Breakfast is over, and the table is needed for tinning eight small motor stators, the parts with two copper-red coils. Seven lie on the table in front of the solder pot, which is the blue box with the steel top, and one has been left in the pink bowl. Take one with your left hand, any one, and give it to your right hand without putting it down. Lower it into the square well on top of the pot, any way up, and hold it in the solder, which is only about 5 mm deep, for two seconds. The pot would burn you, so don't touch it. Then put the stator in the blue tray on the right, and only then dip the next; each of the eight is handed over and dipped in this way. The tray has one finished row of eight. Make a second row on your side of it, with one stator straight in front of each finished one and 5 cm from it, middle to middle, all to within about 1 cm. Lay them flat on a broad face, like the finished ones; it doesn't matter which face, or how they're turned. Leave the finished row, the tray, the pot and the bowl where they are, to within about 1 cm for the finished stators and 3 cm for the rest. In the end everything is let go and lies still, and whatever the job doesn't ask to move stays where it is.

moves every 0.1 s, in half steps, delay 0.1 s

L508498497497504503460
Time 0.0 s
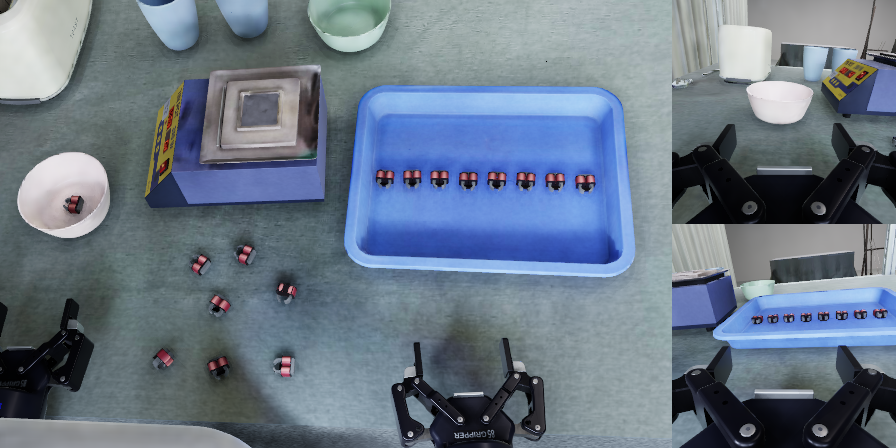C561 R507702328493506600599511506089e503662219 L387702344503503600400507503088e383664234

L516498493493510506460
L537490485484524513467
L555486477476536521486
L567484469472546525495
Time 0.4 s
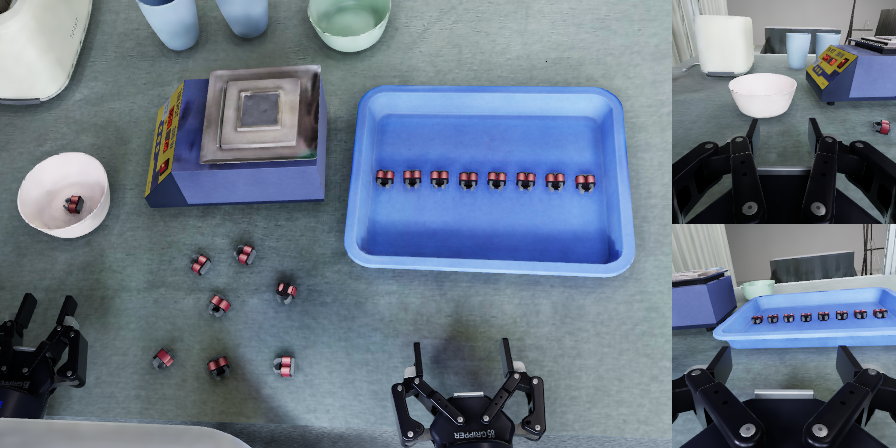C561 R507702328493506600599511506089e503662219 L393702342515514598401500515047e379663231

L575486466468550526500e424474495
L577486465467552527500
L579488466469552528500
L578490469470552526500
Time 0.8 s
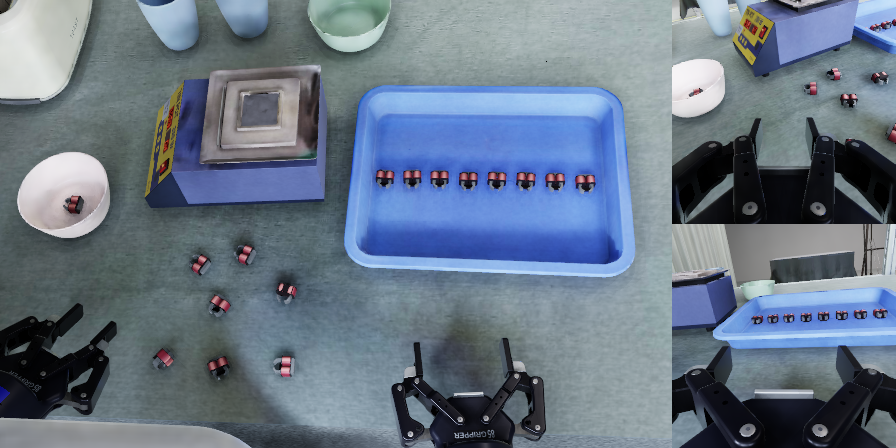C561 R507702328493506600599511506089e503662219 L409701334543543579415491551044e366659232

L579492470470552526500
L576496473471550527500
L578498474470550525500
L568498483476544521500
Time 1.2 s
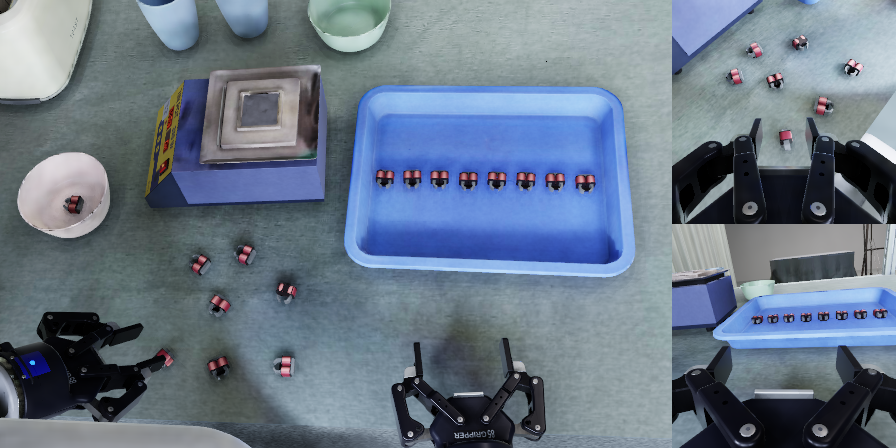C561 R507702328493506600599511506089e503662219 L425702326555570545442494581044e361659245

L558498489482536518500
L537502494487522512500
L524498499494512504500e493492549
L509502499497506503500e485490531
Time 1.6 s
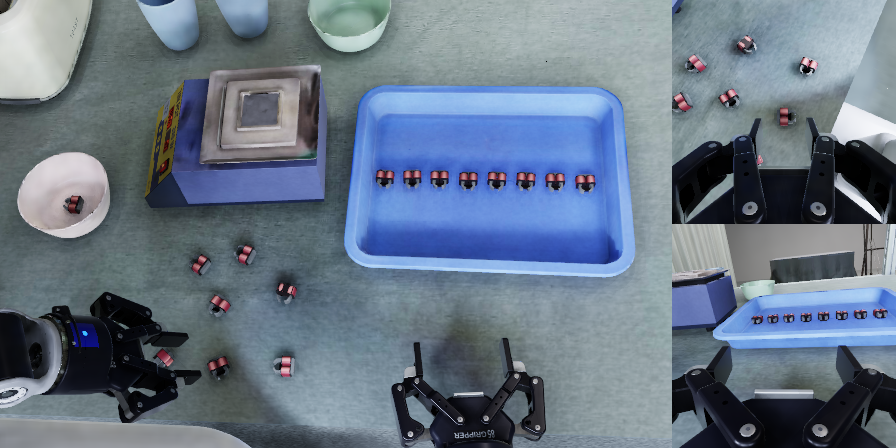C561 R507702328493506600599511506089e503662219 L436702322555581523462500592044e364661259

L497502503
hold
L498504499
L498504499
L498502499
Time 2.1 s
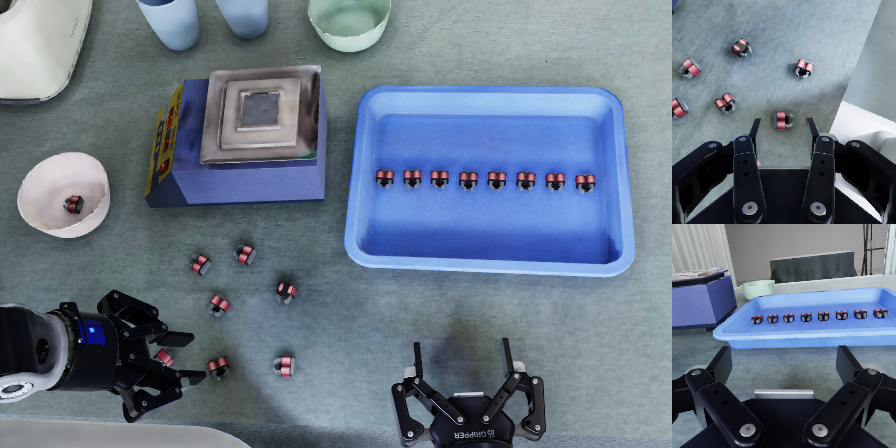C561 R507702328493506600599511506089e503662219 L436702323554581521464500593044e362661262

L497502501
hold
hold
hold
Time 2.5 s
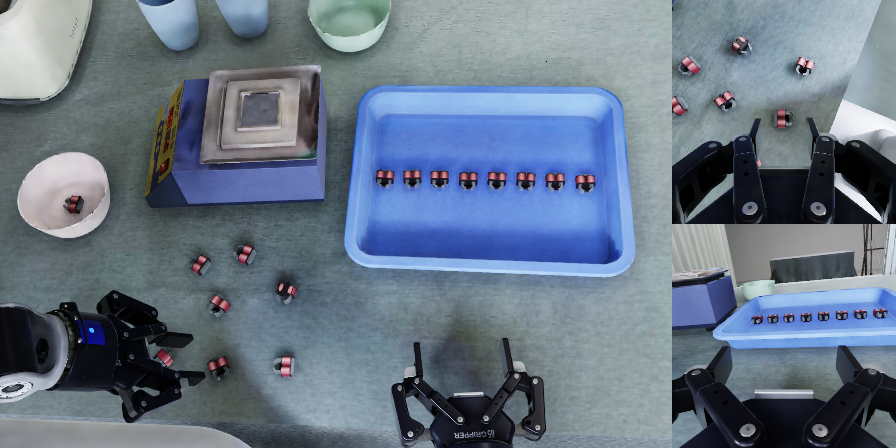C561 R507702328493506600599511506089e503662219 L436702323554582521464500593044e362661262

hold
L506506502
L509512504
L521526507
L530538510
L531536509e516504524
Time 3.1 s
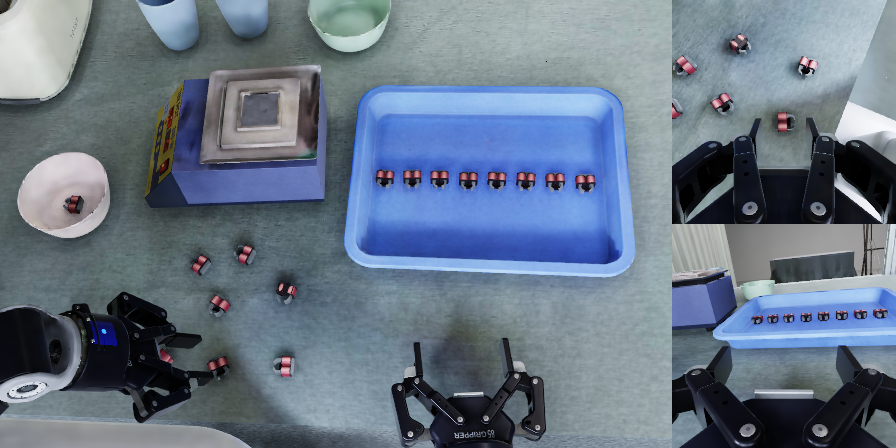C561 R507702328493506600599511506089e503662219 L438707324554582521463500593044e364661263

L527530509e511500526
L514520508
L508510506
L506504502
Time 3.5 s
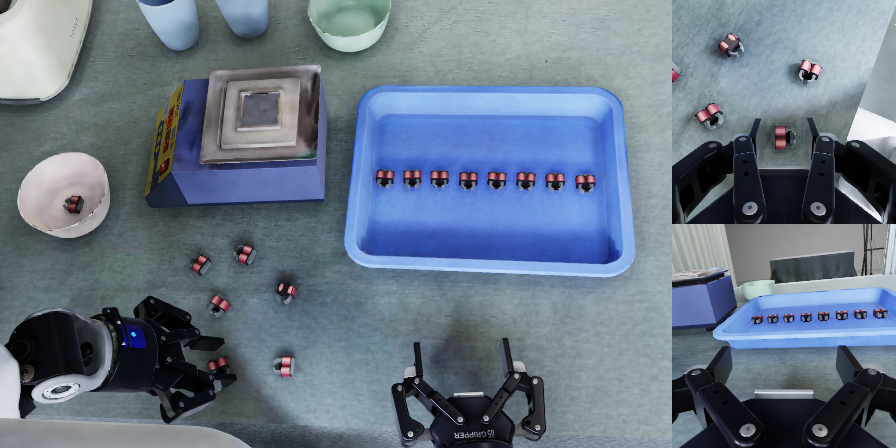C561 R507702328493506600599511506089e503662219 L442712325554582521464501593044e367662267

hold
hold
hold
hold
hold
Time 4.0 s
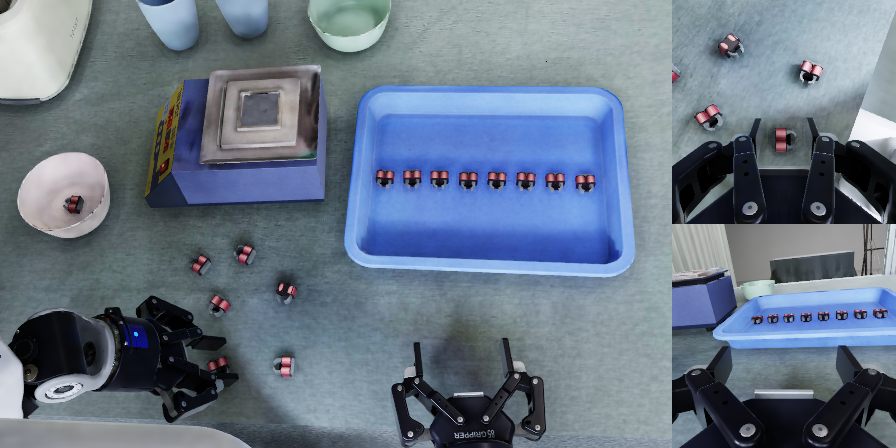C561 R507702328493506600599511506089e503662219 L443713325554582521464500593044e367662267

hold
hold
L500500500500500500460
L500500500500500500460
L500500500500500500470
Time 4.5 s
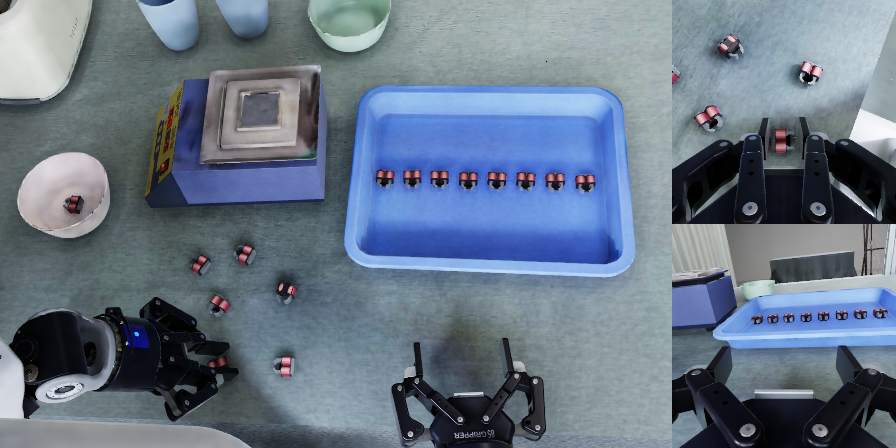C561 R507702328493506600599511506089e503662219 L443713325554581521464500593027e367662267

L500500500500500500478
L500500500500500500478
L500500500500500500478
L500490500
L500482500
R495496502498498506460 L504460502495494491490
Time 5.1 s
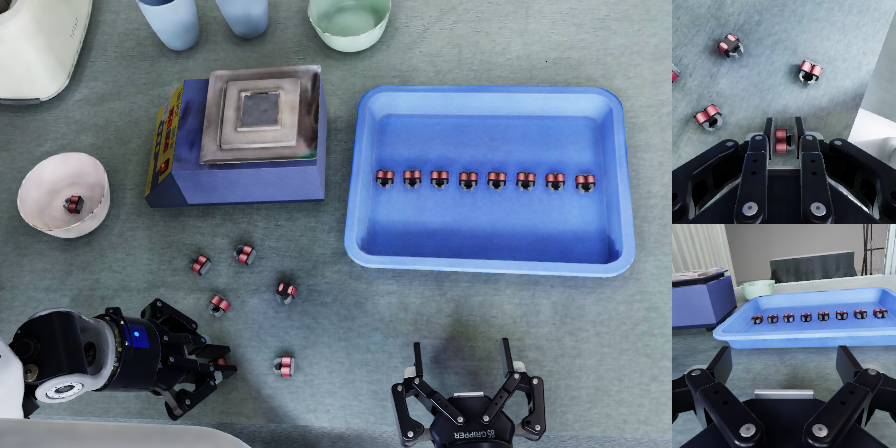C561 R507702328493506600599511506089e503662219 L443712325554582520464501593023e367662267

R490492504493496512460e531496493 L503446503487488484490
R475480509487490527464e539494488 L505442509477478471490
R459474511480482539483 L509442515471468460490
R453466513476480547494 L515448521468464457490
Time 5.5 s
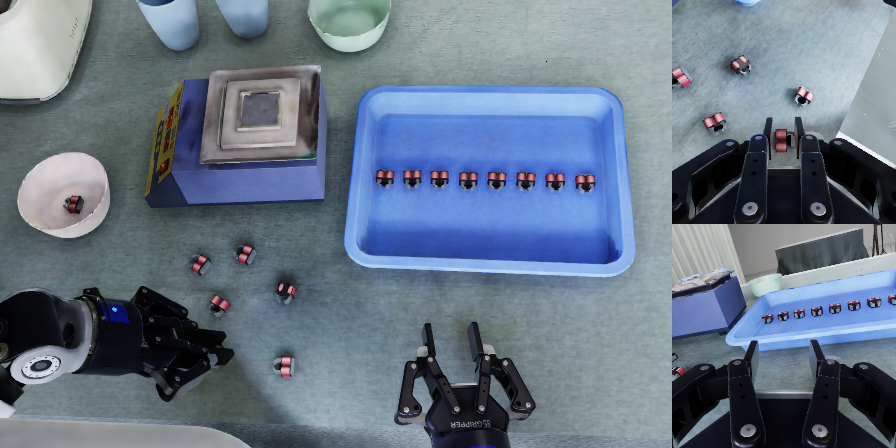C561 R503699329487513598596528509044e507661218 L444702326565574517454520586023e367662266

R453462515476480548500 L520452525467464454490
R456460518477480551500e533504514 L522458531465464453490
R455458520477480551500e538506524 L521462533463464454490
R451460519476478548500 L525462534463464452490
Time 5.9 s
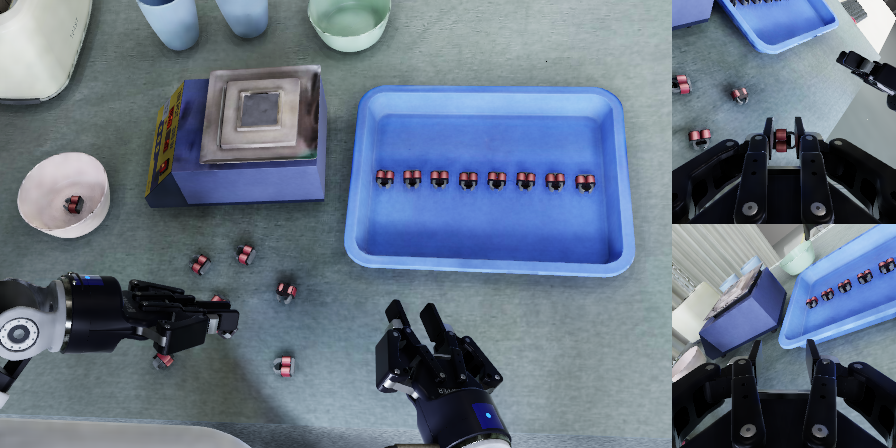C561 R493692332466522591575565512041e511662220 L448692332582554521447557562023e372664262

R450458521477480551500 L527464535465464453490
R452458521477480551500 L527466535464464455490
R452458521477480551500 L526466537463464452490
R452456521478480549500 L526466537463464452490e544506488
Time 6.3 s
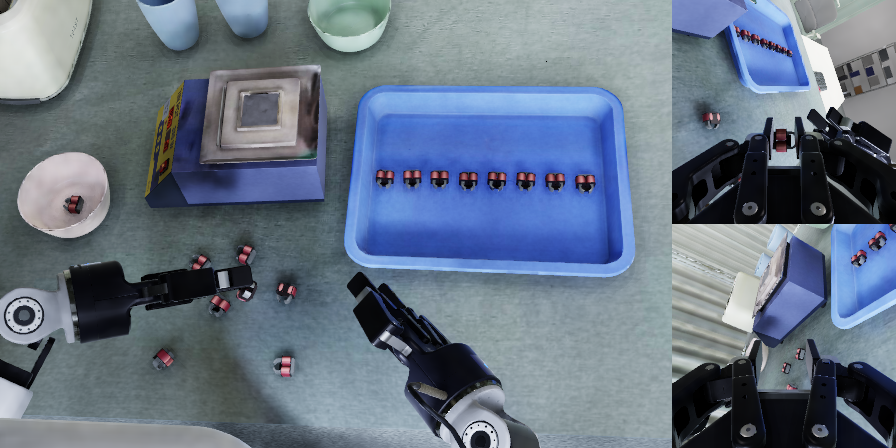C561 R483684335444521580543590506041e514664227 L453684340589531533460587529023e383667259

R452458521476480548500e511512552 L526468537463464452490e539504488
R457464519477482545500e511510548 L524470531467468458490
R478482511491490522500e504506528 L513484516483484478490e518502494
R480484511491492522500 L513482516484484476490e512500498
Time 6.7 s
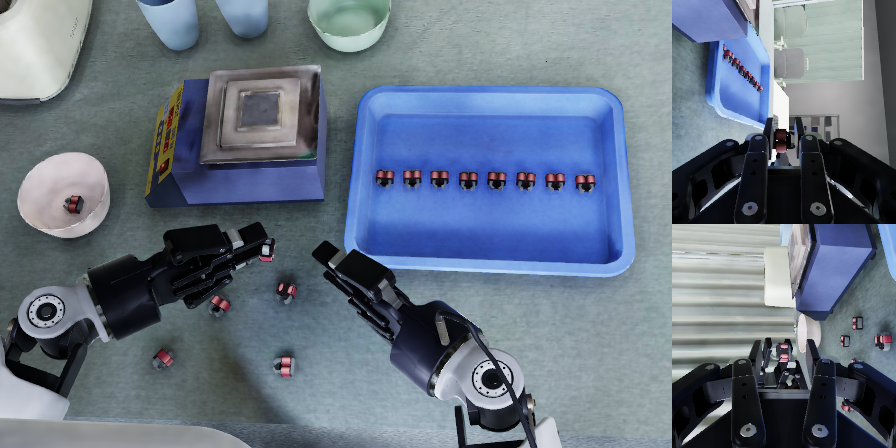C561 R474676339428512569511599494041e515666236 L458678347586513549486599499023e392668257

R480486507488490523500 L508486518483482478490
R485486509494494515500 L513486510487488484490
R494494504498498506500 L504494506493494491490e492500503
L499494502e482500506
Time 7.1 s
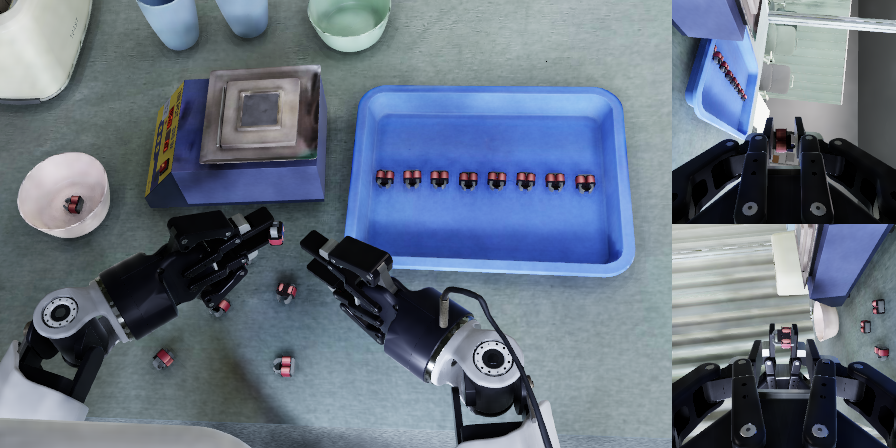C561 R471674340424507564499599488041e514667239 L460676350582507557499599488023e395668256

hold
hold
hold
R493500506
R489500511
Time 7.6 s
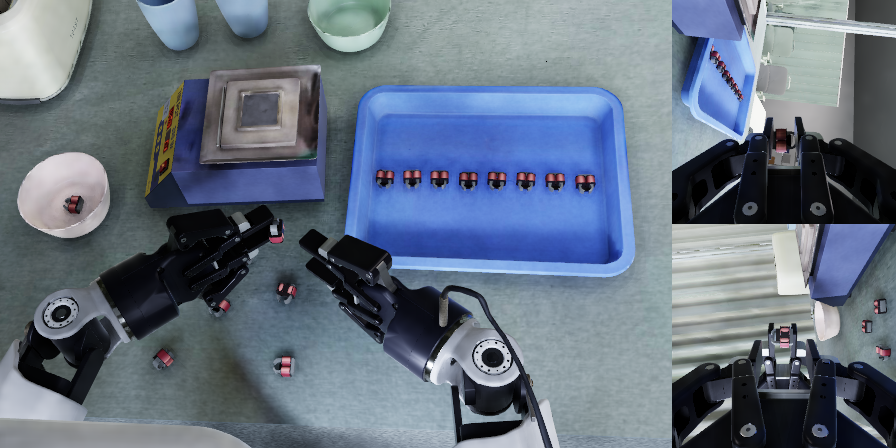C561 R471674340424507564499599488041e514667240 L460676350582507557500599488023e393668257

R478502521
R469504528498500499500
R470502525e503502529
R476500521e510500524
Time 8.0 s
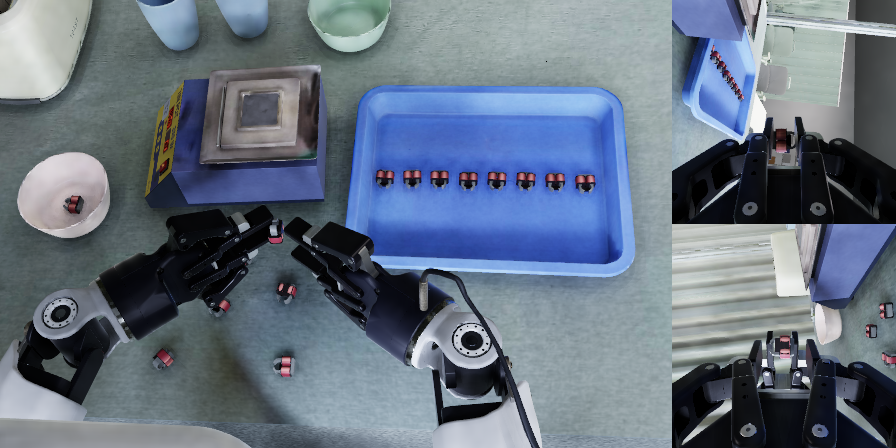C561 R466674345424507564499599487041e512668244 L460676350582507557500599488023e393668257

R487502512
R492500508
R497502503
hold
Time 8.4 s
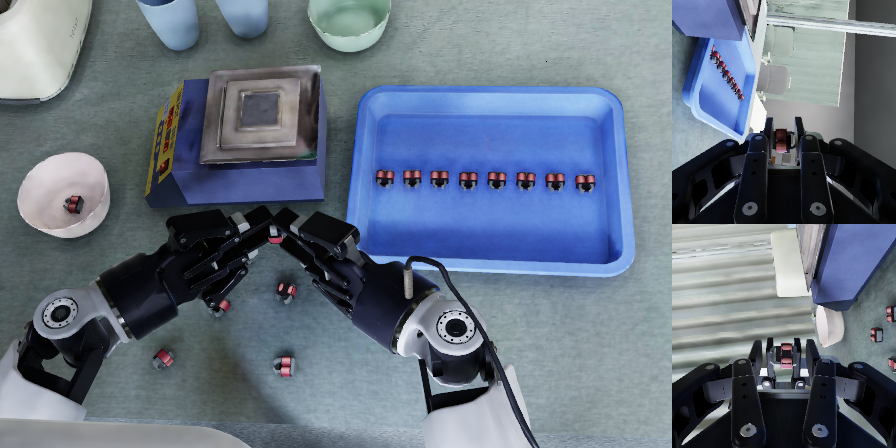C561 R463674347424507564499599487041e513668247 L460676350582507557500599488023e393668257

R498502499498500499460
R500502500498500499460
R500500500501500498474
R500502500500500500478
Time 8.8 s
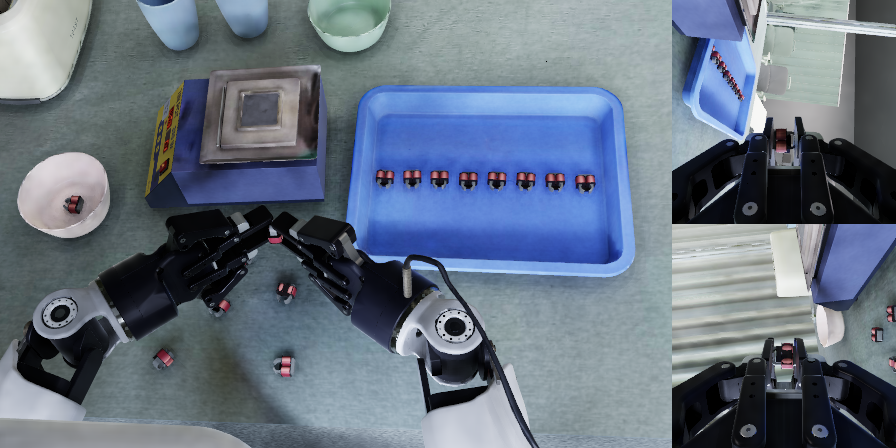C561 R463674347423507564499599487023e513668247 L460676350582507557500599488023e393668257

R500502500500500500478
R500502500500500500478
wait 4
L502500501500500500518
L502500501500500500518
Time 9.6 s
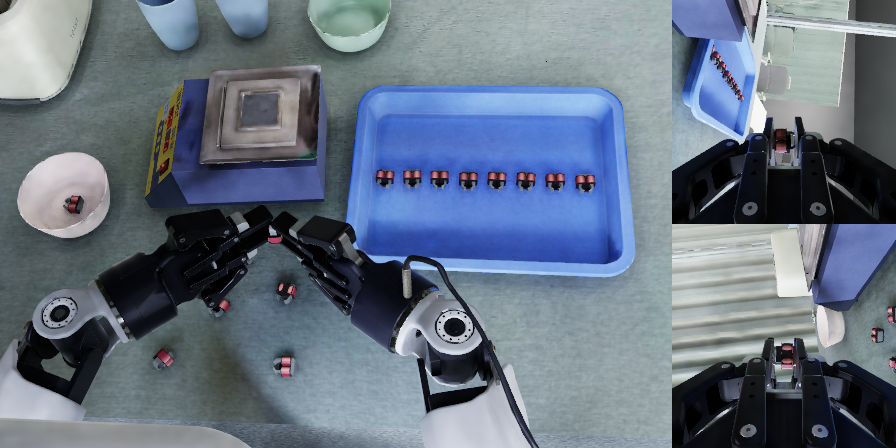C561 R463674347424507564499599488023e513668247 L460676350582507557500599488024e393668257

L500500500500500500514
hold
hold
hold
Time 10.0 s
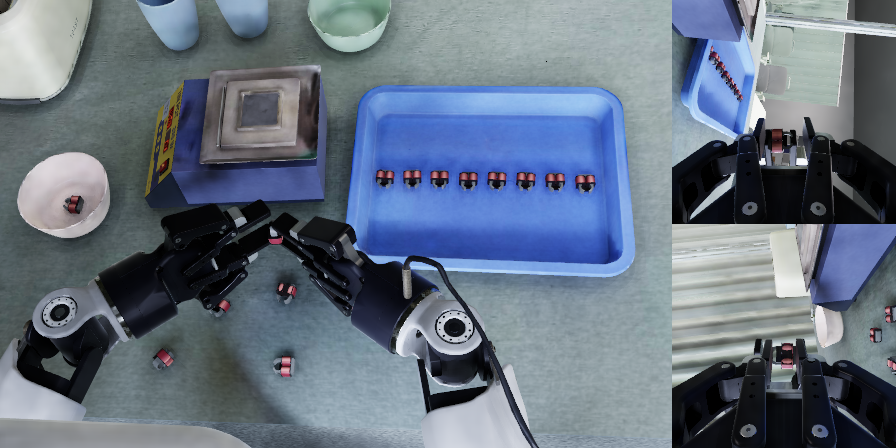C561 R463675347424508564499599487023e513668247 L460675350582507557500599488039e393668257

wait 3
L493500495501500503500
L489500491
R497500507500498494490 L469506485506506518505e440496503
R496500516500496489490 L452510480511512531505e414492508
R491496537505490472490e533494557 L439522496518516546500
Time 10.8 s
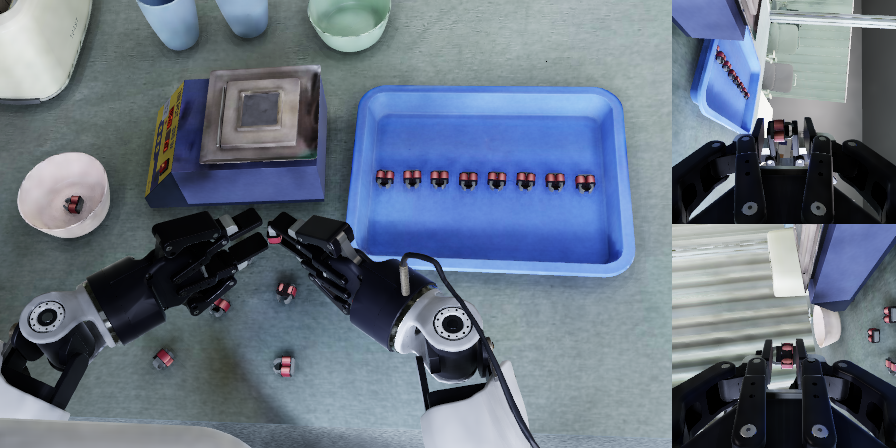C561 R463675348423510563502599487023e514668249 L456676347583511555492599491041e386667257

R489498554508486454490e543488585 L442534511522520557500
R487494568511482442490 L443536524524522562500
R485492574511480437490 L447538528524522562500
R483488577513478436490 L449538533524522562500
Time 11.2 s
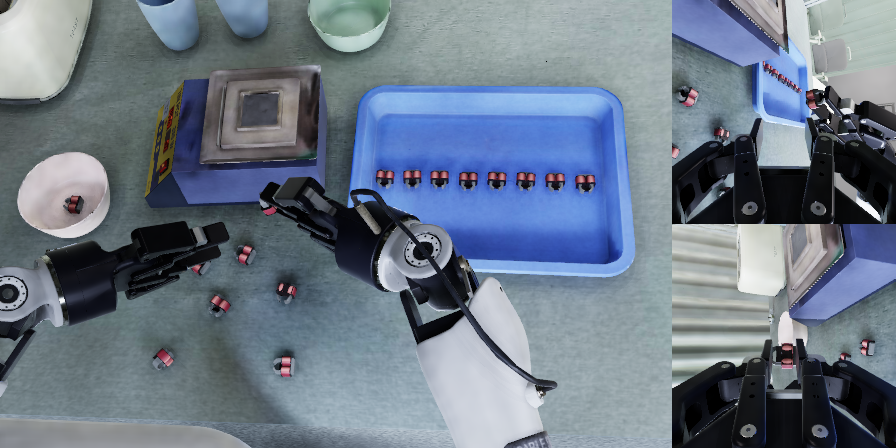C561 R460676359424535556537593493023e520665266 L445683349580538546453588510043e371663266

R483490577513478436490 L449542535522522561500
R485490578511478435490 L448542537522522561500
R485488578512478434490 L448542537522522561500
R486488581514480434490 L450542538522520561500
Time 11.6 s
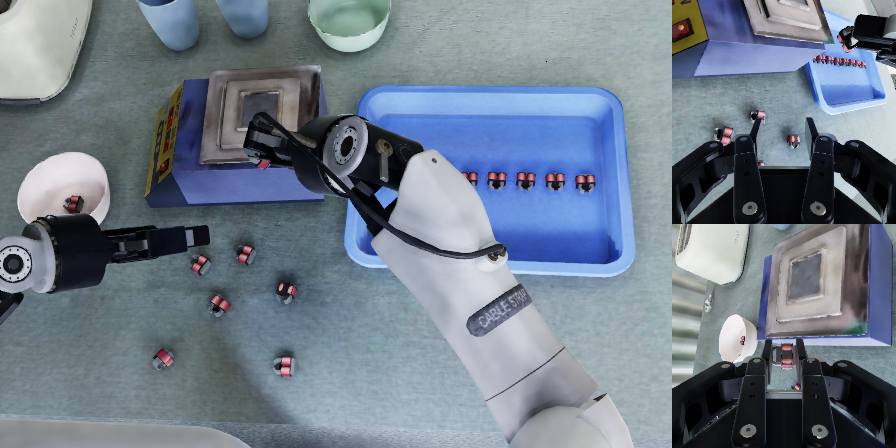C561 R457676373440564548576564509023e522653292 L435692355564564542423555534043e362657278

R482490579511478435490 L450542538522520561500
R483500573511480437490 L454536533520520556500
R482506570512480440490 L457530530519518549500
R488522545508484454490 L469522522512510533500
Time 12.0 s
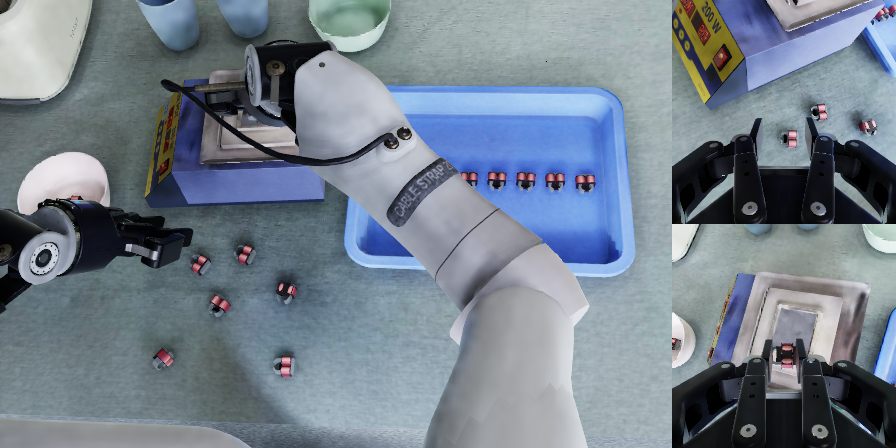C561 R454678389469583547594521525023e512637311 L426700362540579546415513552043e360651287

R492526525507490468490 L481514514506504518500
R499526508502496484490 L488506508503502508500
R497512503500498494490 L492504503
R501504503 L494502504
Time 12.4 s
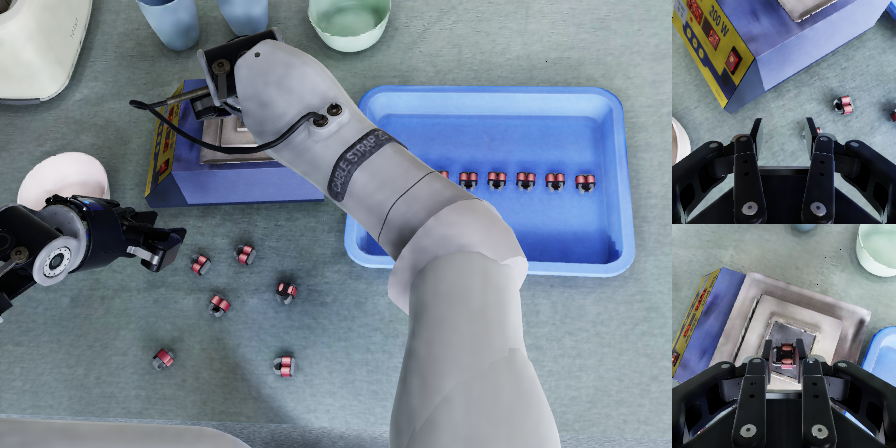C561 R453683393482586548595502532023e503631316 L424702364533581548417501556043e360650290

L494502504
L494502504
L495502502
L495502502
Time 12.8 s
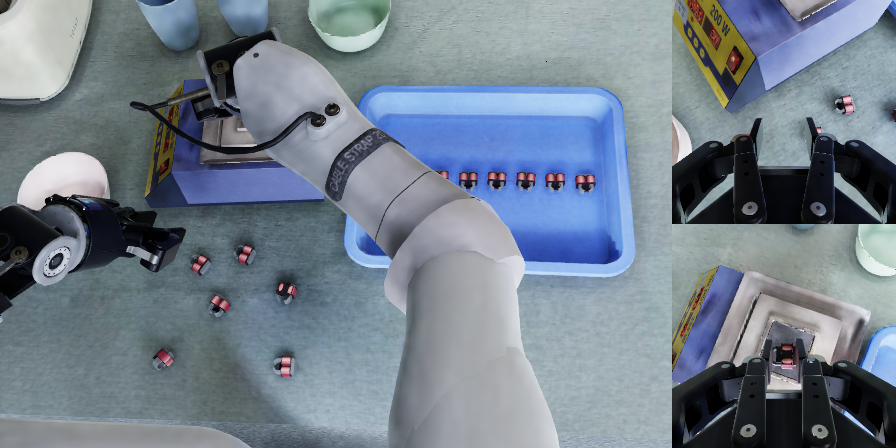C561 R453683393483586547595501532023e502631316 L423702364533581548417500556043e360650290

L497502501
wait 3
R500502500
R500504500
R500506500
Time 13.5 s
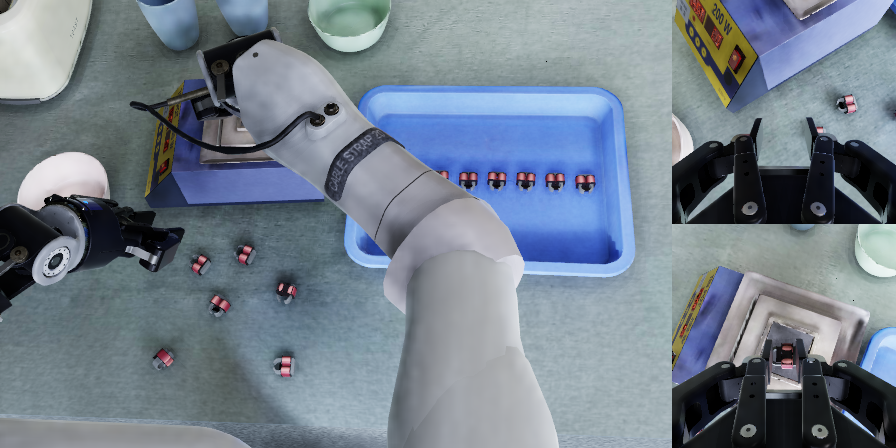C561 R453683393483586548595501532023e502631316 L423702364532581548417500555043e360650290

R501508498
R501508498
R501508498
R501508498
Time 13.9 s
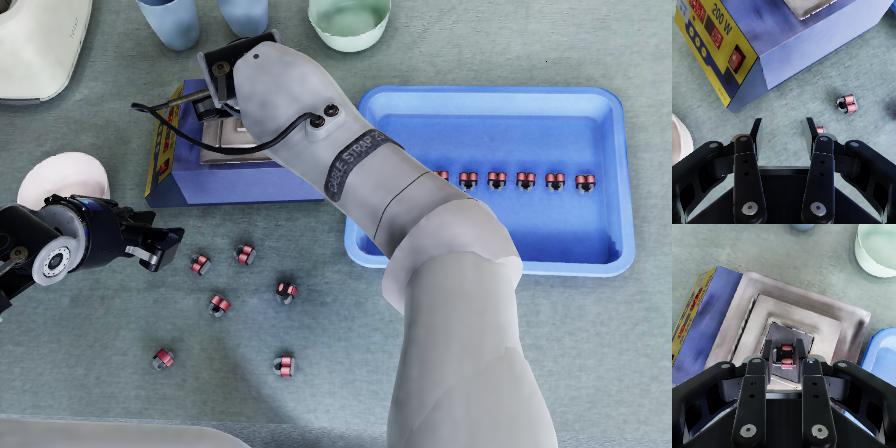C561 R453684394483586548595500532023e502631316 L423702364532581548417500555043e360650290

R501508498
R501508498
R499508497
R499508497
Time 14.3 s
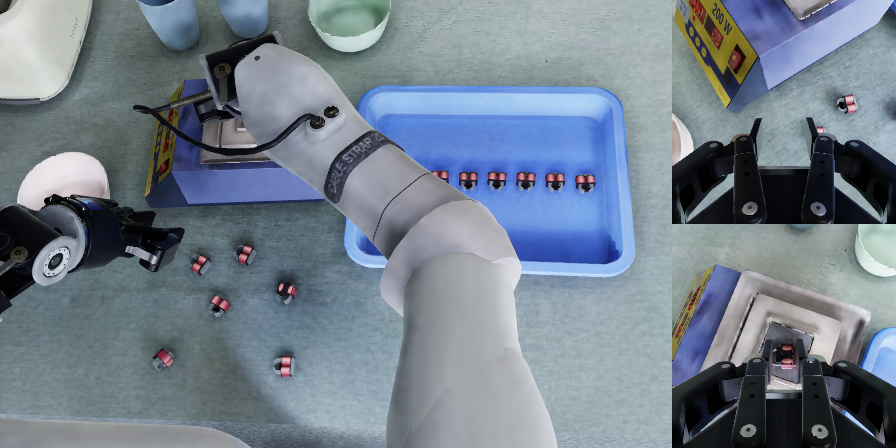C561 R453685394483586548595500532023e502631315 L423702364532581548417500555043e360650290

R499508497e505494504
R500500500
R500500500
hold
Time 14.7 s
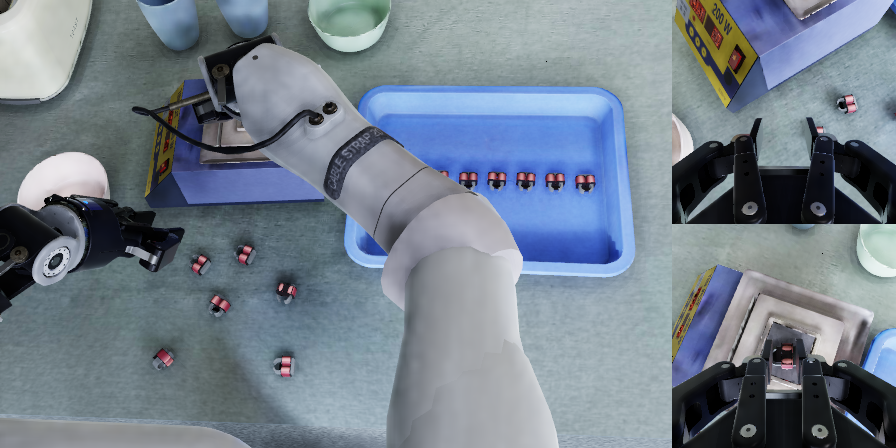C561 R453685394483586548595500532023e502630316 L423702364532581548417500555043e360650290

R501500498
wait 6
L504502495
L508504490
L525512476
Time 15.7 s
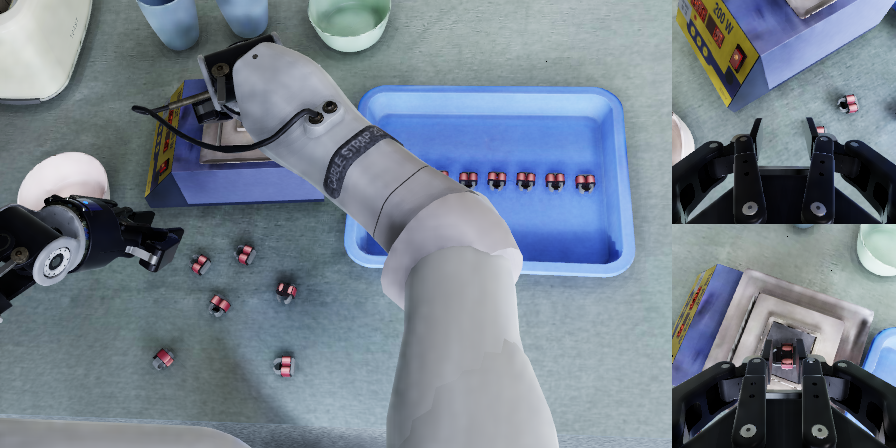C561 R453685394483586548595501532023e502630316 L423703364532581549416500555043e361650290

L541516463
L547528470
L544536483
L527536498
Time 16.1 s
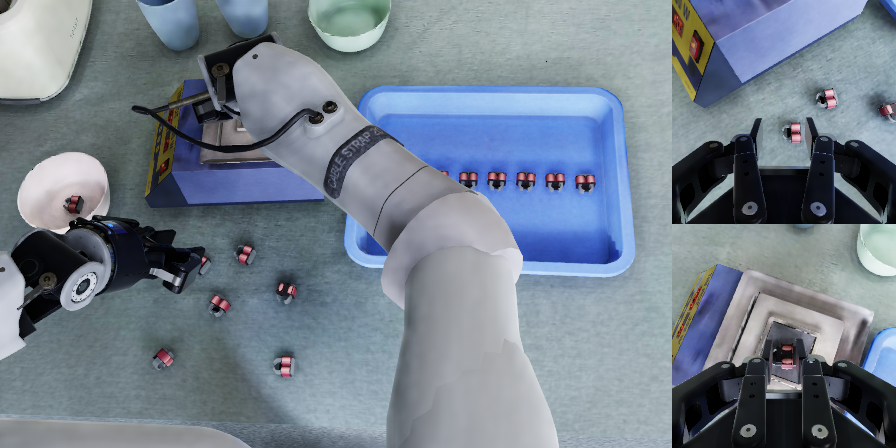C561 R453685394483586548595501532023e502630316 L429707359532581549417499555043e364653288

L517528507
L510516508
L508506506
L504502502
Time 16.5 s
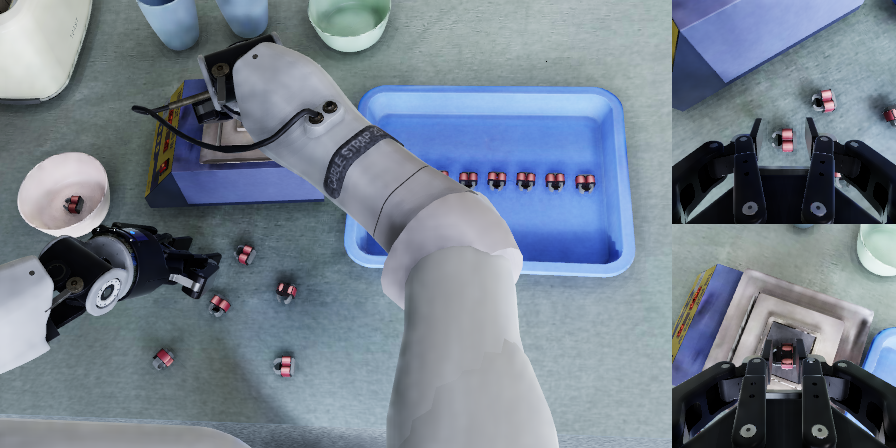C561 R453685394483586548595501532023e502630316 L432712360532581549417500555043e368655289

L503502499
hold
L503500497
L503500497
L503500497
L503500497
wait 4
R500492500502500501490 L502498501498500499460
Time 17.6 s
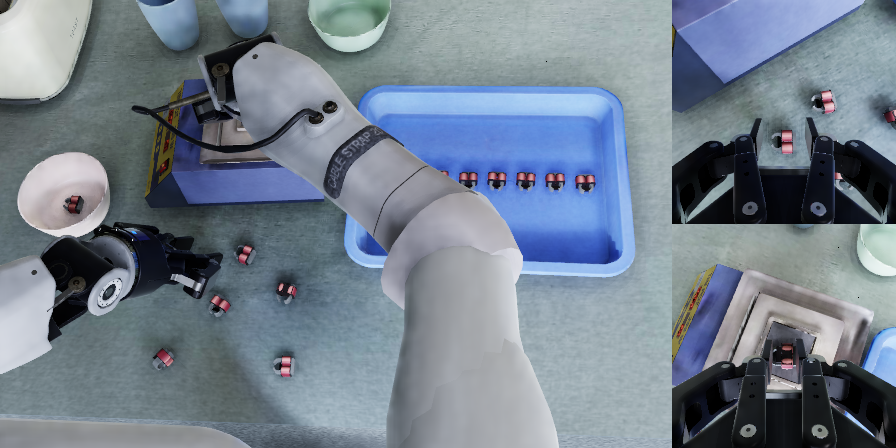C561 R453685394483586548595501532023e502630316 L432713361532581549417500555043e369655289

R500484500502498501490 L502498501498500499460
R518468488503486503490 L499498502500500500470
R537452478505474504490 L499500502500500500478
R577476460507462505490 L499500502500500500478
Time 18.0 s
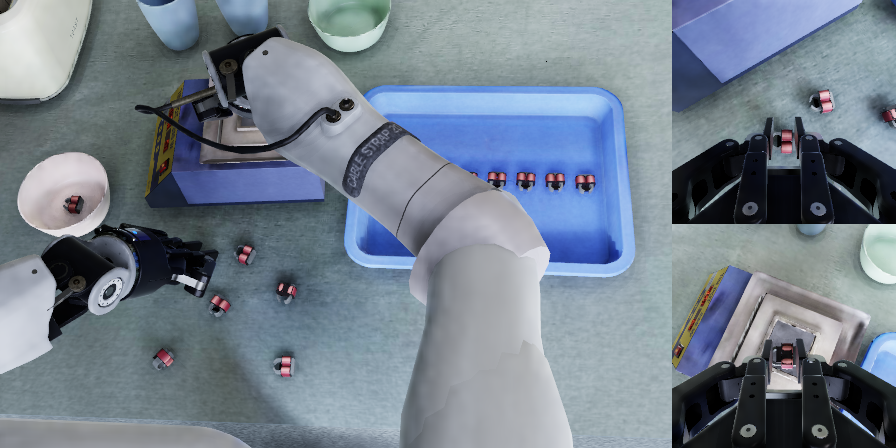C561 R454680392478585548592502540023e510630315 L433713360532582548417500555023e369655289

R599498444508452508490 L499500502500500500478
R611540440507450505490 L499492502
R603562445507450505490 L500484500
R589586446504450506490 L502460501496496490490
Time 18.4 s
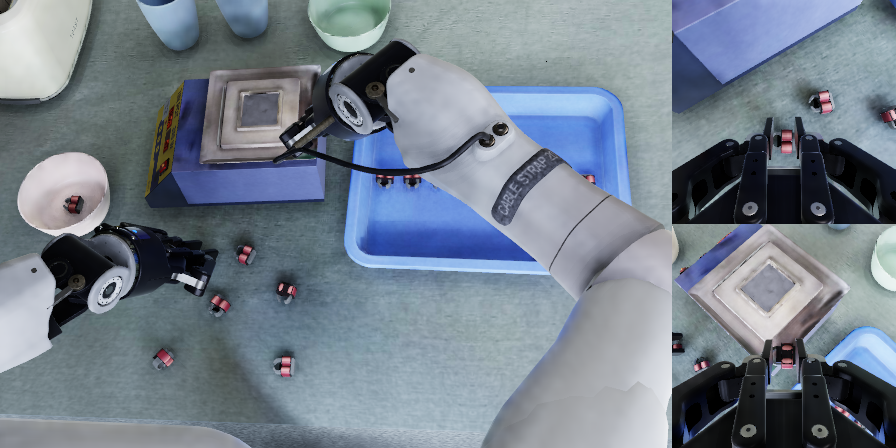C561 R472681380457581540570502571023e534631307 L433712360532582548417501556023e369654289

R582598454507452505490 L500444500491490479490
R557598467505464504490 L507440499487484462490
R534592480501474503490 L519442491481480447490
R509572489499484502490 L527446487479478441490
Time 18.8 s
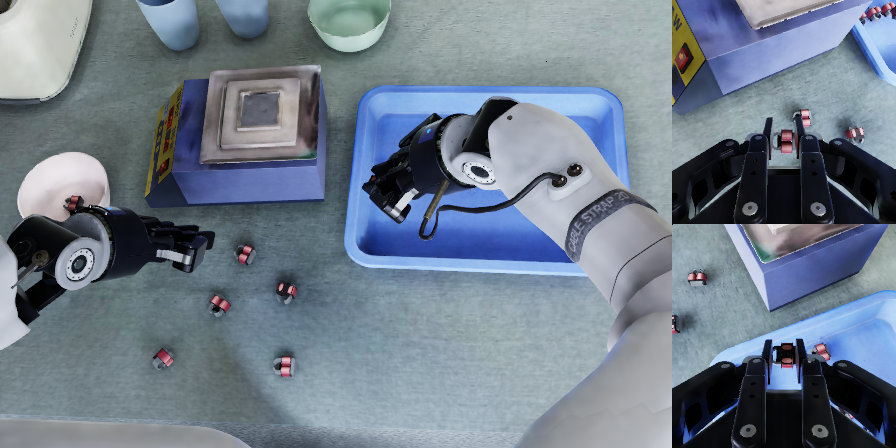C561 R487700372442577528544500590023e541633302 L435700360546577544415524547023e366655287

R500554496 L533452483479478440490
R496536500 L543456479478478439490
R496526498e483494515 L545460480476478438490
R496514498e493488512 L550460479476478438490
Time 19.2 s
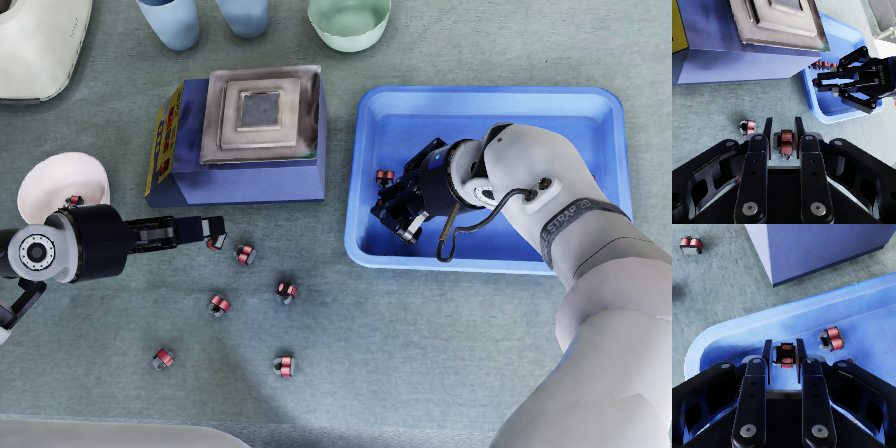C561 R487710371440576525540501592023e534636304 L442690357570557543430566526023e369659278

R501506503 L550462479476476438490
R499500502502500501514 L550462478478476439490
R497500501500500500507 L549464477478478439490
L545466480479480441490
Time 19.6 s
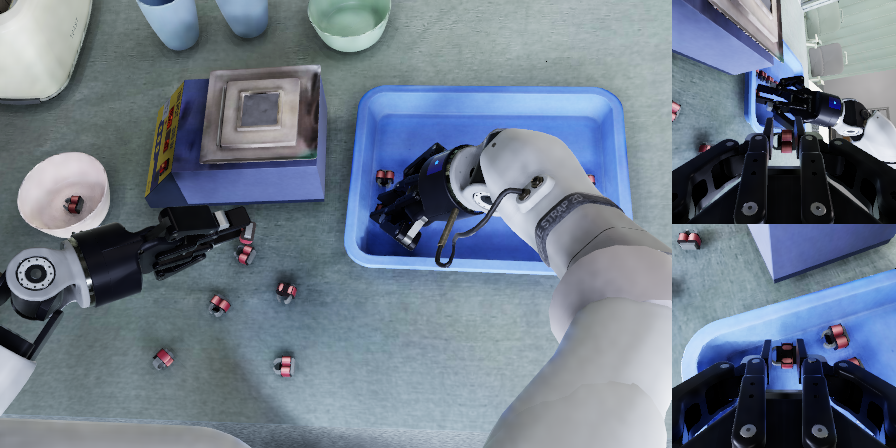C561 R487712371441577525540501592027e533634306 L453681353582529549465594503023e379665267

Re501486509 L540472482478480448490
Re502484512 L527486487484486465490
R504498502 L516494492491492481490
L505500498495496491490e492500499
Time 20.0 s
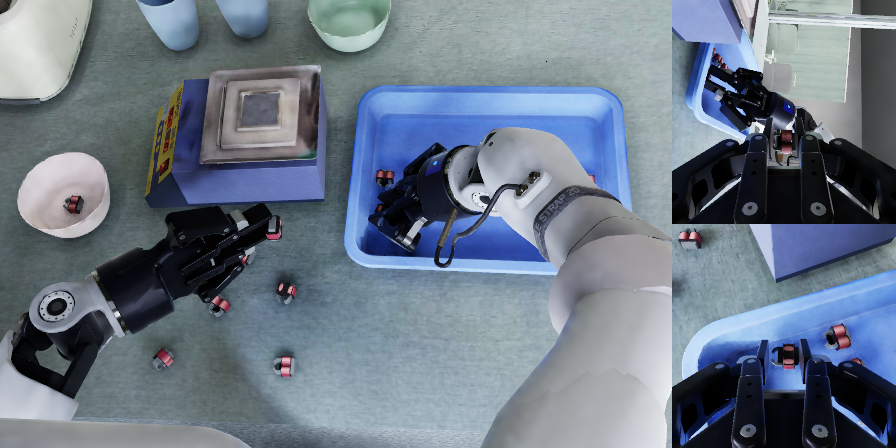C561 R487712371441577524539501592029e533633307 L460675350582508556497599489023e390668259

L501502498e483498504
L496508498
L498506499
L500504500
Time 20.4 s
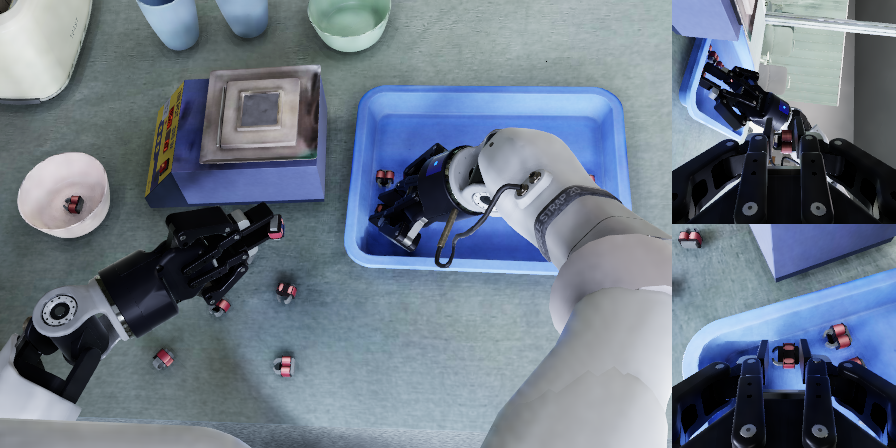C561 R487712371441577524540501592029e533633307 L460675350582507557500599488023e389668259

L500504500
hold
hold
hold
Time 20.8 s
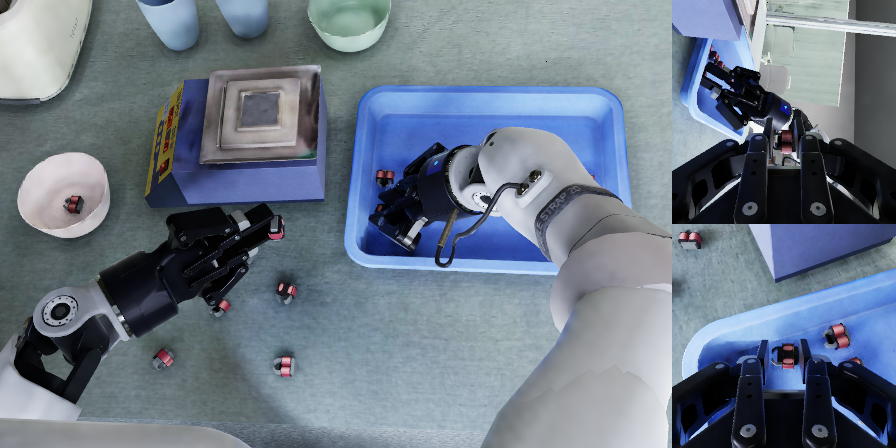C561 R487712371441577524540501592029e533632307 L460675350582507557500599488023e389668259

hold
R500492500
R500484500
R502462501495506507511
R499442502490510513511
R498436490480520527507
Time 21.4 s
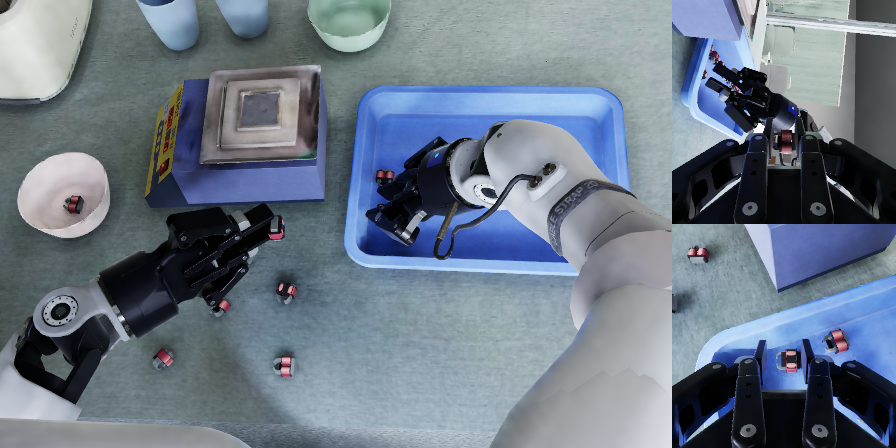C561 R487706371439575524542506590036e537631306 L460675350582507557500599488023e389668259

R492438477472530541500e549484477
R493452460467534543500e551494465
R491462453465532542500
R486466449466534546500
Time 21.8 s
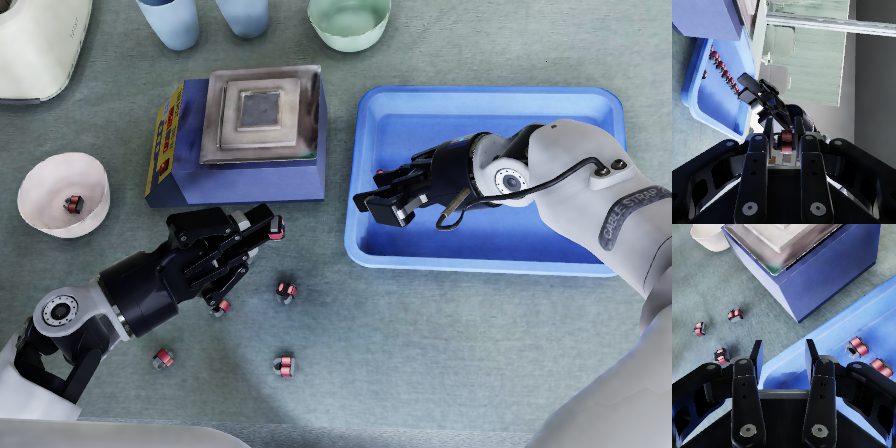C561 R484693366424560525554538575040e547628300 L460675350582507557500599488023e389668259

R488470445464534546500
R487472443463534548500
R486472445463534548500
R485474442464534546500
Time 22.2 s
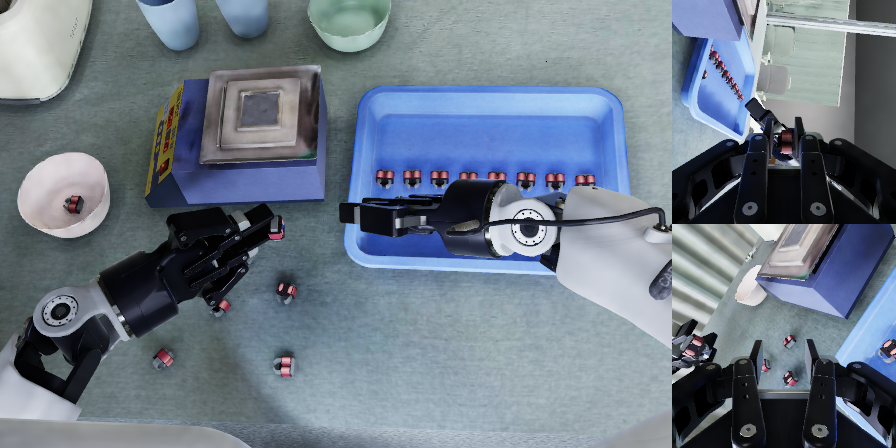C561 R480685356414537534550574545040e555631289 L460675350582507557500599488023e389668259

R486472445464534546500
R482472445463534548500
R476472447464534546500e511528435
R465476460466532545500e496538446
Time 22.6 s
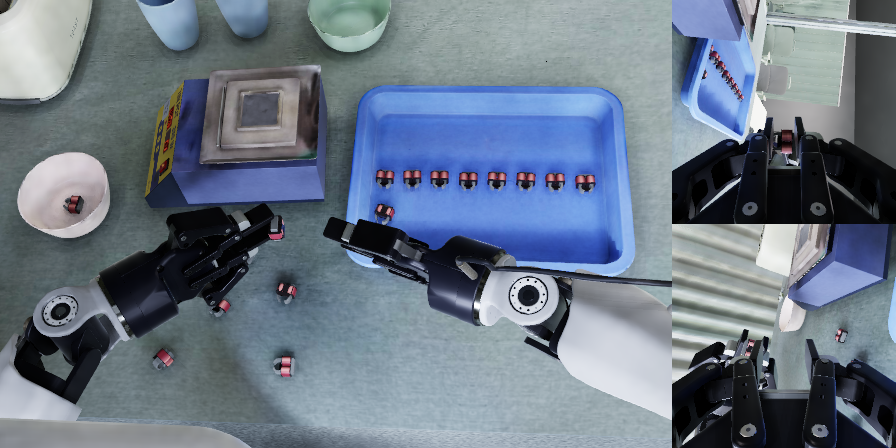C561 R476678345415518550527596512040e560634278 L460675350582507557500599488023e389668259

R457480474467530543500
R451490499476520531500
R455498520485512520500
R468502526494506508500
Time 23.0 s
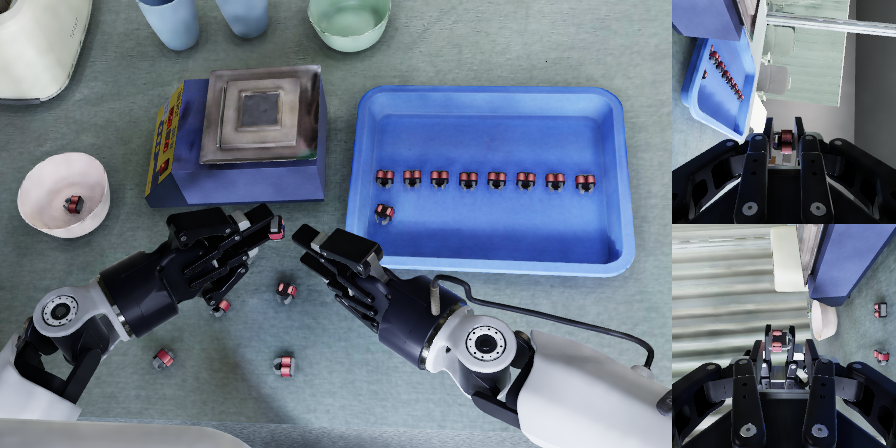C561 R468674343422508563501599489040e557641272 L460675350582507557500599488023e389668259

R476502521
R485500515
R492498510
R498498506
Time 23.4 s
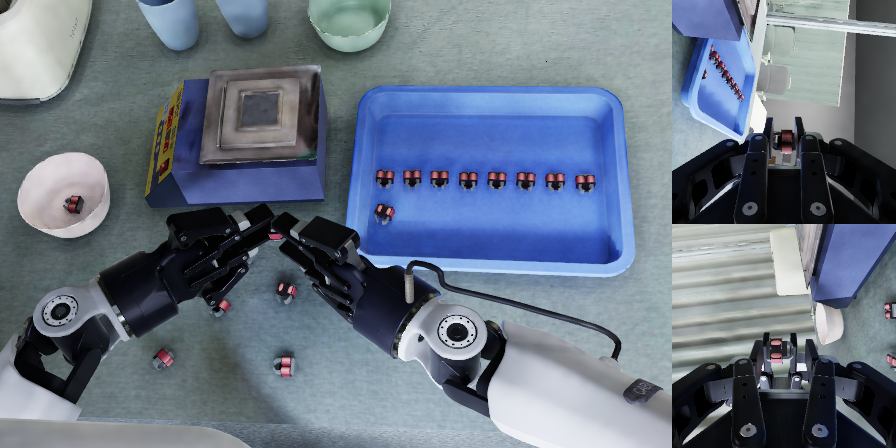C561 R464675346423507564499599487040e553644274 L460675350582507557500599488023e389668259

hold
R499498502502500501460
R499498502502500501460
R499502502500500500474
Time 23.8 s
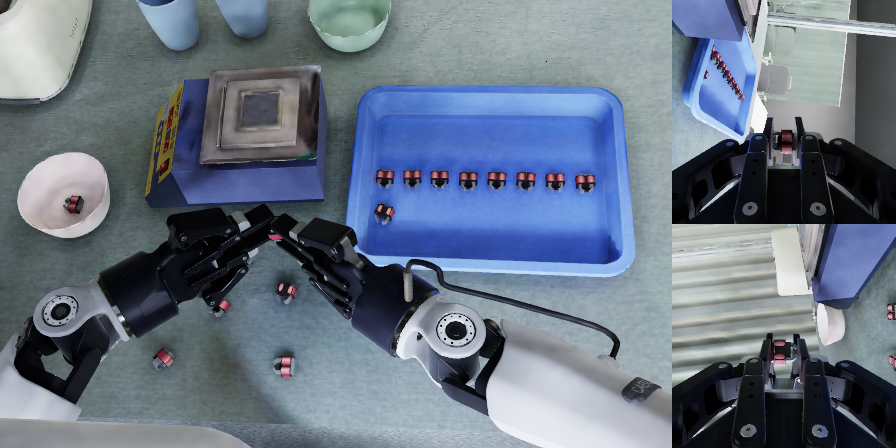C561 R463674346423507564498599488024e553644275 L460676350582508557500599487023e389668259

R501502503500500500478
R502502501500500500478
R502502501500502500478
hold
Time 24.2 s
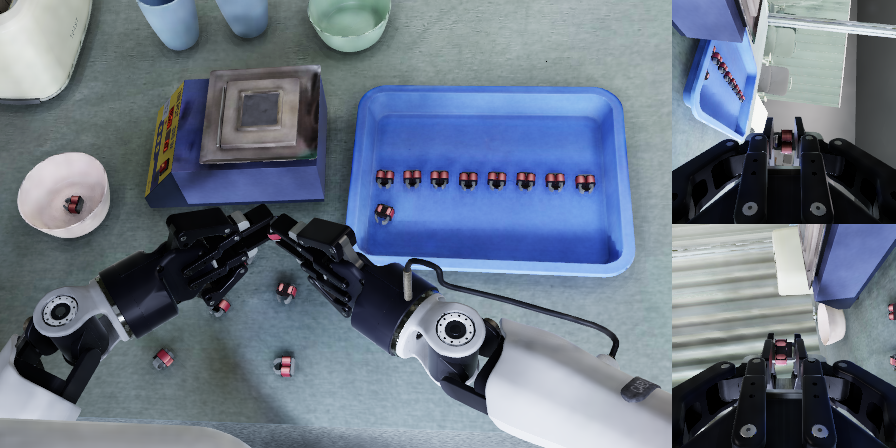C561 R463674346423506564498599488023e552644275 L460676350582508557499599487023e389668259

hold
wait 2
L501498498502500501518
L501498498502500501518
L501500498500500500514
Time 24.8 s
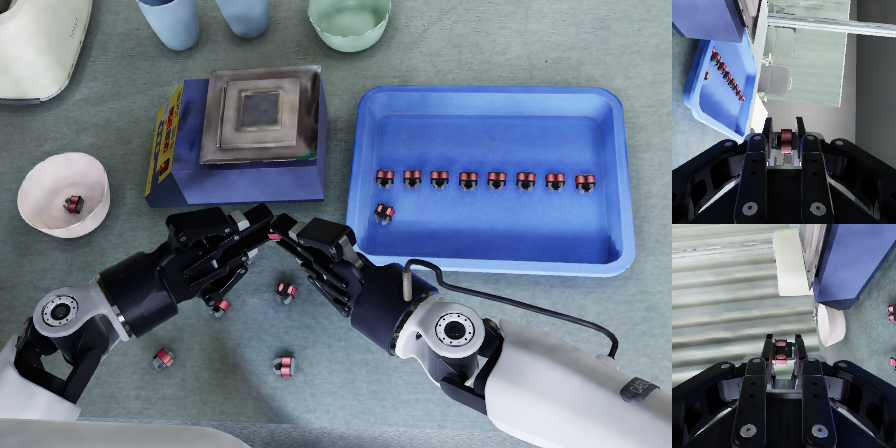C561 R463674347424506564498599488023e552645275 L460675350582507557499599488030e389668259

hold
hold
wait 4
L494498498
L488498493502502501500
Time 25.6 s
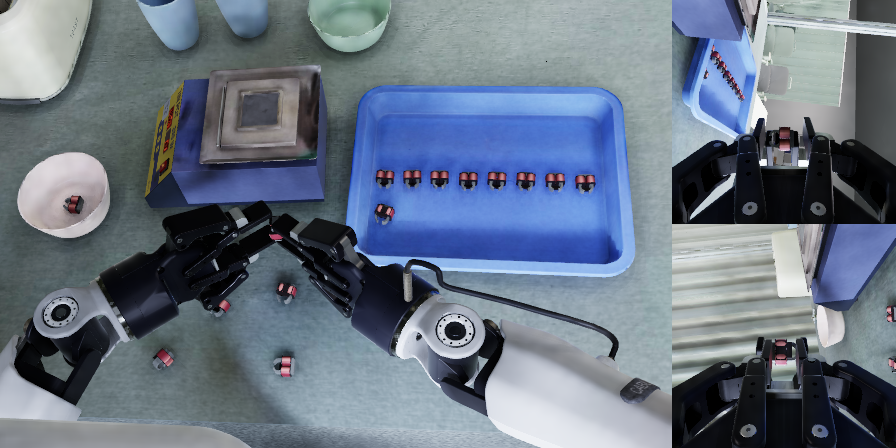C561 R463675347424507564498599488023e552645275 L460675350582507557500599488039e388668258

R497500507500498496490 L473502482505508513506
R496500516500496489490 L461504475507514525506e429490505
R489496537505490472490 L453514472512522539500e410482519
R484496554508484456490 L451522473518528551500
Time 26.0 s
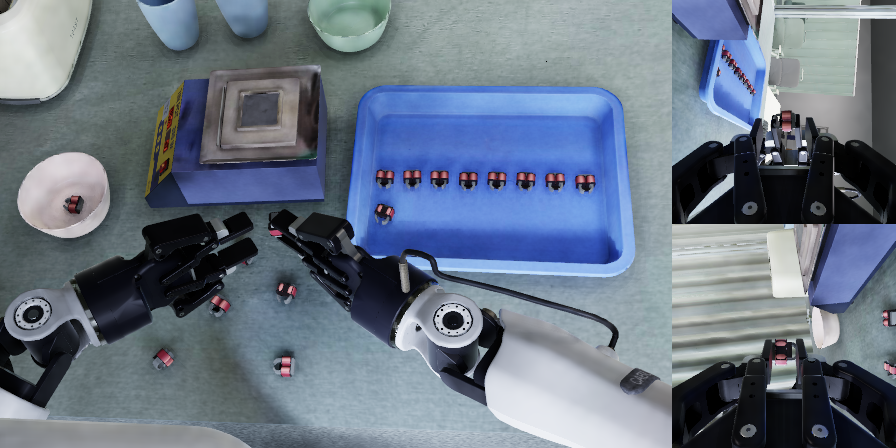C561 R463675349423513563506599488023e552643278 L454676346585516551486599492044e379666259

R482488570512482444490 L451526478521530554500
R481488577513480438490 L450530479519532553500
R479486578513478436490 L451530482519532553500
R481486579513478436490 L450532484521530554500
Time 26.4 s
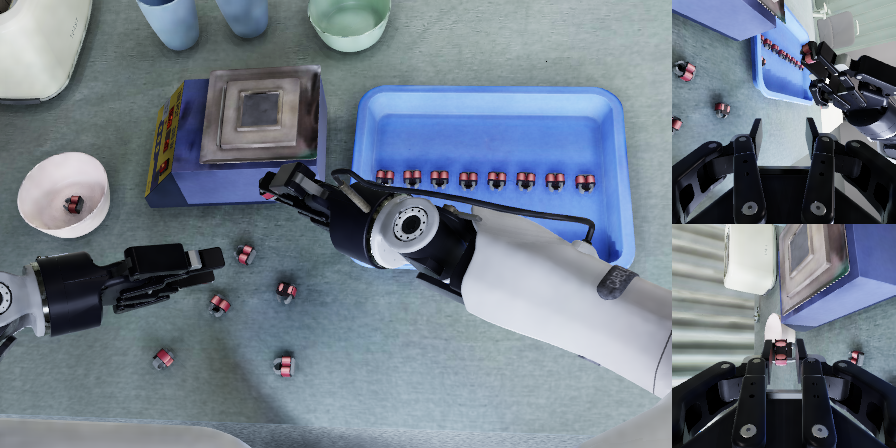C561 R460676362427542553548588497023e548634293 L444682340583543536450586513044e363660266

R479486578513478436490e437446589 L453532483521532554500
R480484580513478436490e424442585 L453534483519532553500
R477488577511480435490 L451532486519530553500
R481492579512480434490 L452532485519530553500
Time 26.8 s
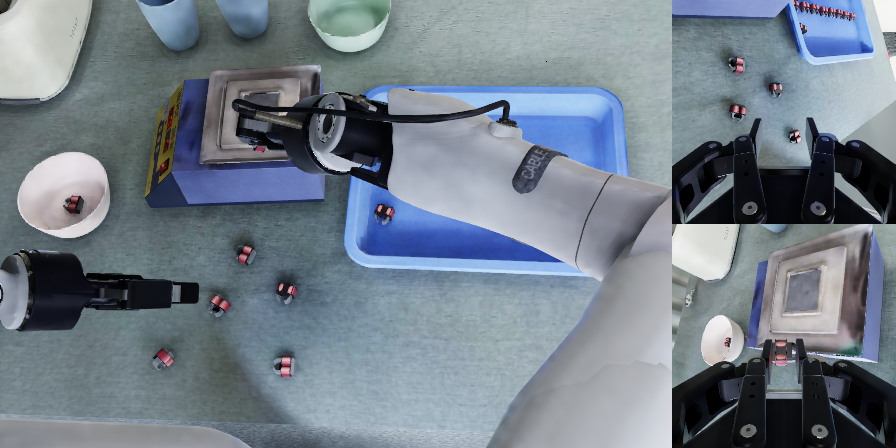C561 R457676378446570547583555513023e535623311 L434690336567570526427557538044e353652274

R478502573513478438490 L454530485519532553500
R483512569512480440490 L454532485519532553500
R487524542508486454490 L458528487518528546500
R490528524507490466490 L462524487515524543500
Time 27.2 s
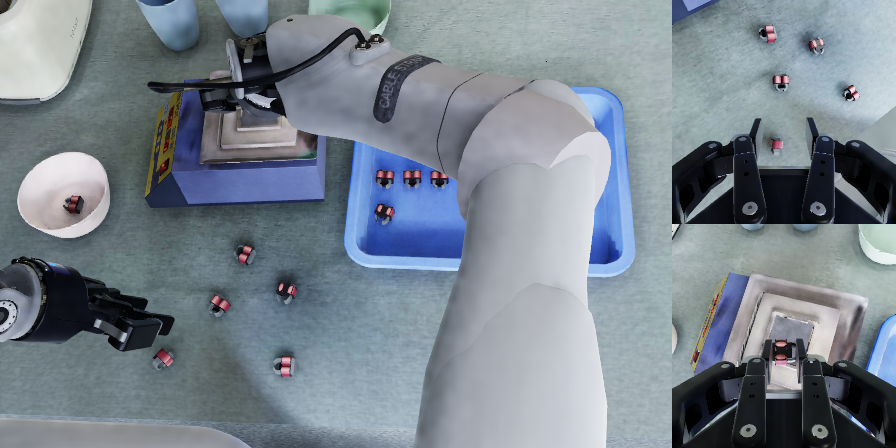C561 R454679391474585547595513528023e513612322 L425697333541588525423519561044e349647281

R501526509503494482490 L473516491509516530500
R499512502502496494490 L486508497507510516500
R504506502 L492504499503504508500
R502504501
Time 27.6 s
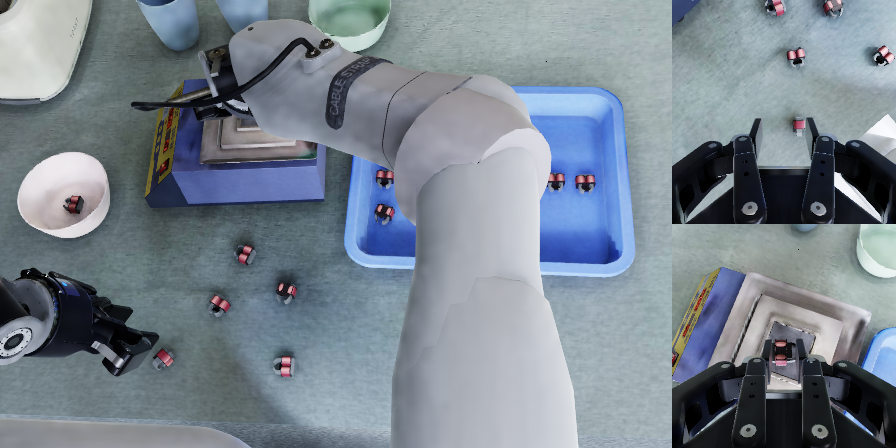C561 R453683393482586548595502532023e505612323 L420700331527592527428501569044e348645284

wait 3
R502502501
R502504501
R502506501
R500506500
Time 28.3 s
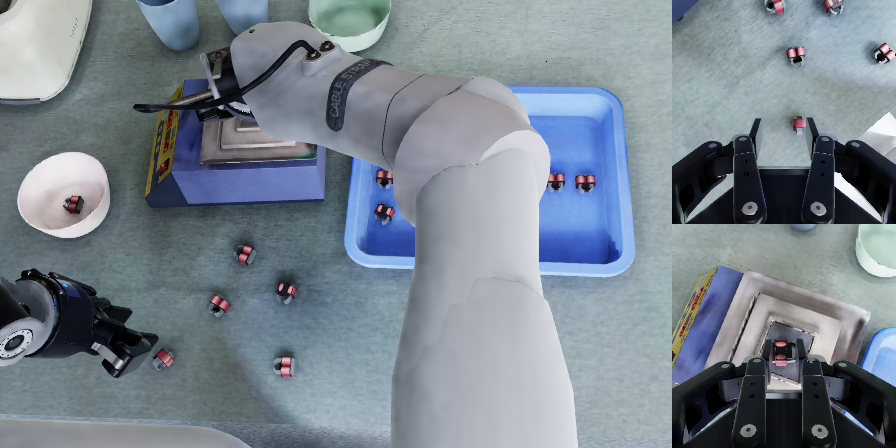C561 R453684393482586548595501532023e505612323 L420700331527593527428500569044e348645284

R500506500
R500504500
R500504500
R500506500
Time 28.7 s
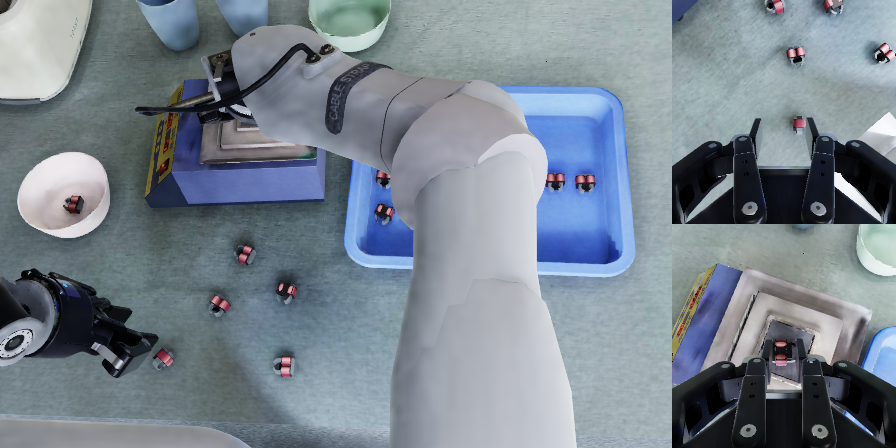C561 R453685393482586548595501532023e504613323 L420700331526593527428500569044e348645284

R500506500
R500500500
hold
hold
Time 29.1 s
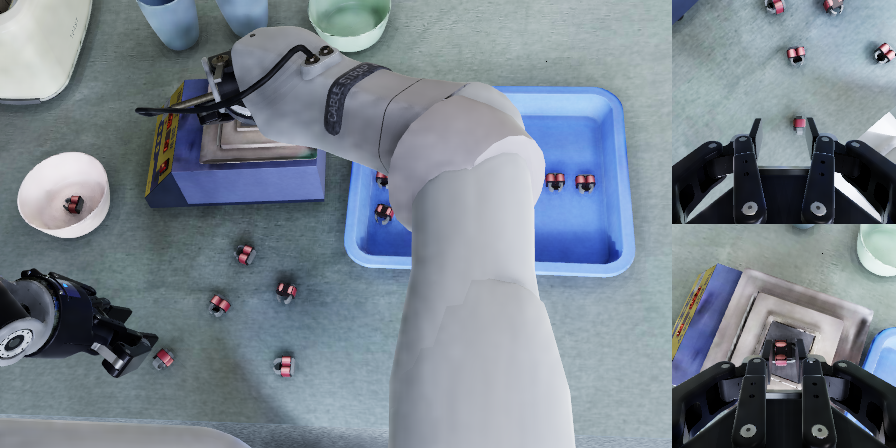C561 R453685394482586548595501533023e504613323 L420700331526593527428500569044e348645284

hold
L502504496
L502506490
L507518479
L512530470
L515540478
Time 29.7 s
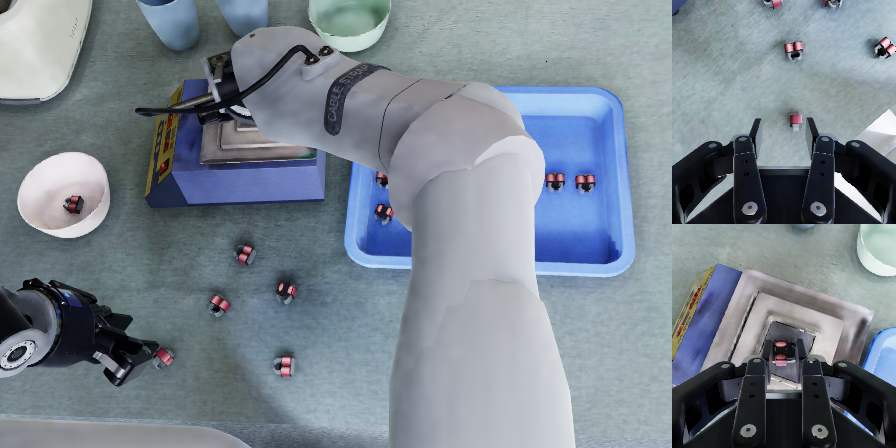C561 R453685394482586548595501532023e504613323 L420702328526592528428499569044e349645283

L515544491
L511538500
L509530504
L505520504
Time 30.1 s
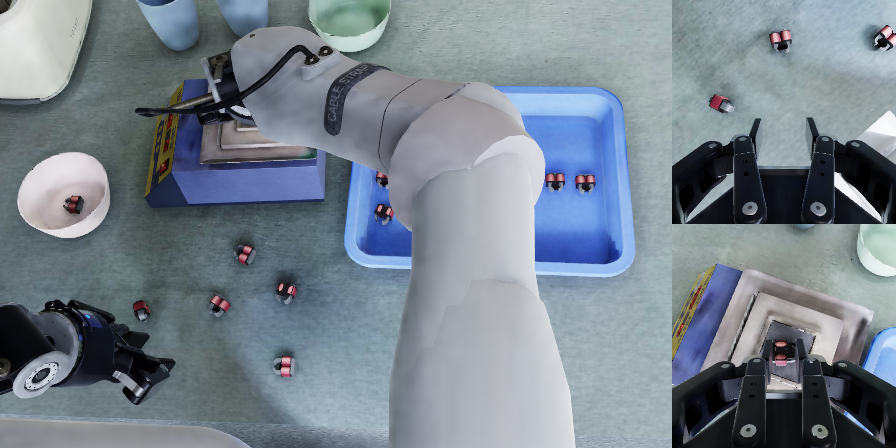C561 R453685393482586548595501533023e504613323 L423709327526592527428500569044e351648281

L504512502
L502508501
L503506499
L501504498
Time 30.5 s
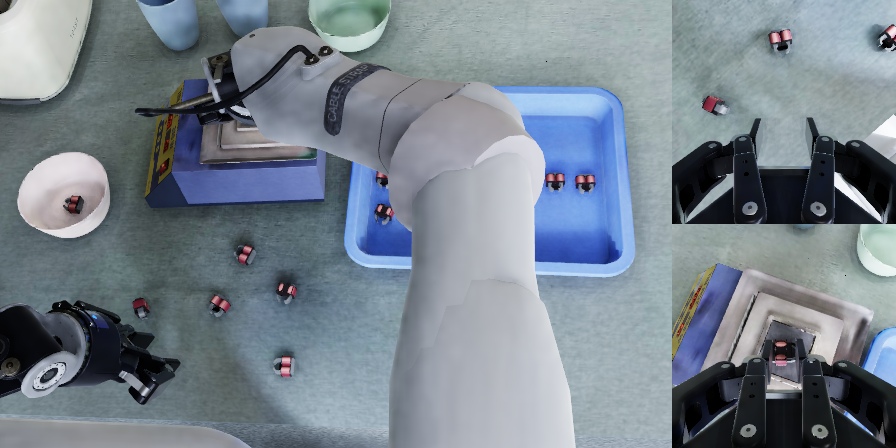C561 R453685393482586548595501533023e504613323 L423711327526593527428500569044e352649281

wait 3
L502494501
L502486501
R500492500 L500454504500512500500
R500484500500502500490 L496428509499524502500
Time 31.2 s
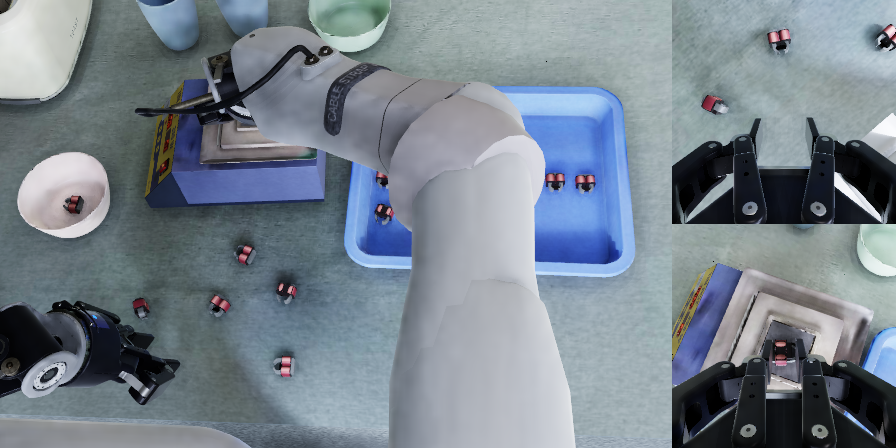C561 R453685393482586548594501533023e505613323 L424709327527593526429501571044e352648283

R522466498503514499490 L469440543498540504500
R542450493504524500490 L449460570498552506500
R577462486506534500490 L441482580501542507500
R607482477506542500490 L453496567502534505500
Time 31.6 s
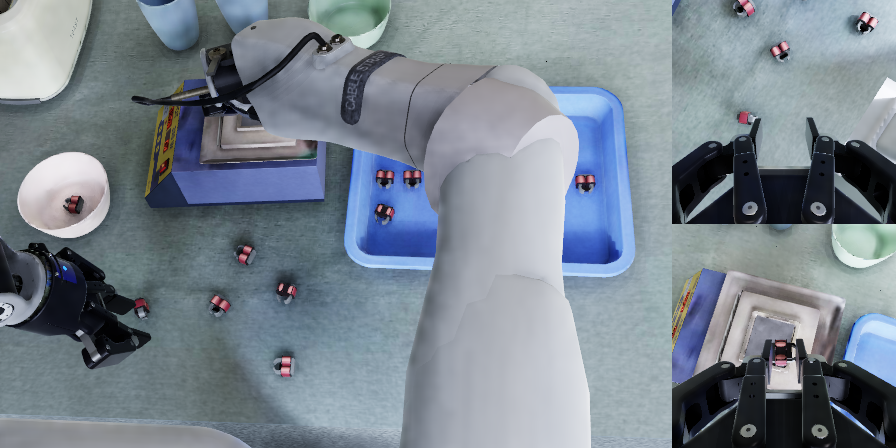C561 R460679391490585551598500520023e511610323 L418700334531594514455502589044e347639290

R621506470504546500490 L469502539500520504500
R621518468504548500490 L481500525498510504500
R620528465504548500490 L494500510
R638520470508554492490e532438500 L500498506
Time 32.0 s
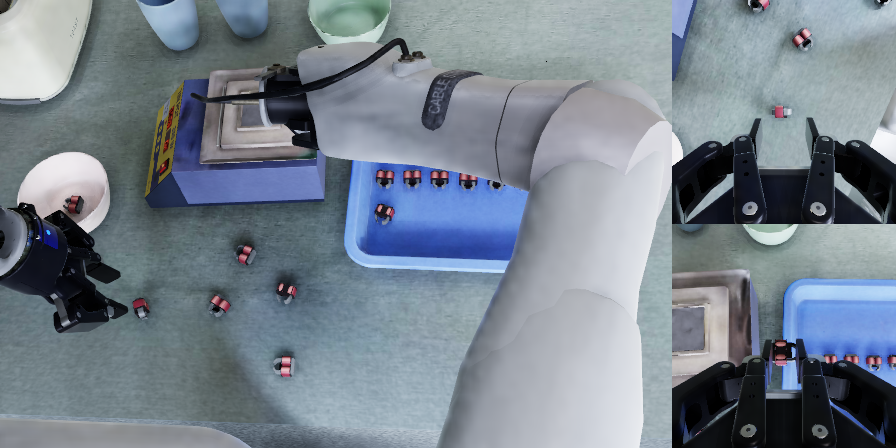C561 R481681385505584554599501489023e525610320 L412700342530595509469501595044e346634295

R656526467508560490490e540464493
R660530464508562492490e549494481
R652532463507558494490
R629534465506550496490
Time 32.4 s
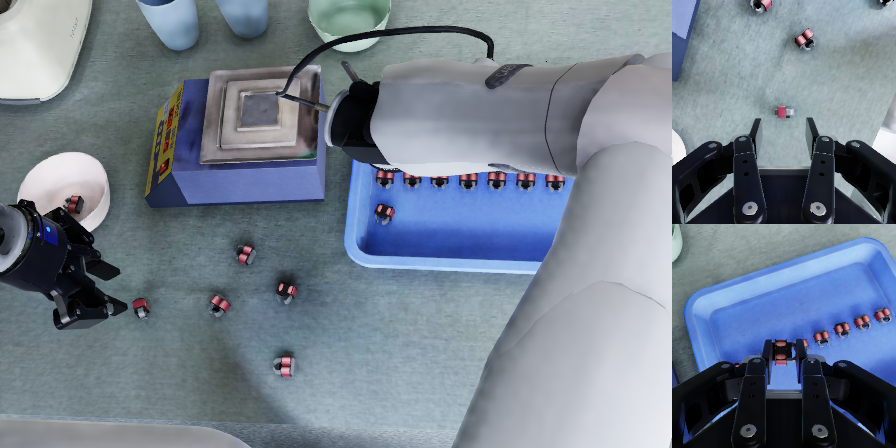C561 R509686378530581551587499451023e533605318 L412700342530595509469501595044e346634296

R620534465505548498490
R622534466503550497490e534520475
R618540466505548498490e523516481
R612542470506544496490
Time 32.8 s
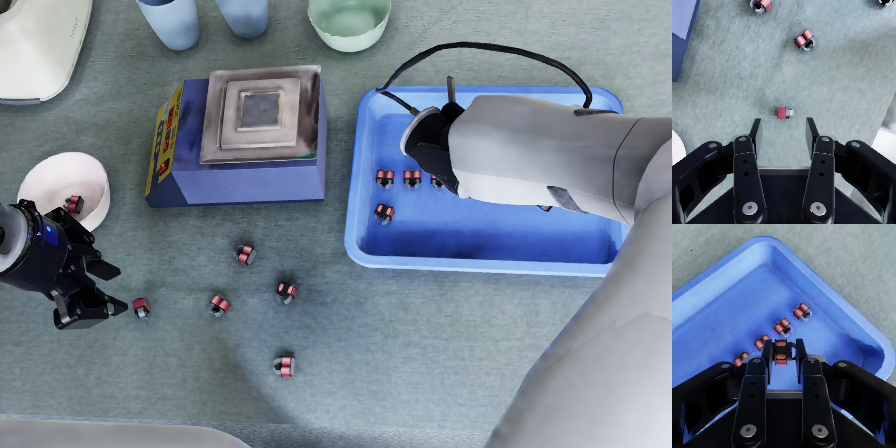C561 R534693371547579539564500423023e541611312 L412700342530595509469501595044e347634296

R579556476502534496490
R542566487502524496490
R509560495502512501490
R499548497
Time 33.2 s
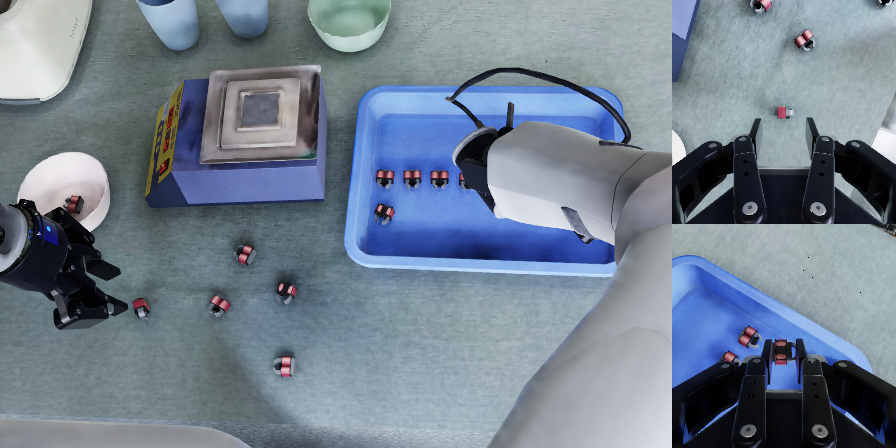C561 R548705367557577530546501411023e540618311 L412700342530595509469501595044e347634296

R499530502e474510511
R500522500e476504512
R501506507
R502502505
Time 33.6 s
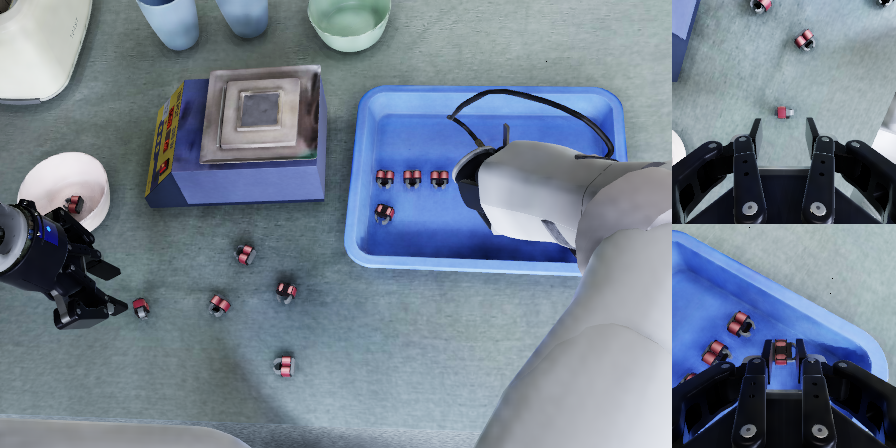C561 R548711367556577529545501411023e536621312 L412700342530595509469501595044e347634296

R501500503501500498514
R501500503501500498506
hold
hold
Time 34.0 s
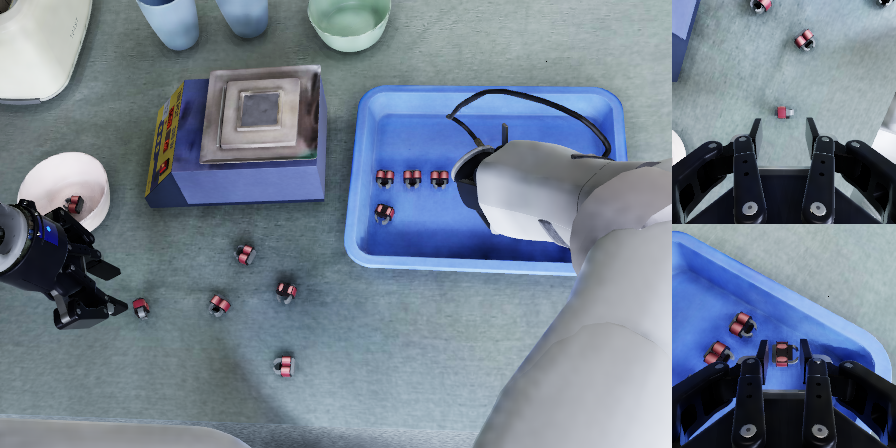C561 R548712367556577529545501411029e535622312 L412700342530595509469501595044e347634296

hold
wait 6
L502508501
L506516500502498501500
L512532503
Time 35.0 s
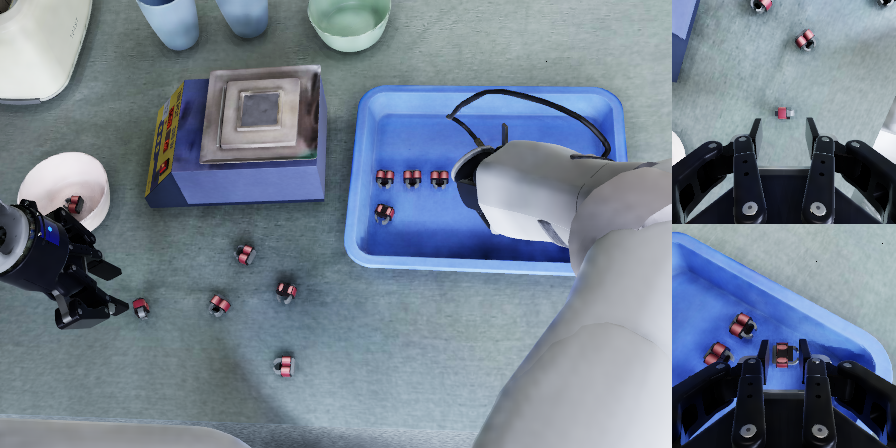C561 R548712367557577529545501411029e535622312 L413701342530595509468501595044e347635296

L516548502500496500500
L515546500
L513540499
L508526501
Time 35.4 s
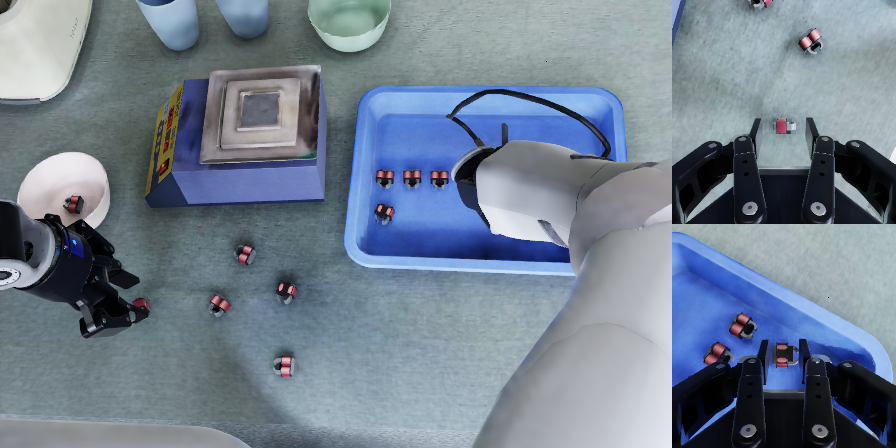C561 R548712367557577529545501411029e535622312 L416709343529595510466500594044e351638296

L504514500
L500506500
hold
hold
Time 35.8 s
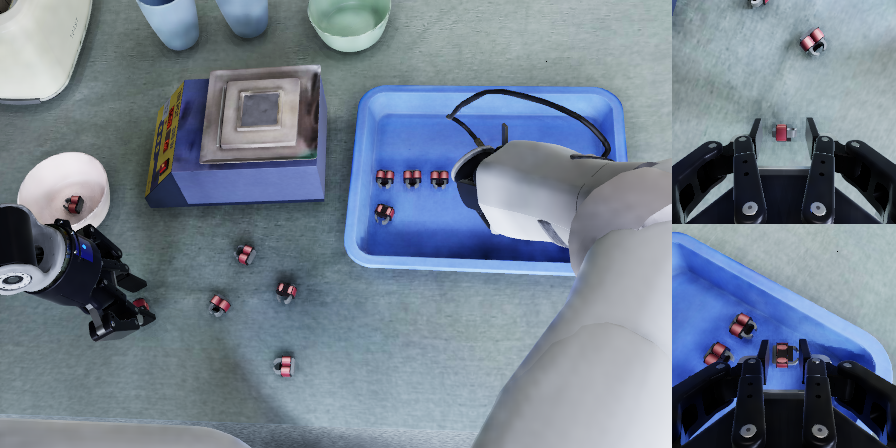C561 R548712367557577529545501411029e535622312 L416712343529595510466500594044e353640296

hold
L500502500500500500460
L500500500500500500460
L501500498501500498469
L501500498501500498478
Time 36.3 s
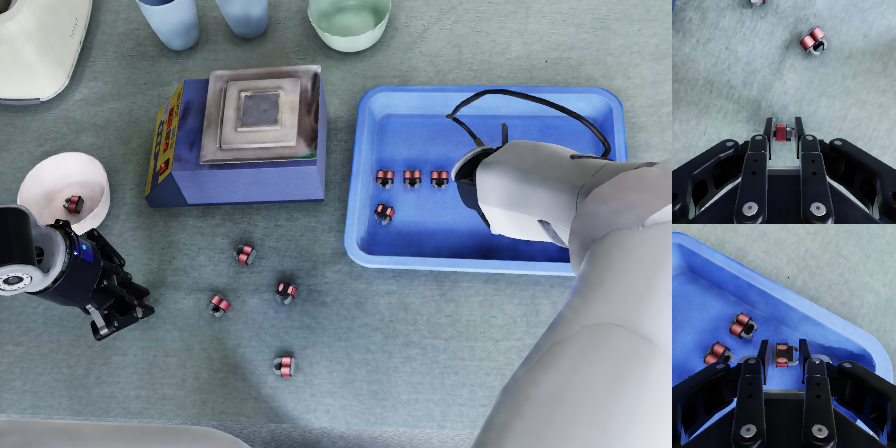C561 R548712367557577529545501411029e535622312 L416712343530595510466500594023e353640296

L500500500500500500478
L500500500500500500478
L500492500
L500484500
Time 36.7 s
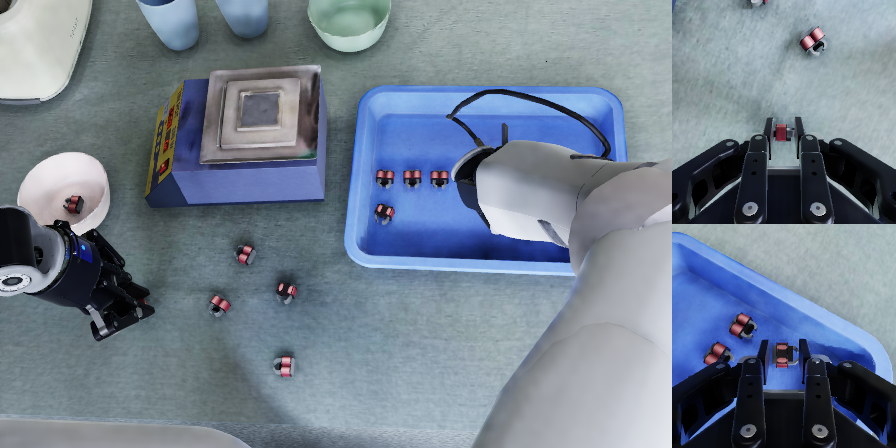C561 R548712367557577529545501411029e535622312 L416712343530595510466500594023e352640296

L502464501497494492490
L501446503495488485490
R500492500 L509442504491474475490
R500484500e503478508 L519446501485464463490
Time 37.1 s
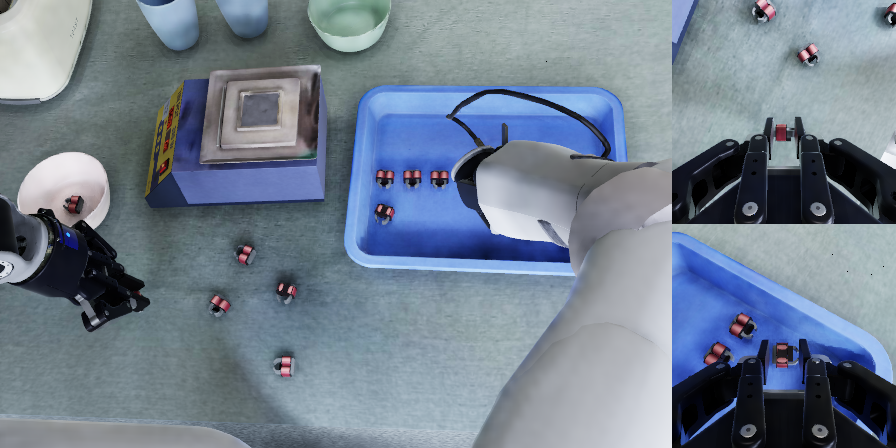C561 R548712367557577529545501411029e536621312 L417704343537592509460507591023e350638294

R500452500504498506511e533448503 L528454501484462459490
R500422504509494510511 L533458503483458456490
R468412493522490526507 L541464500482458454490
R430414482531484541500 L543468500482460456490
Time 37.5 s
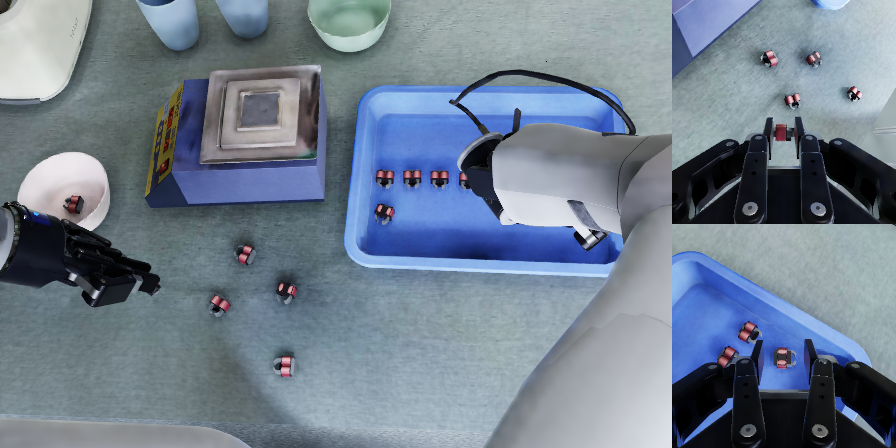C561 R546701367550579535548508413038e543612310 L424694344561578514441533573023e347640288

R405434467534480549500 L550472499482460456490
R390452461537480552500 L555472499482458454490
R383468454535480551500 L554474496480460453490
R384472452535478551500e540538441 L553476498480460453490
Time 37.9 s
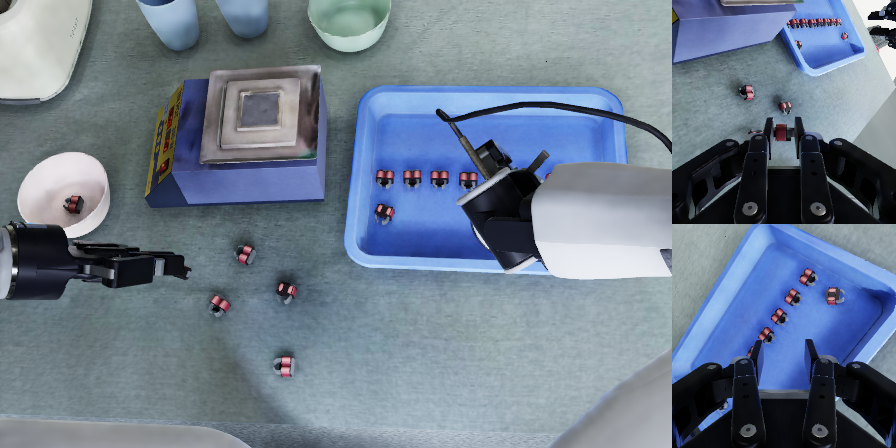C561 R524688361514577562550548428039e558606299 L433688345577557527437562547023e349647280

R384474450535478551500e529550445 L552476500482458454490
R387480445532480552500 L554474496482458454490
R381478447532478552500 L554474496480460453490
R383478447533478551500 L555474499480460453490
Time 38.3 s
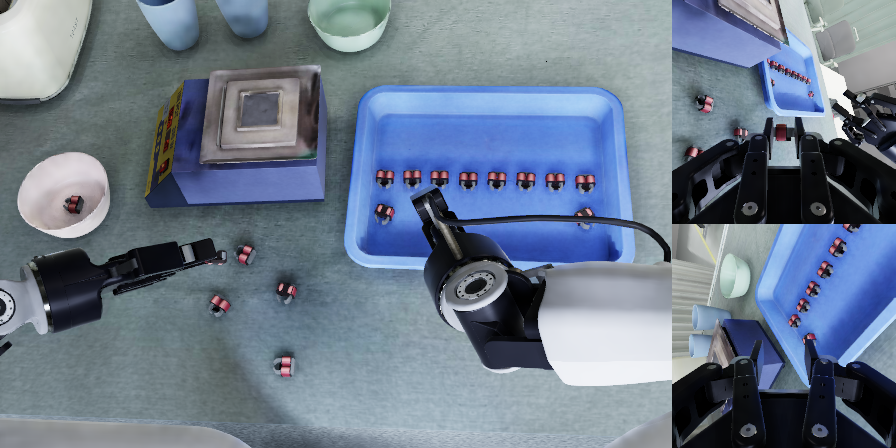C561 R499681352476553581534583456039e563615290 L444683346581535547452586520023e359657269

R389482450530478547500 L554472501480458453490
R399486452526480543500 L555472499481460451490
R420490463521486533500e471570481 L548474498483464456490
R439492475516490524500e475562477 L543478500484466461490e593520448
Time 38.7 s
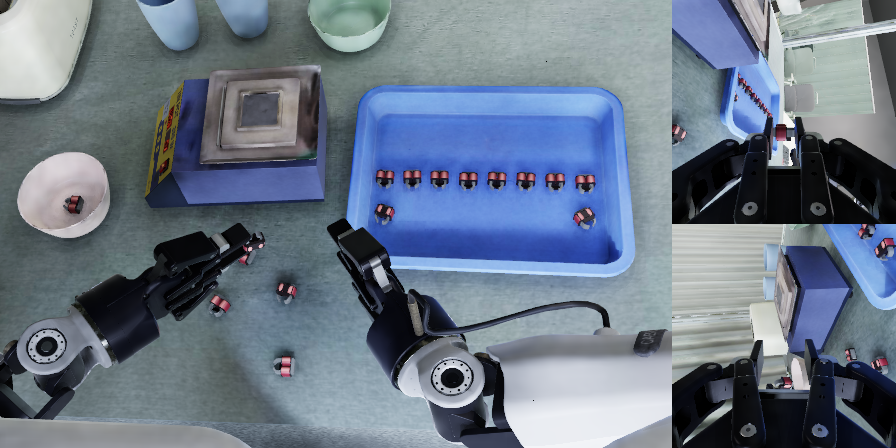C561 R477675343450520584508598481039e558627288 L454678347572516568481598497023e375665258

R464498483508494516500 L530486501488476471490e566510467
R480500490505496509500 L518494499492486482490
R493498497 L506500500496494494490
hold
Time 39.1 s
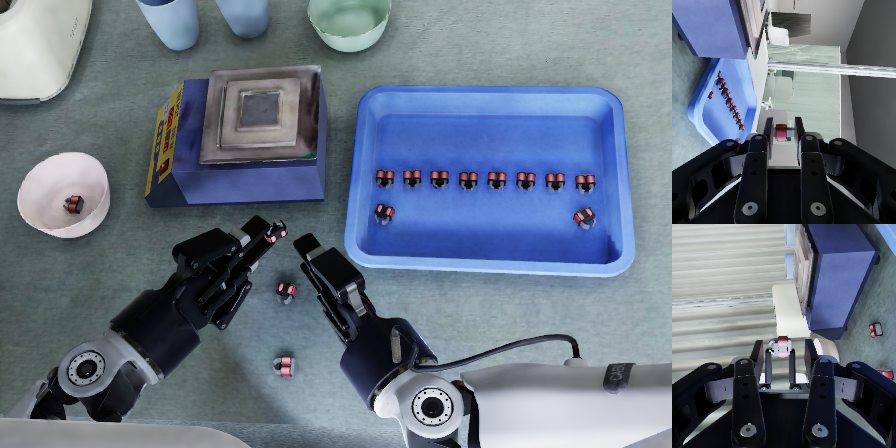C561 R470674340445510583499599488039e555635285 L459675347563509577499599489023e386668251

hold
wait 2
R495500507
R492500514
R485500526
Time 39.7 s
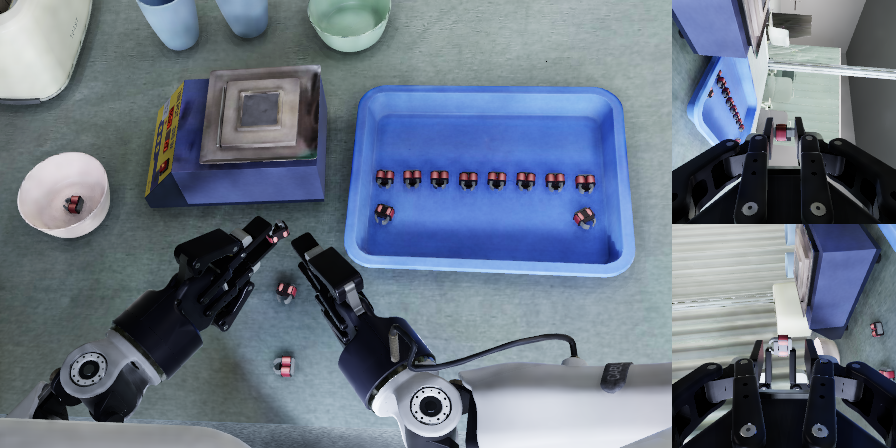C561 R469674341445509583499599488039e554636286 L459675347563509577500599489023e387668251

R479502535
R478500532e481518503
R482500527e486518497
R492504514
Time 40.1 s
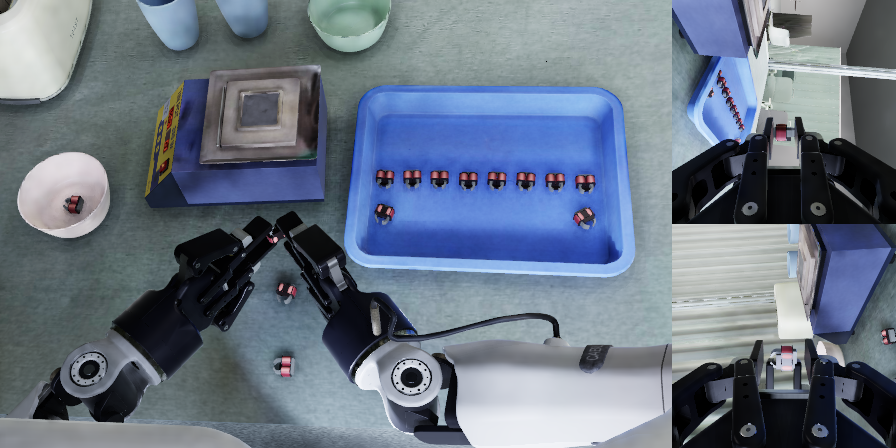C561 R465674347445509583499599489039e551637288 L459675347563509577500599488023e387668251

R495502507
R498502504
hold
R499500502499502502461
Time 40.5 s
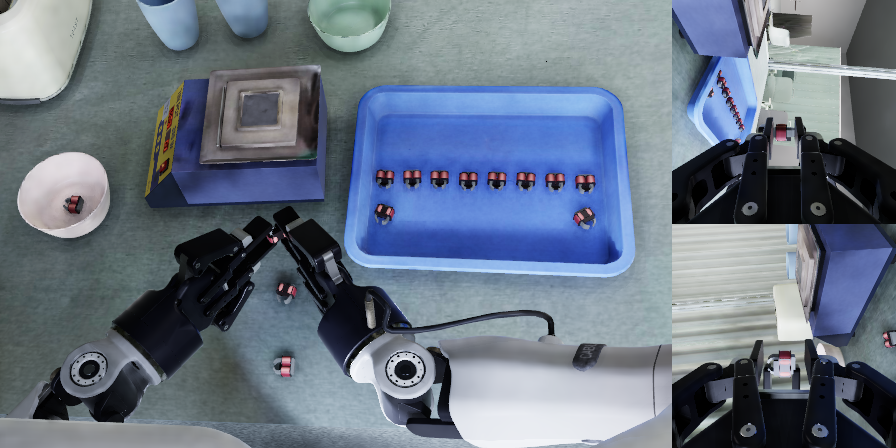C561 R464675348445509583499599488039e550639288 L459675347563509577500599488023e387668251

R500500500499502502461
R500500500500500500475
R500500500500500500478
R500500500500500500478
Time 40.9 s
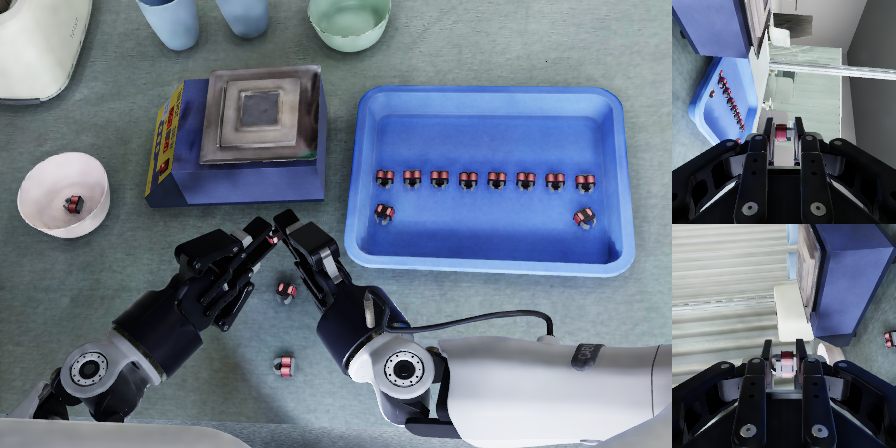C561 R464675349445509583498599488023e549639288 L459675347563510577499599488023e387668251

R500500500500500500478
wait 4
L500498500500500500518
L500500500500500500518
L500500500500500500515
hold
hold
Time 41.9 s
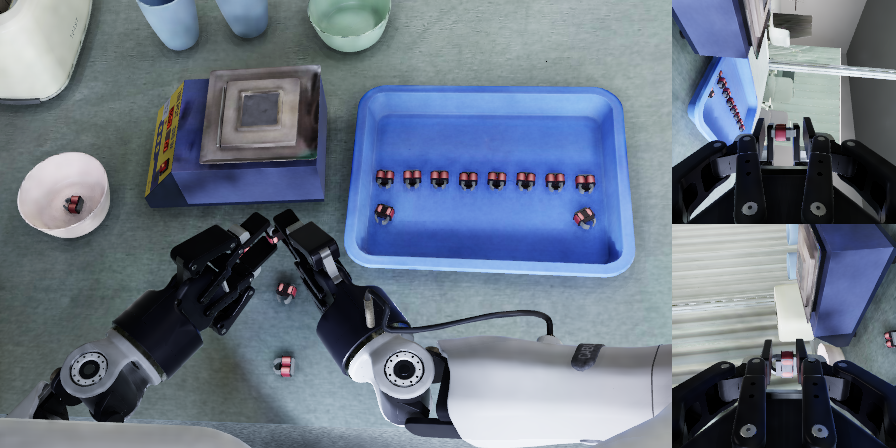C561 R464675349445509583498599488023e549639288 L459675347563509577500599488039e387668251

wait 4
L496500494
L490498487501500503500
R499500508500498496490 L475502477504508517500
R496500516500496489490 L464508468507514531500
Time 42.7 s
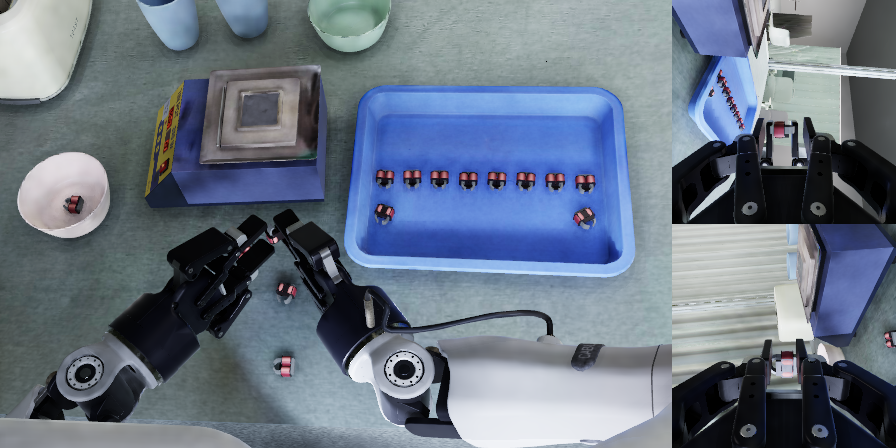C561 R464675349445509583499599488023e549638289 L458675345563510577497599489039e385667250

R488498539501488470490 L457520478511522548500
R483498556501480455490 L456532491513528557500e408476551
R481486572505476446490e490446556 L454534507516530561500
R479486578506472438490e479442563 L457538510515532563500
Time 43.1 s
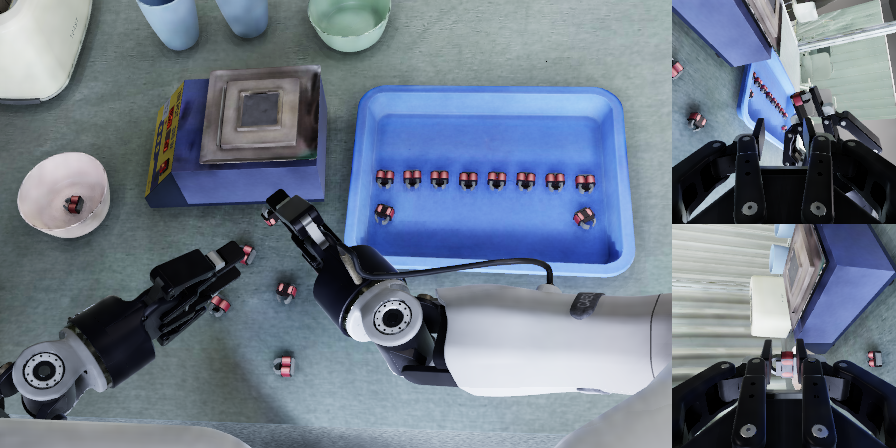C561 R462676357441525577526596488023e548631296 L450681341569529567462592499039e370664256

R477482581506472438490 L459536516515530563500
R477482581506472438490 L459536520515530563500
R478486580504472437490 L461536521515532563500
R477484581507472436490 L458542524515530563500
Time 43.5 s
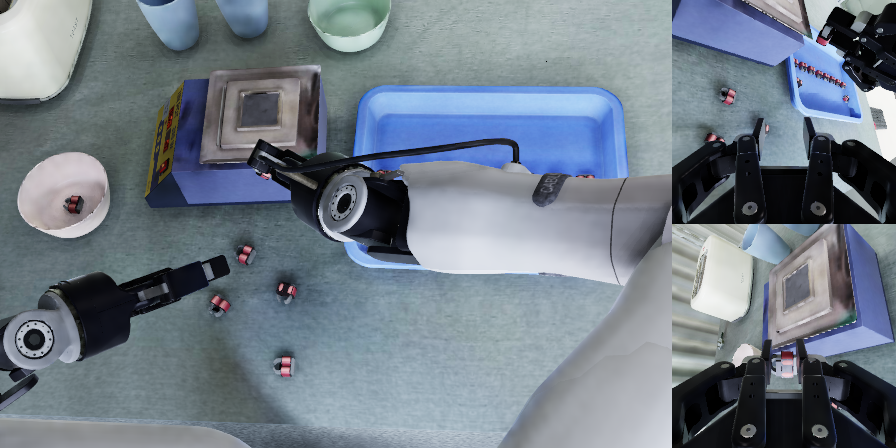C561 R458677372445553564569573500023e540618310 L442689343564554555427565521039e358656272

R475486581507472436490 L458542524513530562500
R475488581505472435490e392444551 L458542524513530562500
R477496577506472438490e383458538 L460536524515526558500
R477506571505474441490 L463534522513524553500
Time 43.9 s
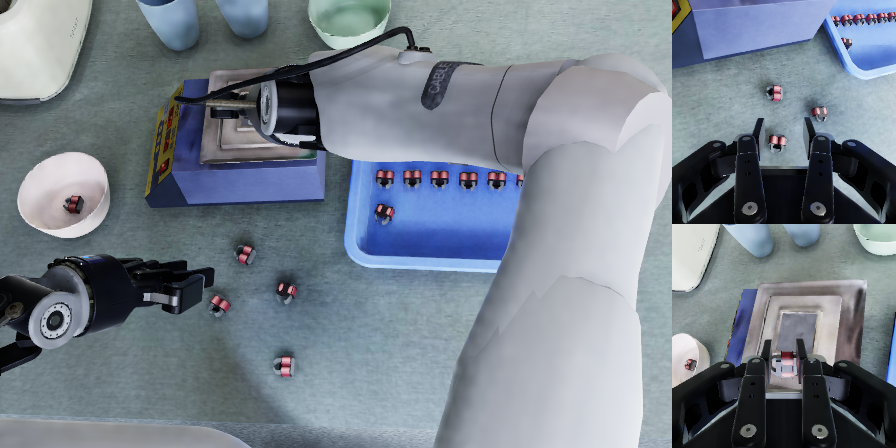C561 R454676388463574556593532518023e521606322 L435698347546575548413525544039e355648287

R482520549505478452490 L473522517508518538500
R486526529506484466490 L484512513506510522500
R496528509501492481490 L492506508502504510500e506502502
R496518500500498494490 L497504503e504506495
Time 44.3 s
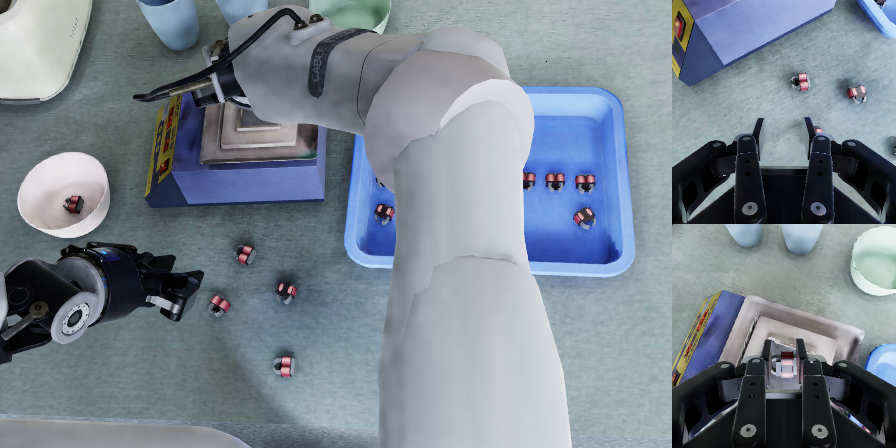C561 R452681397480582554595502532023e501604325 L430702350533581548416502554039e356644294

R500510500 L498504499
R501504498e505512498 L496504498
Re507510499 L496502500
L496502500
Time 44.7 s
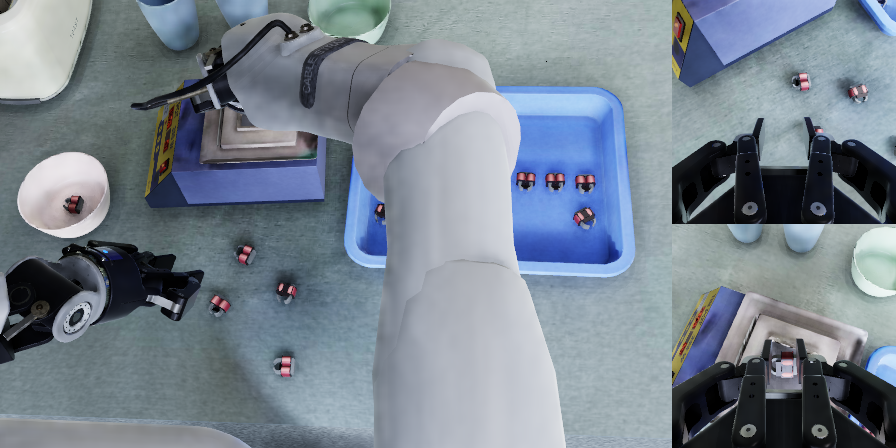C561 R452682397481582554595500532023e500606324 L430702350532581548416501554039e357645294

L497502501
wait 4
R500502500
R500504500
R499504502
R499504502
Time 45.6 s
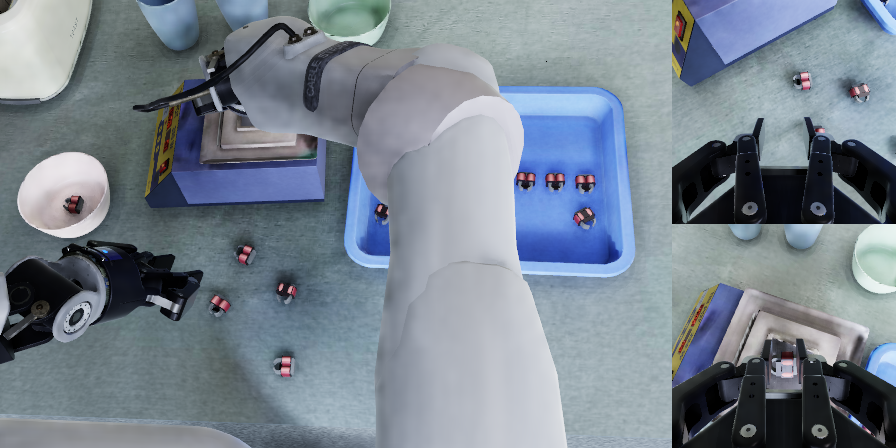C561 R452683397481582554595501532023e500607324 L430702350532582548416501554039e357645293

R498504499
R497506501
R497504501
R498504499
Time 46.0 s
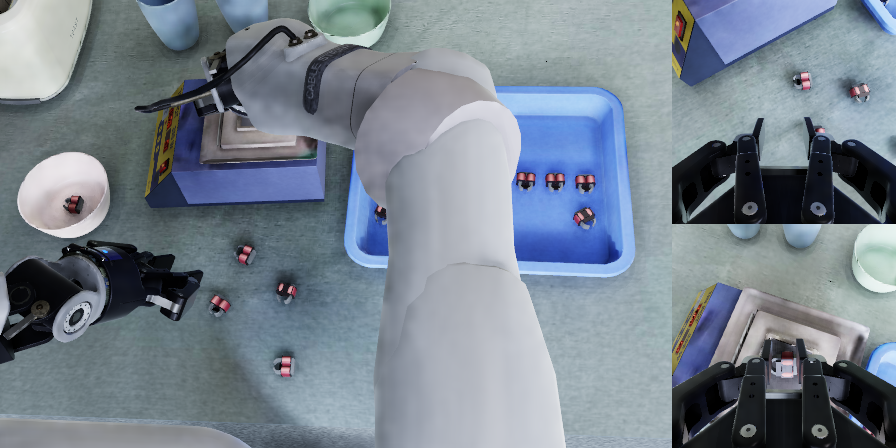C561 R452684397481582554595501532023e500608324 L430702350532582548416501554039e357645293

R497504501
R497506501
R500506500e503516497
R500506500e503516497
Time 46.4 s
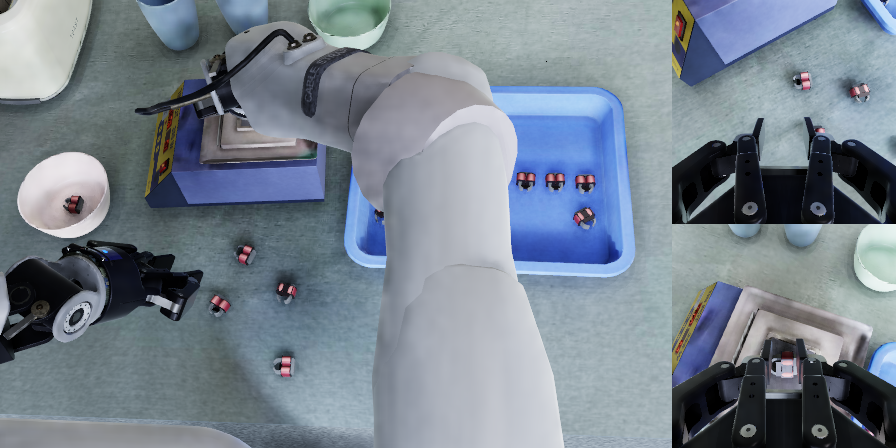C561 R452685397481582554595500532023e499608324 L430702350532582548416501554039e357645293

R500508500
R500500500
hold
hold
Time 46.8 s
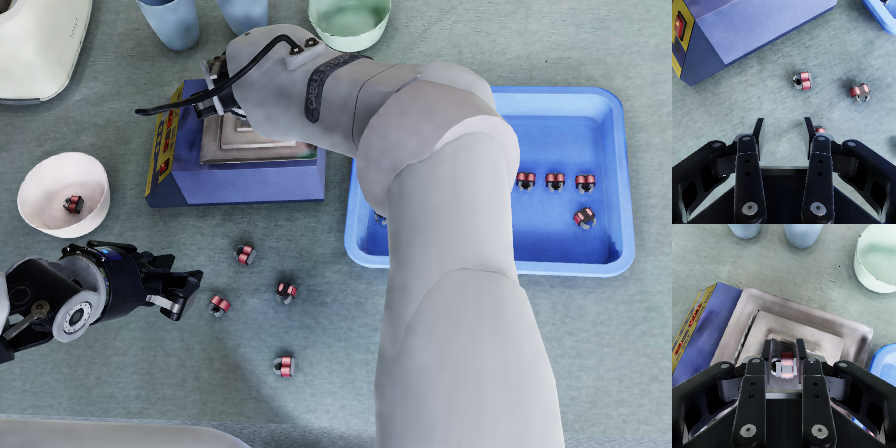C561 R452685397481582554595501532023e500610324 L430702350532582548416501554039e357645293

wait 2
L504502495
L508504490
L525514476
L539520464
L543530470
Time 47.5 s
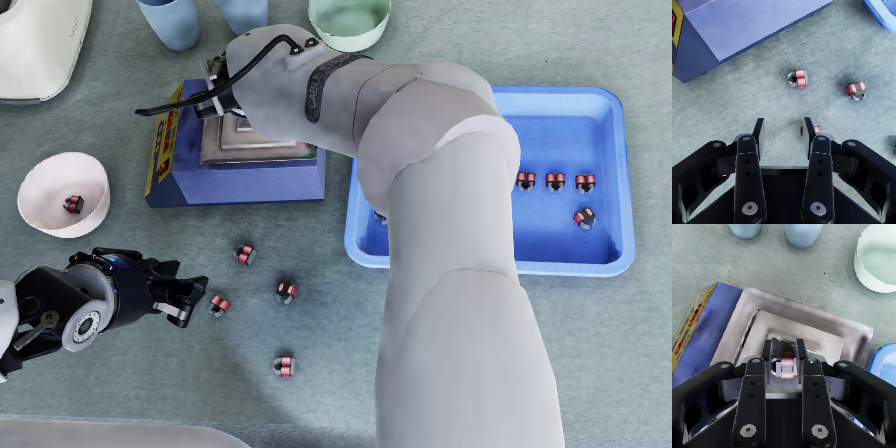C561 R452685397481582554595501532023e500610324 L433704347531581549415500553039e359647293

L539538484
L526534500
L518528508
L510516508
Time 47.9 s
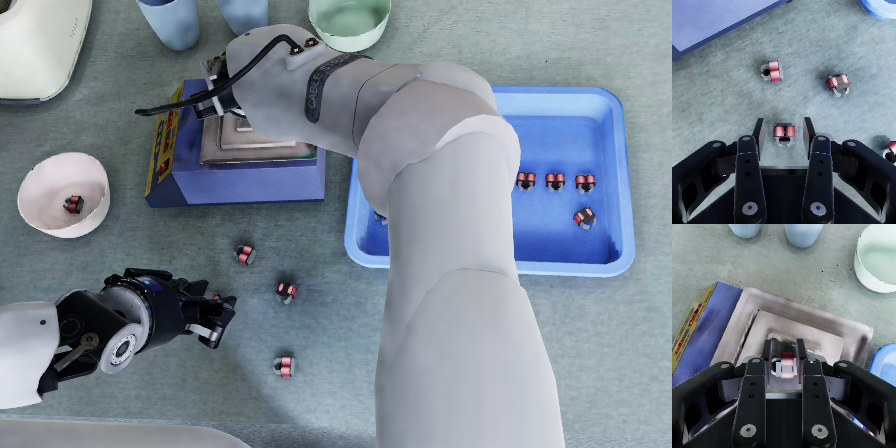C561 R452685397481582554595501532023e500610324 L439711345532582548416500554039e364651292

L507508503
L504504500
L503500499
L503500499
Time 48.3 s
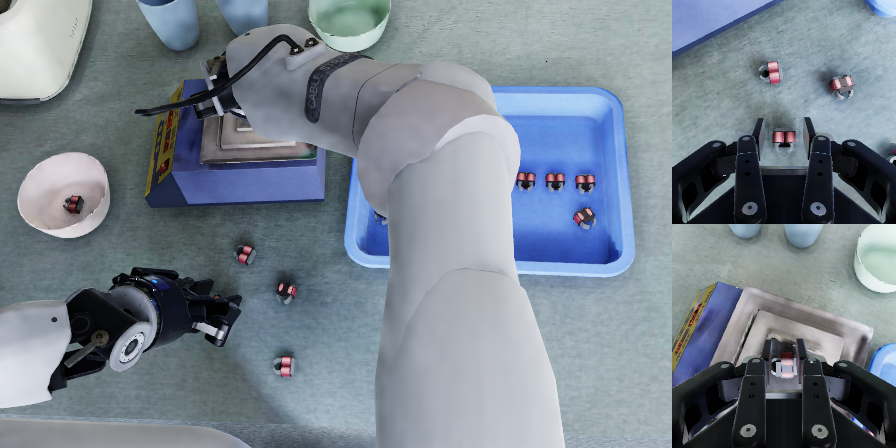C561 R452685397481582554595501532023e500610324 L439713346531582548416501554039e366651292

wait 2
L503500499502500501461
L503500499502500501461
L503500499500500500474
L500500500500500500481
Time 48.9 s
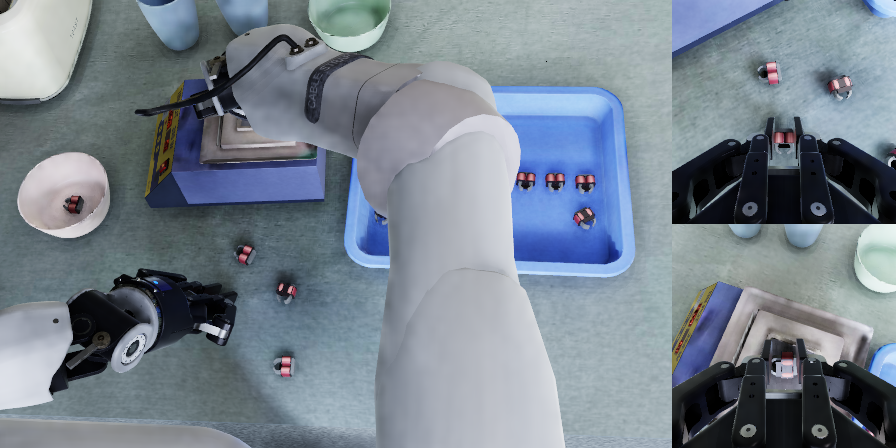C561 R452685397481582554595501532023e500610324 L440713346531581549416500554021e366651292

L500500500500500500481
L500500500500500500481
R499492502
R499484502
R523464497496500498490
R548450489493500497490
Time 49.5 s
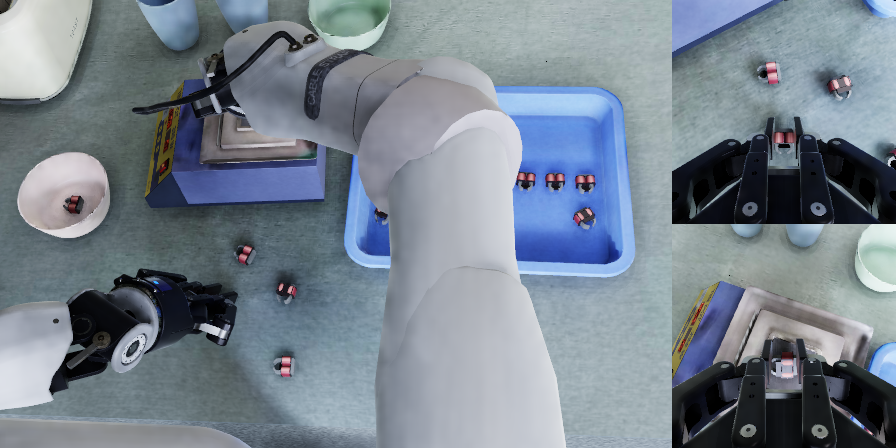C561 R452683396481583552594501533023e502608324 L440713346532581549416500554021e366651292

R587460484491500496490 L500492500
R613484473489498495490 L500486500
R630506469485500494490e605490481 L502466501499498493490
R628516468485500494490e595502474 L500452500495496485490
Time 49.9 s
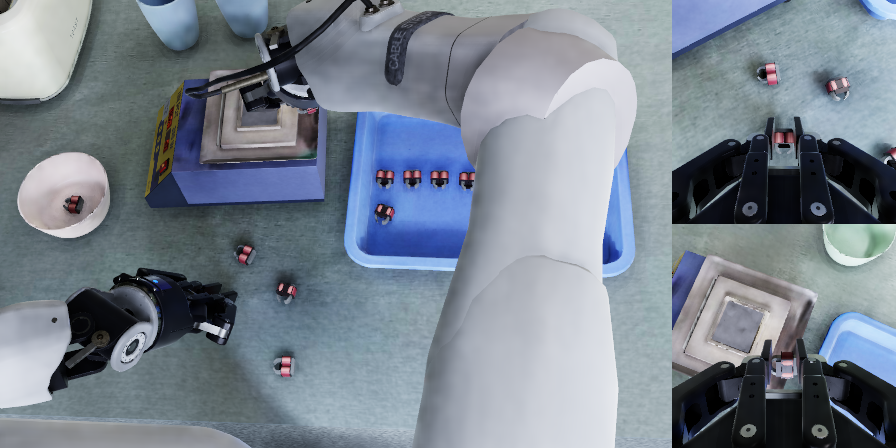C561 R471678391484588544594500534023e518600323 L440711346532581548416502554021e366651292

R622530466484500496490 L504446502489490469490
R624538467485500494490 L508448501483484456490
R625540465485500494490 L512452503484482450490
R626540463483500493490 L517456501483480447490
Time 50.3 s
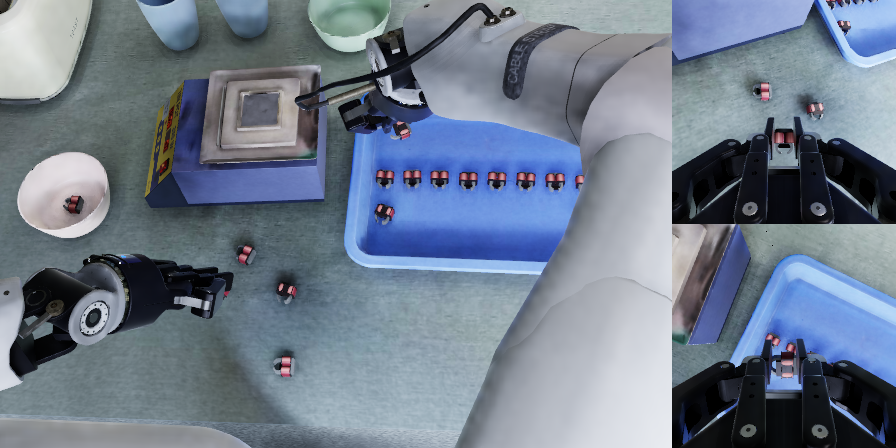C561 R496685383487594533594500535023e534600318 L442700347548575544415528545021e361651288

R627538466483500493490 L522458500481480447490
R626538468485500494490e548528468 L525458502479482446490
R624544467486500492490e539536468 L529460503479482446490
R618550466485502494490 L526466504481480447490e531534450
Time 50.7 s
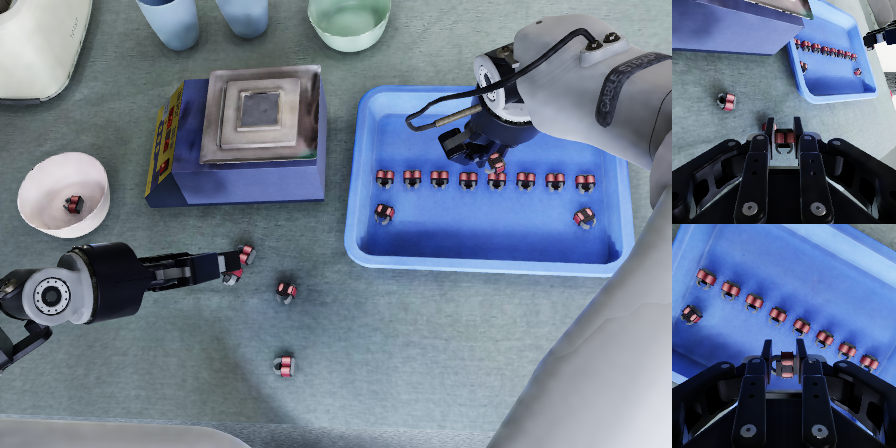C561 R522693375492597521593500537023e544604312 L447691347570557543430566527021e361655280

R583560478487502495490 L529468503481480447490e540534450
R555572486491502496490 L531468504477480445490
R519566491 L530466506479480446490
R504554495 L532466507479480446490
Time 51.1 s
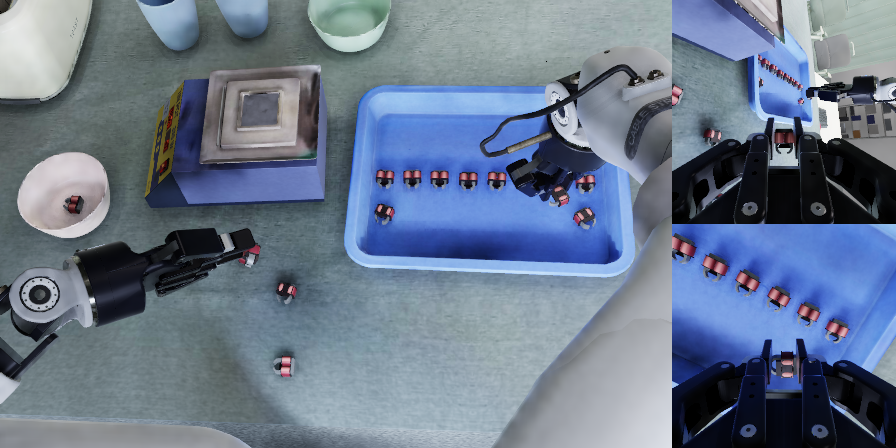C561 R538705371494599512593501537023e543612311 L453683349582533547460591507021e369662271

R497538501 L531470504479482450490
R497526501 L527472503482482454490
R497514503 L519482501489488469490
R497508503 L513492501492494482490
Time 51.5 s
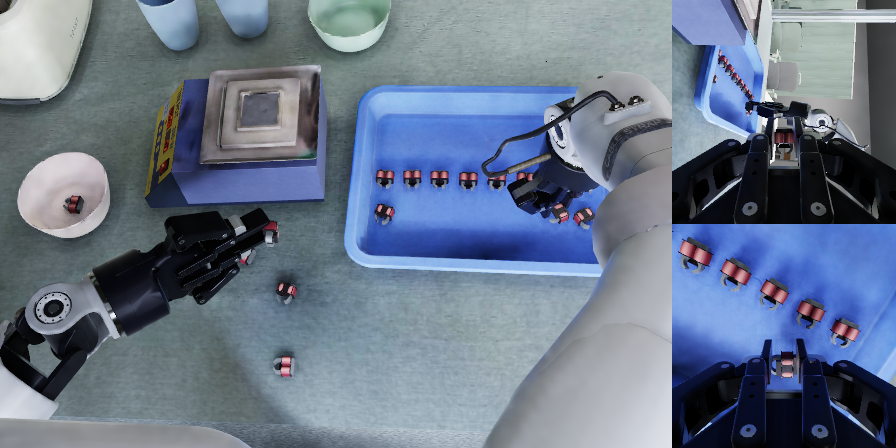C561 R538712370495599512593500537023e539619311 L459676350583510555493599491021e378666264

R498502504502500501514 L503494503498496490490
R498500504502500501506
R498500504
R498500504
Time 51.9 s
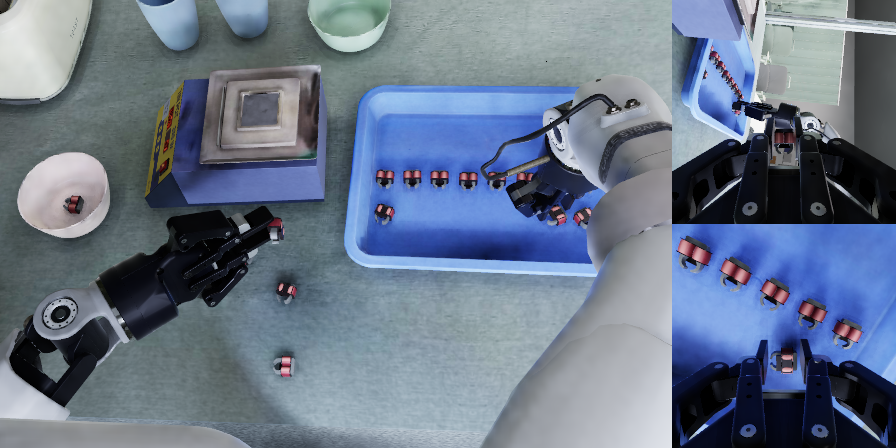C561 R538713370495599512593500537030e538620311 L460675350582506557500599489021e381666263

R498500504
hold
hold
hold
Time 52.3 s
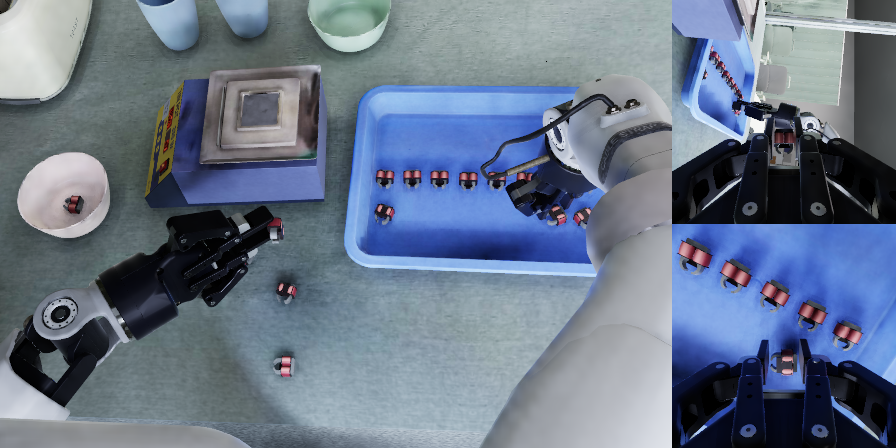C561 R538713370495599512593501537029e539619311 L460675350582506557500599489021e381666263

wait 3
R500490500
R500482500
R502452501500504506511
R502430501501508513511
R475416492503518529507
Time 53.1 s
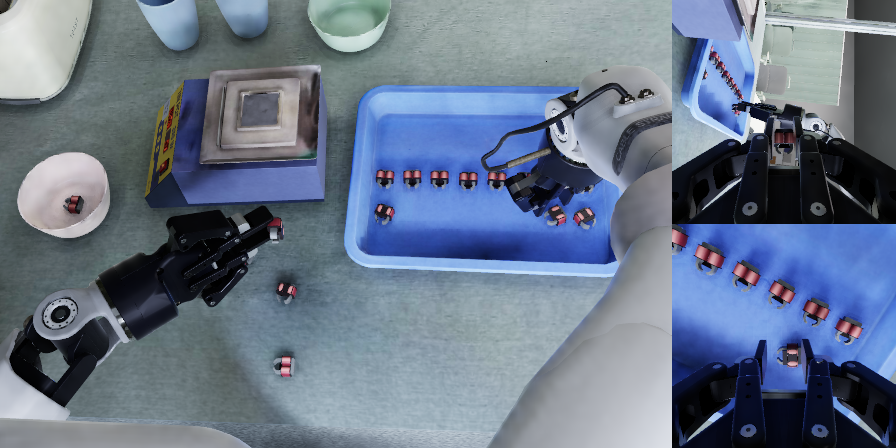C561 R537707370491599512593504535035e543615310 L460675350582506557500599489021e381666262

R448416474503524545500
R428432459504528554500
R418448453502532557500
R410462446500530558500e555518430
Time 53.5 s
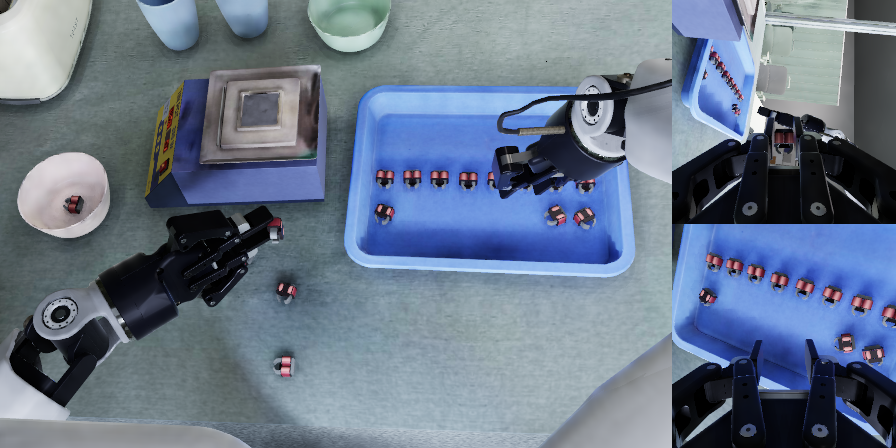C561 R523692364461590519592536518039e557607300 L460675350582506557500599489021e381666262

R411470444502530559500e546530430
R410474439502532559500
R411474437500530558500
R408470440500530558500
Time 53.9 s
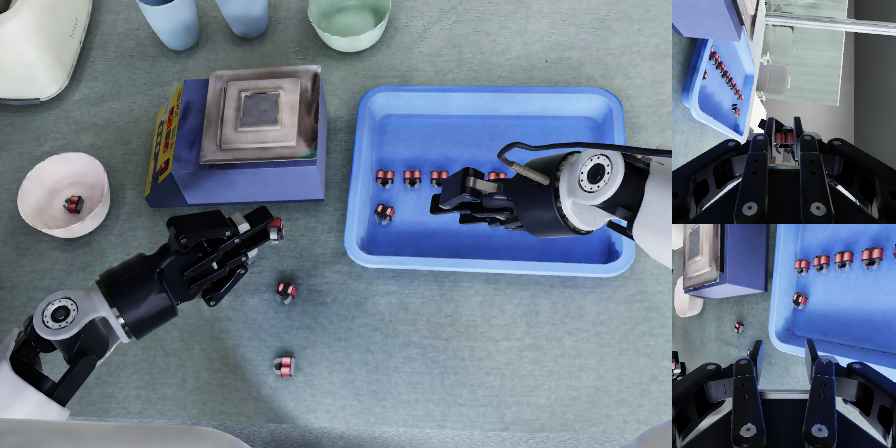C561 R503684354432565534569572501039e565612288 L460675350582506557500599489021e381666262

R410472439498530558500
R407474442497528559500
R406476446500528558500e483574469
R402482466499526554500e466586482
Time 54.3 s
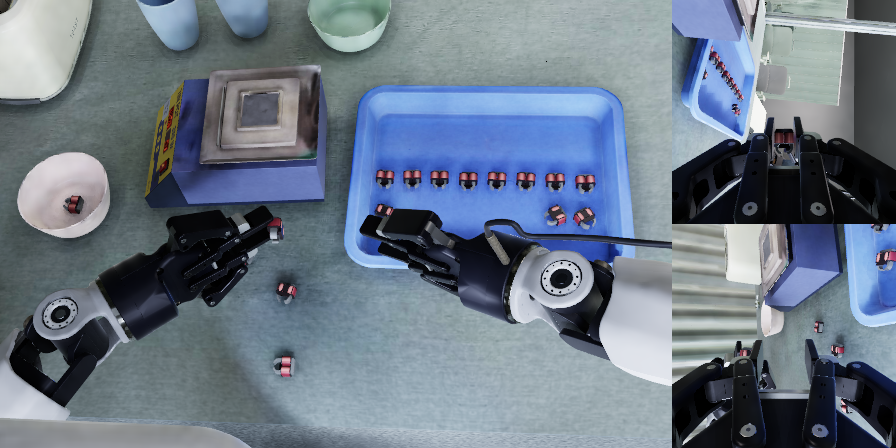C561 R484676344421530553530595491039e566621281 L460675350582506557500599489021e381666262

R407492485497522549500
R427498509499514530500
R449506524498506514500
R468502526500502506500
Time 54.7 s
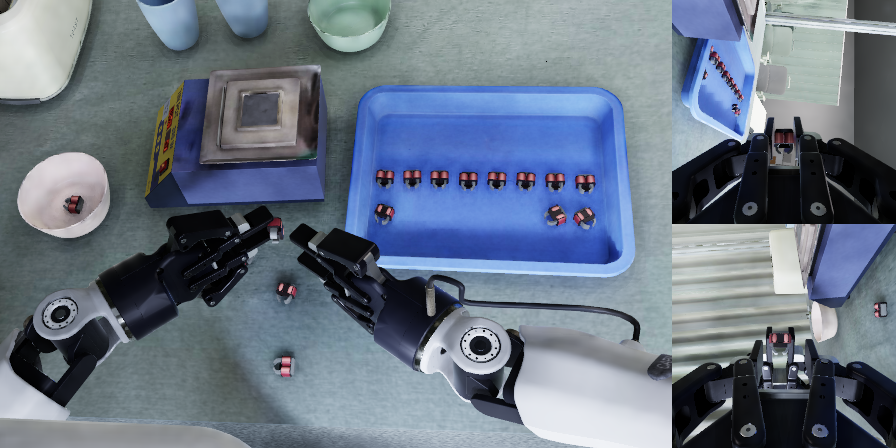C561 R467675343423508564501599489039e558636280 L460675350582506557500599489021e381666262

R476500516e480522501
R488500513e490516494
R494502504
hold
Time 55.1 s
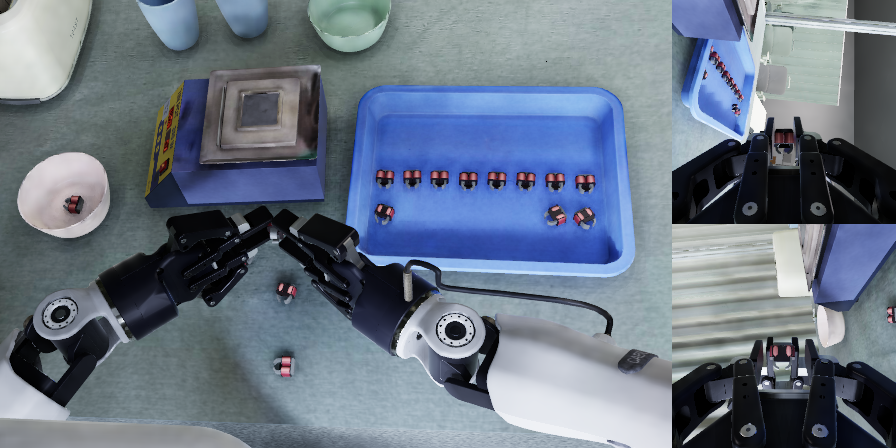C561 R463675347424506564499599489039e554639281 L460675350582506557500599489021e381666262

hold
R500500500500500500460
R500500500500500500460
R498500499500500500475
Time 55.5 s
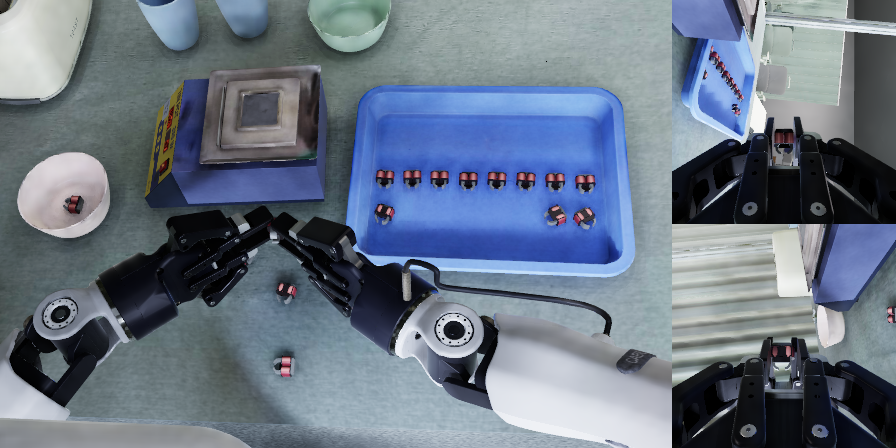C561 R463675347424506564499599489023e553640281 L460676350582507557500599489021e381666262

R500502500500500500480
R500502500500500500480
R501502498500500500480
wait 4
L502498501500500500517
L502498501500500500517
L500500500500500500514
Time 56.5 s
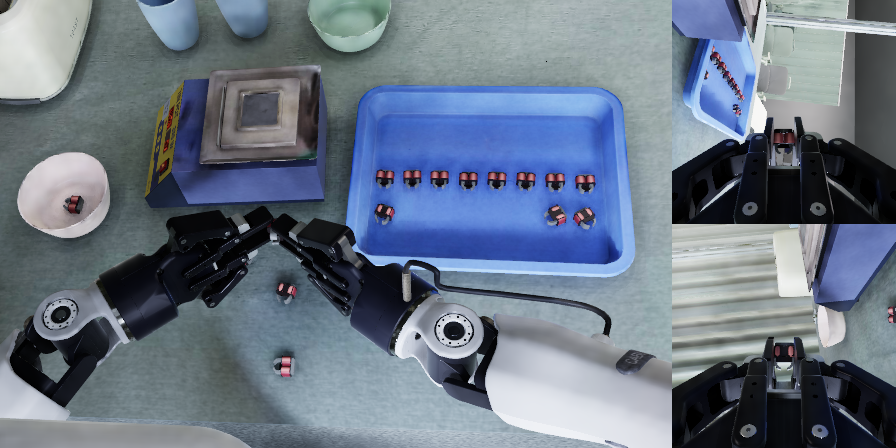C561 R463675347424506564498599489021e553640281 L460676350582507557500599489028e381666262

hold
hold
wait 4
L493500495
L489498491499502502500
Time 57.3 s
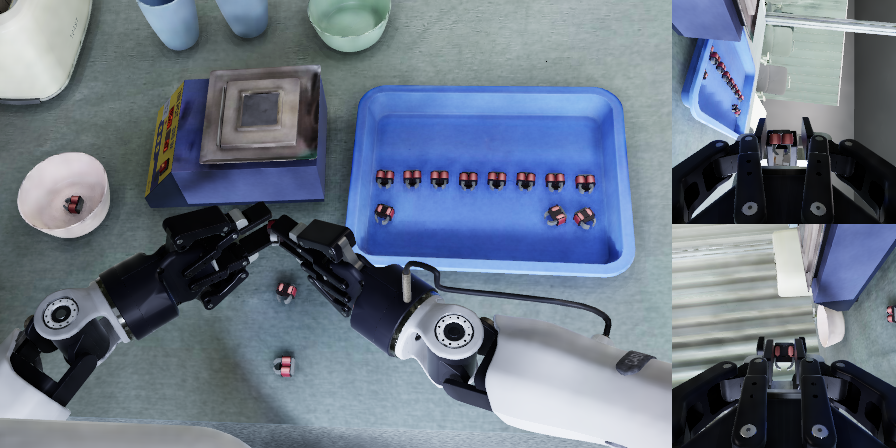C561 R463675347424506564498599489021e553640281 L460676350582506557500599489036e380666262

R496500509500498494490 L471502486504504517507
R496500516500496489490 L458506481507508529507
R491494537505492472490 L457522495512512544505
R486496555508486456490 L459534511518516557500
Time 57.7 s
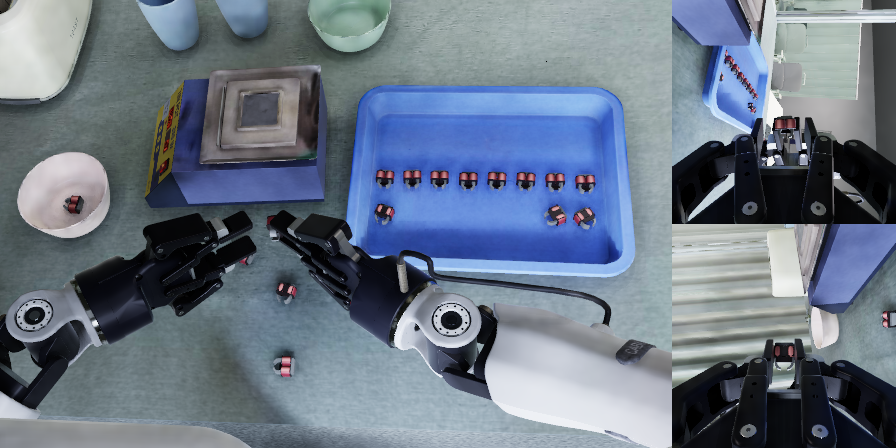C561 R463676349423513562507599488021e553638284 L454677347582518554484598492042e374665263

R480484570511482446490 L462534523519518560500
R480486574512480440490 L466536529518518561500
R479482578513478438490e462452577 L471536533520516562500
R479484578513478436490e448452578 L474536537521516560500
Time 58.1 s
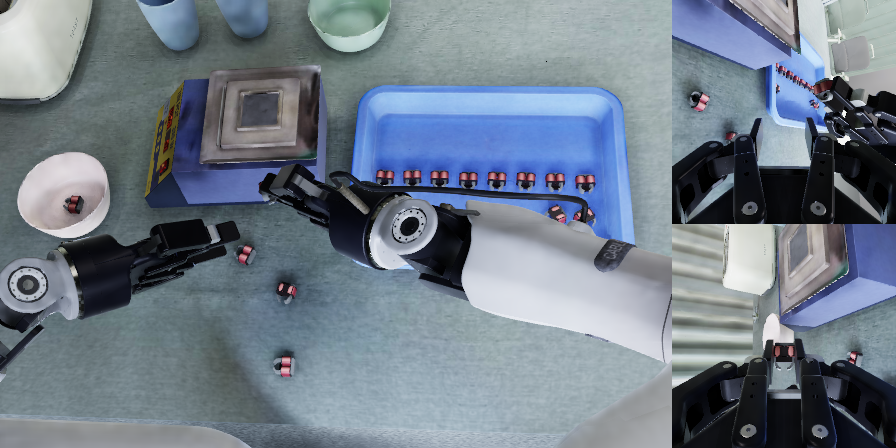C561 R460677362427543553549587497021e549628298 L447686351574547548443581509043e365659274

R478482580513480438490 L474538537518518561500
R479484578513480438490 L471538538518516561500
R477486577513478438490 L471538538518516561500
R477492577511478435490 L471540538516516561500
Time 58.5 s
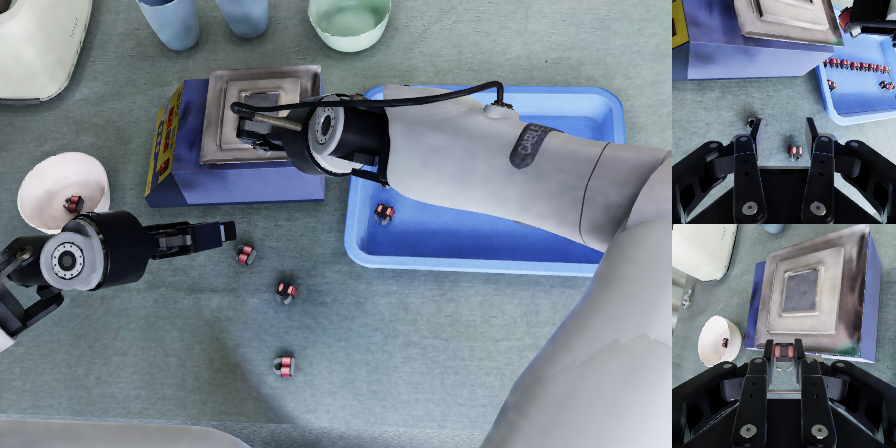C561 R457677378447570547583554513021e534617314 L441694358553570548415546527043e364652289

R477500573511480437490 L476532538516514556500
R479510567512480440490 L482528534515514552500
R484522543508484454490e403498516 L488518523512510535500
R487530521507488468490e430516501 L493510517507506520500e519498512
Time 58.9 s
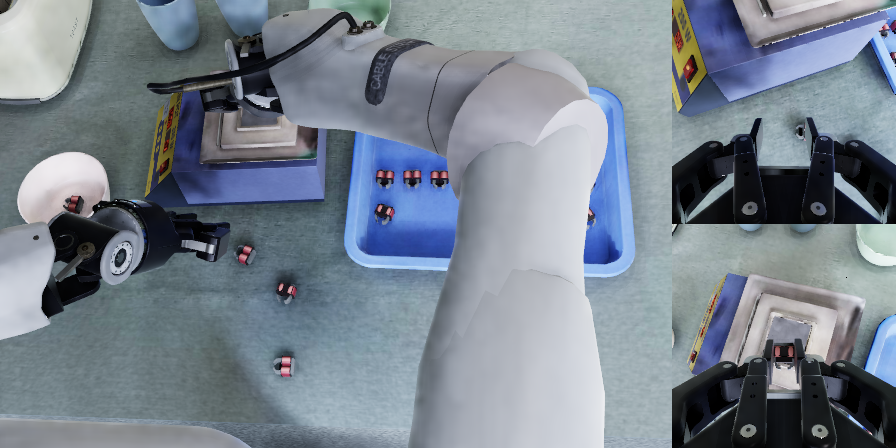C561 R454679392476585547595511529021e512607324 L437701364528581552408507539043e368647300

R492530503501496487490 L496506509502502510500e511504500
R494520498500498496490 L499504502
R501508498 L498504499
R497504497 L497504501
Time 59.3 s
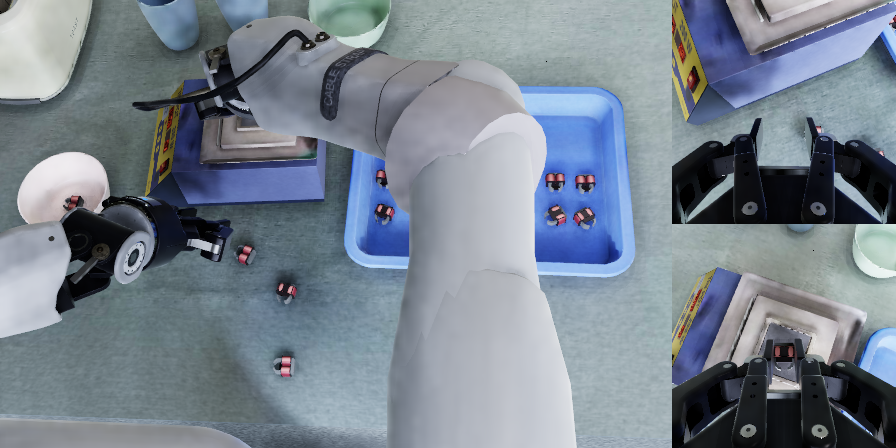C561 R453683394483586548595500532021e504609324 L436702365524581553409500541043e370646301

L497502501
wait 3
R498504499
R498506499
R500506500
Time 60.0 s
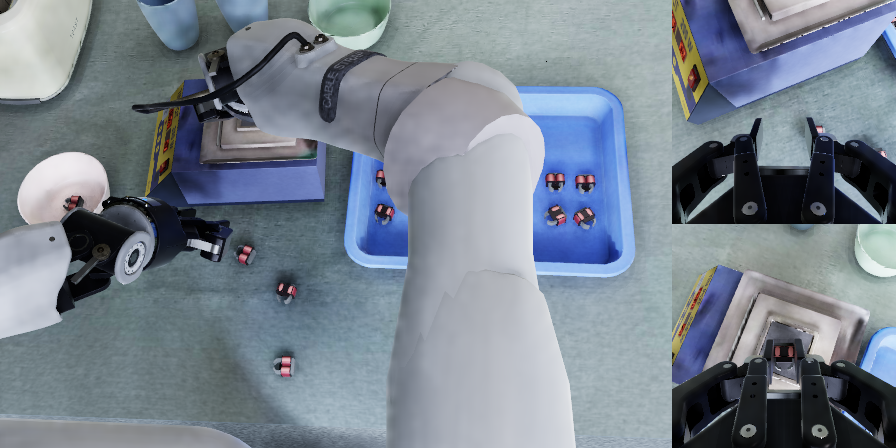C561 R453684393483586548595501532021e504610324 L436702365524581553409500540043e370646301

R500504500
R500504500
R500506500
R500506500
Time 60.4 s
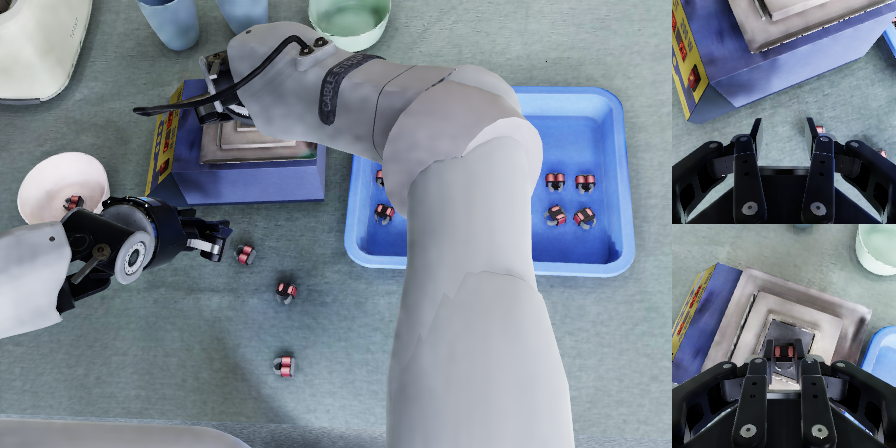C561 R453685393483586548595501532021e503610324 L436702365524581553409500540043e370646301

R500506500
R499504502
R500500500
R500500500
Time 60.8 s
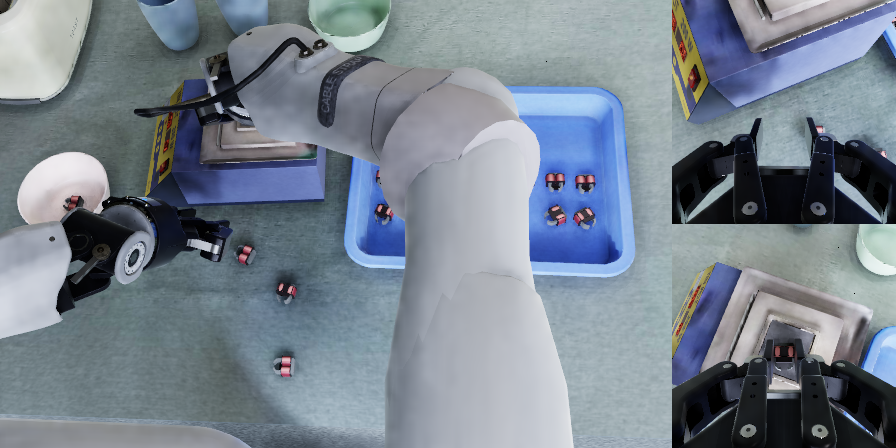C561 R453685393483586548595501532020e503611323 L436702365524581553409500540043e370647301

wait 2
L504502495
L510504491
L528514479
L543522470
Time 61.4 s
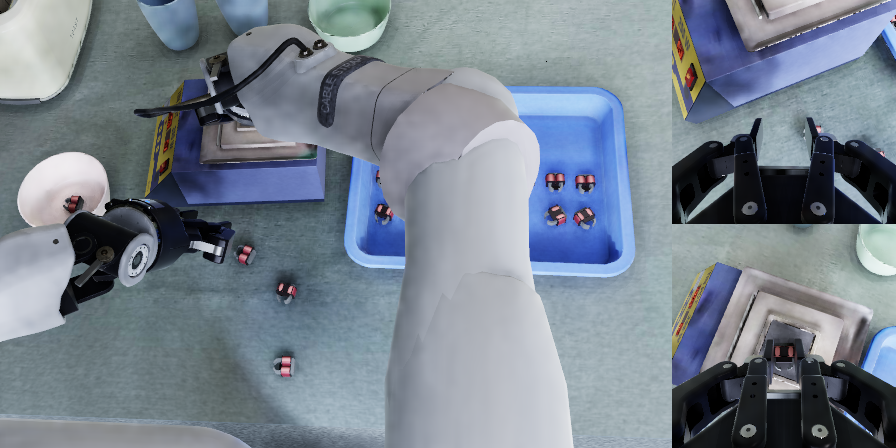C561 R453685393483586548595500532020e503611323 L437703364523581553408500540043e371647301

L543532479
L537540494
L524534504
L514528508e526514489
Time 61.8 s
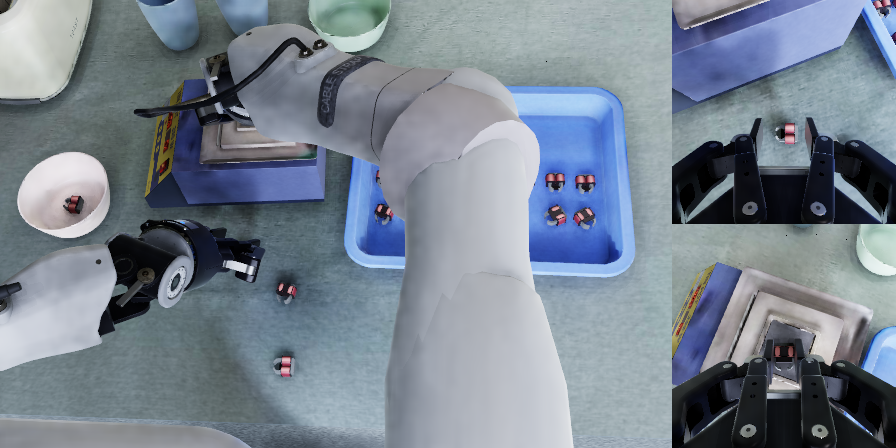C561 R453685393483586548595500532020e503611323 L445709362523581553408500540043e378651300

L505518509e515510491
L504510502
L504504502
L503502499
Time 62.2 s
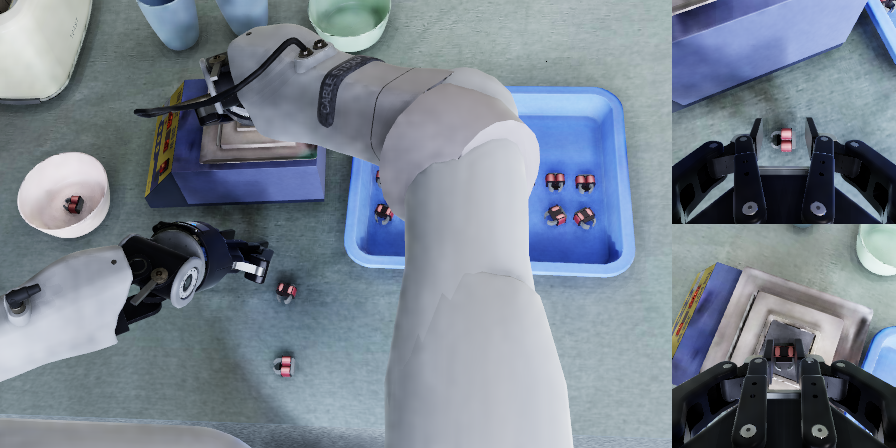C561 R453685393483586548595500532020e503611323 L446712363523582553408500540043e381652299

hold
hold
L503500499499500497460
L501498498498500499460
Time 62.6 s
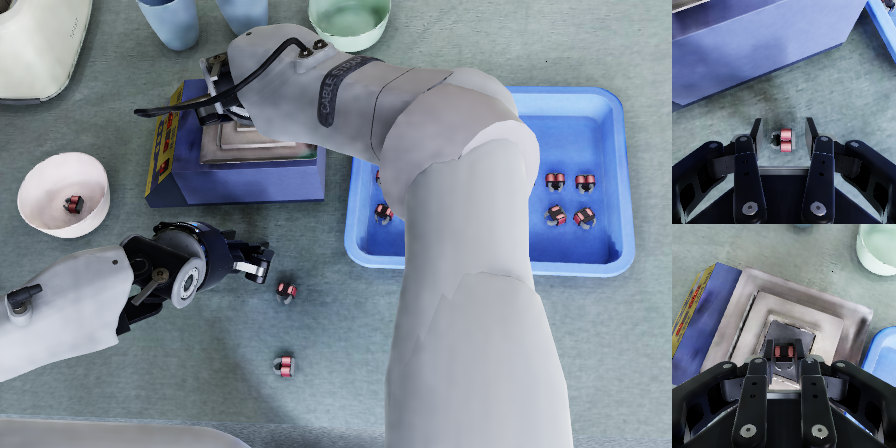C561 R453685393483586548595500532020e503611323 L446713363523582553408500540037e382652299

L500498500500500500470
L502498501500502500478
L502498501500502500478
L499500502500500500478
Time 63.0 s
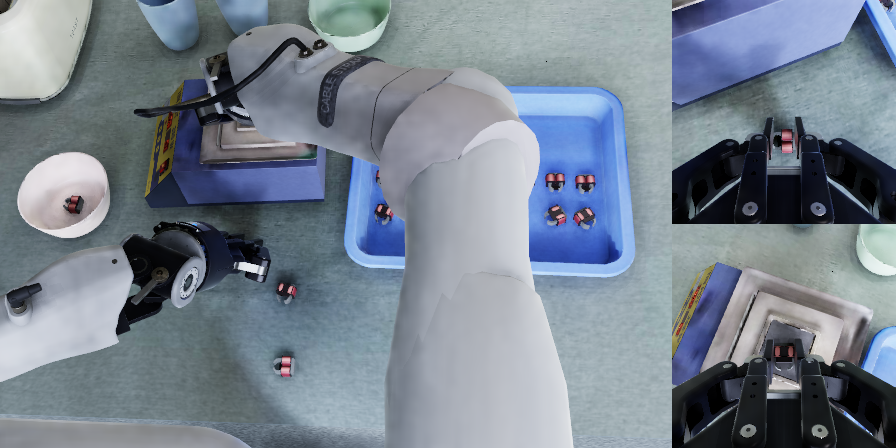C561 R453685393483586548595500532020e503611323 L446713363524582553409500540023e382652299

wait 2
R500492500
R500484500500502500490
R519466495502514501490 L500494500
R539450490504522500490 L500488500
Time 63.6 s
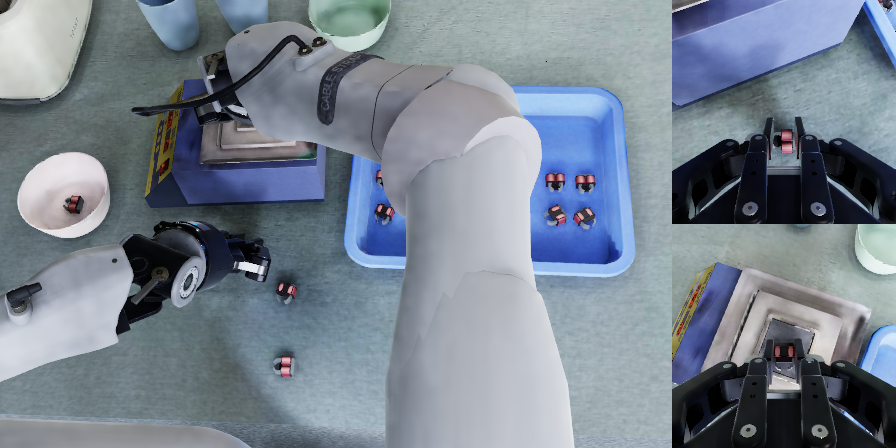C561 R454684393485586548595500530020e505610324 L446713363524582552409500541023e381652299

R572462482506532500490 L500472500500498496490
R599480474506542500490 L500458500498498490490
R614506465504548500490 L503452499494494474490
R613520462506548500490 L505452498492490462490
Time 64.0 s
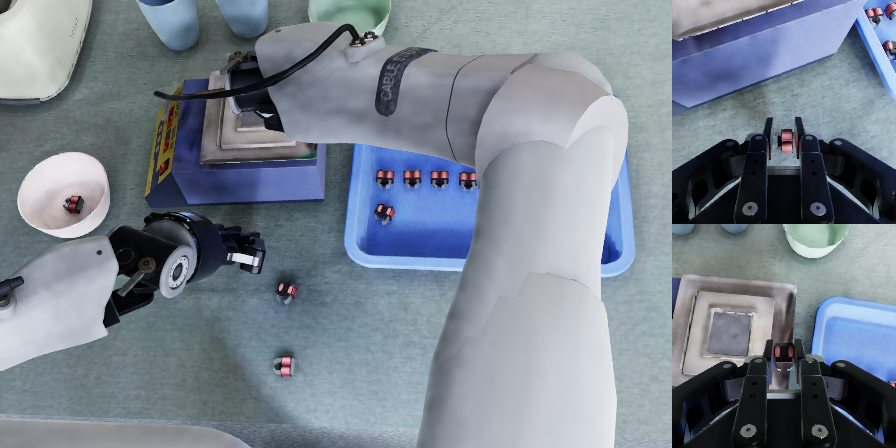C561 R471678388500584554600498502020e517607323 L447706363528581551408507539023e378652299

R612534460504546500490 L506460492488486456490
R629528465509552495490e534460497 L509462489488486452490
R641534463509556493490e541488489 L511464485486486451490
R640538460509556495490 L511464483486486451490
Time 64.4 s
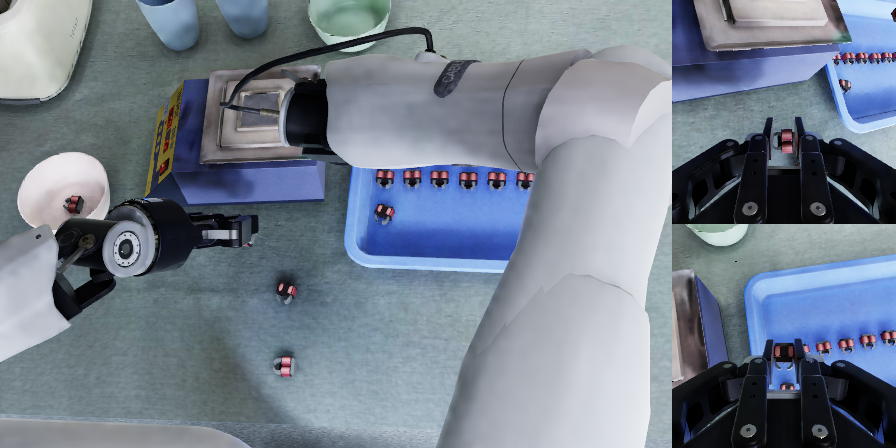C561 R493684381519582554595499469020e526605321 L449697362550572548413541528023e373654292

R623540460506550496490 L514464482486486451490
R610544459504550500490e542536472 L515468480486486451490
R606548464504548500490 L519468480486486451490
R604550467505544498490 L522466479486486451490
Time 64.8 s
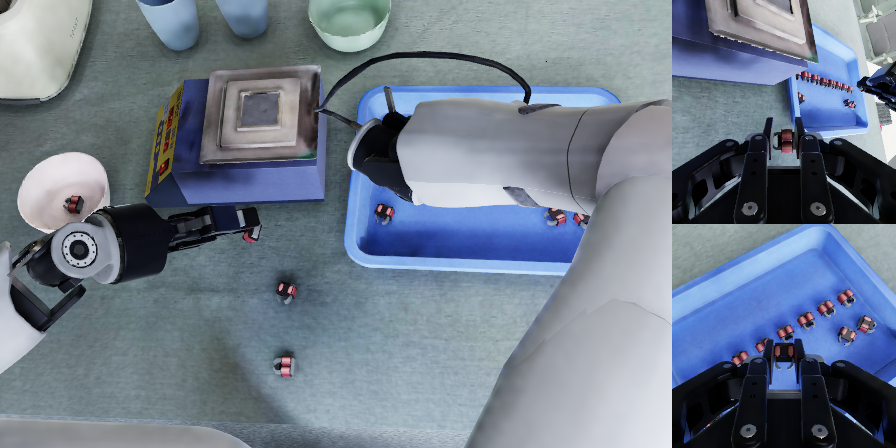C561 R518693373540579547576500435020e535612316 L451690358569555547432572514023e373659282

R567562474503532499490 L522466479486486451490e531528439
R534570486503522499490 L523468477486486449490e539528438
R507558494502512501490e464526509 L523468475485486448490
R497546497e468512510 L520470478484486450490
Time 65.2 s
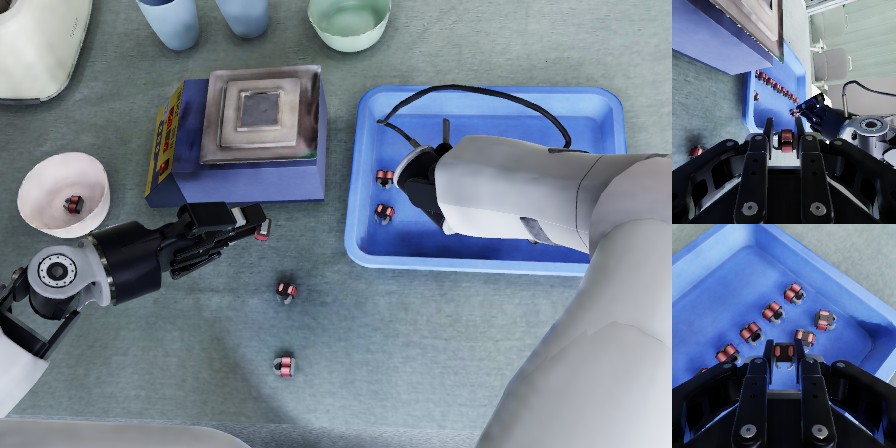C561 R531706369550577539560501420020e536620313 L456682354580532550463593500023e378664271

R498524506 L519470480487488453490
R498518504 L518476482487488458490
R500512500 L512488487490492472490
R498506499 L508496492493494484490
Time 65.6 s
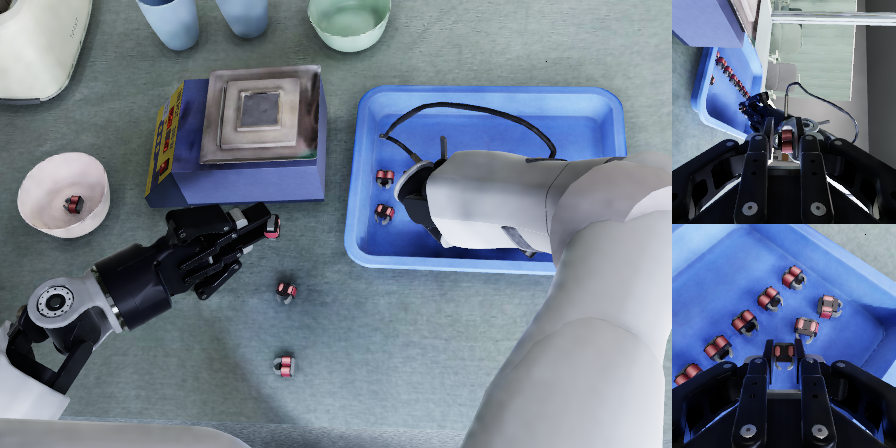C561 R531711369551577538559501420020e531622314 L459676351583510555494599490023e385667262

R497502501500498500514e492492508 L503498497497496492490
R497500501500498500506e492492508 Le490498502
R498496504 Le487498505
R498498504 L498504499
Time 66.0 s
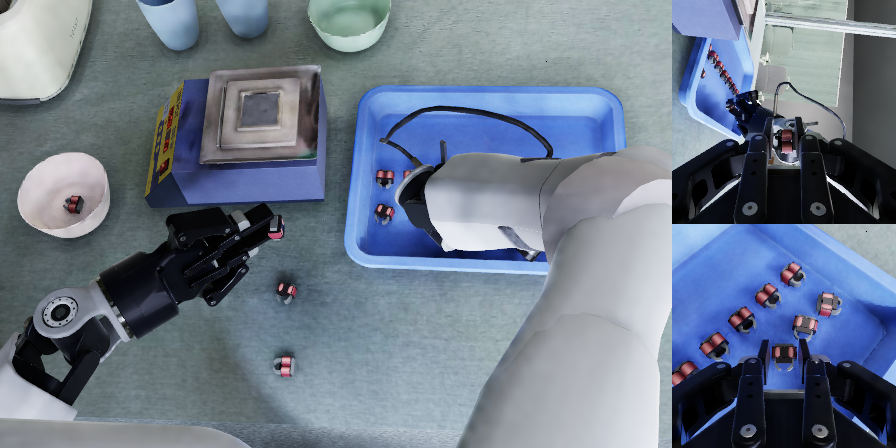C561 R531712369551577539560501420027e530622314 L460675350582506557501599488023e386667260

hold
hold
hold
hold
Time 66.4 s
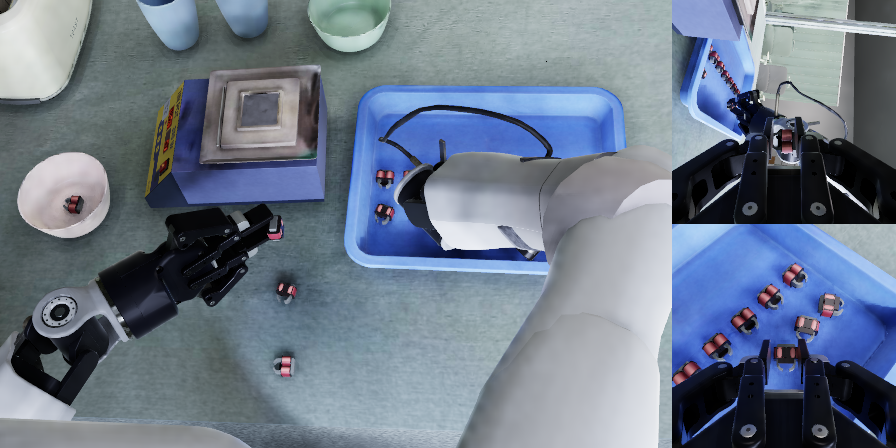C561 R531712369551577539560501420026e530622314 L460675350582507557500599488023e385667260

hold
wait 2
R500492500
R500484500
R500458500504498506514
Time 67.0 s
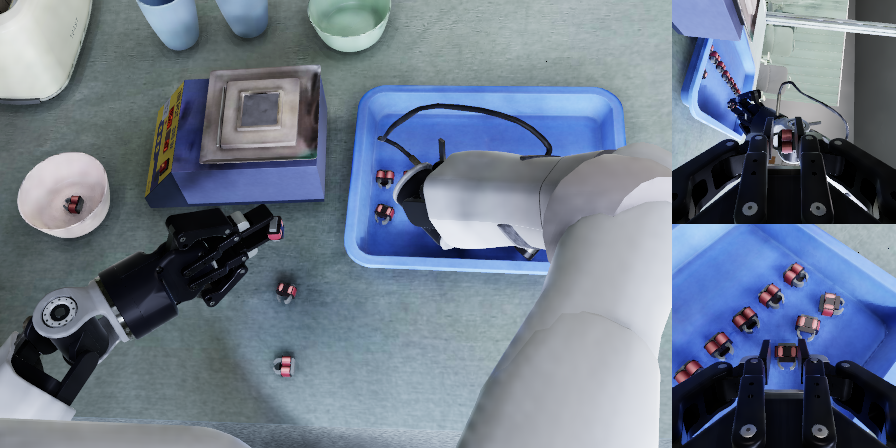C561 R531711369550577539560501420026e532620314 L460675350582507557500599488023e385667260

R498434499505496513514
R476424490514488529509
R451424478520482545500
R437438463522480552500
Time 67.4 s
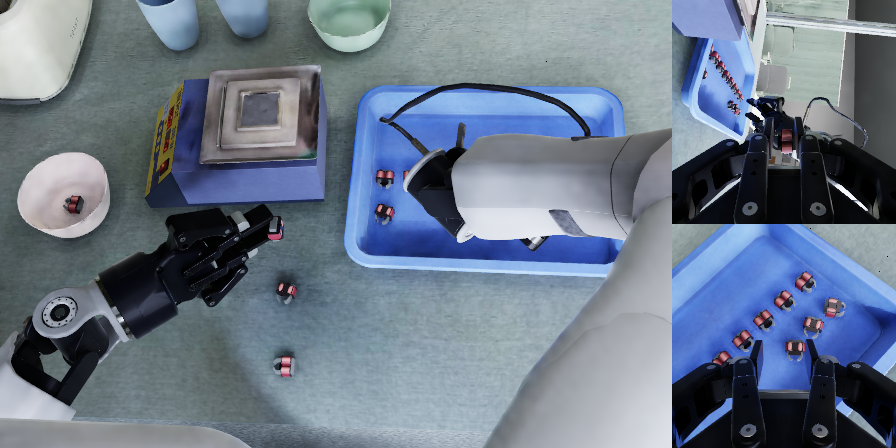C561 R526699367534581547564517425039e543611311 L460675350582507557500599488023e385667260

R428450459524480553500
R423462451523478555500
R420466448523478555500
R421470444521478554500
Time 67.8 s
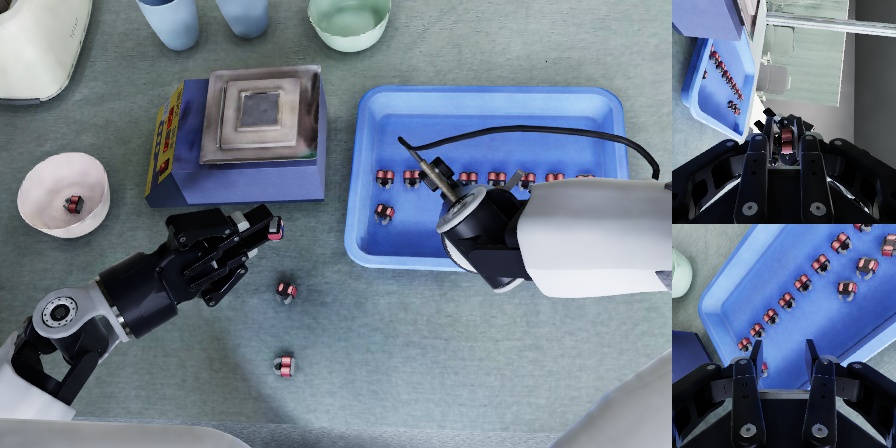C561 R509688359491576565561556443040e558607299 L460675350582507557500599488023e385667260

R421470446521478554500
R423470445521478554500
R421472444521478554500
R419474449519478553500e500556470
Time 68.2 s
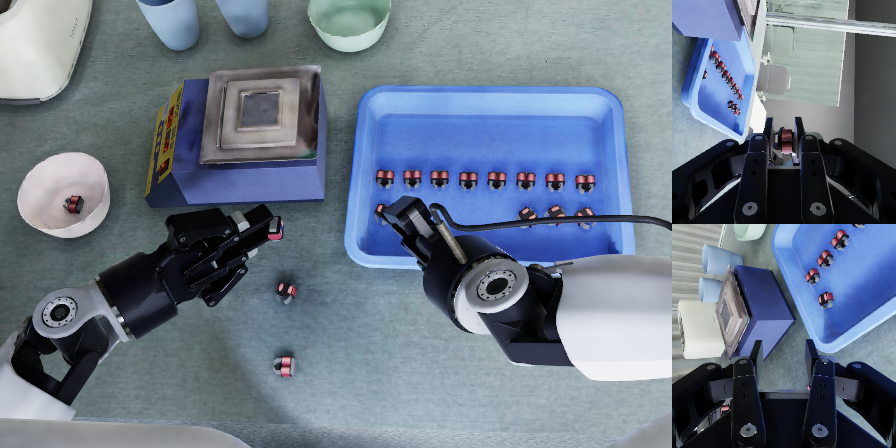C561 R491680348451551571539585466040e564612290 L460675350582507557500599488023e385667260

R415476454519478553500e487568479
R417486476517482548500
R417492496516482541500
R437496515511488526500
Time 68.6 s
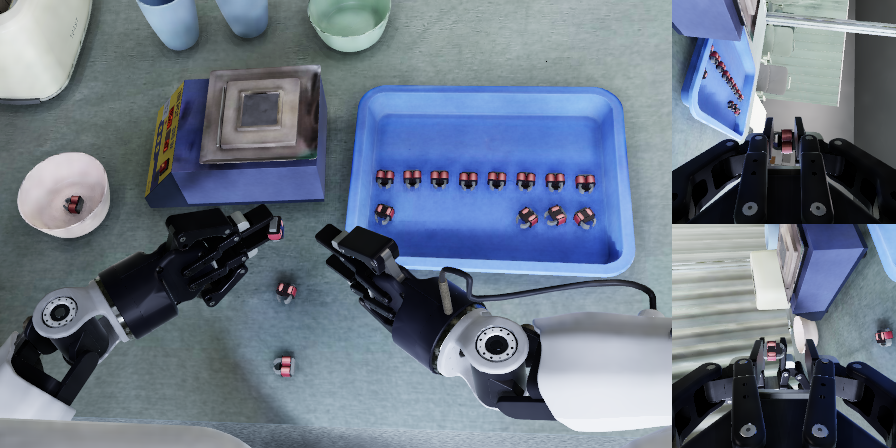C561 R473674342427517567507598483040e561624287 L460675350582507557500599488023e385667260

R455506525505496513500e468550500
R470504525e480540490
R481506514
R490502509
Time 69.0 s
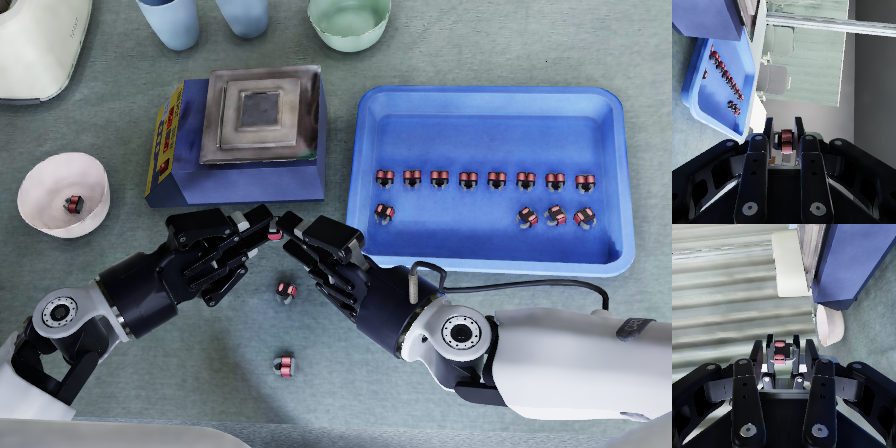C561 R464674346424507564499599488040e554632289 L460675350582507557500599488023e385667260

R493500506
R497500503e501512487
Re502510486
R503502499500500500460
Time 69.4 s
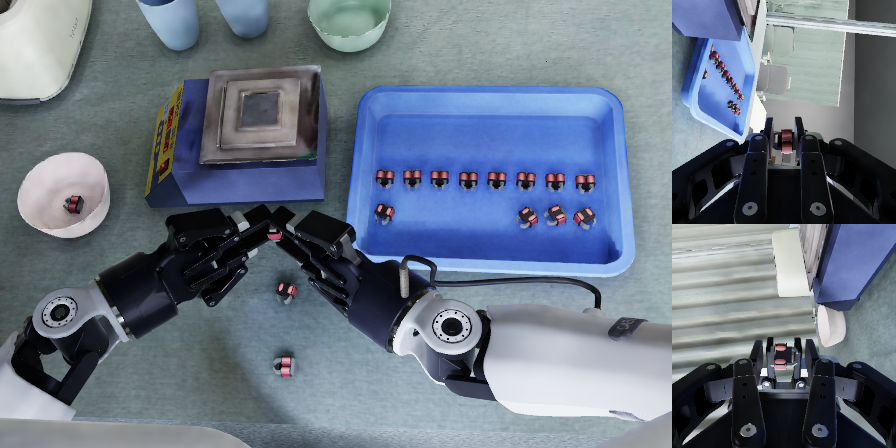C561 R463674347424507564499599488040e553634289 L460675350582507557500599488023e385667260

R503502499500500500460
R504502502501500498474
R504502502499500497478
R504502502498500499478
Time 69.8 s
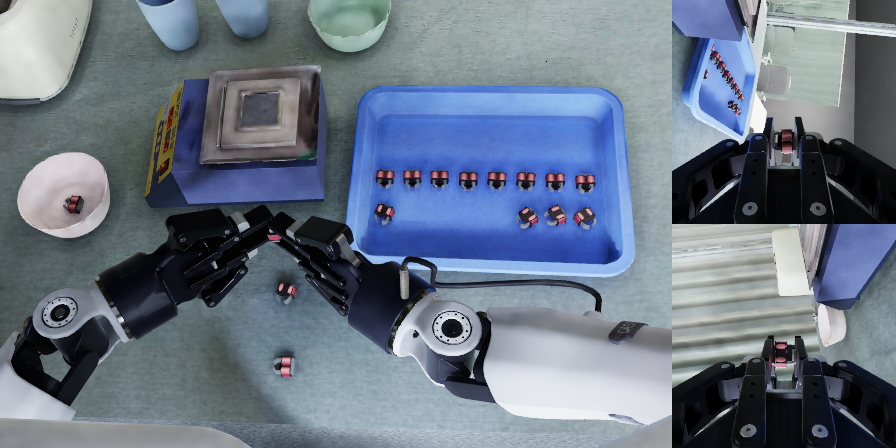C561 R463674347423507564498599488023e553635288 L460675350582507557500599488023e385667260

R502502501500500500478
hold
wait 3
L500500500500500500518
L500500500500500500518
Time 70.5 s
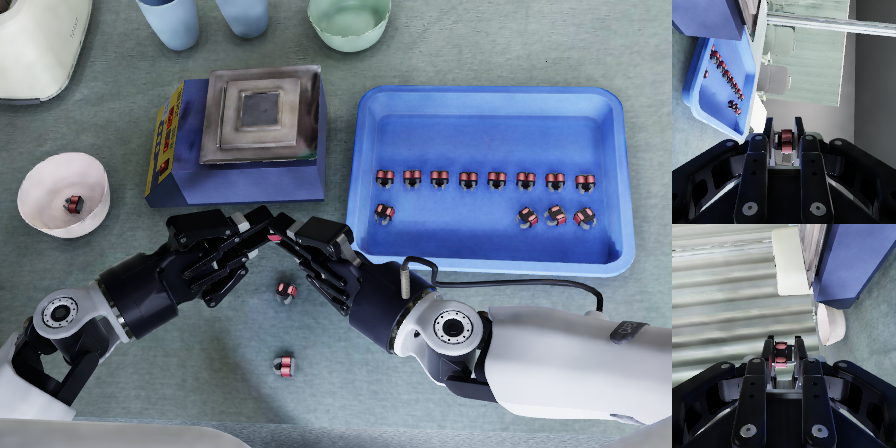C561 R463674347423507564499599488023e553634288 L460676350582507557500599488024e385667260

L500500500500500500514
hold
hold
hold
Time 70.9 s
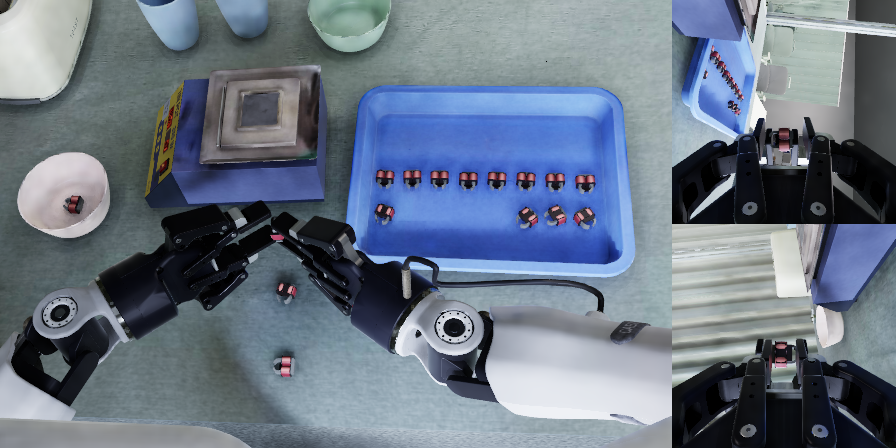C561 R463675347424507564499599488023e553634288 L460676350582507557500599488039e385667260

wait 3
L495500496
L488498493501502503500
R499500508500498494490 L476500486505504515500
R496500516500498489490 L467502480506506526500
R491496537505492472490e499484519 L470518483510510543500
R486496555508486456490e494470536 L475532492516514556500
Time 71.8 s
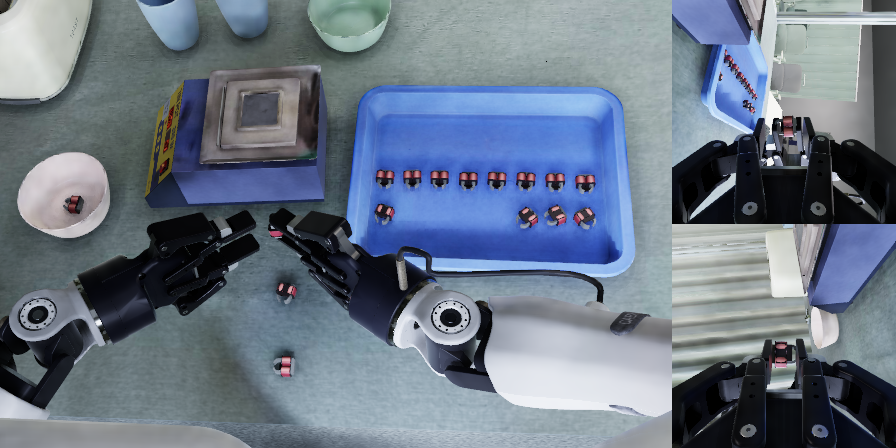C561 R463676349423514562507599487023e553632290 L455677347582518554485598491039e379666260

R484486571511482446490 L483532499517516559500
R481486577514478439490 L488534504517516559500
R482486581515478437490 L491532507517516559500
R482486579513480436490 L492532510517516559500
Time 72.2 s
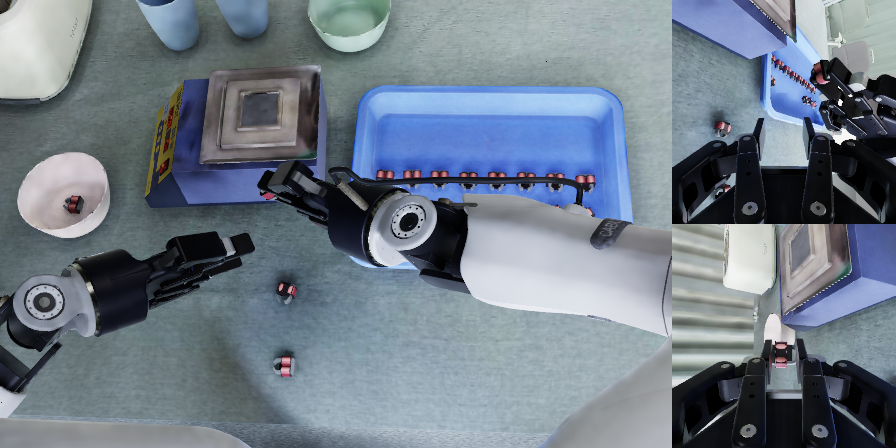C561 R459676362427543553549587497023e548623302 L451686347573548550443582505039e371663269

R482486579513480436490 L497532512517518559500
R480486580513478436490 L497534512517518559500
R480490580514478434490e403448562 L494536515516516561500
R480492580514478434490e390454552 L493536517516514561500
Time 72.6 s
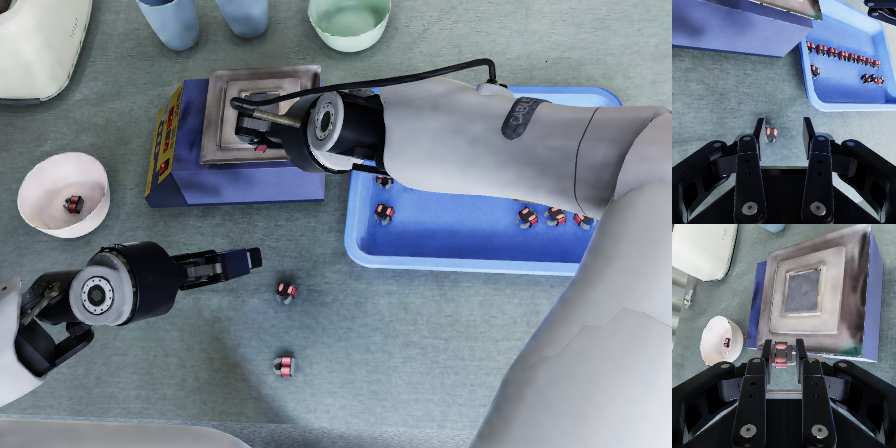C561 R457676378447570547583554513023e533611316 L450694348552570549415548521039e370658283

R481506572510480439490 L498532516516514556500
R483512569512480440490 L501530513515514554500e547484550
R490524546511486453490 L502520512512512539500e540498523
R491530522507490466490 L507514505506506522500
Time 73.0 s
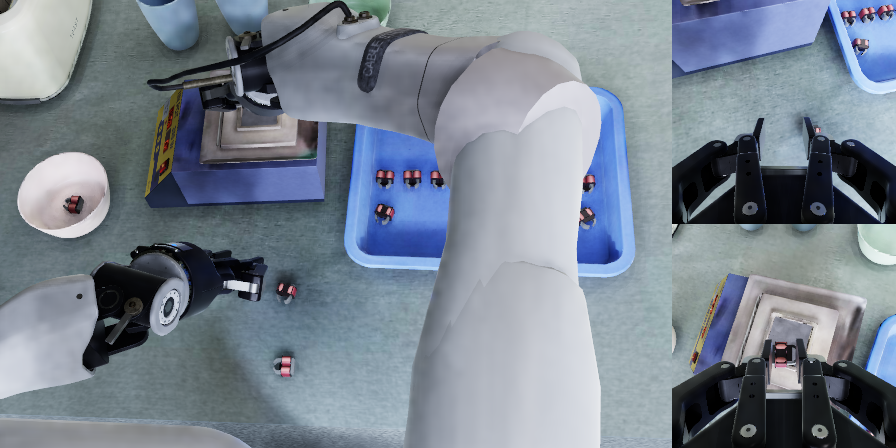C561 R454679392475585547595513528023e510604324 L448701351525581553406507533039e376653295

R499528508503494482490 L501508503502502510500
R497516501502496494490
R505506504 Le507512483
R503502503 Le507512483
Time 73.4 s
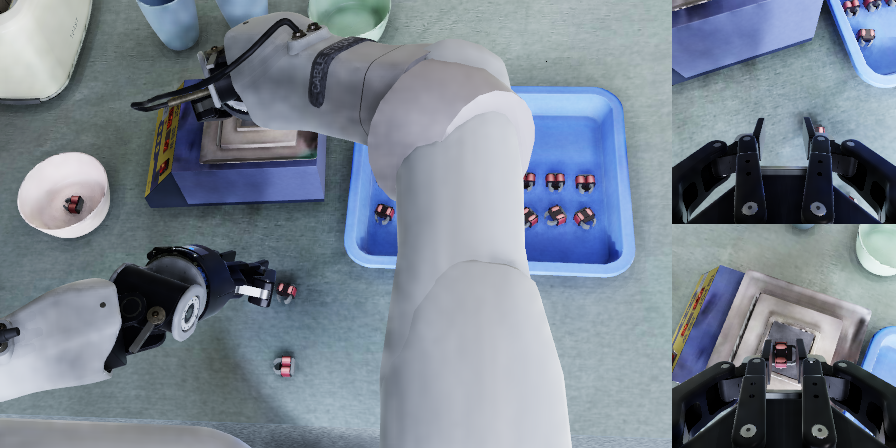C561 R453683393483586548595501532023e502606324 L449702351521581555406500535039e379653296

L502506496
hold
hold
hold
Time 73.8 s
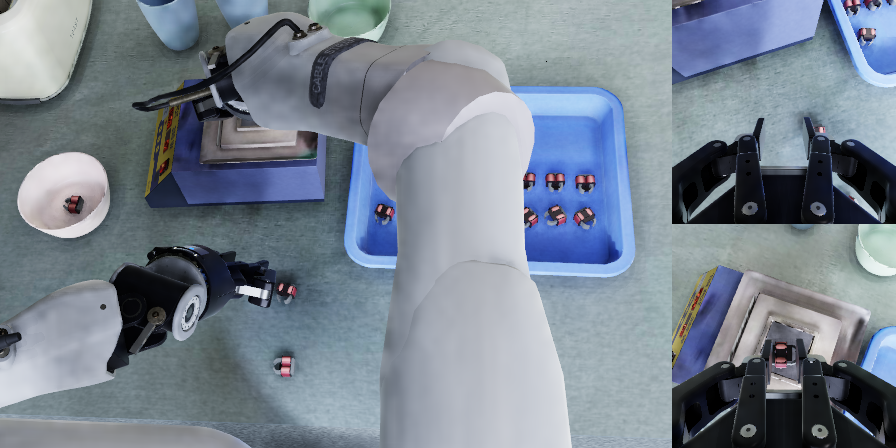C561 R453683393483586548595501532023e502606324 L449702351521581554406501535039e380654295

hold
hold
R501502503
R502504501
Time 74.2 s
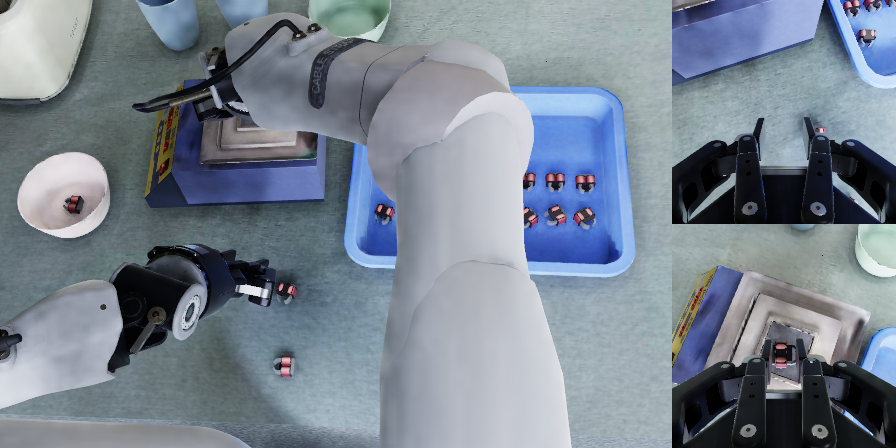C561 R453684394483586548595501532023e502606324 L449702351521581554406500535039e380655295

R500504500
R500504500
R500506500
R500506500
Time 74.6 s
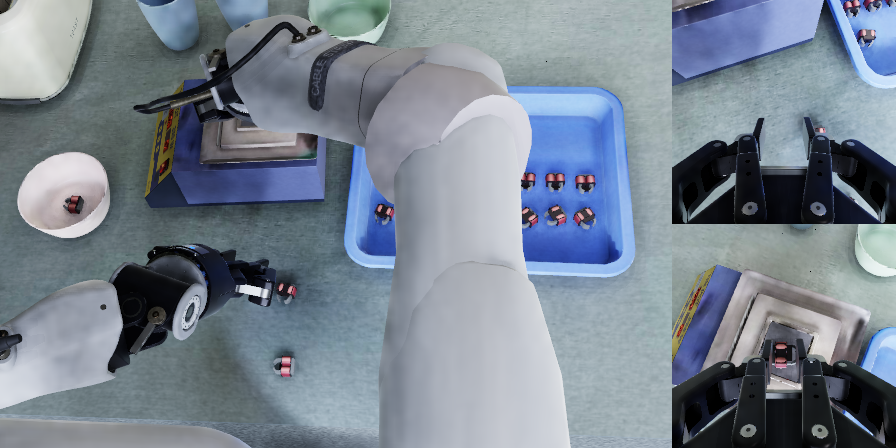C561 R453684394483586548595501532023e501607324 L449702351521581554406500535039e380655295

R500506500
R500504500
R500504500
R499504502
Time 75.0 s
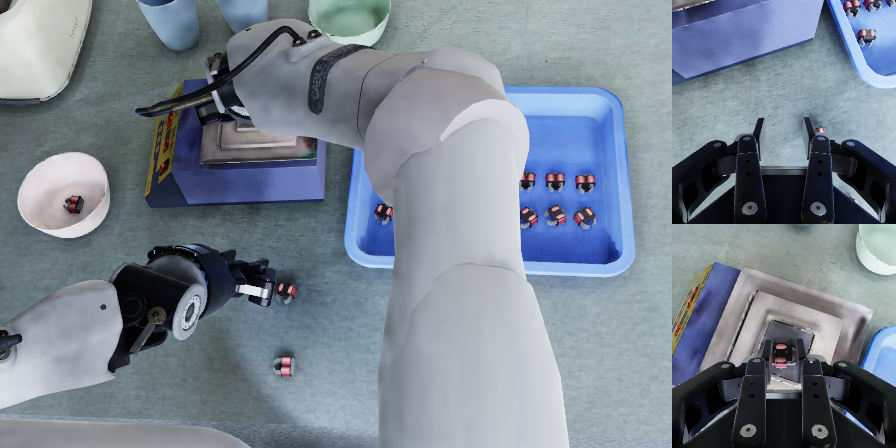C561 R453685393483586548595501532023e501607324 L449702351521581554406500535039e380655295

R500506500
R500506500e503516497
R500500500
R500500500500500500490
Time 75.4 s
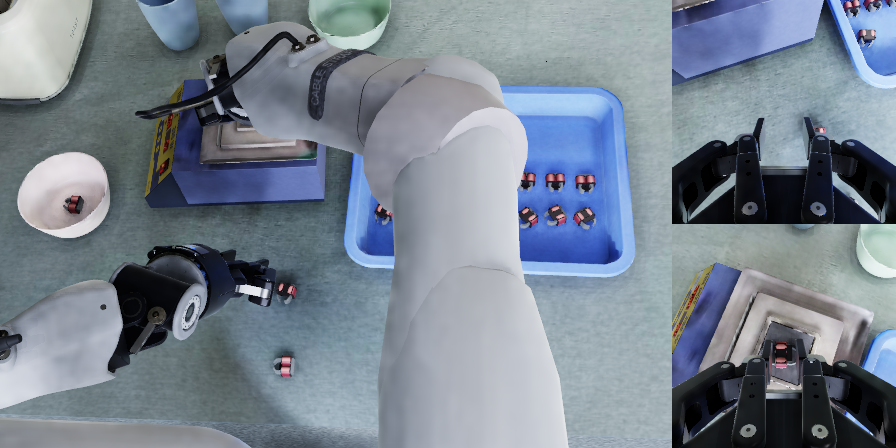C561 R453686394483586549594500533023e501609324 L449702351521581554406500535039e380655295

hold
hold
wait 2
L504502495
L510504491
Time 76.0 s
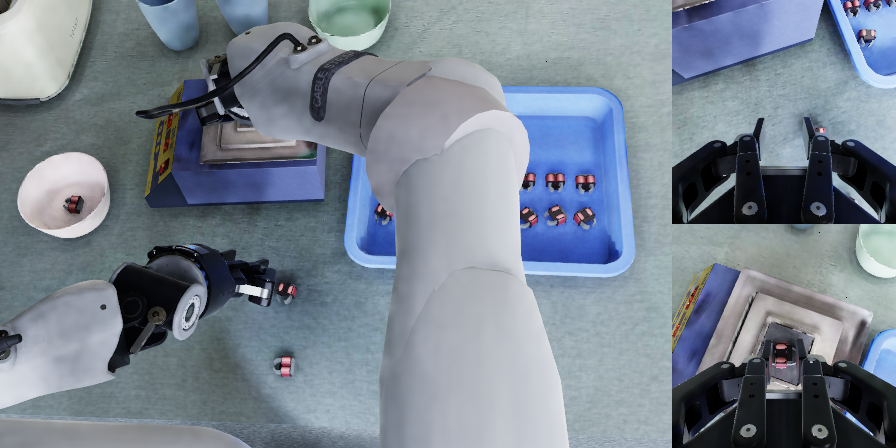C561 R453686394483586549594500533023e501609324 L449702351521581554406500535039e380655294

L527512481
L541520474e545530464
L544530483e552532457
L539544490
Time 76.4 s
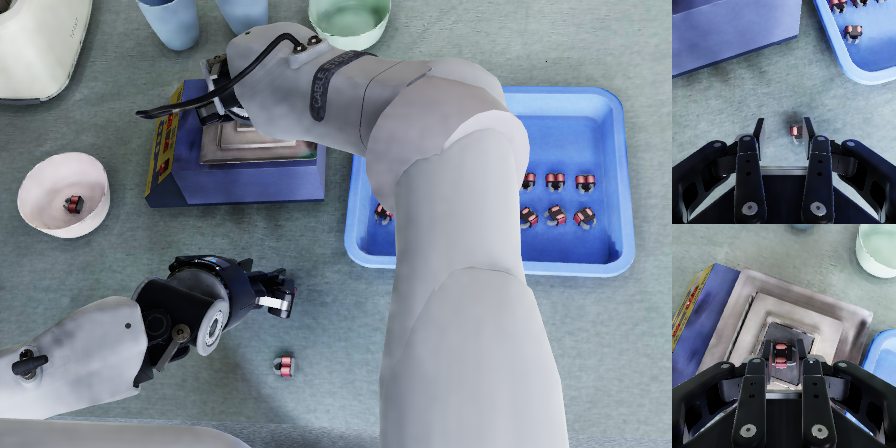C561 R453686394483586549594500533023e501609324 L455705348520581555406500535039e386658291

L522534505
L511526509
L504516510
L504508506e513506488
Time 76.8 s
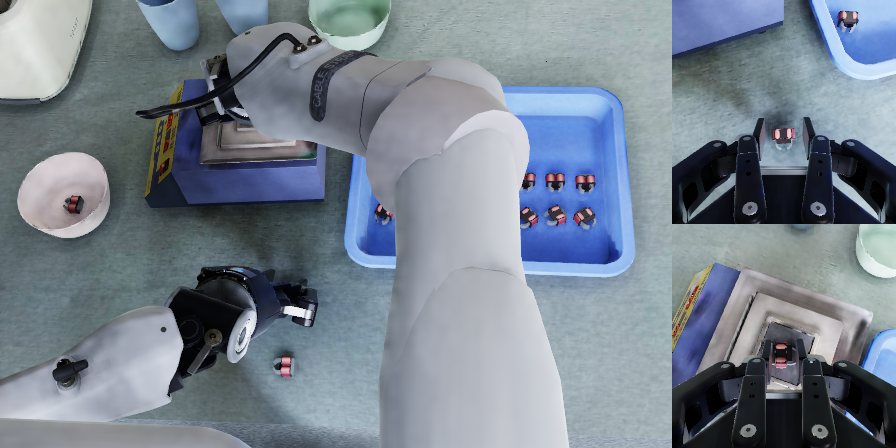C561 R453686394483586549594500533023e501609324 L459712349520581554406500535039e392660288

L503502503e510506487
L502504496
hold
hold
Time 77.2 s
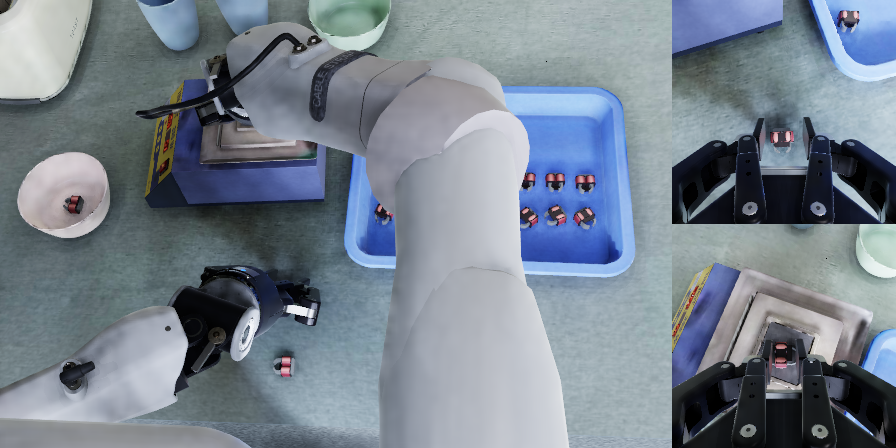C561 R453686394483586549594500533023e501609324 L459712350521581554406500535039e394661286

hold
hold
L499500502500500500462
L499500502500500500462
L500498500500500500475
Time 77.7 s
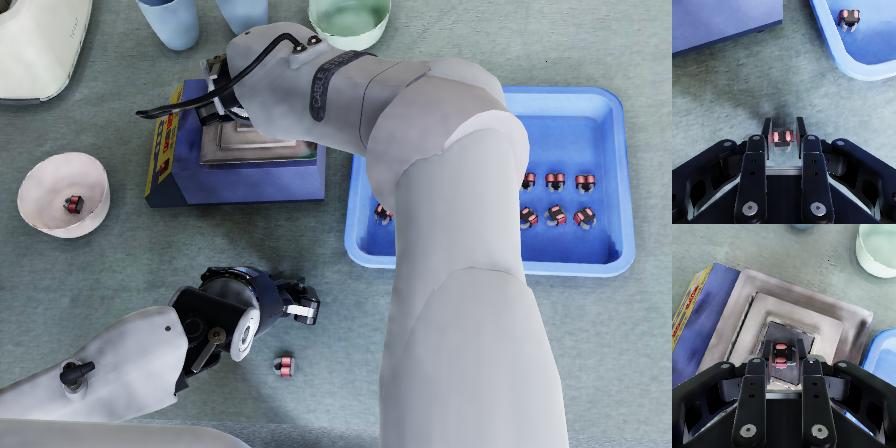C561 R453686394483586549594500533023e501609324 L459712350520582554406500535023e394661286

L500500500500500500481
L500500500500500500481
L500500500500500500481
R500492500
R500482500500498500490
R524464490503490503490
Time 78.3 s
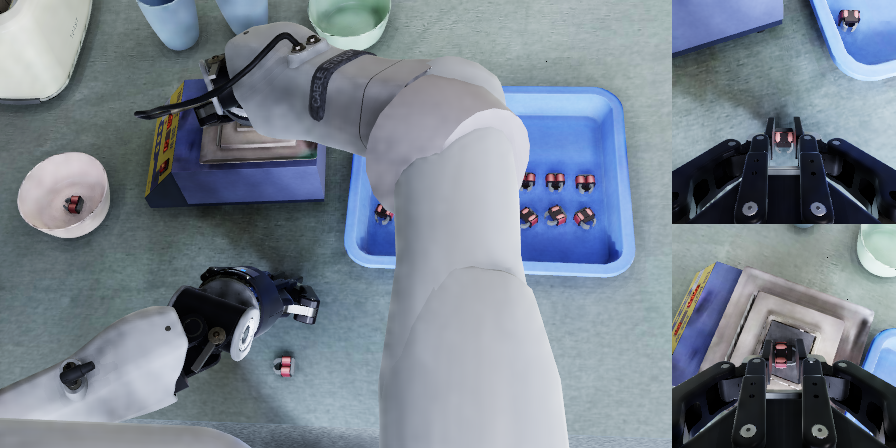C561 R453685393483586548594500534023e503608324 L459712350520582554406500535020e394661286

R547450480505484504490
R588468469507476505490 L500492500
R610492454508468506490 L500484500
R624530447508468506490e638508453 L502464501498498488490
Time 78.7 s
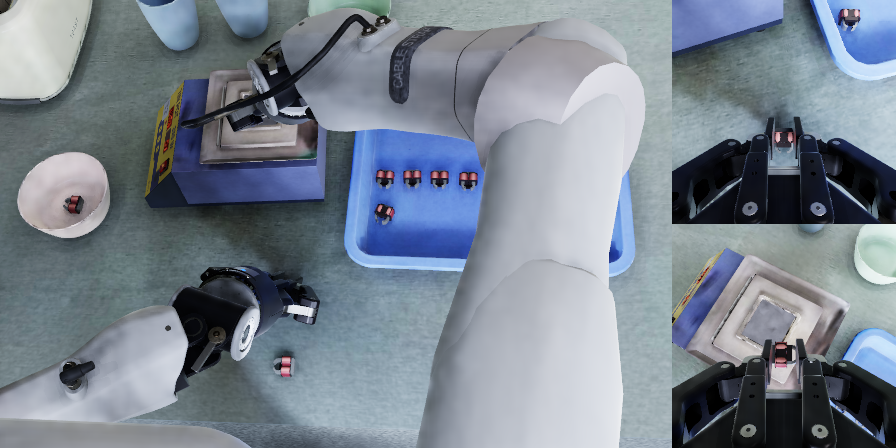C561 R464679387472584547587501549023e520602322 L459712349520582554406500535020e393661286

R615550448508468508490e615528446 L501450503496496479490
R608576443503470508490 L497450501492490462490e474514468
R601584449507468505490 L500452500487488447490e476520449
R578590463505476504490 L497458497483484441490
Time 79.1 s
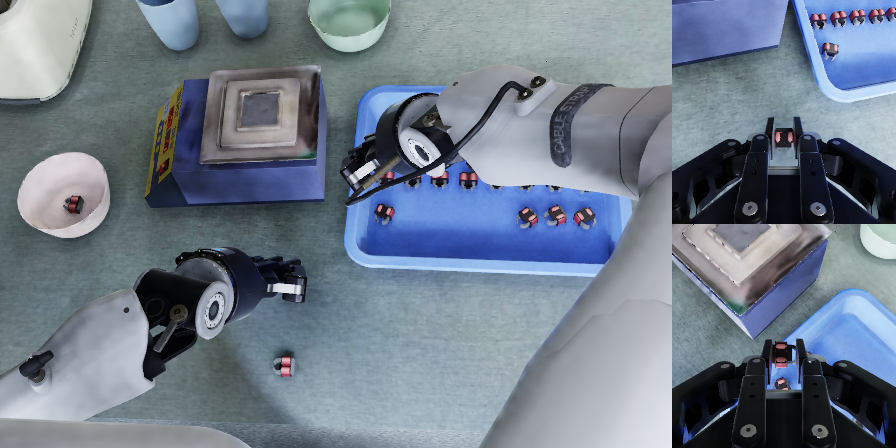C561 R486690376456579543571501571023e541606313 L460702350536578551407523530020e390662283

R556592473503482503490 L496458498484484439490
R523576486501490503490 L496458498485484437490
R508564492498498499490 L494456500484482439490
R496540498e485540494 L496456498484482439490
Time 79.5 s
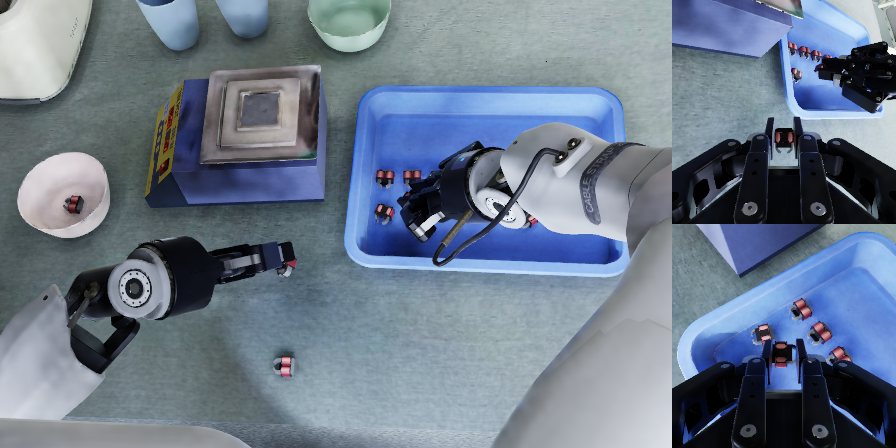C561 R496707372450577539562501578023e542616310 L460693350563561548425565515020e387666272

R499528497e492532492 L498454499485484437490e503508456
R500514500 L498456499485484437490e503506462
R497508501 L495456502486484440490
R497500503501500503514 L496464500485484442490
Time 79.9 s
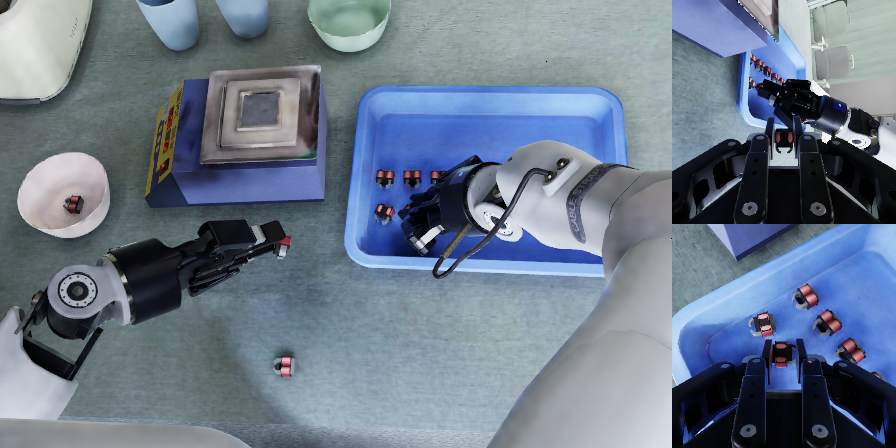C561 R496712371450578538562501579023e540621309 L460682350580532551463593500020e389667263

R497498501501500503506 L497466501484484444490
L498478499488490461490e499500487
L498486499492494477490e481500499
L496498500497498492490
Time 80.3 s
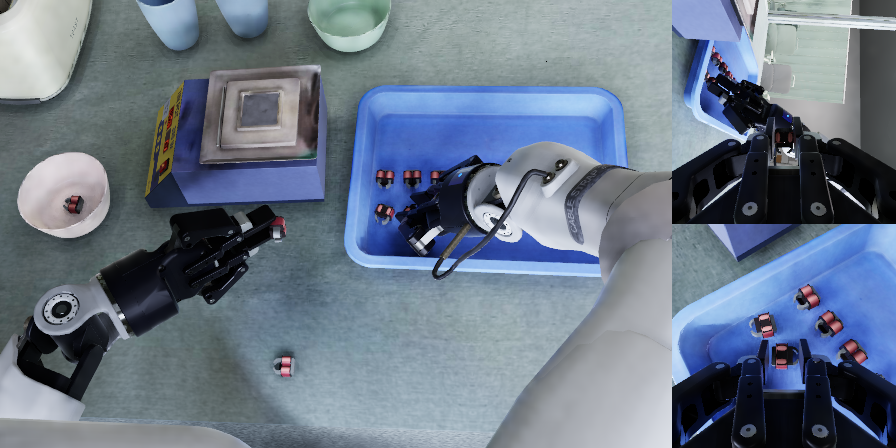C561 R496712371450577538562501579029e540622309 L460675350582508556498599489020e392668258

hold
hold
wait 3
R500492500
R500484500
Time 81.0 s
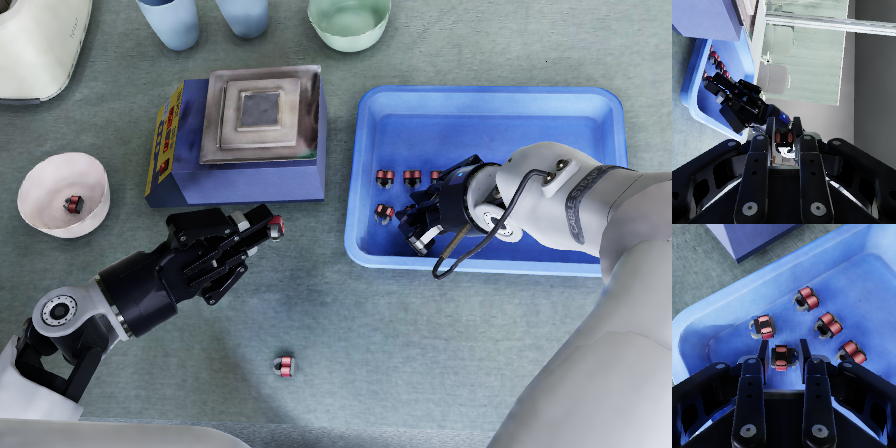C561 R496712371449577539562501579029e540621309 L460675350582507557500599488020e391668258

R499460502498504506511
R498440504495508513511
R494430493486516529507
R485430479477522540500
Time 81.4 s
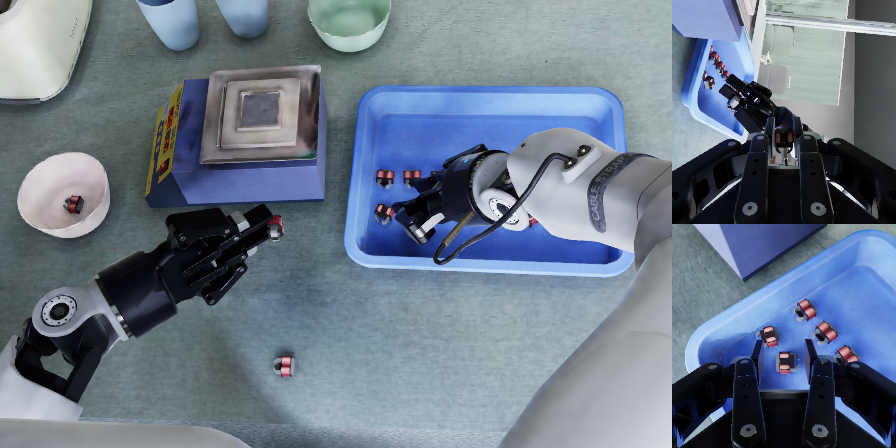C561 R495703371445574538565510575038e545617308 L460675350582507557500599488020e391668258

R481440466475526546500
R474448459472528551500
R471460449470528552500e541518452
R470464447470530551500e538524449
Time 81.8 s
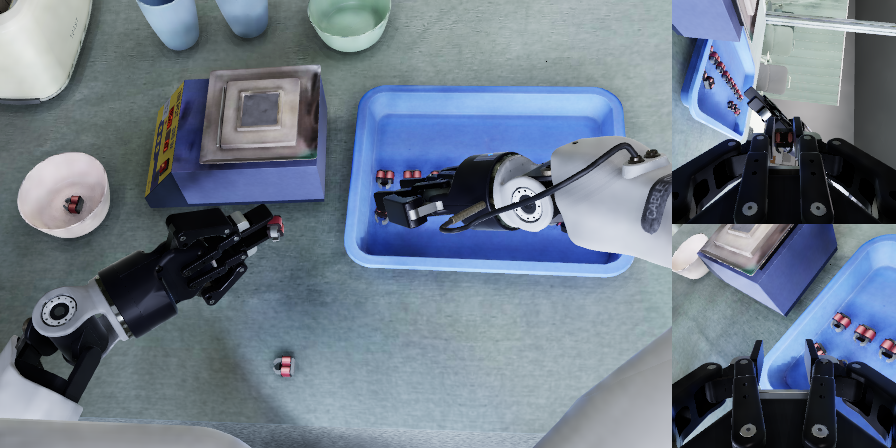C561 R490691364428559538568547556039e554615301 L460675350582507557500599488020e391668258

R472468443470530552500
R470470442470528552500
R470470442470528551500
R468470441470528551500
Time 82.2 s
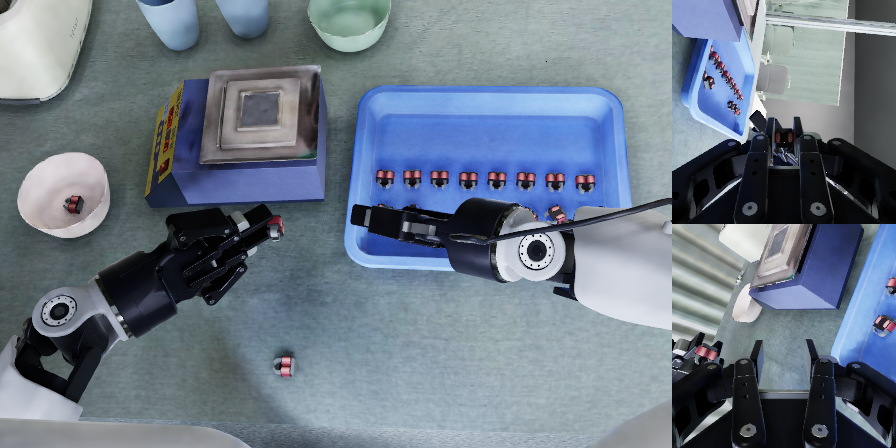C561 R483683353419537545552581528039e560620292 L460675350582507557500599488020e391668258

R464470446470528552500
R460470449470528552500
R450474464471526549500e492550466
R443480481473524545500e478562474
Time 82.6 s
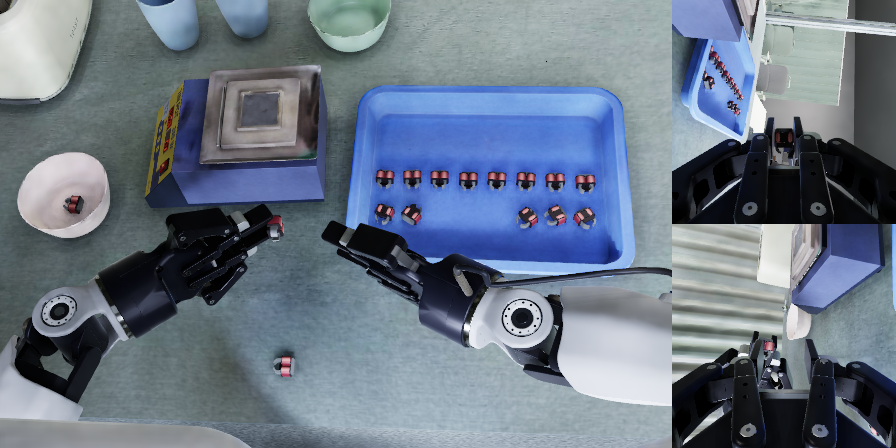C561 R476675344420516557520598501039e561625285 L460675350582507557500599488020e391668258

R445492503483516532500
R453502520491508518500
R467502523496504509500
R474502515
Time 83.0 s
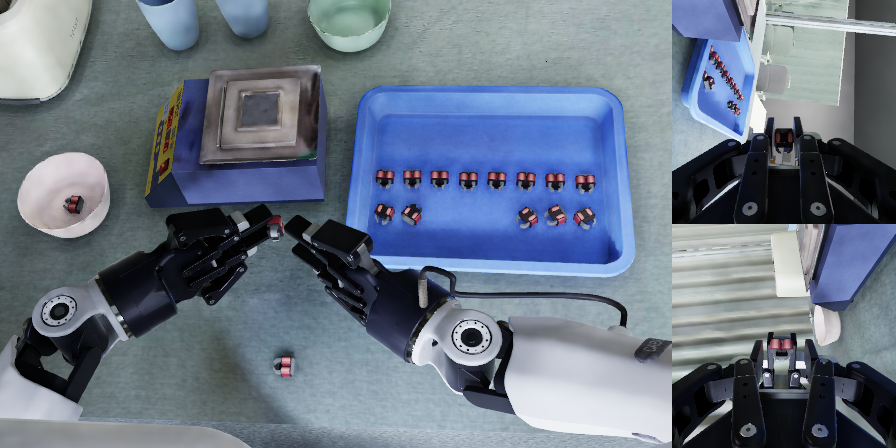C561 R466674345424508564500599488039e556635284 L460675350582507557500599488020e391668258

R485500511e489518495
R491498507e494516489
R496502500
hold
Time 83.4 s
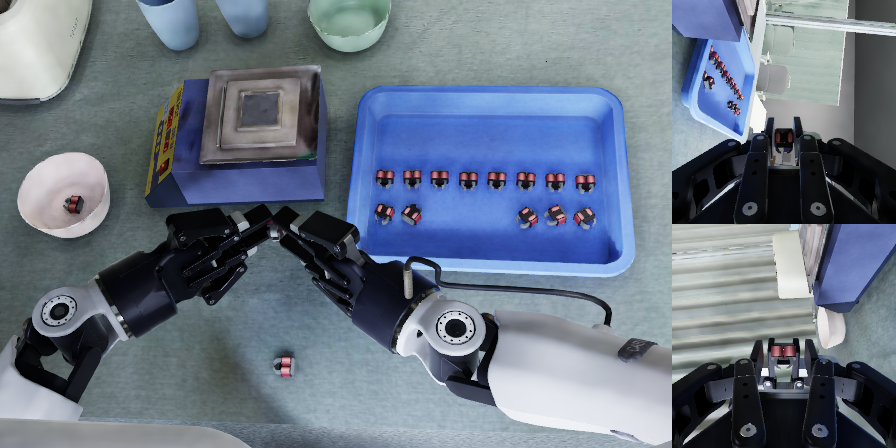C561 R464674347424507565499599488039e554637284 L460675350582507557500599488020e391668258

R498500499500498500461
R498500499500498500461
R498500499500500500475
R498502499500500500480
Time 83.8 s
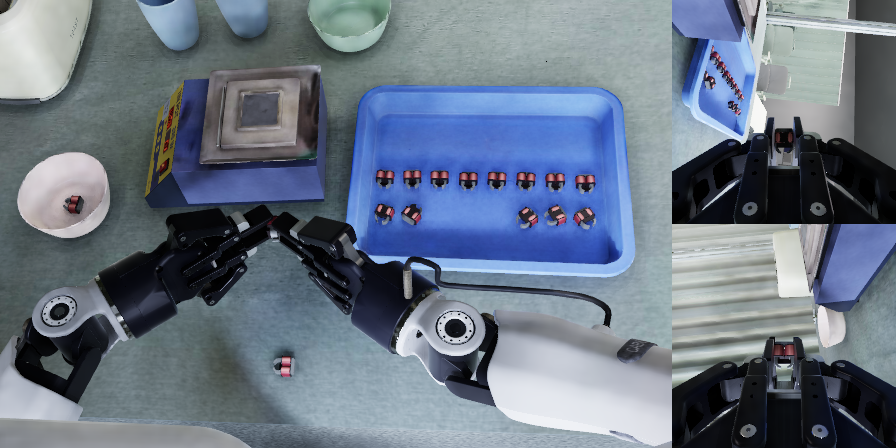C561 R463674347424507564499599488020e554638283 L460675350582507557500599488020e391668258

R498500499500500500480
R500500500500500500480
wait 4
L501500498500500500518
L501500498500500500518
L500500500500500500514
hold
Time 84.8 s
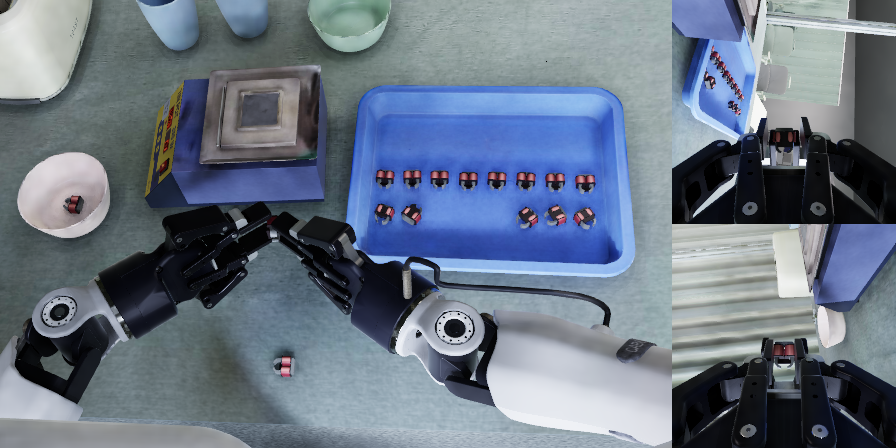C561 R463674347424507564499599488020e554638284 L460676350582507557500599488035e391668258

hold
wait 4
L495500496
L489500491501502503500
R497500507500498494490 L477500482511510509505e448496505
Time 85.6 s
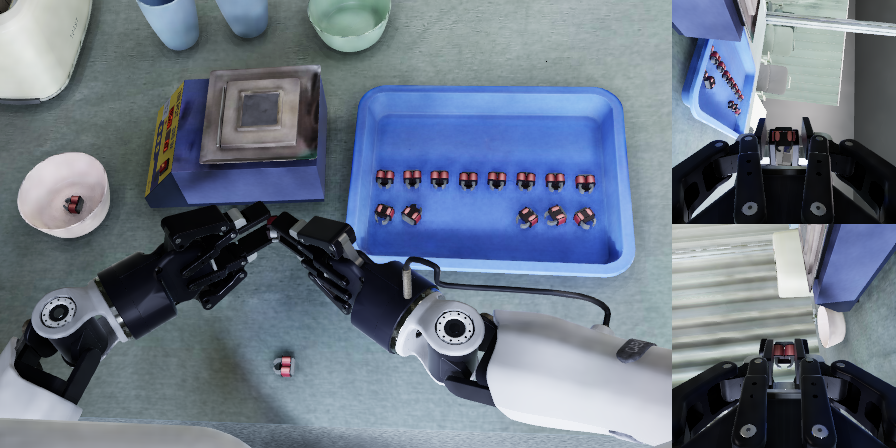C561 R463674347424507564499599488020e554637284 L459675350582507556500599489036e389668258

R496500516500496489490 L469502476519518517505e430492512
R489496537505490472490 L472514473528528527500
R485496552508486456490 L482520471536536532500
R483486569511482446490e484458560 L485532474539540536500
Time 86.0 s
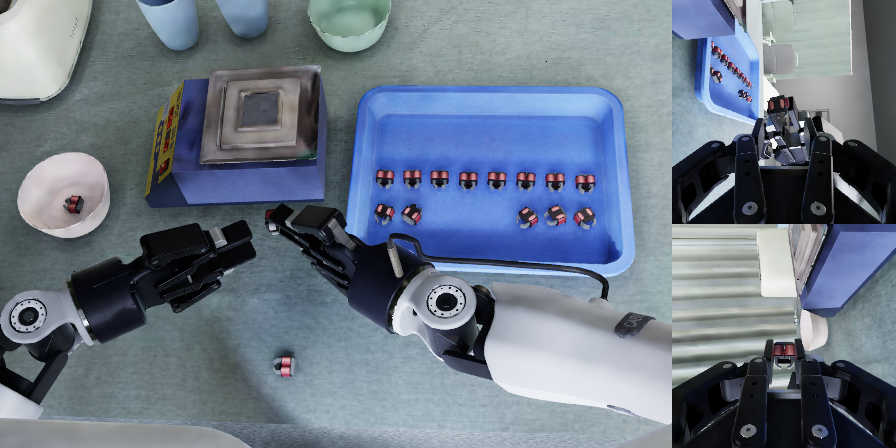C561 R462676352423519561516598489020e553634289 L455676344590510543486599507041e378666261

R478488573512478440490e472454568 L488534476539540536500
R480482580513480438490 L492536477539538536500
R478482580513478436490 L494536478539538536500
R477484577513478436490 L496536479538538535500
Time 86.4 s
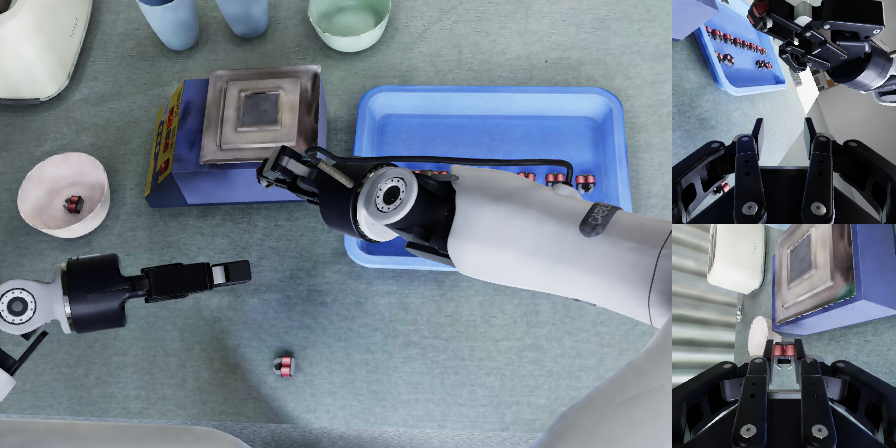C561 R459676366431551552559581501020e546624303 L454682338595524521469585543041e370662269

R479486578513478436490 L496536479539540536500
R477488577511478437490 L498536480539540536500
R477492577511478435490e391448559 L499536482539538536500
R477502571513478438490e382462544 L499534482539538536500
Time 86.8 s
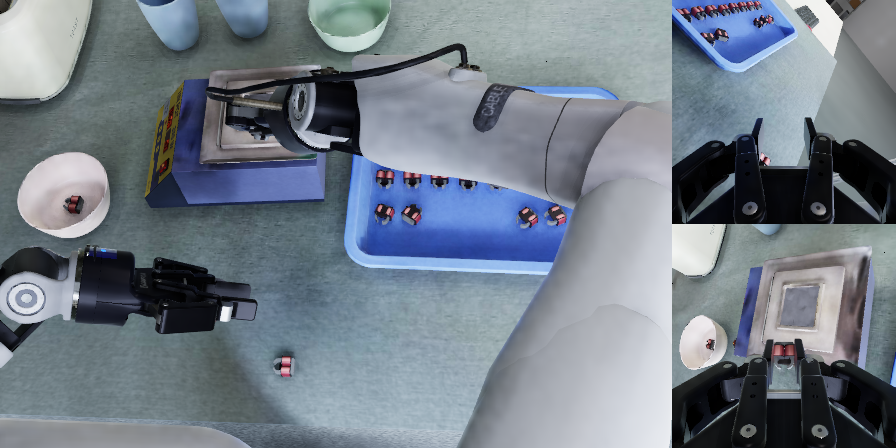C561 R456676382454576547589543517020e529611318 L454689333589545503468559575041e366659278

R479516563509482441490 L499532480538540533500
R486526540508486454490 L502530479538540533500
R488530519507488468490 L499530480540540534500e493476543
R500528506501494483490 L502526479539538531500e492474544
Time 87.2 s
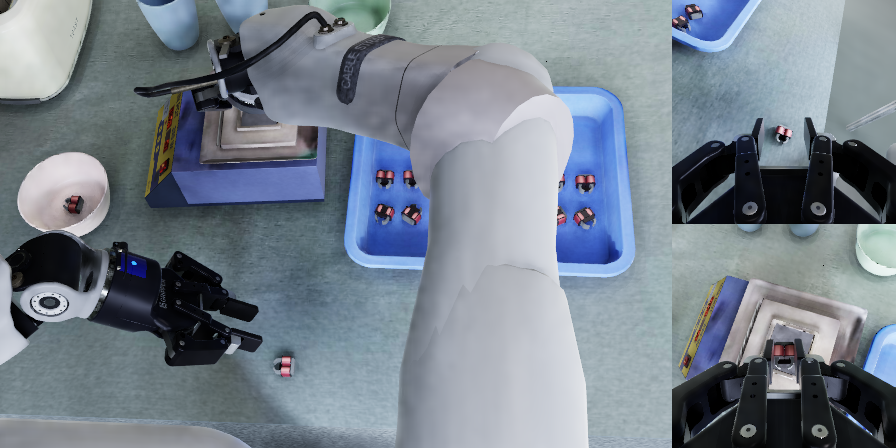C561 R453680393480585548595506530020e507607324 L454697328574567495482527595041e367656285

R496518498500498494490 L498526484537536530500
R501510498 L501518487526526521500
R499504497 L503510493516518513500
L503502497508510506500e497484523
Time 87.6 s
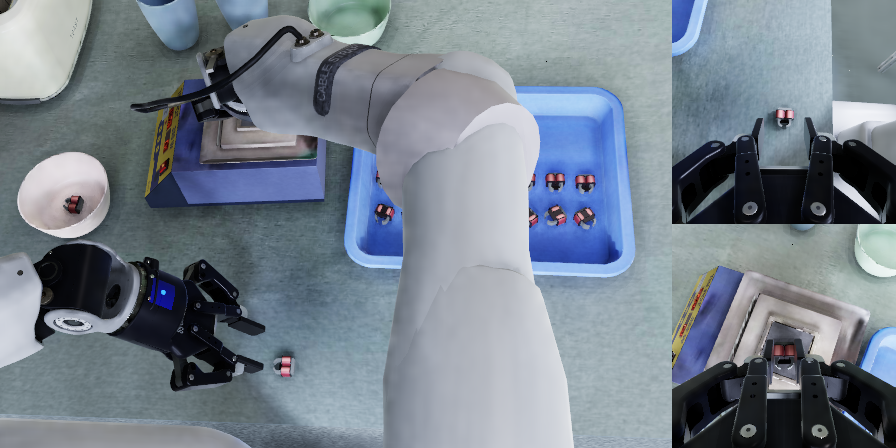C561 R453683393483586548595500532020e503608324 L454702325559581497501503600041e366652291

L504498500e492484518
L497498503
hold
hold
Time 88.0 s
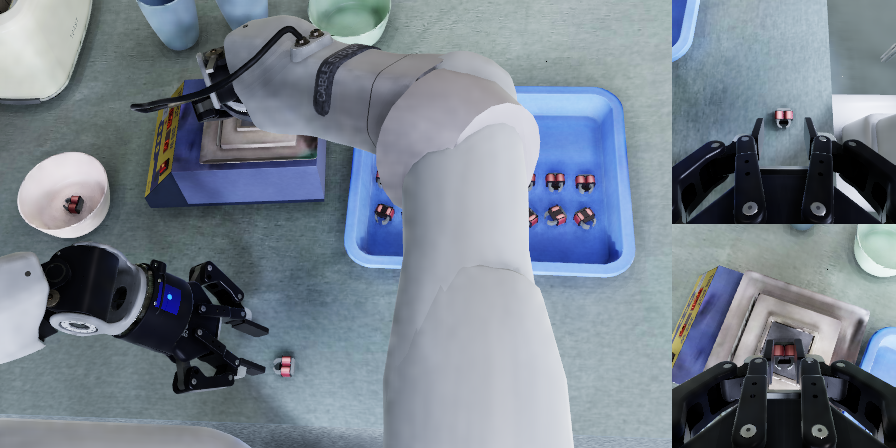C561 R453683393483586548595500532020e503608324 L454702324558582497504501600041e366651293

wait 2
R500502500
R500504500
R500506500
R500506500
R500506500
R500506500
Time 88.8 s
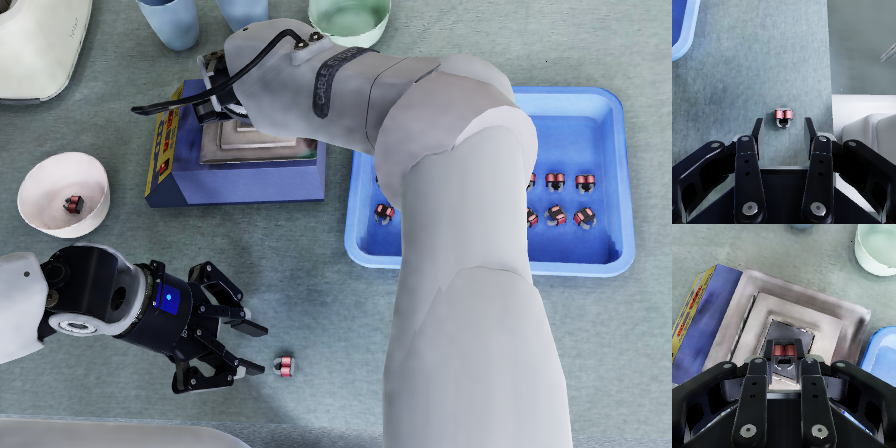C561 R453684393484586548595500532020e502609324 L454702324558582497504501600041e366651293

R502506501
R500506500
R500506500
R500508500
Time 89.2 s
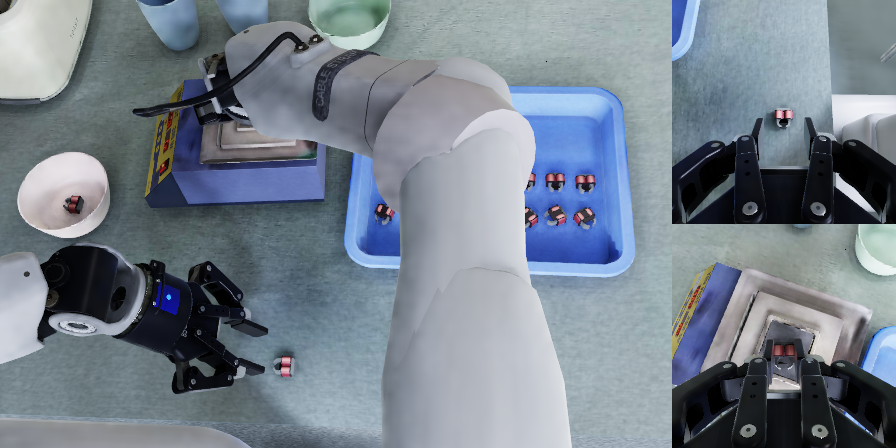C561 R453685393484586548595500532020e502609324 L454702324558582497504501600041e366651293

R500500500
R500500500
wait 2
L506506500
L511514500
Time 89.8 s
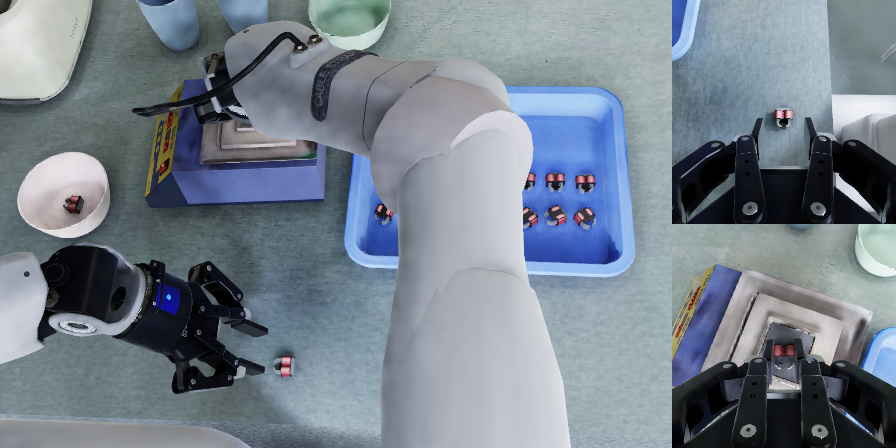C561 R453685394484586549595500532020e502609324 L454702324558582497504500600041e366651293

L522530500
L529542499e528502516
L530542495e525498517
L521536502
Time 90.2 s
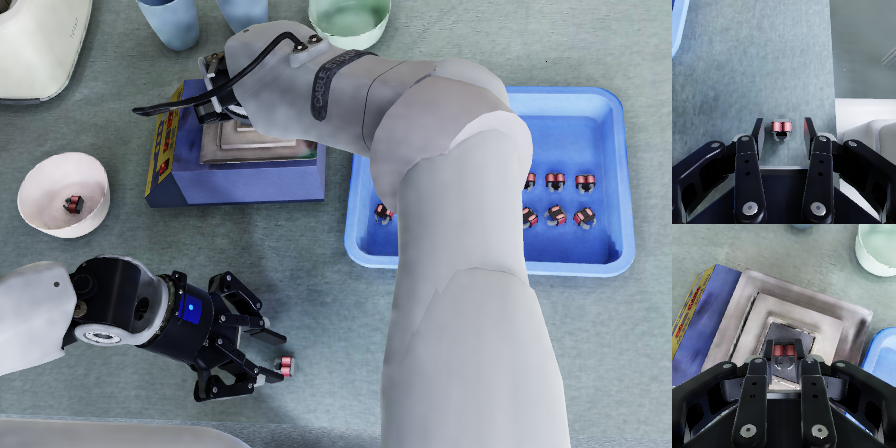C561 R453685394484586548595500532020e502609324 L459708324558581497504501600041e370652294

L514524502
L509514499
L504508500
L502506501e501494509
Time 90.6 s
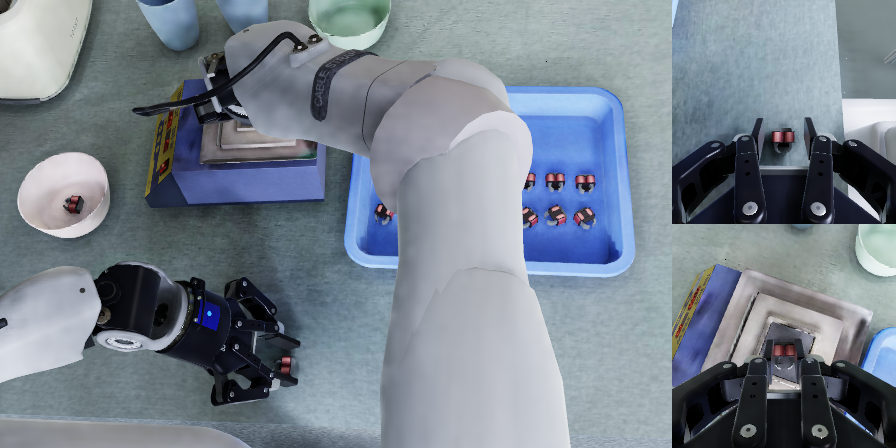C561 R453685394484586548595500532020e502609324 L462712324558581497504500600041e373652296

L499504502e499494508
L496504505
L495504502
L495504502
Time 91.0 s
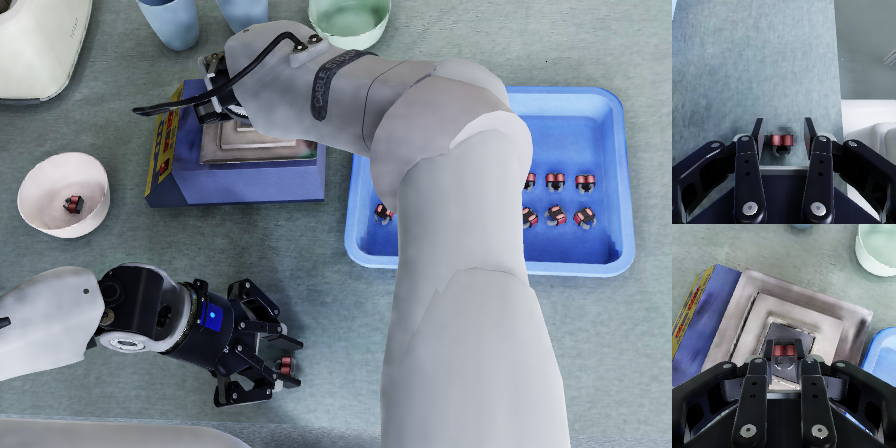C561 R453685394484586548595500532020e502609324 L463712324558581497505500600041e373651297

L497504501
hold
hold
hold
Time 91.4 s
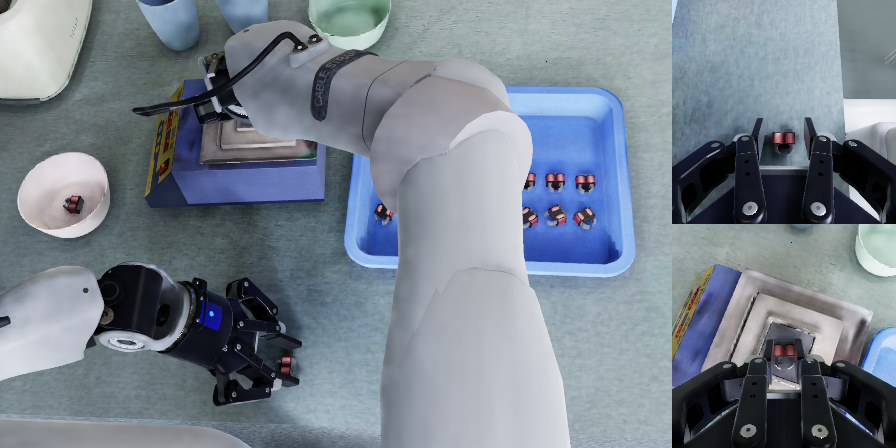C561 R453685394484586548595500532020e502609324 L462712324558581497504501600041e373651297

hold
R500492500 L500500500500498500460
R500484500502498501490 L500500500500498500460
R520464493504490502490 L501498498500500500473
R541448489505482504490 L500498500500500500481
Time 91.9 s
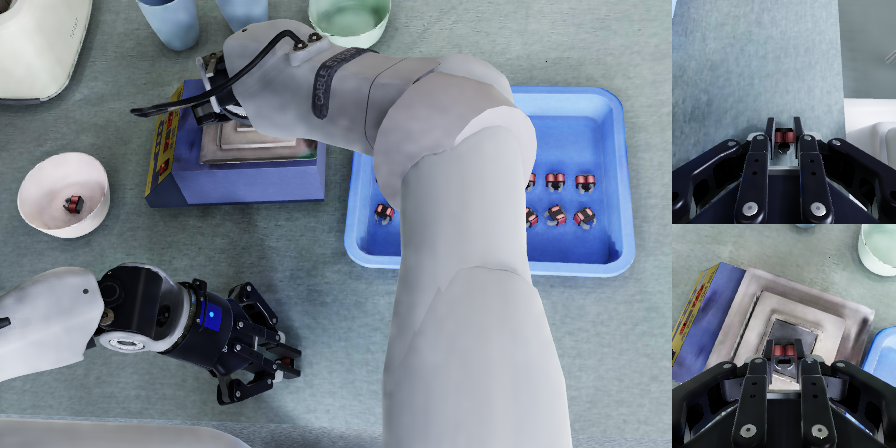C561 R453683392482586548594500534020e505608324 L462713324558582497504501600020e373651297

R581462477507472505490 L500498500500500500481e497490512
R606486464508466506490 L501498498500500500481e497488514
R622516457507466505490 L500490500
R615532457507464505490e616516450 L500482500
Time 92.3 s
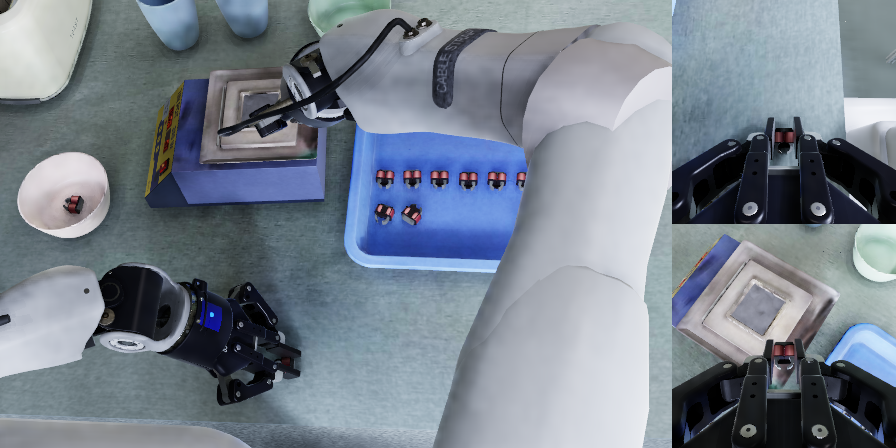C561 R469679385468583545583502555020e527601321 L462712324557582497504501600020e373650298

R612550455507464505490e595532448 L502466501492492492490
R608560454505464509490 L501452503486486488490
R604568458504466506490 L500452506476474479490
R602572462505468504490 L500454511467464471490
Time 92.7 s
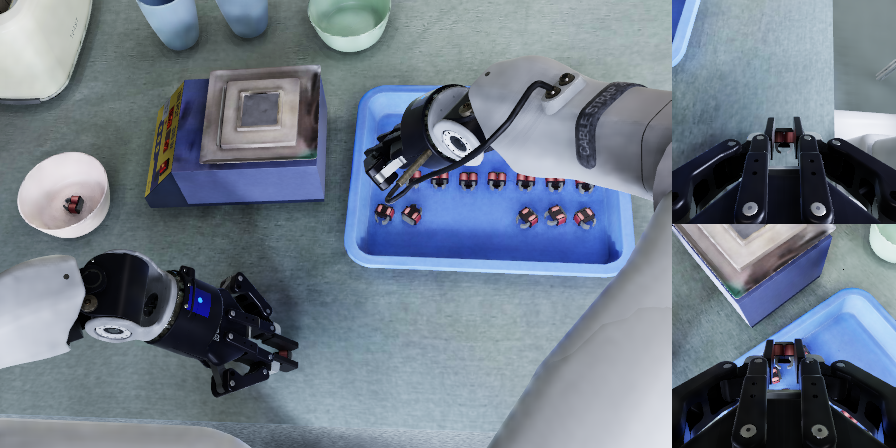C561 R491689376451579537563502578020e544606312 L462705324563577496496509600020e370650297

R570576473504474502490 L496458516460460466490
R544580483502484501490 L498460521458458465490
R510566491501490503490 L496468526459458468490
R502554494 L495472528459458468490
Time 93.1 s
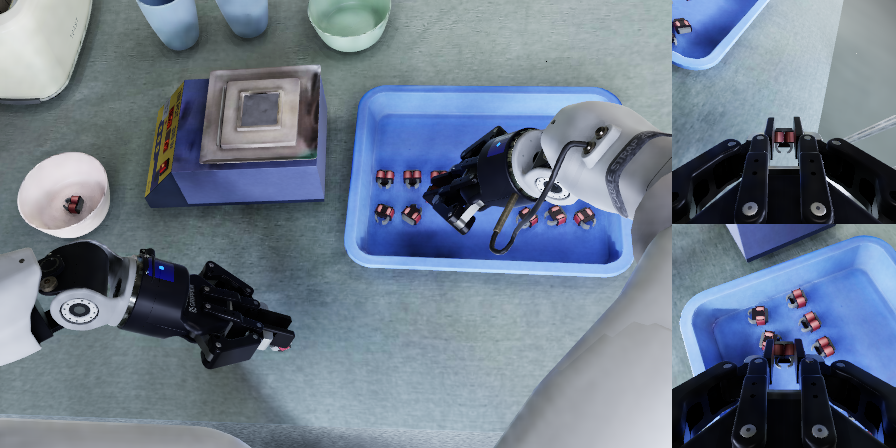C561 R504704371444577530548501588020e543616309 L463694328582557497475540588020e365652291

R496534498 L494474530457456467490
R498524499 L494476530457458467490
R499512502 L495478533457458467490
R498506499 L499476534457458467490
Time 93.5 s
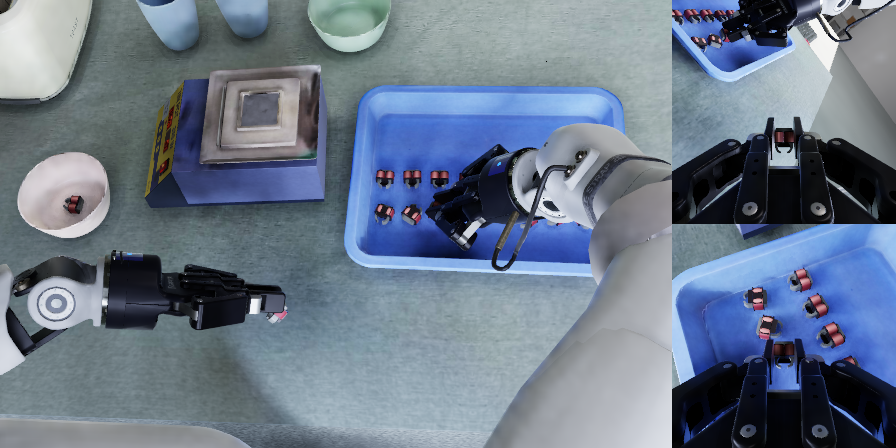C561 R504711371444577530548501588020e539622310 L461687335593535510466572561020e364655283

R499502502502500501514 L500476532455458466490
R499500502502500501506 L500476532456460465490
L503474529458460465490
L502472531458460465490
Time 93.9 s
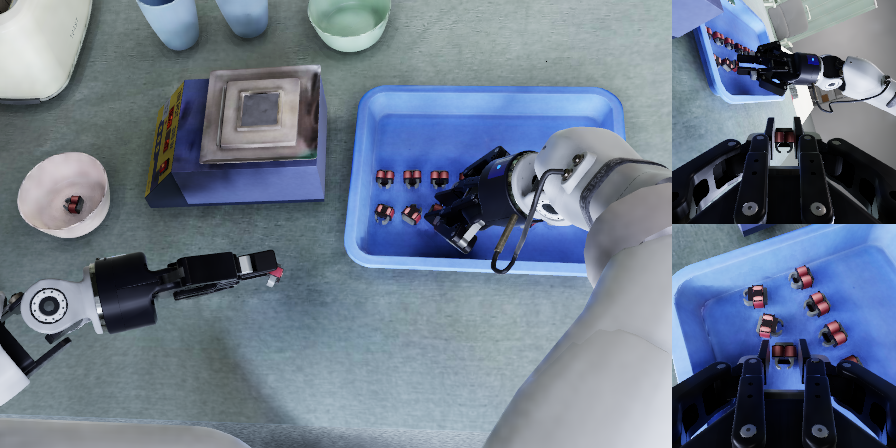C561 R504712371444577530548501588027e538623310 L460682343593517532474593525020e367660275

L504472528460462466490
L505476526463464470490
L508482516473476476490
L510488508483486484490
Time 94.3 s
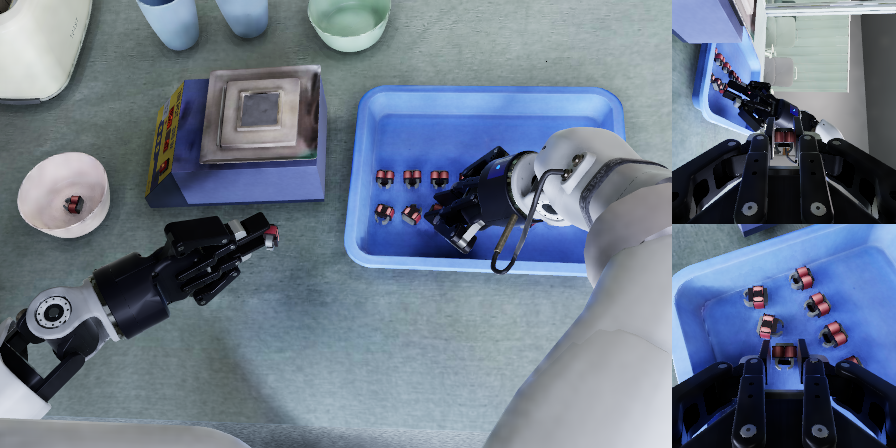C561 R504712371444577530547501588026e538623310 L459677349584508554495600494020e374664267

L507494503490494494490
L508496497
L508498497
L508500497
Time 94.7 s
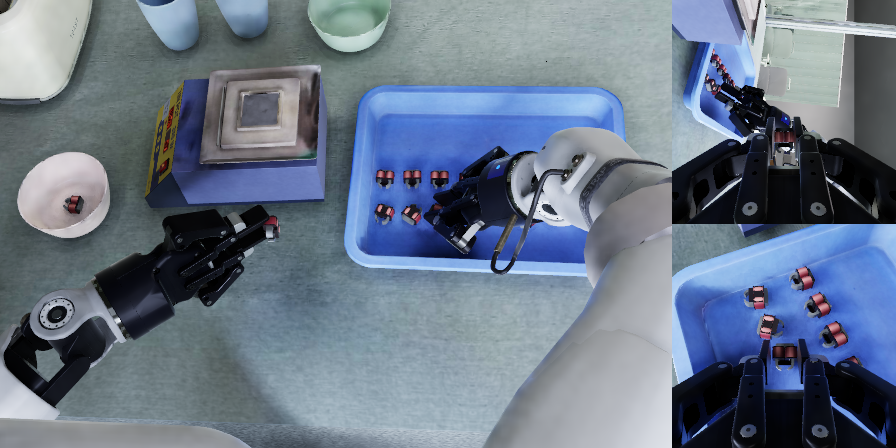C561 R504712371443577530547501588026e538623310 L459676350582507558500599489020e376665265

L507500499
L507500499
L505500498
hold
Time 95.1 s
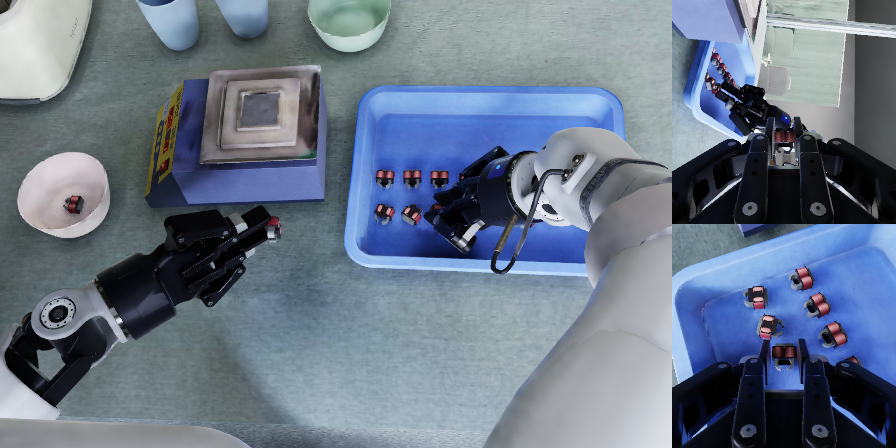C561 R504712371443577530547501588026e538623310 L459676350582507557500599488020e376665266

hold
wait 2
R500492500
R500482500
R501458503495504507514
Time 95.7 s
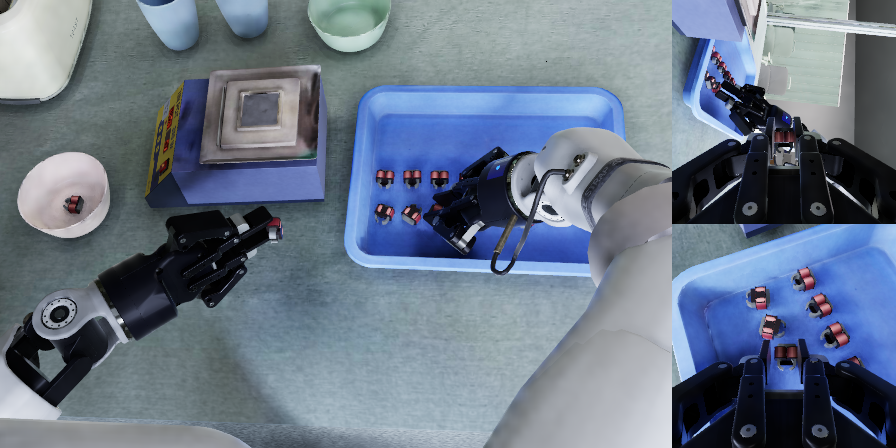C561 R503711370443577530547501588026e540622309 L460676350582507557500599488020e376665266

R499438502490510513514
R489432491482520527509
R478432476472528541500
R470444462468530545500
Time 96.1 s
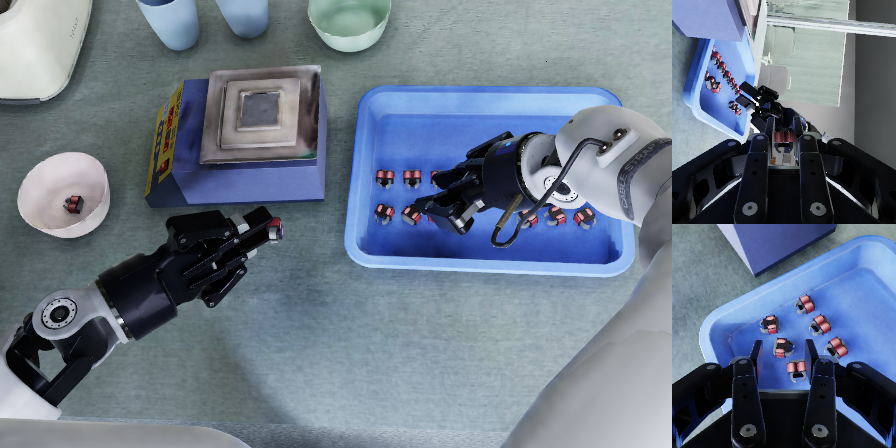C561 R501699368435570528555519581039e546616307 L460676350582507557500599488020e376665266

R466452458468532547500
R462464450467532549500
R462468445467532549500
R460470445465532548500
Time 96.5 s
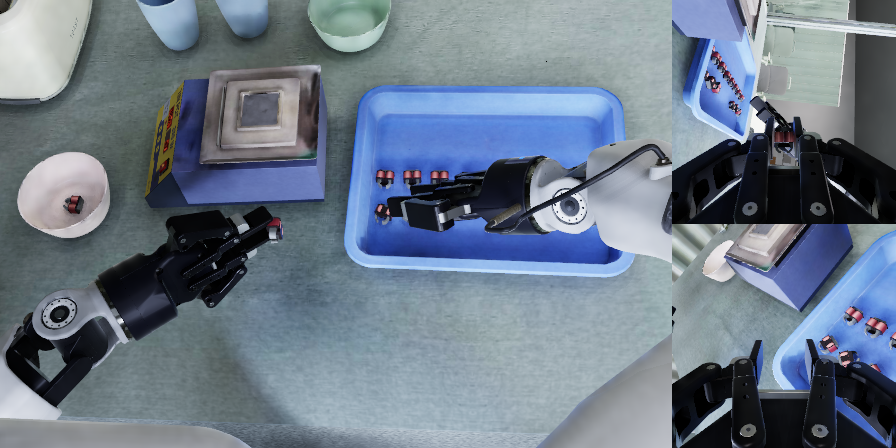C561 R493688360420550532558557558040e554615300 L460676350582507557500599488020e376665266

R459470446465532548500e532526448
R458472446465532548500e529532445
R459474442465534548500
R455474447465534548500
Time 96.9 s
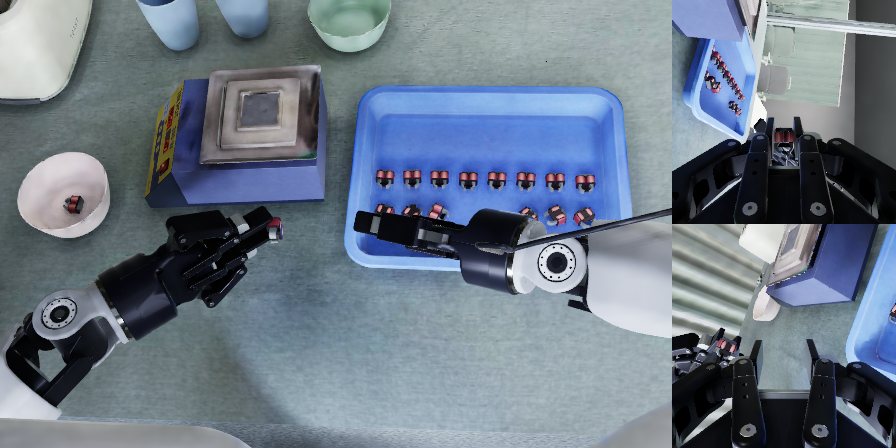C561 R484681349414528543542587526040e560620291 L460676350582507557500599488020e376665266

R452472450464532550500
R443478466468528547500
R436484482469526543500e480562475
R440492503479518530500e472560484
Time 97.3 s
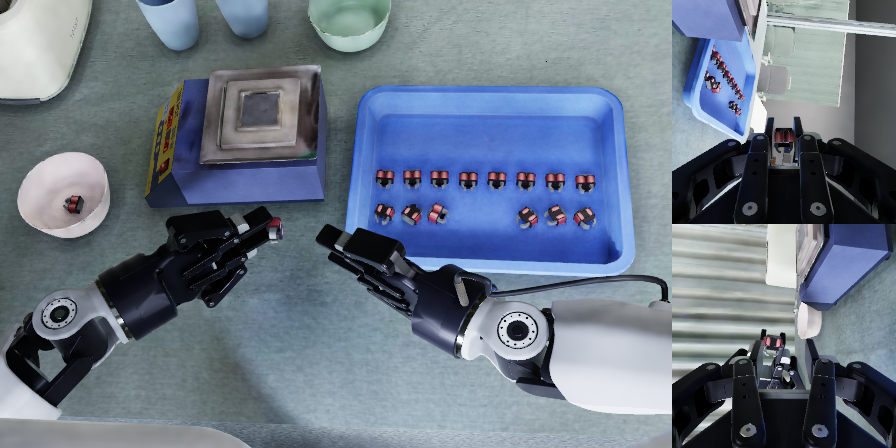C561 R473675343420511559511599497040e560626286 L460676350582507557500599488020e376665266

R454504518485512520500
R467504523494506508500
R473504517
R487504512e489518495
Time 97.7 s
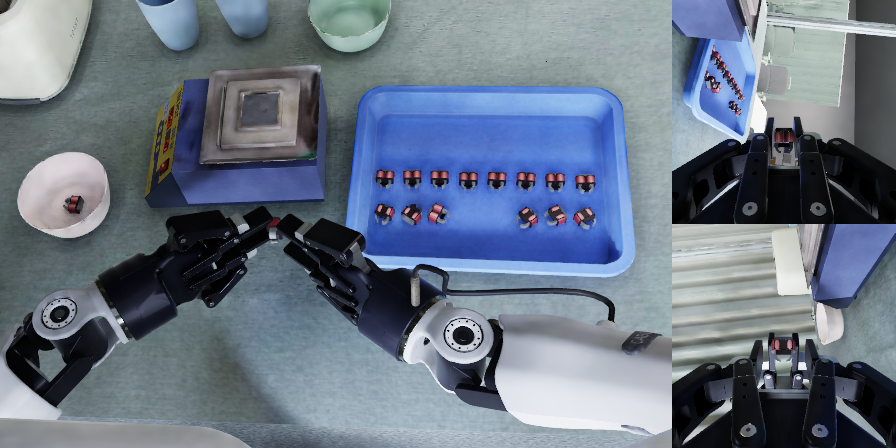C561 R464674345423507564499599488040e555635286 L460676350582507557500599488020e376665266

R492500510e494516489
R497504501
R496502498
R496502498498498499460
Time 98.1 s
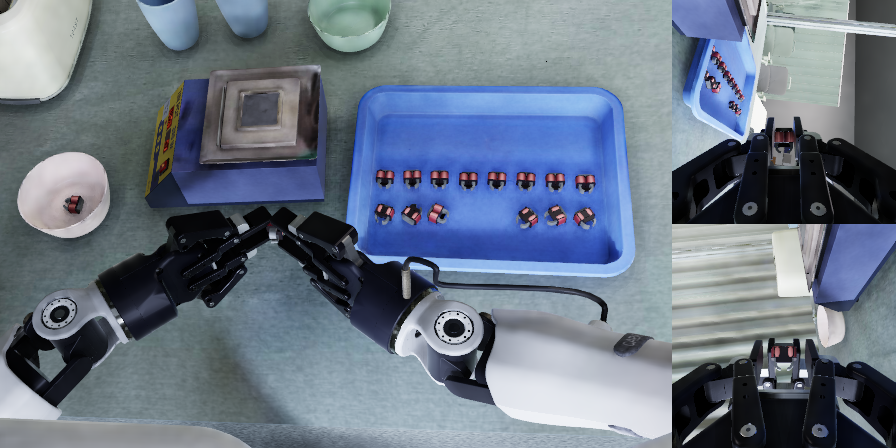C561 R463674347424507564499599488040e554637285 L460676350582507557500599488020e376665266

R498502499497500501460
R498500499499500502474
R498500499500500500480
R498500499500500500480
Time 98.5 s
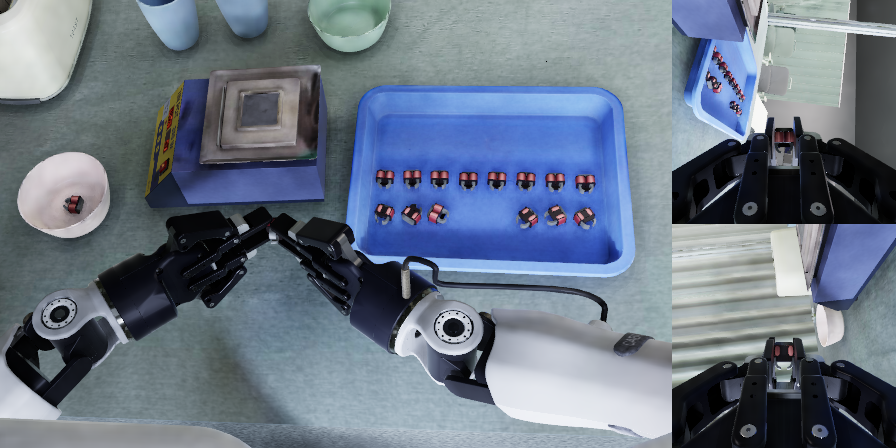C561 R463675347423507564499599488020e554637285 L460676350582507557500599488020e376665266

R500500500500500500480
R500500500
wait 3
L502498501500500500518
L502500501500500500518
L500500500500500500514
hold
hold
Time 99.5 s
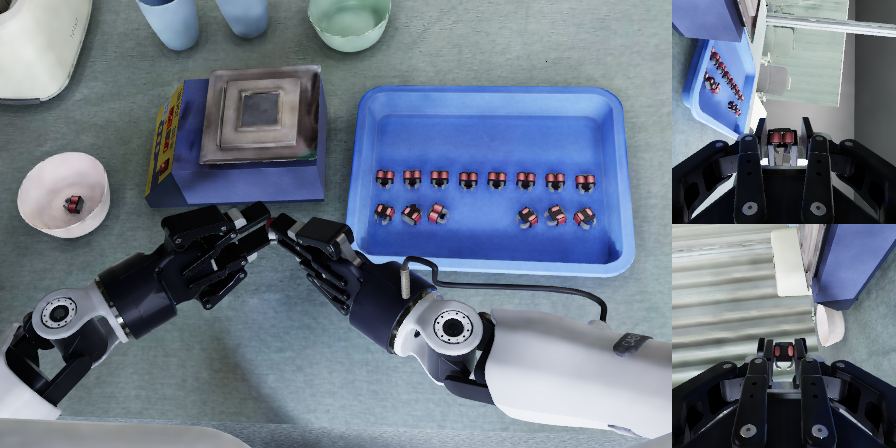C561 R463674347423507564499599488020e553637285 L460675350582507557500599488036e376665266

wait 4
L493500495
L489500491
R497500507500498496490 L461500484501502513507
R496500516502496490490 L436500478503506525507
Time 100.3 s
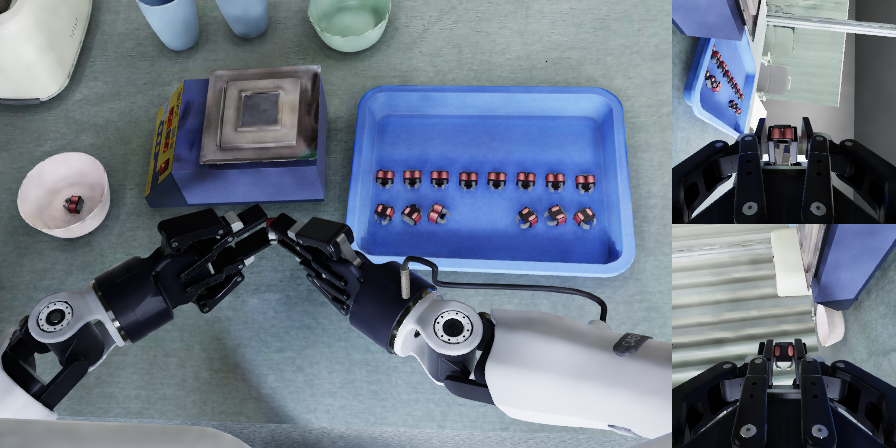C561 R463675347423508564500599487020e553636286 L458675348582508557498599488037e373664265

R491496537505490472490e496482524 L405506495505508541505
R487498553508486456490e493470543 L387512512503510555500
R484484571513484447490 L377506530505510561500
R479484576514478441490 L376506538507512561500
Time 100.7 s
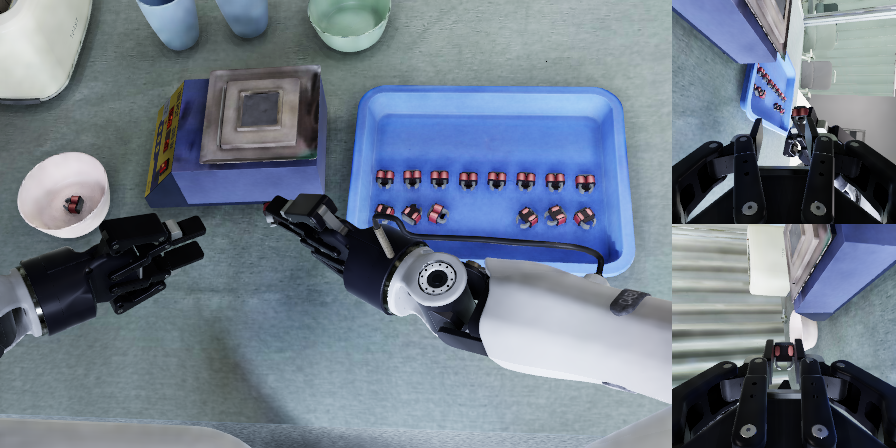C561 R461677355423527558526596490020e552632292 L439678348579534551466593490043e357656267

R481482579513478438490 L375506541507512561500
R481484579513480436490 L377506542507512561500
R479484578513478436490 L381510548506512563500
R479484578513478438490e421446571 L381516557506510563500
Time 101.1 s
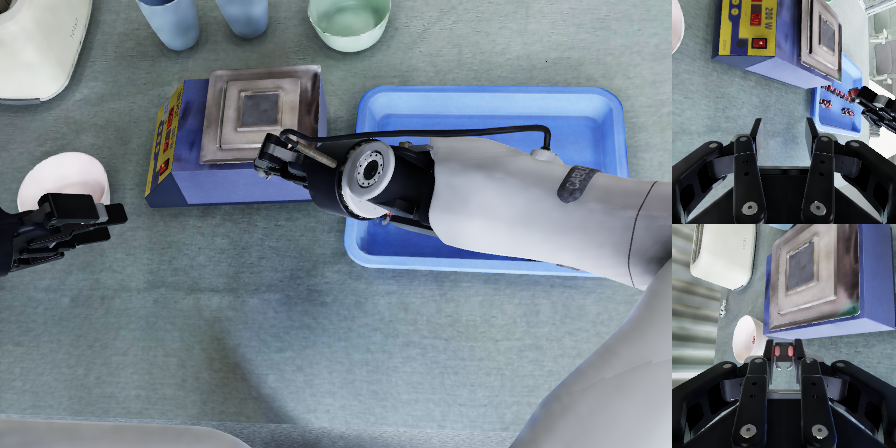C561 R458677370435558549568573504020e543619308 L414680355561565546428569498043e342642278

R479488578513478436490e407448563 L396524574507510561500
R477492577513478438490 L408532587505510561500
R477500573512478440490 L434534592505508556500
R481510568512480440490 L457532593505508552500
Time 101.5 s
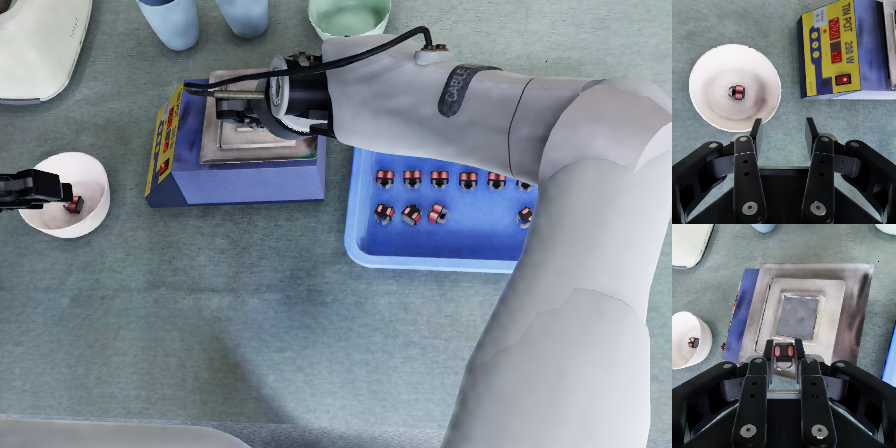C561 R455677385461580546592533522020e523609321 L393687369529585545405529507043e341632291

R485524541508486454490 L477526573504508538500
R487530521507490468490 L485518559504506528500
R497526507503494482490 L488512534501504518500
R496516498500496494490 L494506519501502509500
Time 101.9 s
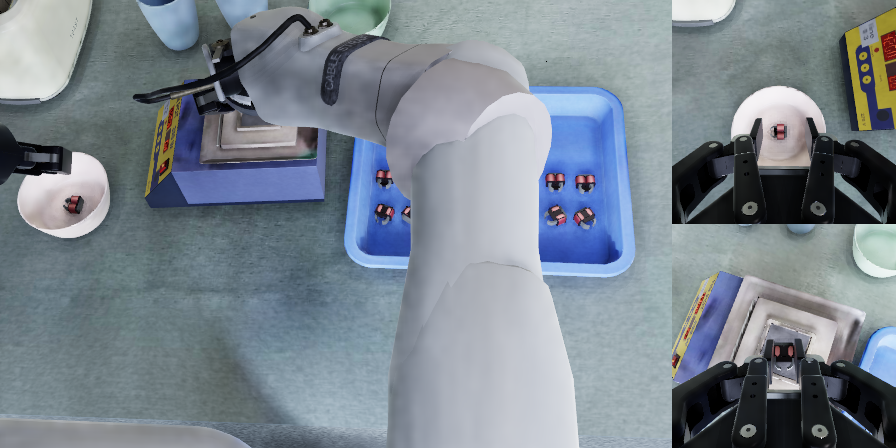C561 R453682393482586548595502531020e504606324 L388693383509589546401503512043e350630303

R500508500 L494502508
R498504499e503512497 L497500503
Re505510498
hold
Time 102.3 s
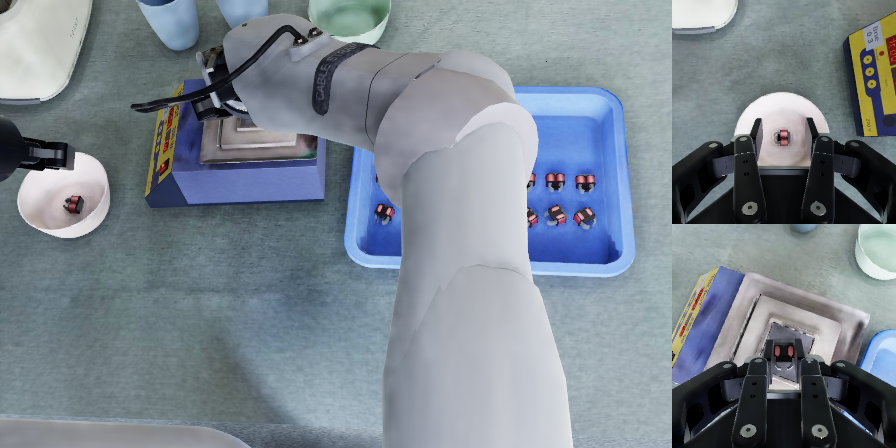C561 R453683393483586548594500533020e503608324 L387693384507589546401501513043e352630304

hold
hold
hold
hold
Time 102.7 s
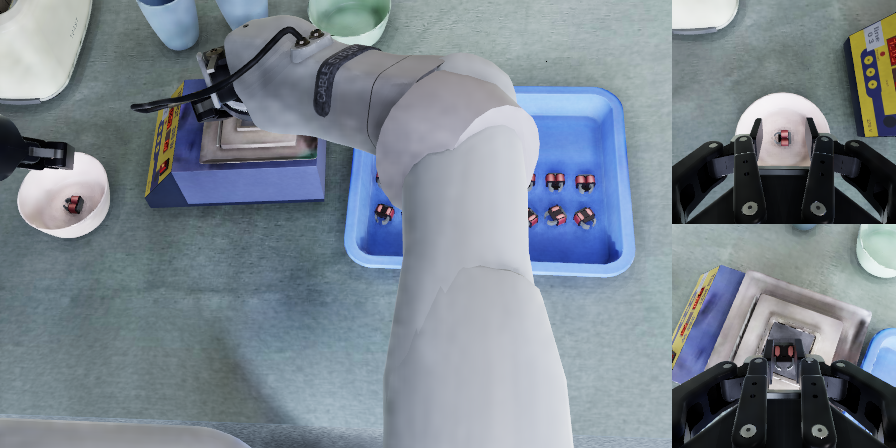C561 R453683393483586548594501533020e503608324 L387693384506589546401501513043e352630304

hold
R500502500
R500504500
R500506500
R498506499
R498506499
R496504498
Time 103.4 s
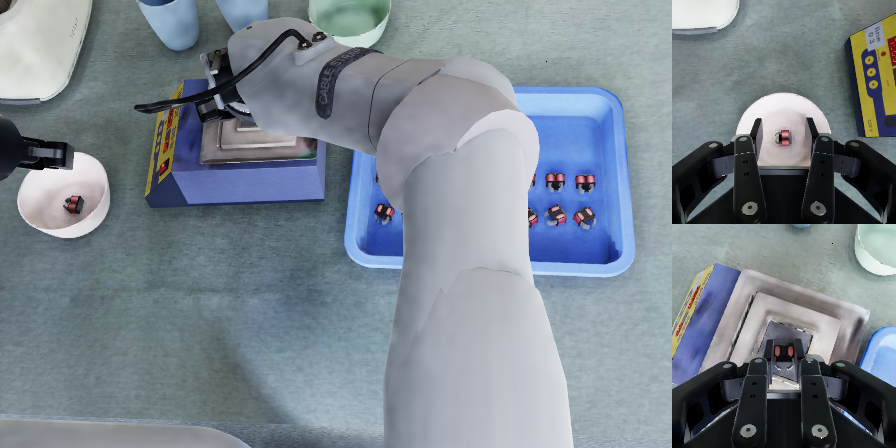C561 R453684393483586548595501532020e503609324 L387693384506589546401501513043e352630304

R496504498
R496506498
R498506499
R500500500
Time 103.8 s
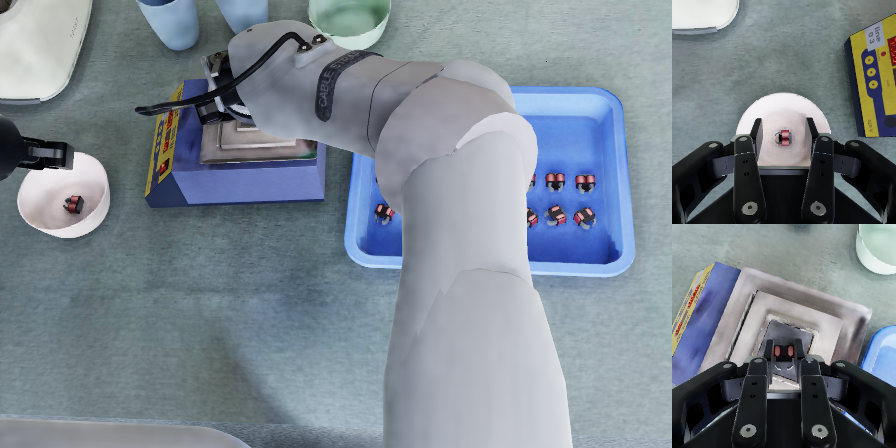C561 R453685393483586548595501532020e503610324 L387693384506589546401501513043e352630304

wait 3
L500506494
L498510488
L501532483
L501550481
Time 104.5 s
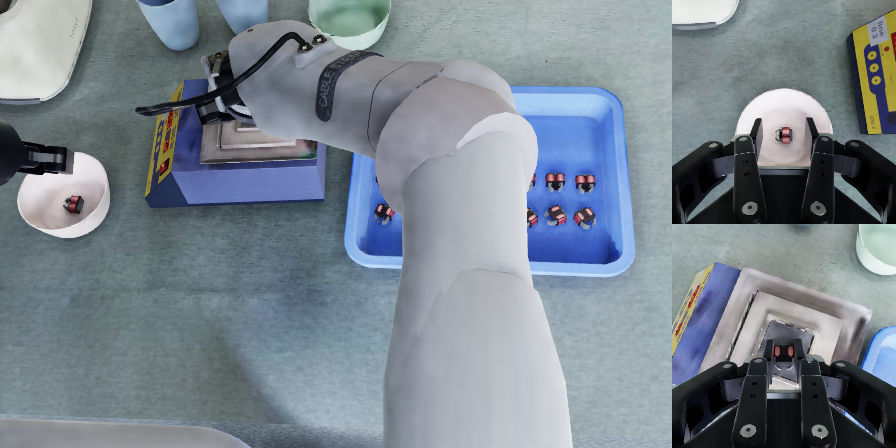C561 R453685393483586548595501532020e503610324 L387695383506589546401500512043e352631304

L503566493
L504570506
L508554508
L507538505
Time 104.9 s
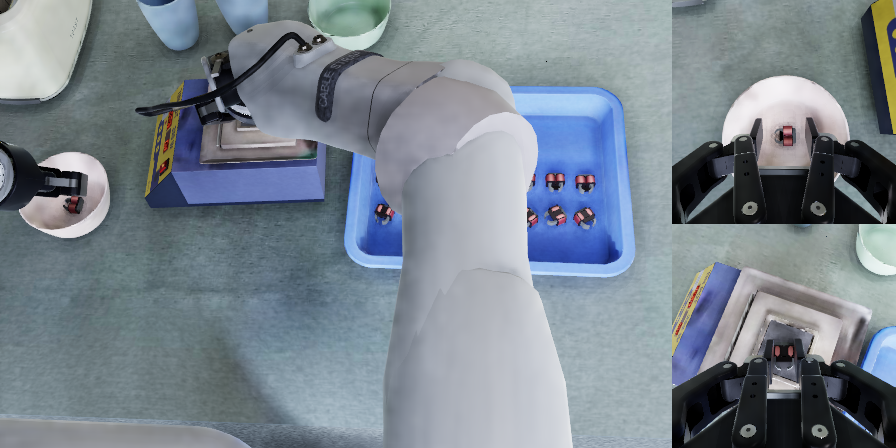C561 R453685393483586548595501533020e503610324 L386707383506589546401500513043e356636303

L505522504
L504514502
L504506502
L503502499
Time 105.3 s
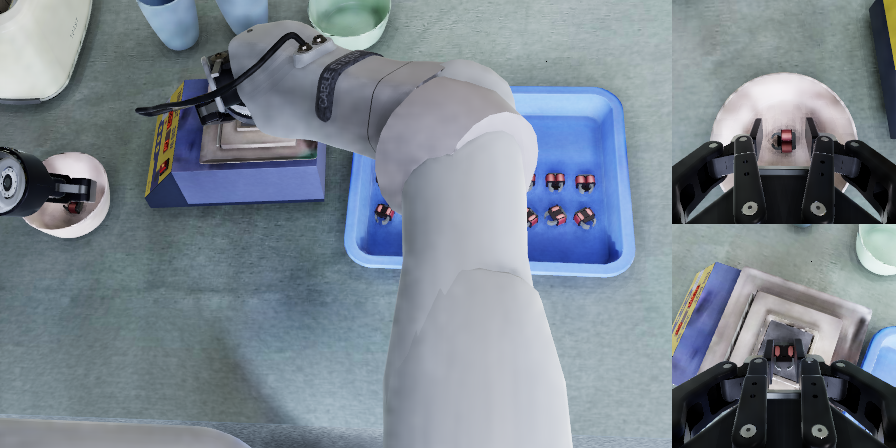C561 R453685393483586548595501533020e503609324 L387712384506589546401500513043e359638304

hold
hold
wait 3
L502500501500500500460
L502500501500500500460
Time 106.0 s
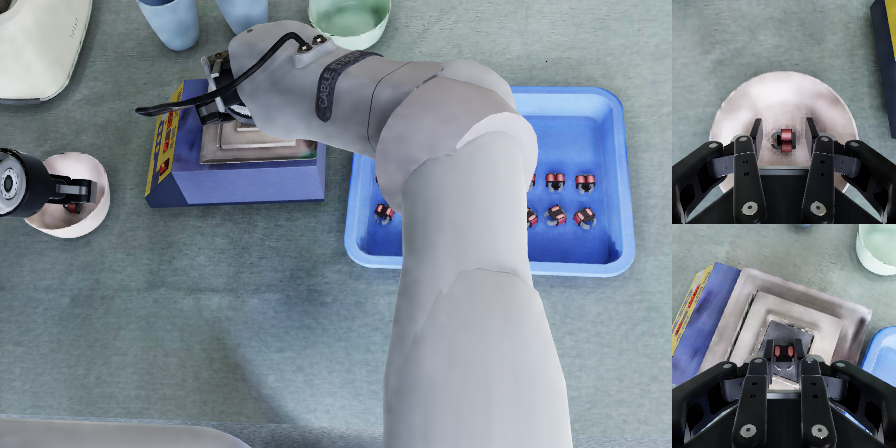C561 R453685393483586548595501533020e503609324 L387712384506589546401500512037e359638303

L502500501500500500470
L502500501500500500479
L500500500500500500478
L500500500500500500479
R500492500
R500482500
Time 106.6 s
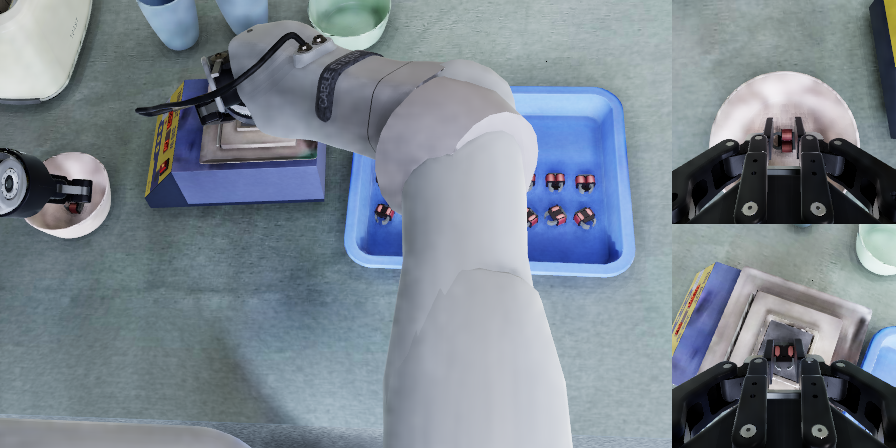C561 R453685393483586548594501533020e504609324 L387712384506589546401500513023e359638304

R526464495502496501490
R549450486505492504490
R590466476509488504490 L501492498
R614488465509482504490 L500482496
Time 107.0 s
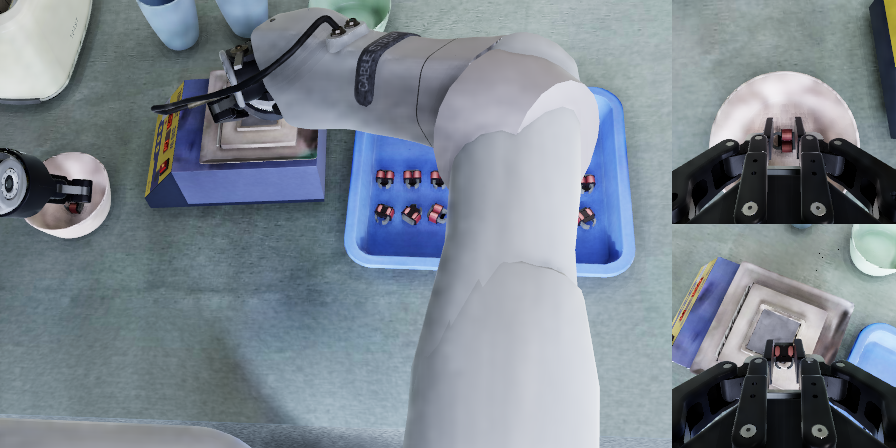C561 R460679390479585548592501538020e515604323 L387712384506589546401501513023e359637303

R630518456505482504490 L496450488499500497490
R628532458507484505490e623520443 L493424484500498494490
R624550456507484503490e607534436 L506400470499494476490
R621560453507484505490 L522390451497494460490
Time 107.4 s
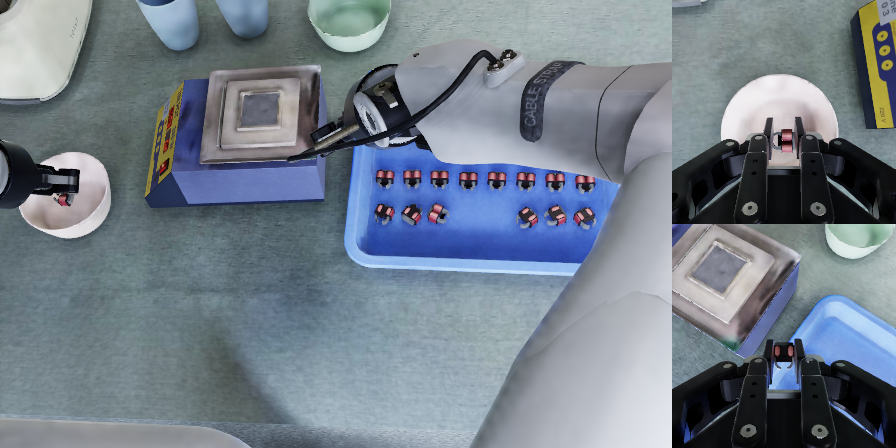C561 R484683381469581549585501552020e540603315 L389700380511589545401506511023e352634300

R619564454505484504490 L543408431496492446490
R618566456505484504490 L565428416493490439490
R591574468506488502490 L587450415492490436490
R565582479503492499490 L599462424494490437490
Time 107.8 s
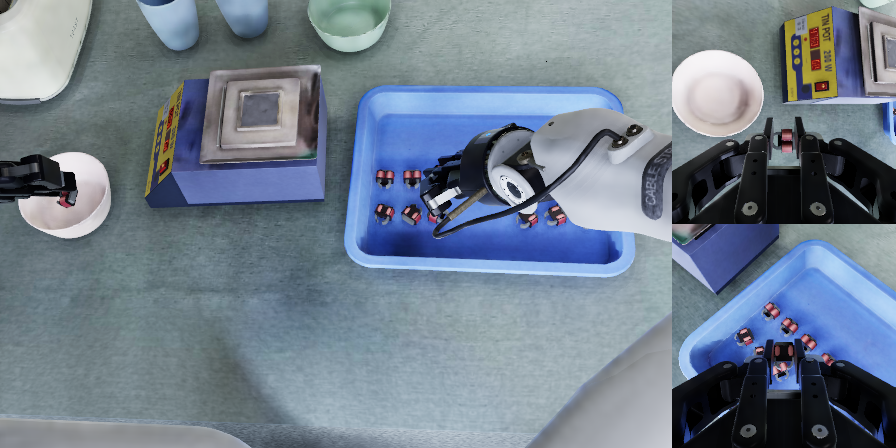C561 R507695372459577548577501564020e553609304 L401681367544578544412547504023e342634289

R527572487 L618480439493490434490
R509558495e482550497 L629490454493492434490e566592445
R498540499e484540496 L638496464491492432490e590596449
R500528500 L640498471491490432490
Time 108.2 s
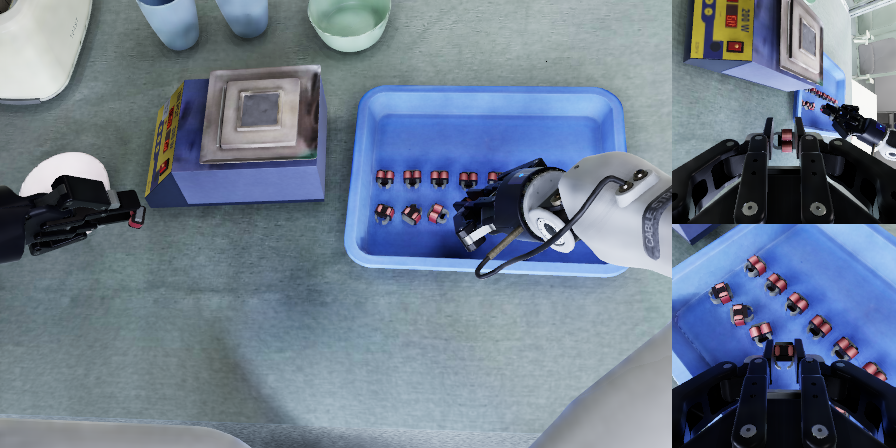C561 R513709370458578547575500566020e551617302 L426676356573551546443582497023e350649277

R498514504 L627506476491490438490
R498506504 L619504480492490440490
R498502504502500501514 L593504484491492453490
R498500504502500501506 L573506487493496465490
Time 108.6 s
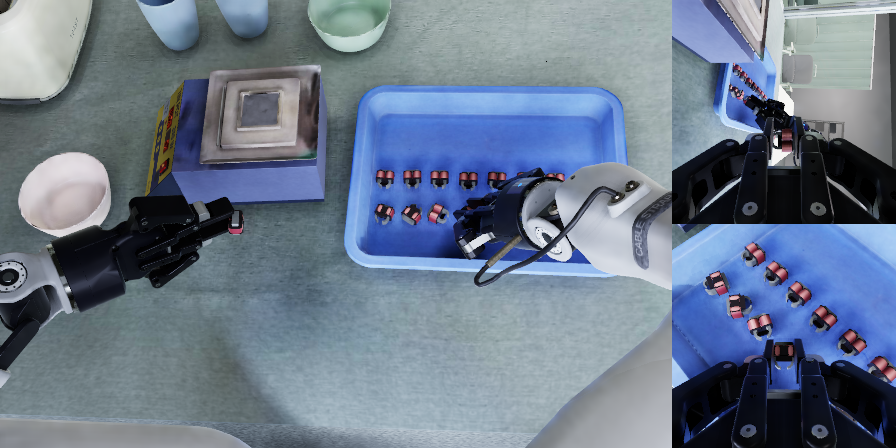C561 R513712369458578547575501566021e550620302 L452675352585517550485598491023e369662269

R500498504 L542504493496496479490
R500498504 L524504495496498490490
R500498504 L506502500
L502504501
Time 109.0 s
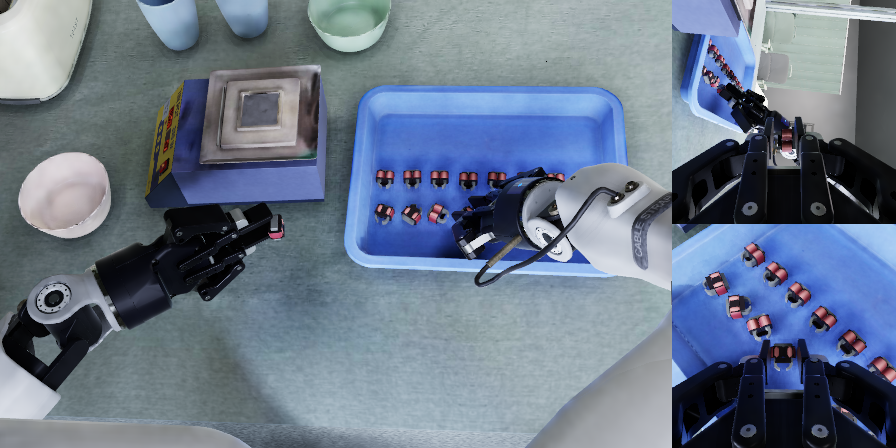C561 R513712370458577547575500566026e550621302 L460675350586507551499599489023e378665267

hold
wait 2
R500492500
R500484500
R502458501497502507514
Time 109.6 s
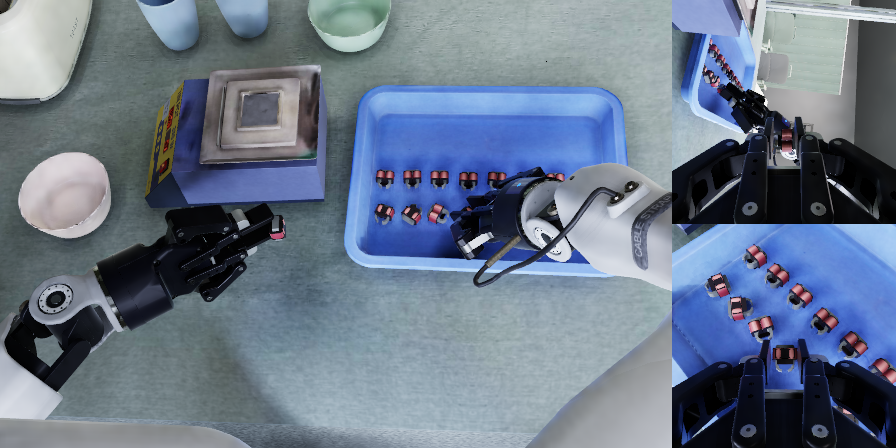C561 R512711369457577547575501567026e550620302 L460676350586507551499599488023e378665267

R501438503494506515514
R488428493488514530509
R471428477481518542500
R461440462476520548500
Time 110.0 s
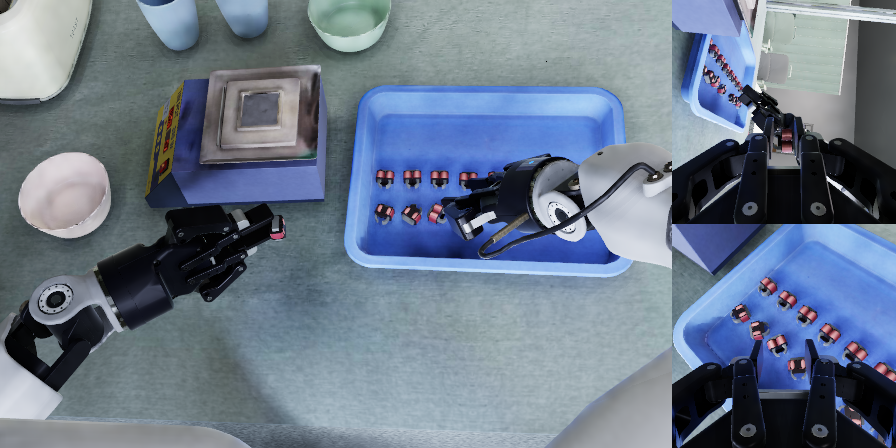C561 R509699368448573544578519560039e556615299 L460676350586507551499599488023e378665267

R455450458476522553500
R450462449474522552500
R448466448473522554500e521522459
R446466447473522554500e519528458
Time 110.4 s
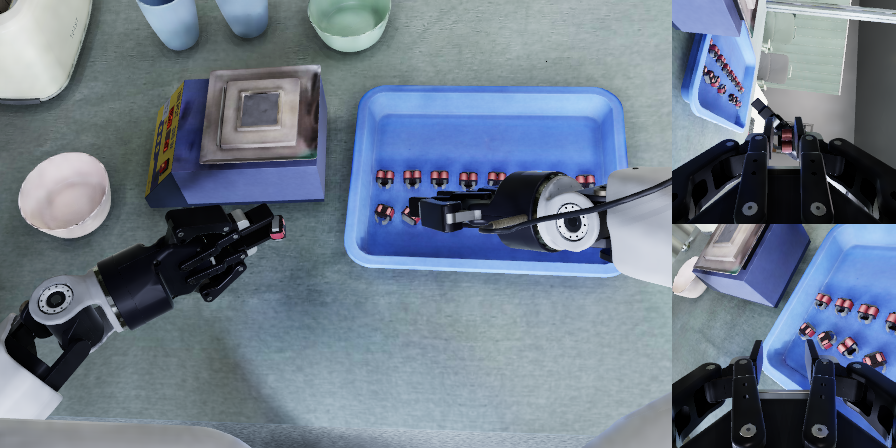C561 R499688359429556543570558541040e561615293 L460676350586507551499599488023e378665267

R447470444472522553500
R445468445472522553500
R446470447472522553500
R442470452473522554500
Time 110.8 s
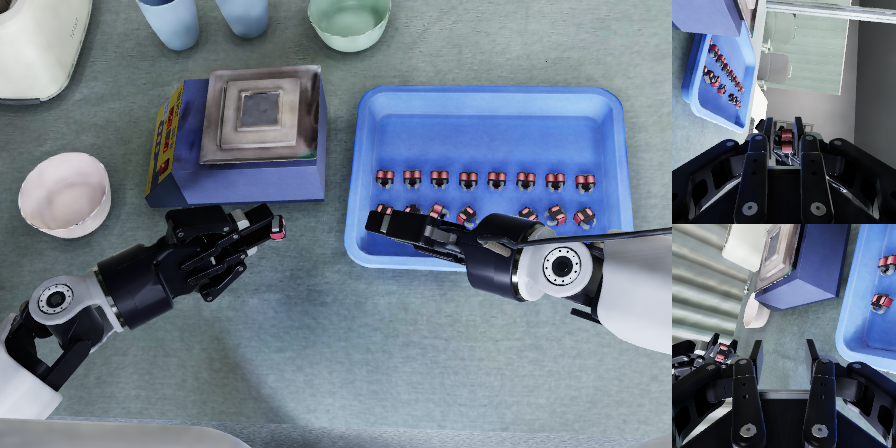C561 R487681349418533547545588515040e563620286 L460676350586507551499599488023e378665267

R438472457473522554500
R429478473475518550500e480558481
R427484489477516545500e467568484
R441494506484510528500
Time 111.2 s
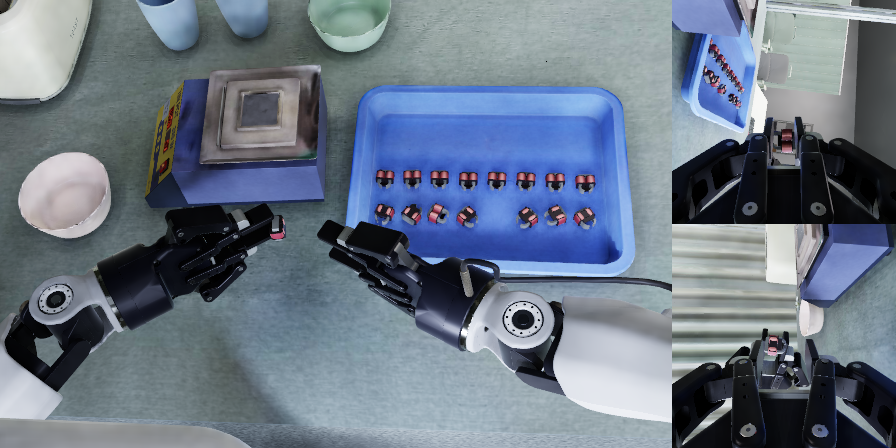C561 R474675343418511556509599494040e561629282 L460676350586507551499599488023e378665267

R454502518491504516500
R469502522497504507500
R477500514
R487500510e490518492
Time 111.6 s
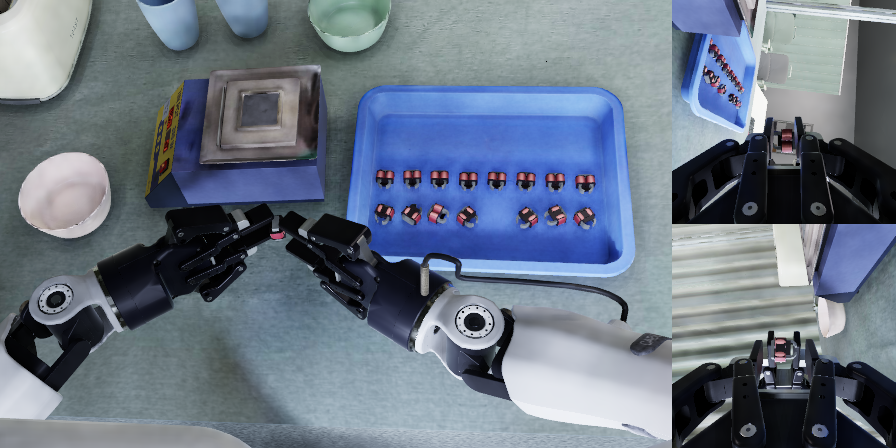C561 R465674346419505559498599488040e555636284 L460676350586507551499599488023e378665267

R492498508e495516487
hold
hold
R501502498500498500460
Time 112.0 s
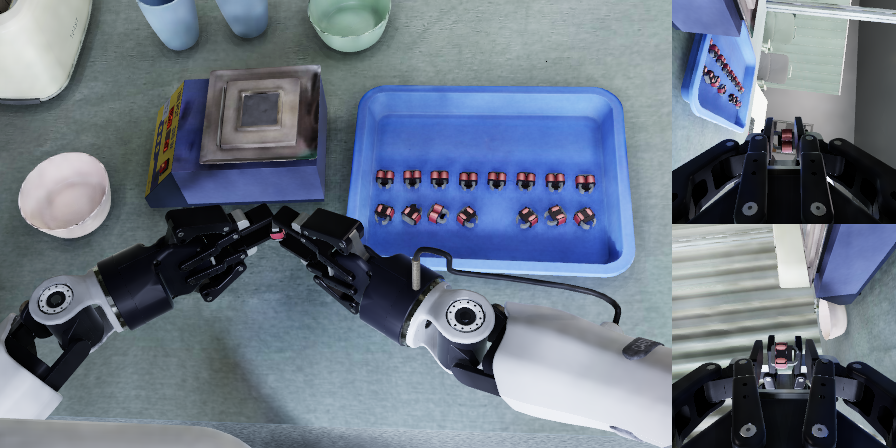C561 R464674347420505559498599488040e554638283 L460676350586507551499599488023e378665267

R501502498500498500460
R500500500500500500474
R500500500500500500478
R500500500500500500478
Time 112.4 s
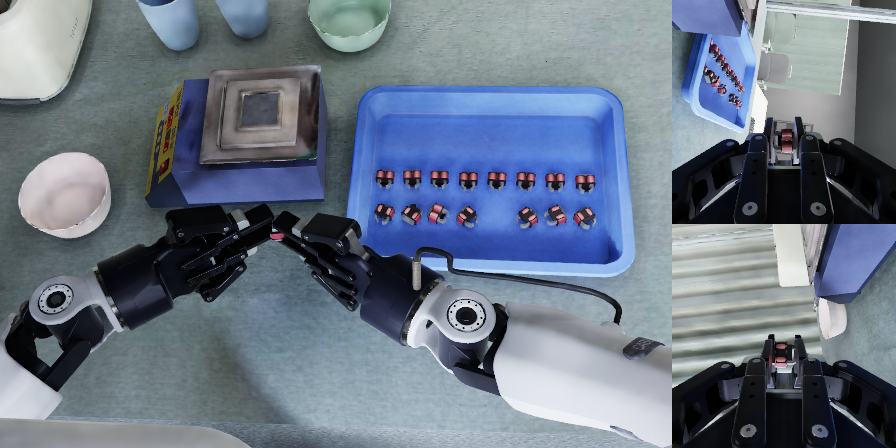C561 R464674347419505559498599488023e554638283 L460676350586507551499599488023e378665267

R500500500500500500478
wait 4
L500500500500500500518
L500500500500500500518
L500500500500500500515
hold
hold
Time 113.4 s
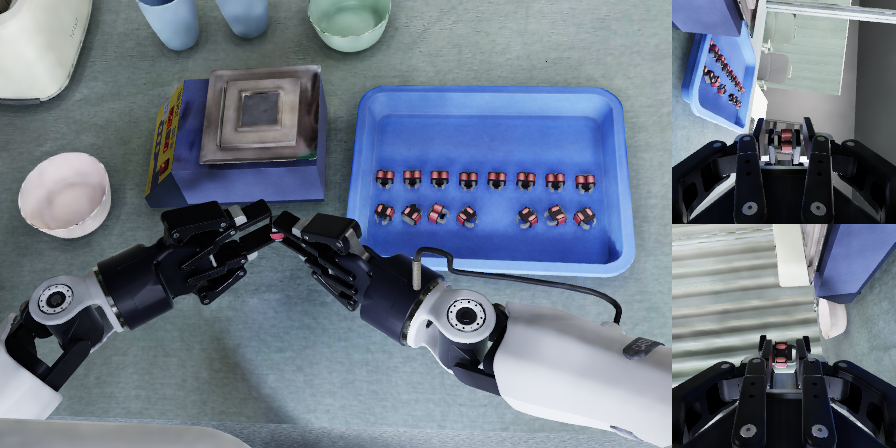C561 R464674347419505559498599488023e554638283 L460676350586507551499599488039e378665267

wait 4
L493500495
L486498492
R497500507500498494490 L457496482
R496500516503498488490 L435496475
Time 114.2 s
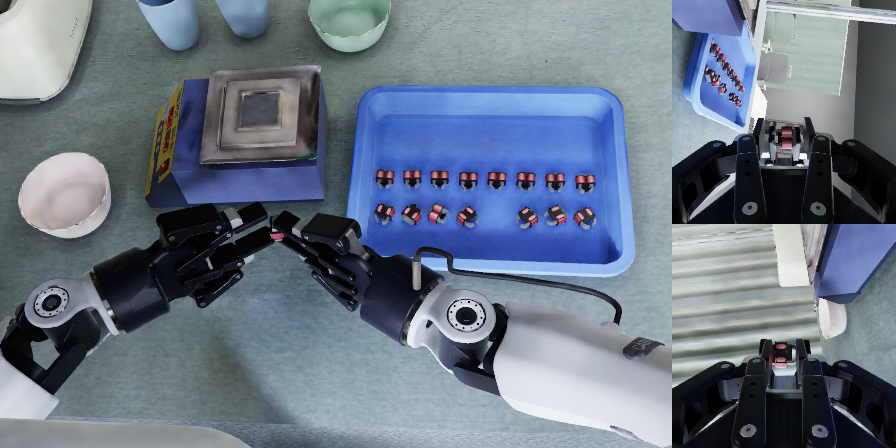C561 R464675347419506559499599488023e554638284 L458675349586506551500599488039e376665265

R491494537507492473490 L403500479
R485496552508486456490 L385498485
R481486568514484445490e484460560 L381502494
R477486573514480439490e472458568 L389502497
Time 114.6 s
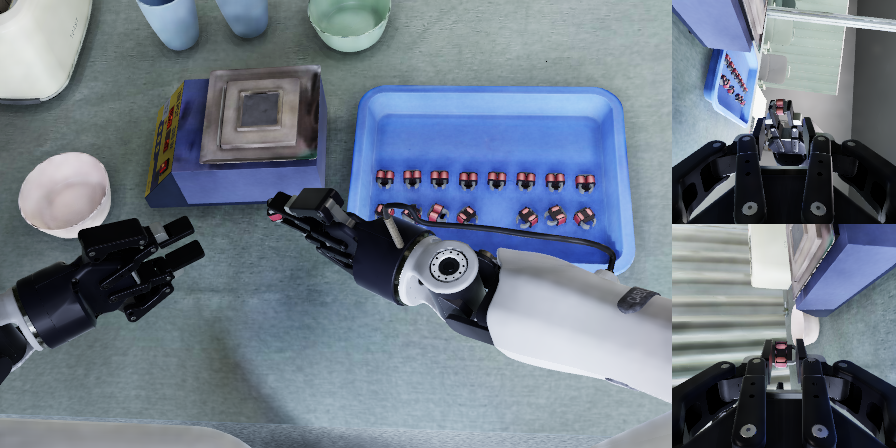C561 R462677355420527554526596492023e552632291 L438675346586506551501599488039e364661259

R477482577514480439490 L409504501
R480480580517482438490 L428506501
R479484578515480437490 L457504500
R479484578515480437490 L474504500
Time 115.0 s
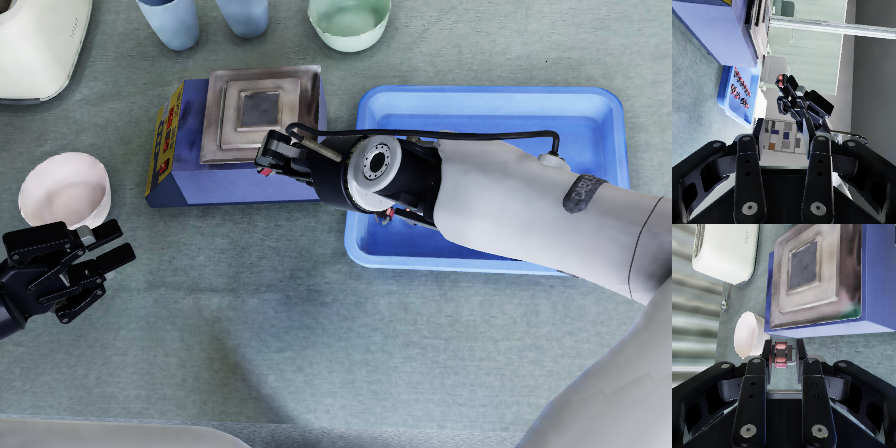C561 R458676370433558547568573506023e543622306 L422674346586506551500599488039e355657257

R479488578515482437490 L487502499
R477492577513480436490 L494504500
R477502571513480438490 L496504500
R481512568514482439490e374476532 L497502501
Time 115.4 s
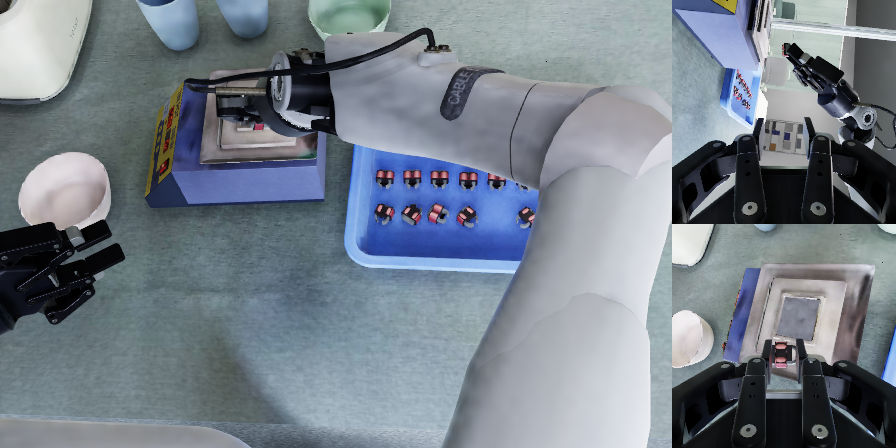C561 R455677386460580545592533523023e523610320 L420674346586506551500599488039e353656256

R487526542511486453490e401502513
R489534517507492468490
R498528506502496484490
R496518498
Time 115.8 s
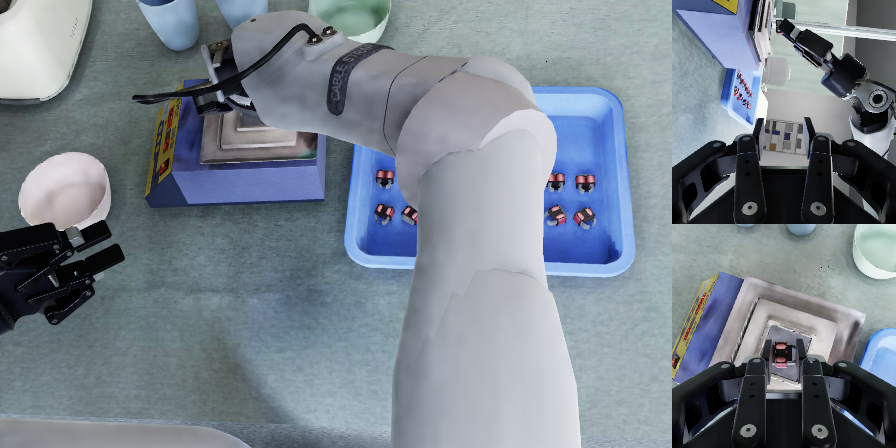C561 R453682393482586548595502532023e505609324 L420675346586506551500599488039e353656256

R504508502
hold
hold
hold
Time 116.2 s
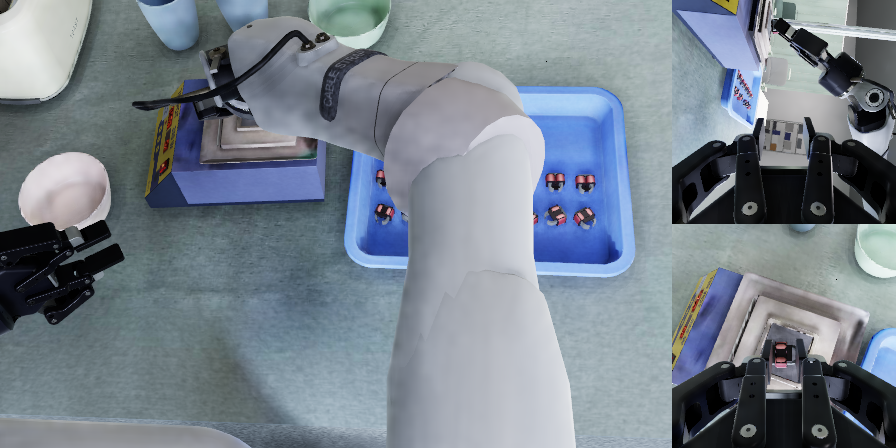C561 R453683394483586548595501532023e504610324 L420675346586506551500599488039e353656256

hold
R501502498
R500504500
R500506500
R500506500
R500506500
R500504500
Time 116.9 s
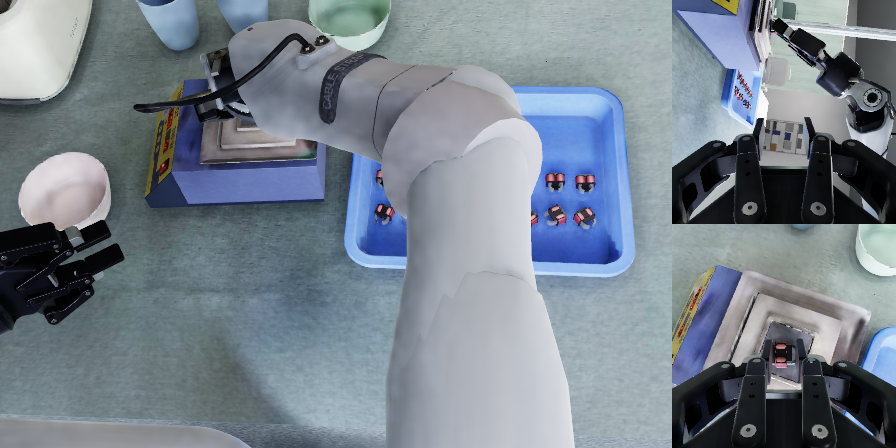C561 R453684393483586548595501532023e503610324 L420675346586506551500599488039e353656256

R500504500
R499504502
R499506502
R500506500
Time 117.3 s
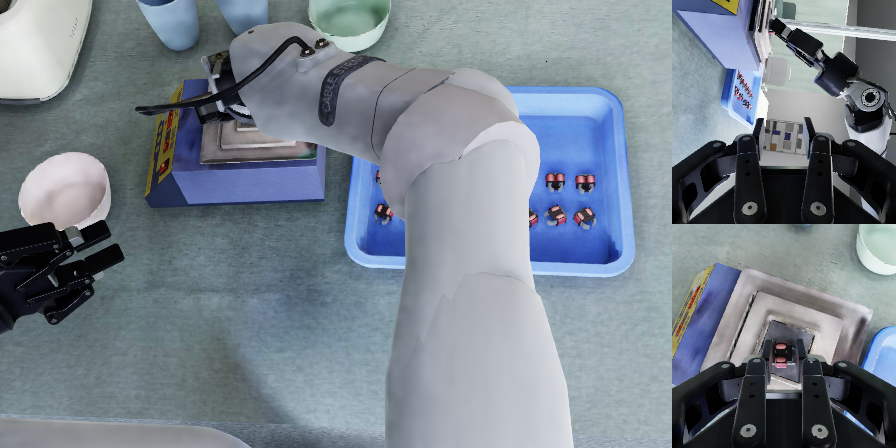C561 R453685394483586548595501532023e503611323 L420675346586506551500599488039e353656256

R500500500
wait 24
R500492500
R500484500
R521464496502494501490
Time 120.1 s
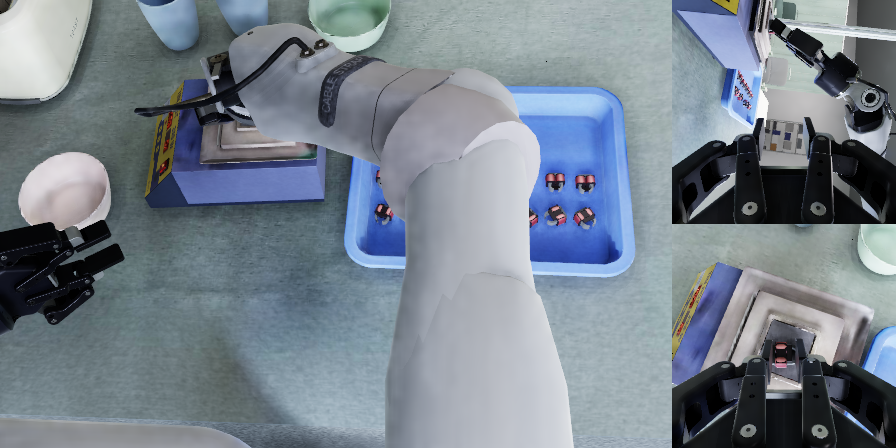C561 R453685393483586548595501533023e505610323 L420675346586506551500599488039e353656256

R543448490504488502490
R586462481507482503490
R610484470507478505490
R627512464506480502490
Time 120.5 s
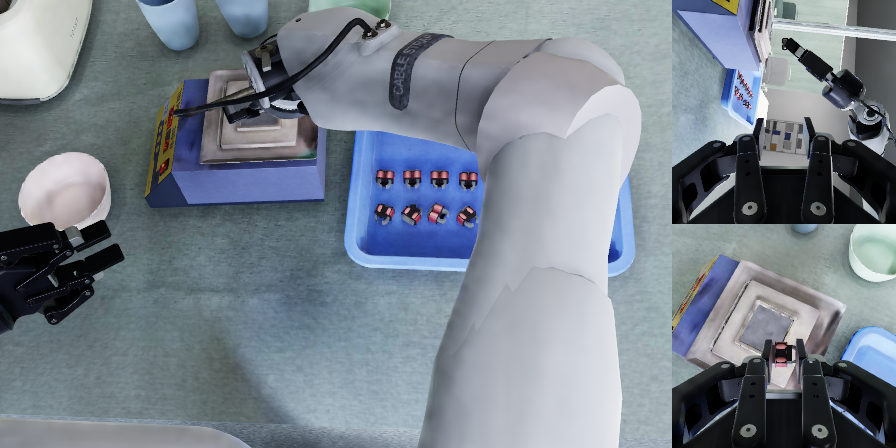C561 R464678389475584547590502544023e520605322 L420675346586506551500599488039e353656256

R625522465507478503490e617512447
R624536462505476504490e604522441
R623546460503480503490
R620548461506480502490
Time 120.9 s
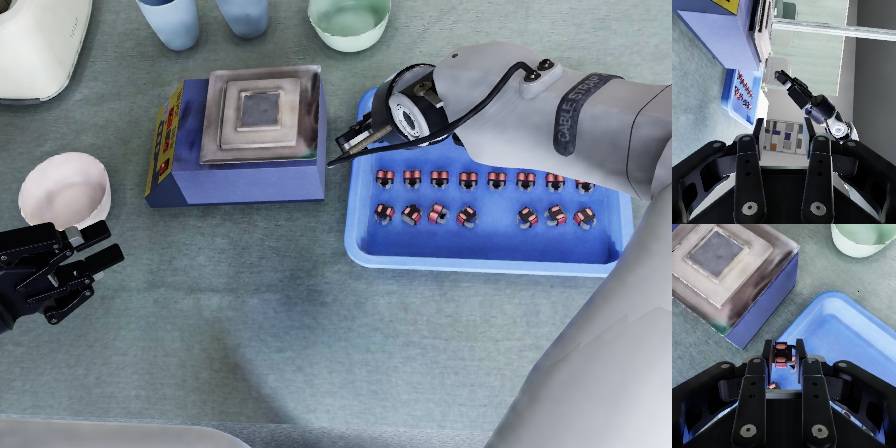C561 R489684381463581546580502560023e544606312 L420675346586506551500599488039e353656256

R622548462505478504490
R619554463504478502490
R616558466504480502490
R581568473504486502490e505550478
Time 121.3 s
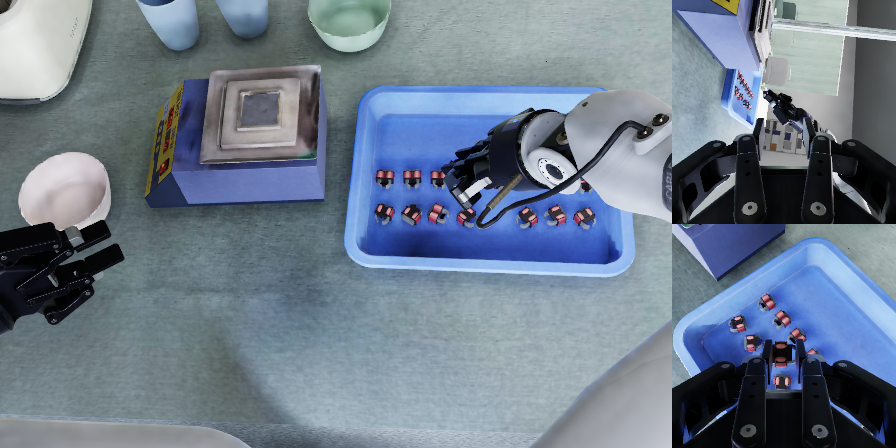C561 R512694372453578541567502574023e554609303 L420675346586506551500599488039e353656256

R553576483503492499490e483562493
R516566492
R503550499
R497534501
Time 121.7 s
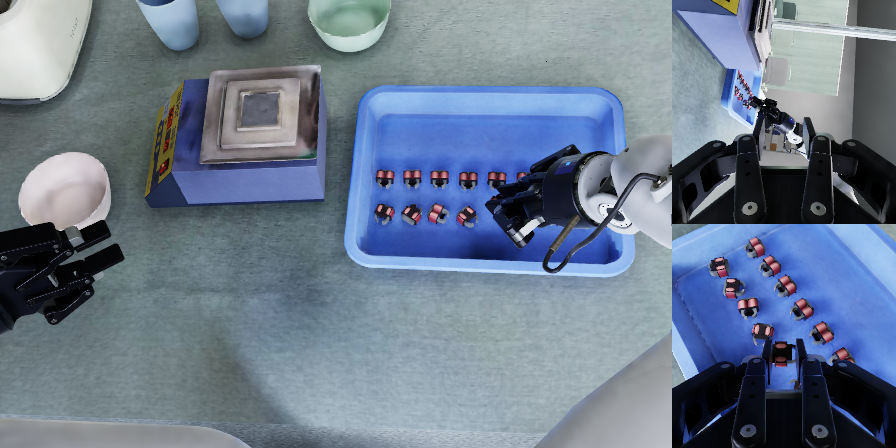C561 R522707369450577539563500578023e552619301 L420675346586506551500599488039e353656256

R500524500
R499514502
R499508502
R499504502500498500514
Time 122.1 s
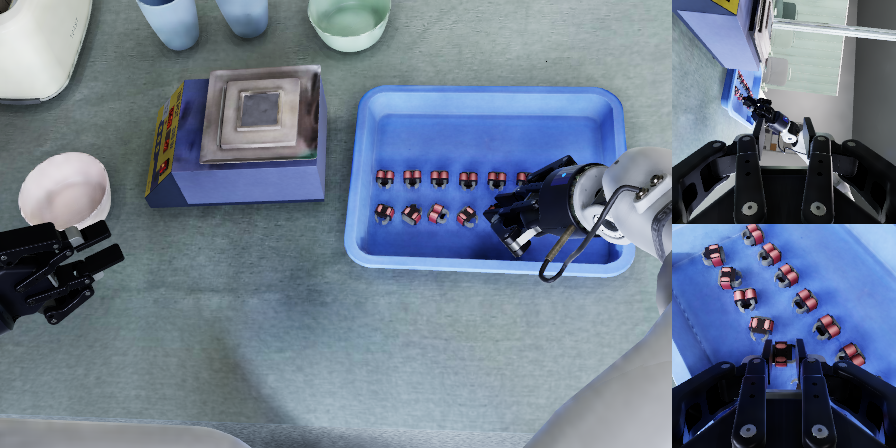C561 R521711369450577539563501578023e548623302 L420675346586506551500599488039e353656256

R500502500500498500506
hold
hold
hold
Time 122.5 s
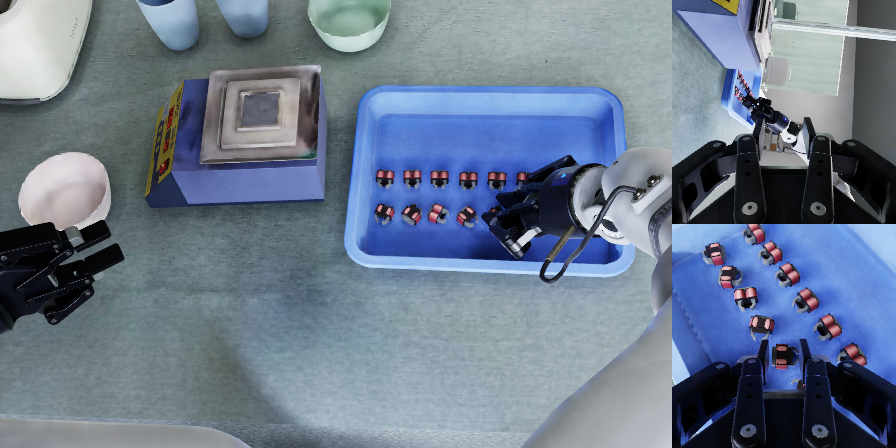C561 R521712369450577539562501579029e548623303 L420675346586506551500599488039e353656256

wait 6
R500492500
R500484500
R503456503502504501500
R502434505504506502500
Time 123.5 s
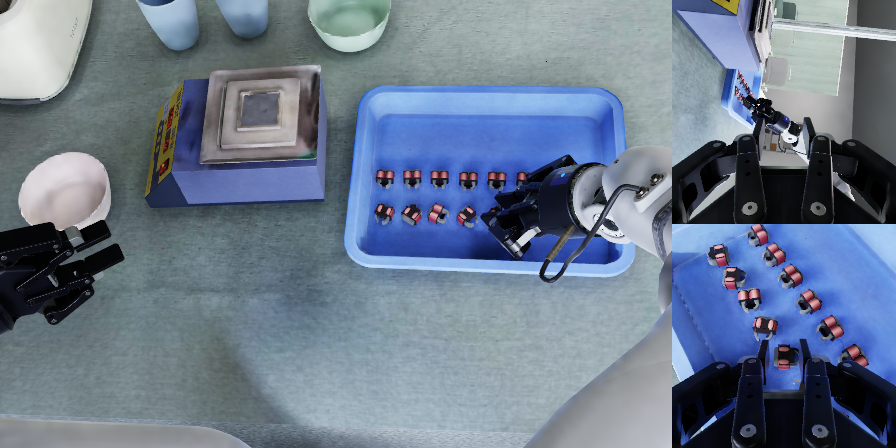C561 R521710368450578538562501579029e550621301 L420675346586506551500599488039e353656256

R495418481508512506500
R485416453511518509500
R478446417511524511500
R468474398513526512500
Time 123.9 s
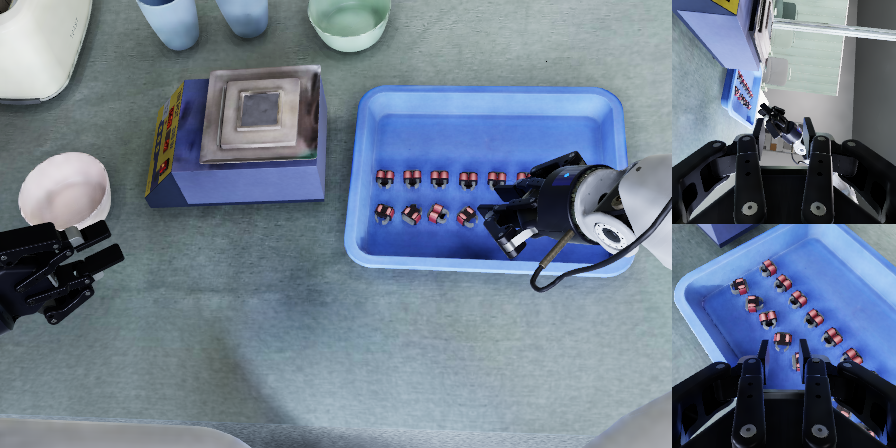C561 R518696362452573549570499572029e562611292 L420675346586506551500599488039e353656256

R465498382510524513500
R465506380508524512500
R467510385507524509500e518528436
R469510392507522509500e510536444
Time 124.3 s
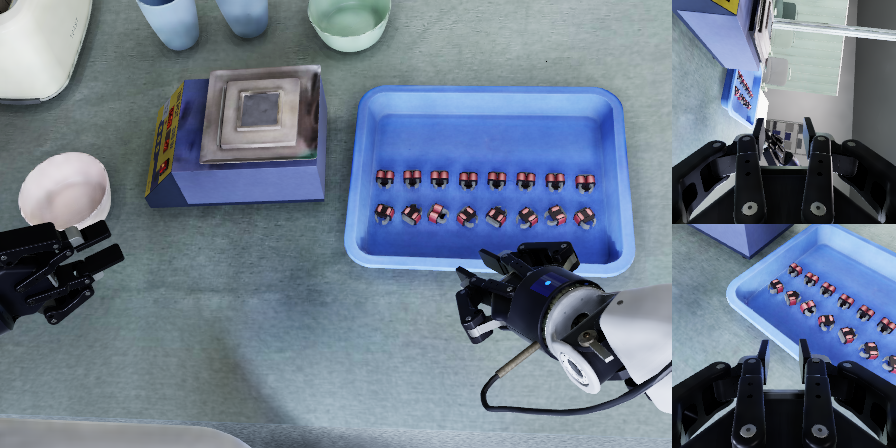C561 R511694340457563564582498557029e570611278 L420675346586506551500599488039e353656256

R476508412505518509500
R480508429501514507500
R487504458500508504500
R489504474499504502500
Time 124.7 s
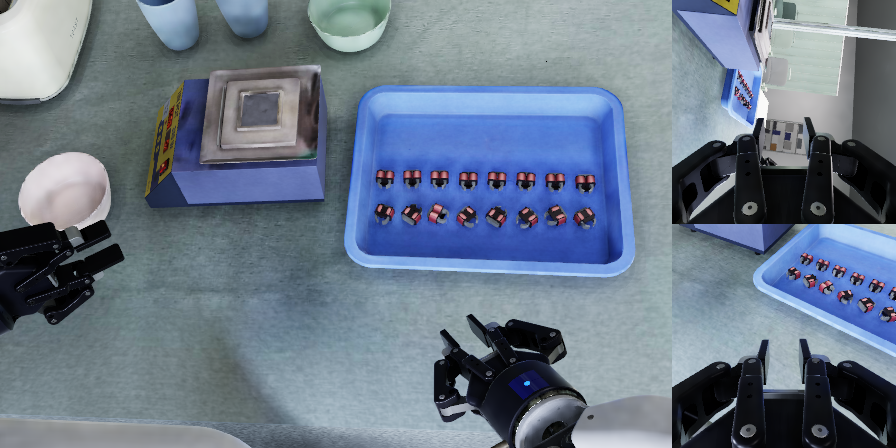C561 R507695324462558572589500546029e571617270 L420675346586506551500599488039e353656256

R497500492
R496500494
hold
hold
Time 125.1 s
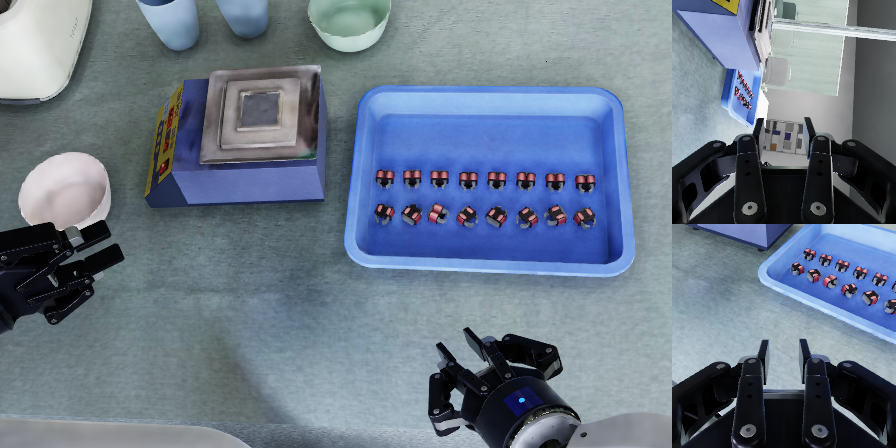C561 R506695322463558573589500545029e571618270 L420675346586506551500599488039e353656256

hold
hold
hold
hold
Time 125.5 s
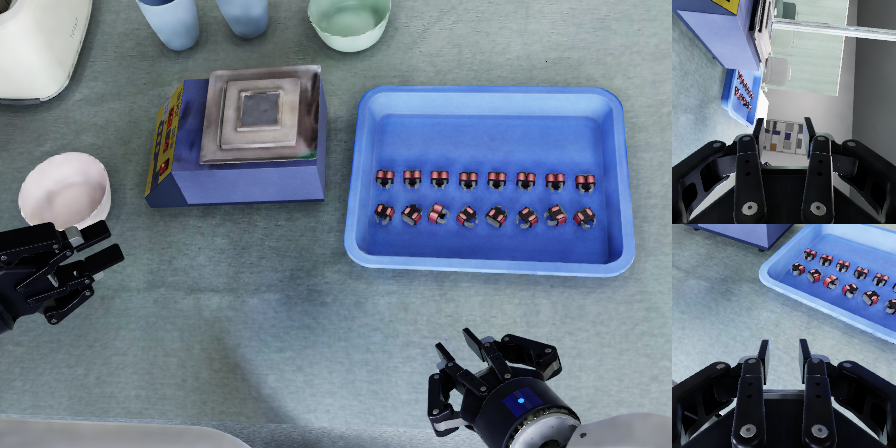C561 R506695322463558573589500545029e571618269 L420675346586506551500599488039e353656256

hold
hold
hold
hold
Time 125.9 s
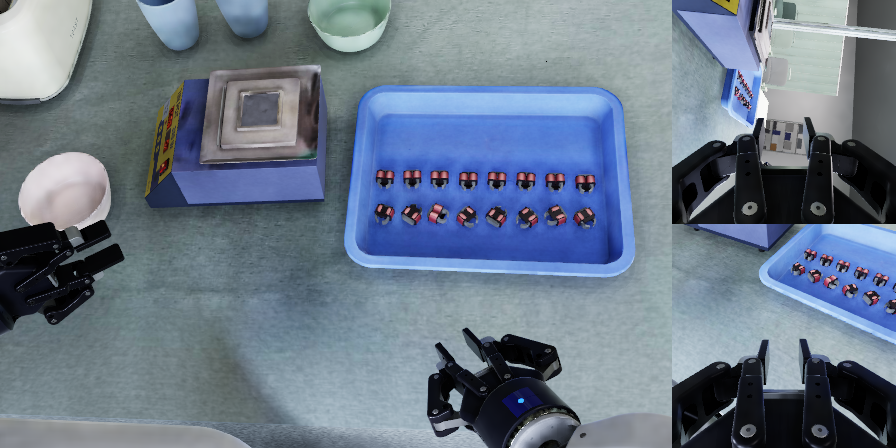C561 R506695322463558573589500545029e571618269 L420675346586506551500599488039e353656256

hold
hold
hold
hold
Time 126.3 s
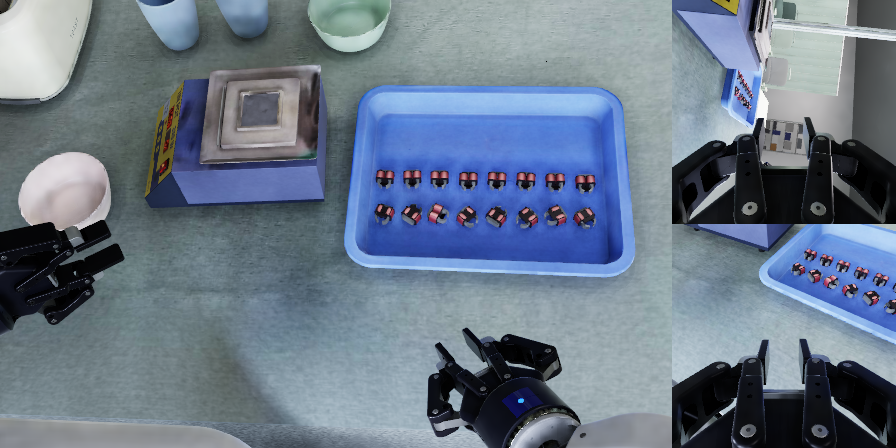C561 R506695322463558573589500545029e571618269 L420675346586506551500599488039e353656256

done
